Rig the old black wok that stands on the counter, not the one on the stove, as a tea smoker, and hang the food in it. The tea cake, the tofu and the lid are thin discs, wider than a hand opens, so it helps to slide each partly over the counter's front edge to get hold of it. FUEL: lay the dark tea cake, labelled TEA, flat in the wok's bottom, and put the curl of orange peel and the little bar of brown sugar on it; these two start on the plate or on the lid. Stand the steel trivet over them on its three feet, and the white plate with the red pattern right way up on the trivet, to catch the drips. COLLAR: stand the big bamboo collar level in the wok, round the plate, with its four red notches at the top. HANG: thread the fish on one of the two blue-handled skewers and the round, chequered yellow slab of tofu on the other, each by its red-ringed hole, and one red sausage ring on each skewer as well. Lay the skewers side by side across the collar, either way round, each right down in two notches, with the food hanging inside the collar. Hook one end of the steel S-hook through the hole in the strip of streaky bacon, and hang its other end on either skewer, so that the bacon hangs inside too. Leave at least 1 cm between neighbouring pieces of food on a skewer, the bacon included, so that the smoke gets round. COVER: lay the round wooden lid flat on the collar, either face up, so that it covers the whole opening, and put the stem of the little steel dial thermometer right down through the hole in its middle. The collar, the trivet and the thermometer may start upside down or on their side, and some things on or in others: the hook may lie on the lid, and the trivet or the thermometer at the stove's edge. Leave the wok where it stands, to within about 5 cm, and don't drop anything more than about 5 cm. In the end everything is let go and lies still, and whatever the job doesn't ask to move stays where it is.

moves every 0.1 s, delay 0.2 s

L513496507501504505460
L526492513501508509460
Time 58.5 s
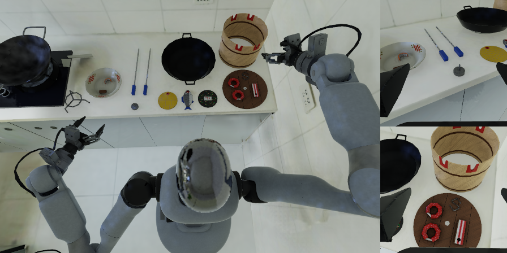C570 R590666403475559577595501530099e612612255 L399704337535527590593501464098e411720197

L526492512501508509460e483474503
L525497512501508509460e484469501
L529502514500510511460
L526501512500509509460
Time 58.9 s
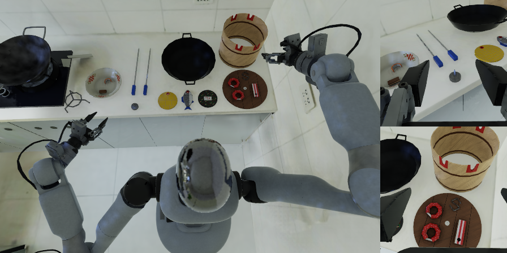C570 R590666403475559577595501530099e612612255 L408701341540530587589512455050e406715199

L526501512501508508472
L530503515502509510487e481481515
L527503512501508509500e483480513
L526504511500508509500
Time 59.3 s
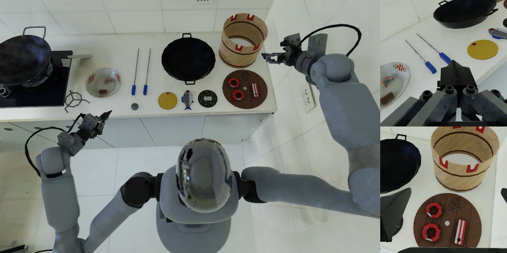C570 R590666403475559577595501530099e612612255 L418701348546535582580524445000e398709204

L529503514501510511500
L526503512501509509500
L525503512501508509500
L529504515501509510500
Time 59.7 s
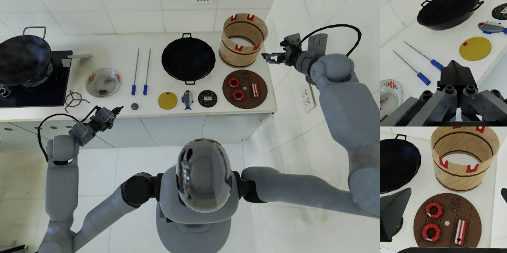C570 R590666403475559577595501530099e612612255 L429703353551542575568534435000e390702212

L526504512501508508500
L525504511501508509500
L529505514502510511500
L526504512501508509500
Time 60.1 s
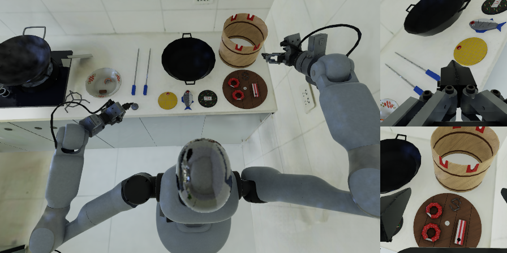C570 R590666403475559577595501530099e612612255 L440704359554548570555543428000e382698223

L524504512501508508500
L528505515501509510500
L524505512501508508500
L524505512501508509500
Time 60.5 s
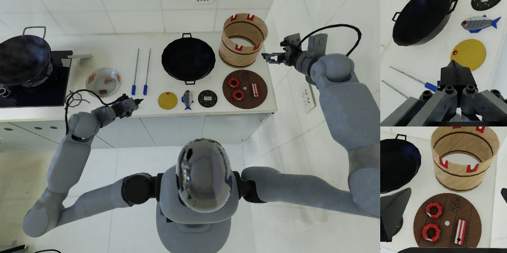C570 R590666403475559577595501530099e612612255 L451706365555554563539551423000e376694238

L527506515501509511500
L525504512501508508500
L523505513501508508500
L527507515501509510500
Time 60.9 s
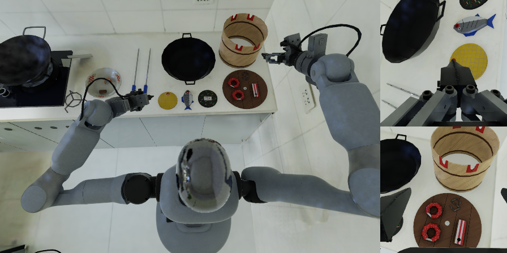C570 R590666403475559577595501530099e612612255 L462709371555561557521556420000e373690257

L524506512501508508500
L523506513501507508500
L527507516501509510500
L524506513501508509500
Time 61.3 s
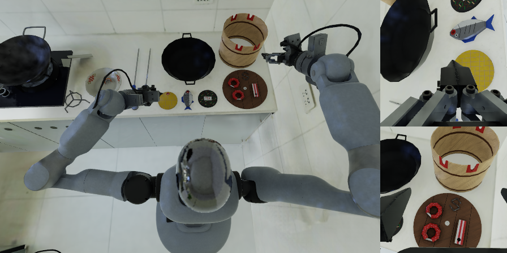C570 R590666403475559577595501530099e612612255 L472711376553568552504559419000e373687275

L522506514501507508500
L526508515501509510500
L524507513501508508500
L523506514501507508500
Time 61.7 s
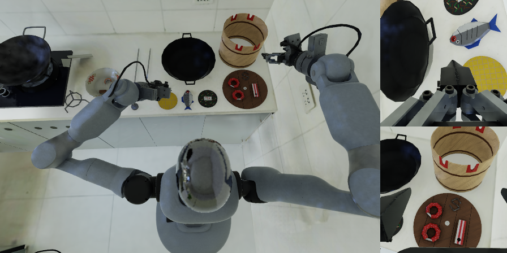C570 R590666403475559577595501530099e612612255 L483715382549574546485559420000e378682292

L526508516501508510500
L524507514501508509500
L522508515501507509500
L525510517501508510500
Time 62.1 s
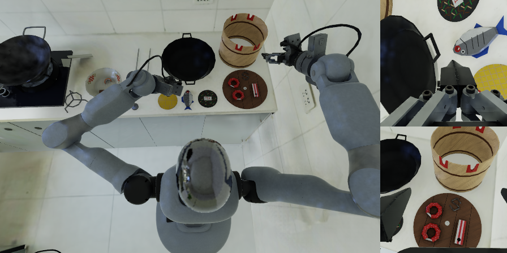C570 R590666403475559577595501530099e612612255 L493718388544580541468556424000e387677309

L524509514501508508500
L522509515501507508500
L524511516501508510500
L523510514501508509500
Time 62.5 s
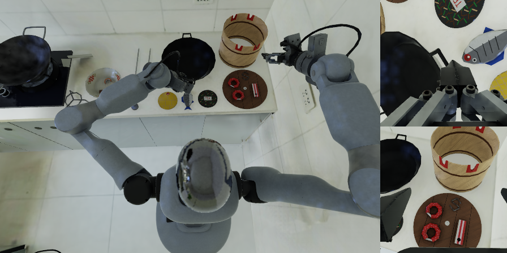C570 R590666403475559577595501530099e612612255 L503722394538585537452552429000e398672321

L521510516501507508500
L524513517501508510500
L523513515501507509500e537485518
L522514516501507508500e536486515
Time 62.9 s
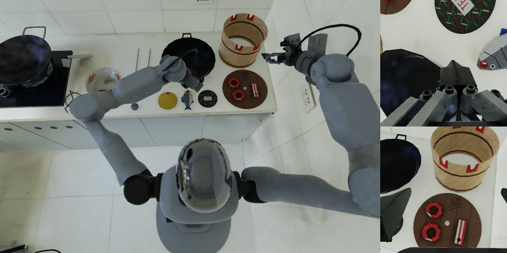C570 R590666403475559577595501530099e612612255 L514727399530589533437545437000e411668332

L522516517502507509500
L521517515501507509500
L512511510500504505500
L506512508501501503500
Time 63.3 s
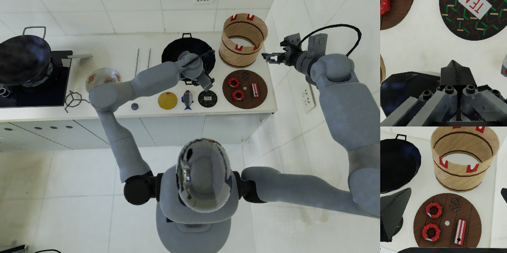C570 R590666403475559577595501530099e612612255 L524733405522592531424537446000e426664339

L506514506501502503500
L508516503500503502500
L505512505500501502500
L503510504500501502500e509497502
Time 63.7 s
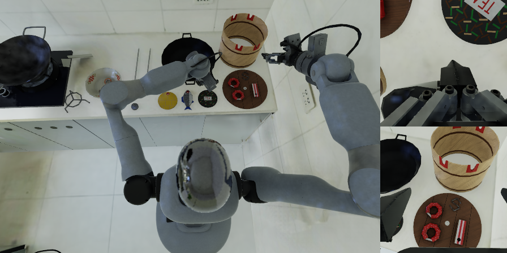C570 R590666403475559577595501530099e612612255 L528739407519593531420533450000e433664342

L503507502e507497501
L501505503
L503504502500501501500
L503506502
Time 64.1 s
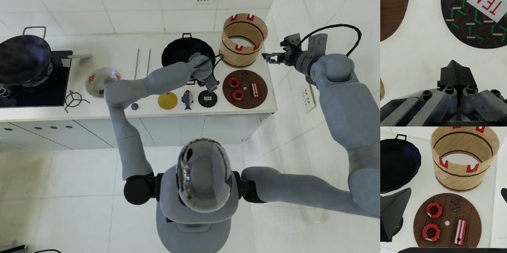C570 R590666403475559577595501530099e612612255 L529742409518594531419531451000e436665343

L502505502
L501505502501501501500
L502504501
L501503500
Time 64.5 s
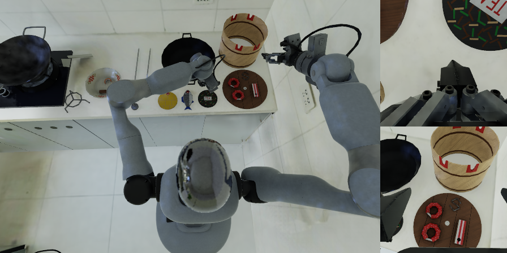C570 R590666403475559577595501530099e612612255 L530744409517594530418530452000e438665344

hold
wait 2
L499506501
L497512502
L497520501
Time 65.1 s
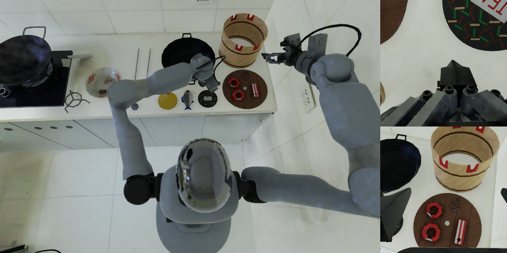C570 R590666403475559577595501530099e612612255 L530745410517594531417530453000e438666344

L498524500
L498519499
L499511499
L500504498
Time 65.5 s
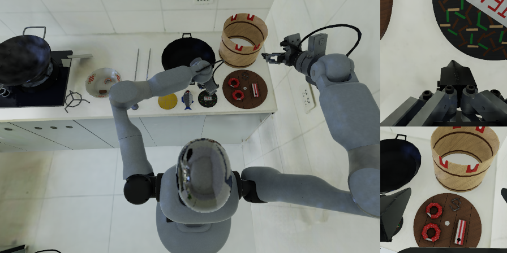C570 R590666403475559577595501530099e612612255 L530753410517594531417530453000e438669345

L499503495
L499502488e495506500
L499501482e494506500
L501501479
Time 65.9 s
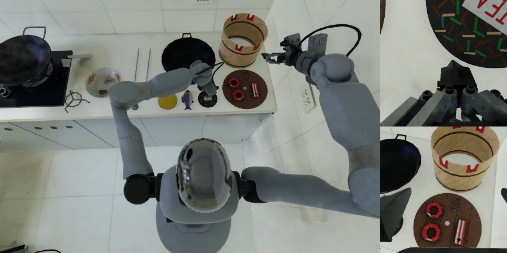C570 R590666403475559577595501530099e612612255 L530754409517593532417531453000e437670345

L501501479
L500501479
L500501479
L500501481
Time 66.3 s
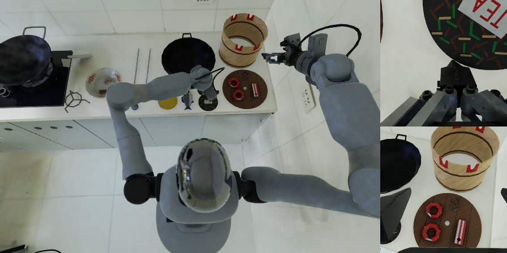C570 R590666403475559577595501530099e612612255 L530754402517593532418531453000e435671344

L500501483
L500501486
L500501491
L499501493
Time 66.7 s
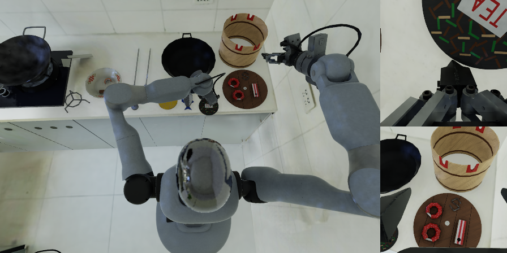C570 R590666403475559577595501530099e612612255 L531754396517593532417531453000e433670344

L499501493
L499501492e499505501
L499501492e499505501
L499501493
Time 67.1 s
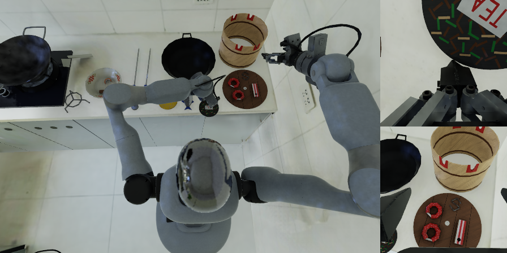C570 R590666403475559577595501530099e612612255 L531754393517593532417531453000e433670343

L499501493
L499501494
L499501496
L499501498
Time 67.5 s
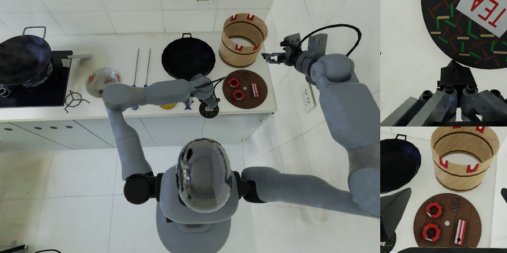C570 R590666403475559577595501530099e612612255 L531754391517593531417531453000e432671343

L499501498
L499501498
L499501499
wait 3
L499490501
L500479503
L500466501503501494530
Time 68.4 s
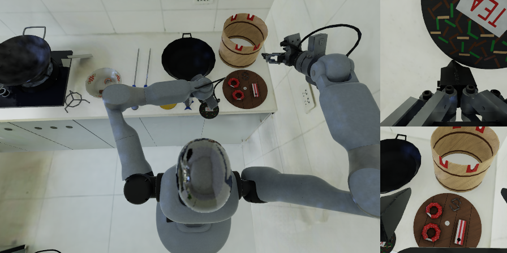C570 R590666403475559577595501530099e612612255 L530754390516594531417530453000e431671343

L498461495505502487530
L495473486506504484523
L496484482507505483506
L495493479507505484500
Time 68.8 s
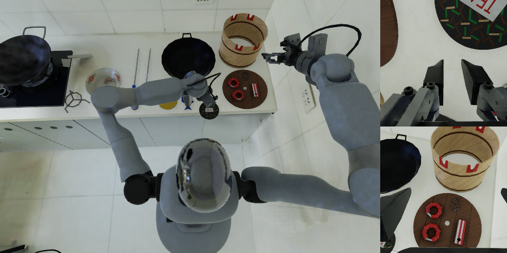C570 R590666403475559577595501530099e612612255 L529743389527590534421541455026e422670338

L496494479507505484500
L497496479506506483500
L496497480506505483500
L494499481506505483500
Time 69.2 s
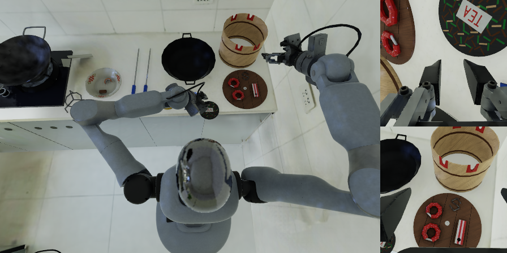C570 R590666403475559577595501530099e612612255 L526740382549577540431563464029e402678327

L495500480506505483500
L493503482506504483500
L495503481506504483500
L494506482505504484500e480510467
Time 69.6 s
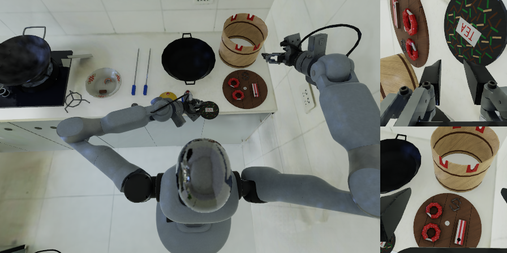C570 R590666403475559577595501530099e612612255 L524739375569558542447581475029e388688312

L494506482506504484500e485504471
L492508484506504484500
L493510484505504484500
L492514487505503483500
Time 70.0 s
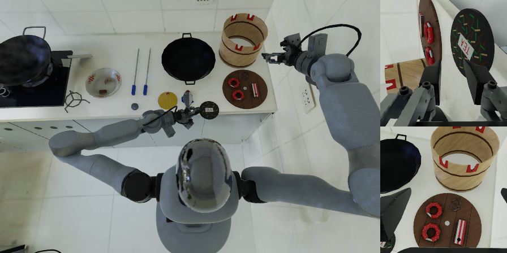C570 R590666403475559577595501530099e612612255 L522741367584535542467594487029e380694298

L492516489505503484500e501504502
L493513495503501492500e504495509
L496511500503501496500
L500507500503502495500
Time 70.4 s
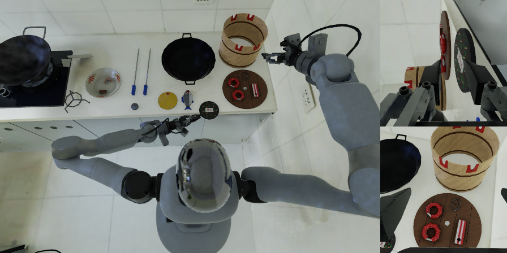C570 R590666403475559577595501530099e612612255 L520746360591513540489599494029e379698295

L499513500502501496500
L499508500502501497500e508494518
L499507500502500498500e509489520
L499504502503500498500
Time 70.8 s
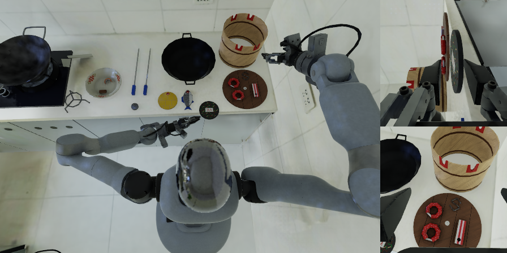C570 R590666403475559577595501530099e612612255 L519750360592506538495600497029e380699298

L500504501
L500504501502501498500
L500503500502501497500e510492518
L500504500e511489520
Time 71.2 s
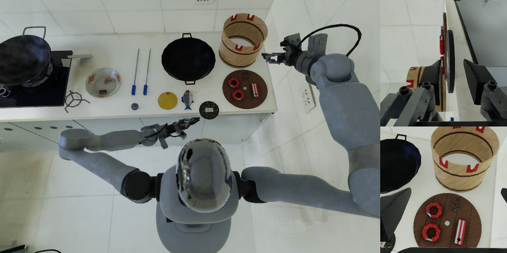C570 R590666403475559577595501530099e612612255 L519752359592502538498600499029e383697304

hold
L500498502
L500497502
L500497502
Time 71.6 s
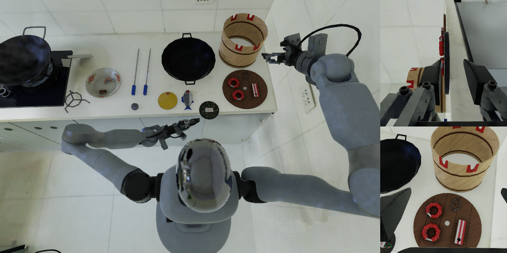C570 R590666403475559577595501530099e612612255 L519754359593501538499600499029e385695308

L500498501
hold
hold
hold
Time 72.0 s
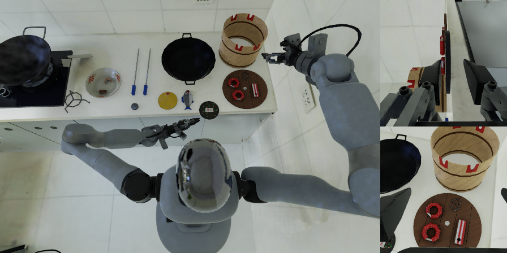C570 R590666403475559577595501530099e612612255 L519754359593500538500600500029e385695308

L504497504
L508496507
L506497506
L504500506e509492514
L504501507e511491516
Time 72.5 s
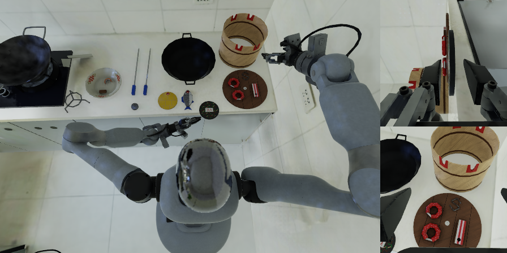C570 R590666403475559577595501530099e612612255 L521752361593500537500600501029e387695310

L504502506
L501503505
L502502505
L503501504e507495509
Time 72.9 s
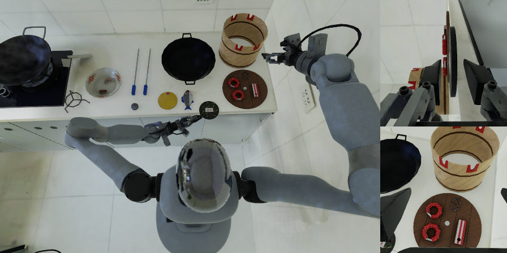C570 R590666403475559577595501530099e612612255 L522752363593500538500600501029e390692315

L503501504e508494510
L502501504
L500501503500500500471
L499501500500500500471
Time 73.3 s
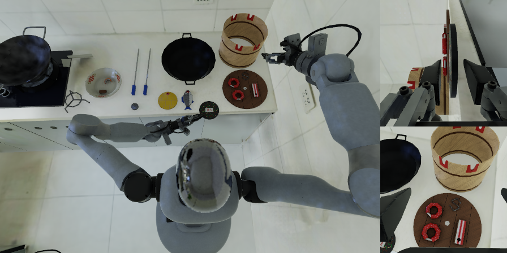C570 R590666403475559577595501530099e612612255 L524752365593500538500600501029e392691317

L499502499499500500482
L500502499499500500494
L500501499499500500494
L500501499500500500494
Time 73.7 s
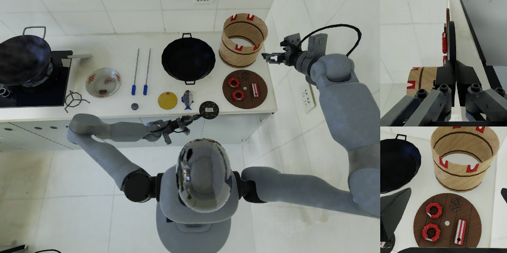C570 R590666403475559577595501530099e612612255 L524752366593500538500600501006e392691318

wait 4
L500487499
L500475497
L498458505499500501494
L497450512498499502494
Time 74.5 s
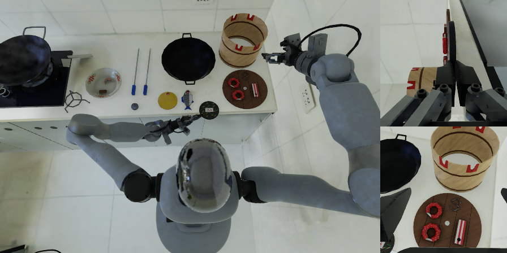C570 R590666403475559577595501530099e612612255 L523750365593500538500600501006e391689316

L494448525498497503494
L492455531496496505494
L489461540495495506494
L489465544495495507494
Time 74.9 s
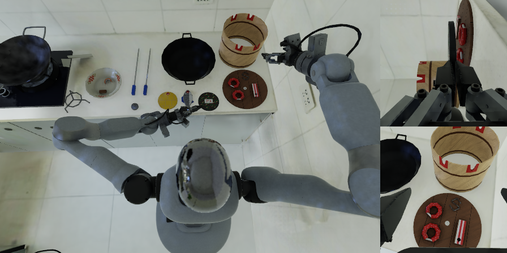C570 R590666403475559577595501530099e612612255 L521733373591507541495600495007e386678309

L488474542496496507494
L490479537498496505494e502489499
L490485535497496505494e503492501
L494489521498498503494
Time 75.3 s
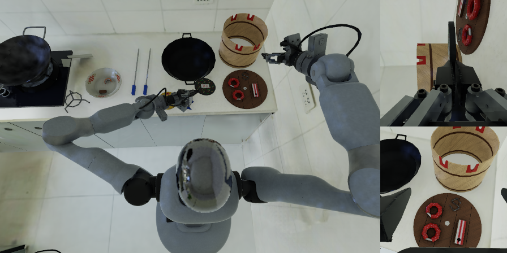C570 R590666403475559577595501530099e612612255 L516722388587519545486598486007e386669305

L494489523499497503494
L492493530496496505494
L490487537496496506494
L493490524498498503494
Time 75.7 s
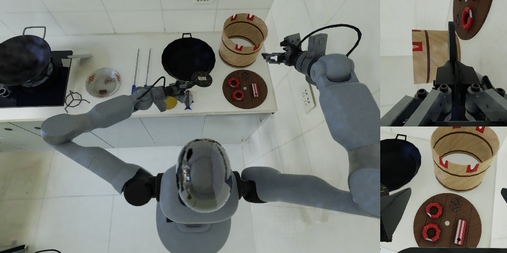C570 R590666403475559577595501530099e612612255 L513719398584526548481596480007e388666306

L493492524499497503494
L491496530496496505494
L489492538496496506494
L492492526499497503494
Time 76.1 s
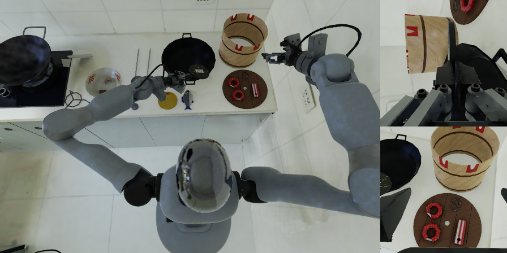C570 R590666403475559577595501530099e612612255 L509717409580534549476593473007e391662309

L492496525498497503494
L491502530496496505494
L489500538496495506494
L492498524498497503494
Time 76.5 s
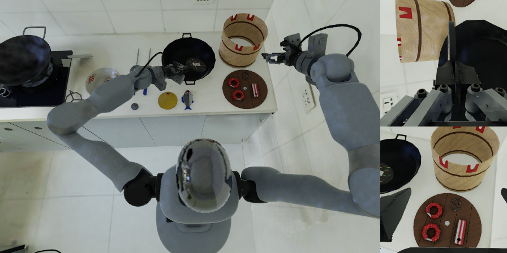C570 R590666403475559577595501530099e612612255 L506716420575542551472590467007e396658314

L493503524498497503494e508504511
L492512528496497505494e513506516
L491513534496496505494
L491518528498496503494
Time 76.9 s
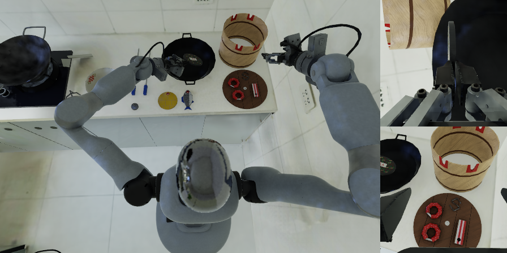C570 R590666403475559577595501530099e612612255 L502719431570550552467586461007e401657319

L493527521498497502494
L494534515497498503494
L497524509
L498515504
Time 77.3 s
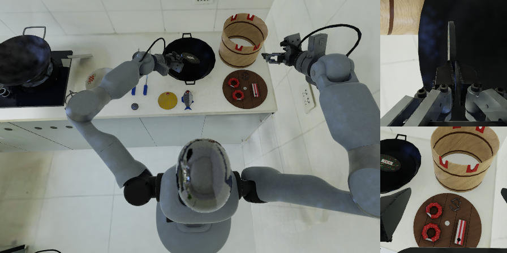C570 R590666403475559577595501530099e612612255 L499729440565555552465583456007e407660326

L499513502
L500515501
L500509500
L500502500
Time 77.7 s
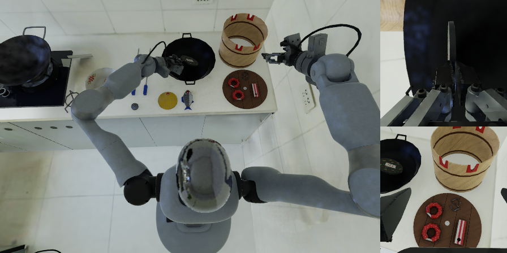C570 R590666403475559577595501530099e612612255 L499736442564556552464582455007e408663328

L499498500501500500525
L498497500501500500525
L497501499497500502520
L497505498494500504506
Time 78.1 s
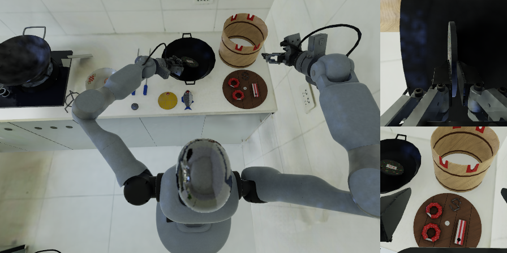C570 R590666403475559577595501530099e612612255 L499737442564556552464582456018e409664329

L498505499494500505500
L498505500495500505500
L498505501495500505500
L498506500494500506500
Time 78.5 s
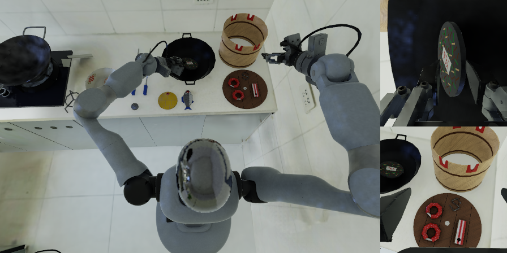C570 R590666403475559577595501530099e612612255 L498740440561564547460576449031e411662330

L498505500494500506500
L498505501494500505500
L498506502493500506500
L498508502491499508500
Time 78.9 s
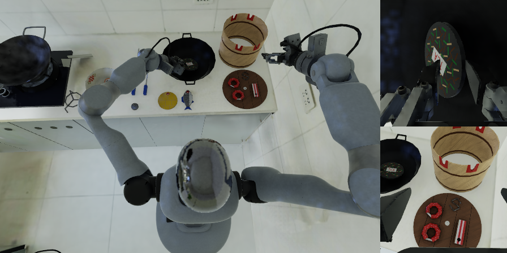C570 R590666403475559577595501530099e612612255 L498744439555573541454567442031e416661333

L499507502491499508500
L498507503491500508500e522506512
L493504499495500505500
L492498495
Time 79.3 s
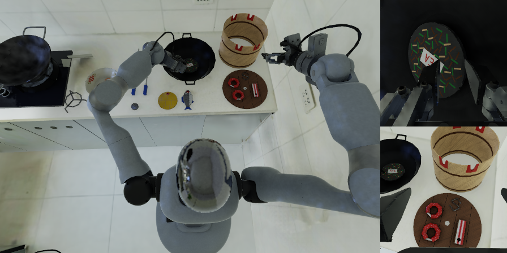C570 R590666403475559577595501530099e612612255 L497748439547583530447553434031e423660337

L489486493
L491475494
L493469495
L493468495
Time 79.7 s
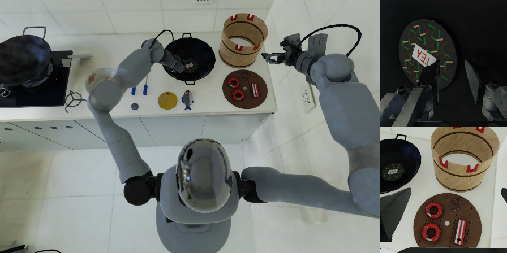C570 R590666403475559577595501530099e612612255 L494746437544586527446550432031e423660336

L496482497
L499493500
hold
hold
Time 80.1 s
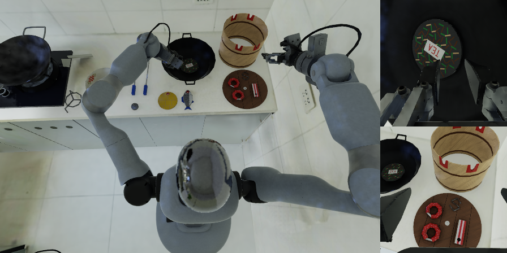C570 R590666403475559577595501530099e612612255 L491736435544585528446550433031e421655333

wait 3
L511487497503500503526
L523474495507500507526
L512472491511502512518
L490482489512502515500
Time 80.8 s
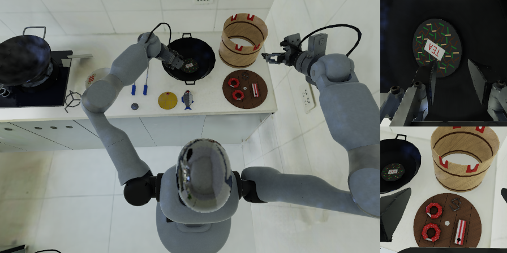C570 R590666403475559577595501530099e612612255 L493734435541586530445550433046e421653332

L471492488510502515500
L469496487509503513500
L476498491506502509500
L477500491504502509500
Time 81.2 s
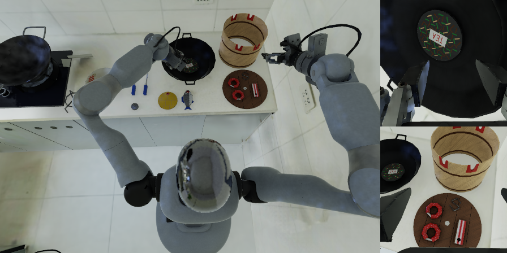C570 R590666403475559577595501530099e612612255 L488726432524587543433547443057e421642325

L470499492506503510500
L465498492506503510500e482495483
L466500491505503510500
L467501492504504509500
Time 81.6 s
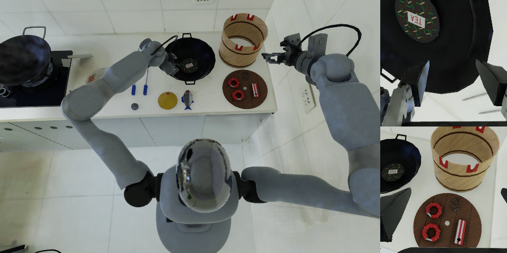C570 R590666403475559577595501530099e612612255 L476725429513586550425541449057e417638319

L466501492503504509500
L478501494502502506500
L480501494502502505500
L471501494502504507500
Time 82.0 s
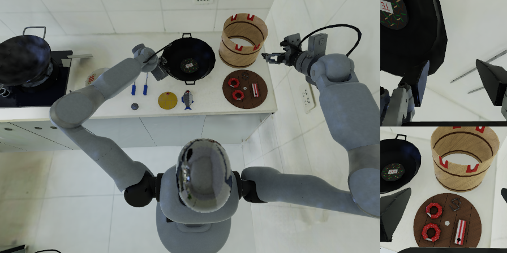C570 R590666403475559577595501530099e612612255 L462726425505584553418533454057e411637312

L463502493501504508500
L478501496501502504500
L479502496501502504500e487505492
L471503495501504506500
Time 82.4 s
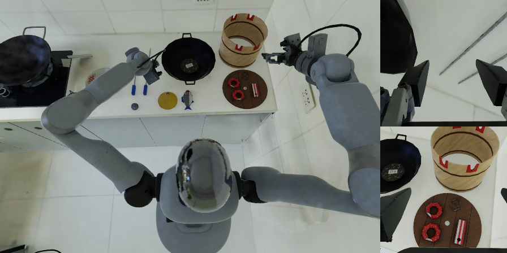C570 R590666403475559577595501530099e612612255 L451726423499584555413526458057e406637307

L465503494500503506500
L479501496500502503500
L479502497500502503500
L471503496499503505500
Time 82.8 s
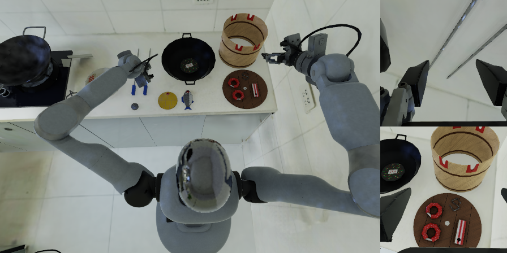C570 R590666403475559577595501530099e612612255 L439727421495583555410520462057e401639303

L464505495499503505500
L478501498500502503500
L477502498500501503500
L471503498499503504500
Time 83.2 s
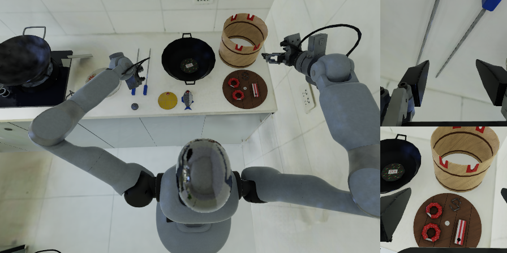C570 R590666403475559577595501530099e612612255 L428729419492584554407514466057e397641299

L463506496498502504500
L476502498e490508493
L477502499500501502500e491508493
L471505498499503502500
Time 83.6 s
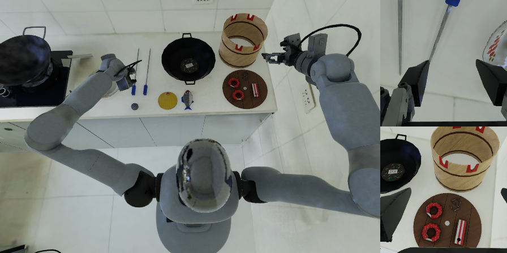C570 R590666403475559577595501530099e612612255 L416731417490584553406508468057e393643296

L464508497498502503500
L476504499
L478504500499501501500
L471507499498502501500e498500497
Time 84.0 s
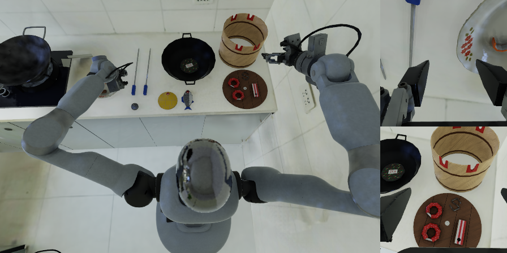C570 R590666403475559577595501530099e612612255 L405734416488585551404504471057e390646293

L464510499498500502500e499499497
L475505500
L482504501
L482507500500501500500
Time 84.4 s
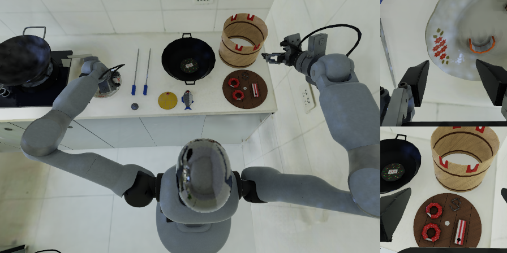C570 R590666403475559577595501530099e612612255 L394737415487586549404502473057e389647292

L482508500e505493502
L486506500e510488504
L488501501500500502500
L490501501
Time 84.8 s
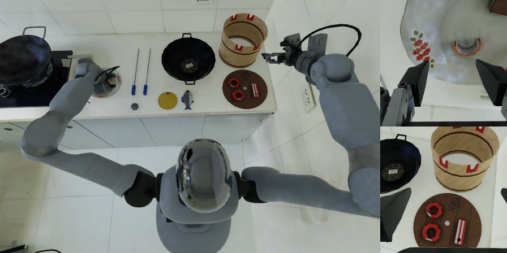C570 R590666403475559577595501530099e612612255 L388740415488586549404502474057e389647292

L494501501
L494503500e509490505
L494503500e511487506
L493500501
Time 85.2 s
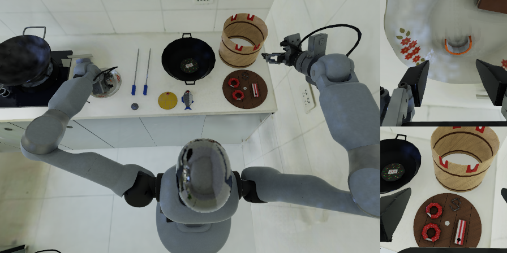C570 R590666403475559577595501530099e612612255 L385741415487586549404501474057e390645292

L494500501
L496500501
L497500501e508492505
Le508492505
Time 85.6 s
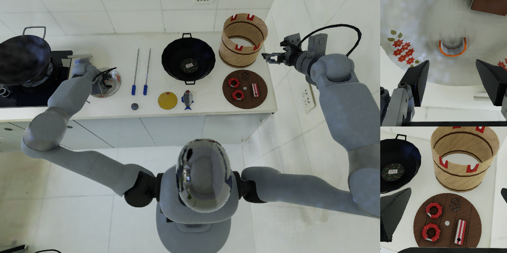C570 R590666403475559577595501530099e612612255 L383741415487586549404500474057e393643294

L498498501
hold
hold
hold
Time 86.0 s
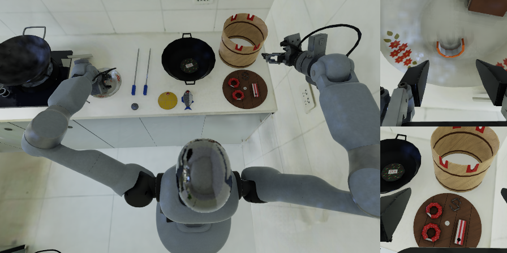C570 R590666403475559577595501530099e612612255 L382742415487586549404500473057e395641295

L500502502500496500500
L500506504500492500500
L501509504499490501500
L500510504499490500500e515494517
L500511505500495500500e512497515
L496512503
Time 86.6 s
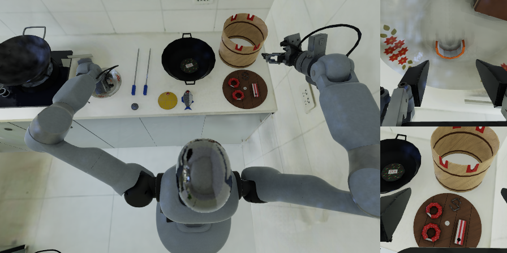C570 R590666403475559577595501530099e612612255 L382744416481586547408501462057e397640299

L498512501
L500506502
L500505502
L500505503
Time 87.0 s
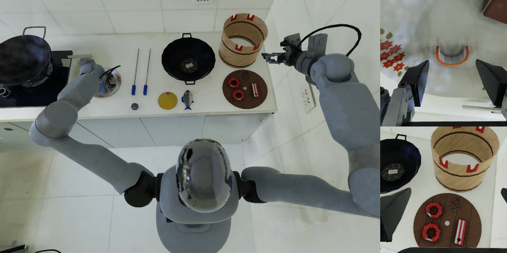C570 R590666403475559577595501530099e612612255 L381748417480586546409500459057e399640303

L500506502
L501505502e506499506
L501505502e507498507
L499506501
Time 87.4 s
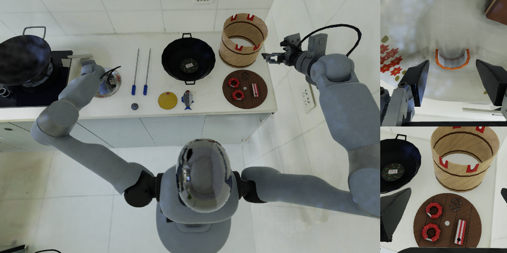C570 R590666403475559577595501530099e612612255 L381750418480586546409501459057e400641304

L498506500
L500503500499500500460
L500501500500500500460
L501501500500500500460
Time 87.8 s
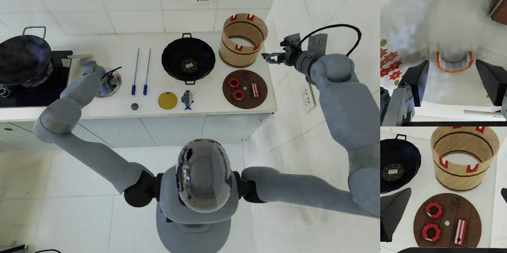C570 R590666403475559577595501530099e612612255 L381751419480586546409500459052e401641306

L501501499500500500463
L501501499499500500463
L500501499499500500463
hold
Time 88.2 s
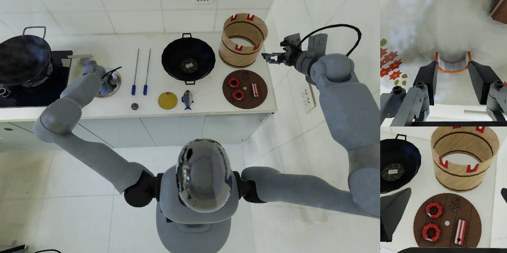C570 R590666403475559577595501530099e612612255 L381751419480586546409500459037e401641306

hold
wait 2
L500491500
L500480500
L511465504501502500490
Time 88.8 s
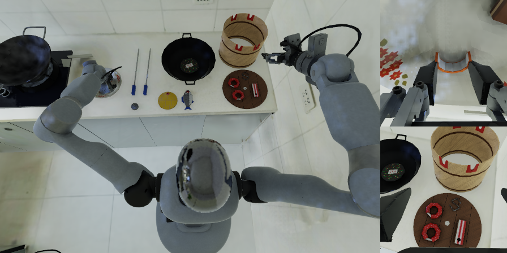C570 R590666403475559577595501530099e612612255 L381751418480587545409500459037e402640306

L523456507502503500490
L532465509501504500490
L535477508501505500490
L533484506500505500490
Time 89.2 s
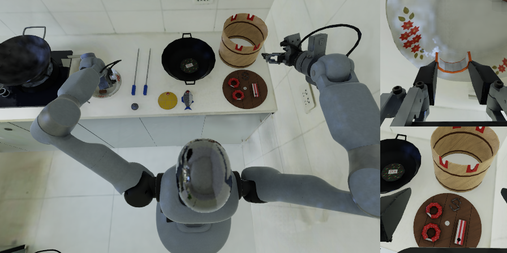C570 R590666403475559577595501530099e612612255 L387739420481587546408500461037e404636303

L534486507500505500490
L536487508501505500490
L536489507500505500490
L536490507500505500490e518490506
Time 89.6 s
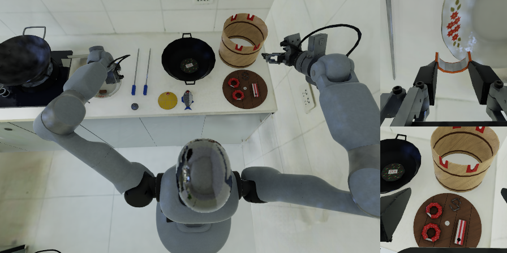C570 R590666403475559577595501530099e612612255 L400732423484587547405500468037e409631304

L537491508501505500490e518491507
L535493507501505500490
L536494507500505499490
L537495507500505499490
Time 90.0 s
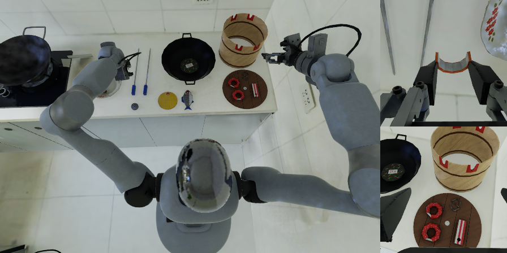C570 R590666403475559577595501530099e612612255 L414729426487586549403500474037e416628307

L536495508500505500490
L536496508500505500490
L536497508501505500490
L535497508501505500490
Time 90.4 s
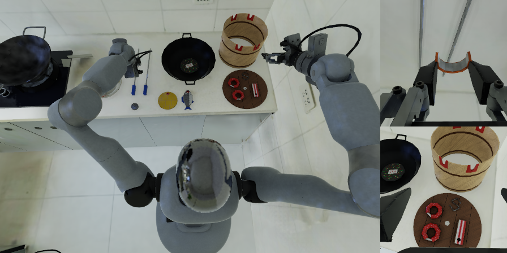C570 R590666403475559577595501530099e612612255 L429727429491587549402500481037e421627310

L536497508500505500490
L537498508500505500490
L536498508501505500490
L536500508500505500490
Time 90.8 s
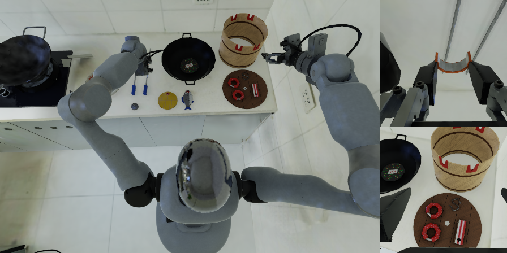C570 R590666403475559577595501530099e612612255 L443727433494587550401500488037e427627314

L537500508500505499490
L536500508501505499490e506508511
L535501508501505500490e503510512
L537503508500505500490
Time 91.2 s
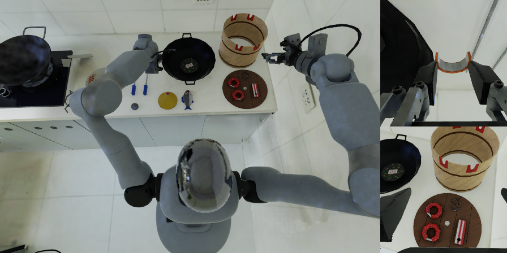C570 R590666403475559577595501530099e612612255 L458728436497587550400500495037e434628319

L537502508500505500490
L536503508501505499490
L535505508500504499490e505515514
L535506508500504500490e504517516
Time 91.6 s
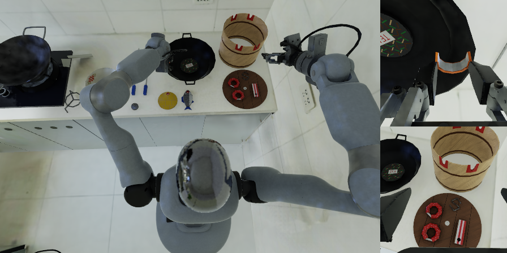C570 R590666403475559577595501530099e612612255 L472729439501587550400500502037e438632324

L536508508501505499490
L534510508501505499490
L533512507500505499490
L527517506500504500490e504521516
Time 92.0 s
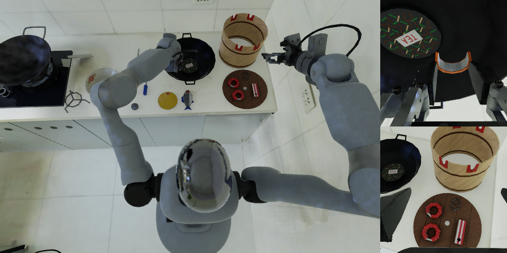C570 R590666403475559577595501530099e612612255 L486733443504587550400500509037e441638330

L520519505e498523515
L515520503500501499490
L512514504
L509508503501501499490
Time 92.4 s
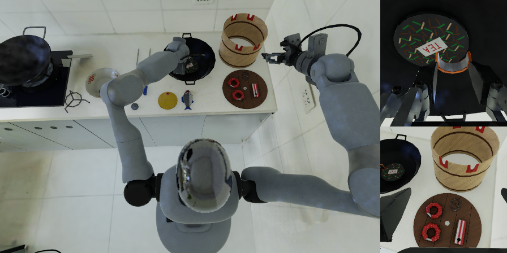C570 R590666403475559577595501530099e612612255 L496741445506587549401500513037e444645336

L505507501e493512505
L502507501e491513505
L502509500
L502504500
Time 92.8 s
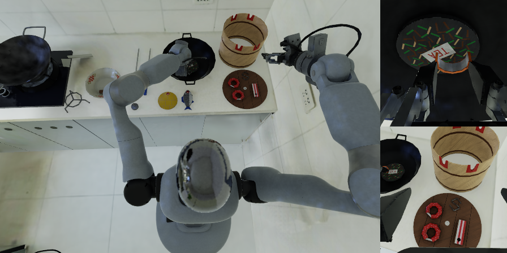C570 R590666403475559577595501530099e612612255 L498745446507586550401500514037e444649338

L501502501
L501503501e494509503
L501504500e493511504
L501505499
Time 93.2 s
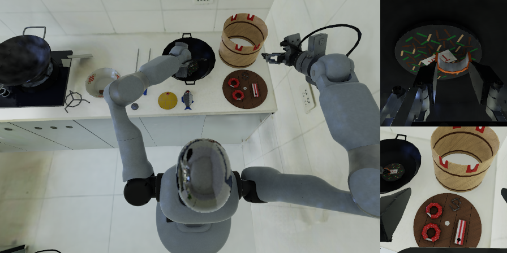C570 R590666403475559577595501530099e612612255 L498748446507586550401500514037e443651339

L502504500
L501503501
hold
hold
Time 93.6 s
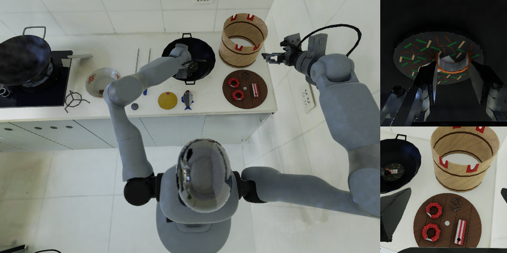C570 R590666403475559577595501530099e612612255 L498750445507586550401500514037e441654340

L501500500500501500514
L501500500500501500513
L500500499499500500511
hold
Le497503501
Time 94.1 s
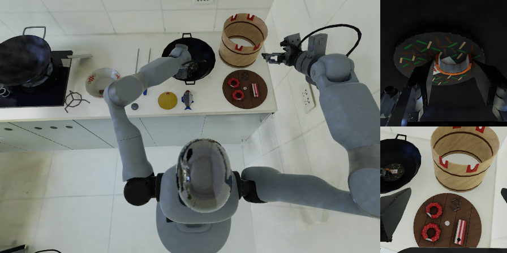C570 R590666403475559577595501530099e612612255 L499751445508586550401500515047e441655340

Le497503501
hold
hold
hold
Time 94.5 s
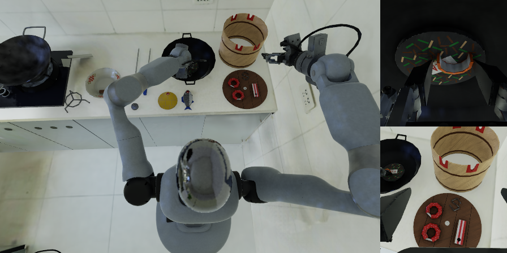C570 R590666403475559577595501530099e612612255 L499750445508587549401500515049e440655341

hold
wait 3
L499484495
L498467490
L486458486502500501511
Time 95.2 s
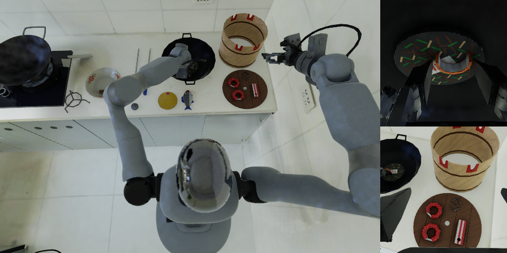C570 R590666403475559577595501530099e612612255 L498750445507587549401500515049e439654340

L473462483503499502511
L467477482503499503507
L470487483502500503500
L470493483501499503500
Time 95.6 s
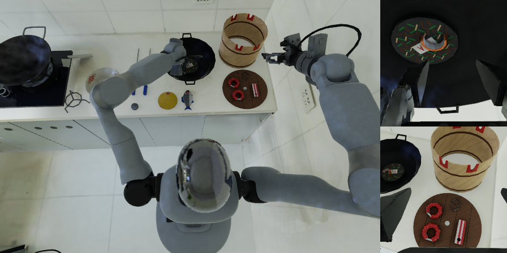C570 R590666403475559577595501530099e612612255 L490734440505585552401498513058e432646333

L482495490
L482497491502500501500
L473496488502500502500
L466495486501498502500
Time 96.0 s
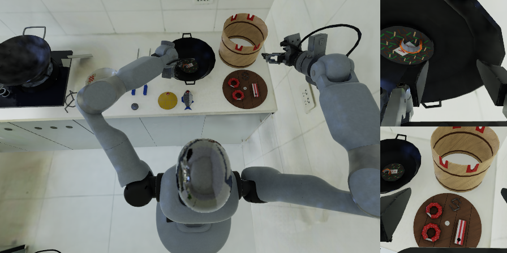C570 R590666403475559577595501530099e612612255 L480731435501584554401494512059e424641326

L483497490
L481498491501500501500e493490486
L473497489502499502500e488489481
L464496487501498502500
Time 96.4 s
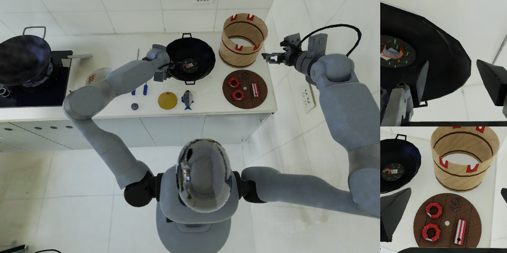C570 R590666403475559577595501530099e612612255 L469729430499583555401492510059e417640320

L481499490
L481499491500499501500
L474498488e488493482
L465498487501499502500e484493477
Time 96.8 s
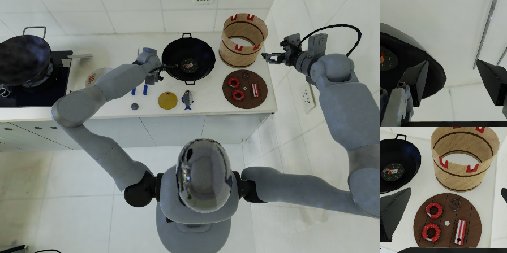C570 R590666403475559577595501530099e612612255 L458728426496583556401490508059e411637313

L479499491
L482501490500499500500
L474500488
L465500487500498500500e486497478
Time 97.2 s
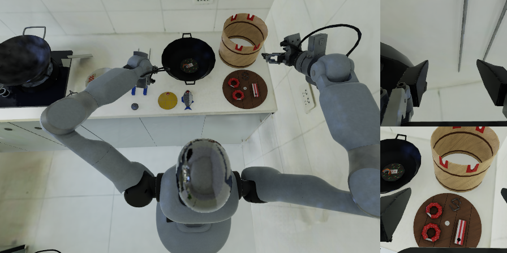C570 R590666403475559577595501530099e612612255 L448727422494582557401488507059e406636306

L481501491e498492487
L480499492500499501500
L473500489499499501500
L466501487499498500500
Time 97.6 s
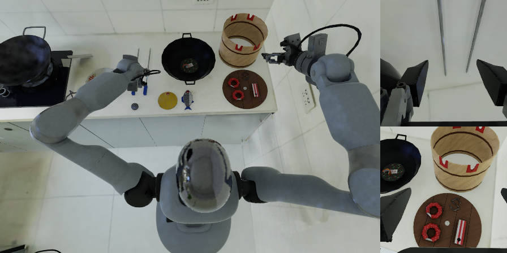C570 R590666403475559577595501530099e612612255 L437727418492582557401488505059e401636299

L481501492
L481501492500499499500e499493487
L473501489499499499500e498492482
L464501488499497500500
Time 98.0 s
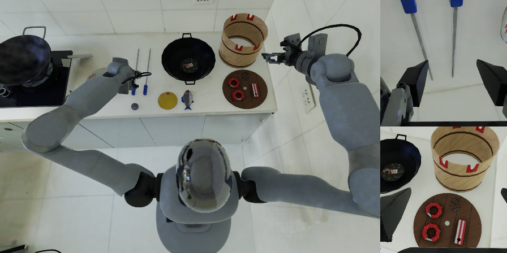C570 R590666403475559577595501530099e612612255 L426728414491582556401488503059e396637293

L479501493
L480502493500499499500
L473502490499499498500e499494484
L465504487499497498500e502491483
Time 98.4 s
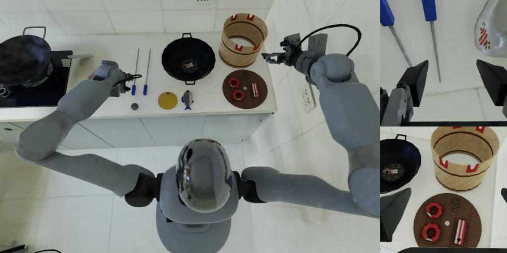C570 R590666403475559577595501530099e612612255 L416728410490583555401488501059e395636287

L477499494
L479502494499499498500
L473504491499499497500e501495490
L463504490499497497500e504492489
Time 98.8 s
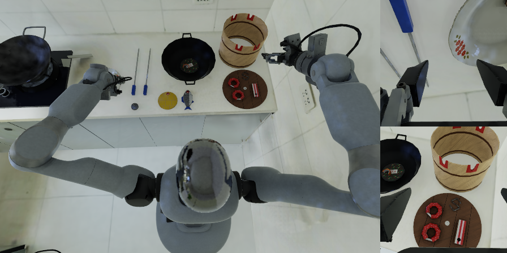C570 R590666403475559577595501530099e612612255 L405730405491584554400490499059e394635282

L476501494
L477503494499498499500
L473507491499498497500e504495497
L468508491499497497500e507491499
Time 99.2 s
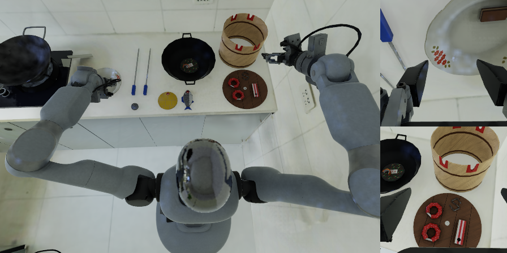C570 R590666403475559577595501530099e612612255 L395731402493585553400493497059e394634278

L475504494
L483506497500499499500
L487509498e508493508
L487511498499499498500e513489512
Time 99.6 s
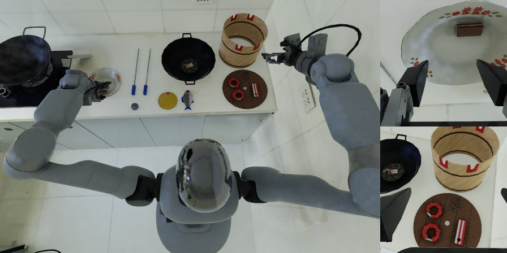C570 R590666403475559577595501530099e612612255 L385735398494586551400497495059e395633278

L489508498
L490506499
L493505499
L495505499500499499500e510492509
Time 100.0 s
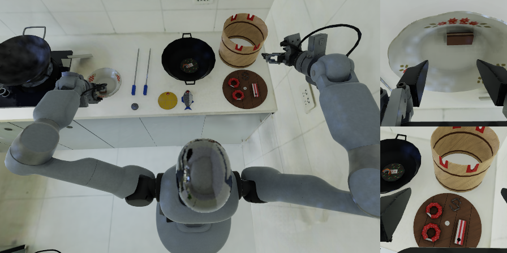C570 R590666403475559577595501530099e612612255 L380738397496586550400499494059e397631281

L496504499e513490511
L495503499
L495504499
L496504499
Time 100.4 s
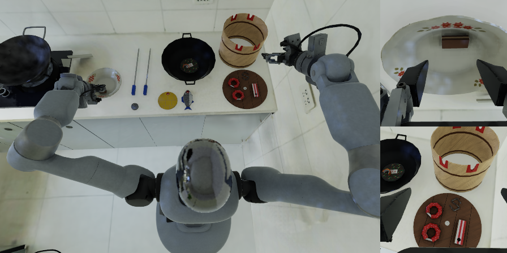C570 R590666403475559577595501530099e612612255 L378740397496586550400499494059e399630283

L497503499e507495507
L499501499e508494507
hold
hold
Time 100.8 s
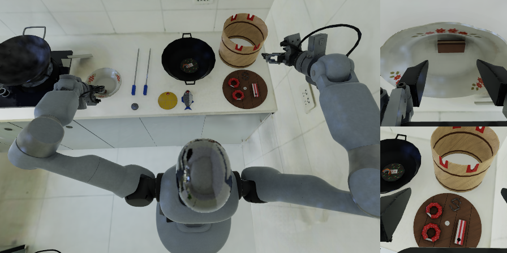C570 R590666403475559577595501530099e612612255 L377741397496586550400500493059e400629285

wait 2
L500508504500499499500
L500515506
L500516505
L500508504
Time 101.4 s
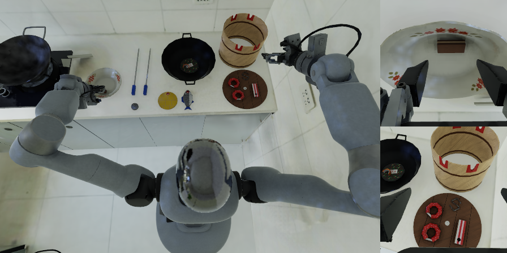C570 R590666403475559577595501530099e612612255 L377743397496586550400500493059e401629286

L500506504
L500508504500499500500e503501509
L500509503e504501509
L499506502
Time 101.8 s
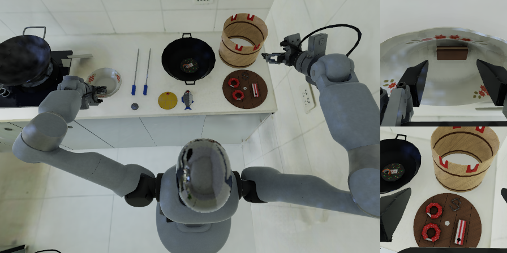C570 R590666403475559577595501530099e612612255 L377747399496586550400500492059e400631289

L499505502
L500505503
L500505503
L500505502501499500500
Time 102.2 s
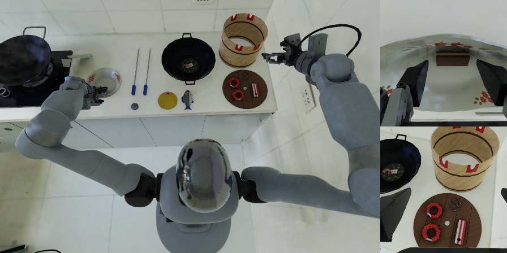C570 R590666403475559577595501530099e612612255 L377750400496587550400500492059e401632292

L500503501
L502503500500500499460
L501501500500500500460
L500501500500500500460
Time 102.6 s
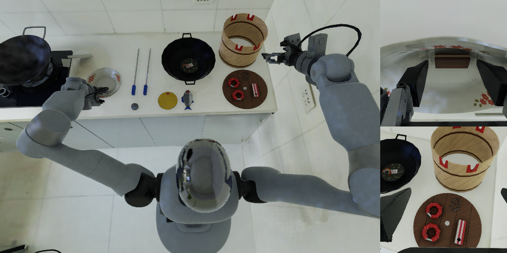C570 R590666403475559577595501530099e612612255 L377751400496586550400500491053e400633293

L501500500500500500461
L501500500500500500461
L501500500500500500461
hold
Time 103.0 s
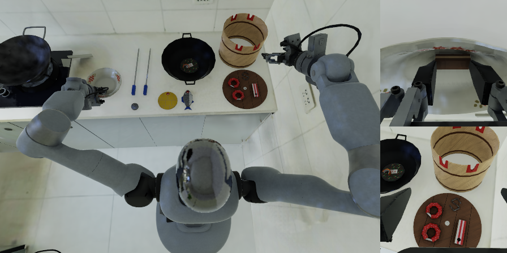C570 R590666403475559577595501530099e612612255 L377751400495586550400500491039e400633293

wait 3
L500490500
L500480500
L512466506500502500490
L524460510500505500490
L530466514501507500490
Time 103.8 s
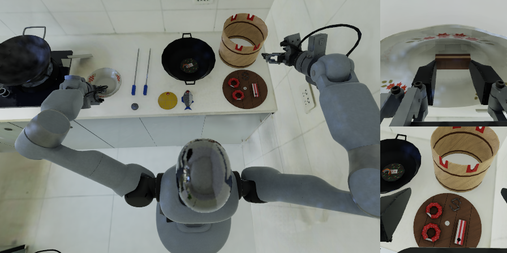C570 R590666403475559577595501530099e612612255 L378746400496587550400500492039e402631291

L529479513501506501490
L530486511500506501490e520489510
L520492507499504500490e518490509
L519495507500504500490
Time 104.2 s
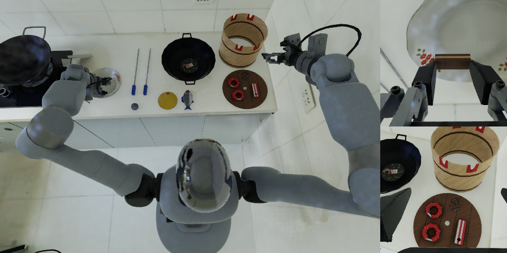C570 R590666403475559577595501530099e612612255 L390735406500586551400500500039e407626291

L524494509500505500490
L534490513500507500490
L521494508500505500490e516494510
L520496508500505500490e517494510
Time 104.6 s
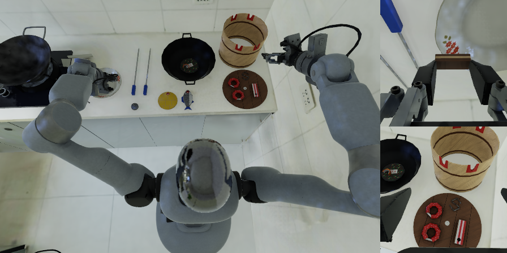C570 R590666403475559577595501530099e612612255 L401731410504586550400500508039e413623294

L524497510500505501490
L533494513500507500490
L521495509500504500490
L519497509500504501490
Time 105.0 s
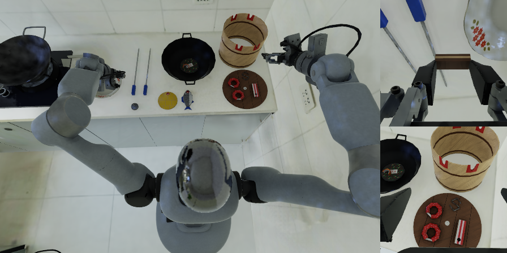C570 R590666403475559577595501530099e612612255 L412729414508586550401501516039e419621298

L527497511500506501490e518498512
L535496513500507500490e521498514
L520497509500504500490
L519498509500504500490
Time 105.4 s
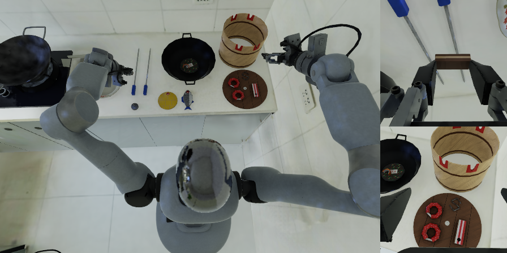C570 R590666403475559577595501530099e612612255 L423728418512586549403500523039e424620302

L527498511500506501490
L535497513500508501490
L521498509500504500490
L519499509500504500490
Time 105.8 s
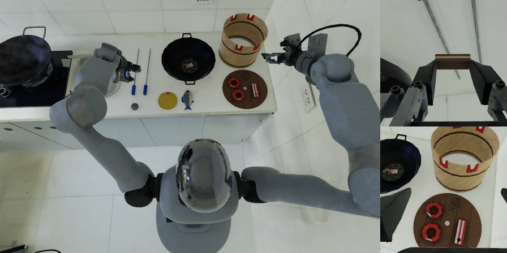C570 R590666403475559577595501530099e612612255 L433727422516586548405500531039e429621306

L527500511500506500490
L535499513500507500490
L520499509500504501490
L520499509501504501490
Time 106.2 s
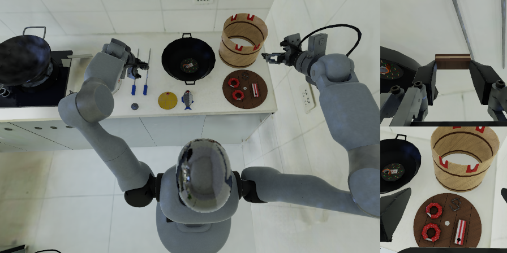C570 R590666403475559577595501530099e612612255 L444727426520586546407501538039e432622311

L527500511500506500490e503508511
L536501513500508500490e504510515
L520499510501504500490
L521500510500504500490
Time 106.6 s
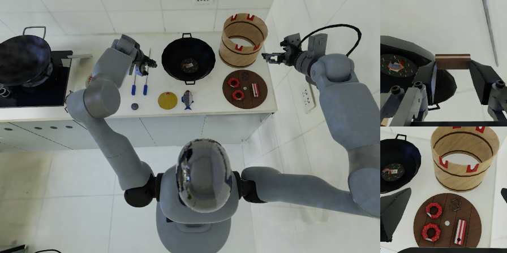C570 R590666403475559577595501530099e612612255 L455727430523587545411500545039e435624315

L527501512500506500490
L535502514500507500490
L520501510501504500490
L520501510501504501490e500510510
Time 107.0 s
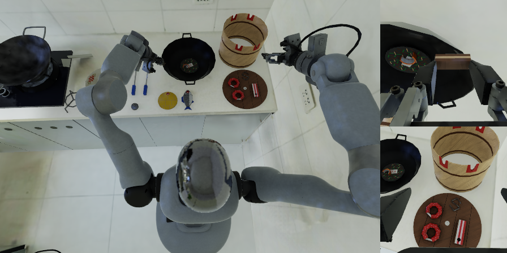C570 R590666403475559577595501530099e612612255 L466727435527587542415501552039e438627320

L526503512500506501490e502514514
L536503514500507499490
L521502510501504500490
L520502510501504500490
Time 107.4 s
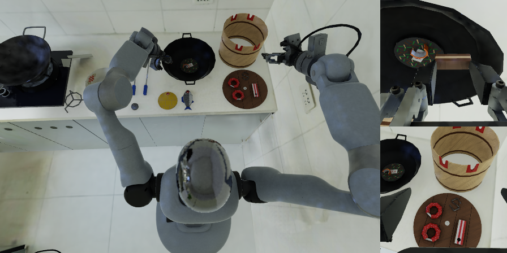C570 R590666403475559577595501530099e612612255 L477729439530587540419501558039e441631325

L526505512500506500490
L535507513500507500490e512521518
L520503510501504500490e503515512
L520504511501504500490
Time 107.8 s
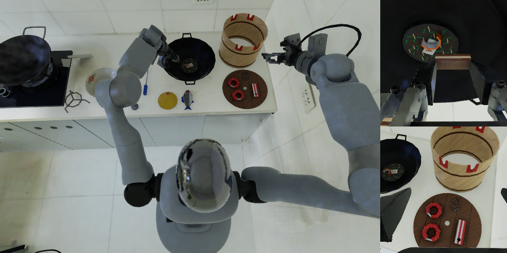C570 R590666403475559577595501530099e612612255 L488731443533587538424501565039e446636331

L525509512500505500490
L533513512500506500490
L518507510501504500490
L514511509501503500490e502519511
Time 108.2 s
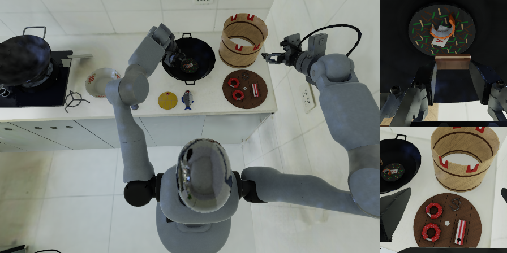C570 R590666403475559577595501530099e612612255 L498734447536586535429501570039e450643336

L513518509501503500490e501523512
L516522506
L512516506500502500490
L509508505
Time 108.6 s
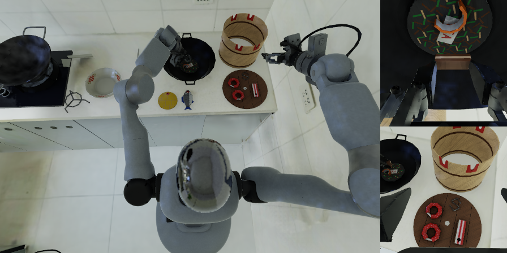C570 R590666403475559577595501530099e612612255 L505740450537586534432500573039e453651341

L503508504
L500509502e494509504
L500510501e492510504
L500506500
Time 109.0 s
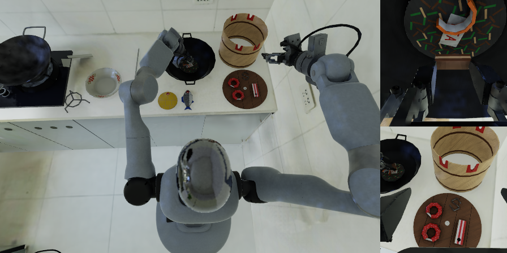C570 R590666403475559577595501530099e612612255 L508745451538586534433500575039e455655343

L499505500
L498505501
L498506500
L499507500
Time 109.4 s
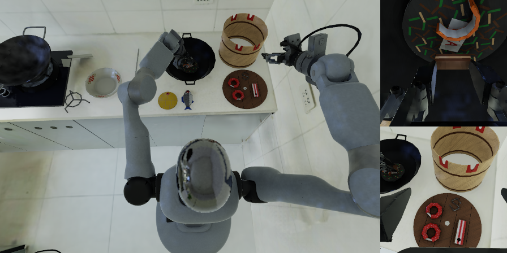C570 R590666403475559577595501530099e612612255 L508747451538586534433500575039e453658344

L499506501
L499505500e494507502
L499502501e494506502
hold
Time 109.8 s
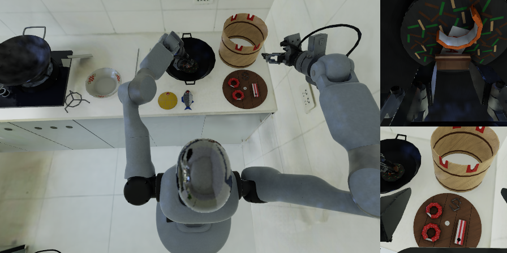C570 R590666403475559577595501530099e612612255 L508750451538586533434500575039e453659344

L499501500500500501514
L498501501500500501513
L499501501500500500511
hold
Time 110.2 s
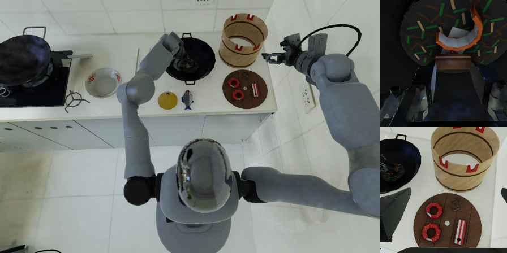C570 R590666403475559577595501530099e612612255 L508750451538586534434500575044e451660344

hold
hold
hold
hold
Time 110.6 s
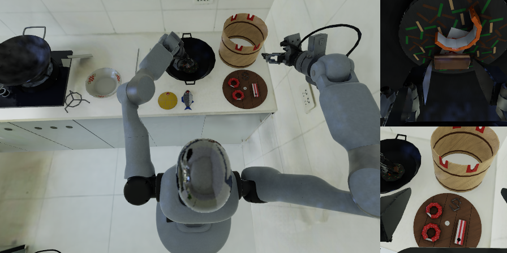C570 R590666403475559577595501530099e612612255 L508750451538586533434500575050e451659344

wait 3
L495483497
L491467493
L476458490502496500475
L466464485504492500475
L470480483502492500482
L485493484500496500495
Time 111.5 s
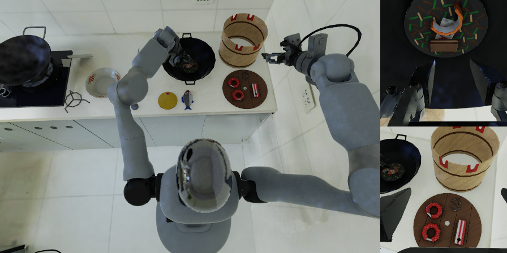C570 R590666403475559577595501530099e612612255 L500737449536585538430498571037e446651339

L490499488500497500500
L489497493501497500500
L492496494501498500500
L494497495501498500500
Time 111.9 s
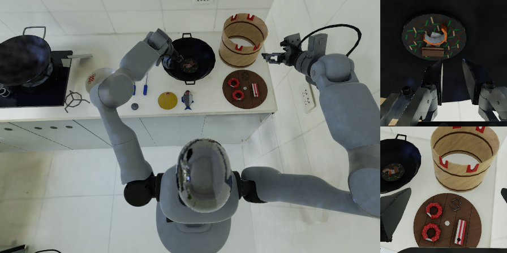C570 R590666403475559577595501530099e612612255 L492733445533584542425497566025e436643333

L495498497e501491494
L495498497500498499500e504491495
L495498497
L496498497501499501500
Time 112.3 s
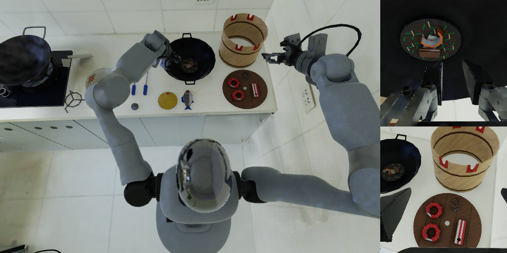C570 R590666403475559577595501530099e612612255 L489732443532584544423496564025e435640330

L496499498
L497498498500499500500
L497499499
hold
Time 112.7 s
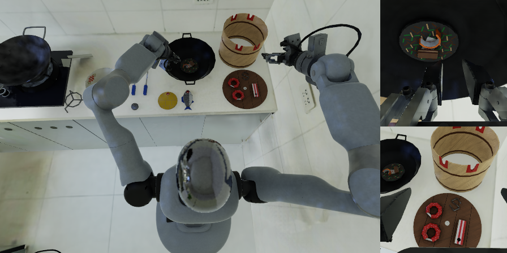C570 R590666403475559577595501530099e612612255 L487732443531584545422495563025e435638329

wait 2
L494498501501498500500e497499498
L480494508502493499500e493497495
L459488516504487498500e488495492
L437483522505481499500e483493488
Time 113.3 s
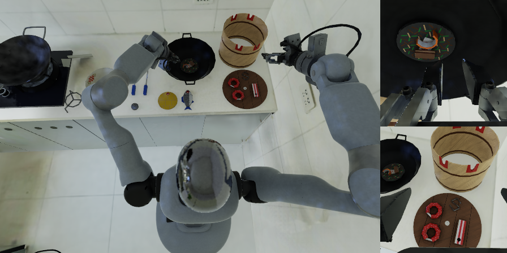C570 R590666403475559577595501530099e612612255 L485731443530583547420495560025e433638328

L417481521506476499500e479493484
L400480516506471498500e475492480
L385482507505467497500e472492477
L376486494503465497500e471494475
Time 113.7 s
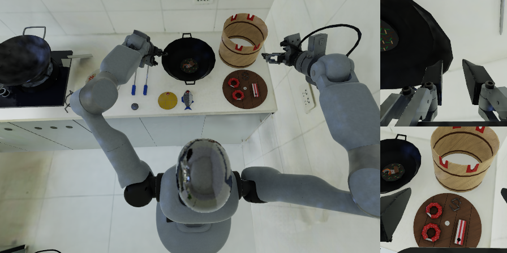C570 R590666403475559577595501530099e612612255 L456724451515578560405494532025e426635322

L371492478501463497500e470495473
L372500462500461497500e470497471
L382509447497462496500e471499471
L396518435494465494500e473501472
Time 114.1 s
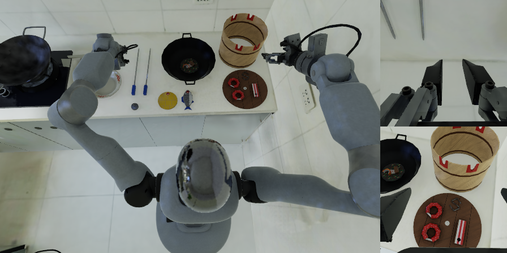C570 R590666403475559577595501530099e612612255 L403719444484576563402498478025e414633311

L412522429493467493500e476502473
L430525427492470493500e478504475
L449525432492475493500e481504478
L464523442493480494500e485504482
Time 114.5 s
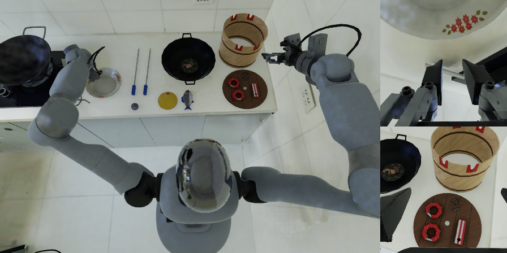C570 R590666403475559577595501530099e612612255 L361727415463583542427502432025e404634300

L478517456495486495500e490503487
L489510475497492497500e494502492
L496503491499497499500e498501498
hold
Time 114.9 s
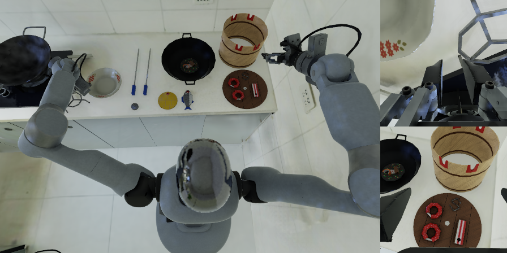C570 R590666403475559577595501530099e612612255 L348736393462589524447500415025e398636293

hold
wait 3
L497508501
L493515501
L493514499
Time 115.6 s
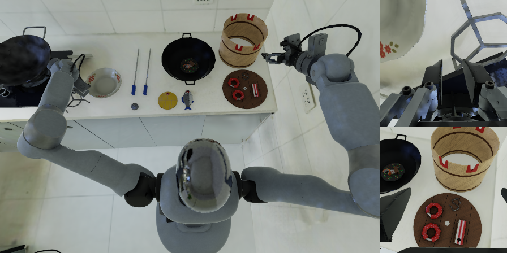C570 R590666403475559577595501530099e612612255 L347737392462590523448500414025e397636293

L494512500
L495511502
L496513501
L498507502
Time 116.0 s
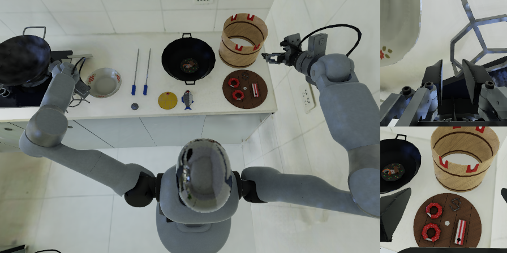C570 R590666403475559577595501530099e612612255 L345742392462590523448500414025e397638294

L498506501
L497506501
L497507501
L498506501
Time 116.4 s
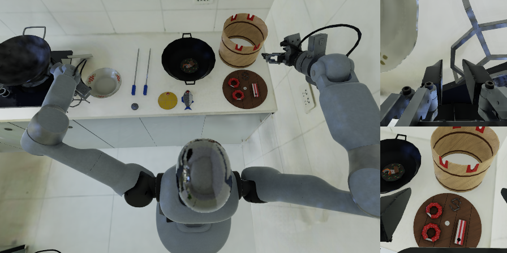C570 R590666403475559577595501530099e612612255 L345745393462590523448500414025e396640296

L498505501
L498506501
L498506501
L498503500500500500474
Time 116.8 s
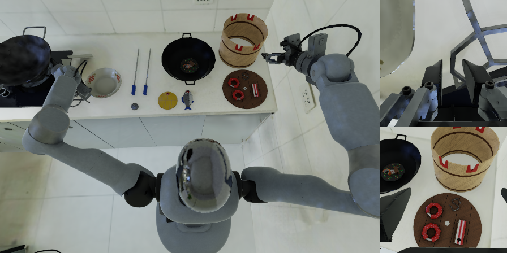C570 R590666403475559577595501530099e612612255 L344747393462590523448500414025e396641297

L498501500500500500474
L499500500500500500485
hold
L499501500500500500495
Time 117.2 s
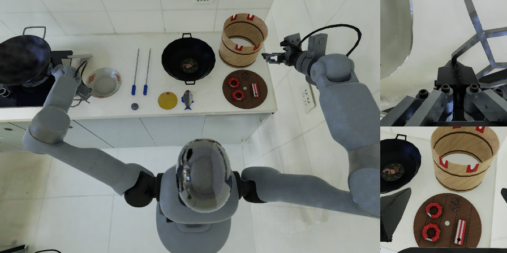C570 R590666403475559577595501530099e612612255 L344748393462590523448500414005e395641297

L499501500500500500495
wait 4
L500493500
L500485500
L499479501
L499478502
L509466504502504503495
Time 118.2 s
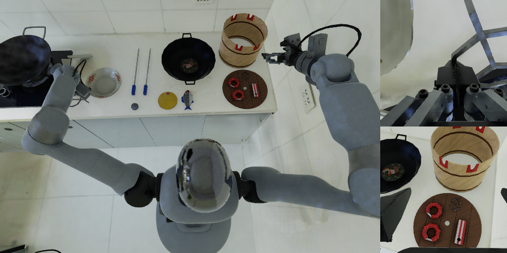C570 R590666403475559577595501530099e612612255 L344746393463590523448500414005e396640296

L519453506504508504495
L533456510507513505495
L539469509508516506495
L542482506506516505495
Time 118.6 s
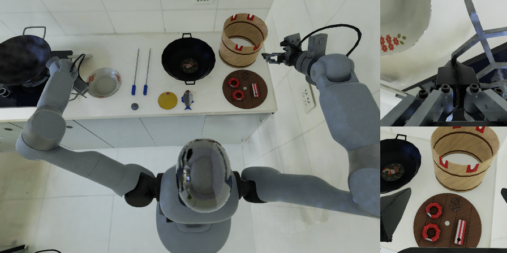C570 R590666403475559577595501530099e612612255 L348731395461587530442502419005e398634290

L539486506505514505495
L528490505504510504495
L528491506504511503495
L532489508504514504495
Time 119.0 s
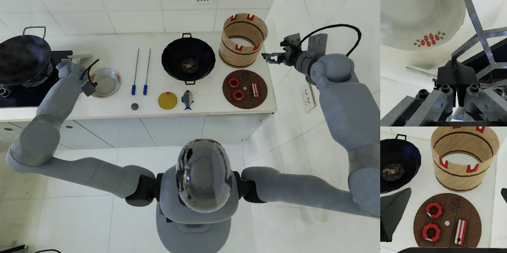C570 R590666403475559577595501530099e612612255 L363723399462581545426503433005e398630281

L528492505503511503495
L529493506504511503495
L532491508504514504495
L528493506503512502495
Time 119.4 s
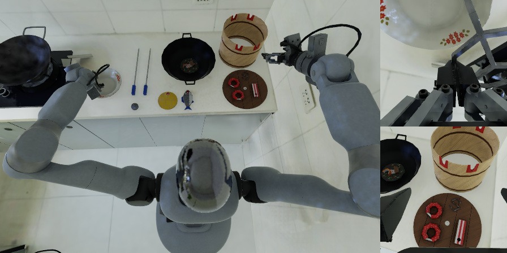C570 R590666403475559577595501530099e612612255 L374719402467576555415502447005e398629276

L528493506503511502495
L532493507503514503495
L529494507503512502495
L528495506502511502495
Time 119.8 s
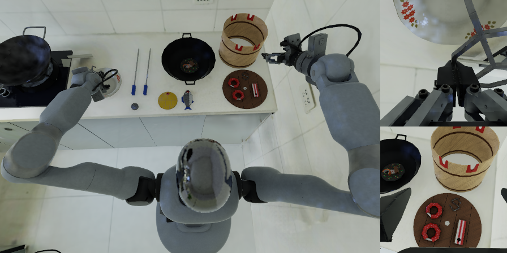C570 R590666403475559577595501530099e612612255 L386717406474572564407500463005e398629274

L533494508502514503495
L529494507502512502495
L527497506501511502495
L532497508501514503495
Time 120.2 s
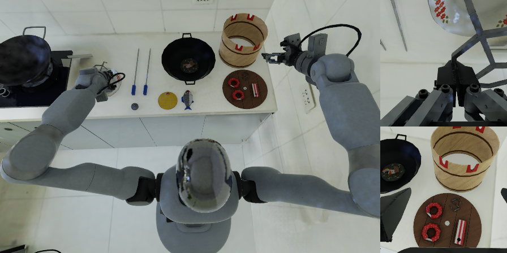C570 R590666403475559577595501530099e612612255 L398715409484570570402497481005e398629273

L529497507501512503495
L528496506501511502495
L533497508500514502495
L529497507500512502495
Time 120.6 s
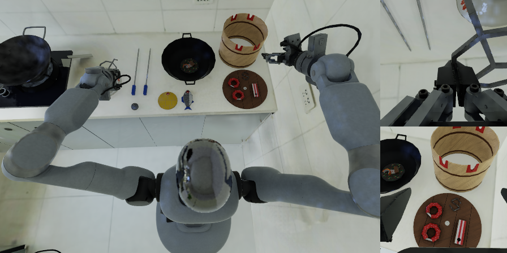C570 R590666403475559577595501530099e612612255 L410714412495568573400494499005e398629275

L527496508500511503495
L532497509500513503495
L529496509500512502495
L528497509499512502495
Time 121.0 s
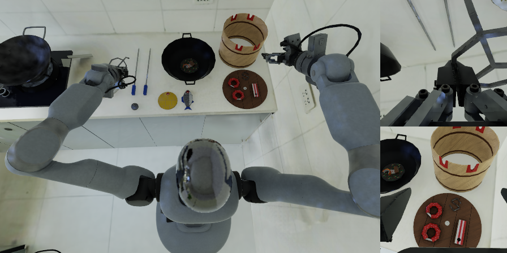C570 R590666403475559577595501530099e612612255 L423714415507569572402491518005e399628279

L532497510499513503495
L530497510499511503495
L529499510499511502495
L532499510499513502495
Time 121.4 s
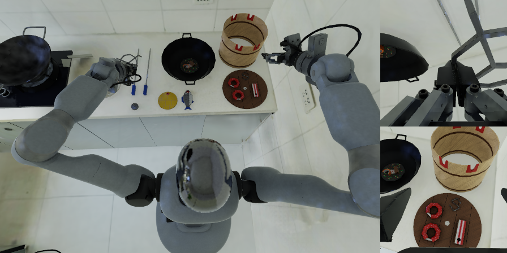C570 R590666403475559577595501530099e612612255 L436714419518571568407489536005e403627286

L531499510499512502495
L531498511498511503495
L533499511498512503495
L533499511498512502495
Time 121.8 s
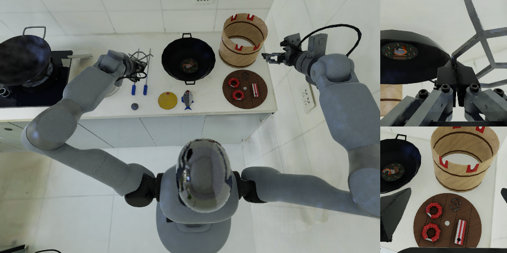C570 R590666403475559577595501530099e612612255 L449715422527574562415488552005e408627294

L532501511497511502495
L533501512497511503495
L534501512498511503495
L520499509499506502495
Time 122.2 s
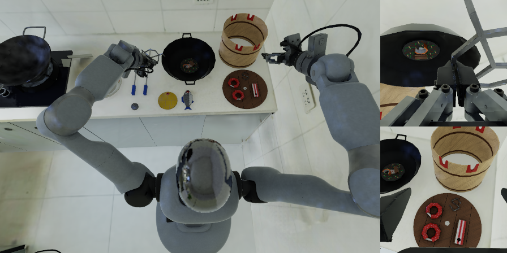C570 R590666403475559577595501530099e612612255 L463716425535578552426489567005e416626304

L521501509498506501495
L528503510497509502495
L535505511497511503495
L522500509499507502495
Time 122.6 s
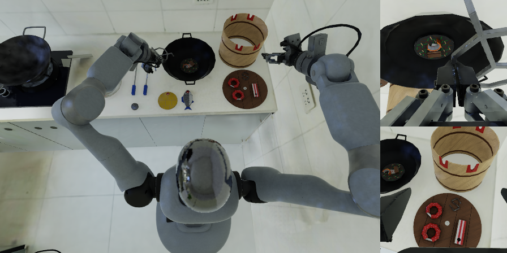C570 R590666403475559577595501530099e612612255 L474718428539581544435490576005e423628313

L521502510498506502495
L527506510497508502495
L535509511496509502495
L521503509498505502495
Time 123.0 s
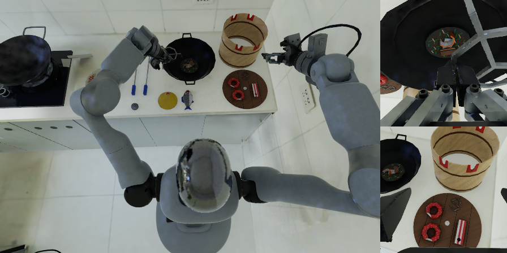C570 R590666403475559577595501530099e612612255 L485721431541585534445493583005e432631321

L520505510499505502495e511517517
L525511509497507502495e515524522
L531516508496507501495
L521508508498504501495
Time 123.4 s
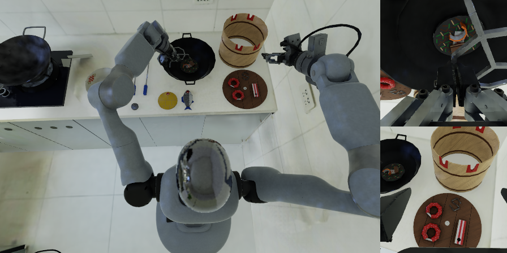C570 R590666403475559577595501530099e612612255 L494725434541587526454496589005e441637330

L511507508500502501495
L508511506500502501495
L509514503e502517510
L508511503499502501495e499516508
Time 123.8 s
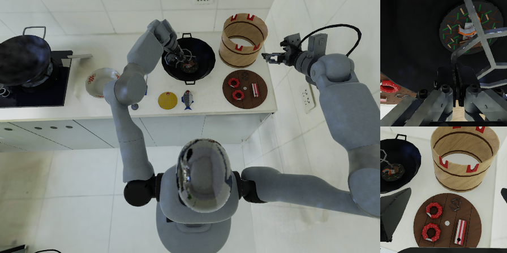C570 R590666403475559577595501530099e612612255 L502730436541589520459498591005e447645337

L508506503
L506504503
L505504502500501500495
L505504501
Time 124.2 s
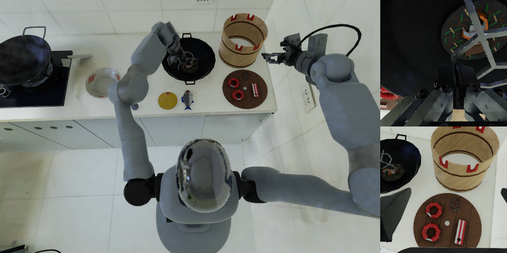C570 R590666403475559577595501530099e612612255 L504735437541590517461500592005e448650340

L504504501
L504503502e497508503
L505503501500502500495e497510504
L504501501
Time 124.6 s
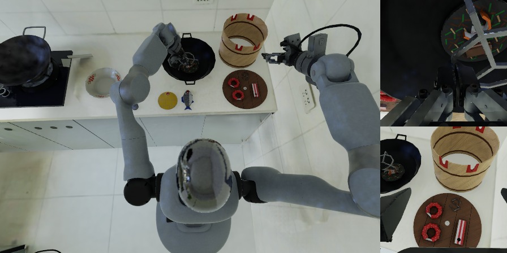C570 R590666403475559577595501530099e612612255 L505737437541590517462500593005e448652341

L502499502
L502498501
L502498501
L502499501
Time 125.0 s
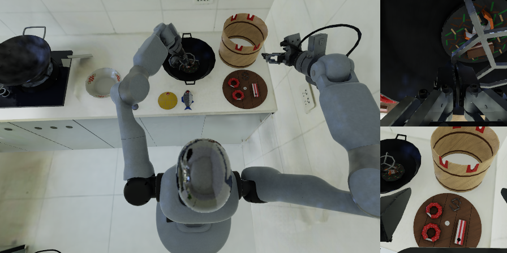C570 R590666403475559577595501530099e612612255 L506738438541590516463501593005e448655342

L502499501
L502499500
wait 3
L501507500
L501512501501499500495
L501515499
L500510498500499499495
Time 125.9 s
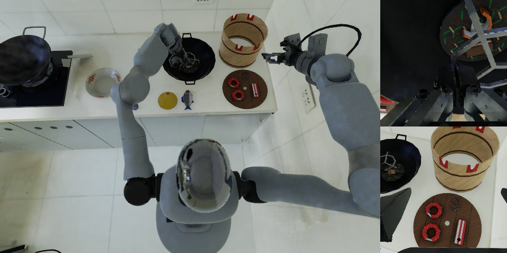C570 R590666403475559577595501530099e612612255 L507739438541590517463499593005e448655342

L500507499e490505501
L500507498
L501508498
L499508499500499499495
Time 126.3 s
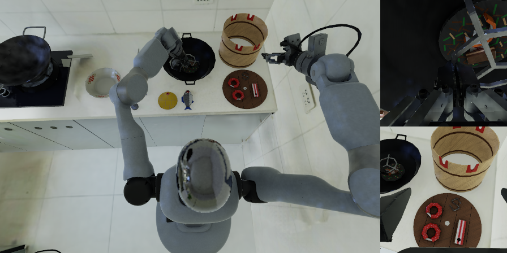C570 R590666403475559577595501530099e612612255 L507743438541589518462498593005e446657342

L499506500
L499506499
L501506499
L500505499
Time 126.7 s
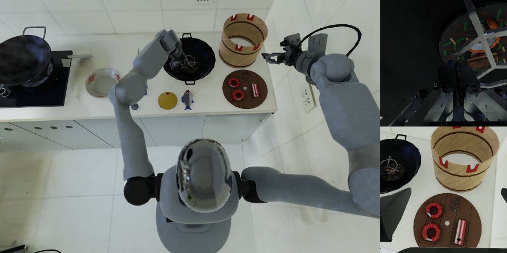C570 R590666403475559577595501530099e612612255 L507746438542589519462498592005e444658343

L500503499e493504500
Le493503500
L499501499500499499517
L499501499500500500517
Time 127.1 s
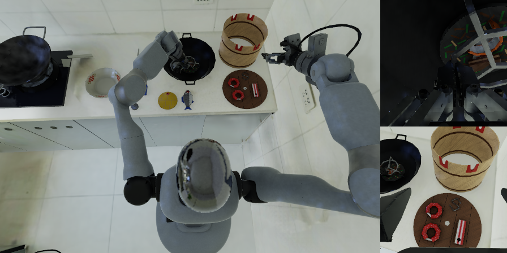C570 R590666403475559577595501530099e612612255 L507747438542589519462498592005e444659343

L499501499500500500514
hold
hold
hold
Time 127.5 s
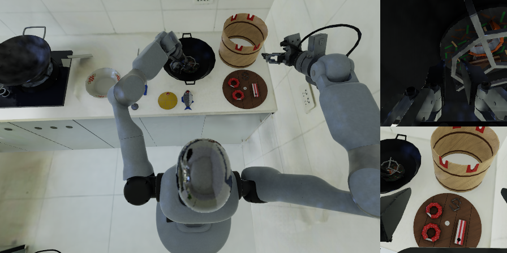C570 R590666403475559577595501530099e612612255 L507747438542589519462498592020e443659343

hold
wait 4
R493506512501502497460 L497488498
R486512524502504493460 L494477497
R479517526501503492460e469481529 L492471498
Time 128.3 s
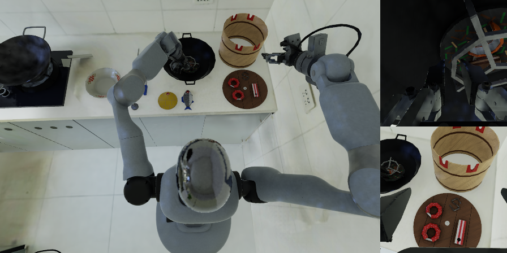C570 R590666404477559577596500529094e610611256 L507747438542589519462498592021e442658342

R479517526501503493471e469483530 L485475493501499502509
R482517527501504494483 L477478489502498504509
R481518527501503495492 L475479487502498505506
R481516527501503496500 L474486484503497506500
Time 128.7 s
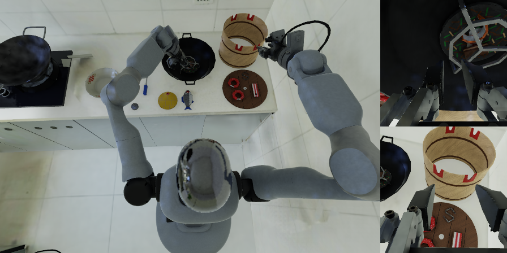C570 R583671415487558580597490523045e600606266 L502736436541589521461496592026e439652338

R482515528501503497500 L471491482504497507500
R482514528501502497500e499504534 L469495479503497507500
R489509517e510507522 L483499485501499504500e496480484
R487509518500502501500 L482500486502499504500e499479483
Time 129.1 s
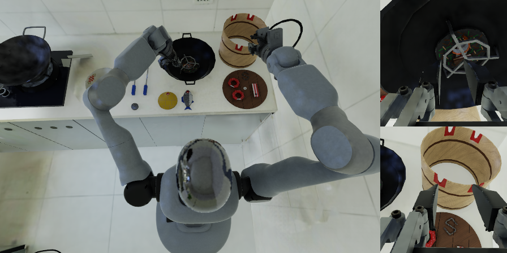C570 R575677426494557582597484518041e593604279 L490729431532591528457487589029e431642330

R486511525501504501500 L472499485504497507500
R482516528500503500500e501510536 L467497481504496507500
R489509517e512512523 L481501486501498504500
R488508518500502502500 L482502486501498504500e505481483
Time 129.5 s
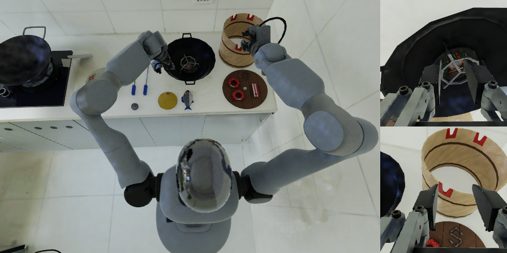C570 R570682435498557582598484514041e593606290 L480727425523591534455479587029e427634321

R486510525499503503500 L472501485503497506500e506476477
R482516528498504503500e500516537 L466499482505497508500
R490508519500503501500e512516524 L480502486502498504500
R488509518499502503500 L481504485501498504500e505486484
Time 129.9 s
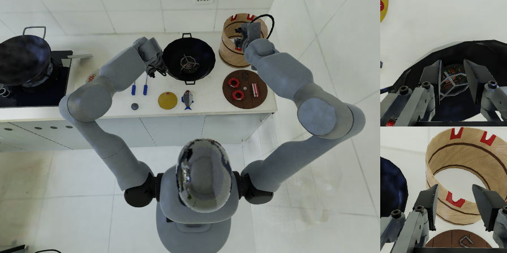C570 R565687443500558582599486510041e593611301 L470726420515591539453471584029e427626313

R487512524497504504500 L472502485503497506500e508482479
R484515529497505504500e496522536 L466501482504496508500
R490507519499503502500e508521525 L480503487502497505500
R490509519498504504500 L480504486502498504500
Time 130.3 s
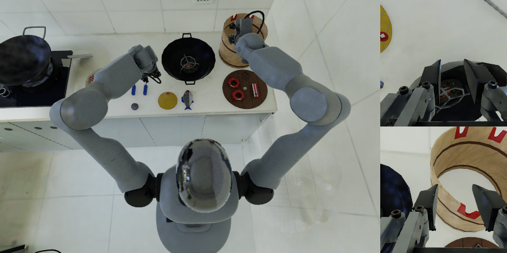C570 R560692452502560580599490505041e593617312 L460726415506590544453464580029e427621305

R488512525496506505500 L472503485504497506500e507487481
R485516529495506504500e489528535 L466504481504496507500e511484479
R492508520498503502500e504525524 L480504486501498505500
R493510520499503504500 L479505487501497504500
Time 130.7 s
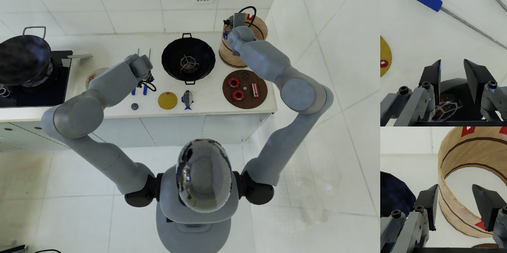C570 R555697460504565576600495498041e590624323 L449727409497587549452456576029e426617298

R494515524497505504500 L472503486504497506500
R492520528496505503500 L466505482504496507500e504491483
R496510519498503502500e498528521 L480505486501497504500e509492490
R501501508e512521511 L480505487502498504500
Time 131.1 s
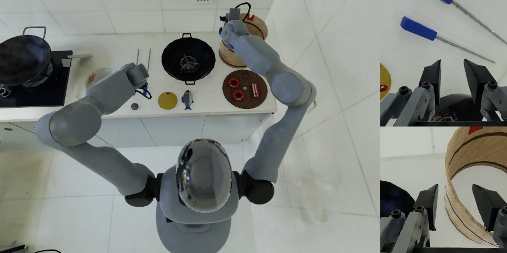C570 R551703469505568573600499493041e588634333 L439727404488584553453448572029e427614293

R499498502 L471504487504497506500
R498499500 L466508482503496507500
Re510511504 L480506488502497504500e505496494
Re512514505 L479506487502497504500e505496495
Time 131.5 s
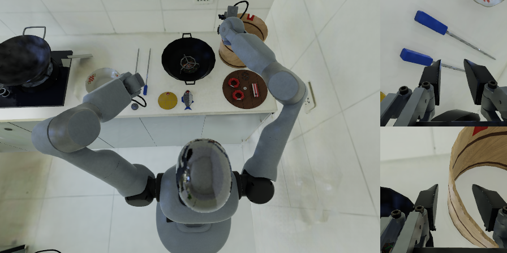C570 R550705472506569572600501491041e588641338 L429729399479580557455441567029e428612288

R497502500 L472506487504497506500
L466509483504496506500
L480507487501498504500
Re510512503 L481508489501498504500
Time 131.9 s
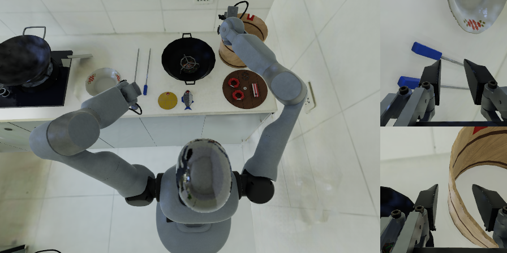C570 R550705472506569572600501491041e590644338 L418730394471575560457434562029e428611286

R502500500e510514504 L472509489504497506500
L469513485503496505500
L480511488501497503500e502501505
L485510494501498503500e504501509
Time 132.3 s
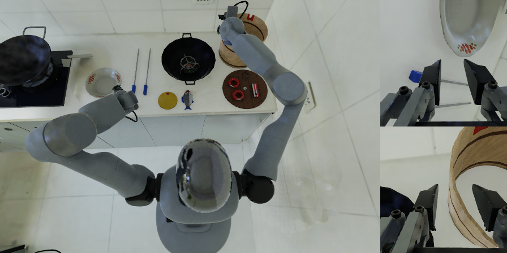C570 R550705472506569572600501491041e592646339 L408733390463569562460428557029e426612285

L486512496501499503500
L486514495500499502500
Re505508502 L489511496500498502500
Re505508502 L491508497
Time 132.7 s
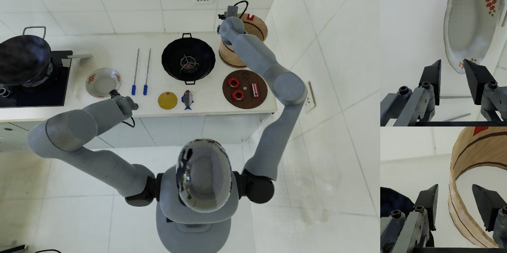C570 R550705472506569572600501491041e592647339 L402737388459566563462425554029e426613288

L493507497500499501500
L493506498
L495506498
L494505498501499501500
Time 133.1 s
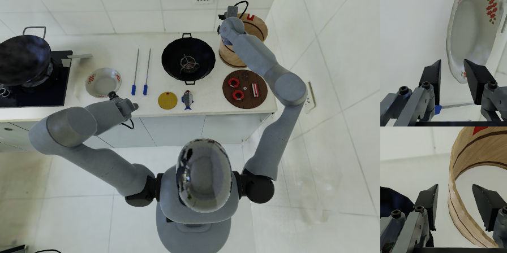C570 R550705472506569572600501491041e593648340 L398739387457565563463424553029e424615291

L494504499
L495507496
L496504498
L497503498
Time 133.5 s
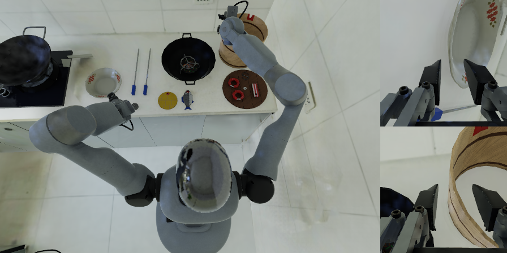C570 R550705472506569572600501491041e593648340 L397741387456564563463423552029e423616292

L499501499
L499501499
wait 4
L496506505
L493510509
L493510511
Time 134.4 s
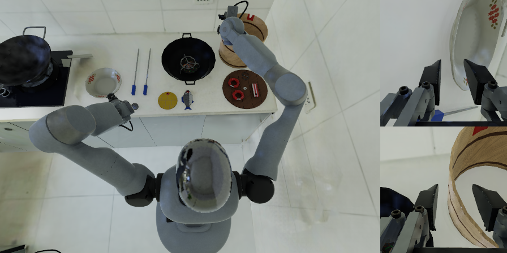C570 R550705472506569572600501491041e593649340 L396742386456564563463423552029e422616293

L496504508
L498503507
L498504507
L497504506
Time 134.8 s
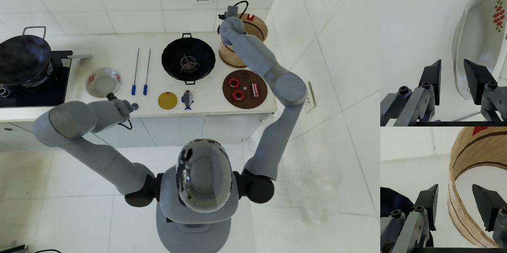C570 R550705472506569572600501491041e593649340 L393745389455564562463423552029e421619297

L498503506
L498503506
L499503505
L498502505
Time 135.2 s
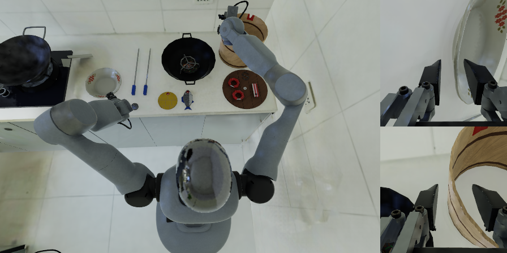C570 R550705472506569572600501491041e593649340 L392747391455564562463423552029e420620299

L499502505
L499501504500500500470
L501500503500500500470
L501499502501500500482
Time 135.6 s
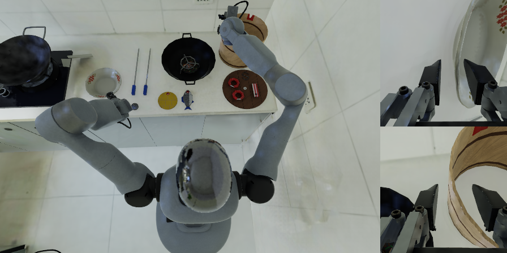C570 R550705472506569572600501491041e593649340 L391749392455564562463423552023e420621300

hold
hold
hold
hold
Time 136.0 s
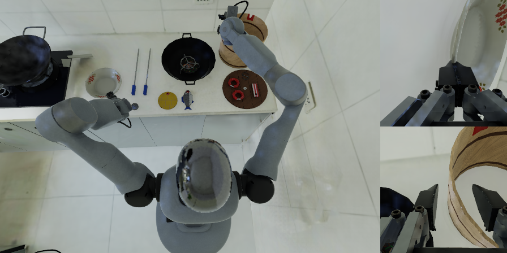C570 R550705472506569572600501491041e593649340 L391748393455563563463423552002e420621300

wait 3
L501490500
L501480500
L511465506500505501498
L522453513501509503498
L528459517503510502498
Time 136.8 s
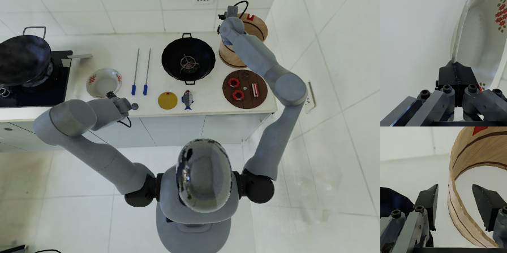C570 R550705472506569572600501491041e593649340 L393745391457566562462425554002e421619297

L529472516503510501498
L528479513501510501498
L517483510502506502498
L517484512502506502498
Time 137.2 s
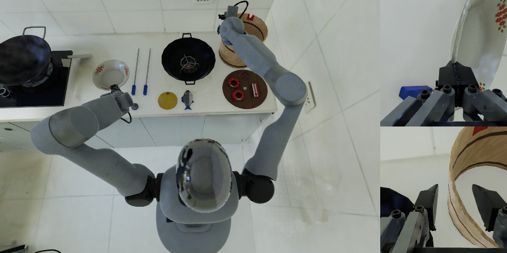C570 R550705472506569572600501491041e593649340 L405734396466566567470425558002e427613290

L524485513501509502498
L532480517502511501498
L517483513503506501498e496500494
L517486513503506502498e494501496
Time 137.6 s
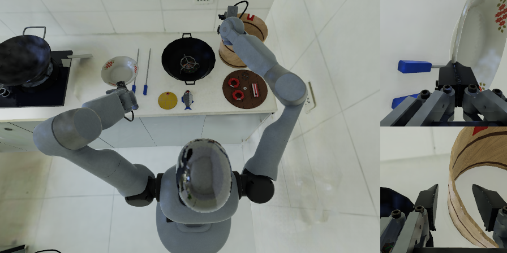C570 R550705472506569572600501491041e593649340 L416730400474566571477425562002e429612289

L524486514502509501498
L534484517502511501498
L517486513502506502498
L518488513502507501498
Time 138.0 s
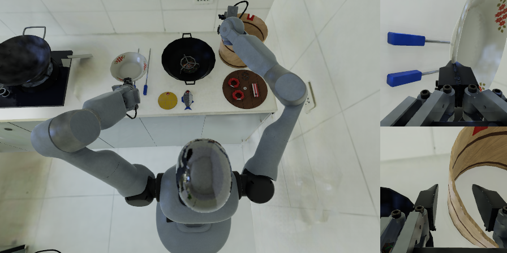C570 R550705472506569572600501491041e593649340 L426727403483566574484425564002e428612288

L525489514502509501498e497502503
L533487517503511501498e498502504
L519489513502506501498
L518490513502506501498
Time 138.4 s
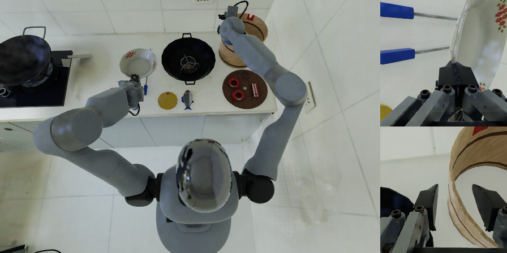C570 R550705472506569572600501491041e593649340 L437725407492565575493424565002e429612289

L526489516502509501498
L534489517502511501498
L518490513502506501498e495504505
L518491513502506501498e493505506
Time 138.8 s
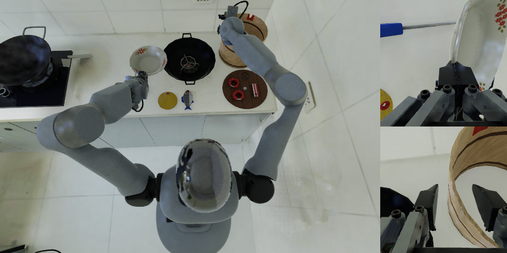C570 R550705472506569572600501491041e593649340 L448724411501565576500424565002e430613292

L525492516502508500498
L535491518503511500498
L520491513503507501498
L519493513502506501498
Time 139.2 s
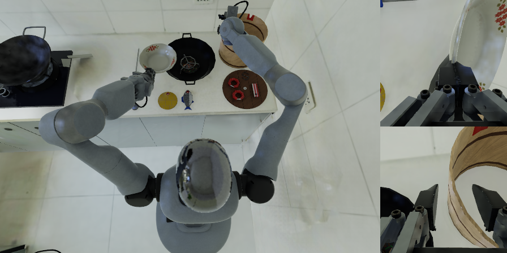C570 R550705472506569572600501491041e593649340 L459724415511565575508424565002e429614295

L526494515502509501498
L535493517502511500498e499509516
L519493514502506500498e494508510
L519495514503506500498
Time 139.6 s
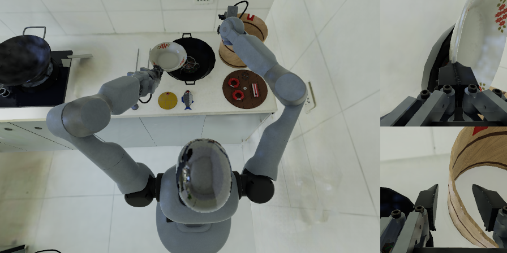C570 R550705472506569572600501491041e593649340 L470724419520566573516424563002e431616300

L526498516503509500498
L532499516502510500498
L520495514502506500498
L513499512502504500498e495510511
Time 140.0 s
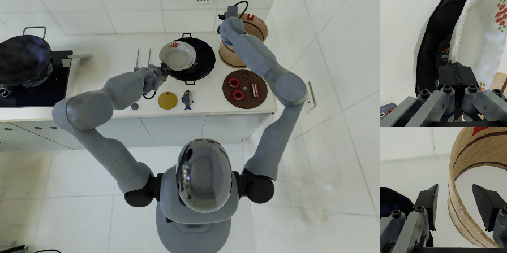C570 R550705472506569572600501491041e593649340 L480726423529565570524424561002e431619306

L511503511503503501498e492512512
L509505509502502500498
L509501509502502500498
L507499509502502500498
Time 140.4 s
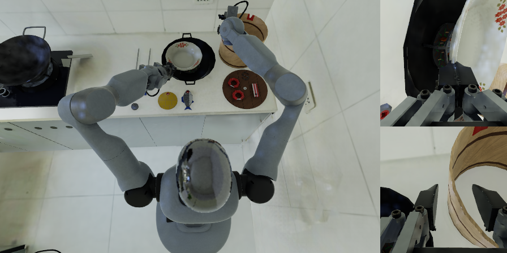C570 R550705472506569572600501491041e593649340 L486729425533565568528424559002e430623311

L506497508503502500498
L505497507503502500498e494506504
L504497507e492507504
L503496507
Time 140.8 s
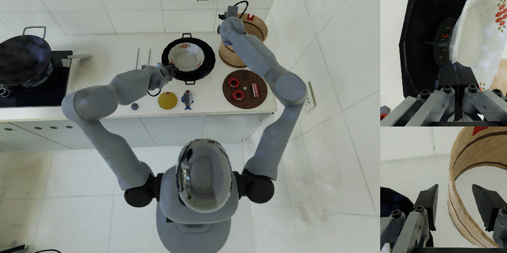C570 R550705472506569572600501491041e593649340 L489732426535565567530424558002e430625314

L503496507502501500498
L504496507
L502495507
L501493506e496503501
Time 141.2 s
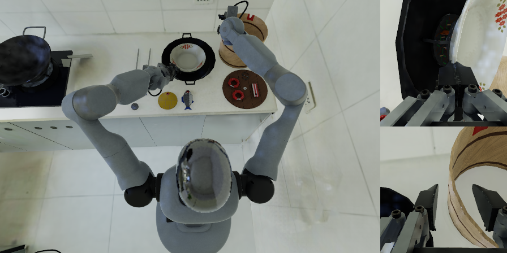C570 R550705472506569572600501491041e593649340 L490733427536565567530424558002e429627316

L501493506e496502500
L500493506
L499493506
L499493506
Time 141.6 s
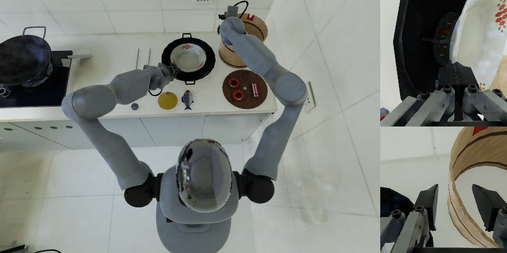C570 R550705472506569572600501491041e593649340 L491734427537565566531424557002e428628316

L500494504
L500496503
L501497502
hold
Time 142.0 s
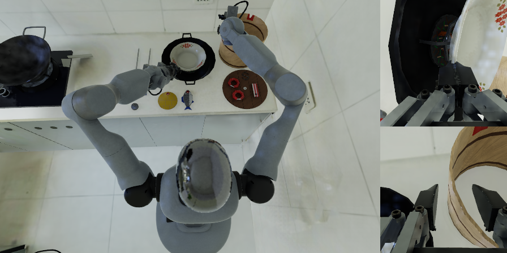C570 R550705472506569572600501491041e593649340 L490732428536564567531423557002e428628316

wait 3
L500504500
L500507500
L500510499
L500508498
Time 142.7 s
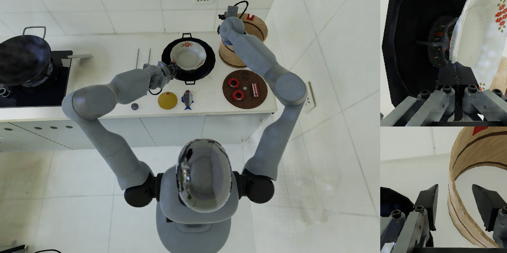C570 R550705472506569572600501491041e593649340 L491732429536564568531423556002e428628316

L500507499
L500508499
L499509498e494507504
L499508499e493507504
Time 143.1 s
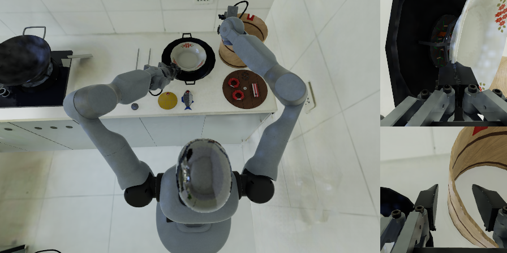C570 R550705472506569572600501491041e593649340 L491734429536564568531423556002e428629318

L500508498
L500506498
L500503499
L500502499500500500514
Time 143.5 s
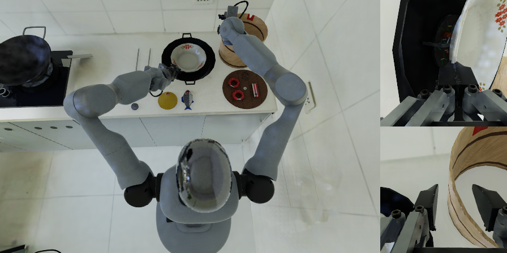C570 R550705472506569572600501491041e593649340 L491736429536564568531423556002e427631319

L500502499500500500510
L499504497499500500506
L498505497
L499504498
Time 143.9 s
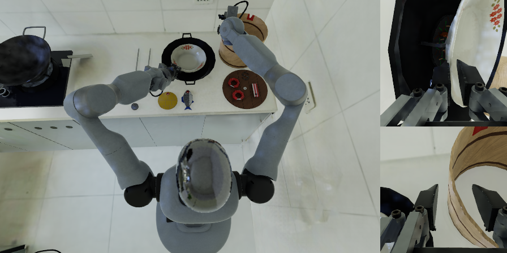C570 R550705472506569572600501491041e593649340 L491736429536563569531422555012e427631319

L499503498
L499502499
L499502499
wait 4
R501508508 L496495493
R502516516 L493488486
R502520517 L492484485
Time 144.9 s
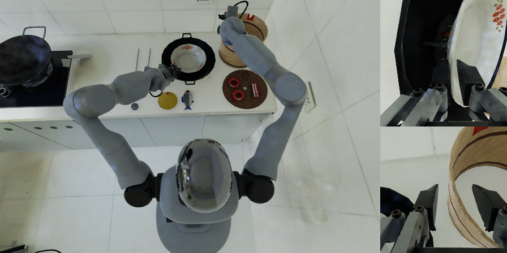C570 R551705473506569572600501491041e593649340 L491736428536564568531423556012e426631318

R502516515 L494487487
R502511513 L495490489
R501506508 L497494494
R501505506 L499497498
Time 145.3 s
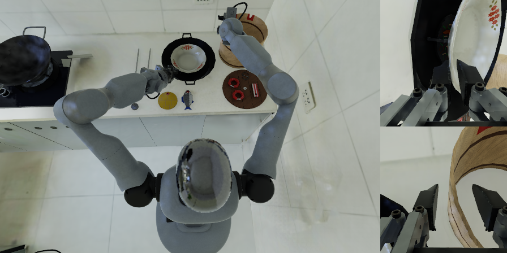C570 R551712479506569572600501491041e589653344 L488731423536564568531423556012e423628312

R500505507
R499507506
R500506505
R499504504
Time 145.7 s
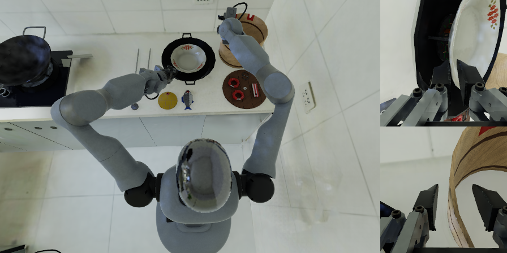C570 R551714481506569572600501491041e587656345 L487731422536564568531423556012e422627311

R500504504
R499504504
R499505504
R499503503
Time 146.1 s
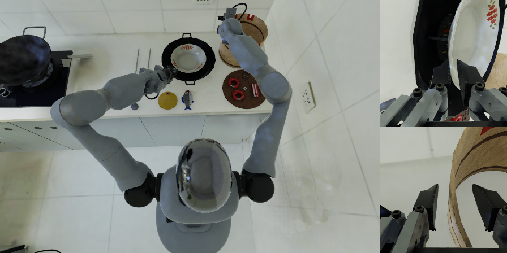C570 R552716483506569572600501491041e586657346 L487730422536564568531423556012e422627311

R499502502500499500460
R499500501500499500460
R499500500500500500472
R500500500500500499492
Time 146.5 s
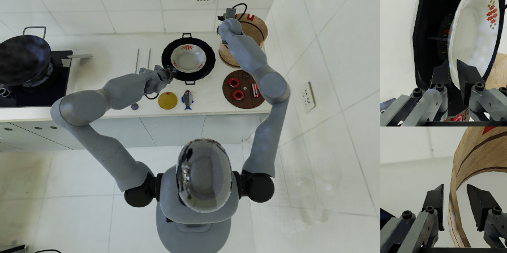C570 R551717484505569572600501492018e585658347 L487730422536564568531423556012e422627311

R499500500500500500494
R499500500500500500494
R499500500500500500494
hold
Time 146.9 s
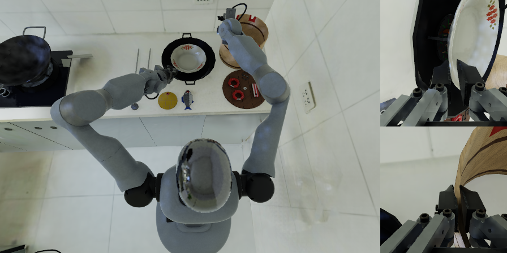C570 R552717484506569572600500492007e585658347 L487730422536564568531423556012e422627311

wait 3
R500494500
R500488499
R500482499
R502478500
R502474498
R503472496
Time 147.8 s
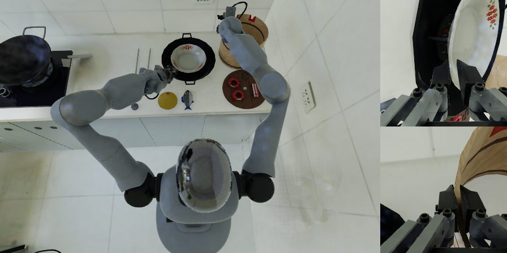C570 R551714483505570571600500492007e584657346 L487730422536564568531423556012e422627311

R503471495
R504472494
R503466488
R503460482
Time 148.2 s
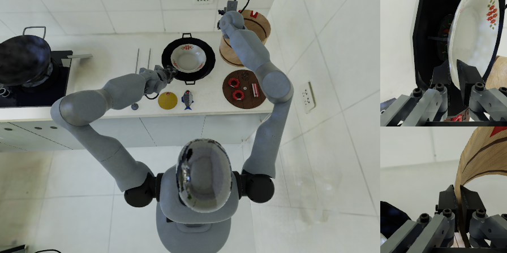C570 R551706481505570571600500492007e585652344 L487730422536564568531423556012e422627311

R502470489
R502486497
R502498499
R503498500
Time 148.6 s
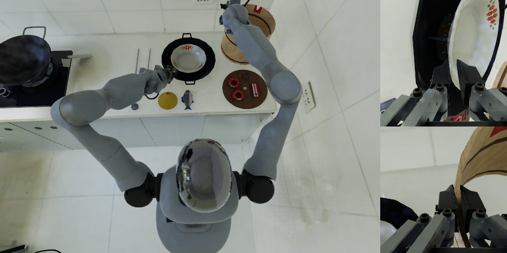C570 R551695476505569572600501492007e588647341 L487730422536564568531423556012e422627311

R504497500
R504496501
R503496501
R502497501
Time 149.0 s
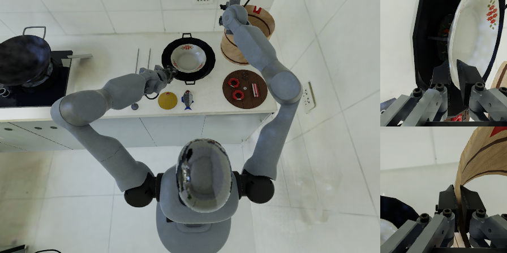C570 R551695476505570572600501492007e588647341 L487730422536564568531423556012e422627311

R501498500
hold
hold
hold
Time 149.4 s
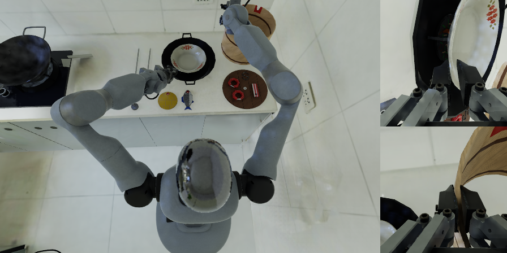C570 R552695476506569572600500492007e589647341 L487730422536564568531423556012e422627310

hold
R490489491500492500494 L491489493498494496528
R481479483500485500494 L482478486496488493528
R476477479500482500494 L481479486495486491519
R480484477499481498494e489456472 L484489488495485491500
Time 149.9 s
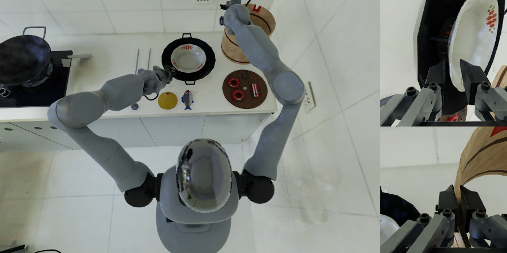C570 R549692474500569572600501499007e590644338 L484727420534564569524423559028e420626308

R483493476499482497494 L483496490495485491500
R487493478500483497494e499479481 L485496490495486490500
R480494477499482500494 L483498492495485490500
R479494478499482499494 L484498493495485491500
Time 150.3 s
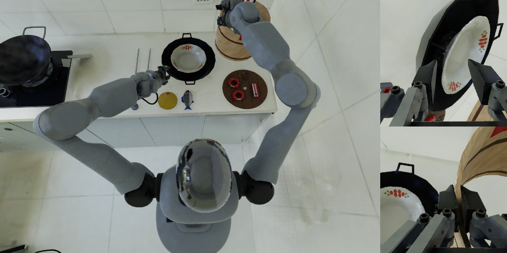C570 R539685464480570569596500527007e588629328 L477723415528565571498426568039e413625300

R478494478499481500494 L485500493495485491500e492501491
R479494478499482500494 L485499494495485490500
R478493478500482501494e491489492 L483502493495485491500
R475492478500481501494e486488493 L483502494495485491500
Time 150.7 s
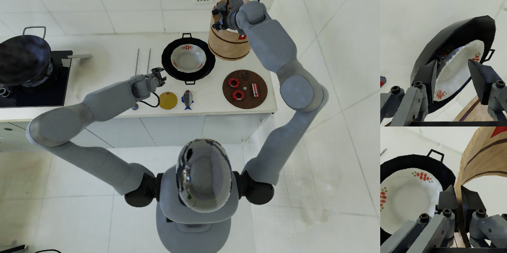C570 R530683454463571560585499553007e590625324 L470722412521566572472434569039e408627295

R480495479500482498494 L485502494495485491500
R481495481500483499494 L485502495495484491500
R477494480500482500494 L485503494495485491500e500497494
R476495479500481500494 L485504495495485491500e503494494
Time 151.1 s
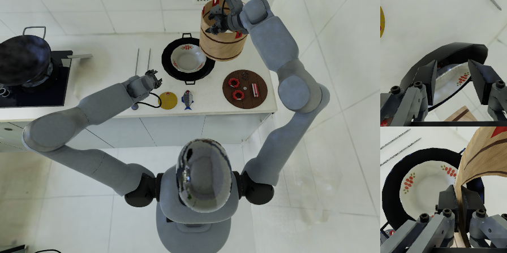C570 R521681444448571547567499574007e587623322 L463724409513570571447445564039e404629293

R476496479500481500494e488502507 L483505496495485491500
R476496480500482500494e487503508 L483505496495485491500
R477498480500482500494 L481506496495484491500e502496496
R477498480500481500494 L482506497495484491500e506493497
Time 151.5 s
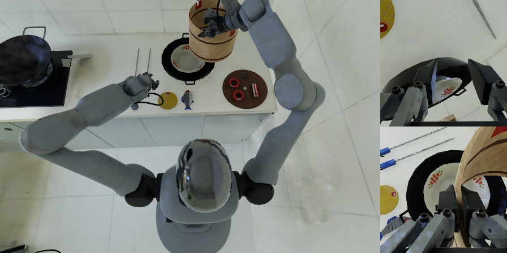C570 R511679434438572531544499590007e585624324 L457726407509573567426459554039e404629291

R476499479500481500494 L482506498495484491500
R475499480500482501494 L482507498496484491500
R476506480500482501494 L482510498495484491500
R477512481500482500494e495518517 L483511497495485491500e503498501
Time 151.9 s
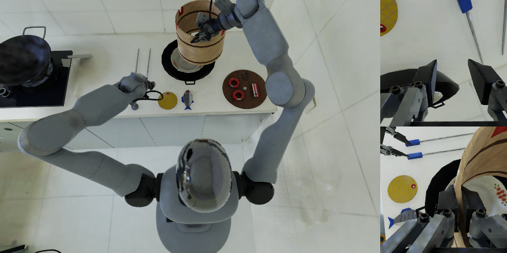C570 R502679424432572513517499598007e580627329 L450728405504577563410475537039e404628290

R486509489500490500494e501515512 L488507500497491495500e506495501
R491499497500497502494 L488508500497491496500
R499496501 L487512499496487493500
R499498500 L488511499497491495500
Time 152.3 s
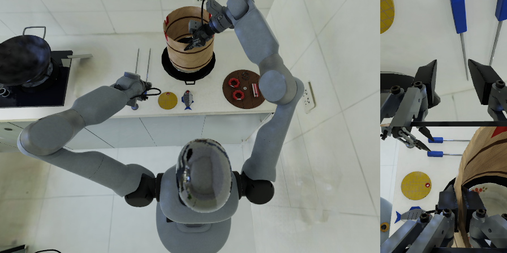C570 R495683418432573500498499600007e578632334 L445732403502581559403487521039e404628290

R499498499 L492510501499495497500
R499498499e508506503 L494511502499495498500
Re509508504 L494513501498495498500
R497498500 L495510501499497498500
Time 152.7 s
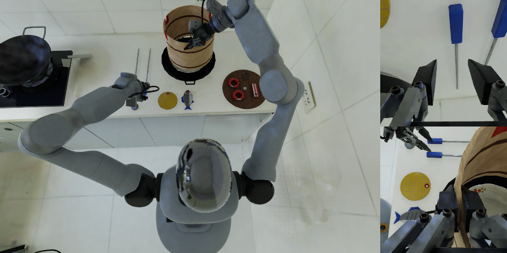C570 R496683418432573500498499600007e578632334 L441736403501582557401495510039e403629291

L495508501499497499500
R501502501 L496507501499497499500e503500504
L497506502
L497506501499498499500
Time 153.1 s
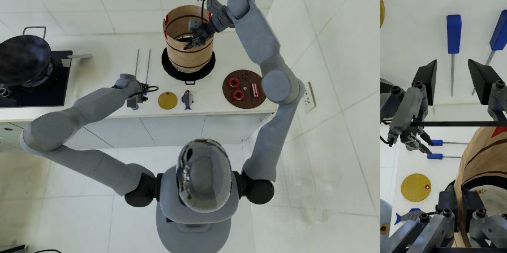C570 R495682418431572500498499600007e580633334 L440740403501583555400498505039e402631293

Re508507503 L497506500
Re508507503 L496505501499498499500
R498498499 L497504501
L498502501
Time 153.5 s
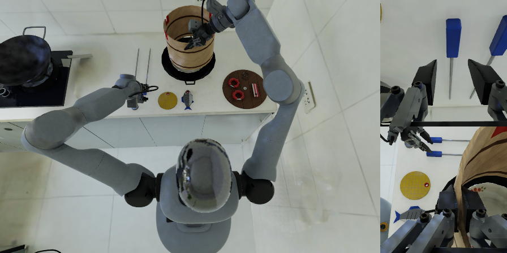C570 R496683418432573500498499600007e581635335 L439742403501584554400500502039e403631294

hold
hold
hold
hold
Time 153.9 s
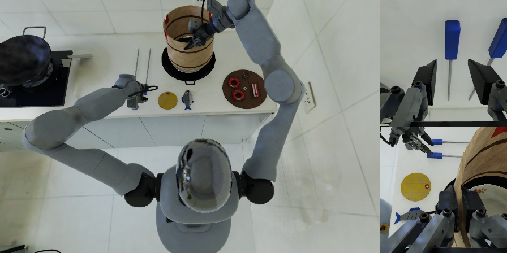C570 R495682418431573500498499600007e582635335 L439743403501584554400500502039e403631294

hold
hold
hold
hold
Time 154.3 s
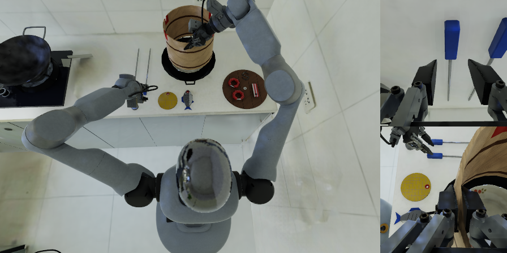C570 R495682418431573500498499600007e582636335 L439743403501584554400500501039e403631294

R501512498502497502494
R502525495503494504494
R502531494501496502494
R500528496
R499524497
R500525499
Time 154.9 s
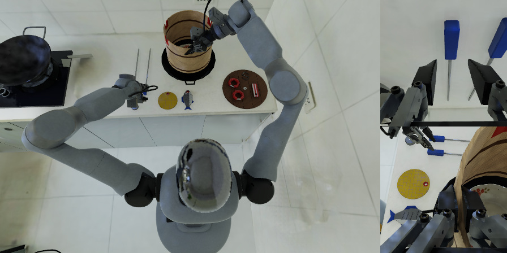C570 R496691417429570499494496600007e587638336 L439743403501584554400500501039e403631295

R500516499
R500513499
R501513500
R501511500
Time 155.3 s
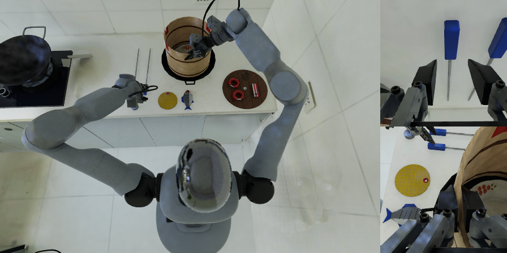C570 R496699417429570498493496600007e588640337 L439743403501584554400500501039e403631295

R500510500e504508504
R500509500e504508504
R499509499
R499506499
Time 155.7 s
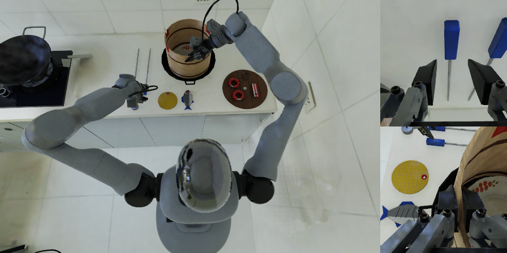C570 R496703417429571499494496600007e589642338 L439743403501584554400500501039e403631295

R499506500
R499506500
R500508499
R500507499
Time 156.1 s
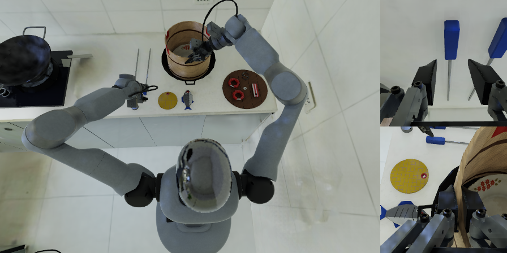C570 R496706417429570498494496600007e590644338 L439743403501584554400500501039e403631295

R500504500
hold
R500501500500499500524
R500501500500499500524
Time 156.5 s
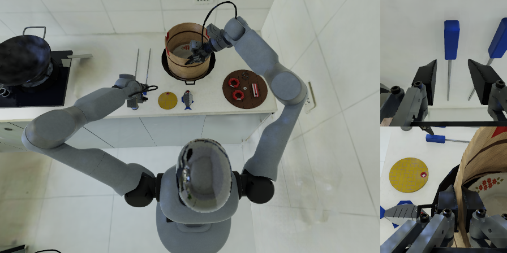C570 R496708417429570498494496600007e591644339 L439743403501584554400500501039e403631295

R500501498499499500518
R499502498499500499505
R500502499
hold
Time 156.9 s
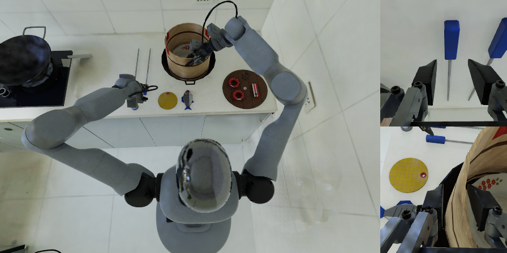C570 R496708417429570498493496600029e591644339 L439743403501584554400500501039e403631295

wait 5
R509491500 L500508503
R516484500 L500514505
R519480503 L501515505
R512489502 L502507504
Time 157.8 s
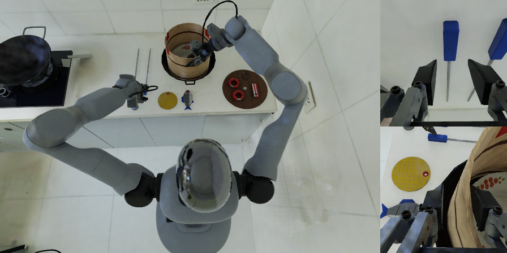C570 R498706416429571497493497600029e591644338 L438745404501584554400500501039e403632296

R509492501 L502505504
R510492500 L502506504
R511490502 L501507503
R509491502 L502505503
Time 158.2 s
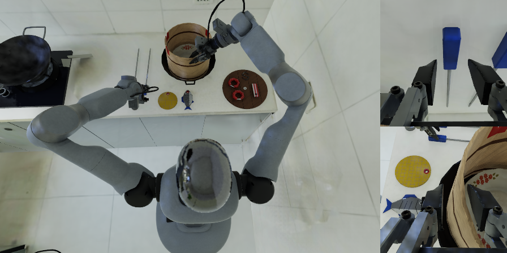C570 R502702417429571498493496600029e593642337 L438749405500584554400500501039e403634299

R507494501 L502503503
R506495501 L502503502
R506495501 L501503502
R506495501 L502502502
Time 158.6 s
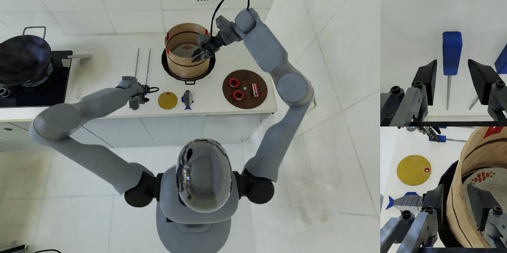C570 R505699417429571498493496600029e594641336 L438752406500584554400500501039e403635301

R506495501 L502502502
R505496501 L502502502
R504497501 L501501501501500500460
R503499501 L502499501501500500460
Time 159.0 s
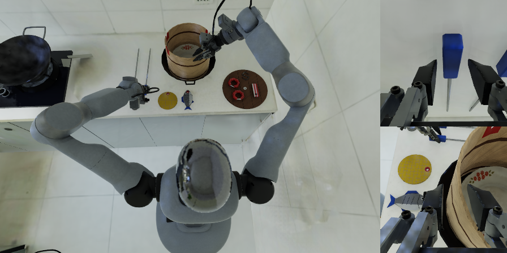C570 R507697417429571498493496600029e594641335 L438753407500584554400500501039e404635302

R502499501 L502500499500501500473
L502500499500501500483
L502500499500501500483
L501500500500500500482
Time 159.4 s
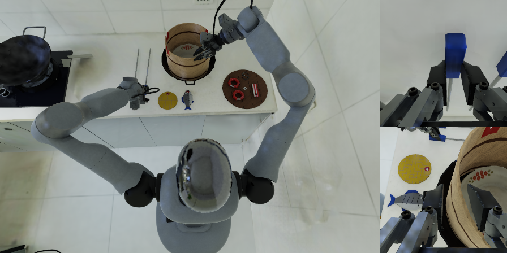C570 R507697417429571498493496600029e594641335 L438753407500584554400500501018e404635302

hold
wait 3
R502500485502497498540 L500495500
R505500470504494496540 L500489500
R504498465505493496540 L500486501
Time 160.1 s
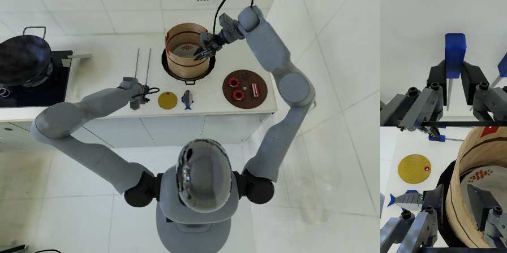C570 R508697416430571498493496600035e595640334 L438753407500584554400500501018e404635302

R500505465506491494525 L500483501
R498511466508488491514 L500481501
R496513469509486490505 L500487502
R496513473510486490500 L499495502
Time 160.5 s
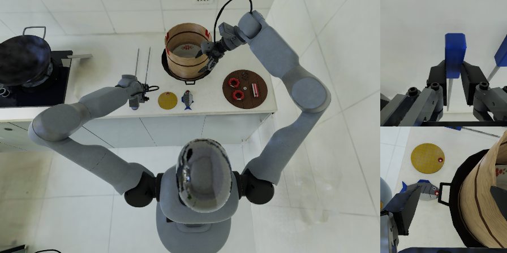C570 R510698404436577497481488597081e601634327 L439748406500584554400500501018e404634300

R495514476509487490500e490481487 L498499501
R493515477509486490500e487481488 L499499501
R495516480510486490500 L499499501
R495516481509487490500 L498499501
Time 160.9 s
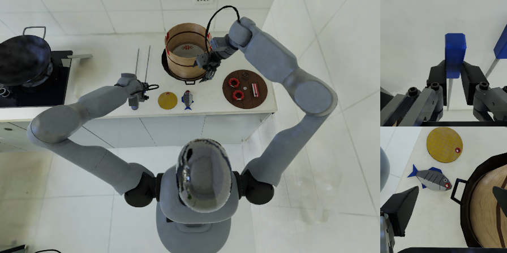C570 R510703394448585498461478589084e599628322 L439746407501584554400500501018e404633299

R494517482509487490500 L499499501
R493517483509486490500
R494517483509486490500
R493517484509487490500
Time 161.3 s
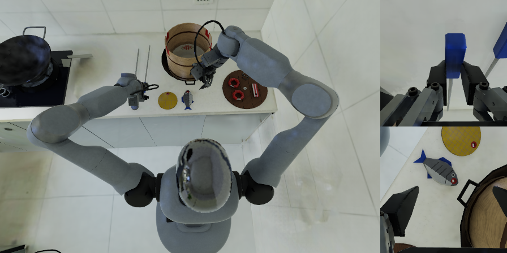C570 R509710388461592502441473576084e595622318 L439746407500584554400500501018e404633299

R493517485509487490500
R492518486509486490500
R492518487509486490500
R492518488509486490500e490497501
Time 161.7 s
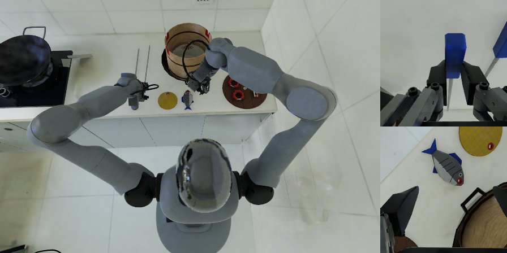C570 R507716383473596510425473560084e590618316 L439746407500584554400500501018e404633299

R492519489509486490500e492500503
R491520489508486491500
R491521490508486491500
R493520493509487490500
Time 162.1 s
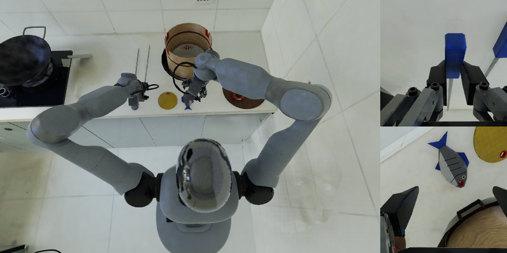C570 R505724380484597520411477540084e584616315 L439746407500584554400500501018e404633299

R493521495509487490500e488505510
R492521497509486490500e491509516
R491525499507487491500
R491525503508487490500
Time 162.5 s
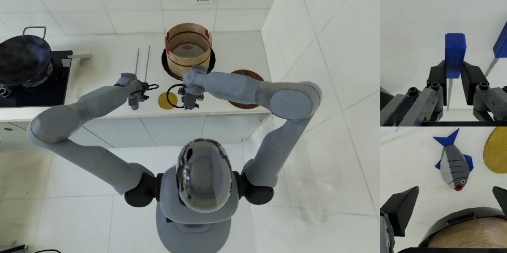C570 R504731380493594533403486520084e578616317 L439746407500584554400500501018e404633299

R495516501505492494500e495513516
R498512504502496497500e508518520
R497510509501497499500
R496509509501497498500
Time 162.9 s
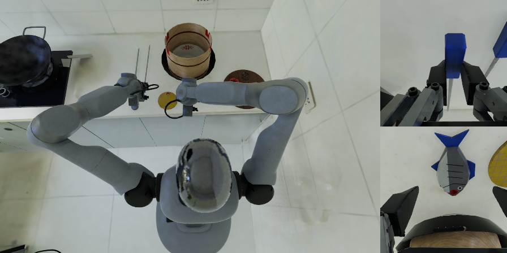C570 R502739382498591542400496505084e573620323 L439746407500584554400500501018e404633299

R497507508501497498500e505516516
R497507507e510520518
R497507504500499500500
R497504504
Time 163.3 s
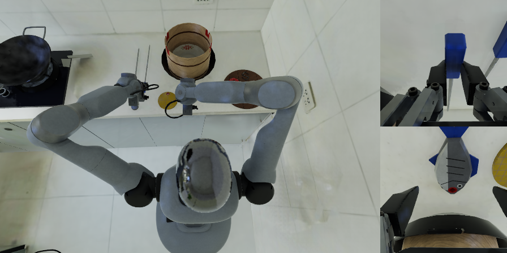C570 R501742386499590544400499501084e574625328 L439746407500584554400500501018e404633299

R498503503e507513510
R498504503500498499500e510517513
R496505502
R497504502
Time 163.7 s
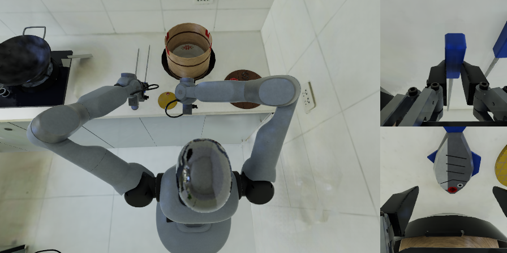C570 R501743388499589545400500499084e576630332 L439746407500584554400500501018e404633299

R498502501
R498501500e504506504
Re504506504
R499501498
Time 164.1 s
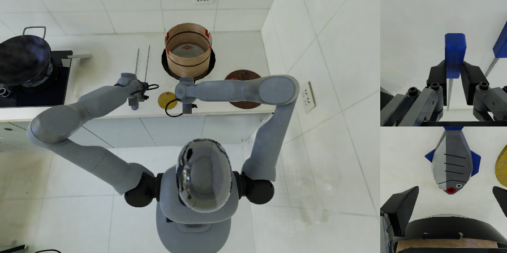C570 R500744389499589545400500499084e577633334 L439746407500584554400500501018e404633299

hold
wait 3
R499508501
R499515503501499500500
R500517504
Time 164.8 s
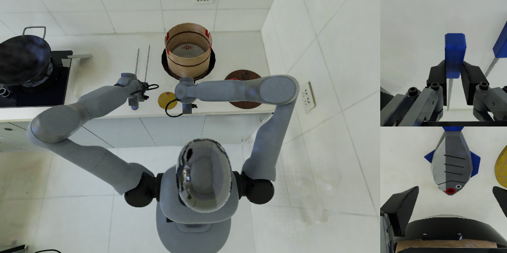C570 R500744389499590544400499498084e578635336 L439746407500584554400500501018e404633299

R501511501e505517510
R500508502e508519511
R499509501
R499508502
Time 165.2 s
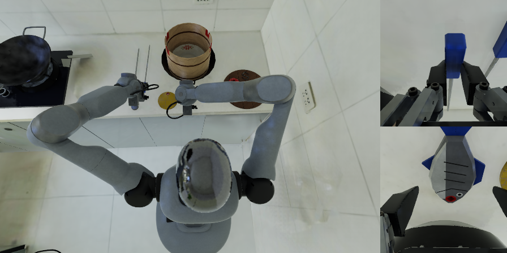C570 R500749391499589545400500497084e578638338 L439746407500584554400500501018e404633299

R500507503
R500508503e505515508
R500508502e506518509
R500507501
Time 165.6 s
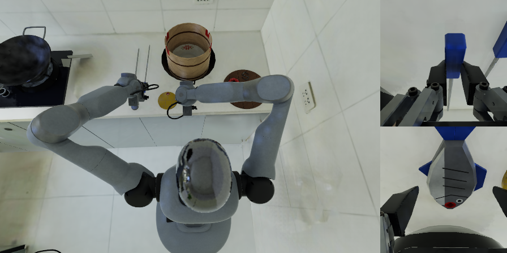C570 R500752391499589545400500497084e579642340 L439746407500584554400500501018e404633299

R499503502500501500460
R500501502500501500460
R500500500500500500460
R500500500500500500460
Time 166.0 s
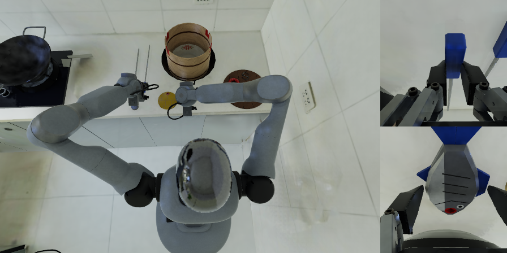C570 R500754392499589545400500498070e580646343 L439746407500584554400500501018e404633299

R500500500500500500460
R500500500500500500460
hold
hold
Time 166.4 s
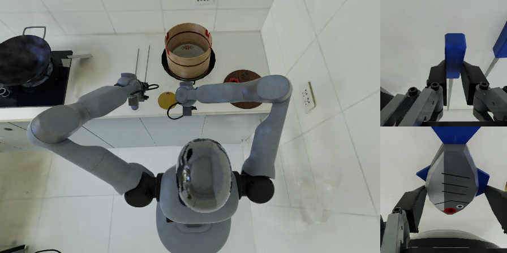C570 R500754392499589545400500498066e580646342 L439746407500584554400500501018e404632298

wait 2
R500490500 L495482498500505503490
R500480500 L491464495500509506490
R480469501502496501490 L488454496503510508490
R461465501503492502490 L486457493503512509490
R457462504504487504490 L486460490502513509490
R463460510505484506490e508496496 L485459491502513508490e510480468
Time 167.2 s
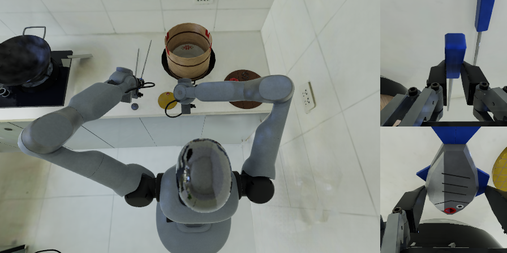C570 R495746391497589545400499494066e580643341 L435732405499583555402489514018e404628289

R473461513505484509490e521501496 L485459491503513508490e515478467
R478463513504484511490 L481457492504513510490
R484466514503484510490 L483459491505514510490
R486466514502484511490 L484459491505514509490e511488467
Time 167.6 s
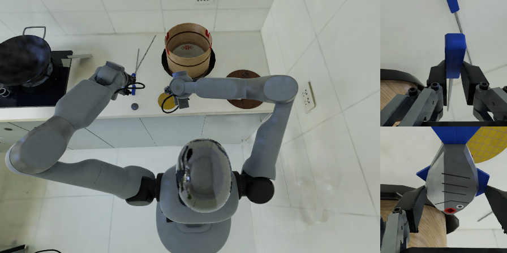C570 R480731394477585548405491470066e582642339 L429715401500581558409476534018e406621276

R489466516502486512490 L484460490505514508490e519483467
R492467516502487513490 L481458491507513509490
R492468515501487514490 L481459491507513508490
R494469516500487514490e518506495 L484459491507514507490e504499471
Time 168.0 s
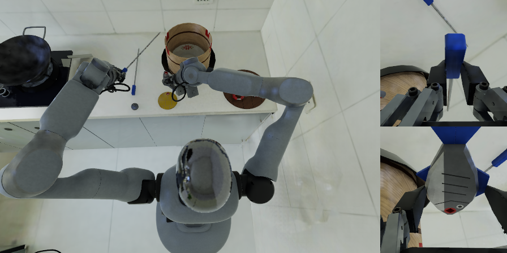C570 R474717399453578542417477448066e594645338 L423698397502577564423460550018e410618262

R496469516500488515490e514504495 L483459492508514507490e503500473
R500469519501489514490 L481459491508514508490
R501471518501489515490 L482460491508514506490
R499470517501489516490 L482459492509513505490
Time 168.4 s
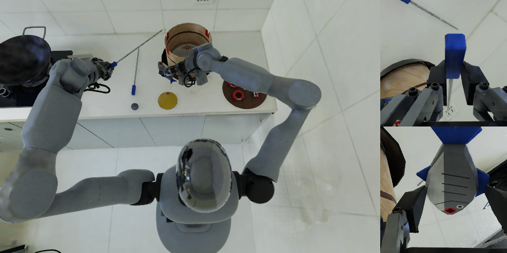C570 R470704404430565530436462433066e601649337 L417681392507571570441446560018e410618250

R501470517500490517490e501502500 L481459492510513505490
R501469516500491517490e497497501 L482459491510514505490
R505473518502492515490 L481460491510514505490
R503473516502492517490 L481459491510513504490
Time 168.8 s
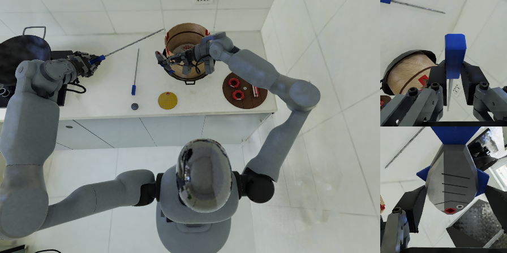C570 R469691409412546516460449424066e604655338 L410664388517563576460434563018e406623242

R503473514502493517490 L481459491510513503490
R503472512502493517490e489507508 L480458492511514503490
R504471511502493518490e487506509 L487474496507508502490e493506502
R506476512503494517490 L493491500e501499500
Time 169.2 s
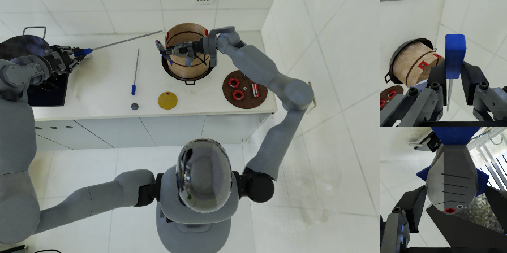C570 R470679413403522504484444419066e602660341 L404649384530553579479423560018e400629240

R507476510504495518490
R506474506504495518490
R507473502505495518490
R507473500505496519490
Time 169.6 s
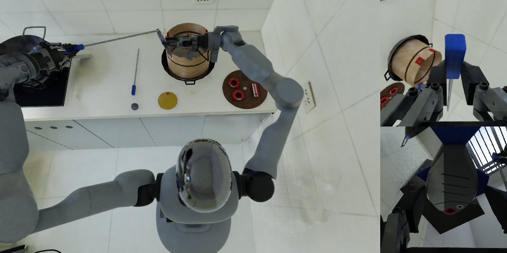C570 R472668416400496495506446416066e598666345 L402644383533550580482420558018e399631240

R510474494506497519490
R510476489507497517490e499511502
R507485491504498510490e499504501
R504494489502499505490
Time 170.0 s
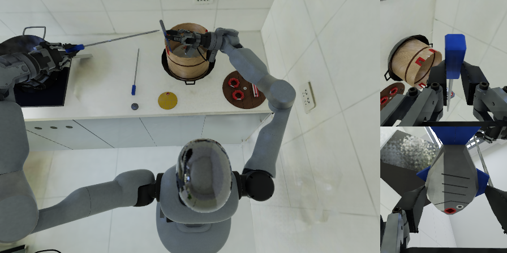C570 R476656415405470488525457413066e596673347 L402644383533550580482420558018e399631240

R505495485502499504490
R506494485502500503490
R504494487502500503490
R503494488501499503490
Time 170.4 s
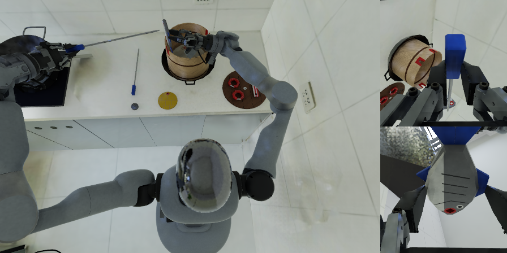C570 R478653410408462486529463412066e598674346 L402644383533550580482420558018e399631240

R502496491
R502498493501500501490
R502497494
R502497495501500502490
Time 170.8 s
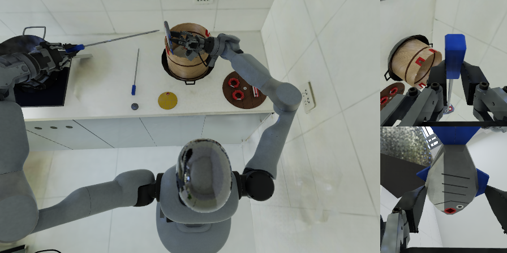C570 R480651406410460485531465412066e602675345 L402644383533550580482420558018e399631240

R502496495
R501497494
R501498496
R501498498
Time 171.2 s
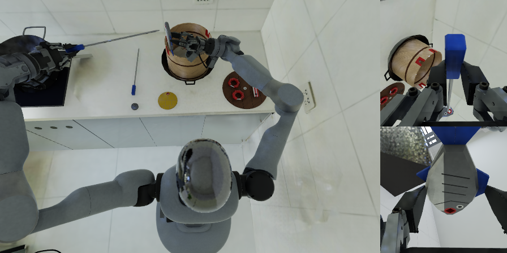C570 R480651404410458485531466411066e603675344 L402644383533550580482420558018e399631240

R501498500
R501498500
hold
hold
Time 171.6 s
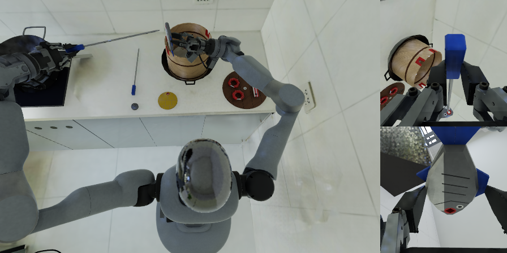C570 R481650404410458485531466411066e604675344 L402644383533550580482420558018e399631240

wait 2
R497501498
R494502497
R493503497
R492504497
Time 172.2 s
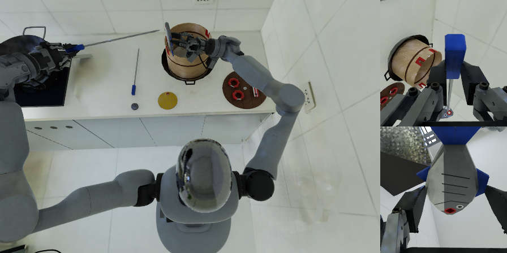C570 R480650403411458485531466411066e604675344 L402644383533550580482420558018e399631240

R492503497
R493502497
R494501497
R494501497
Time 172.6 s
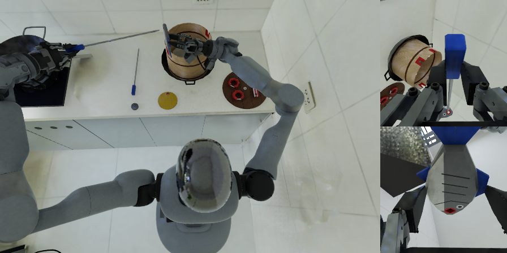C570 R478651402410458485531466411066e603675344 L402644383533550580482420558018e399631240

R493501497
R493500497
R492500497
R492500497
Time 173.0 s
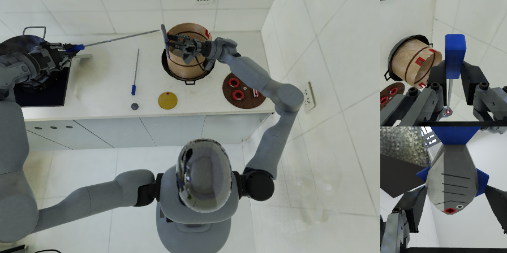C570 R476651401410458485531466411066e603675344 L402644383533550580482420558018e399631240

R491500497
R491500497
R491501497
R491501497
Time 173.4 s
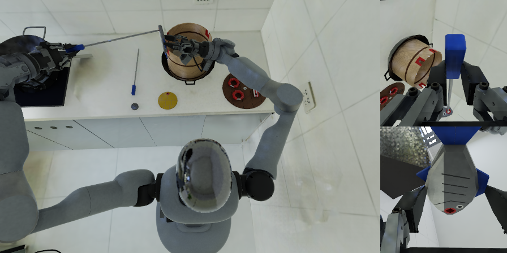C570 R474651401410458485531466411066e602675345 L402644383533550580482420558018e399631240

R488501497 L507500502
R484501495 L513500504
R482501494 L518500504
R482501494 L518500504
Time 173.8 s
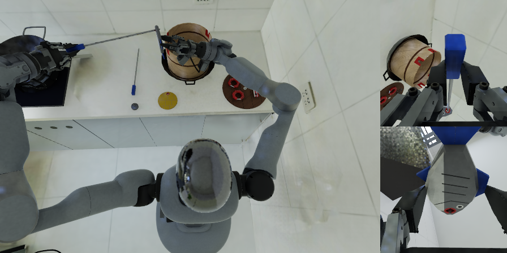C570 R470651400410458485531466411066e600674346 L403644384533550580482420557018e399630240

R483501494 L518500504
R482501494 L518501504
R482501494e488494504 L517500504
R482501494e488494504 L517501503
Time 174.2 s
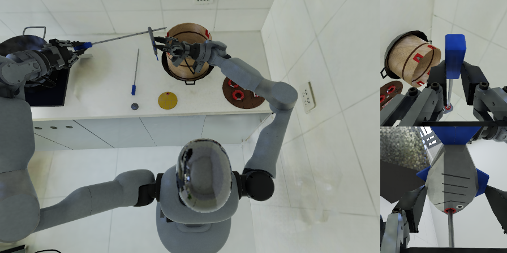C570 R464651398410458485531466411066e597674347 L409644386533550580482420557018e401628241

R484503495 L516501503
R486502496 L514501503
R488502497 L512500502
R493502497 L507500501
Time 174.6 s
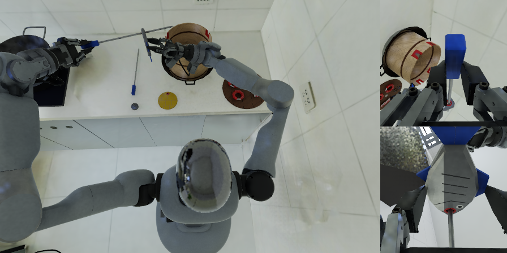C570 R458651396411458485531466411066e594673348 L415644388533550580482420558018e403627241

R494501498 L506500501
R494501498 L506500501
R493501498 L507500501
R493501498 L507500501
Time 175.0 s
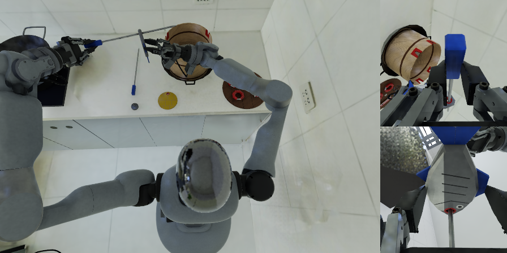C570 R455651395411458485531466411066e592673348 L418644388533550580482420558018e403626242

R493501498 L507500501
R493501498 L507500501
R495501499 L505500501
R497501499 L503500500
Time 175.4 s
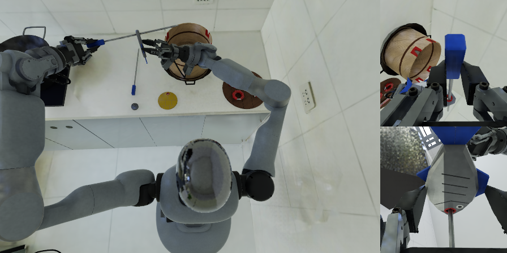C570 R453651394411458485531466411066e591673349 L420644389533550580482420558018e404625242

R499501500500500501520
R499501500500500501520
R498502500500500500517
R498501499500500500505
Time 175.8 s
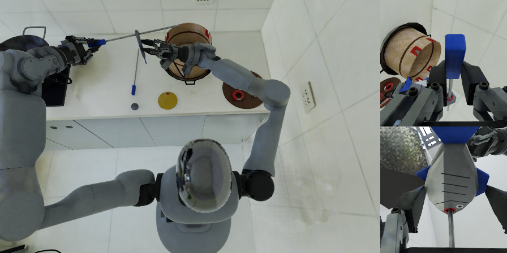C570 R452651394411457485531467411074e590673349 L421644389533550580482420558018e404625242

hold
hold
hold
hold
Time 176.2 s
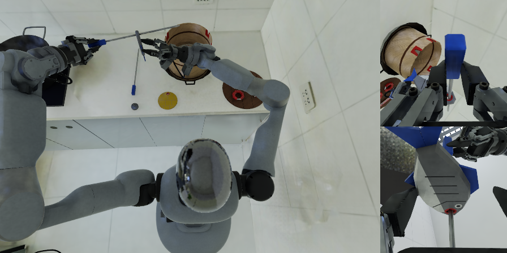C570 R452651394411457485531467411085e591673349 L421644389533551580482420558018e404625242

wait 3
R508504501
R515508502
R520509504
R520509504
R520509503
R520510504
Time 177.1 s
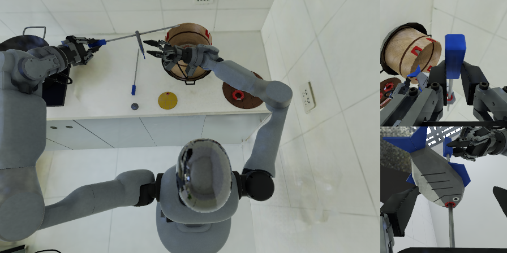C570 R457653395411457485531467411085e594674348 L421644389533551580482420558018e404625242

R519501514498499494500
R519491524495498488500e500474495
R517484524497500491500e498474496
R519494519497501489500
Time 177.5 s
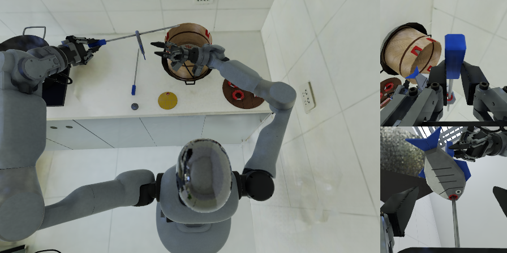C570 R464656398409462484531462413085e597673347 L421644389533550580482420558018e404625242

R522506515495500484500
R531505516495501482500
R532506514496502482500
R532511511497503481500
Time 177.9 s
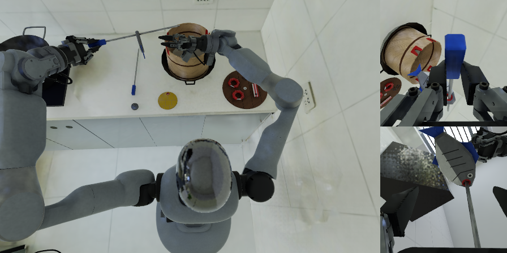C570 R472656405403481485523451416085e598663344 L421644389533550580482420558018e404625242

R533512510497503481500e504469485
R535513508497504482500e502469484
R534518508498504482500
R522511504499502489500
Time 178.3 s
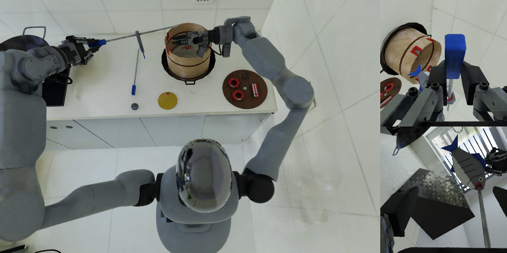C570 R484662409401508488505443418085e601653339 L421644389533550580482420558018e404625242

R522510505500503490500
R528516503500504486500e498476486
R525510503500503489500e495476487
R524514502500503488500
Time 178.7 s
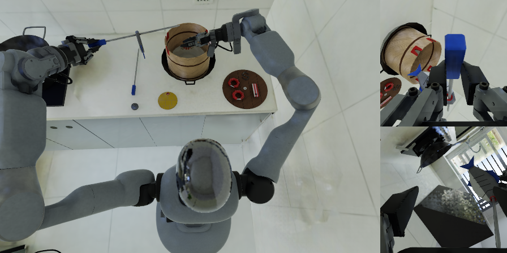C570 R494669411404527492491443419085e602645334 L421644389533550580482420558018e404625242

R528521502500505486500
R526515502501504488500
R526515501501504489500e495479486
R528519500501505488500e492475483
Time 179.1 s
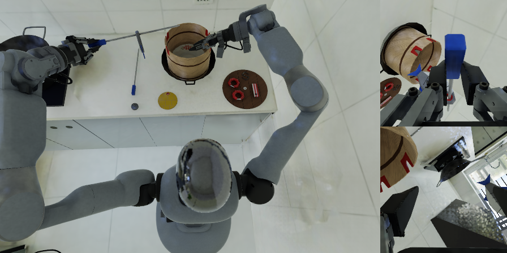C570 R504675412410544497476447419085e602637329 L421644389533550580482420558018e404625242

R528520500501505488500
R527521500501506488500
R528522499502506488500
R529520499502506489500e492479482
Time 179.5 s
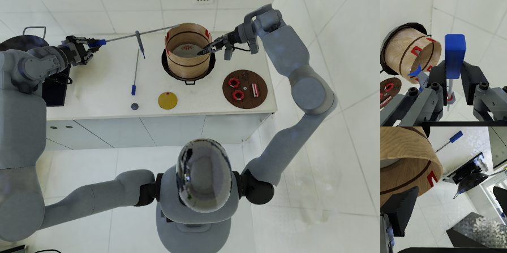C570 R515683413419559505462454420085e600630323 L421644389533550580482420558018e404625242

R528521499502506490500e487477481
R531525499503507489500
R531525498503508490500
R518514497501505494500e492487488
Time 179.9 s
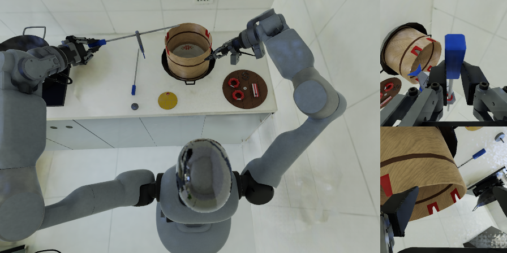C570 R526692414430570514449465422085e598623317 L421644389533550580482420558018e404625242

R516514496501505495500e487486489
R524521498503507492500
R530526497503508491500
R518516496501505495500
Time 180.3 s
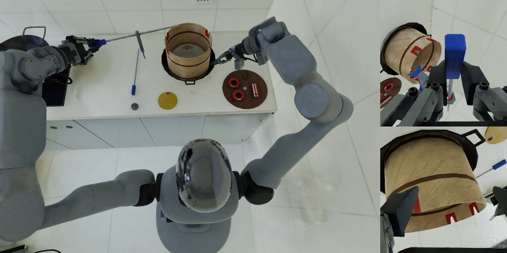C570 R535700414440576523438474426085e597618311 L421644389533550580482420558018e404625242

R517516496501506496500e492491491
R523520499503509495500e491490489
R529527496503510493500
R519518495501506495500
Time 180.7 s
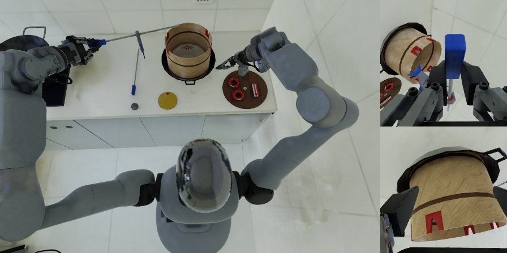C570 R544708415449580532429483432085e596615307 L421644389533550580482420558018e404625242

R516518495501506497500
R522522499503509496500
R526528495502511496500
R516518496501507497500
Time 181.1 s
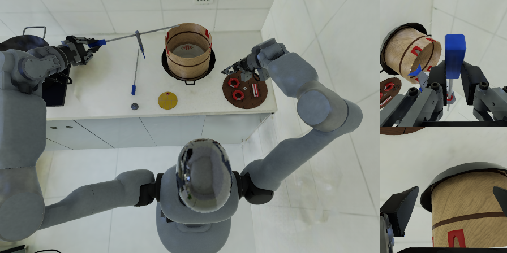C570 R553716415460582541421491440085e595613304 L421644389533550580482420558018e404625242

R515519496502507498500
R520524499504510498500
R522530494502511499500
R514521495500508499500
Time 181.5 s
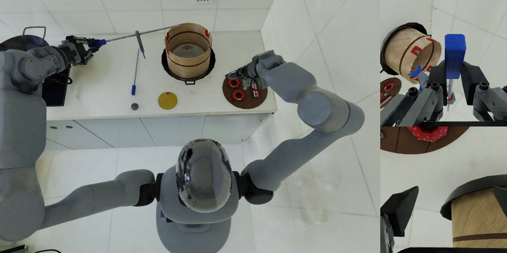C570 R561725415470581550413498450085e596613303 L421644389533550580482420558018e404625242

R509518497500506500500
R507517500501505501500
R507519498500505501500
R506515499501504501500
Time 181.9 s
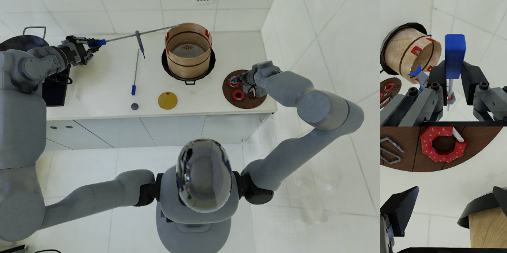C570 R567733415476580555408500460085e597614305 L421644389533550580482420558018e404625242

R504511499501503500500
R505510498
R503508499500502501500
R504507500500503501500
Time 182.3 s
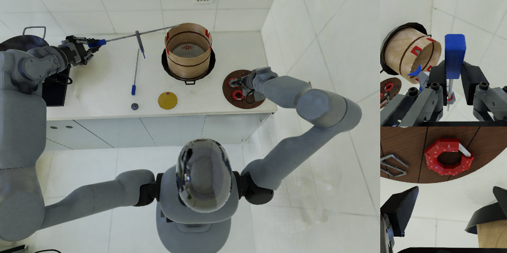C570 R569739415479580557406500465085e598616307 L421644389533550580482420558018e404625242

R504508499
R504507500501502500500
R503505500
R501503499
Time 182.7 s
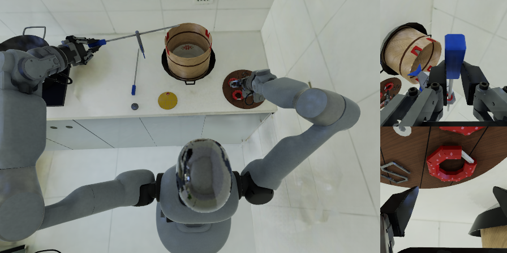C570 R570741415480579558405500467085e598617309 L421644389533550580482420558018e404625242

hold
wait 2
R500508503
R499514506
R498516506499499501500
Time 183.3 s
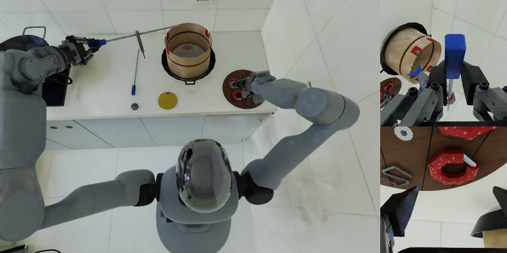C570 R570743415480579558405500468085e598617310 L421644389533550580482420558018e404625242

R498507504
R498505504
R498506504
R498508504
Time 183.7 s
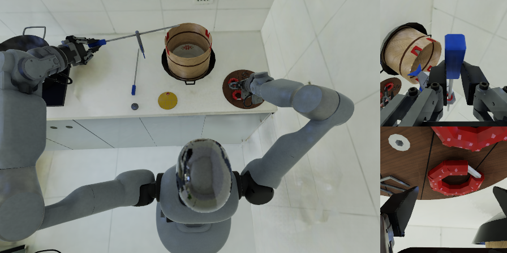C570 R570748416480579558405499468085e598620314 L421644389533550580482420558018e404625242

R498506504
R498506504501499499500
R498506504
R498505502
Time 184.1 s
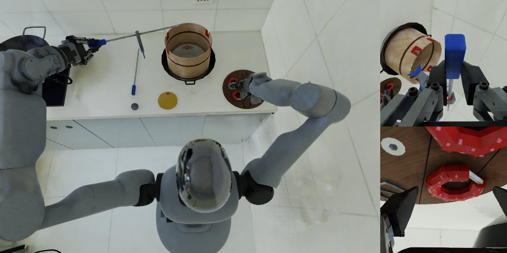C570 R569751418479579558405499468085e598622316 L421644389533550580482420558018e404625242

R499502502500499500460
R499500502500499500460
R499499501500500500460
R499500500500500500460
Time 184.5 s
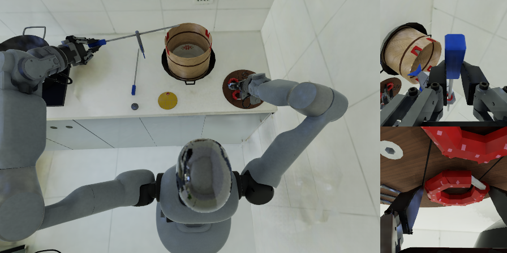C570 R569753418479579558406500467070e598623318 L421644389533550580482420558018e404625242

R499500500500500500460
R499500500500499500460
hold
hold
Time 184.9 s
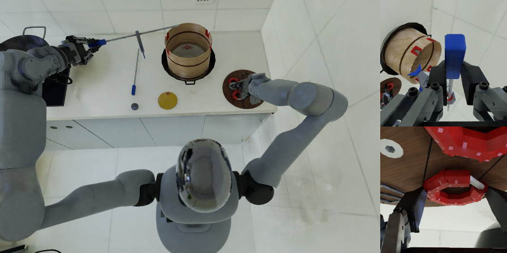C570 R569753419479579558406500467065e598623318 L421644389533550580482420558018e404625242

hold
hold
R500492500 L510511503505503501490
R500485500 L519522506509507502490
R500482501 L522529503507508502490
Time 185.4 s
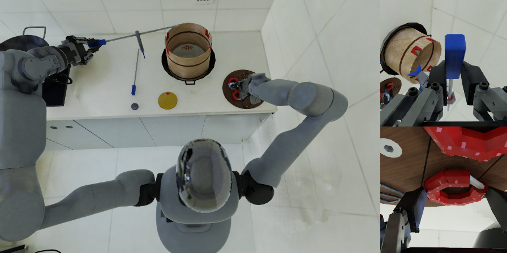C570 R569752418479579558406499466065e598623317 L421644390533549581483419556018e404625242

R499475500500500501490 L513517501503504501490
R498467500499500502490 L506505499
R498461502500500502490
R500473503
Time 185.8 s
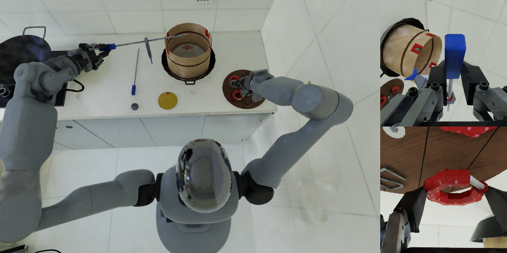C570 R568744418478579557406498466065e598620313 L427651391538543582489414550018e401629241

R497473502500500503490
R494468499498500506490
R495459503500500506490e498489482
R497472503500500504490e496492489
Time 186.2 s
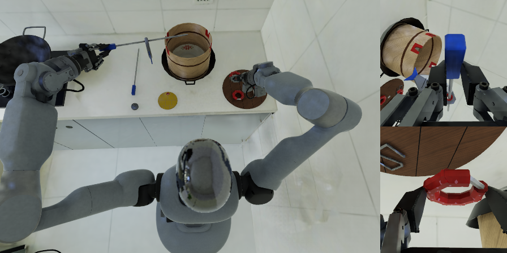C570 R567733417475580555406493466065e598616307 L427651391538543582489414550018e401629241

R496475501499501504490
R493470499498500507490
R491461502499499509490
R495472503500500506490
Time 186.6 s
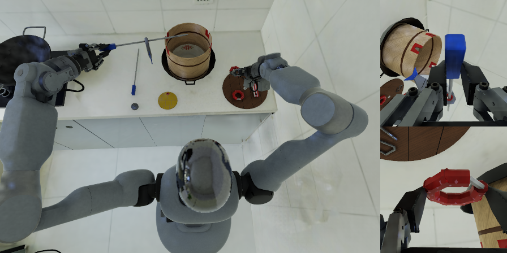C570 R564721417468579553407485467065e598613301 L427651391538543582489414550018e401629241

R493473503500500507490
R489469499498500510490
R489462502499500511490
R493473502500500507490e494496496
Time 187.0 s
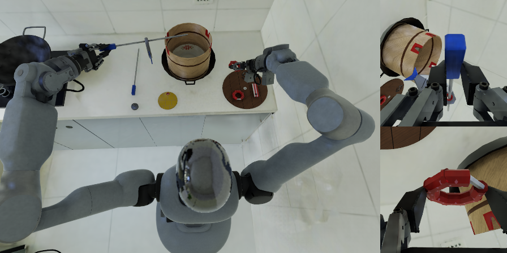C570 R560710417459576550409473467065e600612298 L427651391538543582489414550018e400629241

R492474501500500508490e493495497
R489470499498499511490
R489466501499499512490
R487465502499500513490
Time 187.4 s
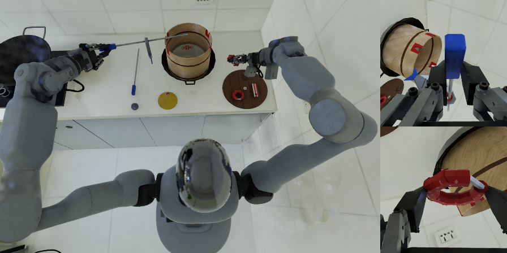C570 R555698416449571548414460467065e600611296 L427651391538543582489414550018e400629241

R484465500499499515490e498498499
R487469500500499513490e494497500
R490473500499500512490
R485470499499499514490
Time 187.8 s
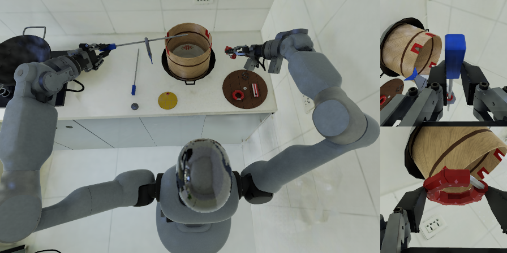C570 R549684416434560545425443467065e602612295 L427651391538543582489414550018e400629241

R488475499500499512490
R486476499500499513490e499500501
R482472498499499516490e499500502
R488482499499499510490
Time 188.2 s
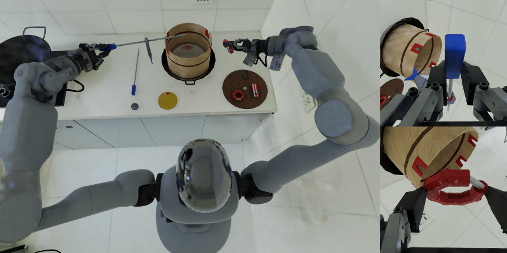C570 R543673415423548543437429467065e603613295 L427651391538543582489414550018e400629241

R487481499500499512490
R481473498501499517490
R486483497500499511490
R484485497500498511490
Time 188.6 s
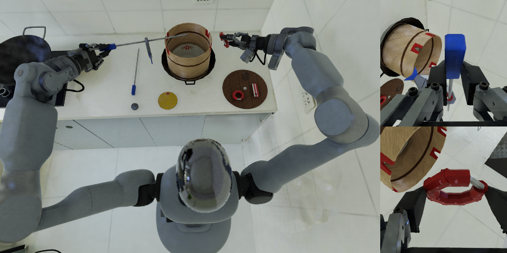C570 R536663415415532542453418468065e604613296 L427651391538543582489414550018e400629241

R479477497501498517490
R474477496501498520490
R472479495501498519490e504506508
R470484494502498519490
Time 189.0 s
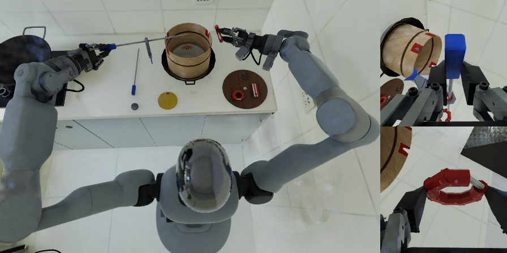C570 R529653414409512541473410466065e607616298 L427651391538543582489414550018e400629241

R471489494502499517490
R479496494500499511490
R483501494500499507490
R484503496501499505490
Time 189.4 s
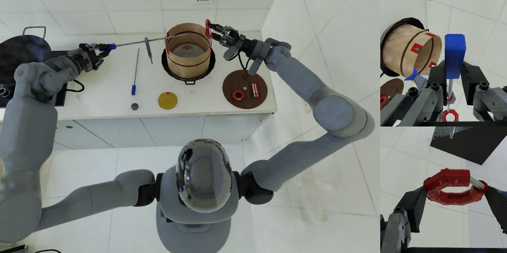C570 R518647412409488539496407464065e608618302 L427651391538543582489414550018e400629241

R484507496500499504490
R487504497500499504490
R489504497500499503490
R491503498
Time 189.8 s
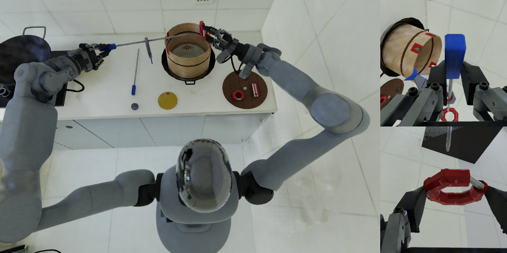C570 R512648410410481539504407464065e607620305 L427651391538543582489414550018e400629241

R493502498500500502490
R494501498
R494503498500499501490
R494501498501499502490
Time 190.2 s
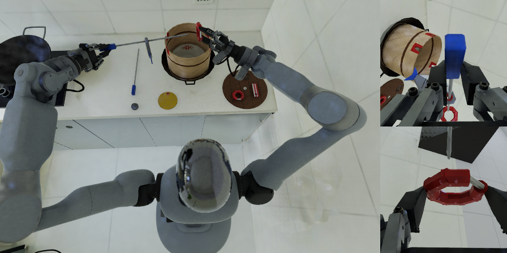C570 R509649410410478538507407464065e606621307 L427651391538543582489414550018e400629241

R494502499
R496501499
R498500499
hold
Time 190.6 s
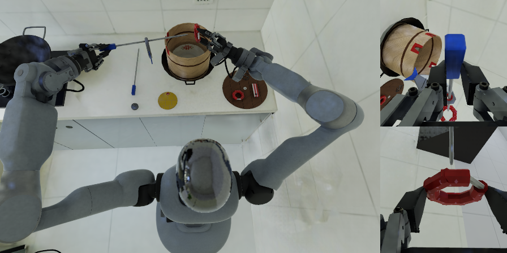C570 R508650409410477538509407463065e606621309 L427651391538543582489414550018e400629241

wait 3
R495500498
R492500497
R485501496
R481501496
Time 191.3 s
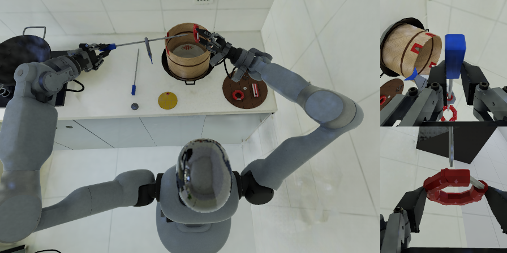C570 R506649409410476538509408463065e605621309 L427651391538543582489414550018e400629241

R478501495
R479501495
R481502495 L506500501
R482502496 L513500502
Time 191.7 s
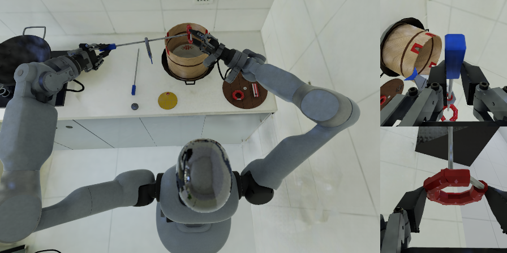C570 R499649407411476538509408463065e602620310 L427651391538543582489414550018e401629241

R483502497 L517500503
R483501496 L517501503
R484501496 L517501503
R484502496 L517501503
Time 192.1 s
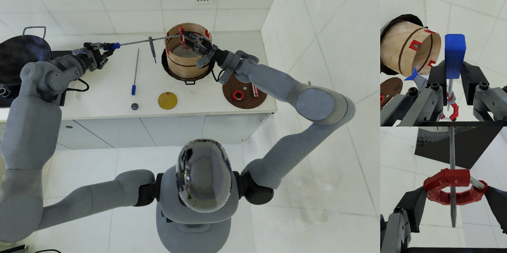C570 R492649406411476538509408463065e598619311 L432651392538543582489414550018e402627242

R490502498 L510501502
R491502498 L508501502
R491501499 L509500502
R490501497 L511500502
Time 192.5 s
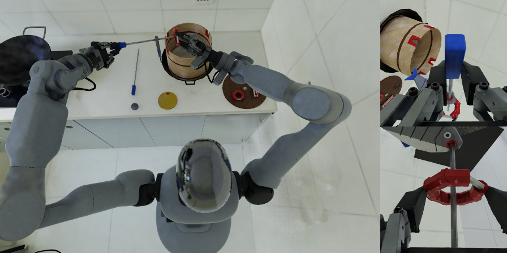C570 R487649404410476537509408463065e596618312 L437651393538543582489414550018e403625243

R494501499 L507501501
R497504500 L502502501
R499506500 L500501500
R500506500
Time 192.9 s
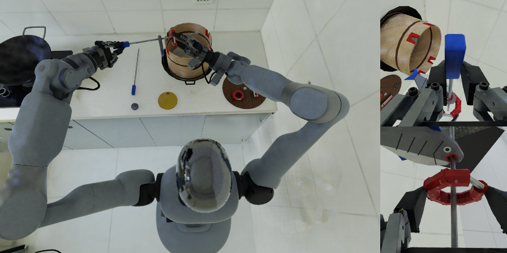C570 R484649404410476537509408463065e594618313 L440651394538543582489414550018e404624243

R500506500e505505503
R500507500e506505504
R501505500
R501502500
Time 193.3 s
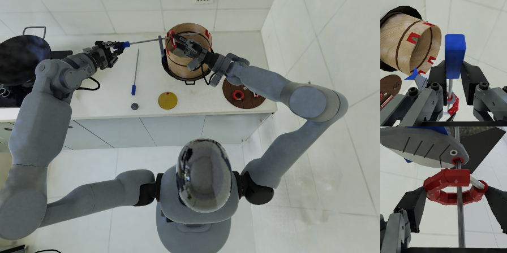C570 R484652404410476537509408463065e595619314 L440651394538543582489414550018e404624243

hold
R501500501500500500531
R501500500500500500531
R501500500500500500526
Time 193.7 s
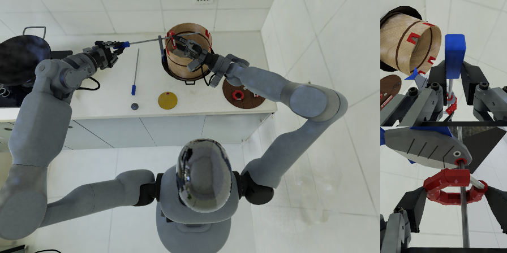C570 R484653404410476537509408463066e595619314 L440651394538543582489414550018e404624243

R501500500500500500509
hold
hold
hold
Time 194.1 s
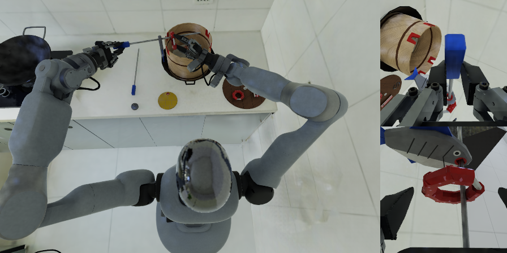C570 R484653404410476537509408463094e596619314 L440651394538543582489414550018e404624244

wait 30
R505501498 L505502514501501500490
R511503495 L511505528502502500490
R512503495 L511506529502502500490
R512503495 L510505529503501501490
R512503494 L511504533503501501490
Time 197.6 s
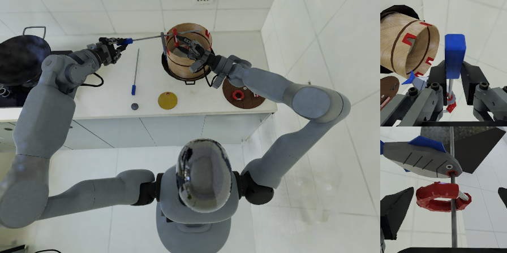C570 R487653403410477537509408463094e597620313 L443653401539542582489414549018e405623250

R512502495 L512505529502502501490
R512503494 L510504530502502500490
R513503494 L511504532503502500490
R511503495 L510505529
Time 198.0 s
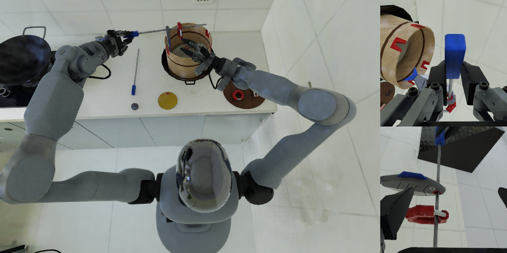C570 R492655401410477537509408463094e601620311 L447655413540540583491412546018e406620262

R507513496495502498460 L511505529502501501490e512496530
R504524497490503496460 L512504533503502500490
R502525496490503495460 L510505530503502500490
R499525499490503495460 L509506530
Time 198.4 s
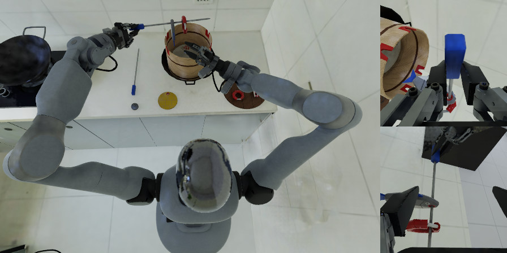C570 R496659399411480540506406467074e603619308 L451657426542537583493410544018e409619275

R494526500489503495460 L512505532503502501490
R493525500490503495460 L511505529503502500490
R492524500490503494476 L508506529503501500490
R491527501489503494492 L511506532503502500490
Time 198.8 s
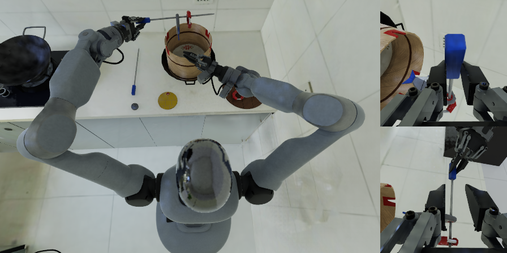C570 R495669399412493547498402482016e601617306 L455661438544535583494409541018e413620288

R491523500491502495500 L511507529
R490524500490502495500 L509509528502501500490e514507528
R489526502489503494500 L510511530504501500490
R489523500490502494500 L508514526
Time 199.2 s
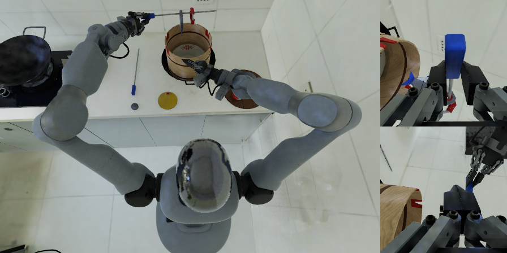C570 R493680400414508551490401497000e597614305 L459664450545533583495408539018e417623300

R488525501489502494500 L502519513
R487530504487504493500e491501508 L501519504
R490520502492502495500e500504508 L501517500
R489519501492502496500 L500522499
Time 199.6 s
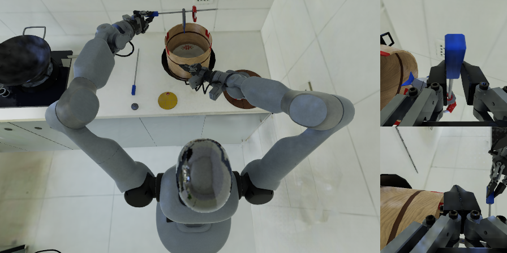C570 R489691401418525552480403515000e591612306 L461670458545530584496407536018e420626308

R489528505488504495500 L499522500
R489521502491502496500e497506512 L499521499
R490521503491502495500e500508513 L499521499
R488527505488504494500 L500522500e493509506
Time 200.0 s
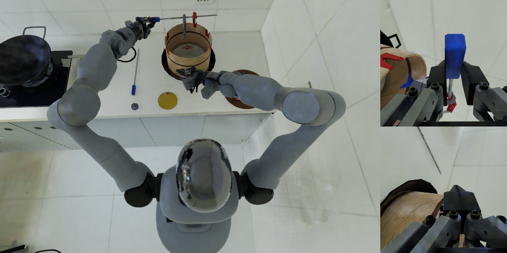C570 R485701402423538551474408530000e587613310 L462679458546531584496407536018e420628310

R488520503492502496500 L498521499e493509505
R488520503492502496500e497510516 L499520499
R488529505488504494500e496515522 L501519500
R488520503491503496500 L500521500
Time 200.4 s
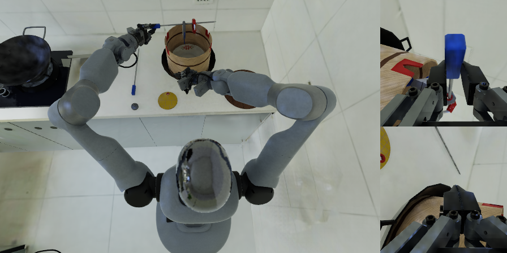C570 R482711403428551548469416544000e584616315 L461687458545531584496407536018e418631312

R488520504491503496500 L499521500
R487529505488504494500e490517523 L499521500
R489523504491502495500e498520523 L499520499
R487520504491502497500 L498510499
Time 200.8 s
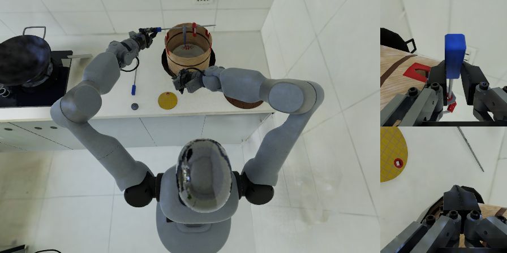C570 R478722404436564542465427558000e581620322 L462694458546530584496407536018e418633314

R488524506490503496500
R488525505491503495500e490521522
R491519505493503496500e499523520
R491514503494502499500
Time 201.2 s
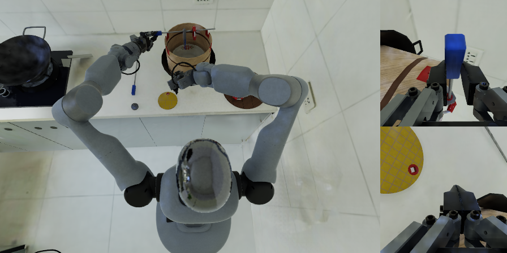C570 R474733405443574535462439569000e577627330 L462698458546531583496407537018e417634315

R493512503496501499500
R495512502497501499500
R496510501497501499500e506518512
R497508501e510520512
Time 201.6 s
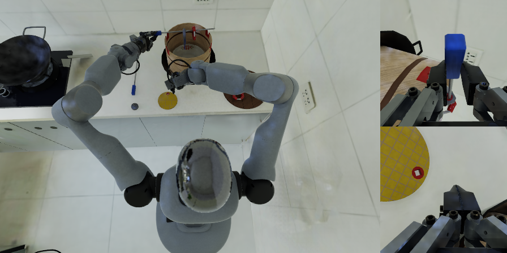C570 R472739406446579530462445575000e575634336 L461698458546531584496407536018e417634315

R495504500498501500500
R496504500
R496504501498500499500e504513508
R497506500e506516509
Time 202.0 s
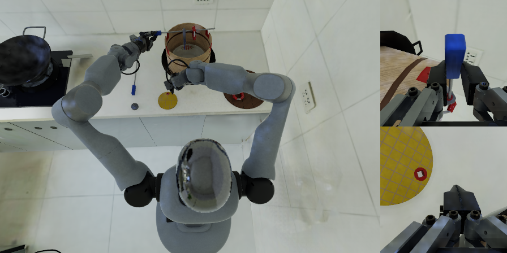C570 R471742406448580529462448576000e577639339 L461698458546531584496407536018e417634315

R496504501498501501500
R497502500 Le496503500
Le496503500
hold
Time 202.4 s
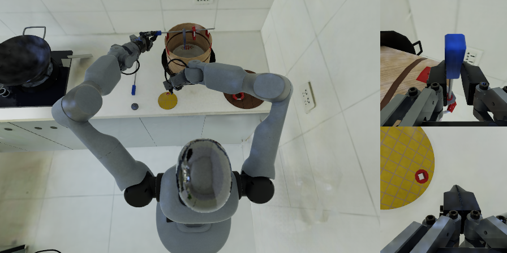C570 R470744406449581527462450578000e578643341 L461698458546530584496407536018e417634315

hold
hold
hold
hold
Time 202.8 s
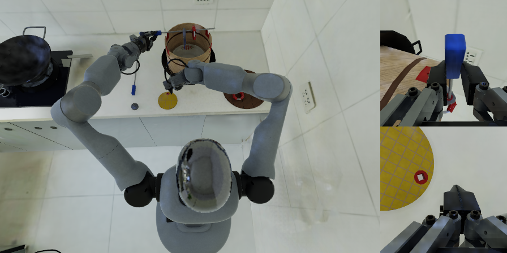C570 R470744406449581527462450578000e577643341 L461698458546530584496407536018e416635315

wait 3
L501503499
L501506497
L501509498
L499511499
L499511500
L499509500
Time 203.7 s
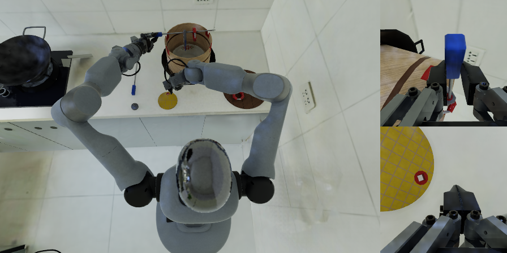C570 R470744406449581527462450578000e577643341 L462700457546530583496407536018e416635315

L499507500
L499505500
L499504500
L499505500
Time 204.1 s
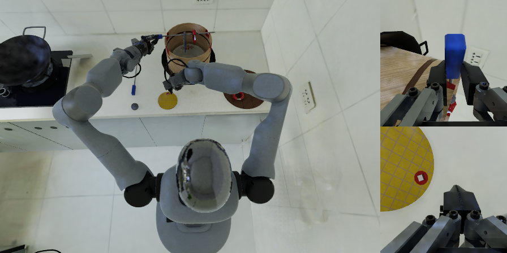C570 R470744406449581527462450578000e577643341 L462703457546530583496407536018e416636317

L499506500
L499507500
L498505500
L498502500
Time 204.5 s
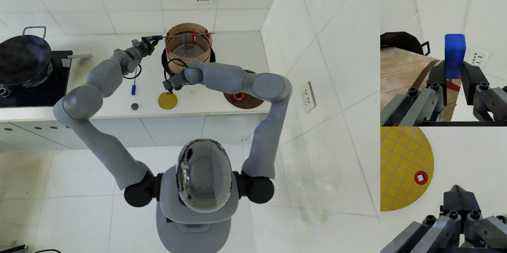C570 R470744406449581527462450578000e577643341 L462705457546530583496407536018e416637317

hold
L498501500500500500518
L498501500500500500518
L499501500500500500516
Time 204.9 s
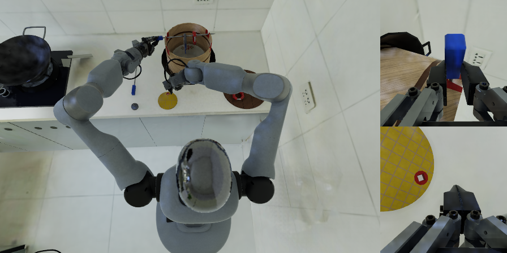C570 R470744406449581527462450578000e577643341 L462705457546530583496407536018e416637317

L499501500500501501505
hold
hold
hold
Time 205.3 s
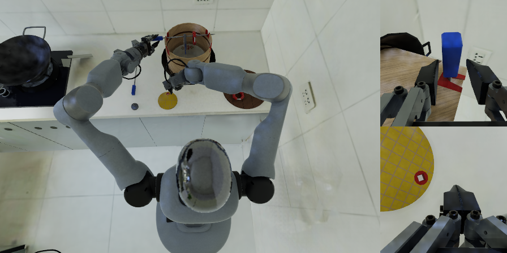C570 R470744406449581527462450578000e577643341 L462705457546530583496407536035e416637317

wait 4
R500509500 L497494493
R500517499 L493488487
R501522498 L490482484
R501522498e505519509 L491483483
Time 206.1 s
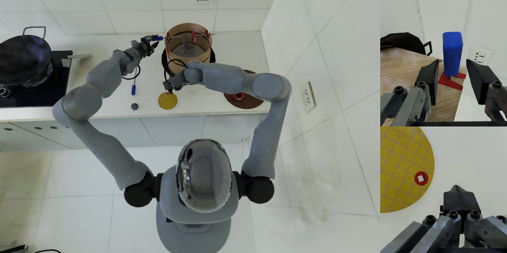C570 R469746406449581527462450578000e577645342 L461704455546531583497407536035e415636316

R500517498e507520508 L487491478496494495500
R499510498 L482499472492489491500
R499504497 L484508471490488490500
R500502495 L487511475491487490500
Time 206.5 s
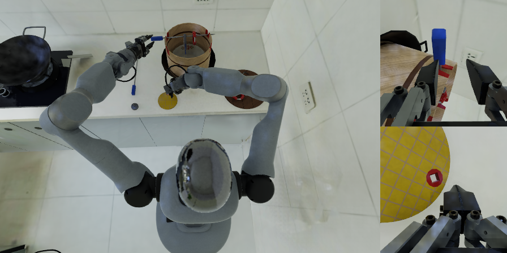C570 R470754405449582527462450578000e578650345 L455699448542531585490408539035e411632307

R501501487e512507500 L489513477491487491500
R502501480e515506500 L489514478490488490500
R500501476 L489514479490488490500
R500501476 L487514480491487490500e496496486
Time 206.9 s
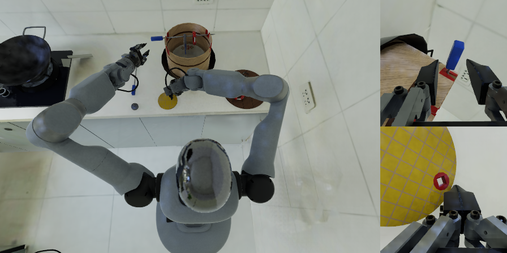C570 R470754403449581528462450578000e581652345 L449703438530538588469417546035e406630297

R501501476 L489514480491487490500
R501501476 L488515480490487491500
R500501477e509502499 L488515481491488491500
R501501477e509503499 L488514481491487490500
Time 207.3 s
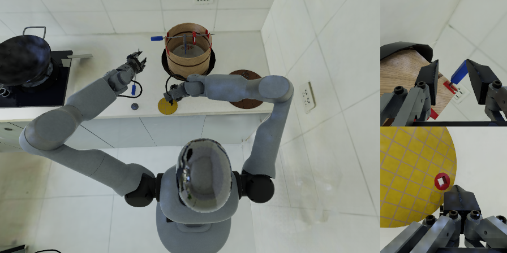C570 R470754394449581528462450578000e584651344 L443709430519546587447430549035e404629292

R500501485 L488515481490487490500
R500501493 L489514482491487490500
R501501498 L489514483492487490500
L490515483491488491500
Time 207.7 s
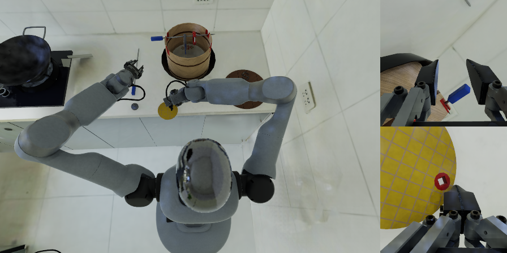C570 R470754388449581527462450578000e587652344 L437716423510555583429446545035e402629288

L490515484491487491500
L489514484491487490500
L489516483491487490500
L488515485491487491500
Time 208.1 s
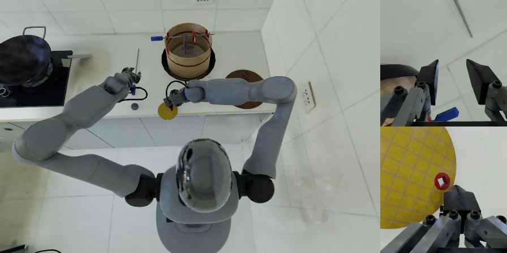C570 R470754387449581527462450578000e587652344 L432723416503565576414463535035e399630286

L488517484491487491500
L487517486491487490500
L487518486491488490500
L488516489493489492500
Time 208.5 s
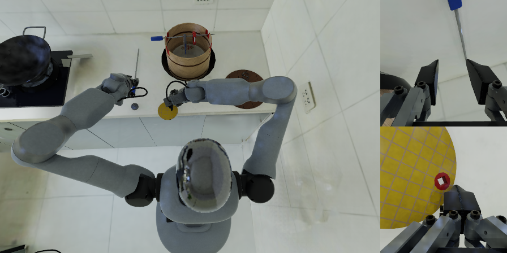C570 R470754387449581527462450578000e587652344 L428730409500574567404481521035e398632285

L491513492495491495500
L494512494496494496500e505497504
L495511496496496497500e505496505
L495509497497496498500
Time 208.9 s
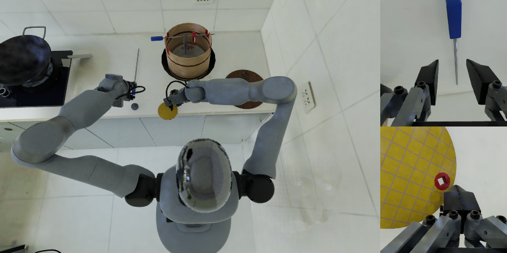C570 R470754387449581527462450578000e587652344 L424737405499580560401493508035e396633285

L496508498498496498500
L497507498498497498500
L498505498498498498500
L498505498498498498500
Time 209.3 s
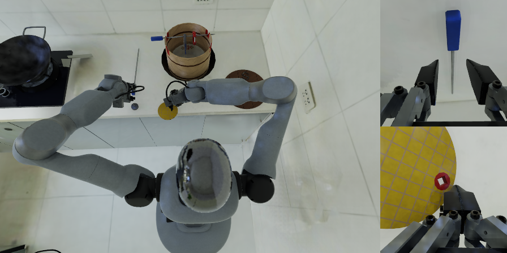C570 R470754387449581527462450578000e587652344 L422740403499582557400497503035e397633287

L498505498498498498500
L498505498498498499500e505497503
L498504499e505495503
hold
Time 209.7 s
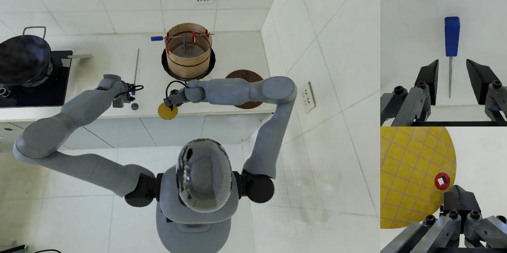C570 R470754387449581527462450578000e587652344 L422742403500584555400499501035e397633287

hold
hold
hold
R500492502 L501507503
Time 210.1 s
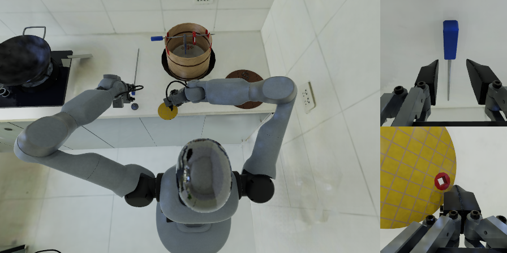C570 R470754387449581527462450578000e587651343 L421743403499584554400499500035e398633289

R500485503 L501514505
R499480506 L501515505
R497482507 L500508504
R496488505 L501506504
R496493503 L501507504
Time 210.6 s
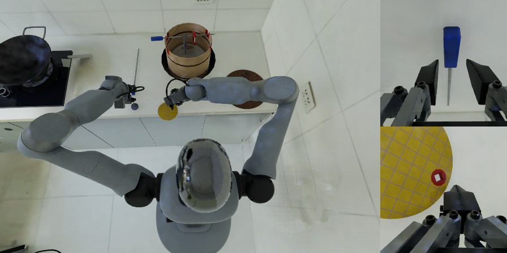C570 R472752387450582526461452578000e587650342 L421748404499584554400500500035e399634292

R496493503 L501507503
R496493503 L501505503
R497495503 L501504503501500499500
R498497502 L500504502
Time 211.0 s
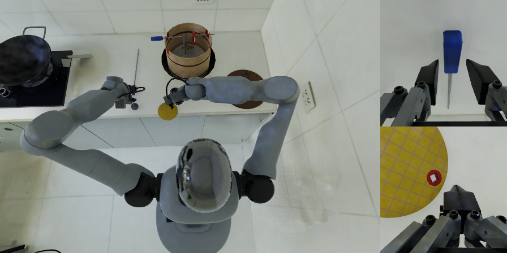C570 R471750387449582526461451578000e588649342 L421751405499584554400500499035e399635294

R499498501 L500505502
R499499501 L500505502
L501503501
L501500501500500500464
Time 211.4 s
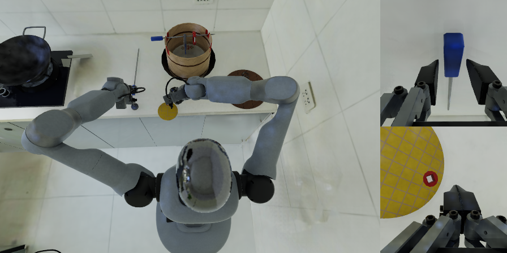C570 R471749388449582527462451578000e588649342 L421753406500584554400500499035e398636295

L501499501500500500464
L500499500500500500477
L500500500500500500483
L500500500500500500482
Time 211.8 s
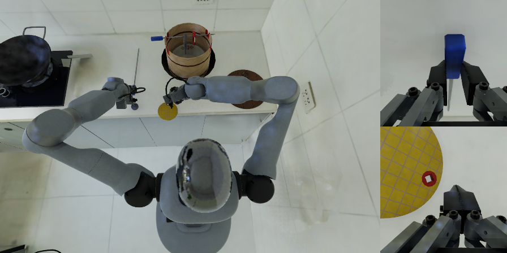C570 R471749388449582527462450578000e588649342 L421753406500584554400500499018e398637296

L500500500500500501482
hold
hold
hold
hold
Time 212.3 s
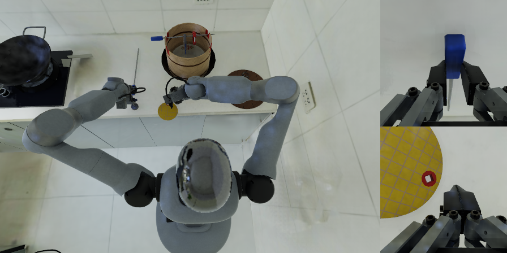C570 R471749388449582527462450578000e588649342 L421753406499584554400500499018e399636296

R503486495506501500530 L501492500
R505472489512501500530 L501485500
R503479488508499500523 L500487501
R505491485510498500507e504483489 L499487501
R509493485515499501500e504482487 L499484500
R511496477516497501500 L499488501
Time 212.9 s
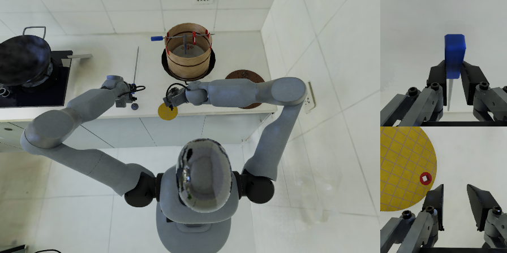C570 R472741386448576538463440571029e591644339 L422749406500584554400500499018e399635294

R512500476516495501500 L498495501
R512503476515494502500e503490492
R511504476514494503500e498489493
R512506477514492503500
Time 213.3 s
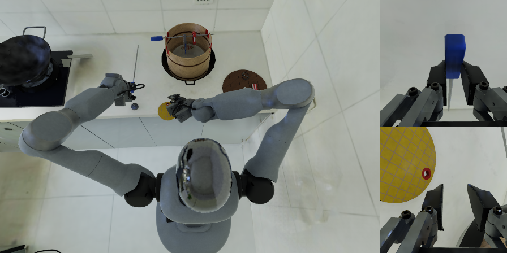C570 R475738380442562553464422551029e594641335 L422746406500584554400500500018e399634293

R512509476513491504500
R513511478510492506500e501505503
R513512478509491506500e497505505
R513513480509490506500
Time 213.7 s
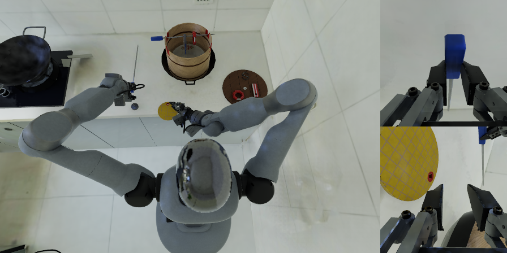C570 R478737372431544557467410528029e595641335 L422745406499584554400500499018e399634292

R513515481508490508500
R513516484506490510500
R513517486505490510500e500525513
R512519489504490510500e497529514
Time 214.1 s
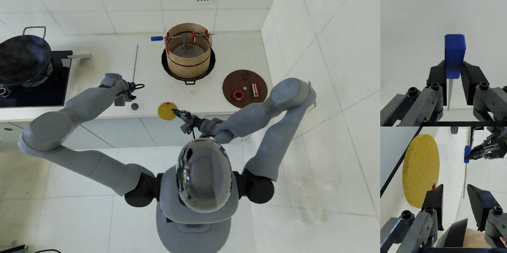C570 R481740363417525550476403510029e596647338 L422745406499584554400500499018e399634292

R510520489503490510500
R508516496502495506500 Le504497502
R506515501501498503500 Le504497502
R502512500501498504500
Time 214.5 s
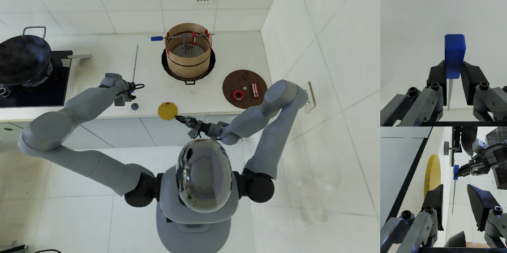C570 R484745357408509537491400502029e596659343 L421745406499584554400500499018e399634292

R502514500500498503500
R502511499500498502500
R501508500
R501508500500499501500
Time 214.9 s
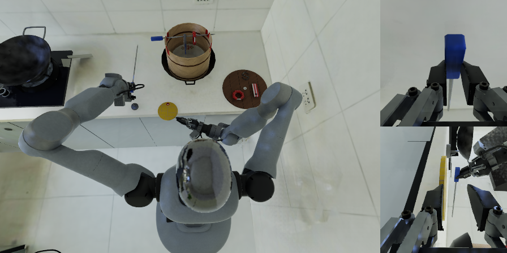C570 R485749357406504534497400501029e596666346 L421745406499584554400499499018e400633293

R501507499500498502500
R501507500
R501507500500499501500
R500505499e506511499
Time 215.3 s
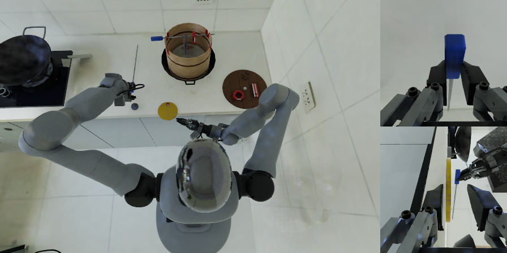C570 R485752357405501532499400501029e595670347 L421745406499584554400500499018e400633293

R501504500e507508499
R501501502
hold
hold
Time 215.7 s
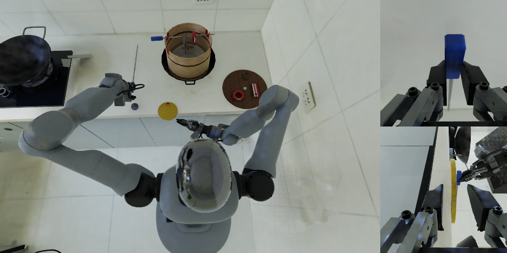C570 R485753356405500531500400501029e596672347 L421745406499584554400500499018e400633293

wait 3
R496500507
R492500512
R491499512
R494499507
R495500505
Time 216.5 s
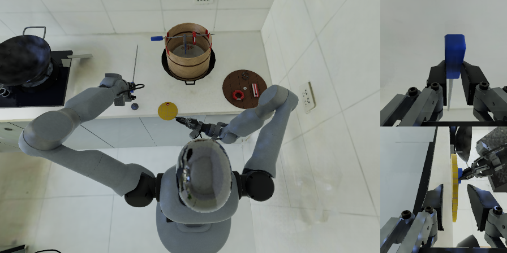C570 R483753359405501531500400501029e596672347 L421745406499584554400500499018e400633293

R495500505
R494500506
R495500506
R495499505
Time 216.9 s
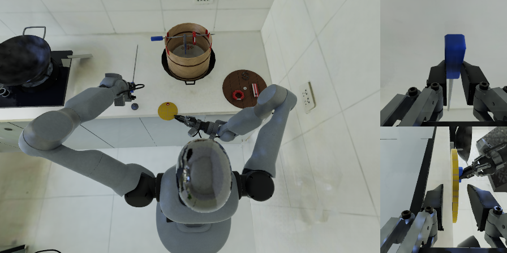C570 R481753362405500531500400501029e594672347 L421745406499584554400500499018e400633293

R495500505
R495500503
R497500501500499501471
R499500499500499501471e503504500
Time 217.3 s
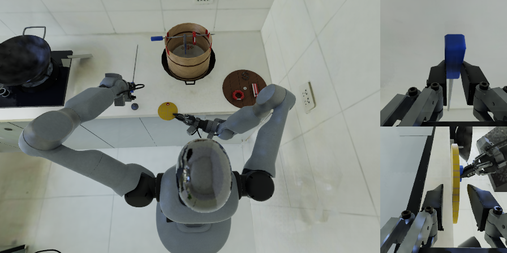C570 R480753364405500531500400501029e594672348 L421745406499584554400500499018e400633293

R499499499500500500482
R500501500500500500494
R500500500500500500494
R500500500500500500494
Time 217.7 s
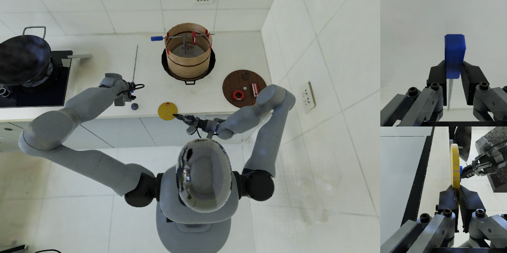C570 R479753365405500531500400500007e594673348 L421745406499584554400500499018e400632292

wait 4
R500488498 L498482497500503501490
R500475496 L497464493500506503490
R500461508506502497494 L495454492501508505490
R500455520512503493494 L494457488501509505490
R500454527515503492494 L494458486501509505490e513478470
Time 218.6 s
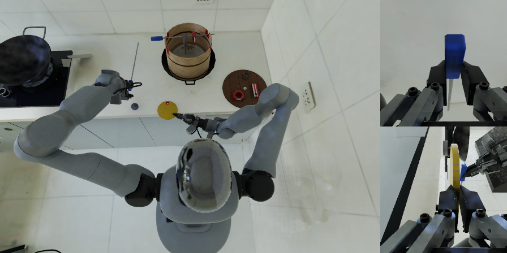C570 R479747365405501532499400499007e595667346 L421736404500584554400497505018e401629287

R500458528516504492494 L493458486502510506490e520475471
R500463527516504491494 L491457486502510507490
R498464526516503491494 L491459485501510506490
R499464527516504491494 L492458486502510506490e517484471
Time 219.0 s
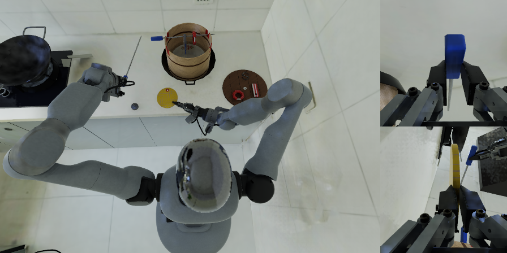C570 R479731376408505538486403479007e595649340 L419718399501583556403488520018e406621274

R499465528516504491494 L492457487503510506490e524481472
R499465528516504491494 L491457486503510507490
R499466529517504491494 L490458487503510505490
R499467528517504491494 L491457487504510505490e522488475
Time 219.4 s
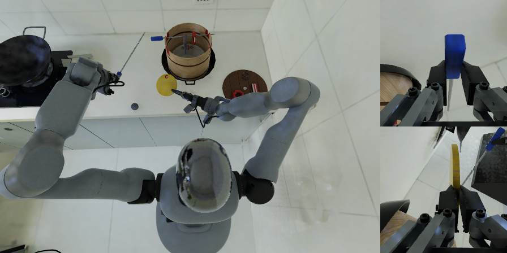C570 R479718387411508545472413460007e591636333 L416701392503582557409479535018e412616262

R499467529516504491494 L491456487505510506490e529485477
R499467529516504490494 L489456485504510507490
R499467529517504490494e492485487 L489458486504510505490
R499467528517504491494e496490490 L490456487505510505490
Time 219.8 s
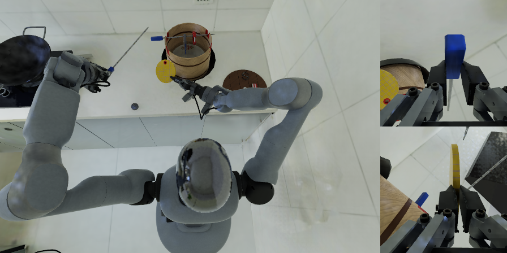C570 R478706398415508552459429444007e585626326 L414683386506580560418469548018e419612252

R499466529516504492494 L491456486505510505490e506500482
R498466528516504491494 L491456486505511505490e506501484
R498467528516504490494 L489456486506511505490
R498469527516504491494e494495495 L492473493504505503490
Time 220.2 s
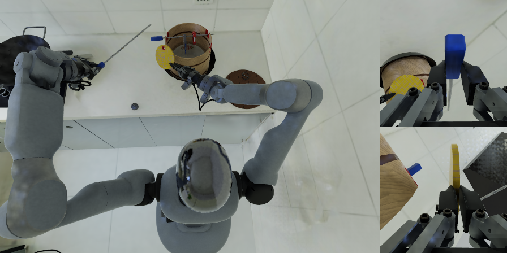C570 R478694410419507559447450432007e580621322 L411666379511577563430461559018e421613244

R498469526516504491494e499498498 L496491499
R499478517509502496494 L499502501
R497479514509501496494 L499502501
R497481515510502494494
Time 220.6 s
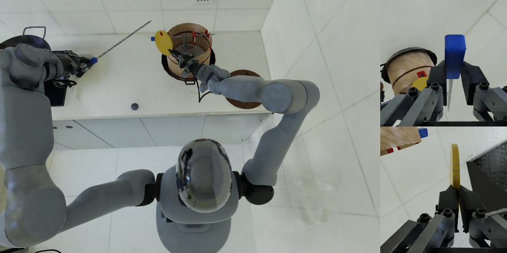C570 R478683420424504564437472427007e576618319 L409657377512574566435456562018e422614241

R498480515510503495494e501501501
R499486510507502497494e513505504
R497487507505501499494
R495488506505501498494
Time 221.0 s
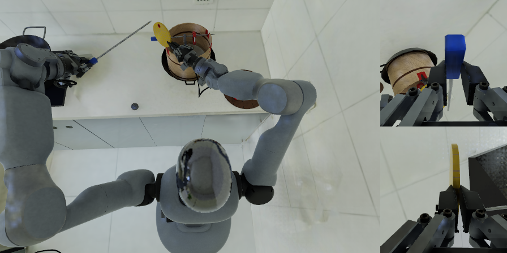C570 R477677425426501567434486426007e573617319 L409657377512575565435456562018e422614241

R495488505505501497494e505502502
R497490505504501497494e512505504
R498491504503501500494
R497493503503500499494
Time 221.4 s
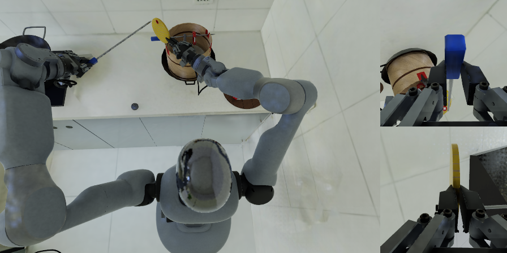C570 R475674428427499568432494427007e575618320 L409657377512575565435456562018e422614241

R497494503503500499494
R498494503503501499494e514507506
R498494503503501498494e519510507
R499494502
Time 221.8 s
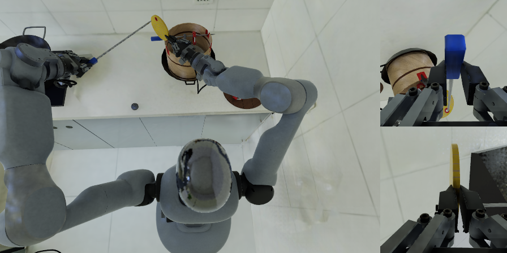C570 R474671429427498569431498427007e576619321 L409657377512575566435456562018e422614241

R498495501
R500497501e505503502
R500498501e505503502
R500498501
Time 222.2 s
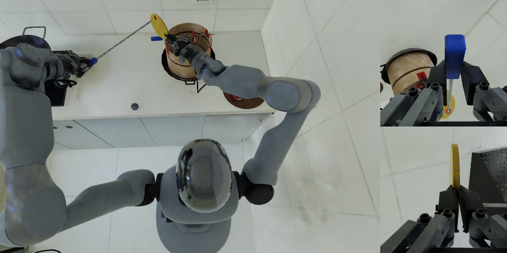C570 R474670429428498569431500428007e580621322 L409657377512575566435456562018e422614241

R500498500
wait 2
R497499497
R495499495
R494500493e512507504
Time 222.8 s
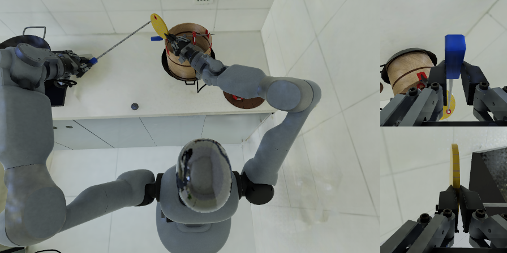C570 R474670429428497569431499428007e581621323 L409657377512575566435456562018e421614241

R494500492e516510506
R496501494
R496501495
R497501496e512510506
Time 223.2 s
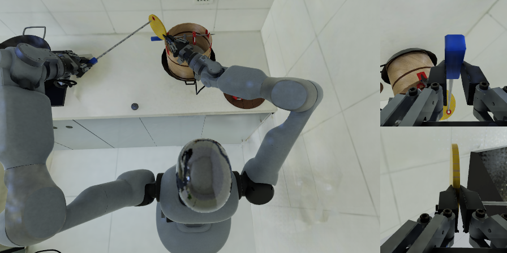C570 R472669427428497569431500428007e585623324 L409657377512575566435456562018e421614241

R496500495e516513507
R497500496
R496500495
R496501495e510511506
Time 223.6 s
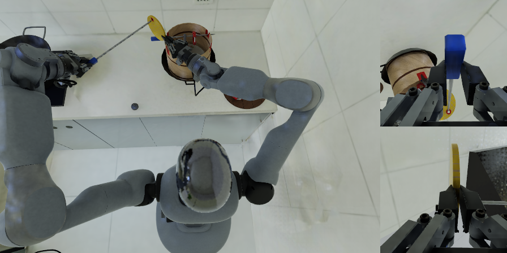C570 R471669425428497569431500428007e589626326 L409657377512575566435456562018e421614241

R495501494e513514508
R494501494
R493501494
R491501491e504508505 L505500504
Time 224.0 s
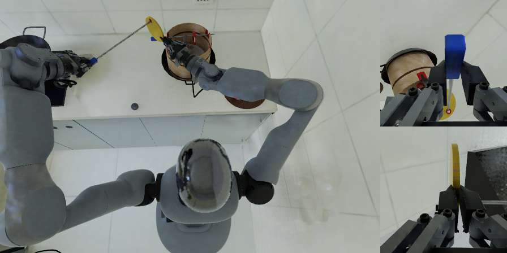C570 R469669424428497569431500428007e591629327 L409657377512575566435456562018e422613242

R488501488e504509506 L510500509
R487501487 L513500512
R487501487 L513500512
R486501486 L513500511
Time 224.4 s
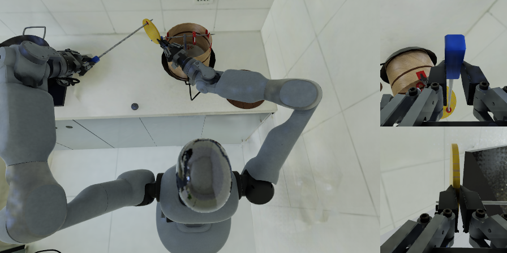C570 R466669420428497569431499428007e592631329 L411658379512575566435456562018e422613243

R487500486e502509507 L513499511
R488500487e504512508 L512499511
R490501490 L510500509
R492500491 L508500507
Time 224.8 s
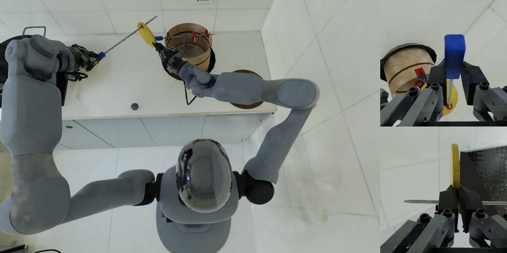C570 R461669415428497569431500428007e591632330 L416658384512575566435456562018e423611247

R494501494 L505499504
R495501495e505511507 L504499503
R496500496e507514508 L504499503
R496501496 L505500504
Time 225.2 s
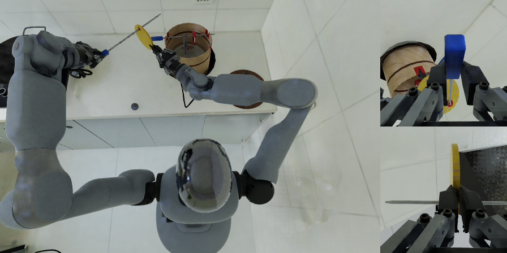C570 R458669412428497569431500428007e590634331 L419658387512575565435456562018e424610250

R496500495 L505499504
R496501495 L505499504
R495501494e502508505 L505499504
R497500496e504510506 L503500502
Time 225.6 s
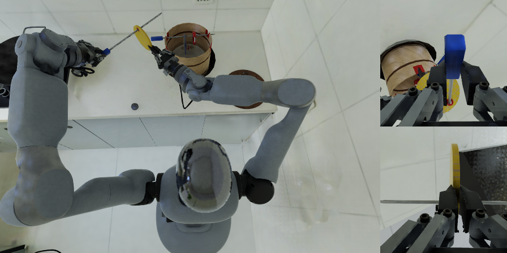C570 R457669411428497569431499428007e592637333 L420658388512575565435456562018e425610251

L502499500
hold
R500501500500500500514
R500501500500500500509
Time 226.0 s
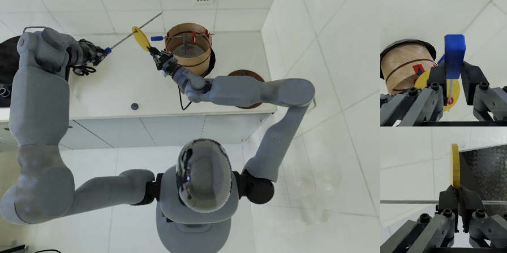C570 R456669410428497569431499428007e592639335 L421658389512575566435456562018e425610252

R500500500500500500506
R501500500
hold
hold
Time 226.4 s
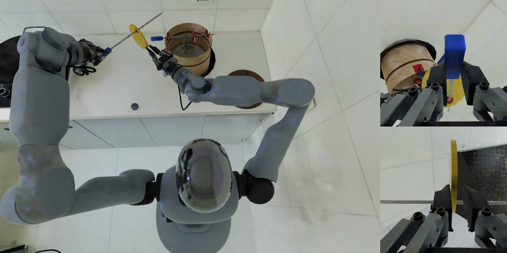C570 R456669410428497569431499428015e592639335 L421658389512575566435456562018e425610252

hold
hold
hold
hold
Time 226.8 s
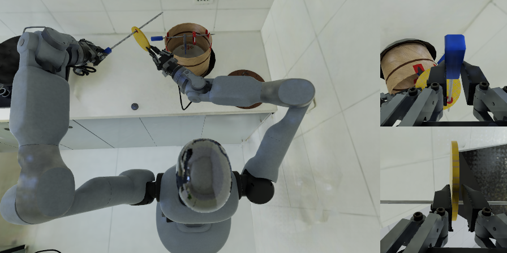C570 R456669410428497569431499428015e592639335 L421657389512575566435456562018e425610252

hold
hold
hold
hold
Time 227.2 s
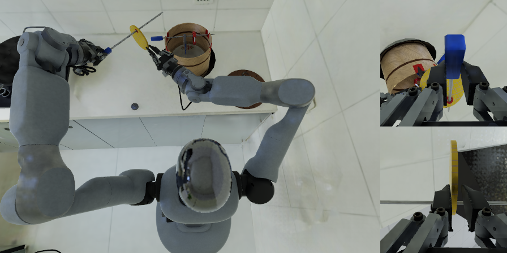C570 R456669410428497569431499428015e592639335 L421657389512575566435456562018e425610252

hold
hold
hold
hold
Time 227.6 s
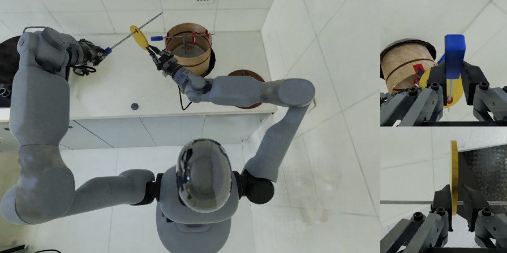C570 R456669410428497569431499428015e592639335 L421657389512575566435456562018e425610252

hold
R505500494
R511501489
R514500485
R514500484
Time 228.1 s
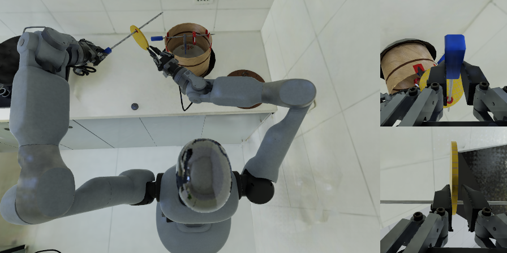C570 R458670408428497569431499428015e594639334 L421657389512575566435456562018e425610252

R513499484
R513500484
R507499477496505500540e504495494
R501499469492511500540e490486495
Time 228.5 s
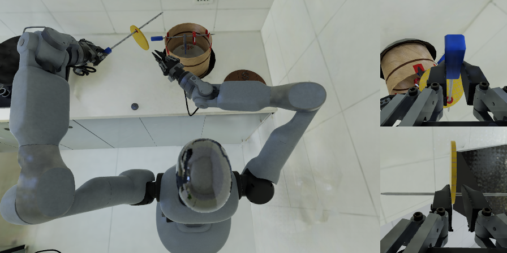C570 R464670403428497569431499428015e599638331 L421657389512575566435456562018e425610252

R502501467491511500540
R511508475490512500539
R521513485489514500528
R521513486490514500515
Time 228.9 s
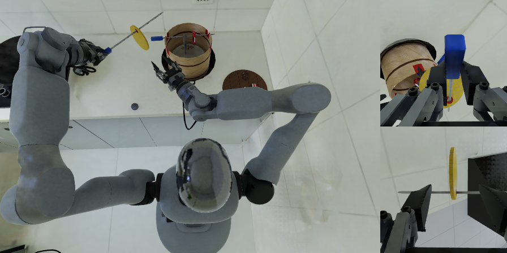C570 R469672394441507580419491441063e598634328 L421657389512575566435456562018e425610252

R525515490490515500500
R525516491489514500500
R514508494494508500500
R514507495495507501500
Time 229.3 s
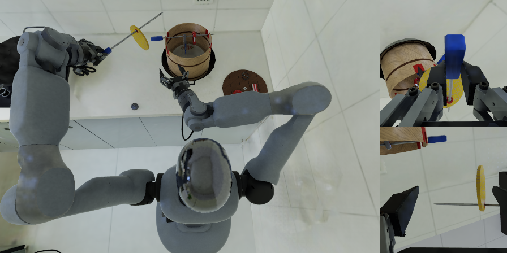C570 R481680391461522589408484464084e595630327 L421657389512575566435456562018e425610252

R524515496491512500500
R517510497494509500500
R516508498495508501500e494489492
R525515497491512500500e494486489
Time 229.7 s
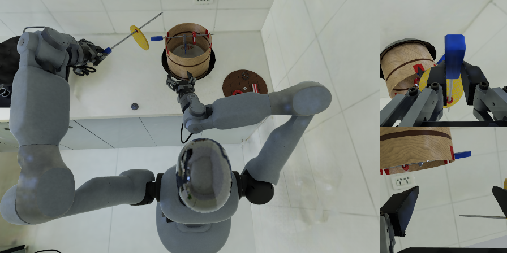C570 R490686389474532591404481479084e594629326 L421657389512575566435456562018e425610252

R520510499494509500500
R520510500495509500500
R528517500492512500500e496489490
R523514500493510500500e495486487
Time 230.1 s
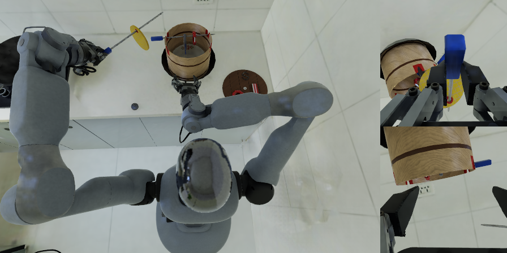C570 R498691389487541590402480494084e592626324 L421657389512575566435456562018e425610252

R523511502495509500500
R527516501493511500500
R527517501492511500500e496490490
R526516502493510501500e495486486
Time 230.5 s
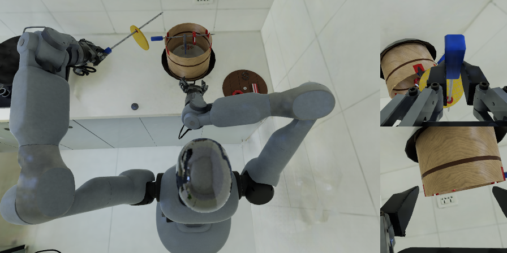C570 R509698388500551586402481511084e591623321 L421657389512575566435456562018e425610252

R529513503494511500500
R529517502493511500500
R529518502493510500500e498494494
R530520502493510500500e496491491
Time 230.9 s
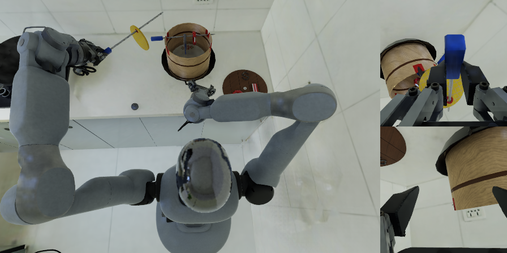C570 R521706389513561578405484528084e591620318 L421657389512575566435456562018e425610252

R531516504495510499500
R520511503496507500500
R520513502496507500500e498496496
R526517502495508500500e497495494
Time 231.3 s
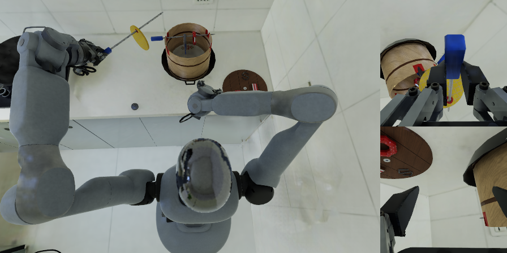C570 R533714389523568570410488542084e591619316 L421657389512575566435456562018e425610252

R531518503494508499500
R520511503496506500500
R520513503497506500500
R526518503496506500500e500499498
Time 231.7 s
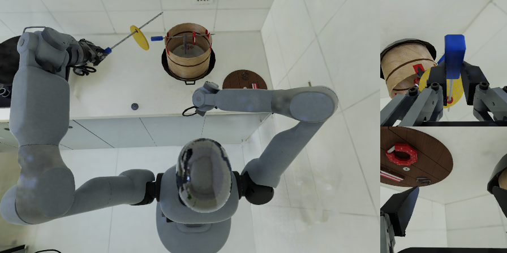C570 R542721390530573562415492552084e592619316 L421657389512575566435456562018e425610252

R531522502495507500500e500499498
R521511503498505500500
R520512503498504500500
R525518504497505500500
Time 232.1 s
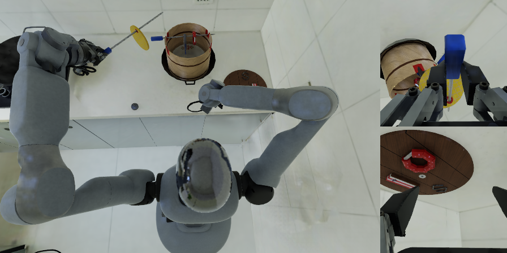C570 R552728391535576555419495559084e593620317 L421657389512575566435456562018e425610252

R528521504496505500500
R519514503498503500500e501501501
R516511503499502500500e499499499
R516510504
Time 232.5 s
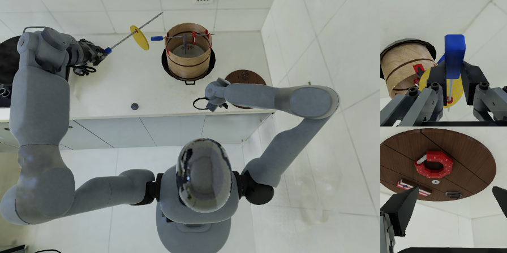C570 R562735392539578549423498564084e596623318 L421657389512575566435456562018e425610252

R514510503499502500500
R511509501
R509506502
R507505502
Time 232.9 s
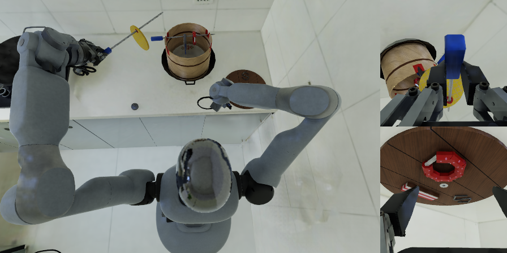C570 R568739393540579547424499565084e597623319 L421657389512575566435456562018e425610252

R506505501e497498499
R505505501e496497499
R506503502
R505503502500501500500
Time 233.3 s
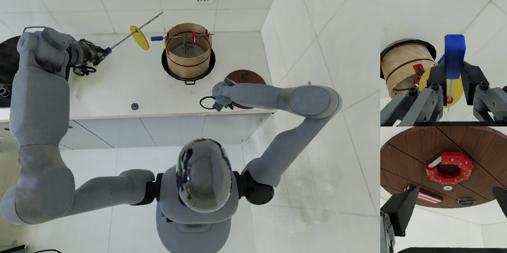C570 R571741394540579547425499566084e598624319 L421657389512575566435456562018e425610252

R503502501
hold
hold
hold
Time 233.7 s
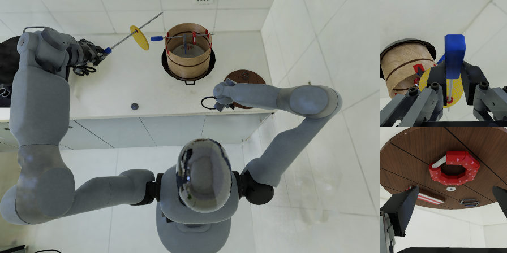C570 R572743394540579546425500566084e597624319 L421657389512575566435456562018e425610252

hold
R502508503
R505514505
R506516504
R503508503
R502507502500499500500
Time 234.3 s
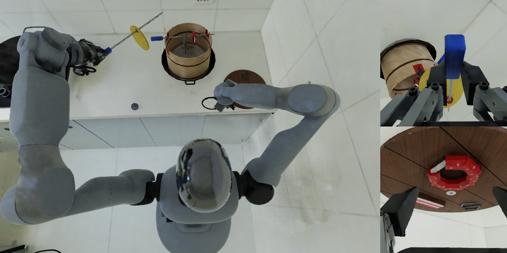C570 R573746395540579546425499566084e597626321 L421657389512575566435456562018e425610252

R502507503
R503508501e494499503
R502507502e492498502
R503505503
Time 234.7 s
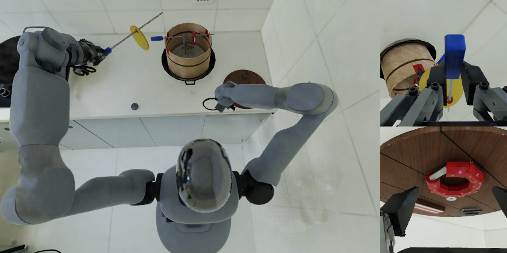C570 R574750396540579546425499566084e597627322 L421657389512575566435456562018e425610252

R503506502
R502506502
R500503501500499500460
R500500501500499500460
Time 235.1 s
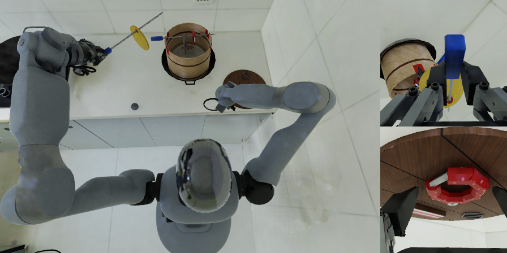C570 R575752397540579546425499566084e596627323 L421657389512575566435456562018e425610252

R500500500500500500460
R500500500500500500460
R500500500500500500460
R500500500500500500460
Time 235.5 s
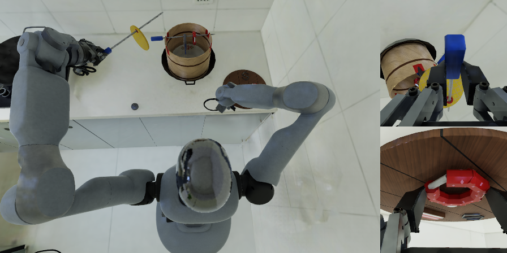C570 R575753397539579547425499566065e596628324 L421657389512575566435456562018e425610252

hold
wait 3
R500491500 L498502486501506501490
R500483500 L496504471502511502490
R499483501 L495504475502508501490
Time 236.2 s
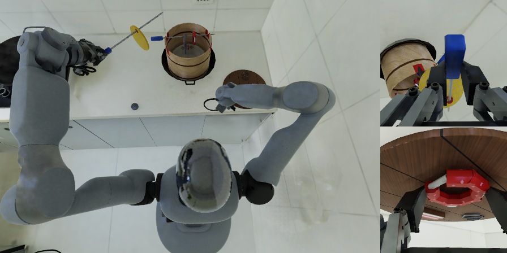C570 R576752397539579546425499566065e596627323 L421657388513575565437455563018e425610250

R491479501498502503490 L498504478502507501490
R485472501495504505490 L498504476502509501490
R481464508497504507490e497487486 L496504474502509501490
R487475507499502505490e496491491 L497503483501506500490
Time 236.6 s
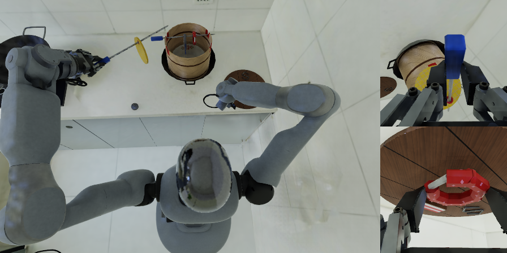C570 R574745396539582542426500567065e597624320 L420659378519573566447452570018e420614241

R486476506498503505490 L498503483502506500490
R480475503494504508490 L497504478503508501490
R475467509496504510490 L497504474502509501490
R485477507498503507490 L498503483501506500490
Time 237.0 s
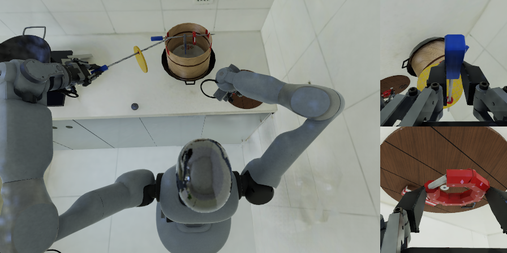C570 R567736396533588535430498571065e597621316 L419660369525571565455449573018e416619234

R485478506497502507490 L499501495
R480476503495503510490
R476470507496503512490e494495497
R476470507495503512490e492494497
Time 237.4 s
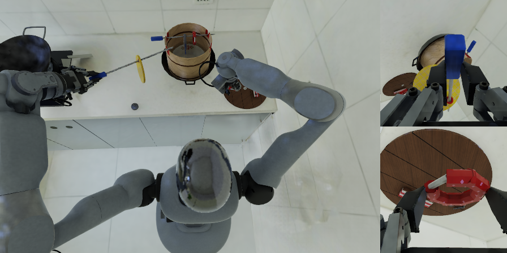C570 R559726397524593527433495574065e597621315 L419660364529571564461448575018e414623229

R478469508496503511490
R479472507497502511490
R477474505496501512490
R476473505496501514490e495498500
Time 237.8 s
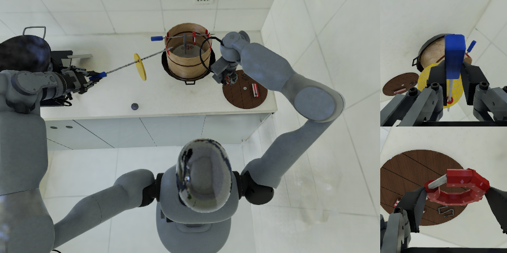C570 R549715399508598519437490577065e596620315 L419660364530570564461448575018e414623229

R478475506497501513490e492496499
R481474507498500511490
R478473505497500513490
R480477505497500512490
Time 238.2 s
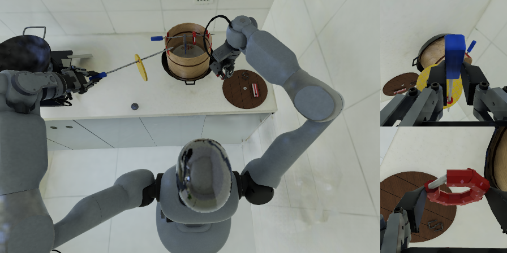C570 R539705399490599512440484579065e596620315 L419660364530571564461448576018e414623229

R480477505498499513490e498501502
R476475504498498515490e497500502
R483478506499499511490
R481478505499499511490
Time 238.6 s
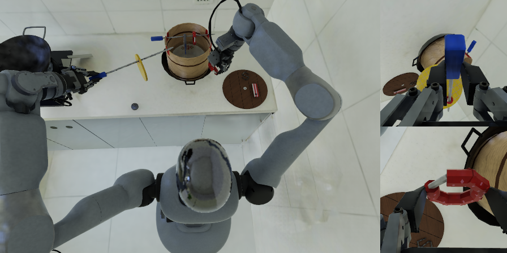C570 R529695400470595507443477579065e596622317 L419660364530571564461448576018e414623229

R476475503499498515490
R481479503500498512490
R482480503500498512490e501502502
R475476502500497515490e500503503
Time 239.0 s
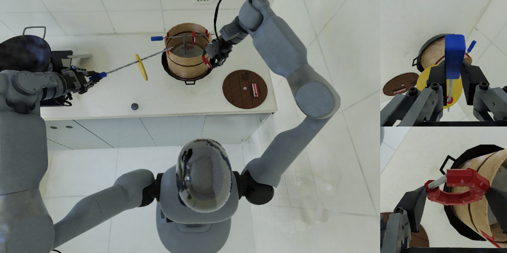C570 R521686401453588504446468578065e597624319 L419660364530571564461448576018e414623229

R483481504500498511490
R481481503501498512490
R476476502501497515490
R481481501501497512490
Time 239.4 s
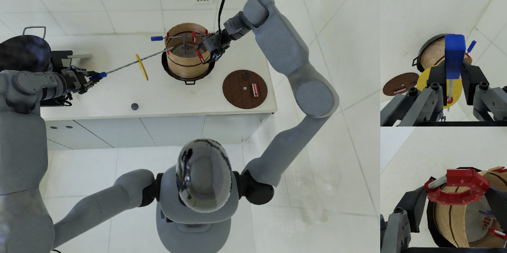C570 R512678402438578502450459577065e598626320 L419660364530571564461448576018e414623229

R480482502502497512490
R478479501502497514490
R480481501502497512490
R483486500502498509490e499501502
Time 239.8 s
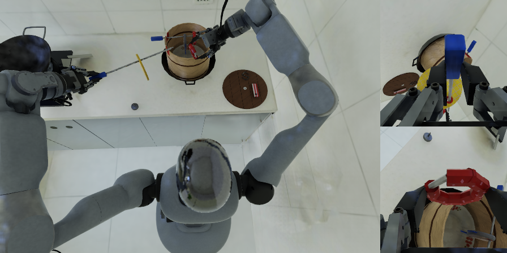C570 R503669402424565500456449574065e600629322 L419660364530571564461448576018e414623229

R485488499502499507490e498499500
R488493498501499505490
R489494498501498504490
R491495498501498503490
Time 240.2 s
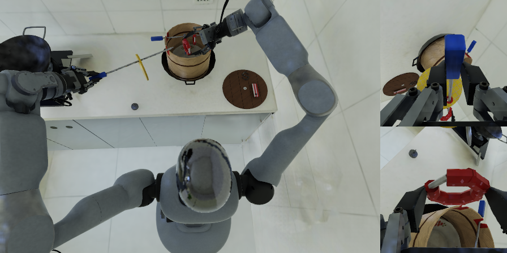C570 R497663402416555499462442572065e601630323 L419660364530571564461448576018e414623229

R492495499501499503490
R493495499
R494496498500499502490
R493496498500499503490
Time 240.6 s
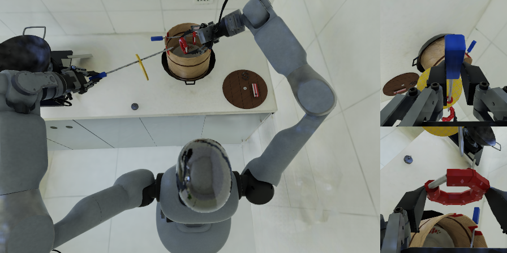C570 R494661402414551499463439571065e601631324 L419660364530571564461448576018e414623229

R493497499
R495497499500499502490
R496498499
R498499499
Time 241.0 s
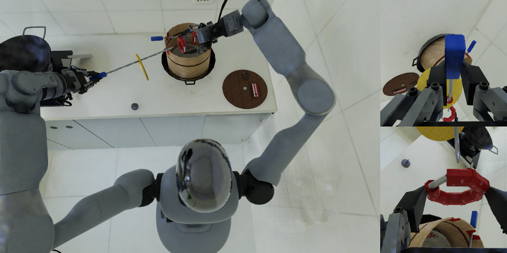C570 R492660402412548498464439570065e601631324 L419660364530571564461448576018e414623229

R498499499
R498499499
R499499499
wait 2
R496499498
R492498496
R486498493
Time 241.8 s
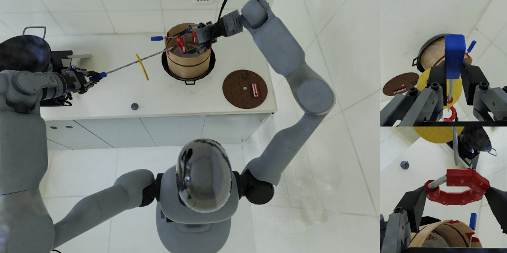C570 R491660401412547498465438570065e601631325 L419660364530571564461448576018e414623229

R483499491
R481501489
R481501490
R484501491 L505500502
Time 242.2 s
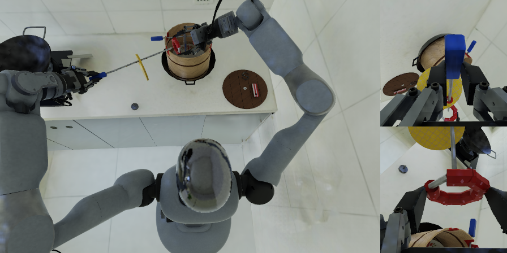C570 R486659399412547498465438570065e599630324 L419660364530571564461448576018e414623229

R486500492 L510500505
R487500493 L514499506
R487501493 L514499506
R487501493 L514499506
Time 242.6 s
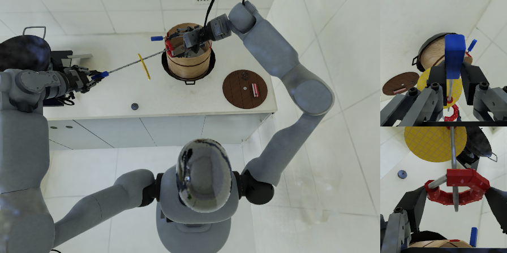C570 R480659395412547498465438570065e597628323 L421661365530571564461448576018e414622230

R487501493 L513499506
R488500493 L512499506
R490500494 L511500505
R492500496 L509500504
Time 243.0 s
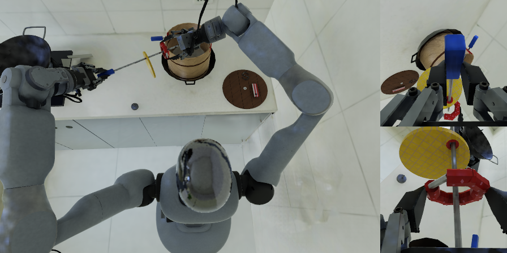C570 R474659393412547498465438570065e595627323 L426660368530571564461448576018e415621231

R496500497 L505499502
R499502499 L502499501
R500504500
R500506500
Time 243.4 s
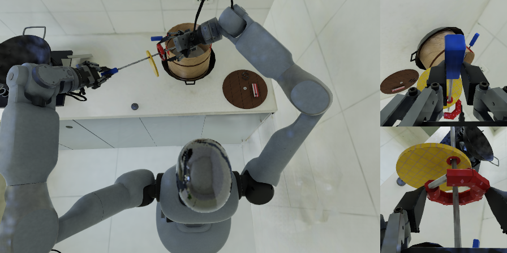C570 R472659391412547497465438570065e594626323 L429661369530571564461448576018e416620233

R501507500
R502507501
R502506502
R502504501
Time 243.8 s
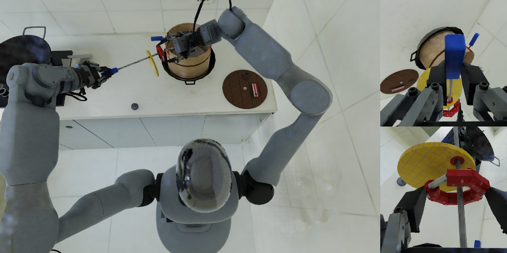C570 R471661391412547497465438570065e594626323 L429661369530571564461448576018e416620233

R502502501
R502501501500500500531
R502500501500500500531
R502501502500501500527
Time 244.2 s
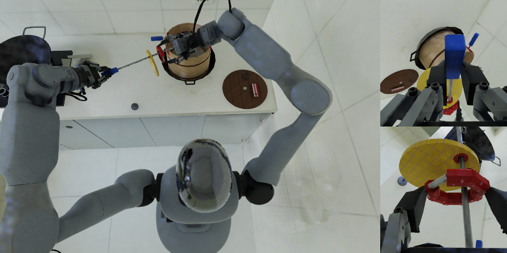C570 R471662391412547497464438570066e595626323 L429660369530571564461448576018e416619233

R502501501500501500510
hold
hold
hold
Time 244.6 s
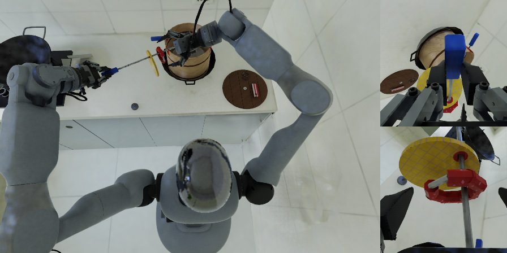C570 R472662391412547498465438570095e595626323 L429661369530571564461448576018e416619233

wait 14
R506496500 L507500513502502501490
R512493500 L515500526503505502490
R511493500 L515502523502505501490
R511493501 L514501524503504501490
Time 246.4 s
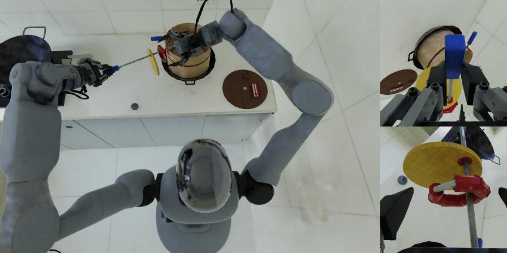C570 R473662391412547498465438570095e596626322 L431660373530570565463446575018e416619235

R513493500 L516500529504505501490
R512492501 L514501524503504501490
R512492500 L513501524503504501490
R513492499 L516500528504505501490
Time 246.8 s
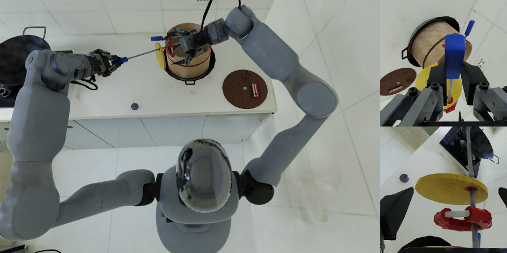C570 R478659391412547498465438570095e599626321 L437661383533568566469442575018e415616245

R511492500 L513502524503504501490
R510494499505503496460 L513501525503504501490
R512495497509506492460 L516501529503505501490
R509493493508506494468 L513502524503504501490
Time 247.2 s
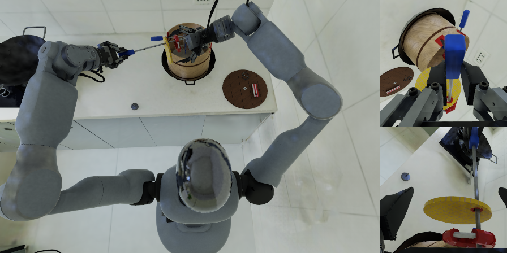C570 R483657392413548500465438570090e601626318 L443661394536565567474438574018e415615254

R510501494508506493487 L513501524503504501490e508496523
R514509497509506491500 L516501529504505502490e509496528
R511506496508504493500 L513502525503504501490
R512509496508505493500 L512502524503504501490
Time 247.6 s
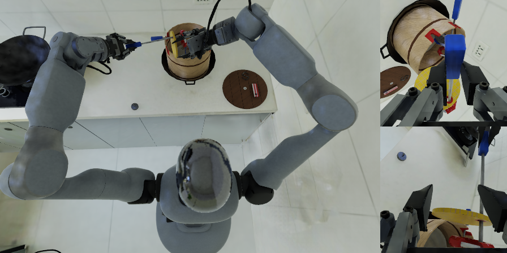C570 R488656391419556515465432564053e604620308 L449662405540562567480434573018e416613265

R516512497509506491500 L515501529504505501490
R513510496507505492500e499488476 L514502525503504501490
R514511497507505492500e497489476 L512502525503503501490
R518516498509506489500 L516502529505505501490
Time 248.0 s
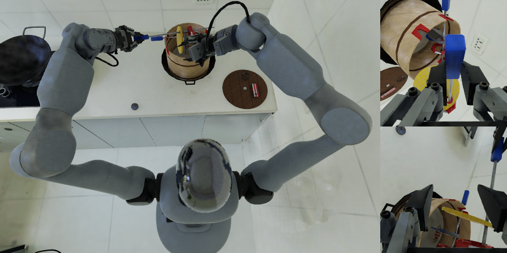C570 R494659391427562529463428558053e606615299 L455663416543560567486431571018e418614276

R514514497507504491500 L514503524504504500490
R515515496507504491500 L511507523503503500490
R521519499509506489500 L514509527504505501490
R516516496507504491500 L512511522502504501490
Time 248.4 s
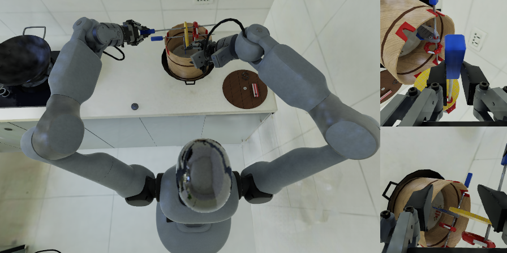C570 R501664392437566542458426552053e605612290 L461665426547557568490427568018e420615286

R518519496506504490500 L504515510
R525522499507506487500 L500518503
R518519497505504490500 L499519499
R518519497505503491500 L498521498
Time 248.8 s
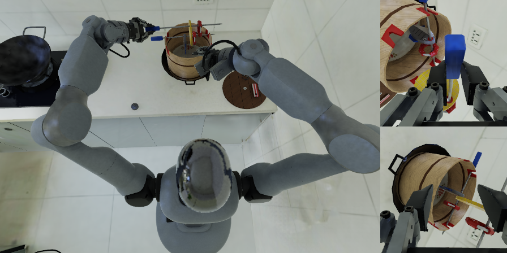C570 R510670392451568555451426547053e605609282 L465669433549555568493425565018e422617294

R525522500506504489500 L499520499
R523523498505504489500 L499522499
R523523498504504490500 L498521499
R526524498504503489500 L499519499
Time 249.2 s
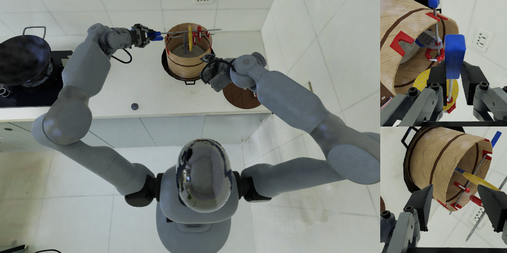C570 R519678393465568564444430543053e603607277 L465677433549555568493425566018e421618295

R528527498503503488500 L498521498
R516518498502502493500e488495494 L499514498
R516517498501502493500e489495496 L499514498
R524521500502502490500 L499516499
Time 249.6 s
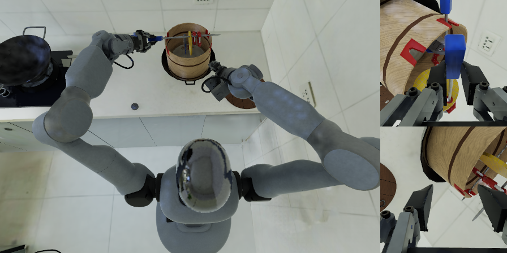C570 R529687393477568570436436542053e600606273 L465684433549555568493425566018e420619296

R528526499502502489500 L498522499
R518519498501501493500 L498515499
R518519499500501494500 L499514498
R524522501500501492500 L499516499
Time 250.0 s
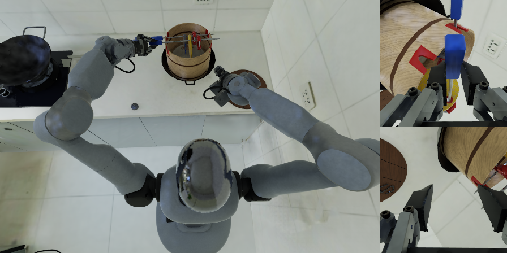C570 R538694394487567573430442541053e596604273 L465690433549555568493425566018e420620298

R529528499499501490500 L499522498
R519519498499501493500 L499515498
R519519499499500494500e503502509 L499506499
R524522501499499492500e505503512
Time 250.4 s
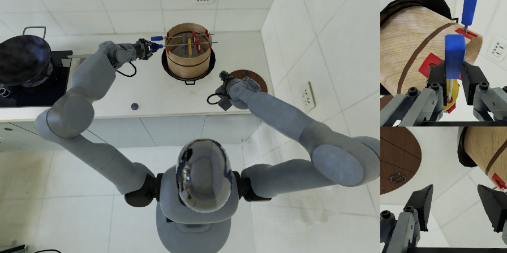C570 R547702394496567574424450541053e594604274 L465696433549555568493425566018e420621299

R528529499497499492500
R518519499498499494500
R519519499498499494500
R524522500497497493500
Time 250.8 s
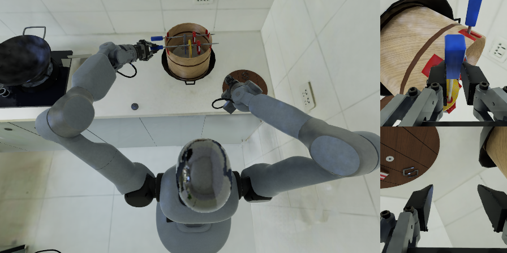C570 R556710395502568573419458540053e595604278 L465697433549555568493425566018e420621300

R529527499496497492500e505504513
R519518499497499495500e506504510
R519519499496498495500 Le494503499
R525521501496495493500 Le494503499
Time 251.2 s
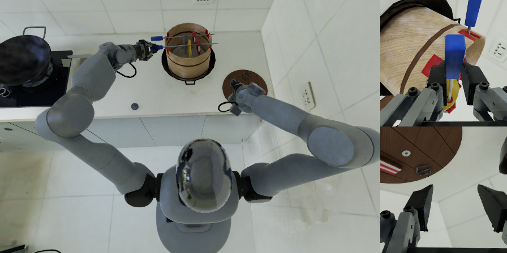C570 R565718396506569572413468538053e595605282 L464697433549555568493425566018e419621300

R530525500495495493500
R520517500496497496500
R521517500495496496500
R525520502494493494500
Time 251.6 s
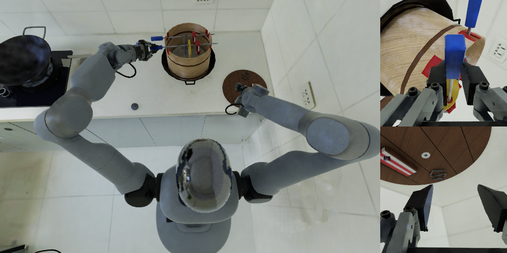C570 R575726396507573568408478533053e595606286 L464697433549555568493425566018e418622300

R531524501493493494500
R531522502492491494500
R530520502492490495500
R525515503494492496500
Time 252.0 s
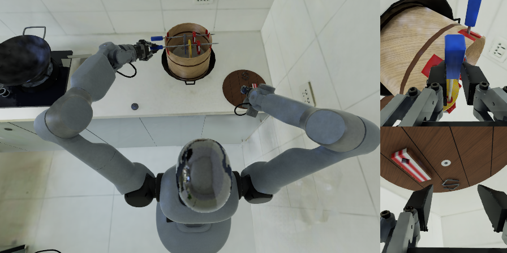C570 R584734396506578563403488523053e597608290 L464697433549555568493425566018e418622300

R521512502494493497500
R517509502493493498500
R516507503494494498500
R513505504496495498500
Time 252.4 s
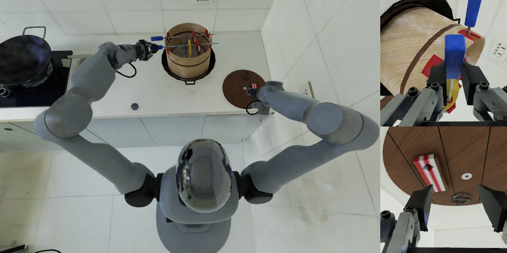C570 R593740397502583555401496511053e599610294 L464697433549555568493425566018e418622300

R509504502497497499500
R507501501497497500500
R507499501496496500500
R508498503496496499500
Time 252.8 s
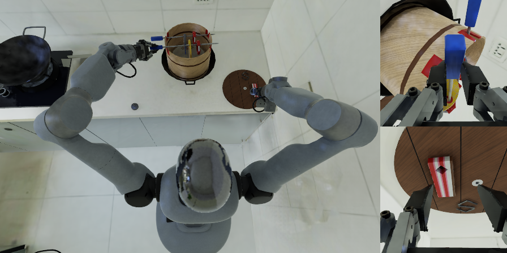C570 R597742397500587550400498504053e600612296 L464697433549555568493425566018e418622300

R507497503497496499500
R506498502497496499500
R507498502496497499500
R506499502497497500500
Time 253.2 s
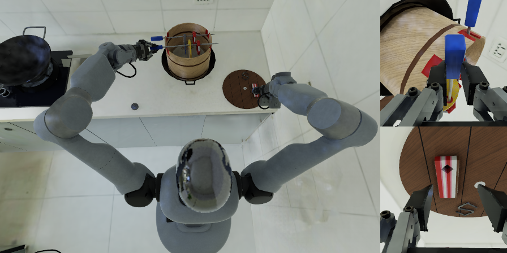C570 R599742397498589545400499497053e601612297 L464697433549555568493425566018e418622300

R504499503
R502500501
hold
hold
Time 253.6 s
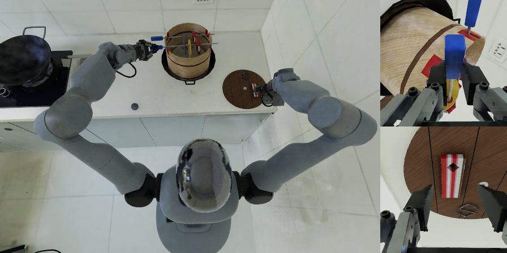C570 R600741398496591542400499494053e601613298 L464697433549555568493425566018e418622300

L500503499
L501506499
L501510499
L500512499
L499512499
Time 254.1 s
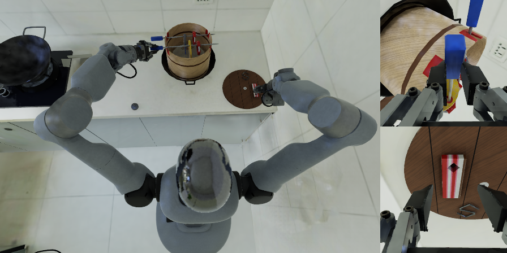C570 R601741398497591542400499494053e601613298 L465698433549555568493425566018e418622300

L499510499
L500508499
L500504499
L500504499
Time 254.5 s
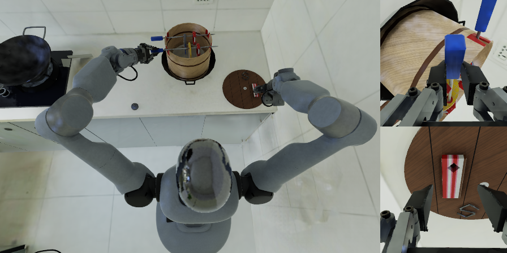C570 R601741398497591542400499494053e601613298 L464702433549555568493425566018e417623301

L500505500
L500507500
L500506499
L500504499
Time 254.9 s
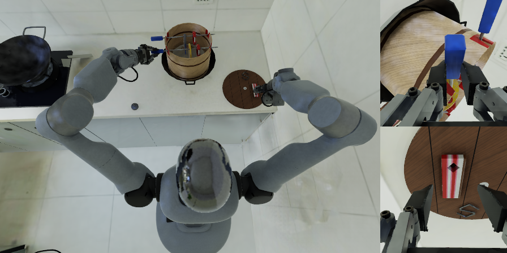C570 R601741398497591542400499494053e601613298 L465704433549555568493425566018e417624302

L500502499
hold
L499501500500500500518
L499501500500500500518
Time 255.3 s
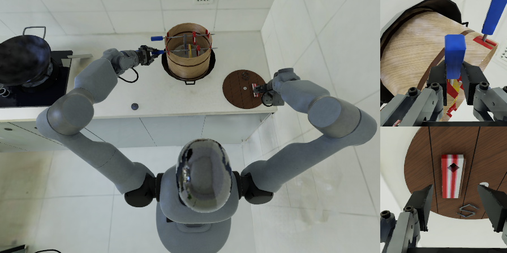C570 R601741398497591542400499494053e601613298 L465705433549555568493425566018e417624302

L499501500500500500516
L499501500500500500505
hold
hold
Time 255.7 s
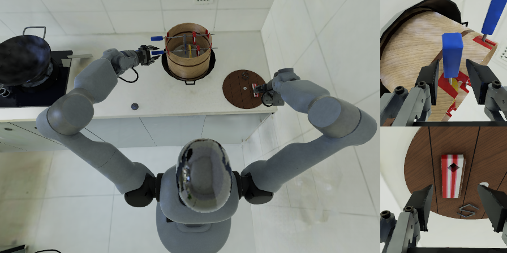C570 R601741398497591542400499494053e601613298 L465705433549555568493425566035e417624302

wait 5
R500509502 L497494496
R500516504 L495489492
R501517504 L495487492
R501509503 L498493495
R501507503 L498495496
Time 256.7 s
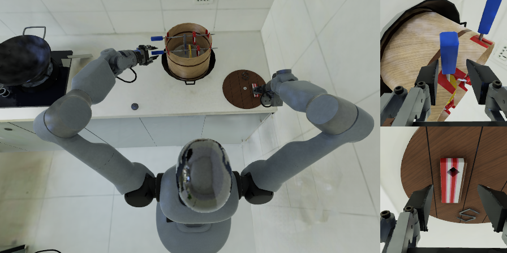C570 R600745399496591542400499493053e602614301 L463703431549555568493425566035e416623300

R501508503 L498494495
R501509502 L498493496
R501507502 L498494496
R501505502 L499495496
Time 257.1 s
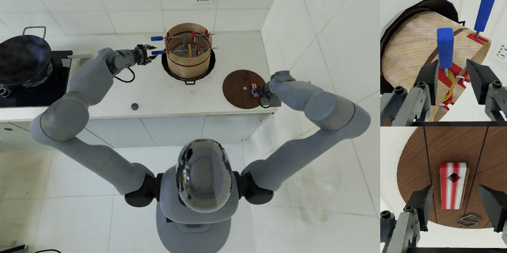C570 R600749400496591542400499493053e602616304 L462700429549555568493425566035e416622297

R501505502 L499495497
R501505502 L499496497
R501506502 L499496497
R501504502 L500497497
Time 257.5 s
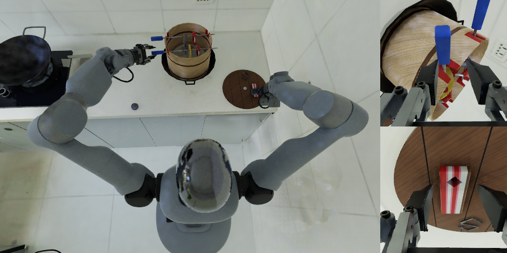C570 R600751401496591542400499493053e602617306 L461699428549555568493425566035e415622296

R501502501500501500460 L500498498
R502500501500501499460
R502500500500500499460
R501500500500500500469
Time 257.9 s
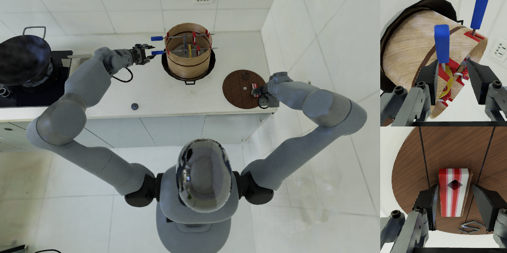C570 R600752401497591542400499494036e602618307 L461698428549555568493425566035e415621295

R501500500500500500469
R500500500500500500469
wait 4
R500492500 L507493488498504501516
R500485500 L513487476495507501516
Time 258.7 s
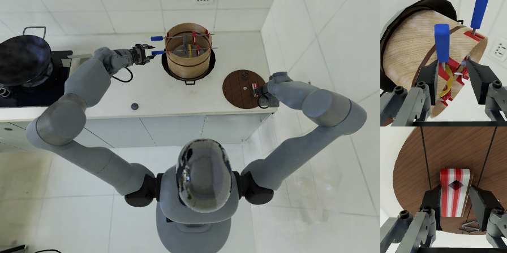C570 R600752401497591542400500494032e602618307 L461698427549555568493425566035e415621294

R500482501 L513482476496507500511
R490479501503496499490 L518488477495509500500
R479476500504492498490 L523494476494510500500
R474476499504491498490 L524495479495510500500e494504500
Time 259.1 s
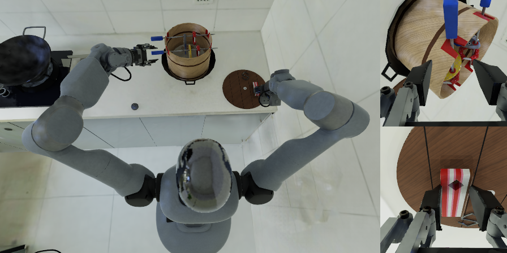C570 R600747401497591542400500493032e601615303 L466694418555560559500430571050e415620290

R472480499505489498490 L525497479495510501500e494505503
R470483499506488497490 L526499480494510500500
R470485498505489497490 L526499480494510500500
R470486498505489497490 L527501482494509501500
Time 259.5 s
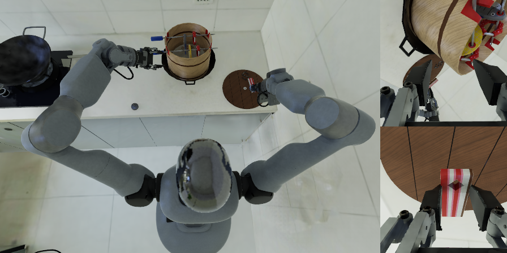C570 R590738401494588548402504479032e599611297 L476692408562564544511436576051e414621291

R470486499505489498490 L529503482494510501500
R470487498505489498490 L529504481494510501500e498508515
R471486498505489497490 L528508486495508500500e497510516
R469487497505489497490 L531510489496507500500
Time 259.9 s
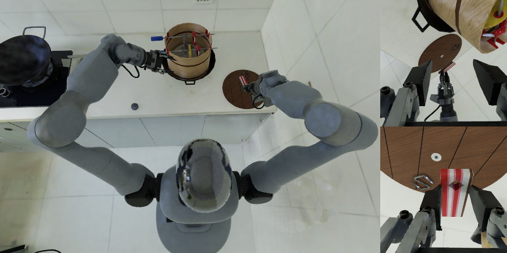C570 R579732400489584553407510465032e596609293 L488693400567568528523444580051e416621295

R470487498505489498490 L530514489495507501500
R469487498505488497490 L518507494498504500500
R467486498506487497490 L504502500e492508505
R471489498505489498490e503499494 Le489509503
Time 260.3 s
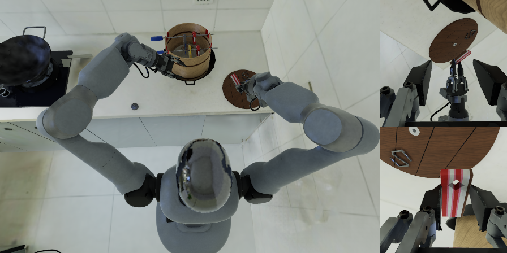C570 R567727399484581557414517452032e594607289 L500697395570570517531449580051e417623301

R472490498505490498490e504500495
R468487498506488497490
R471488498505489497490
R471489498505489498490
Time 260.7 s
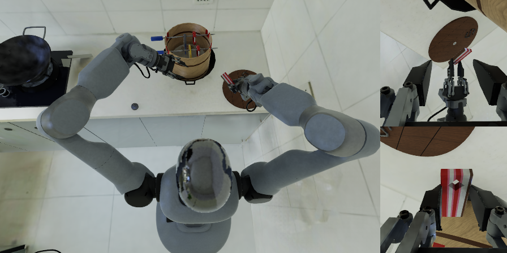C570 R555722399477577560424524440032e594606287 L500697395570569517531449580051e415625302

R468488498506488497490e502500498 Le493507503
R472490498504490497490e504501499 Le492508503
R472489498505490498490
R468487499506488498490
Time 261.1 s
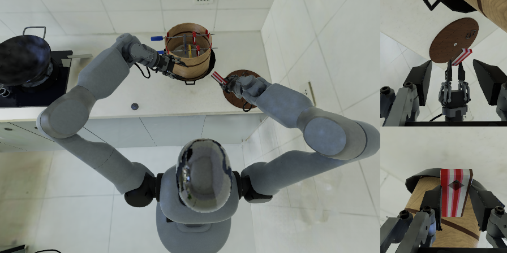C570 R544717398470573561436532431032e593605286 L500697395570570517531449580051e414626302

R472490498505490498490
R472490498505489497490
R472490498505489497490e501501503
R473490499504490498490e504502504 Le494506503
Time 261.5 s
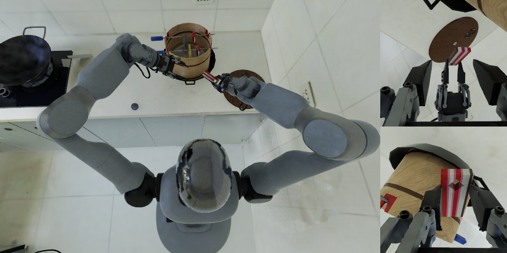C570 R532713397463570562448539424032e593605286 L500697395570570517531449580051e413627302

R485494500502494499490 Le494506503
R487495500502495499490
R486494500503495499490
R486495499503495499490e505503504
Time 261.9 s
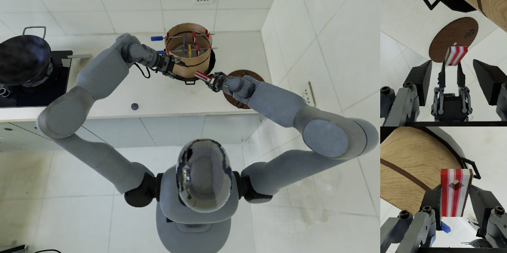C570 R524710396458568560458545421032e593606287 L500697395570570517531449580051e412628302

R489496500502496499490e507504504
R490496500501497500490
R492496500501497500490
R494498500501497499490
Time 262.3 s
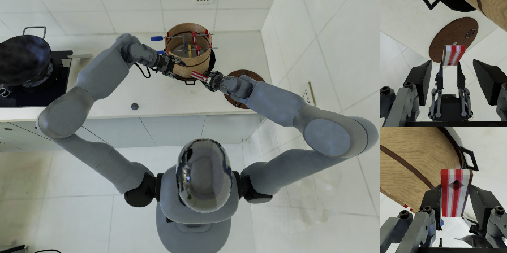C570 R519708396455566560464548420032e594606288 L500697395570570517531449580051e412628302

R494498500
R493498500501498500490e505503503
R494498500501498500490e507504504 Le496504502
R496498500 Le496505502
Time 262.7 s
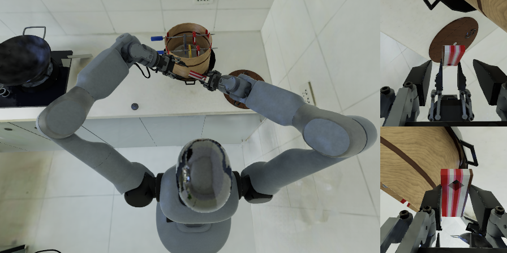C570 R517707396454566559467549419032e594606288 L500697395570570517531449580051e412628302

R497498500
hold
hold
hold
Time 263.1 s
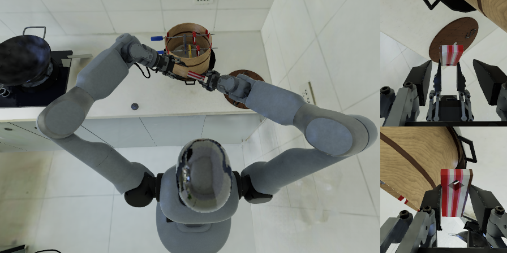C570 R515707395453566559468549419032e595607289 L500697395570570517531449580051e411629303

L507504500500501501500
L512508500500502502500
L510507500
L507506502
L508507503
L508508502
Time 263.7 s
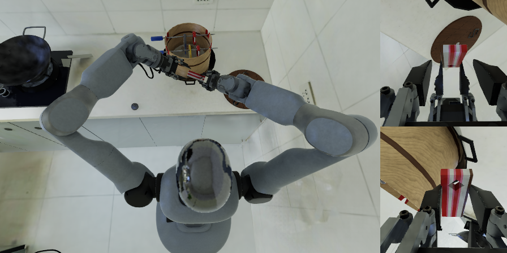C570 R515707395453566559468550419032e595607289 L503700395569571516533450580051e413629305

L505505500
L504504500
L505504500
L505505500
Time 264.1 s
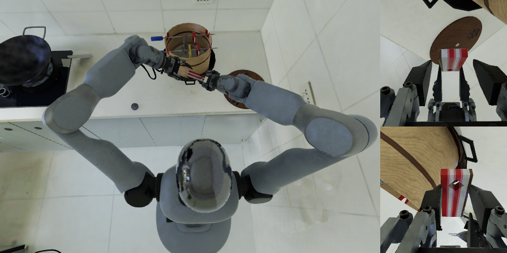C570 R515707395453566559468550419032e595607289 L506702396569571516533450580051e414629307

L504505501
L504505501
L505504501
L504503500
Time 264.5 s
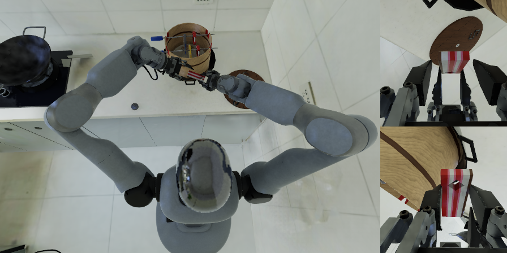C570 R515707395453566559468550419032e595607289 L507704396569571516533450580051e415629308

L502502500500500500460
L501501500500500500460
L500501500500500500460
L500500500500500500469
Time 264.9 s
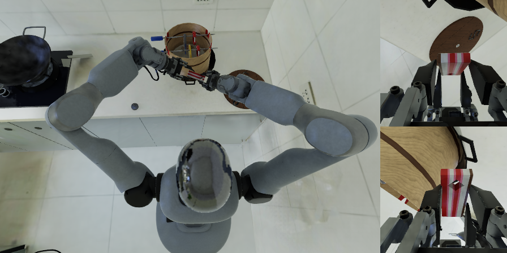C570 R515707395453566559468550419032e595607289 L508704396569571516533450580035e415629308

L500500500500500500469
L500500500500500500469
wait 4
R500500500501499500519
R500500500501499500519
R500501500500500500516
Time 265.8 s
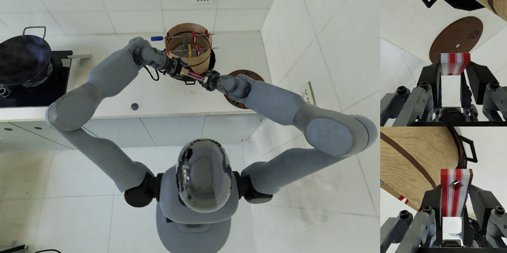C570 R515707396453565559468550419032e595607289 L508704396569571516533450580031e415629308

R501501500499500500506
hold
hold
hold
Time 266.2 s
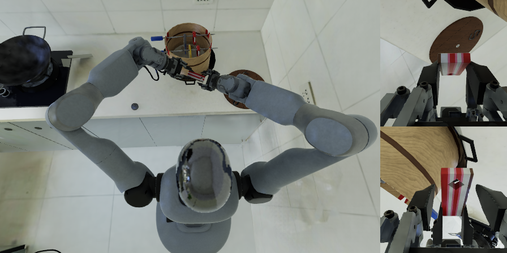C570 R515707396453565559468550419049e595607289 L508705396569571516533450580031e415629308

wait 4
R506492492
R512484485
R514479482
R514480481
R523491490498504501469
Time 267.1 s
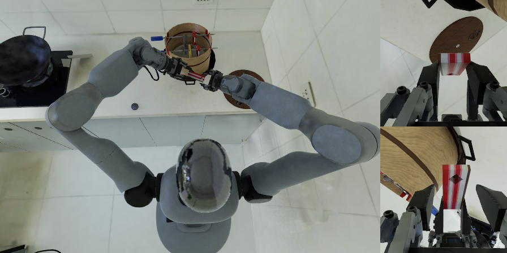C570 R518703392453566559468550419049e598607283 L508705396569571516533450580032e415629308

R532501500496508502469
R533506504495509503478
R530509507494509503494e501500498
R531513511494510503500e498499505
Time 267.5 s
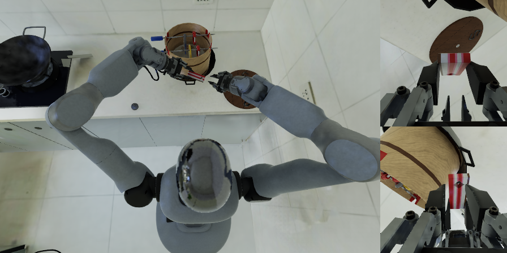C570 R529700389455567559462546420022e603608276 L508705396569571516533450580032e415629308

R532514514494510502500
R531516514494510503500
R530516515494510503500
R530517515494510503500
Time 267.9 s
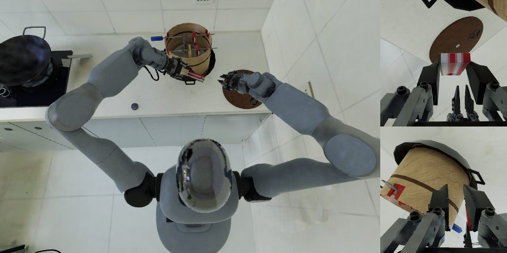C570 R541705394461571559450537422019e604608277 L508704396569571516533450580032e415629308

R529516515494510503500
R529517515494510503500
R529517515494510503500
R529518516494510503500
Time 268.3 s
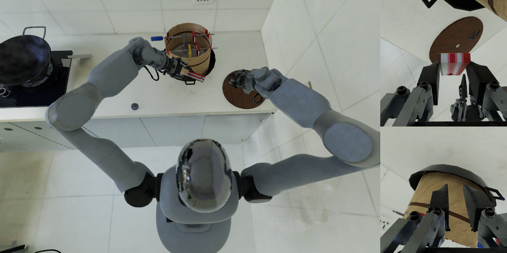C570 R552712400466574557437528427019e606610283 L508704396569571516533450580032e415629308

R529518516494509503500e497504520
R528518516494509503500e497504520
R529518517494510502500
R528519516494510503500
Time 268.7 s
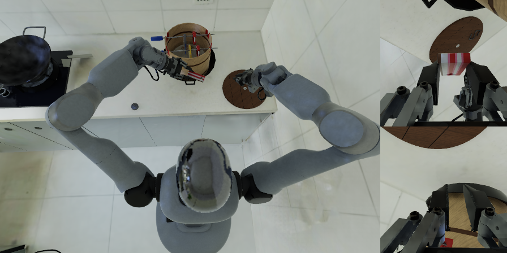C570 R564720406470578555427518434019e606613291 L508704396569571516533450580032e415629308

R527519516495509503500
R527520516494509503500
R526520517494509503500
R524518516495508502500
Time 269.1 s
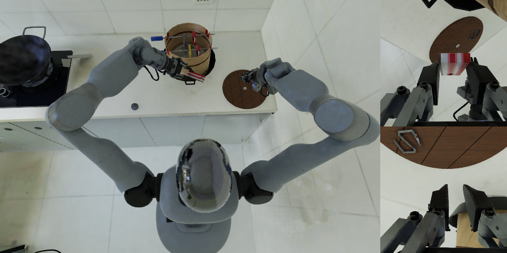C570 R574728413474582551418509444019e607616299 L508704396569571516533450580032e415629308

R516512510497505501500
R511510509498504501500
R509511509498504501500e496505513
R508512507498503501500e496505513
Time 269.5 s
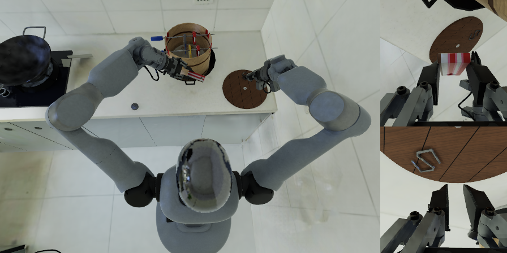C570 R582735418477584549413504451019e607620306 L508704396569571516533450580032e415629308

R507509506499502500500
R506507506499502500500
R504506505499502501500
R503504504
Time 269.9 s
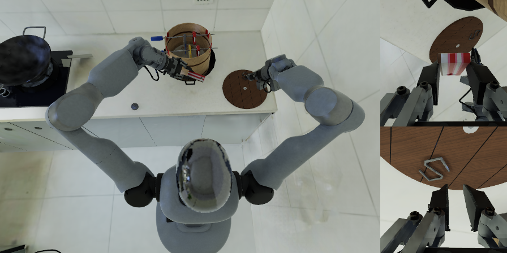C570 R585739421477585547411501455019e606623310 L508704396569571516533450580032e415629308

R502503503499501500500
R502503503
R501503503500501500500
R501503503500501501500
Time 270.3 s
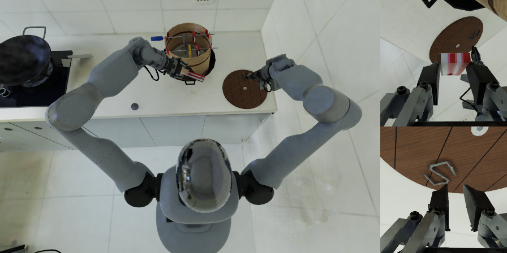C570 R587741422478586547410500457019e607624312 L508704396569571516533450580032e415629308

R500502503
hold
R498499501
R499499501
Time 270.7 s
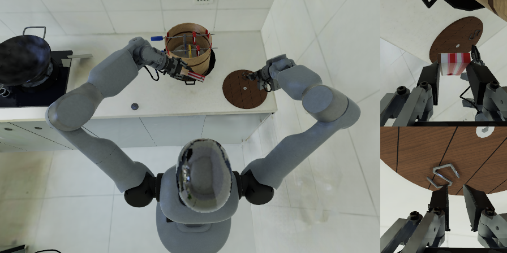C570 R588742423478586547409500458019e607625314 L508704396569571516533450580032e415629308

R499499501
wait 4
R498508503
R497514505499501500500
R498516504
R499508503
R499507504
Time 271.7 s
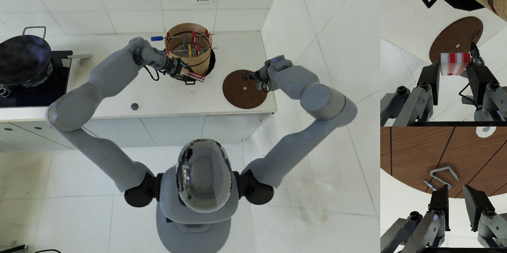C570 R587746424478586546409499458019e606627316 L508704396569571516533450580032e415629308

R499507504
R499508503
R499507503
R499507503
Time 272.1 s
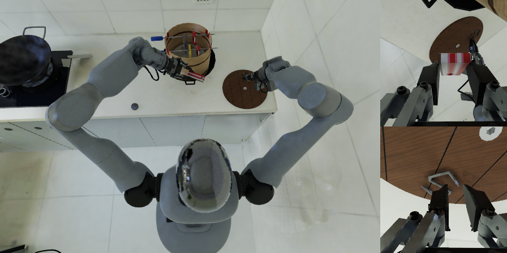C570 R586749425478586546409499459019e606629318 L508704396569571516533450580032e415629308

R499507503
R499506503500501499500
R499503502500501499481
R499500501500500499481
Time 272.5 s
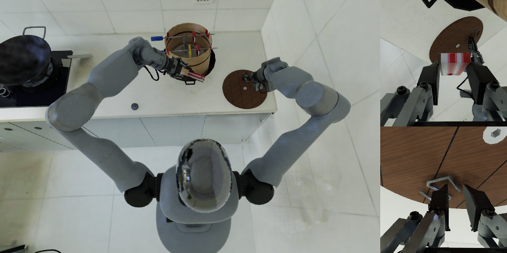C570 R586752426478586546409499459019e606630320 L508704396569571516533450580032e415629308

R500500500500500499490
R501502499
R501502499
R501502499
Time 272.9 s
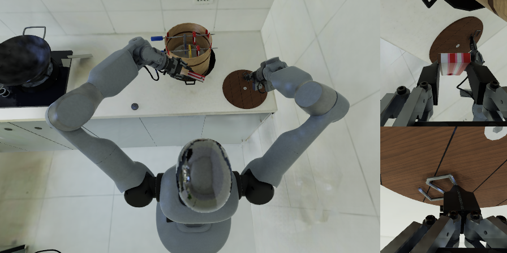C570 R585752427479586547409499459000e605630321 L508704396569571516533450580032e415629308

R501501499
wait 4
R500501499500500500517
R500501499500500500517
R500501499500500500513
hold
hold
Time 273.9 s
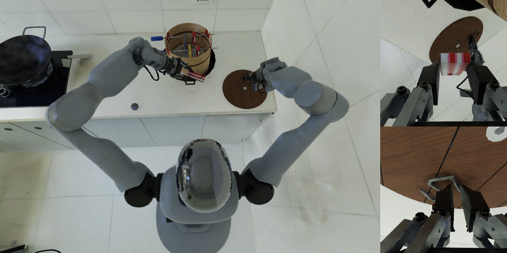C570 R586752427480586547409500460014e605630321 L508704396569571516533450580032e415629308

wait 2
R499501500
R500504500
R500503500
R501503499
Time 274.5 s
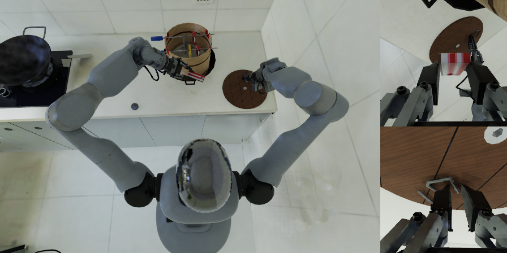C570 R585752427479586547409500459015e605630321 L508704396569571516533450580032e415629308

R501503499
R501503499
R501503499
R501503499
R501503499
R501503499
R501503499
R501503499
R501503498
R501503498
R501503499
R501503499499500500485
R501503498499500500485
R502503498500500500492
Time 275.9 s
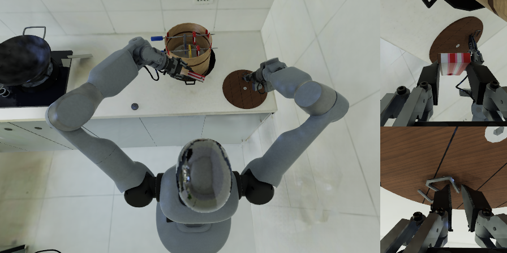C570 R585752427479586547409500459012e605630321 L508704396569571516533450580032e415629308

R502502499
R502502499
R502502499
R502502499
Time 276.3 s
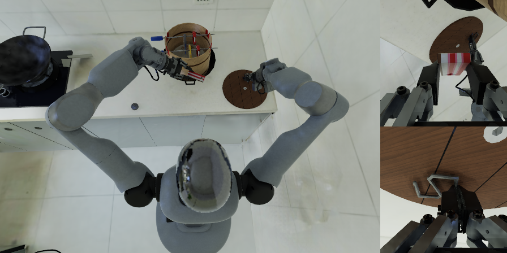C570 R585753427478585547409499459003e605630321 L508704396569571516533450580032e415629308

R502502499
R502502499
R502502499
R502501499
R502501499
R502502499
R502502499
R502501499
R502501499
R502502499
R502502499
R502501499
R502494499
R502487499
R500480500
R496474504
R496481504
R496489505
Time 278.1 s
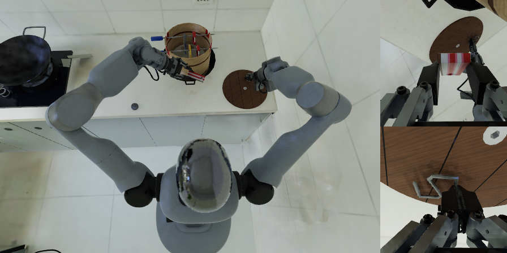C570 R587749425479587546408500460003e605629319 L508704396569571516533450580032e415629308

R496494504
R496494504
R496494504
R496493504
R497494503
R498496502
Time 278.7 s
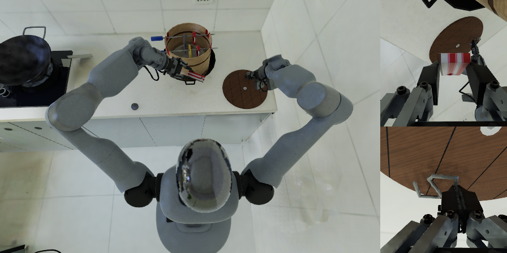C570 R586747426479586546409500460003e605628318 L508704396569571516533450580032e415629308

R498498501
hold
hold
hold
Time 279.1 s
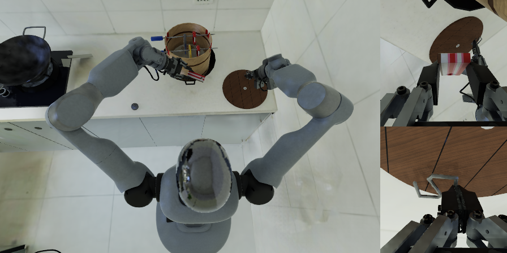C570 R586746426479586547409500459003e605627317 L508704396569571516533450580032e415630308

hold
R499485500499501501498 L502502498499497496490
R497470499499503503498 L503503497498494492490
R498461501501504504498 L503506494497494491490
R499476500 L502505495498496495490
R496478498499504505498e495491491 L502506495498496494490
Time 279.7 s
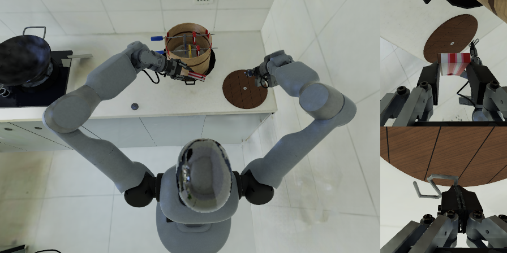C570 R584738426477586546408496462003e605625315 L509704396573565519525448582032e412631307

R492473495498507509498e493488489 L504504496498494490490
R494469498499507508498 L503506494497494491490
R494472496498509510498 L505508492496493490490
R490472495498512513498 L506506493496491487490
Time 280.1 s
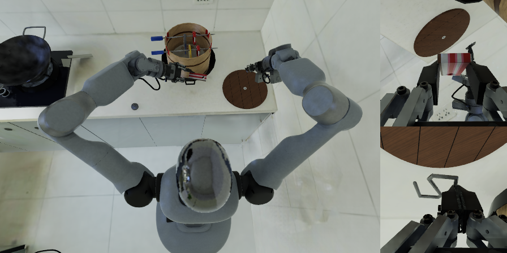C570 R581727425472584547406487468003e603620310 L510705395579557524512448584032e407634305

R490473494498512513498e494488485 L505510491495490486490
R488477492497512513498e490488488 L506510490495490486490
R490481492497512513498 L507509490496491486490
R490483493497512513498 L507509490496491486490
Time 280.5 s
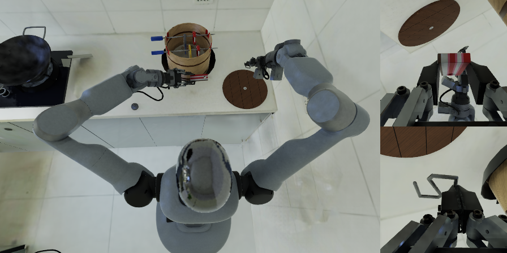C570 R576715423464579549407468485003e603617304 L512707394584542534490451586032e400640303

R489486492497512514498 L507508490495491485490
R489487492497511514498 L508508490495491485490
R489489491497511514498e495492488 L508508490496491486490e494516506
R489489492497512514498e494492487 L509506490496491486490
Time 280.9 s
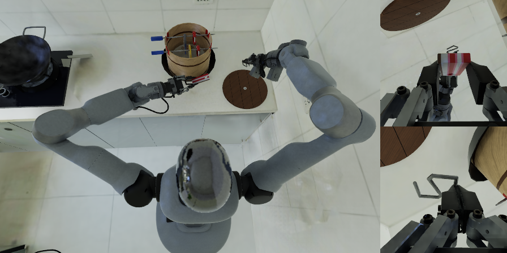C570 R570707421457573553414448503003e602613299 L514709392586524545467459585032e394647302

R489491492497512513498 L509506491495491486490
R489491492497512513498 L509506491496491485490
R488493491497512513498 L509504492496491485490e496531516
R488493491497511513498e508499485 L511506492495492486490e497535518
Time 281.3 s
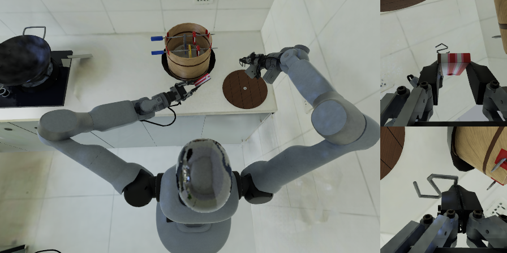C570 R565701419452566558430432519003e601611293 L517710390582508557447472580032e393655306

R487494491496511514498e512501485 L513500495496491485490
R486493492497511515498 L516497497497491486490
R485494491497511514498 L513498496498496492490e503526513
R486496491497512514498 L506500497e492525499
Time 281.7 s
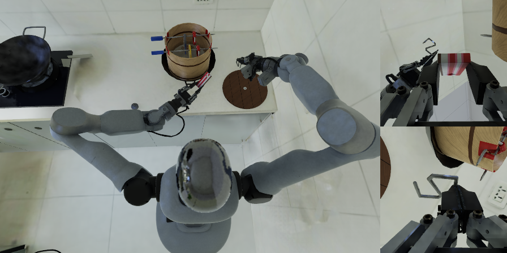C570 R560697416450558564450420533003e603610288 L520710390572494569431488572032e393666314

R485496491497511514498
R485497490497511514498e507501488
R485498491497511514498e508502489
R483499490497510514498 Le493515495
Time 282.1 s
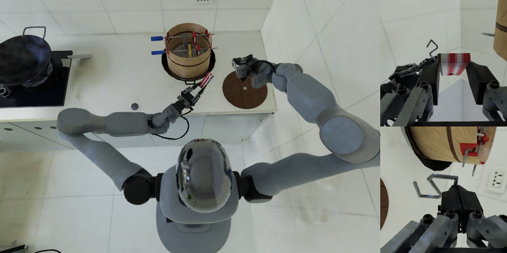C570 R555693414451550571475414544003e604609283 L523710389571492570429493570032e393674316

R484499491497511514498 Le491518494
R484499491497511514498
R483500491497511514498
R484500491497511515498
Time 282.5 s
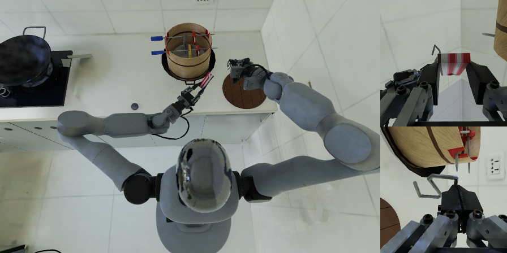C570 R549692411455543578502413550003e606609280 L523710389571492570429493570032e391677315

R483502491498510515498 Le494513495
R484503491498510514498 Le493515495
R483508491497511514498
R483509491497511514498
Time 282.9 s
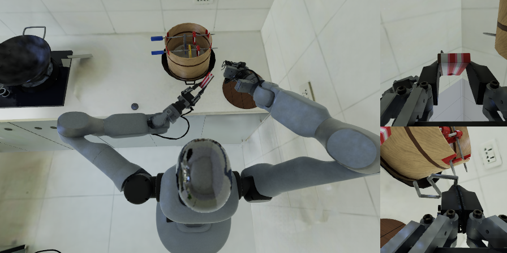C570 R544691409460537584529418550003e607610279 L523710389571492570429493571032e390679315

R487508493497505508498
R492509495498502504498
R496510498499503504498 Le496510496
R495512497499502504498 Le496510496
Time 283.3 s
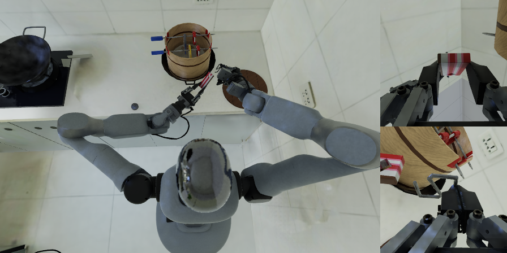C570 R540693407466534587547426548003e608611282 L523710389571491570429493570032e390680314

R495510497499502504498
R496508497499502503498
R496507497499501503498
R497506498500501503498
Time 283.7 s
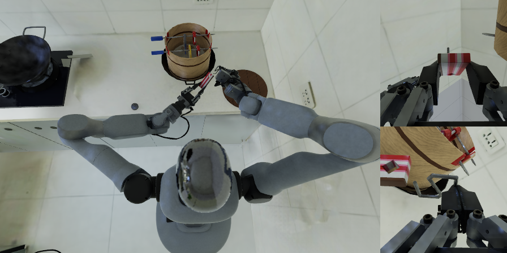C570 R539696406468533588553429546003e608612286 L523710389571492570429493570032e389682314

R497506499500502502498
R497507498499502502498
R497504498 Le497507497
R498503499 Le497507497
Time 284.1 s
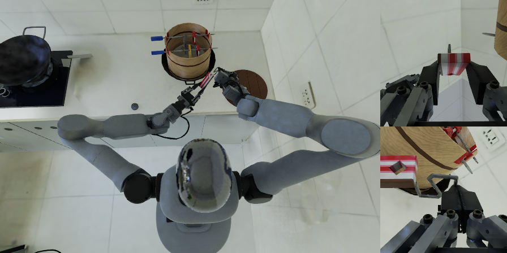C570 R538698406469533589556431545003e607612288 L523710389571492570429493570032e389683313

hold
hold
hold
hold
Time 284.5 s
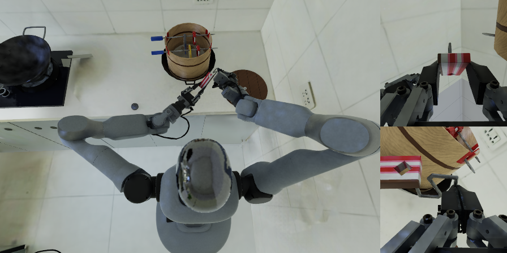C570 R537699405469533589557431545003e607612289 L523710389571492570429493570032e389684313

L502500501501500501490
L503500503502499502490
L504502504
L504504503
L503505503
L503505504
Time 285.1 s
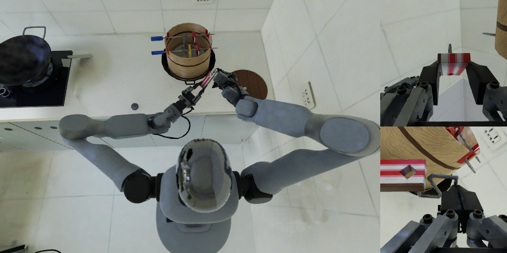C570 R537699405469533589557431545003e607612289 L524710390570492571429490570032e390684314

L503505504
L503505504
L504506504
L505506505
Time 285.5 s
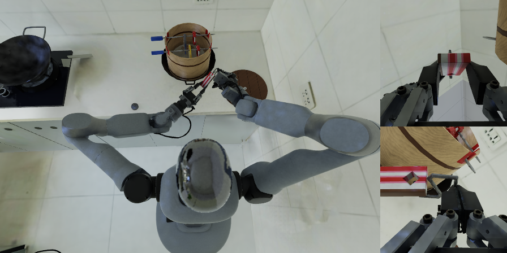C570 R537699405469533589557431545003e607612289 L525712392570492571429490570032e391685316

L504506505
L502503503e501508501
L502502502e500508501
L502503502
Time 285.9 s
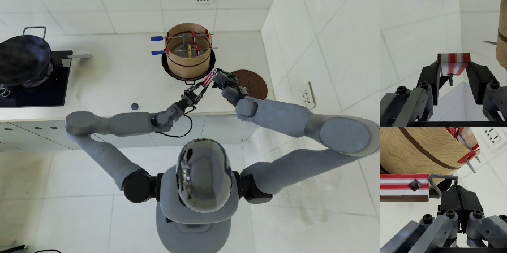C570 R537699405469533589557431545003e607612289 L526714393570492570429490570032e393686319

L503504503
L504503503
L503502503
L502501502
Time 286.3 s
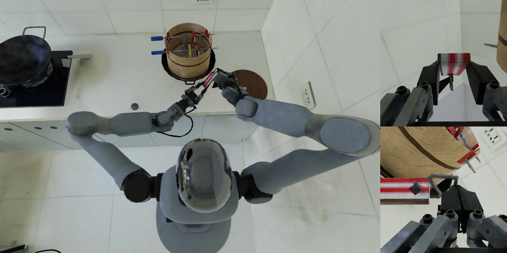C570 R537699405469533589557431545003e607612289 L527716394570492571429490570032e393688319

hold
hold
hold
L501499500500500500517
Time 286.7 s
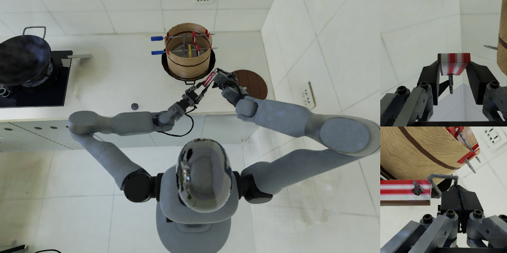C570 R537699405469533589557431545003e607612289 L528716395570492571429490570032e394689320

L500499500500500500517
L500500500500500500514
hold
hold
hold
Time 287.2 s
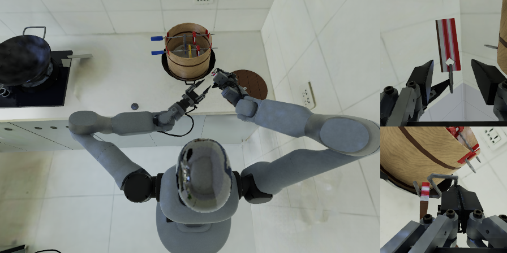C570 R537699405469533589557431545003e607612290 L528716395570492571429490570047e394689320

hold
hold
hold
hold
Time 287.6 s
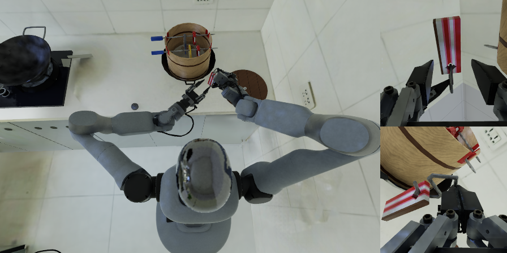C570 R537699405469533589557431545003e607612290 L528716395570492571429490570047e394689320

hold
hold
hold
hold
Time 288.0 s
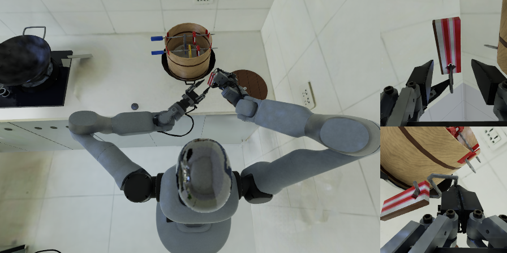C570 R537699405469533589557431545003e607612290 L528716395570492571429490570047e394689320

hold
hold
hold
hold
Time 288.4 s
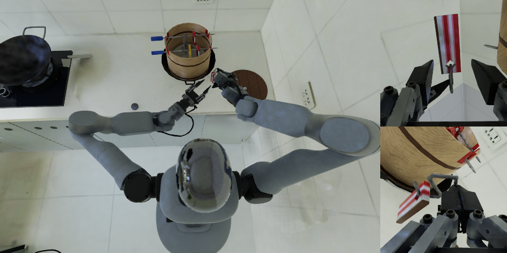C570 R537699405469533589557431545003e607612290 L528716395570492571429490570047e394689320

hold
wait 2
L492501492
L484502484
L480503480
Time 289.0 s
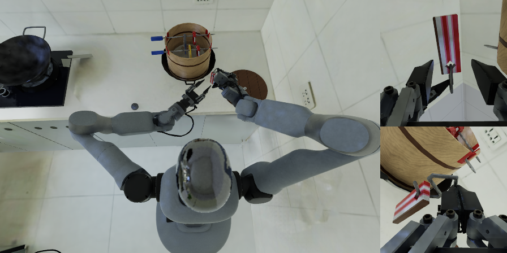C570 R537699405469533589557431545003e607612290 L527716395570492571429490570047e393689319

L482501479
R497485502499498500498 L483497491495502496483
R494471505498496500498 L484494502490503493483
R496471507 L488493507494501495488
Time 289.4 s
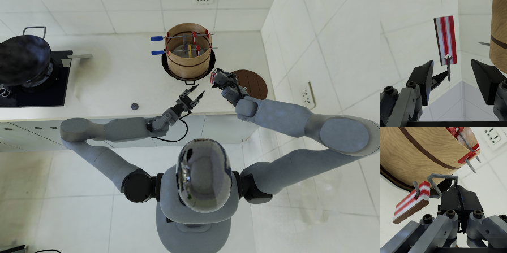C570 R537699405468534589556432546003e607612289 L520718388571493570429492570044e387689311

R493473509500496499498 L496497503493501494500
R486474510497493498498 L503502499488502491500
R491473511500495499498 L502501500492501494500
R489475512499495499498 L505502499492502494500
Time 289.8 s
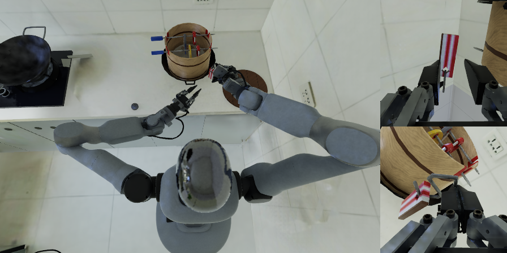C570 R533690407463537585552433552003e608611283 L517717389572495569431509572030e384688307

R484476513497492498498 L508504497488502492500e501508502
R488477512499494499498 L507503497492502494500e501508501
R488479513498494498498 L509504495491502494500
R481479514496490497498 L510506496488502492500
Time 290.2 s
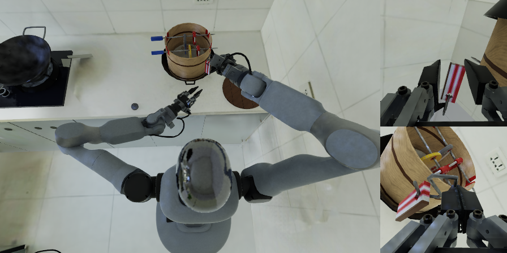C570 R527680411456540580545433559003e606610282 L519719388573498568435526571030e384690307

R487479514499493498498 L509503496492502494500
R487480515499494498498 L508504496492502493500
R480481515497490497498 L511506495488502491500
R485481514499493498498 L509505496491502494500
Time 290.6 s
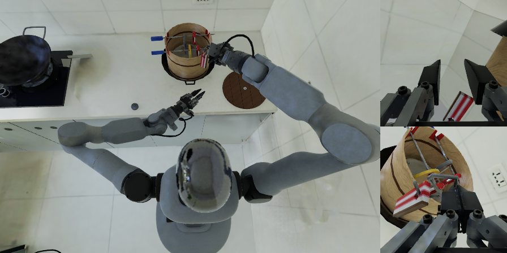C570 R521673415449545573536434566003e603610286 L522721386575500566440542568030e386692309

R486481515499493498498 L509504495492502494500
R478482515497489496498 L511508494488502492500
R484483515499492498498 L510506495491502494500e506498509
R484483516499492498498 L510505495492502494500e507497510
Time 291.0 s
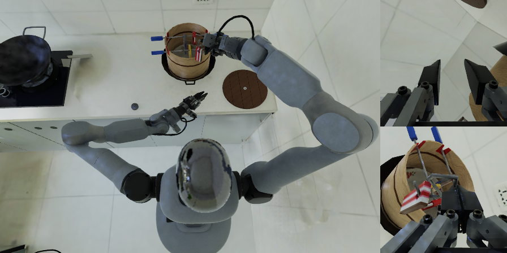C570 R513668419442551563523436573003e598609293 L526724384577501564447558562030e387695311

R478485516497489495498 L512507494489502492500
R482485515499493497498 L509507494492502494500
R482485517500492497498 L510506494492502494500
R476489517498488495498 L513508493488502492500
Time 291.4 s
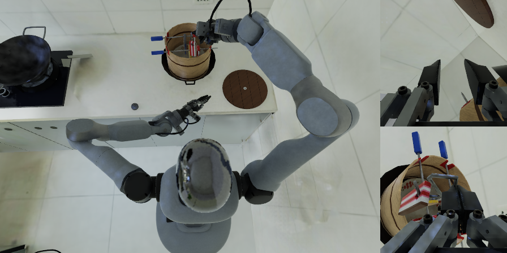C570 R504662424436556553510438578003e591611303 L531727382579502561456572554030e390696314

R481490516499492497498e487515531 L511506493491502494500e508499510
R482493518500492497498e487519533 L510507493491501494500e509497511
R475498518499487496498 L513509491488502492500
R480499515499491497498 L510508492492502494500
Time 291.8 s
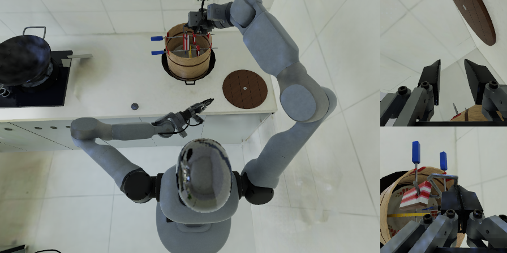C570 R496659429433561543495439579003e583615314 L535730379581503559465583544030e392699317

R489510513500496498498 L510508492492502494500
R491522510501495498498 L514510489488502492500e512503512
R492523505499496498498e500515516 L511509491491502495500e512495513
R498520501e509510508 L511509490492502495500
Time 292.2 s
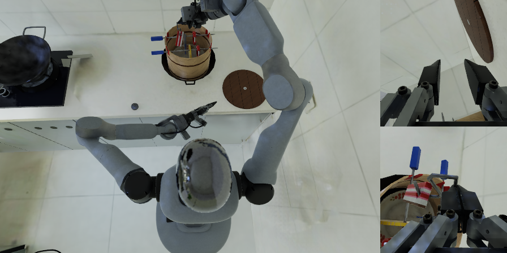C570 R488662433431564534482440578003e576622325 L540734376583502556476592532030e395702319

R499515498 L514512486488502491500
R501524497 L518518477485503490500
R501527496 L517518475485502491500e518509514
R503518498 L511511484491502494500e517494516
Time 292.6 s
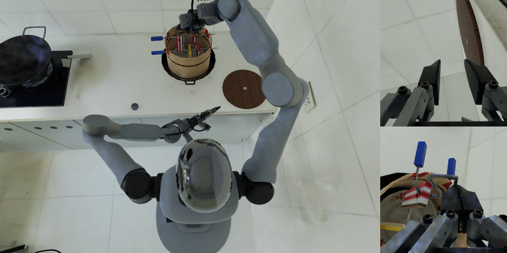C570 R486671434431565532480440578003e577626328 L546739370585502553488598517030e399705323

R503516498e512506503 L508511480496502497500
R502515499e514508504 L506514475495501497500
R500517497 L508517467493501496500e515509509
R499521496 L505508481496501497500e515495513
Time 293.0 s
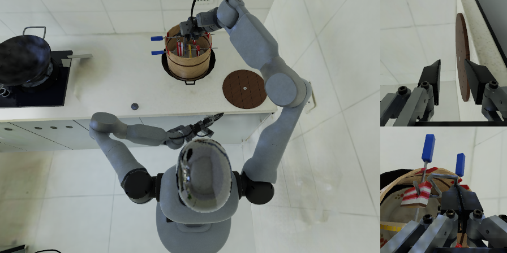C570 R487678433432566533480440578003e580627329 L551745362586500551497600505030e404708328

R501525497 L502502493
R502526497 L499499502
R502523497 Le508489508
R502517498e510508504 Le510486511
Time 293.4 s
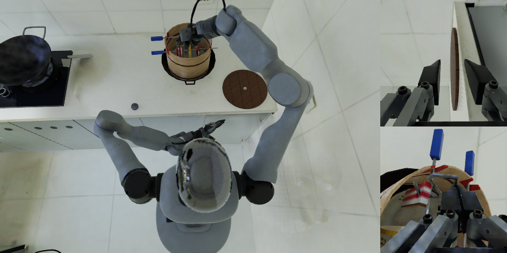C570 R486686432431565532480440578003e583629330 L553748355587500550500600500030e408708331

R502510499e510508504
R500507499
R500507499
R502509499 Le511486510
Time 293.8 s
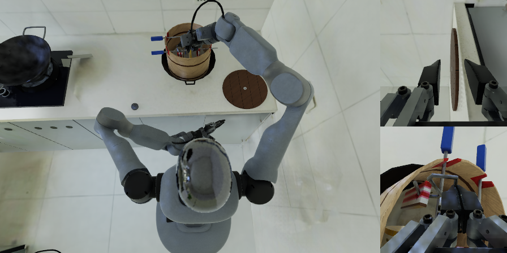C570 R487693432432566532480441578003e586632331 L553748355587500549500600500030e410705333

R502507499 Le513484511
R502508499
R502509499e507507503
R502509499e508508503
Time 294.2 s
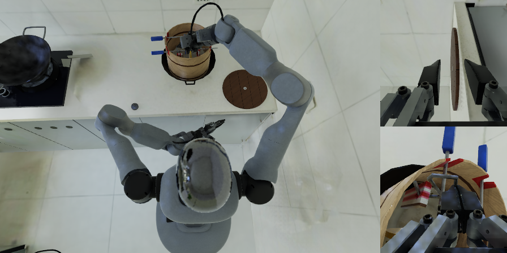C570 R486694432431565532480440578003e587632332 L553748355587500549500600500030e413702335

R501506499 Le510489507
R501503499 Le509490507
hold
hold
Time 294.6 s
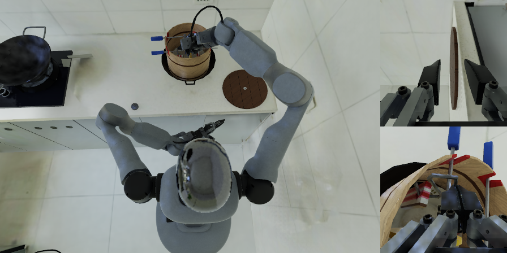C570 R487697431432565532480441578003e588634333 L552748355587500550500600500030e414701336

hold
R502503500
R503506501
R504507502
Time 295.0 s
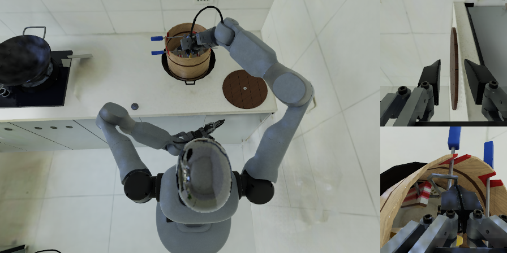C570 R487697431432565532480441578003e588634333 L552748355587500550500600500030e414700336

R505507503
R504505505
R503504506
R503503507e503508505
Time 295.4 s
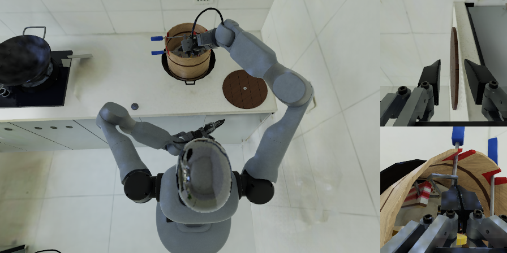C570 R488700432431566532480441578003e589636334 L552748355587500550500600500030e415700337

R501503506e502508505
R501502506
R502502507
R501502505
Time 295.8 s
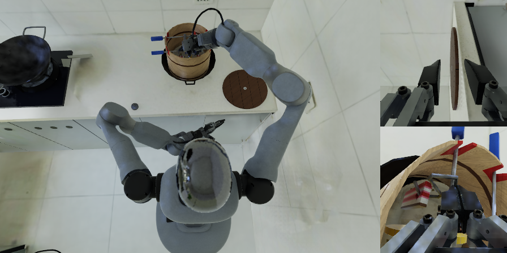C570 R488702434432566532480441578003e589638335 L552748355587500550500600500030e415700337

R500503505
R501503506
R501503505
R501501503
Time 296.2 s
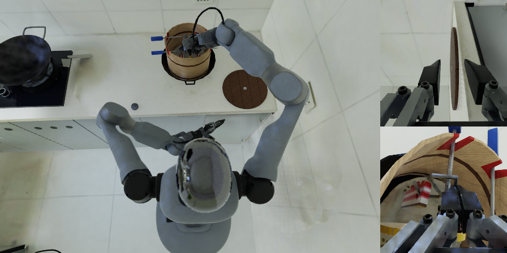C570 R489703436431565532480441578003e588639336 L552748355587500550500600500030e415700337

Re503504502
Re503504501
hold
hold
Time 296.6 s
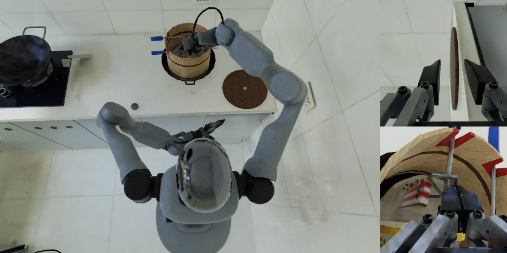C570 R489703437432566532479441578003e588641337 L552748355587500550500600500030e415700337

hold
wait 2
R500499500500500500514
R500500500500500500508
R500500500500500500505
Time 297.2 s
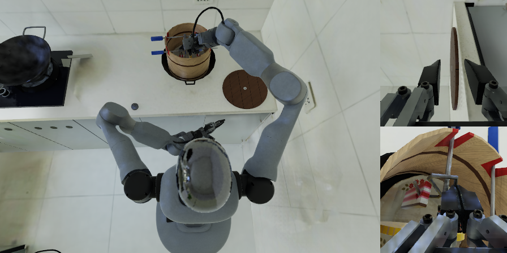C570 R489703437432566532480441578004e588641337 L552748355587500550500600500030e415700337

hold
hold
hold
hold
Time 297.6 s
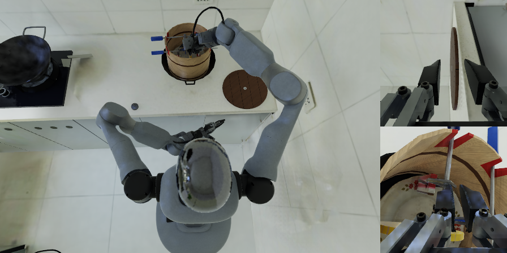C570 R489703437432566532480441578011e589641337 L552748355587500550500600500030e415700337

hold
hold
hold
hold
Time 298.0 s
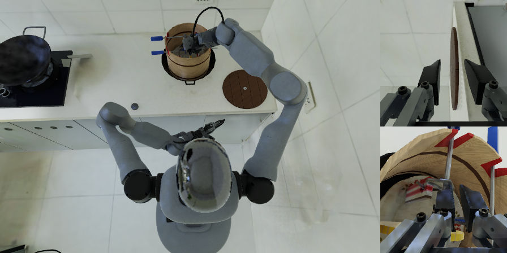C570 R489703437432566532480441578011e589641337 L552748355587500550500600500030e415700337

hold
hold
hold
hold
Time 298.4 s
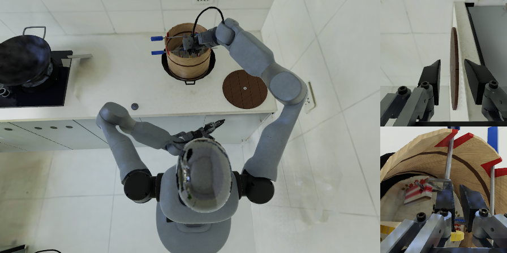C570 R489703437432566532480441578011e589641337 L552748355587500550500600500030e415700337

hold
hold
hold
hold
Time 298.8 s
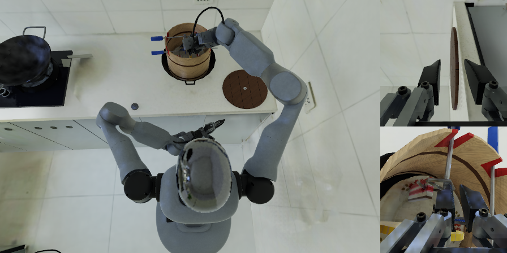C570 R489703437432566532480441578011e589641337 L552748355587500550500600500030e415700337

hold
hold
hold
hold
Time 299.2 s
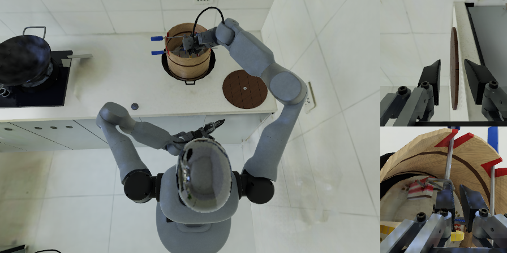C570 R489703437432566532480441578011e589641337 L552748355587500550500600500030e415700337

hold
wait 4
R505490498
R509480496
R511472495
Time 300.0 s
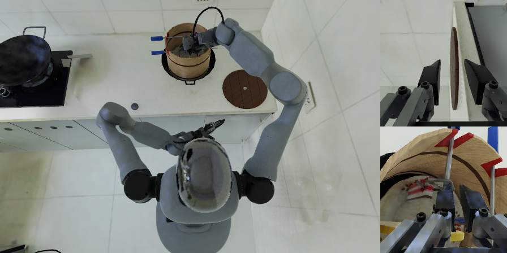C570 R489703437432566532479441578011e589641337 L552748355587500550500600500030e415700337

R510473494
R519478496501504498489
R528482498502508496489
R530485499502509496495
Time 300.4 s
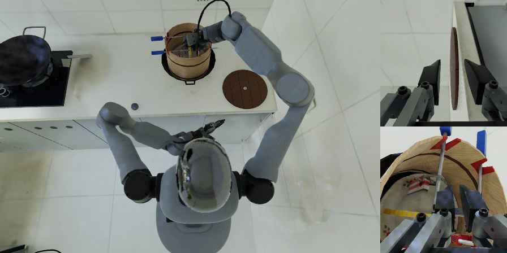C570 R494693435432566533480441578008e592637333 L552748355587500550500600500030e415700337

R530492498502512495500
R532497497502515493500
R530501494502516493500
R530503495502517494500
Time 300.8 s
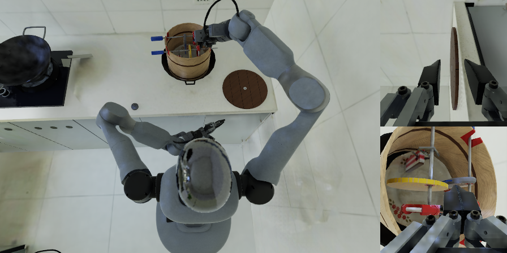C570 R507688436444569545490440579000e597630325 L552748355587500550500600500030e415700337

R530507494500517494500
R530509494500517494500e496484483
R531511495500518495500
R532514495499518495500
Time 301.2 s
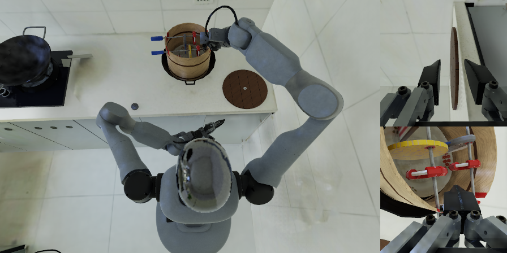C570 R521690436463572559506439579000e600624318 L552748355587500550500600500030e415700337

R531517495499516496500
R530518496498515496500e484485490
R524515496498511498500e478483490
R527513499499509497500
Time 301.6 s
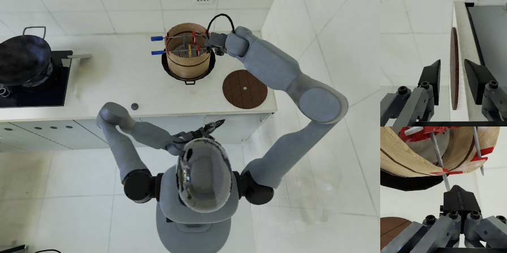C570 R534695435483574565522439576000e599620314 L552748355587500550500600500030e415700337

R531518499497510498500
R531522498496510499500e485494499
R519514499498506500500e481490496
R521512501498504498500
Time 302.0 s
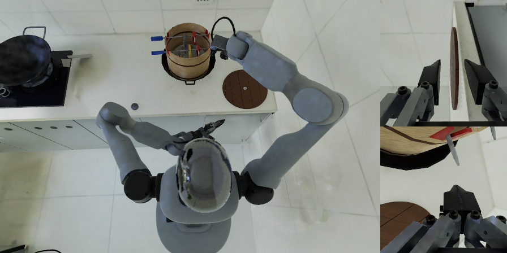C570 R545702434494577563532441574000e594617312 L552748355587500550500600500030e415700337

R525517501496505499500
R530524500494505500500
R520515500497503501500e491499503
R519515502497501501500e490499504
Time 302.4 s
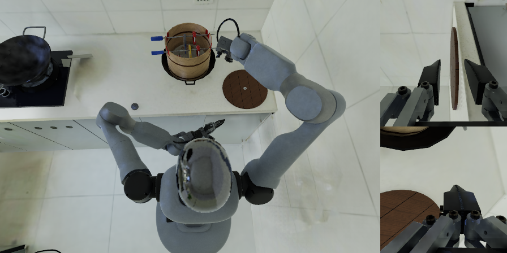C570 R554709434500580559537445575000e590616312 L552748355587500550500600500030e415700337

R524519503495500500500
R531525504493500501500
R520516503496500501500
R518515505496498500500
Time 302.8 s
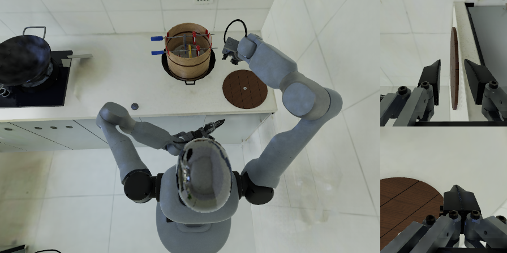C570 R563717435499585553538451578000e589617315 L552748355587500550500600500030e415700337

R519521506494494501500
R527527507493494501500
R519516505496497501500
R516515508496495500500
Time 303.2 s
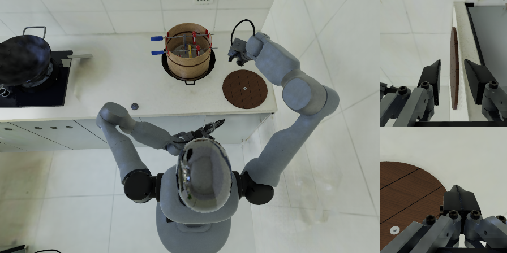C570 R570726436495589546534458584000e592623320 L552748355587500550500600500030e415700337

R517521511494491500500
R523526512493492500500
R516514509497496500500
R511508511499497500500
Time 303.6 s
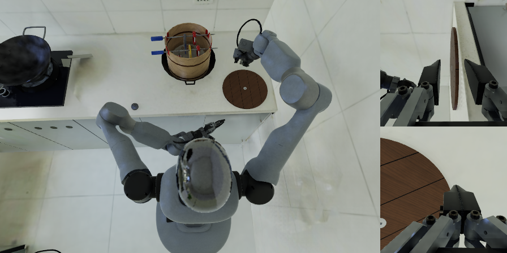C570 R576734439490592537525466591000e593630327 L552748355587500550500600500030e415700337

R507510511499495500500
R508512511498496500500
R506509509498497500500
R505505509
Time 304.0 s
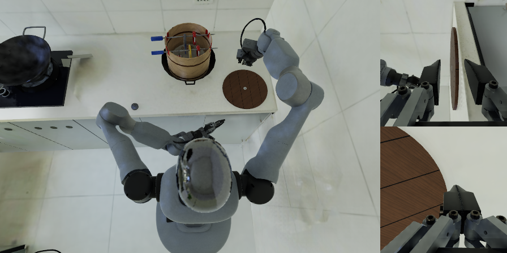C570 R581740442488594533519470593000e593637333 L552748355587500550500600500030e415700337

R502505507500498500500
R501504505500497500500
R502504505499497500500
R502504505
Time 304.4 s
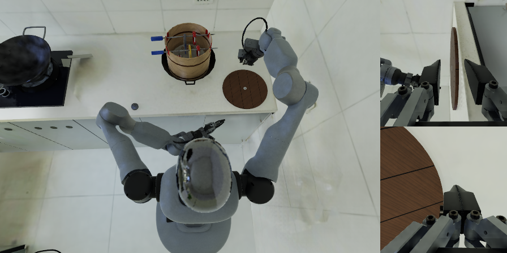C570 R583743445487594531516471594000e593642336 L552748355587500550500600500030e415700337

R502504506500498499500
R500502503
R499500502
R499499501
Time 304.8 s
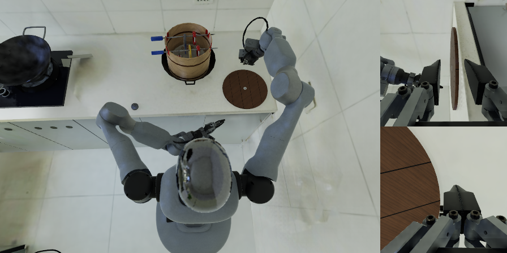C570 R584745446487594530514472595000e593645338 L552748355587500550500600500030e415700337

hold
R498500500
R498500500
hold
hold
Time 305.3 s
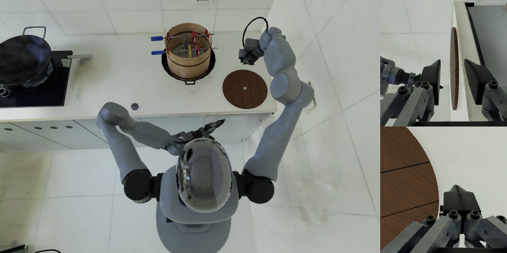C570 R584745447487594530513472595000e593645338 L552748355587500550500600500030e415700337

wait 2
R500509501
R500517501
R500524499
R500524499
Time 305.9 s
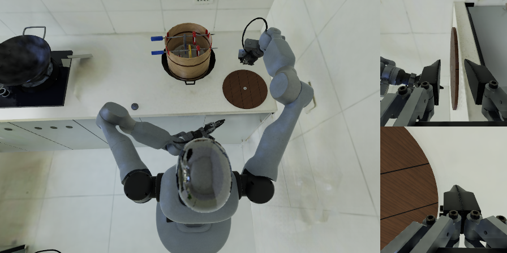C570 R584746447487594530513471595000e592646339 L552748355587500550500600500030e415700337

R500519499
R501514499
R501508497
R501507493
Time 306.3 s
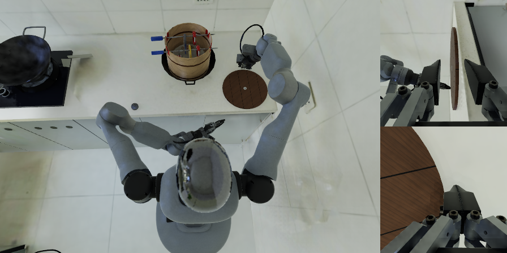C570 R583754447487594530513472595000e592649340 L552748355587500550500600500030e415700337

R501507484
R502507477
R503507474
R502507473
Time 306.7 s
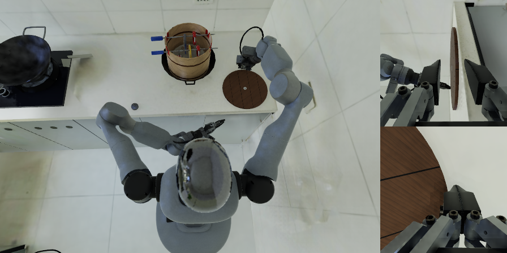C570 R583755445486594532513470594000e594646339 L552748355587500550500600500030e415700337

R502507472
R502507472
R502507472
R502507472
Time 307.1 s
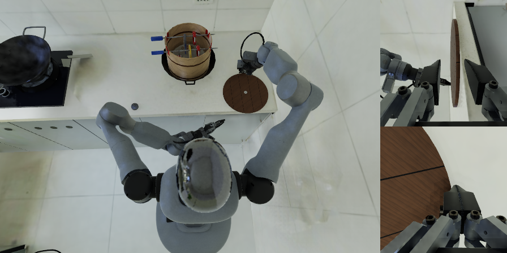C570 R584755437486594532513470594000e597640334 L552748355587500550500600500030e415700337

R502507472
R502507473
R502507474
R502506477
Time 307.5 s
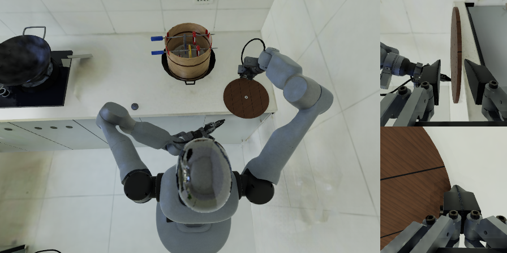C570 R584755429486594532513470594000e600635329 L552748355587500550500600500030e415700337

R502506480
R502506486
R502506487
R503506487
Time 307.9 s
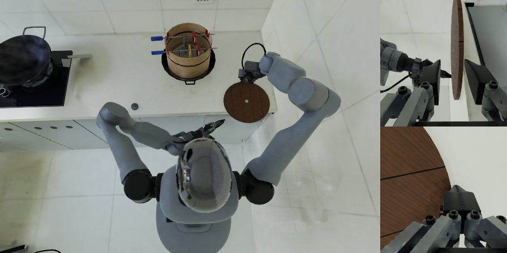C570 R584755423486594532513470595000e602632325 L552748355587500550500600500030e415700337

R503506486
R503506486
R502506486
R502506488
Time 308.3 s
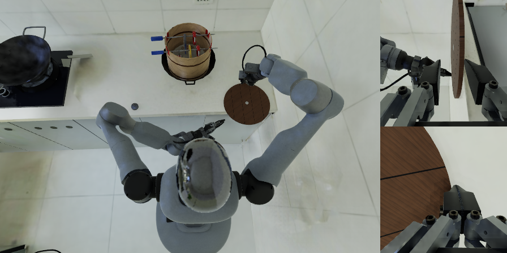C570 R584755420486594532513470595000e603631323 L552748355587500550500600500030e415700337

R502506491
R502506493
R502506494
R502506494
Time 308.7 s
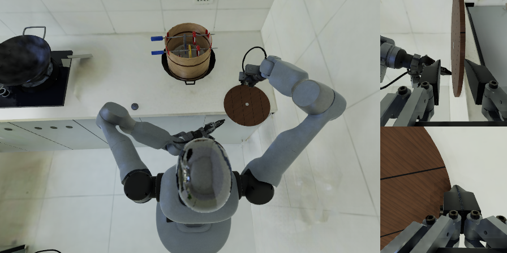C570 R585755418486594532513470595000e603630322 L552748355587500550500600500030e415700337

R502506494
R502506494
R502506494
R502506494
R502506494
R502506494
R502506494
R502506494
R502506494
R502495496
R502484498
R494470511507498500524
R486460525515495499524
R477463523517493499519
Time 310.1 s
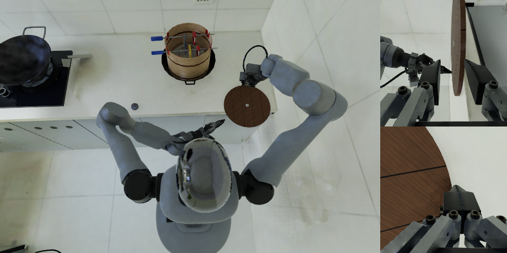C570 R585751417487594531512471595002e603629320 L552748355587500550500600500030e415700337

R474467521518493499505
R470468518518493500500
R468468517517493501500
R466466514517492502500
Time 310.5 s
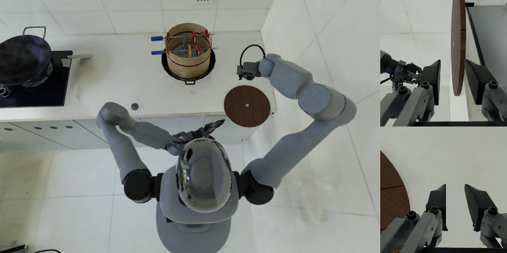C570 R577737427484584552504448585023e604623314 L552748355587500550500600500030e415700337

R465464512518492502500
R463463508518493503500
R461463506517492504500
R460463503516492504500
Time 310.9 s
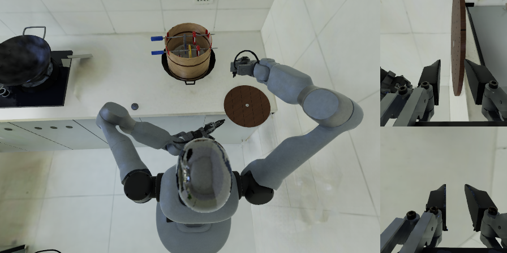C570 R563723433476567570497428569023e605621309 L552748355587500550500600500030e415700337

R460462502517492504500e498495493
R457465505516492505500e495498501
R455470508515493505500
R472484506508496503500
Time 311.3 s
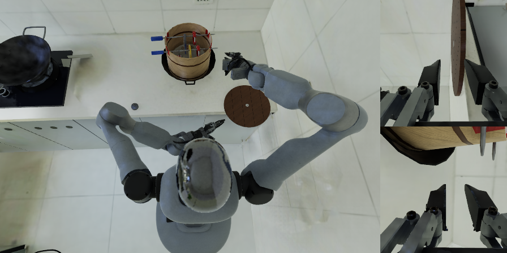C570 R547708434463547580496413549023e605619306 L552748355587500550500600500030e415700337

R490496501
R500498501
R500497501
R500496501
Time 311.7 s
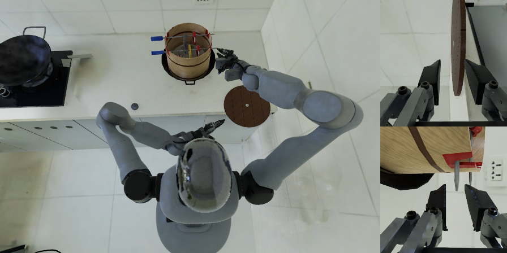C570 R538703435458538582497409541023e604620308 L552748355587500550500600500030e415700337

R500496502
R500497501
hold
hold
hold
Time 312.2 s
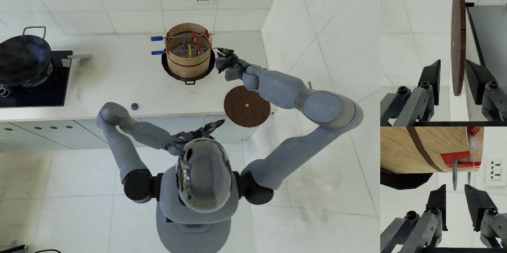C570 R538702436458538582497408540023e604620309 L552748355587500550500600500030e415700337

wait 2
R497502505
R495503509
R495504509
R498502506
R498502505
R497503506
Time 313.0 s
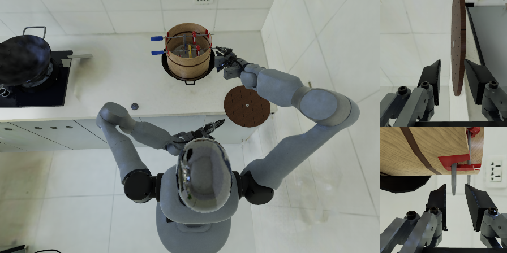C570 R537703438458538582497408540023e602620311 L552748355587500550500600500030e415700337

R496504506
R496503507
R497502506
R498501504501500500477
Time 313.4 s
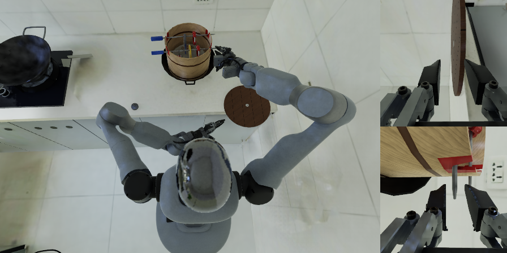C570 R535704440458538582497409540023e601621313 L552748355587500550500600500030e415700337

R499501502501500500477
R500501500500500499487
R500500500500500499495
R500500500500500499495
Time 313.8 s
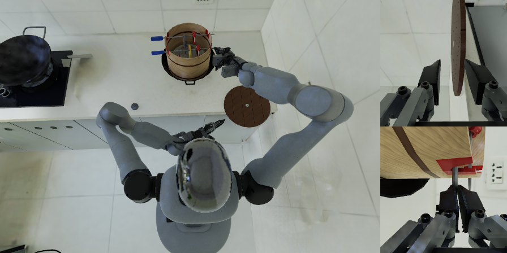C570 R535704441458537583497408540006e601622314 L552748355587500550500600500030e415700337

R500501500500500500495
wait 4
R503500501
R506500501
R506500501
R508500501
R509500501
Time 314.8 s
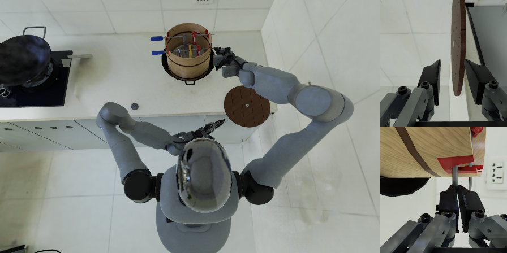C570 R535705441458537583497408540006e601622314 L552748355587500550500600500030e415700337

R508500501
R505500501
R504500501
R504500501500500500519
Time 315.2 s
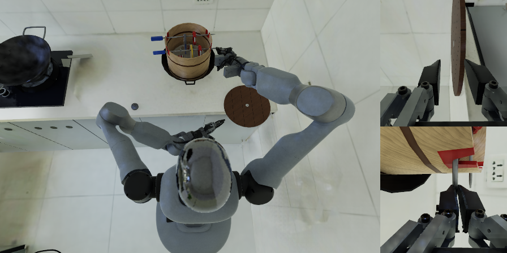C570 R537705442457537582497408540006e602622314 L552748355587500550500600500030e415700337

R503500501500500500519
R502500501500500500515
hold
hold
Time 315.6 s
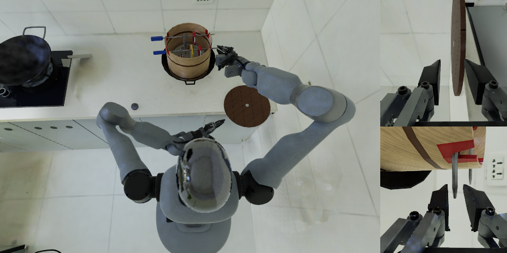C570 R538705442458537583497408539021e602622314 L552748355587500550500600500030e415700337

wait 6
R513497494 L504505503
R526494488 L508510506
R529483491499499496500 L509511507
R523474496498497493500 L507509507e515499508
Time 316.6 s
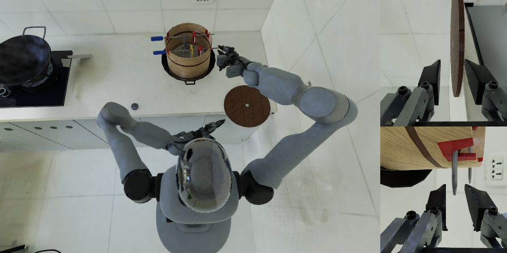C570 R541704441457537582496408539023e604622312 L554749356587500549500600500030e416700337

R521464502500496492500 L506508507e516496509
R515477503501498495500 L503505504
R512476504500498494500 L500502502
R510472502498496491500
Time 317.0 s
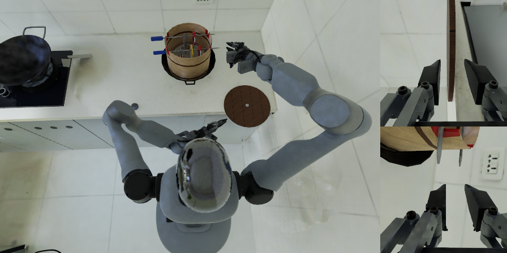C570 R550695439457542580487410541023e606618303 L556753358587500550500600500030e421701340

R512458506500495490500 Le508492505
R509472505501497494500 Le510490506
R509473506500497494500
R509471503498495491500
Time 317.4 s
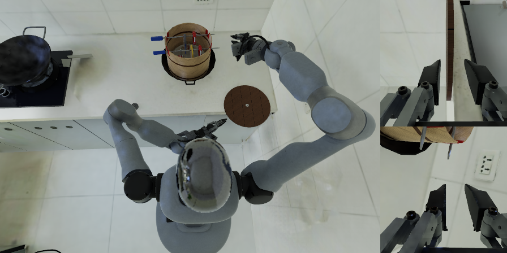C570 R553684440457549576474413541023e604615300 L556753358587500550500600500030e422700341

R510459507500495491500
R506469506501497494500 Le510491505
R505476505501498494500 Le511490505
R503481502499497494500
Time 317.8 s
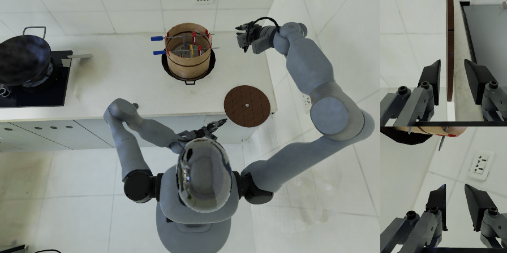C570 R557674441458555572462417541023e601613299 L556753359587500550500600500030e423699341

R502479504500497495500
R503483504500498496500
R502487503500499497500
R501489502500499498500e507504503 Le509493504
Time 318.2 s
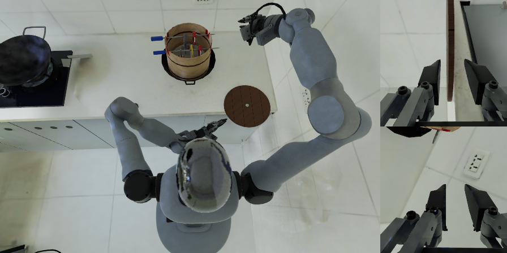C570 R558666442459559570454421540023e599612299 L556753358587500550500600500030e425697343

R500492501500499498500e509506503 Le509493504
R500492502500499499500
R499493502
R500493502500499499500
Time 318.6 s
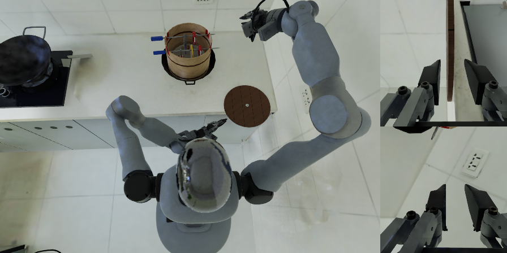C570 R559663442460561569451423540023e601614300 L556753358587500550500600500030e427695343

R499494501e506504502
R500495501500499498500e508505502
R499496501 Le506496502
R499498501 Le505496502
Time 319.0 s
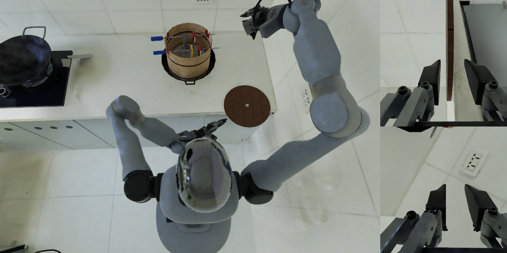C570 R560661442461562568449424540023e601614301 L556753359587500550500600500030e427695343

R499500500
hold
hold
L503500506
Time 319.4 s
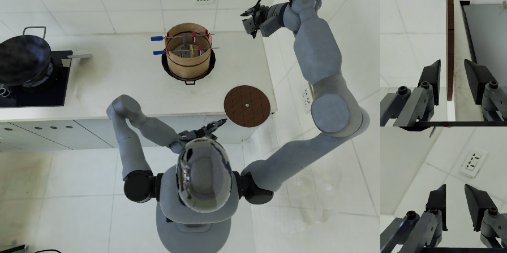C570 R559660443461562568448424539023e602615302 L556753359587500550500600500030e428694344

L506500511
L507499513
L504499508
L503499507
L504500507
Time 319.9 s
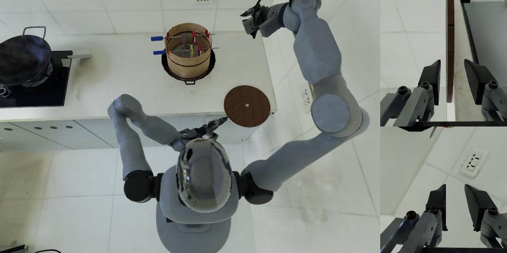C570 R559660443461562568448424539023e602615302 L558753362587500549500600500030e430694344

L504499507
L503499506
L503499506
L503499506
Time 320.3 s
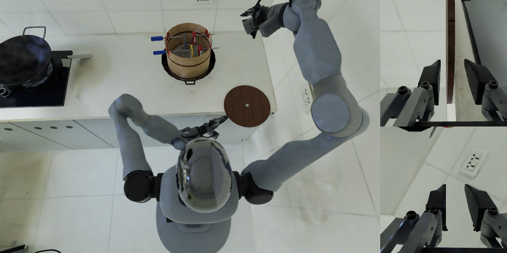C570 R559660443461562568448424539023e602615302 L559753364587500549500600500030e430693345

L503499506
L502499504
L501499502500499500469
L501500501500499500469
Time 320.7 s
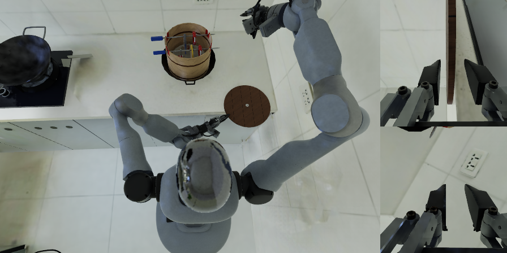C570 R559660443461562568448424539023e602615302 L560753366587500550500600500030e431693345

L501500500500500500481
L501500500500500500492
L501500500500500500492
L501500500500500500492
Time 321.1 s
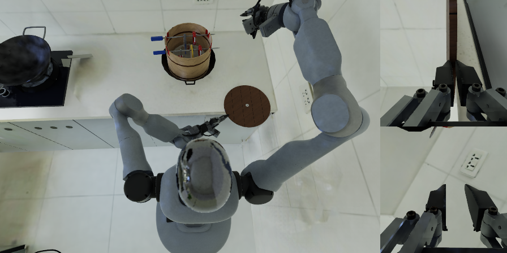C570 R559660443461562568448424539023e602615302 L560753366586500550500600500008e431693345

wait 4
L500494500
L500488501
L500483501
L500479501
L500484500
L500490500
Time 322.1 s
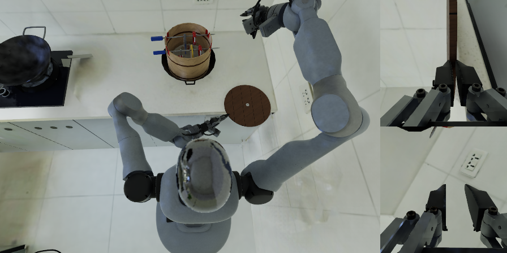C570 R559660443461562568448424539023e602615302 L560750366586502550499600499008e431690345

L500495501
L500495501
L500495501
L500495501
L500495501
L500496500
L500498500
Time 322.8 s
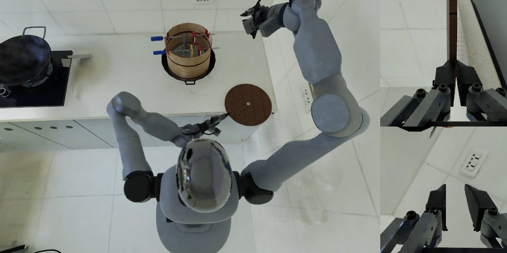C570 R559660443461562568448424539023e602615302 L560747366586501550499600500008e430689345

hold
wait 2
L498481502
L496463503500499500492
L493453505500498500492
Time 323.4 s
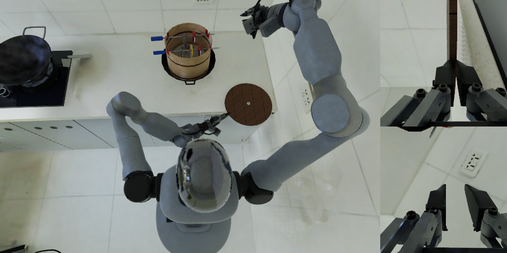C570 R559660443461562568448424539023e602615302 L560746367586500550500600500008e429687344

L491457505500497500492
L487459509500496500492
L485460510499496500492
L482461513499495500492
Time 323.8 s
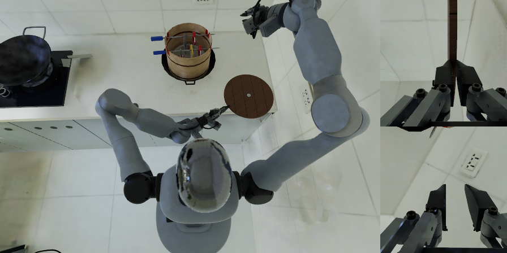C570 R559660443461562568448424539023e602615302 L556728370584500554500600500008e422675340

L481462513500495500492
L479465514500494500492e483470479
L478465516500494500492e484471478
L477467517500494500492
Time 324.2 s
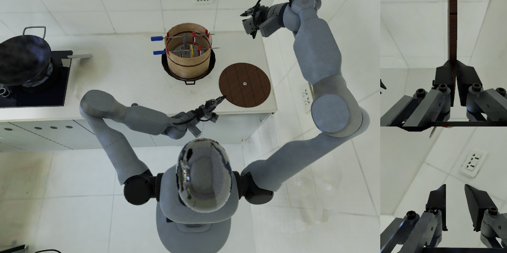C570 R559660443461562568448424539023e602615302 L548713376579501561499600500008e413664332

L476469519500493500492
L475470519500492500492
L474470520500492500492e487478475
L473471522500492500492e489477474
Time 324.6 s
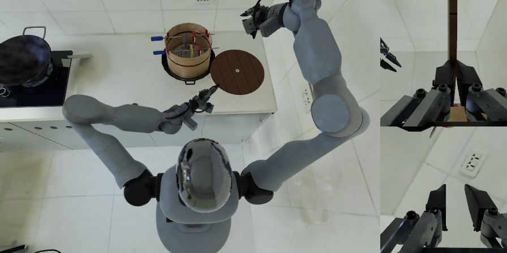C570 R559660443461562568448424539023e602615302 L538699383573501568500600499008e406655322

L472473522500492500492
L469476525499491500492
L468477526499491500492
L471478524500491500492e495486481
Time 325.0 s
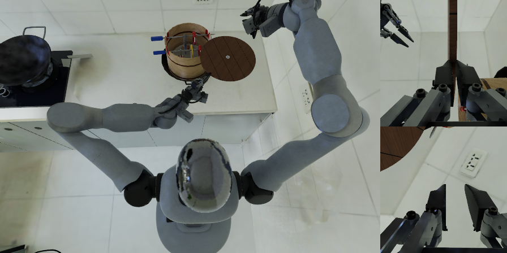C570 R559660443461562568448424539023e602615302 L526688392564501576500600499008e401648312

L473482523500492500492e499485484
L479488518501494500492
L477491519500493500492
L473492522499492500492
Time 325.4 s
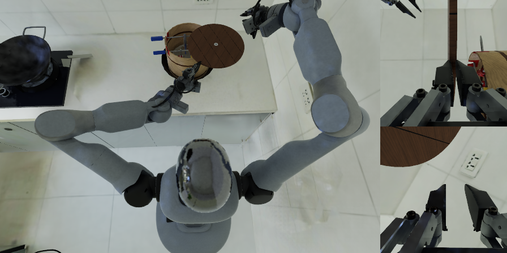C570 R559660443461562568448424539023e602615302 L515680400555501583500600499008e398643304

L475491520500493500492e502488490
L474497521500492500492e505487492
L473500522500492500492
L475502520499493500492
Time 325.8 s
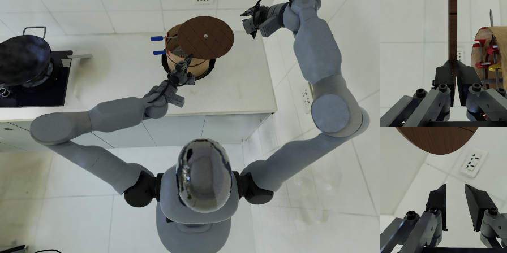C570 R559660443461562568448424539023e602615302 L505677407547501588501600498008e398641301

L477509518499493500492
L479517517500493500492e509494506
L480521516499494500492e511492507
L490512509
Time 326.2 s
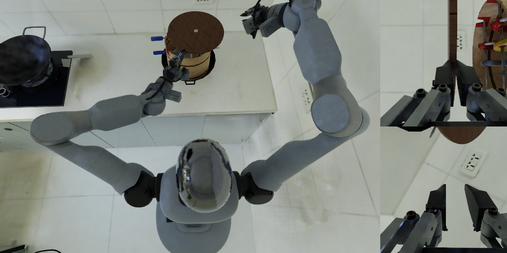C570 R559660443461562568448424539023e602615302 L496678414538501592501600499008e398641301

L495509505
L497513503
L496517503e512492506
L497513503e515488505
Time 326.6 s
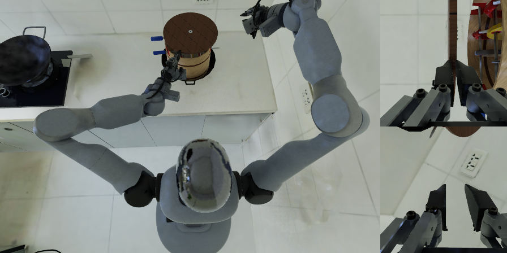C570 R559660443461562568448424539023e602615302 L492683417535501594501600498008e401639303

L497508503500499501492
L496507503
L497508503
L497508503e512491504
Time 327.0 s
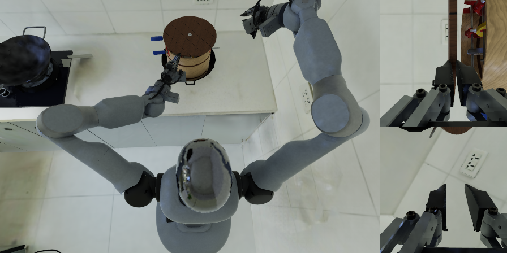C570 R559660443461562568448424539023e602615302 L491688417535501594501600498008e404637305

L498507502e515489503
L498505502
L497505502
L498504502
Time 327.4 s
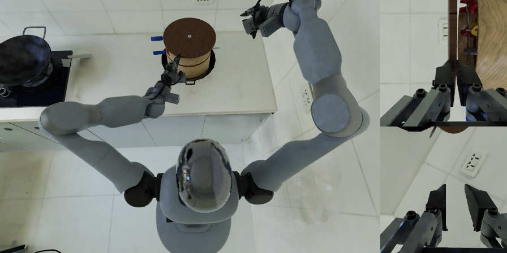C570 R559660443461562568448424539023e602615302 L491690417534502594501600498008e407635306

L499502502e507495501
L499501502e507495501
L498500502
L498500501
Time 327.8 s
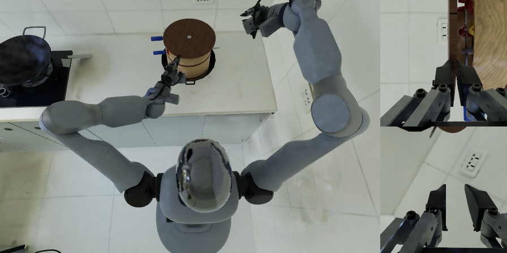C570 R559660443461562568448424539023e602615302 L491692418534502594501600498008e408634307

hold
hold
hold
hold
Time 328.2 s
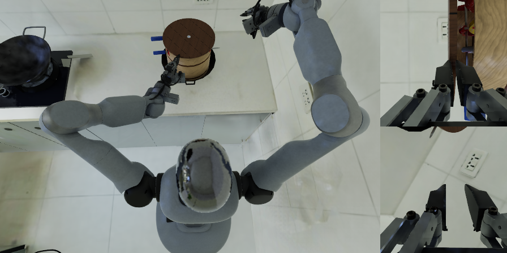C570 R559660443461562568448424539023e602615302 L490692418534502594501600498008e409634307

hold
L499503500501499500492
L497507501502499499492
L498509500
L499508500e510495504
L500505500e512492503
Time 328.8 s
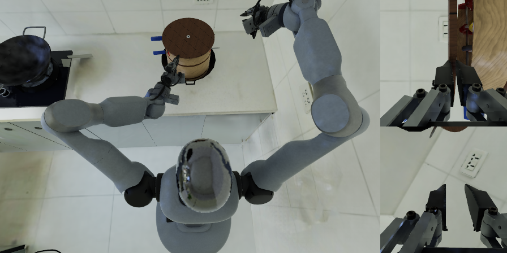C570 R559660443461562568448424539023e602615302 L490693418533500594501600499008e409635308

L500506500
L499505500
L500507500
L500507500e509496504
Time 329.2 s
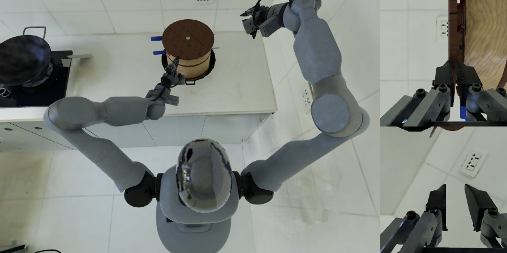C570 R559660443461562568448424539023e602615302 L490695418533500594502600500008e412633310

L500506500e511494503
L500502500
hold
L500500500500500500514
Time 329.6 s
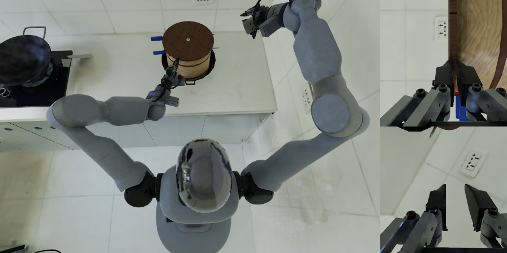C570 R559660443461562568448424539023e602615302 L490697418533500594501600499008e415633311

L500500500500500500514
L500502500500500500512
L500503500
L500504500
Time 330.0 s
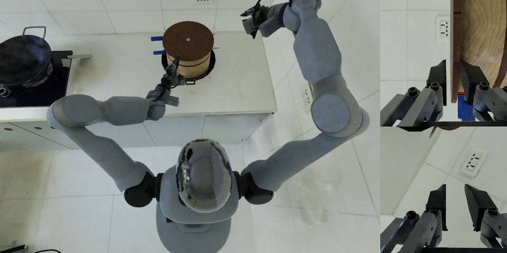C570 R559660443461562568448424539023e602615302 L490696418533499594502600501019e415632311

L500503500
L500502500
hold
hold
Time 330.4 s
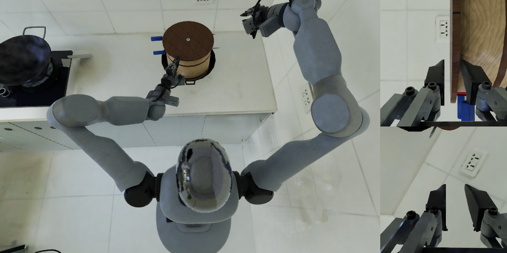C570 R559660443461562568448424539023e602615302 L490696418533499594502600500021e414632311

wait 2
L494501486
L489501472
L490500474
L486504477496500496500e489495482
L478508477494499491500e481499477
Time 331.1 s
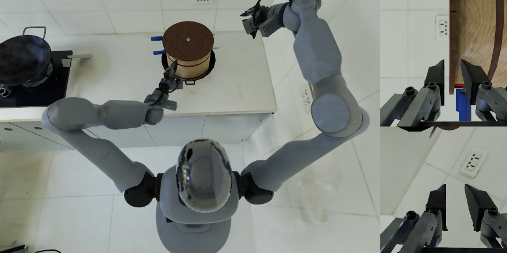C570 R559660443461562568448424539023e602615302 L487697412533499594501600500021e411632307

L477509477494499491500
L476512479492500489500
L474512480491499487500
L479509486493499490500
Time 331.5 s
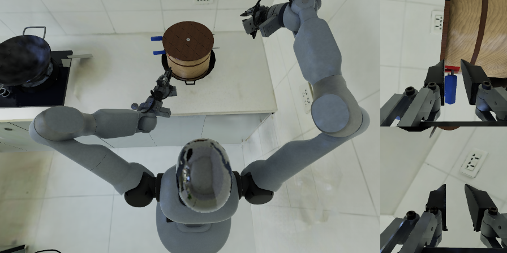C570 R559660443461562568448424539023e602615302 L479700403533503594513599492021e404632299

L481509486493500490500
L475512484491499487500
L481509488494499490500
L482508488494499490500
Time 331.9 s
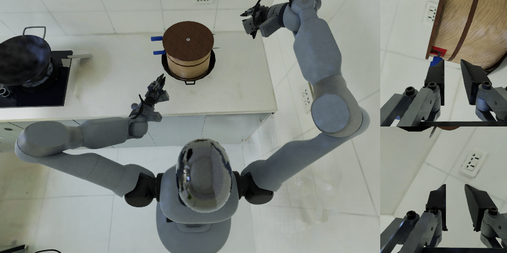C570 R559660443461562568448424539023e602615302 L470705396534508594530594481021e395636287

L475512485491499487500
L481508490494499491500
L481508490494499490500
L476512486491499486500e491507467
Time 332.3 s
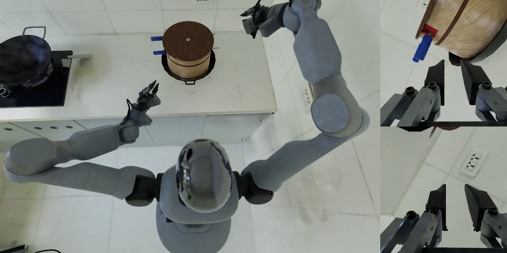C570 R559660443461562568448424539023e602615302 L462710391534512593544585472021e388641275

L480509491494498491500
L480508492494498491500
L475512488491499486500
L479508493494499491500
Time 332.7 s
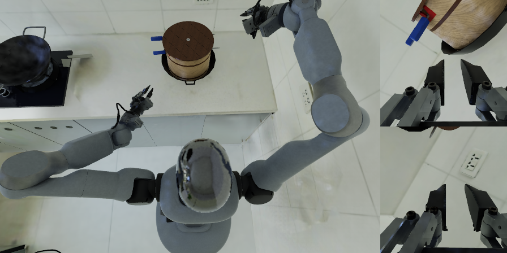C570 R559660443461562568448424539023e602615302 L454715386536516592557574465021e386642265

L479509494494498492500
L475513489491499487500
L480510493494499491500
L478510494495498491500e497505487
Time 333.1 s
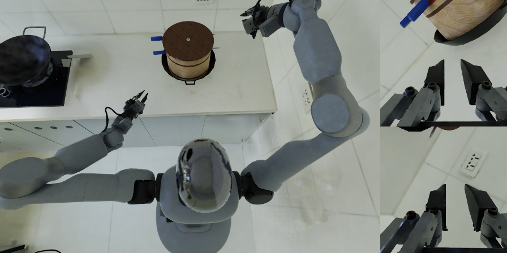C570 R559660443461562568448424539023e602615302 L447720381539520590569559457021e388640259

L475514489491499486500e496508482
L480509494494498491500
L480508496495498492500
L477514490491499486500e495511486
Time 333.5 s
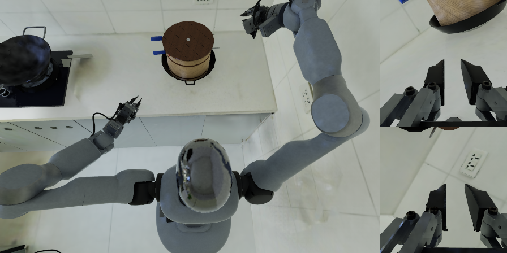C570 R559660443461562568448424539023e602615302 L438725377541523588578542453021e388641254

L479511494494499492500e492515482
L482508497496499493500
L483511495494499490500
L480513495494498491500e493516488
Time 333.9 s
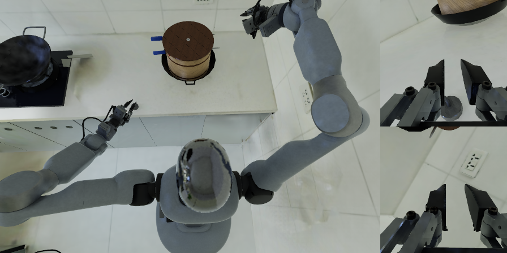C570 R559660443461562568448424539023e602615302 L431730373544525586583526450021e386644249

L489508498497499495500e492519484
L492505501498499495500
L493507501497499495500
L492509500496499496500e494515493
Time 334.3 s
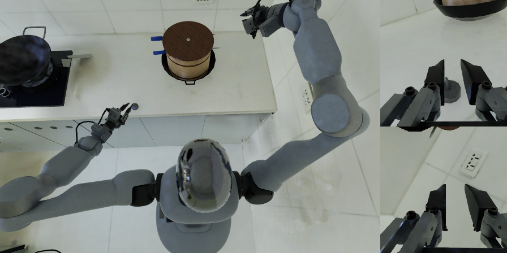C570 R559660443461562568448424539023e602615302 L426734371546525585585514450021e384649245

L494508500497500496500e494517490
L495504502499499496500
L495504501499499497500
L497504500498500498500
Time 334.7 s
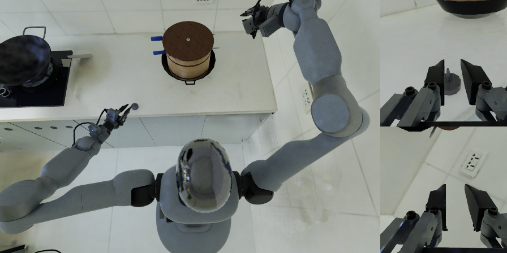C570 R559660443461562568448424539023e602615302 L424737371547526584586506450021e382654243

L496504501498500498500e497511494
L497504501499500497500e496513493
L498502501
L498501501
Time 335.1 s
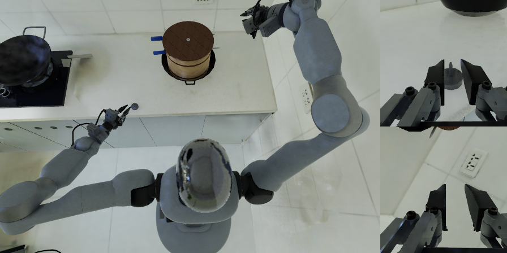C570 R559660443461562568448424539023e602615302 L422739371548527584586502450021e381656243

hold
hold
hold
hold
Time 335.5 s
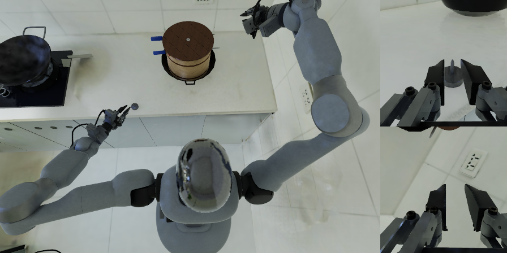C570 R559660443461562568448424539023e602615302 L421740371548526584586501450021e381658242

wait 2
L504505505
L507511510499500500500
L505509506
L504507505
L504509507
L505509507
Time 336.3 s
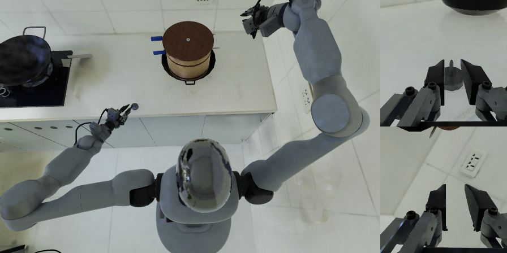C570 R559660443461562568448424539023e602615302 L423742374548526584587501450021e379662244

L502505504e497511499
L502504503e497510499
L502504504
L502505503
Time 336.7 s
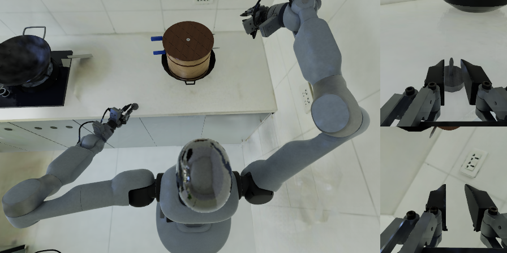C570 R559660443461562568448424539023e602615302 L425745376548526583586500450021e377666246

L501505503
L501505503
L502505503
L502504503
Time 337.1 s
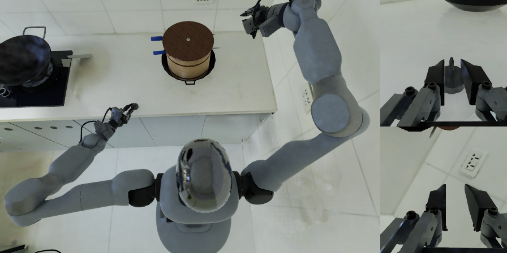C570 R559660443461562568448424539023e602615302 L426747377548526584586500450021e376669246

L501502502500500500478
L499501501500499500478
L499501500500500500488
L501501499500500500495
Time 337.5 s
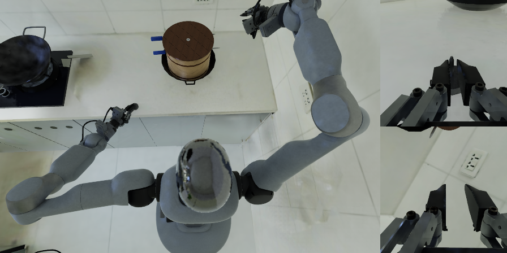C570 R559660443461562568448424539023e602615302 L426748378548526584587500450009e376670247

L500501500500500500495
L501501499500500500495
hold
hold
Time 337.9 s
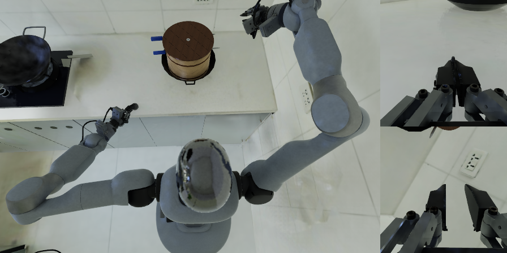C570 R559660443461562568448424539023e602615302 L426748378548526584587500450005e376670247

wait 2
L500488500
L500476500
L505465506506500506495
Re509505500 L512464509511499512495
Re510506500 L517469509513499514495
L518474509513500514495
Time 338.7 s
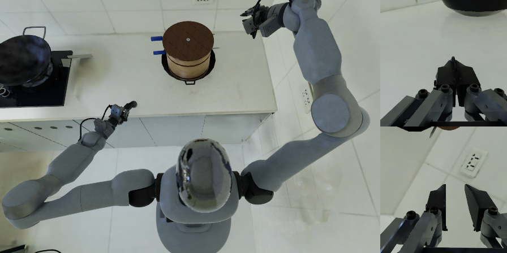C570 R559660443461562568448424539023e602615302 L427740379545526585587508451005e377666244

L518477509512499514495
L518477509513499514495
L518477509513500514495
Re510506501 L517479510513499514495
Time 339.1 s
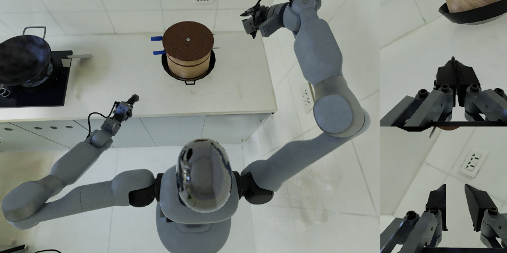C570 R559660443460562568448424539023e604616302 L433731383538521590582536457005e377667244

Re511507501 L517478510513499514495
L517479508513500513495
L516479509513499513495
L515481509512499514495
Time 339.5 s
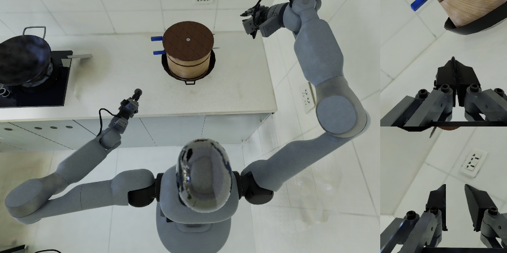C570 R559660443460562568448424539023e606618303 L439724387533513593572561466005e375672247

L517481509513500514495
L515481510513499514495
R488501494496504505536e504502500 L515482509512499514495
R475502488491508510536e500499499 L514480509513499514495
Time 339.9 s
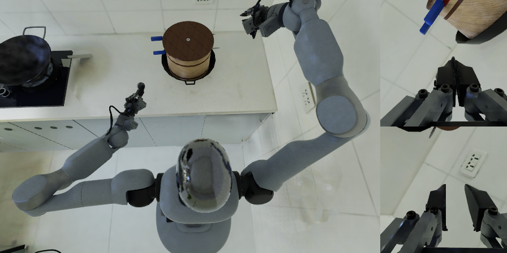C570 R559660443460562568448424539023e606618303 L445717391530504595556580479005e373680252

R465501484490507512525 L514481509513499513495
R466501484490508511508 L513482510513498513495
R467501484490508511500 L512482511513498514495
R466501484490507511500 L513482510513499514495
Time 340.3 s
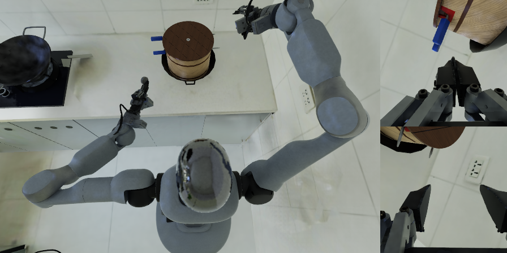C570 R550661438459565564465424554058e606617303 L451711394529494595537593494005e372691258

R467501485489508511500 L511481510513498514495
R466501485489508510500 L511482511513498514495
R466502485490508510500 L512483511512499514495
R466503485490508511500 L511484511512498514495
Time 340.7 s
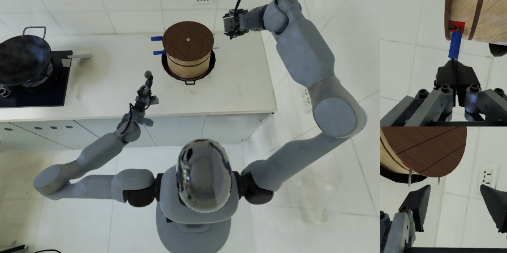C570 R537661431456568559485430570059e603616303 L457704398530484594515598512005e373701265

R466502485490508511500 L511483511513498514495e506523514
R466502486490508511500 L512485511513498514495e507523513
R466503486490508511500 L509485511512498514495
R466504486490508511500e489496501 L510484511512498514495
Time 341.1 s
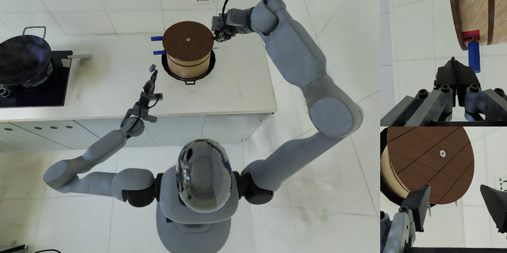C570 R524662425452569554506441581059e600614303 L464698402534475591492595529005e375709271

R465504486490507511500e488495501 L511483511513498514495
R467504486490508510500 L511484511512498514495
R467504487490508510500 L510484511512498514495
R464505486489508511500 L511484511513499514495e508512513
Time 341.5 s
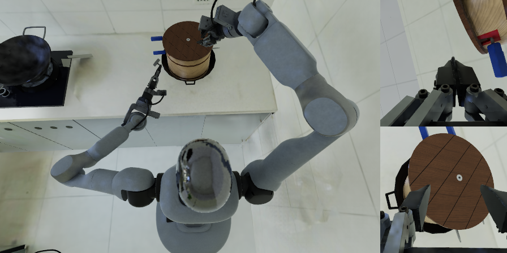C570 R510663419447569549525458587059e596613304 L469693406538467586471585545005e377714277

R478505492494504506500 L506491508507499508495e506511507
R479505492495504505500e487494498 L503490508507498508495
R472505491492507509500e483493498 L509487508510498512495
R480506493494505505500 L505488507507499508495
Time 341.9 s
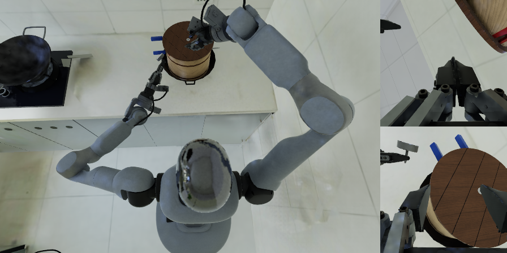C570 R498665414442568545538473588059e594613305 L474689409543463582457571555005e379718282

R485507497496504504500 L503491506506499506495
R481507499496504505500 L505491505507499507495
R479510496495503504500e485497503 L505491506506499506495
R484507497496502503500e485496501 L503492505505499505495
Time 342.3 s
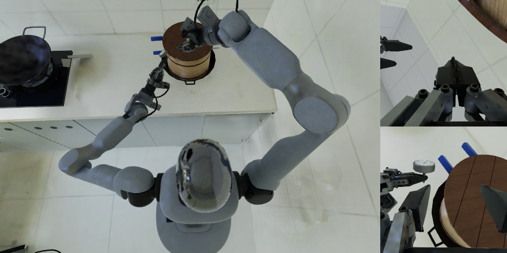C570 R490666412439566544547485587059e589611305 L477685411548461579447559561005e381718286

R490505500498502502500 L502493504504499504495e503505504
R495502501 L500495503e502505501
R497502500 L500494503503500503495
L502493504504500505495
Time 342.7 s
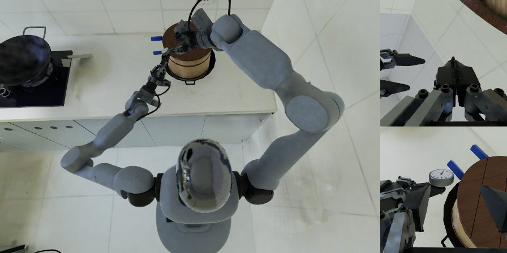C570 R484669411438566543551492586059e585611306 L479683412550460577443551564005e382719288

L502491504504499504495
L503493503504499503495
L503494503504499503495
L502494504503500504495
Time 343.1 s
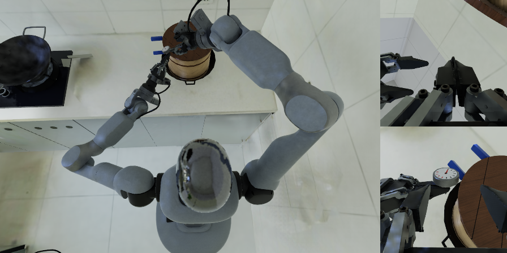C570 R484669411438566543551492586059e585611306 L481682413552460575439545566005e382720290

Re495497497 L501493504503500504495
Re495497497 L500493502503499502495
R502500500 L500496501
L499497501
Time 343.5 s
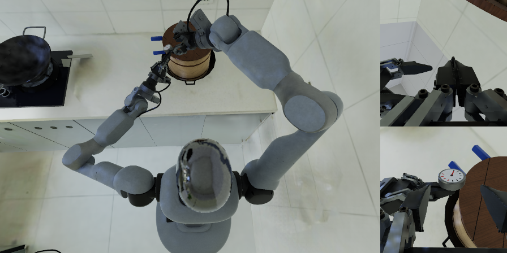C570 R483669411438566543551492586059e584610306 L482681414554460574437539567005e383719291

L499496500
L499496500
L499496500
L499496500
L499497500
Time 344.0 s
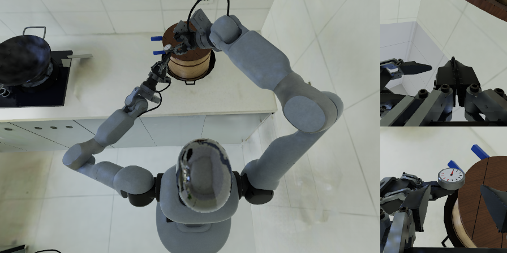C570 R484669411438566543551492586059e584610305 L482681414554460574437539567005e383719291

L499498500
hold
hold
hold
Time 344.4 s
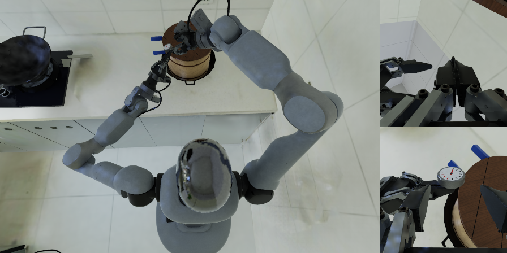C570 R484669411438566543551492586059e584610306 L482680414554459574437538567005e383719292

R494505502
R488509504
R491508504
R493505504
R494505506
R493507506
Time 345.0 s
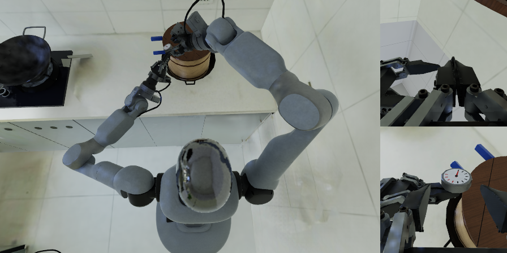C570 R480672411438566542550492586059e581611307 L482680414554459574437538567005e383719292

R496504504
R496502504e503505507
R496503504e503505508
R496504504
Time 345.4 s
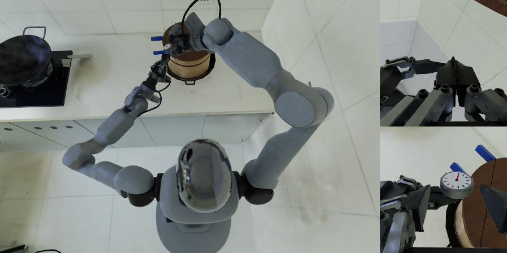C570 R478674413438566543550492586059e580611309 L482680414554459574437538567005e383719292

R496503505
R496503505
R497502503500500501460
R499500502500500501460
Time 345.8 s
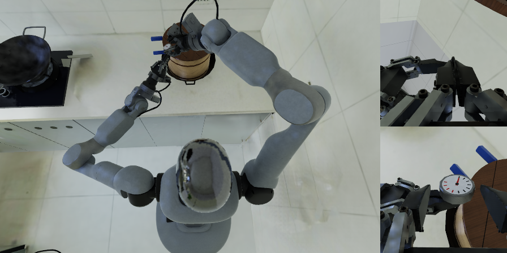C570 R476676414438566542550492586059e580613312 L482680414554459574437538567005e383719292

R500499501500500500460
R499500499500500500461
R499500499500500500461
R499500499500500500461
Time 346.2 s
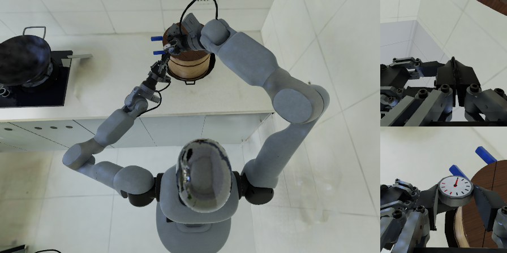C570 R476676415438565543551492586040e579613312 L482680414554459574437538567005e383719292

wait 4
L501501500500500500517
L501500500500500500517
L500500500500500500514
R502499502 L500500500
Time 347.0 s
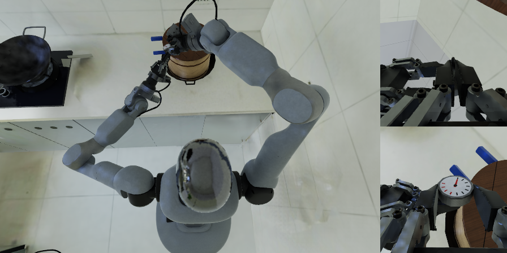C570 R476677414438566543550492586040e579613312 L482680414554459574437538567012e383719292

R502499502 L501501500
R502499502
R502499502
R501499501 L491507490
L483513479
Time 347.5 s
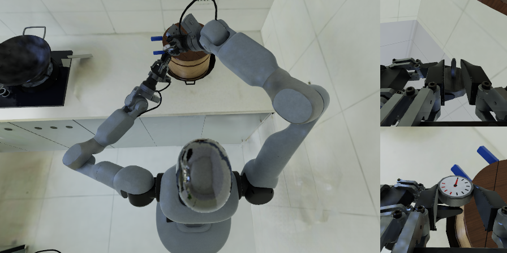C570 R476677414438566542550492586040e580613312 L482680414554459574437538567021e382719291

R509499513501499504490 L487508483495500504500
R518499525501498507490 L496498490491501507500
R525502532501499508490 L497488492491500507500
R521503531502499509490 L497491493491500508500
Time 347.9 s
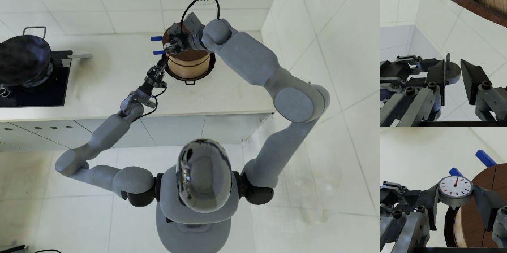C570 R477676417435563542549493587040e581615314 L477684409555465576435540565021e379714283

R520504530502498510490 L499492492491500508500
R522507530502498510490e522529523 L497491493491500508500
R522508531502498510490e520531523 L498491493490500508500
R519508529502497511490 L496491494491499508500
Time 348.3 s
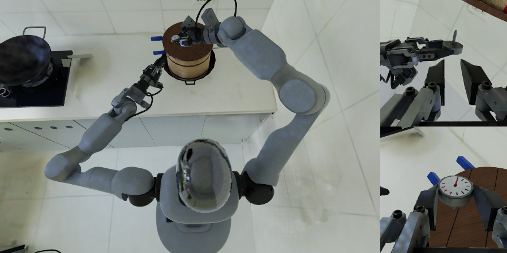C570 R486677430426553542547497588040e589623322 L476681407557483580430542558021e375706279

R517507526502498510490 L498491494492500507500
R513505519501499506490 L498494496495500504500
R508506513501499504490 L497494497496500503500
R506506512501499505490 L498498497495500504500
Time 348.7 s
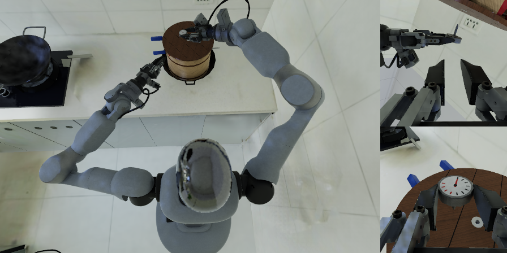C570 R494680441418541540544501590040e595634330 L475679405558500582426542552021e374702278

R507510511500499504490 L497493498497499504500
R506508509501499504490 L497496499497500503500
R504504507501499503490 L499497499497500502500
R503505505 L498498500497499502500
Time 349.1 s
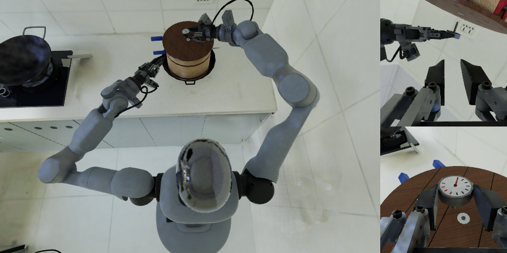C570 R496683446415536539543503590040e595640334 L474678404558508581424542550021e374701278

R502502505500500502490 L500497499
R501502503 L499497499499500501500
R501503503501499502490
R501502503 L499498500498500501500
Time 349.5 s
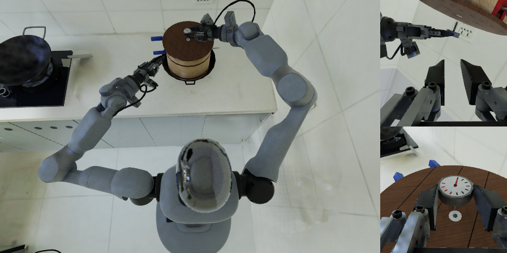C570 R498685448414534539542503590040e596643336 L474677403557513581423542548021e375700280

R502503503500500502490
R501501502 L499497500
hold
R498499500
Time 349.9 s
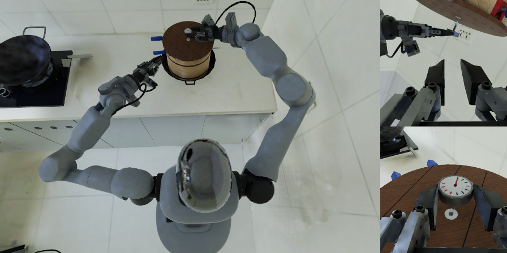C570 R499686449413532539542504591040e596645337 L474677403557515581422542547021e375700280

R498499499
R498499499
R498500499
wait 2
R499502497
R498503495
R500502497
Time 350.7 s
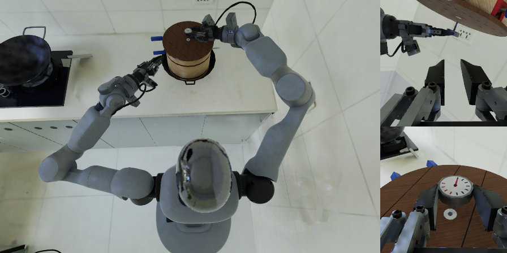C570 R499686449413531539542504591040e596645337 L474677403557515581422542547021e375700280

R501502499
R502503501
R502502501
R503502501
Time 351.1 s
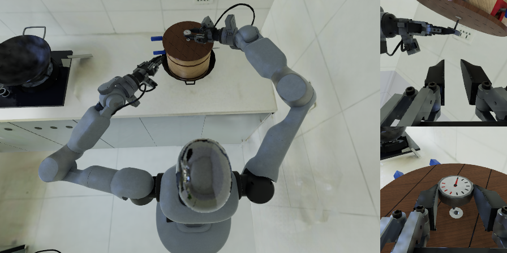C570 R498687448413531538541504591040e597645337 L474677403557515581422542547021e375700280

R503501501
R502501502
R502501502
R502501502
R502501501
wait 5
R501501501
R501502501
R501503500
R500503499
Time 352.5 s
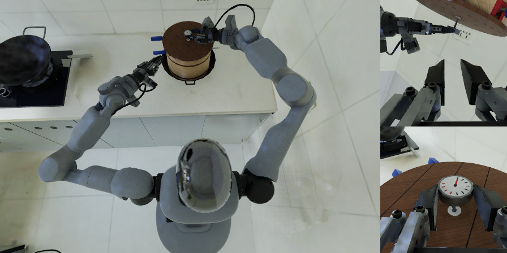C570 R499688448413531539542504591040e597645337 L474677403557515581422542547021e375700280

R500503499
R499504499
R500504500
R500503500
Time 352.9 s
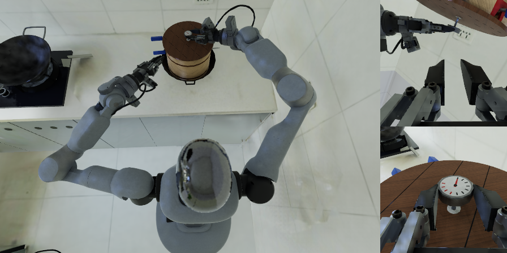C570 R499689448413531539542504591040e597645337 L474677403557515581422542547021e375700280

hold
hold
hold
R500504500
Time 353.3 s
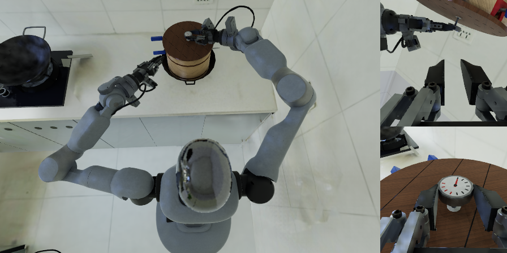C570 R499690448413531539542504591040e597646337 L474677403557515581422542547021e375700280

R500508500
R500510499
R500509499
R500507499
R500507500
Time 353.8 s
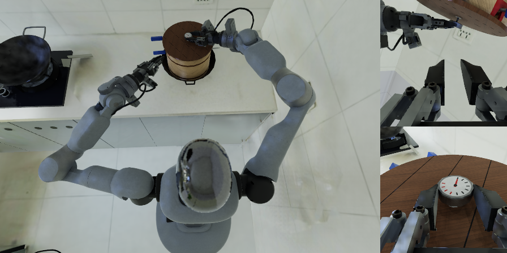C570 R499692448413531539542504591040e597647337 L474677403557515581422542547021e375700280

R500507500
R500507500
R499504499
hold
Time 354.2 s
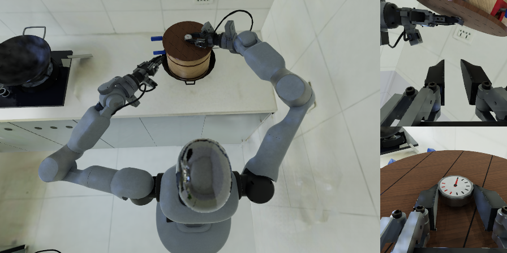C570 R499694448413531539542504591040e597648338 L474677403557515581422542547021e375700280

R500500500500499500517
R500500500500499500517
R499500500500500500514
R498501498500500500505
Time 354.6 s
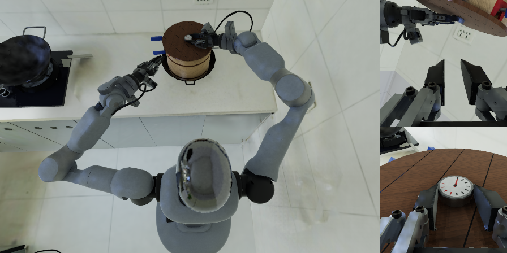C570 R499695448413531538541504591046e597648338 L474677403557515581422542547021e375700280

R499501499
hold
hold
hold
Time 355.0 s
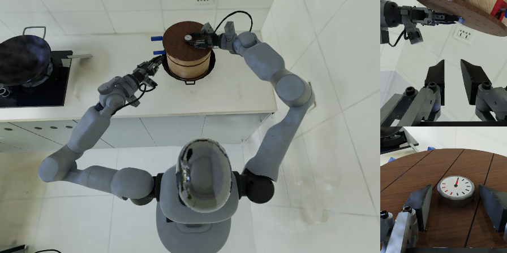C570 R499695448413531539542504591055e598648338 L474677403557515581422542547021e375700280

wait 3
R506493497
R512486494
R517480493
R516482492
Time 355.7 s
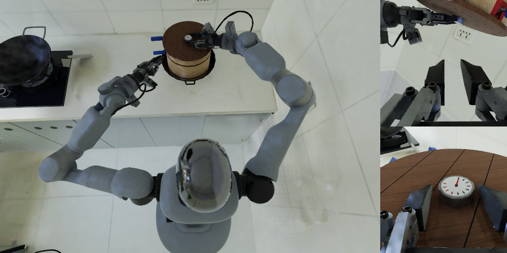C570 R500694447413531538541504591055e599647337 L474677403557515581422542547021e375700280

R524474489
R532465485
R536458485
R534459484
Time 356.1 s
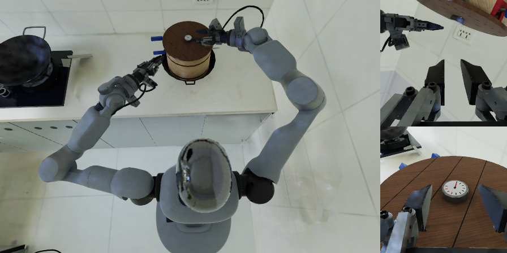C570 R509684443413531538541504591055e604643331 L474677403557515581422542547021e375700280

R520477490
R507492498
R500503499
R500503500
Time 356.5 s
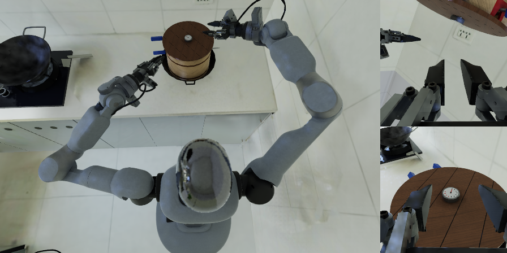C570 R519671439413530539542503591055e611638324 L474677403557515581422542547021e375700280

R500502500
hold
hold
hold
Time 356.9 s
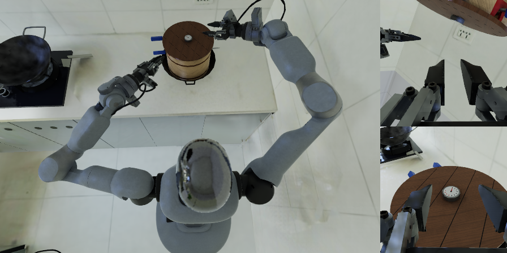C570 R519671439413530539542504591055e611638324 L474677403557515581422542547021e375700280

hold
hold
hold
hold
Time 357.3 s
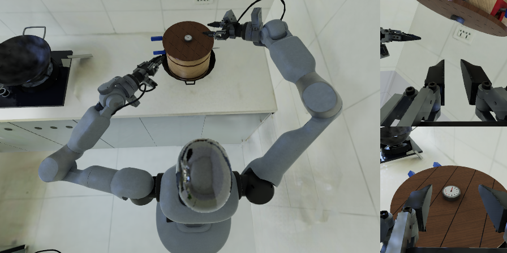C570 R519672439413531539542504591055e611638324 L474677403557515581422542547021e375700280

hold
hold
hold
hold
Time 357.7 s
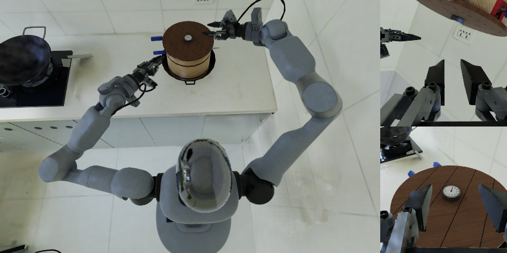C570 R519672439413531539542504591055e611638324 L474677403557515581422542547021e375700280

hold
hold
hold
hold
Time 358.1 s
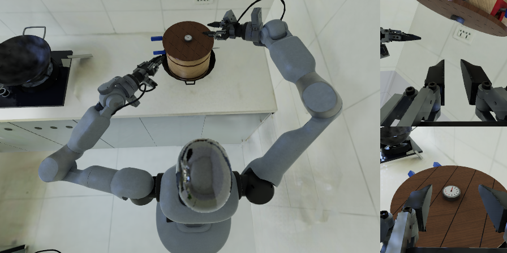C570 R519672439413531539542504591055e611638324 L474677403557515581422542547021e375700280

done
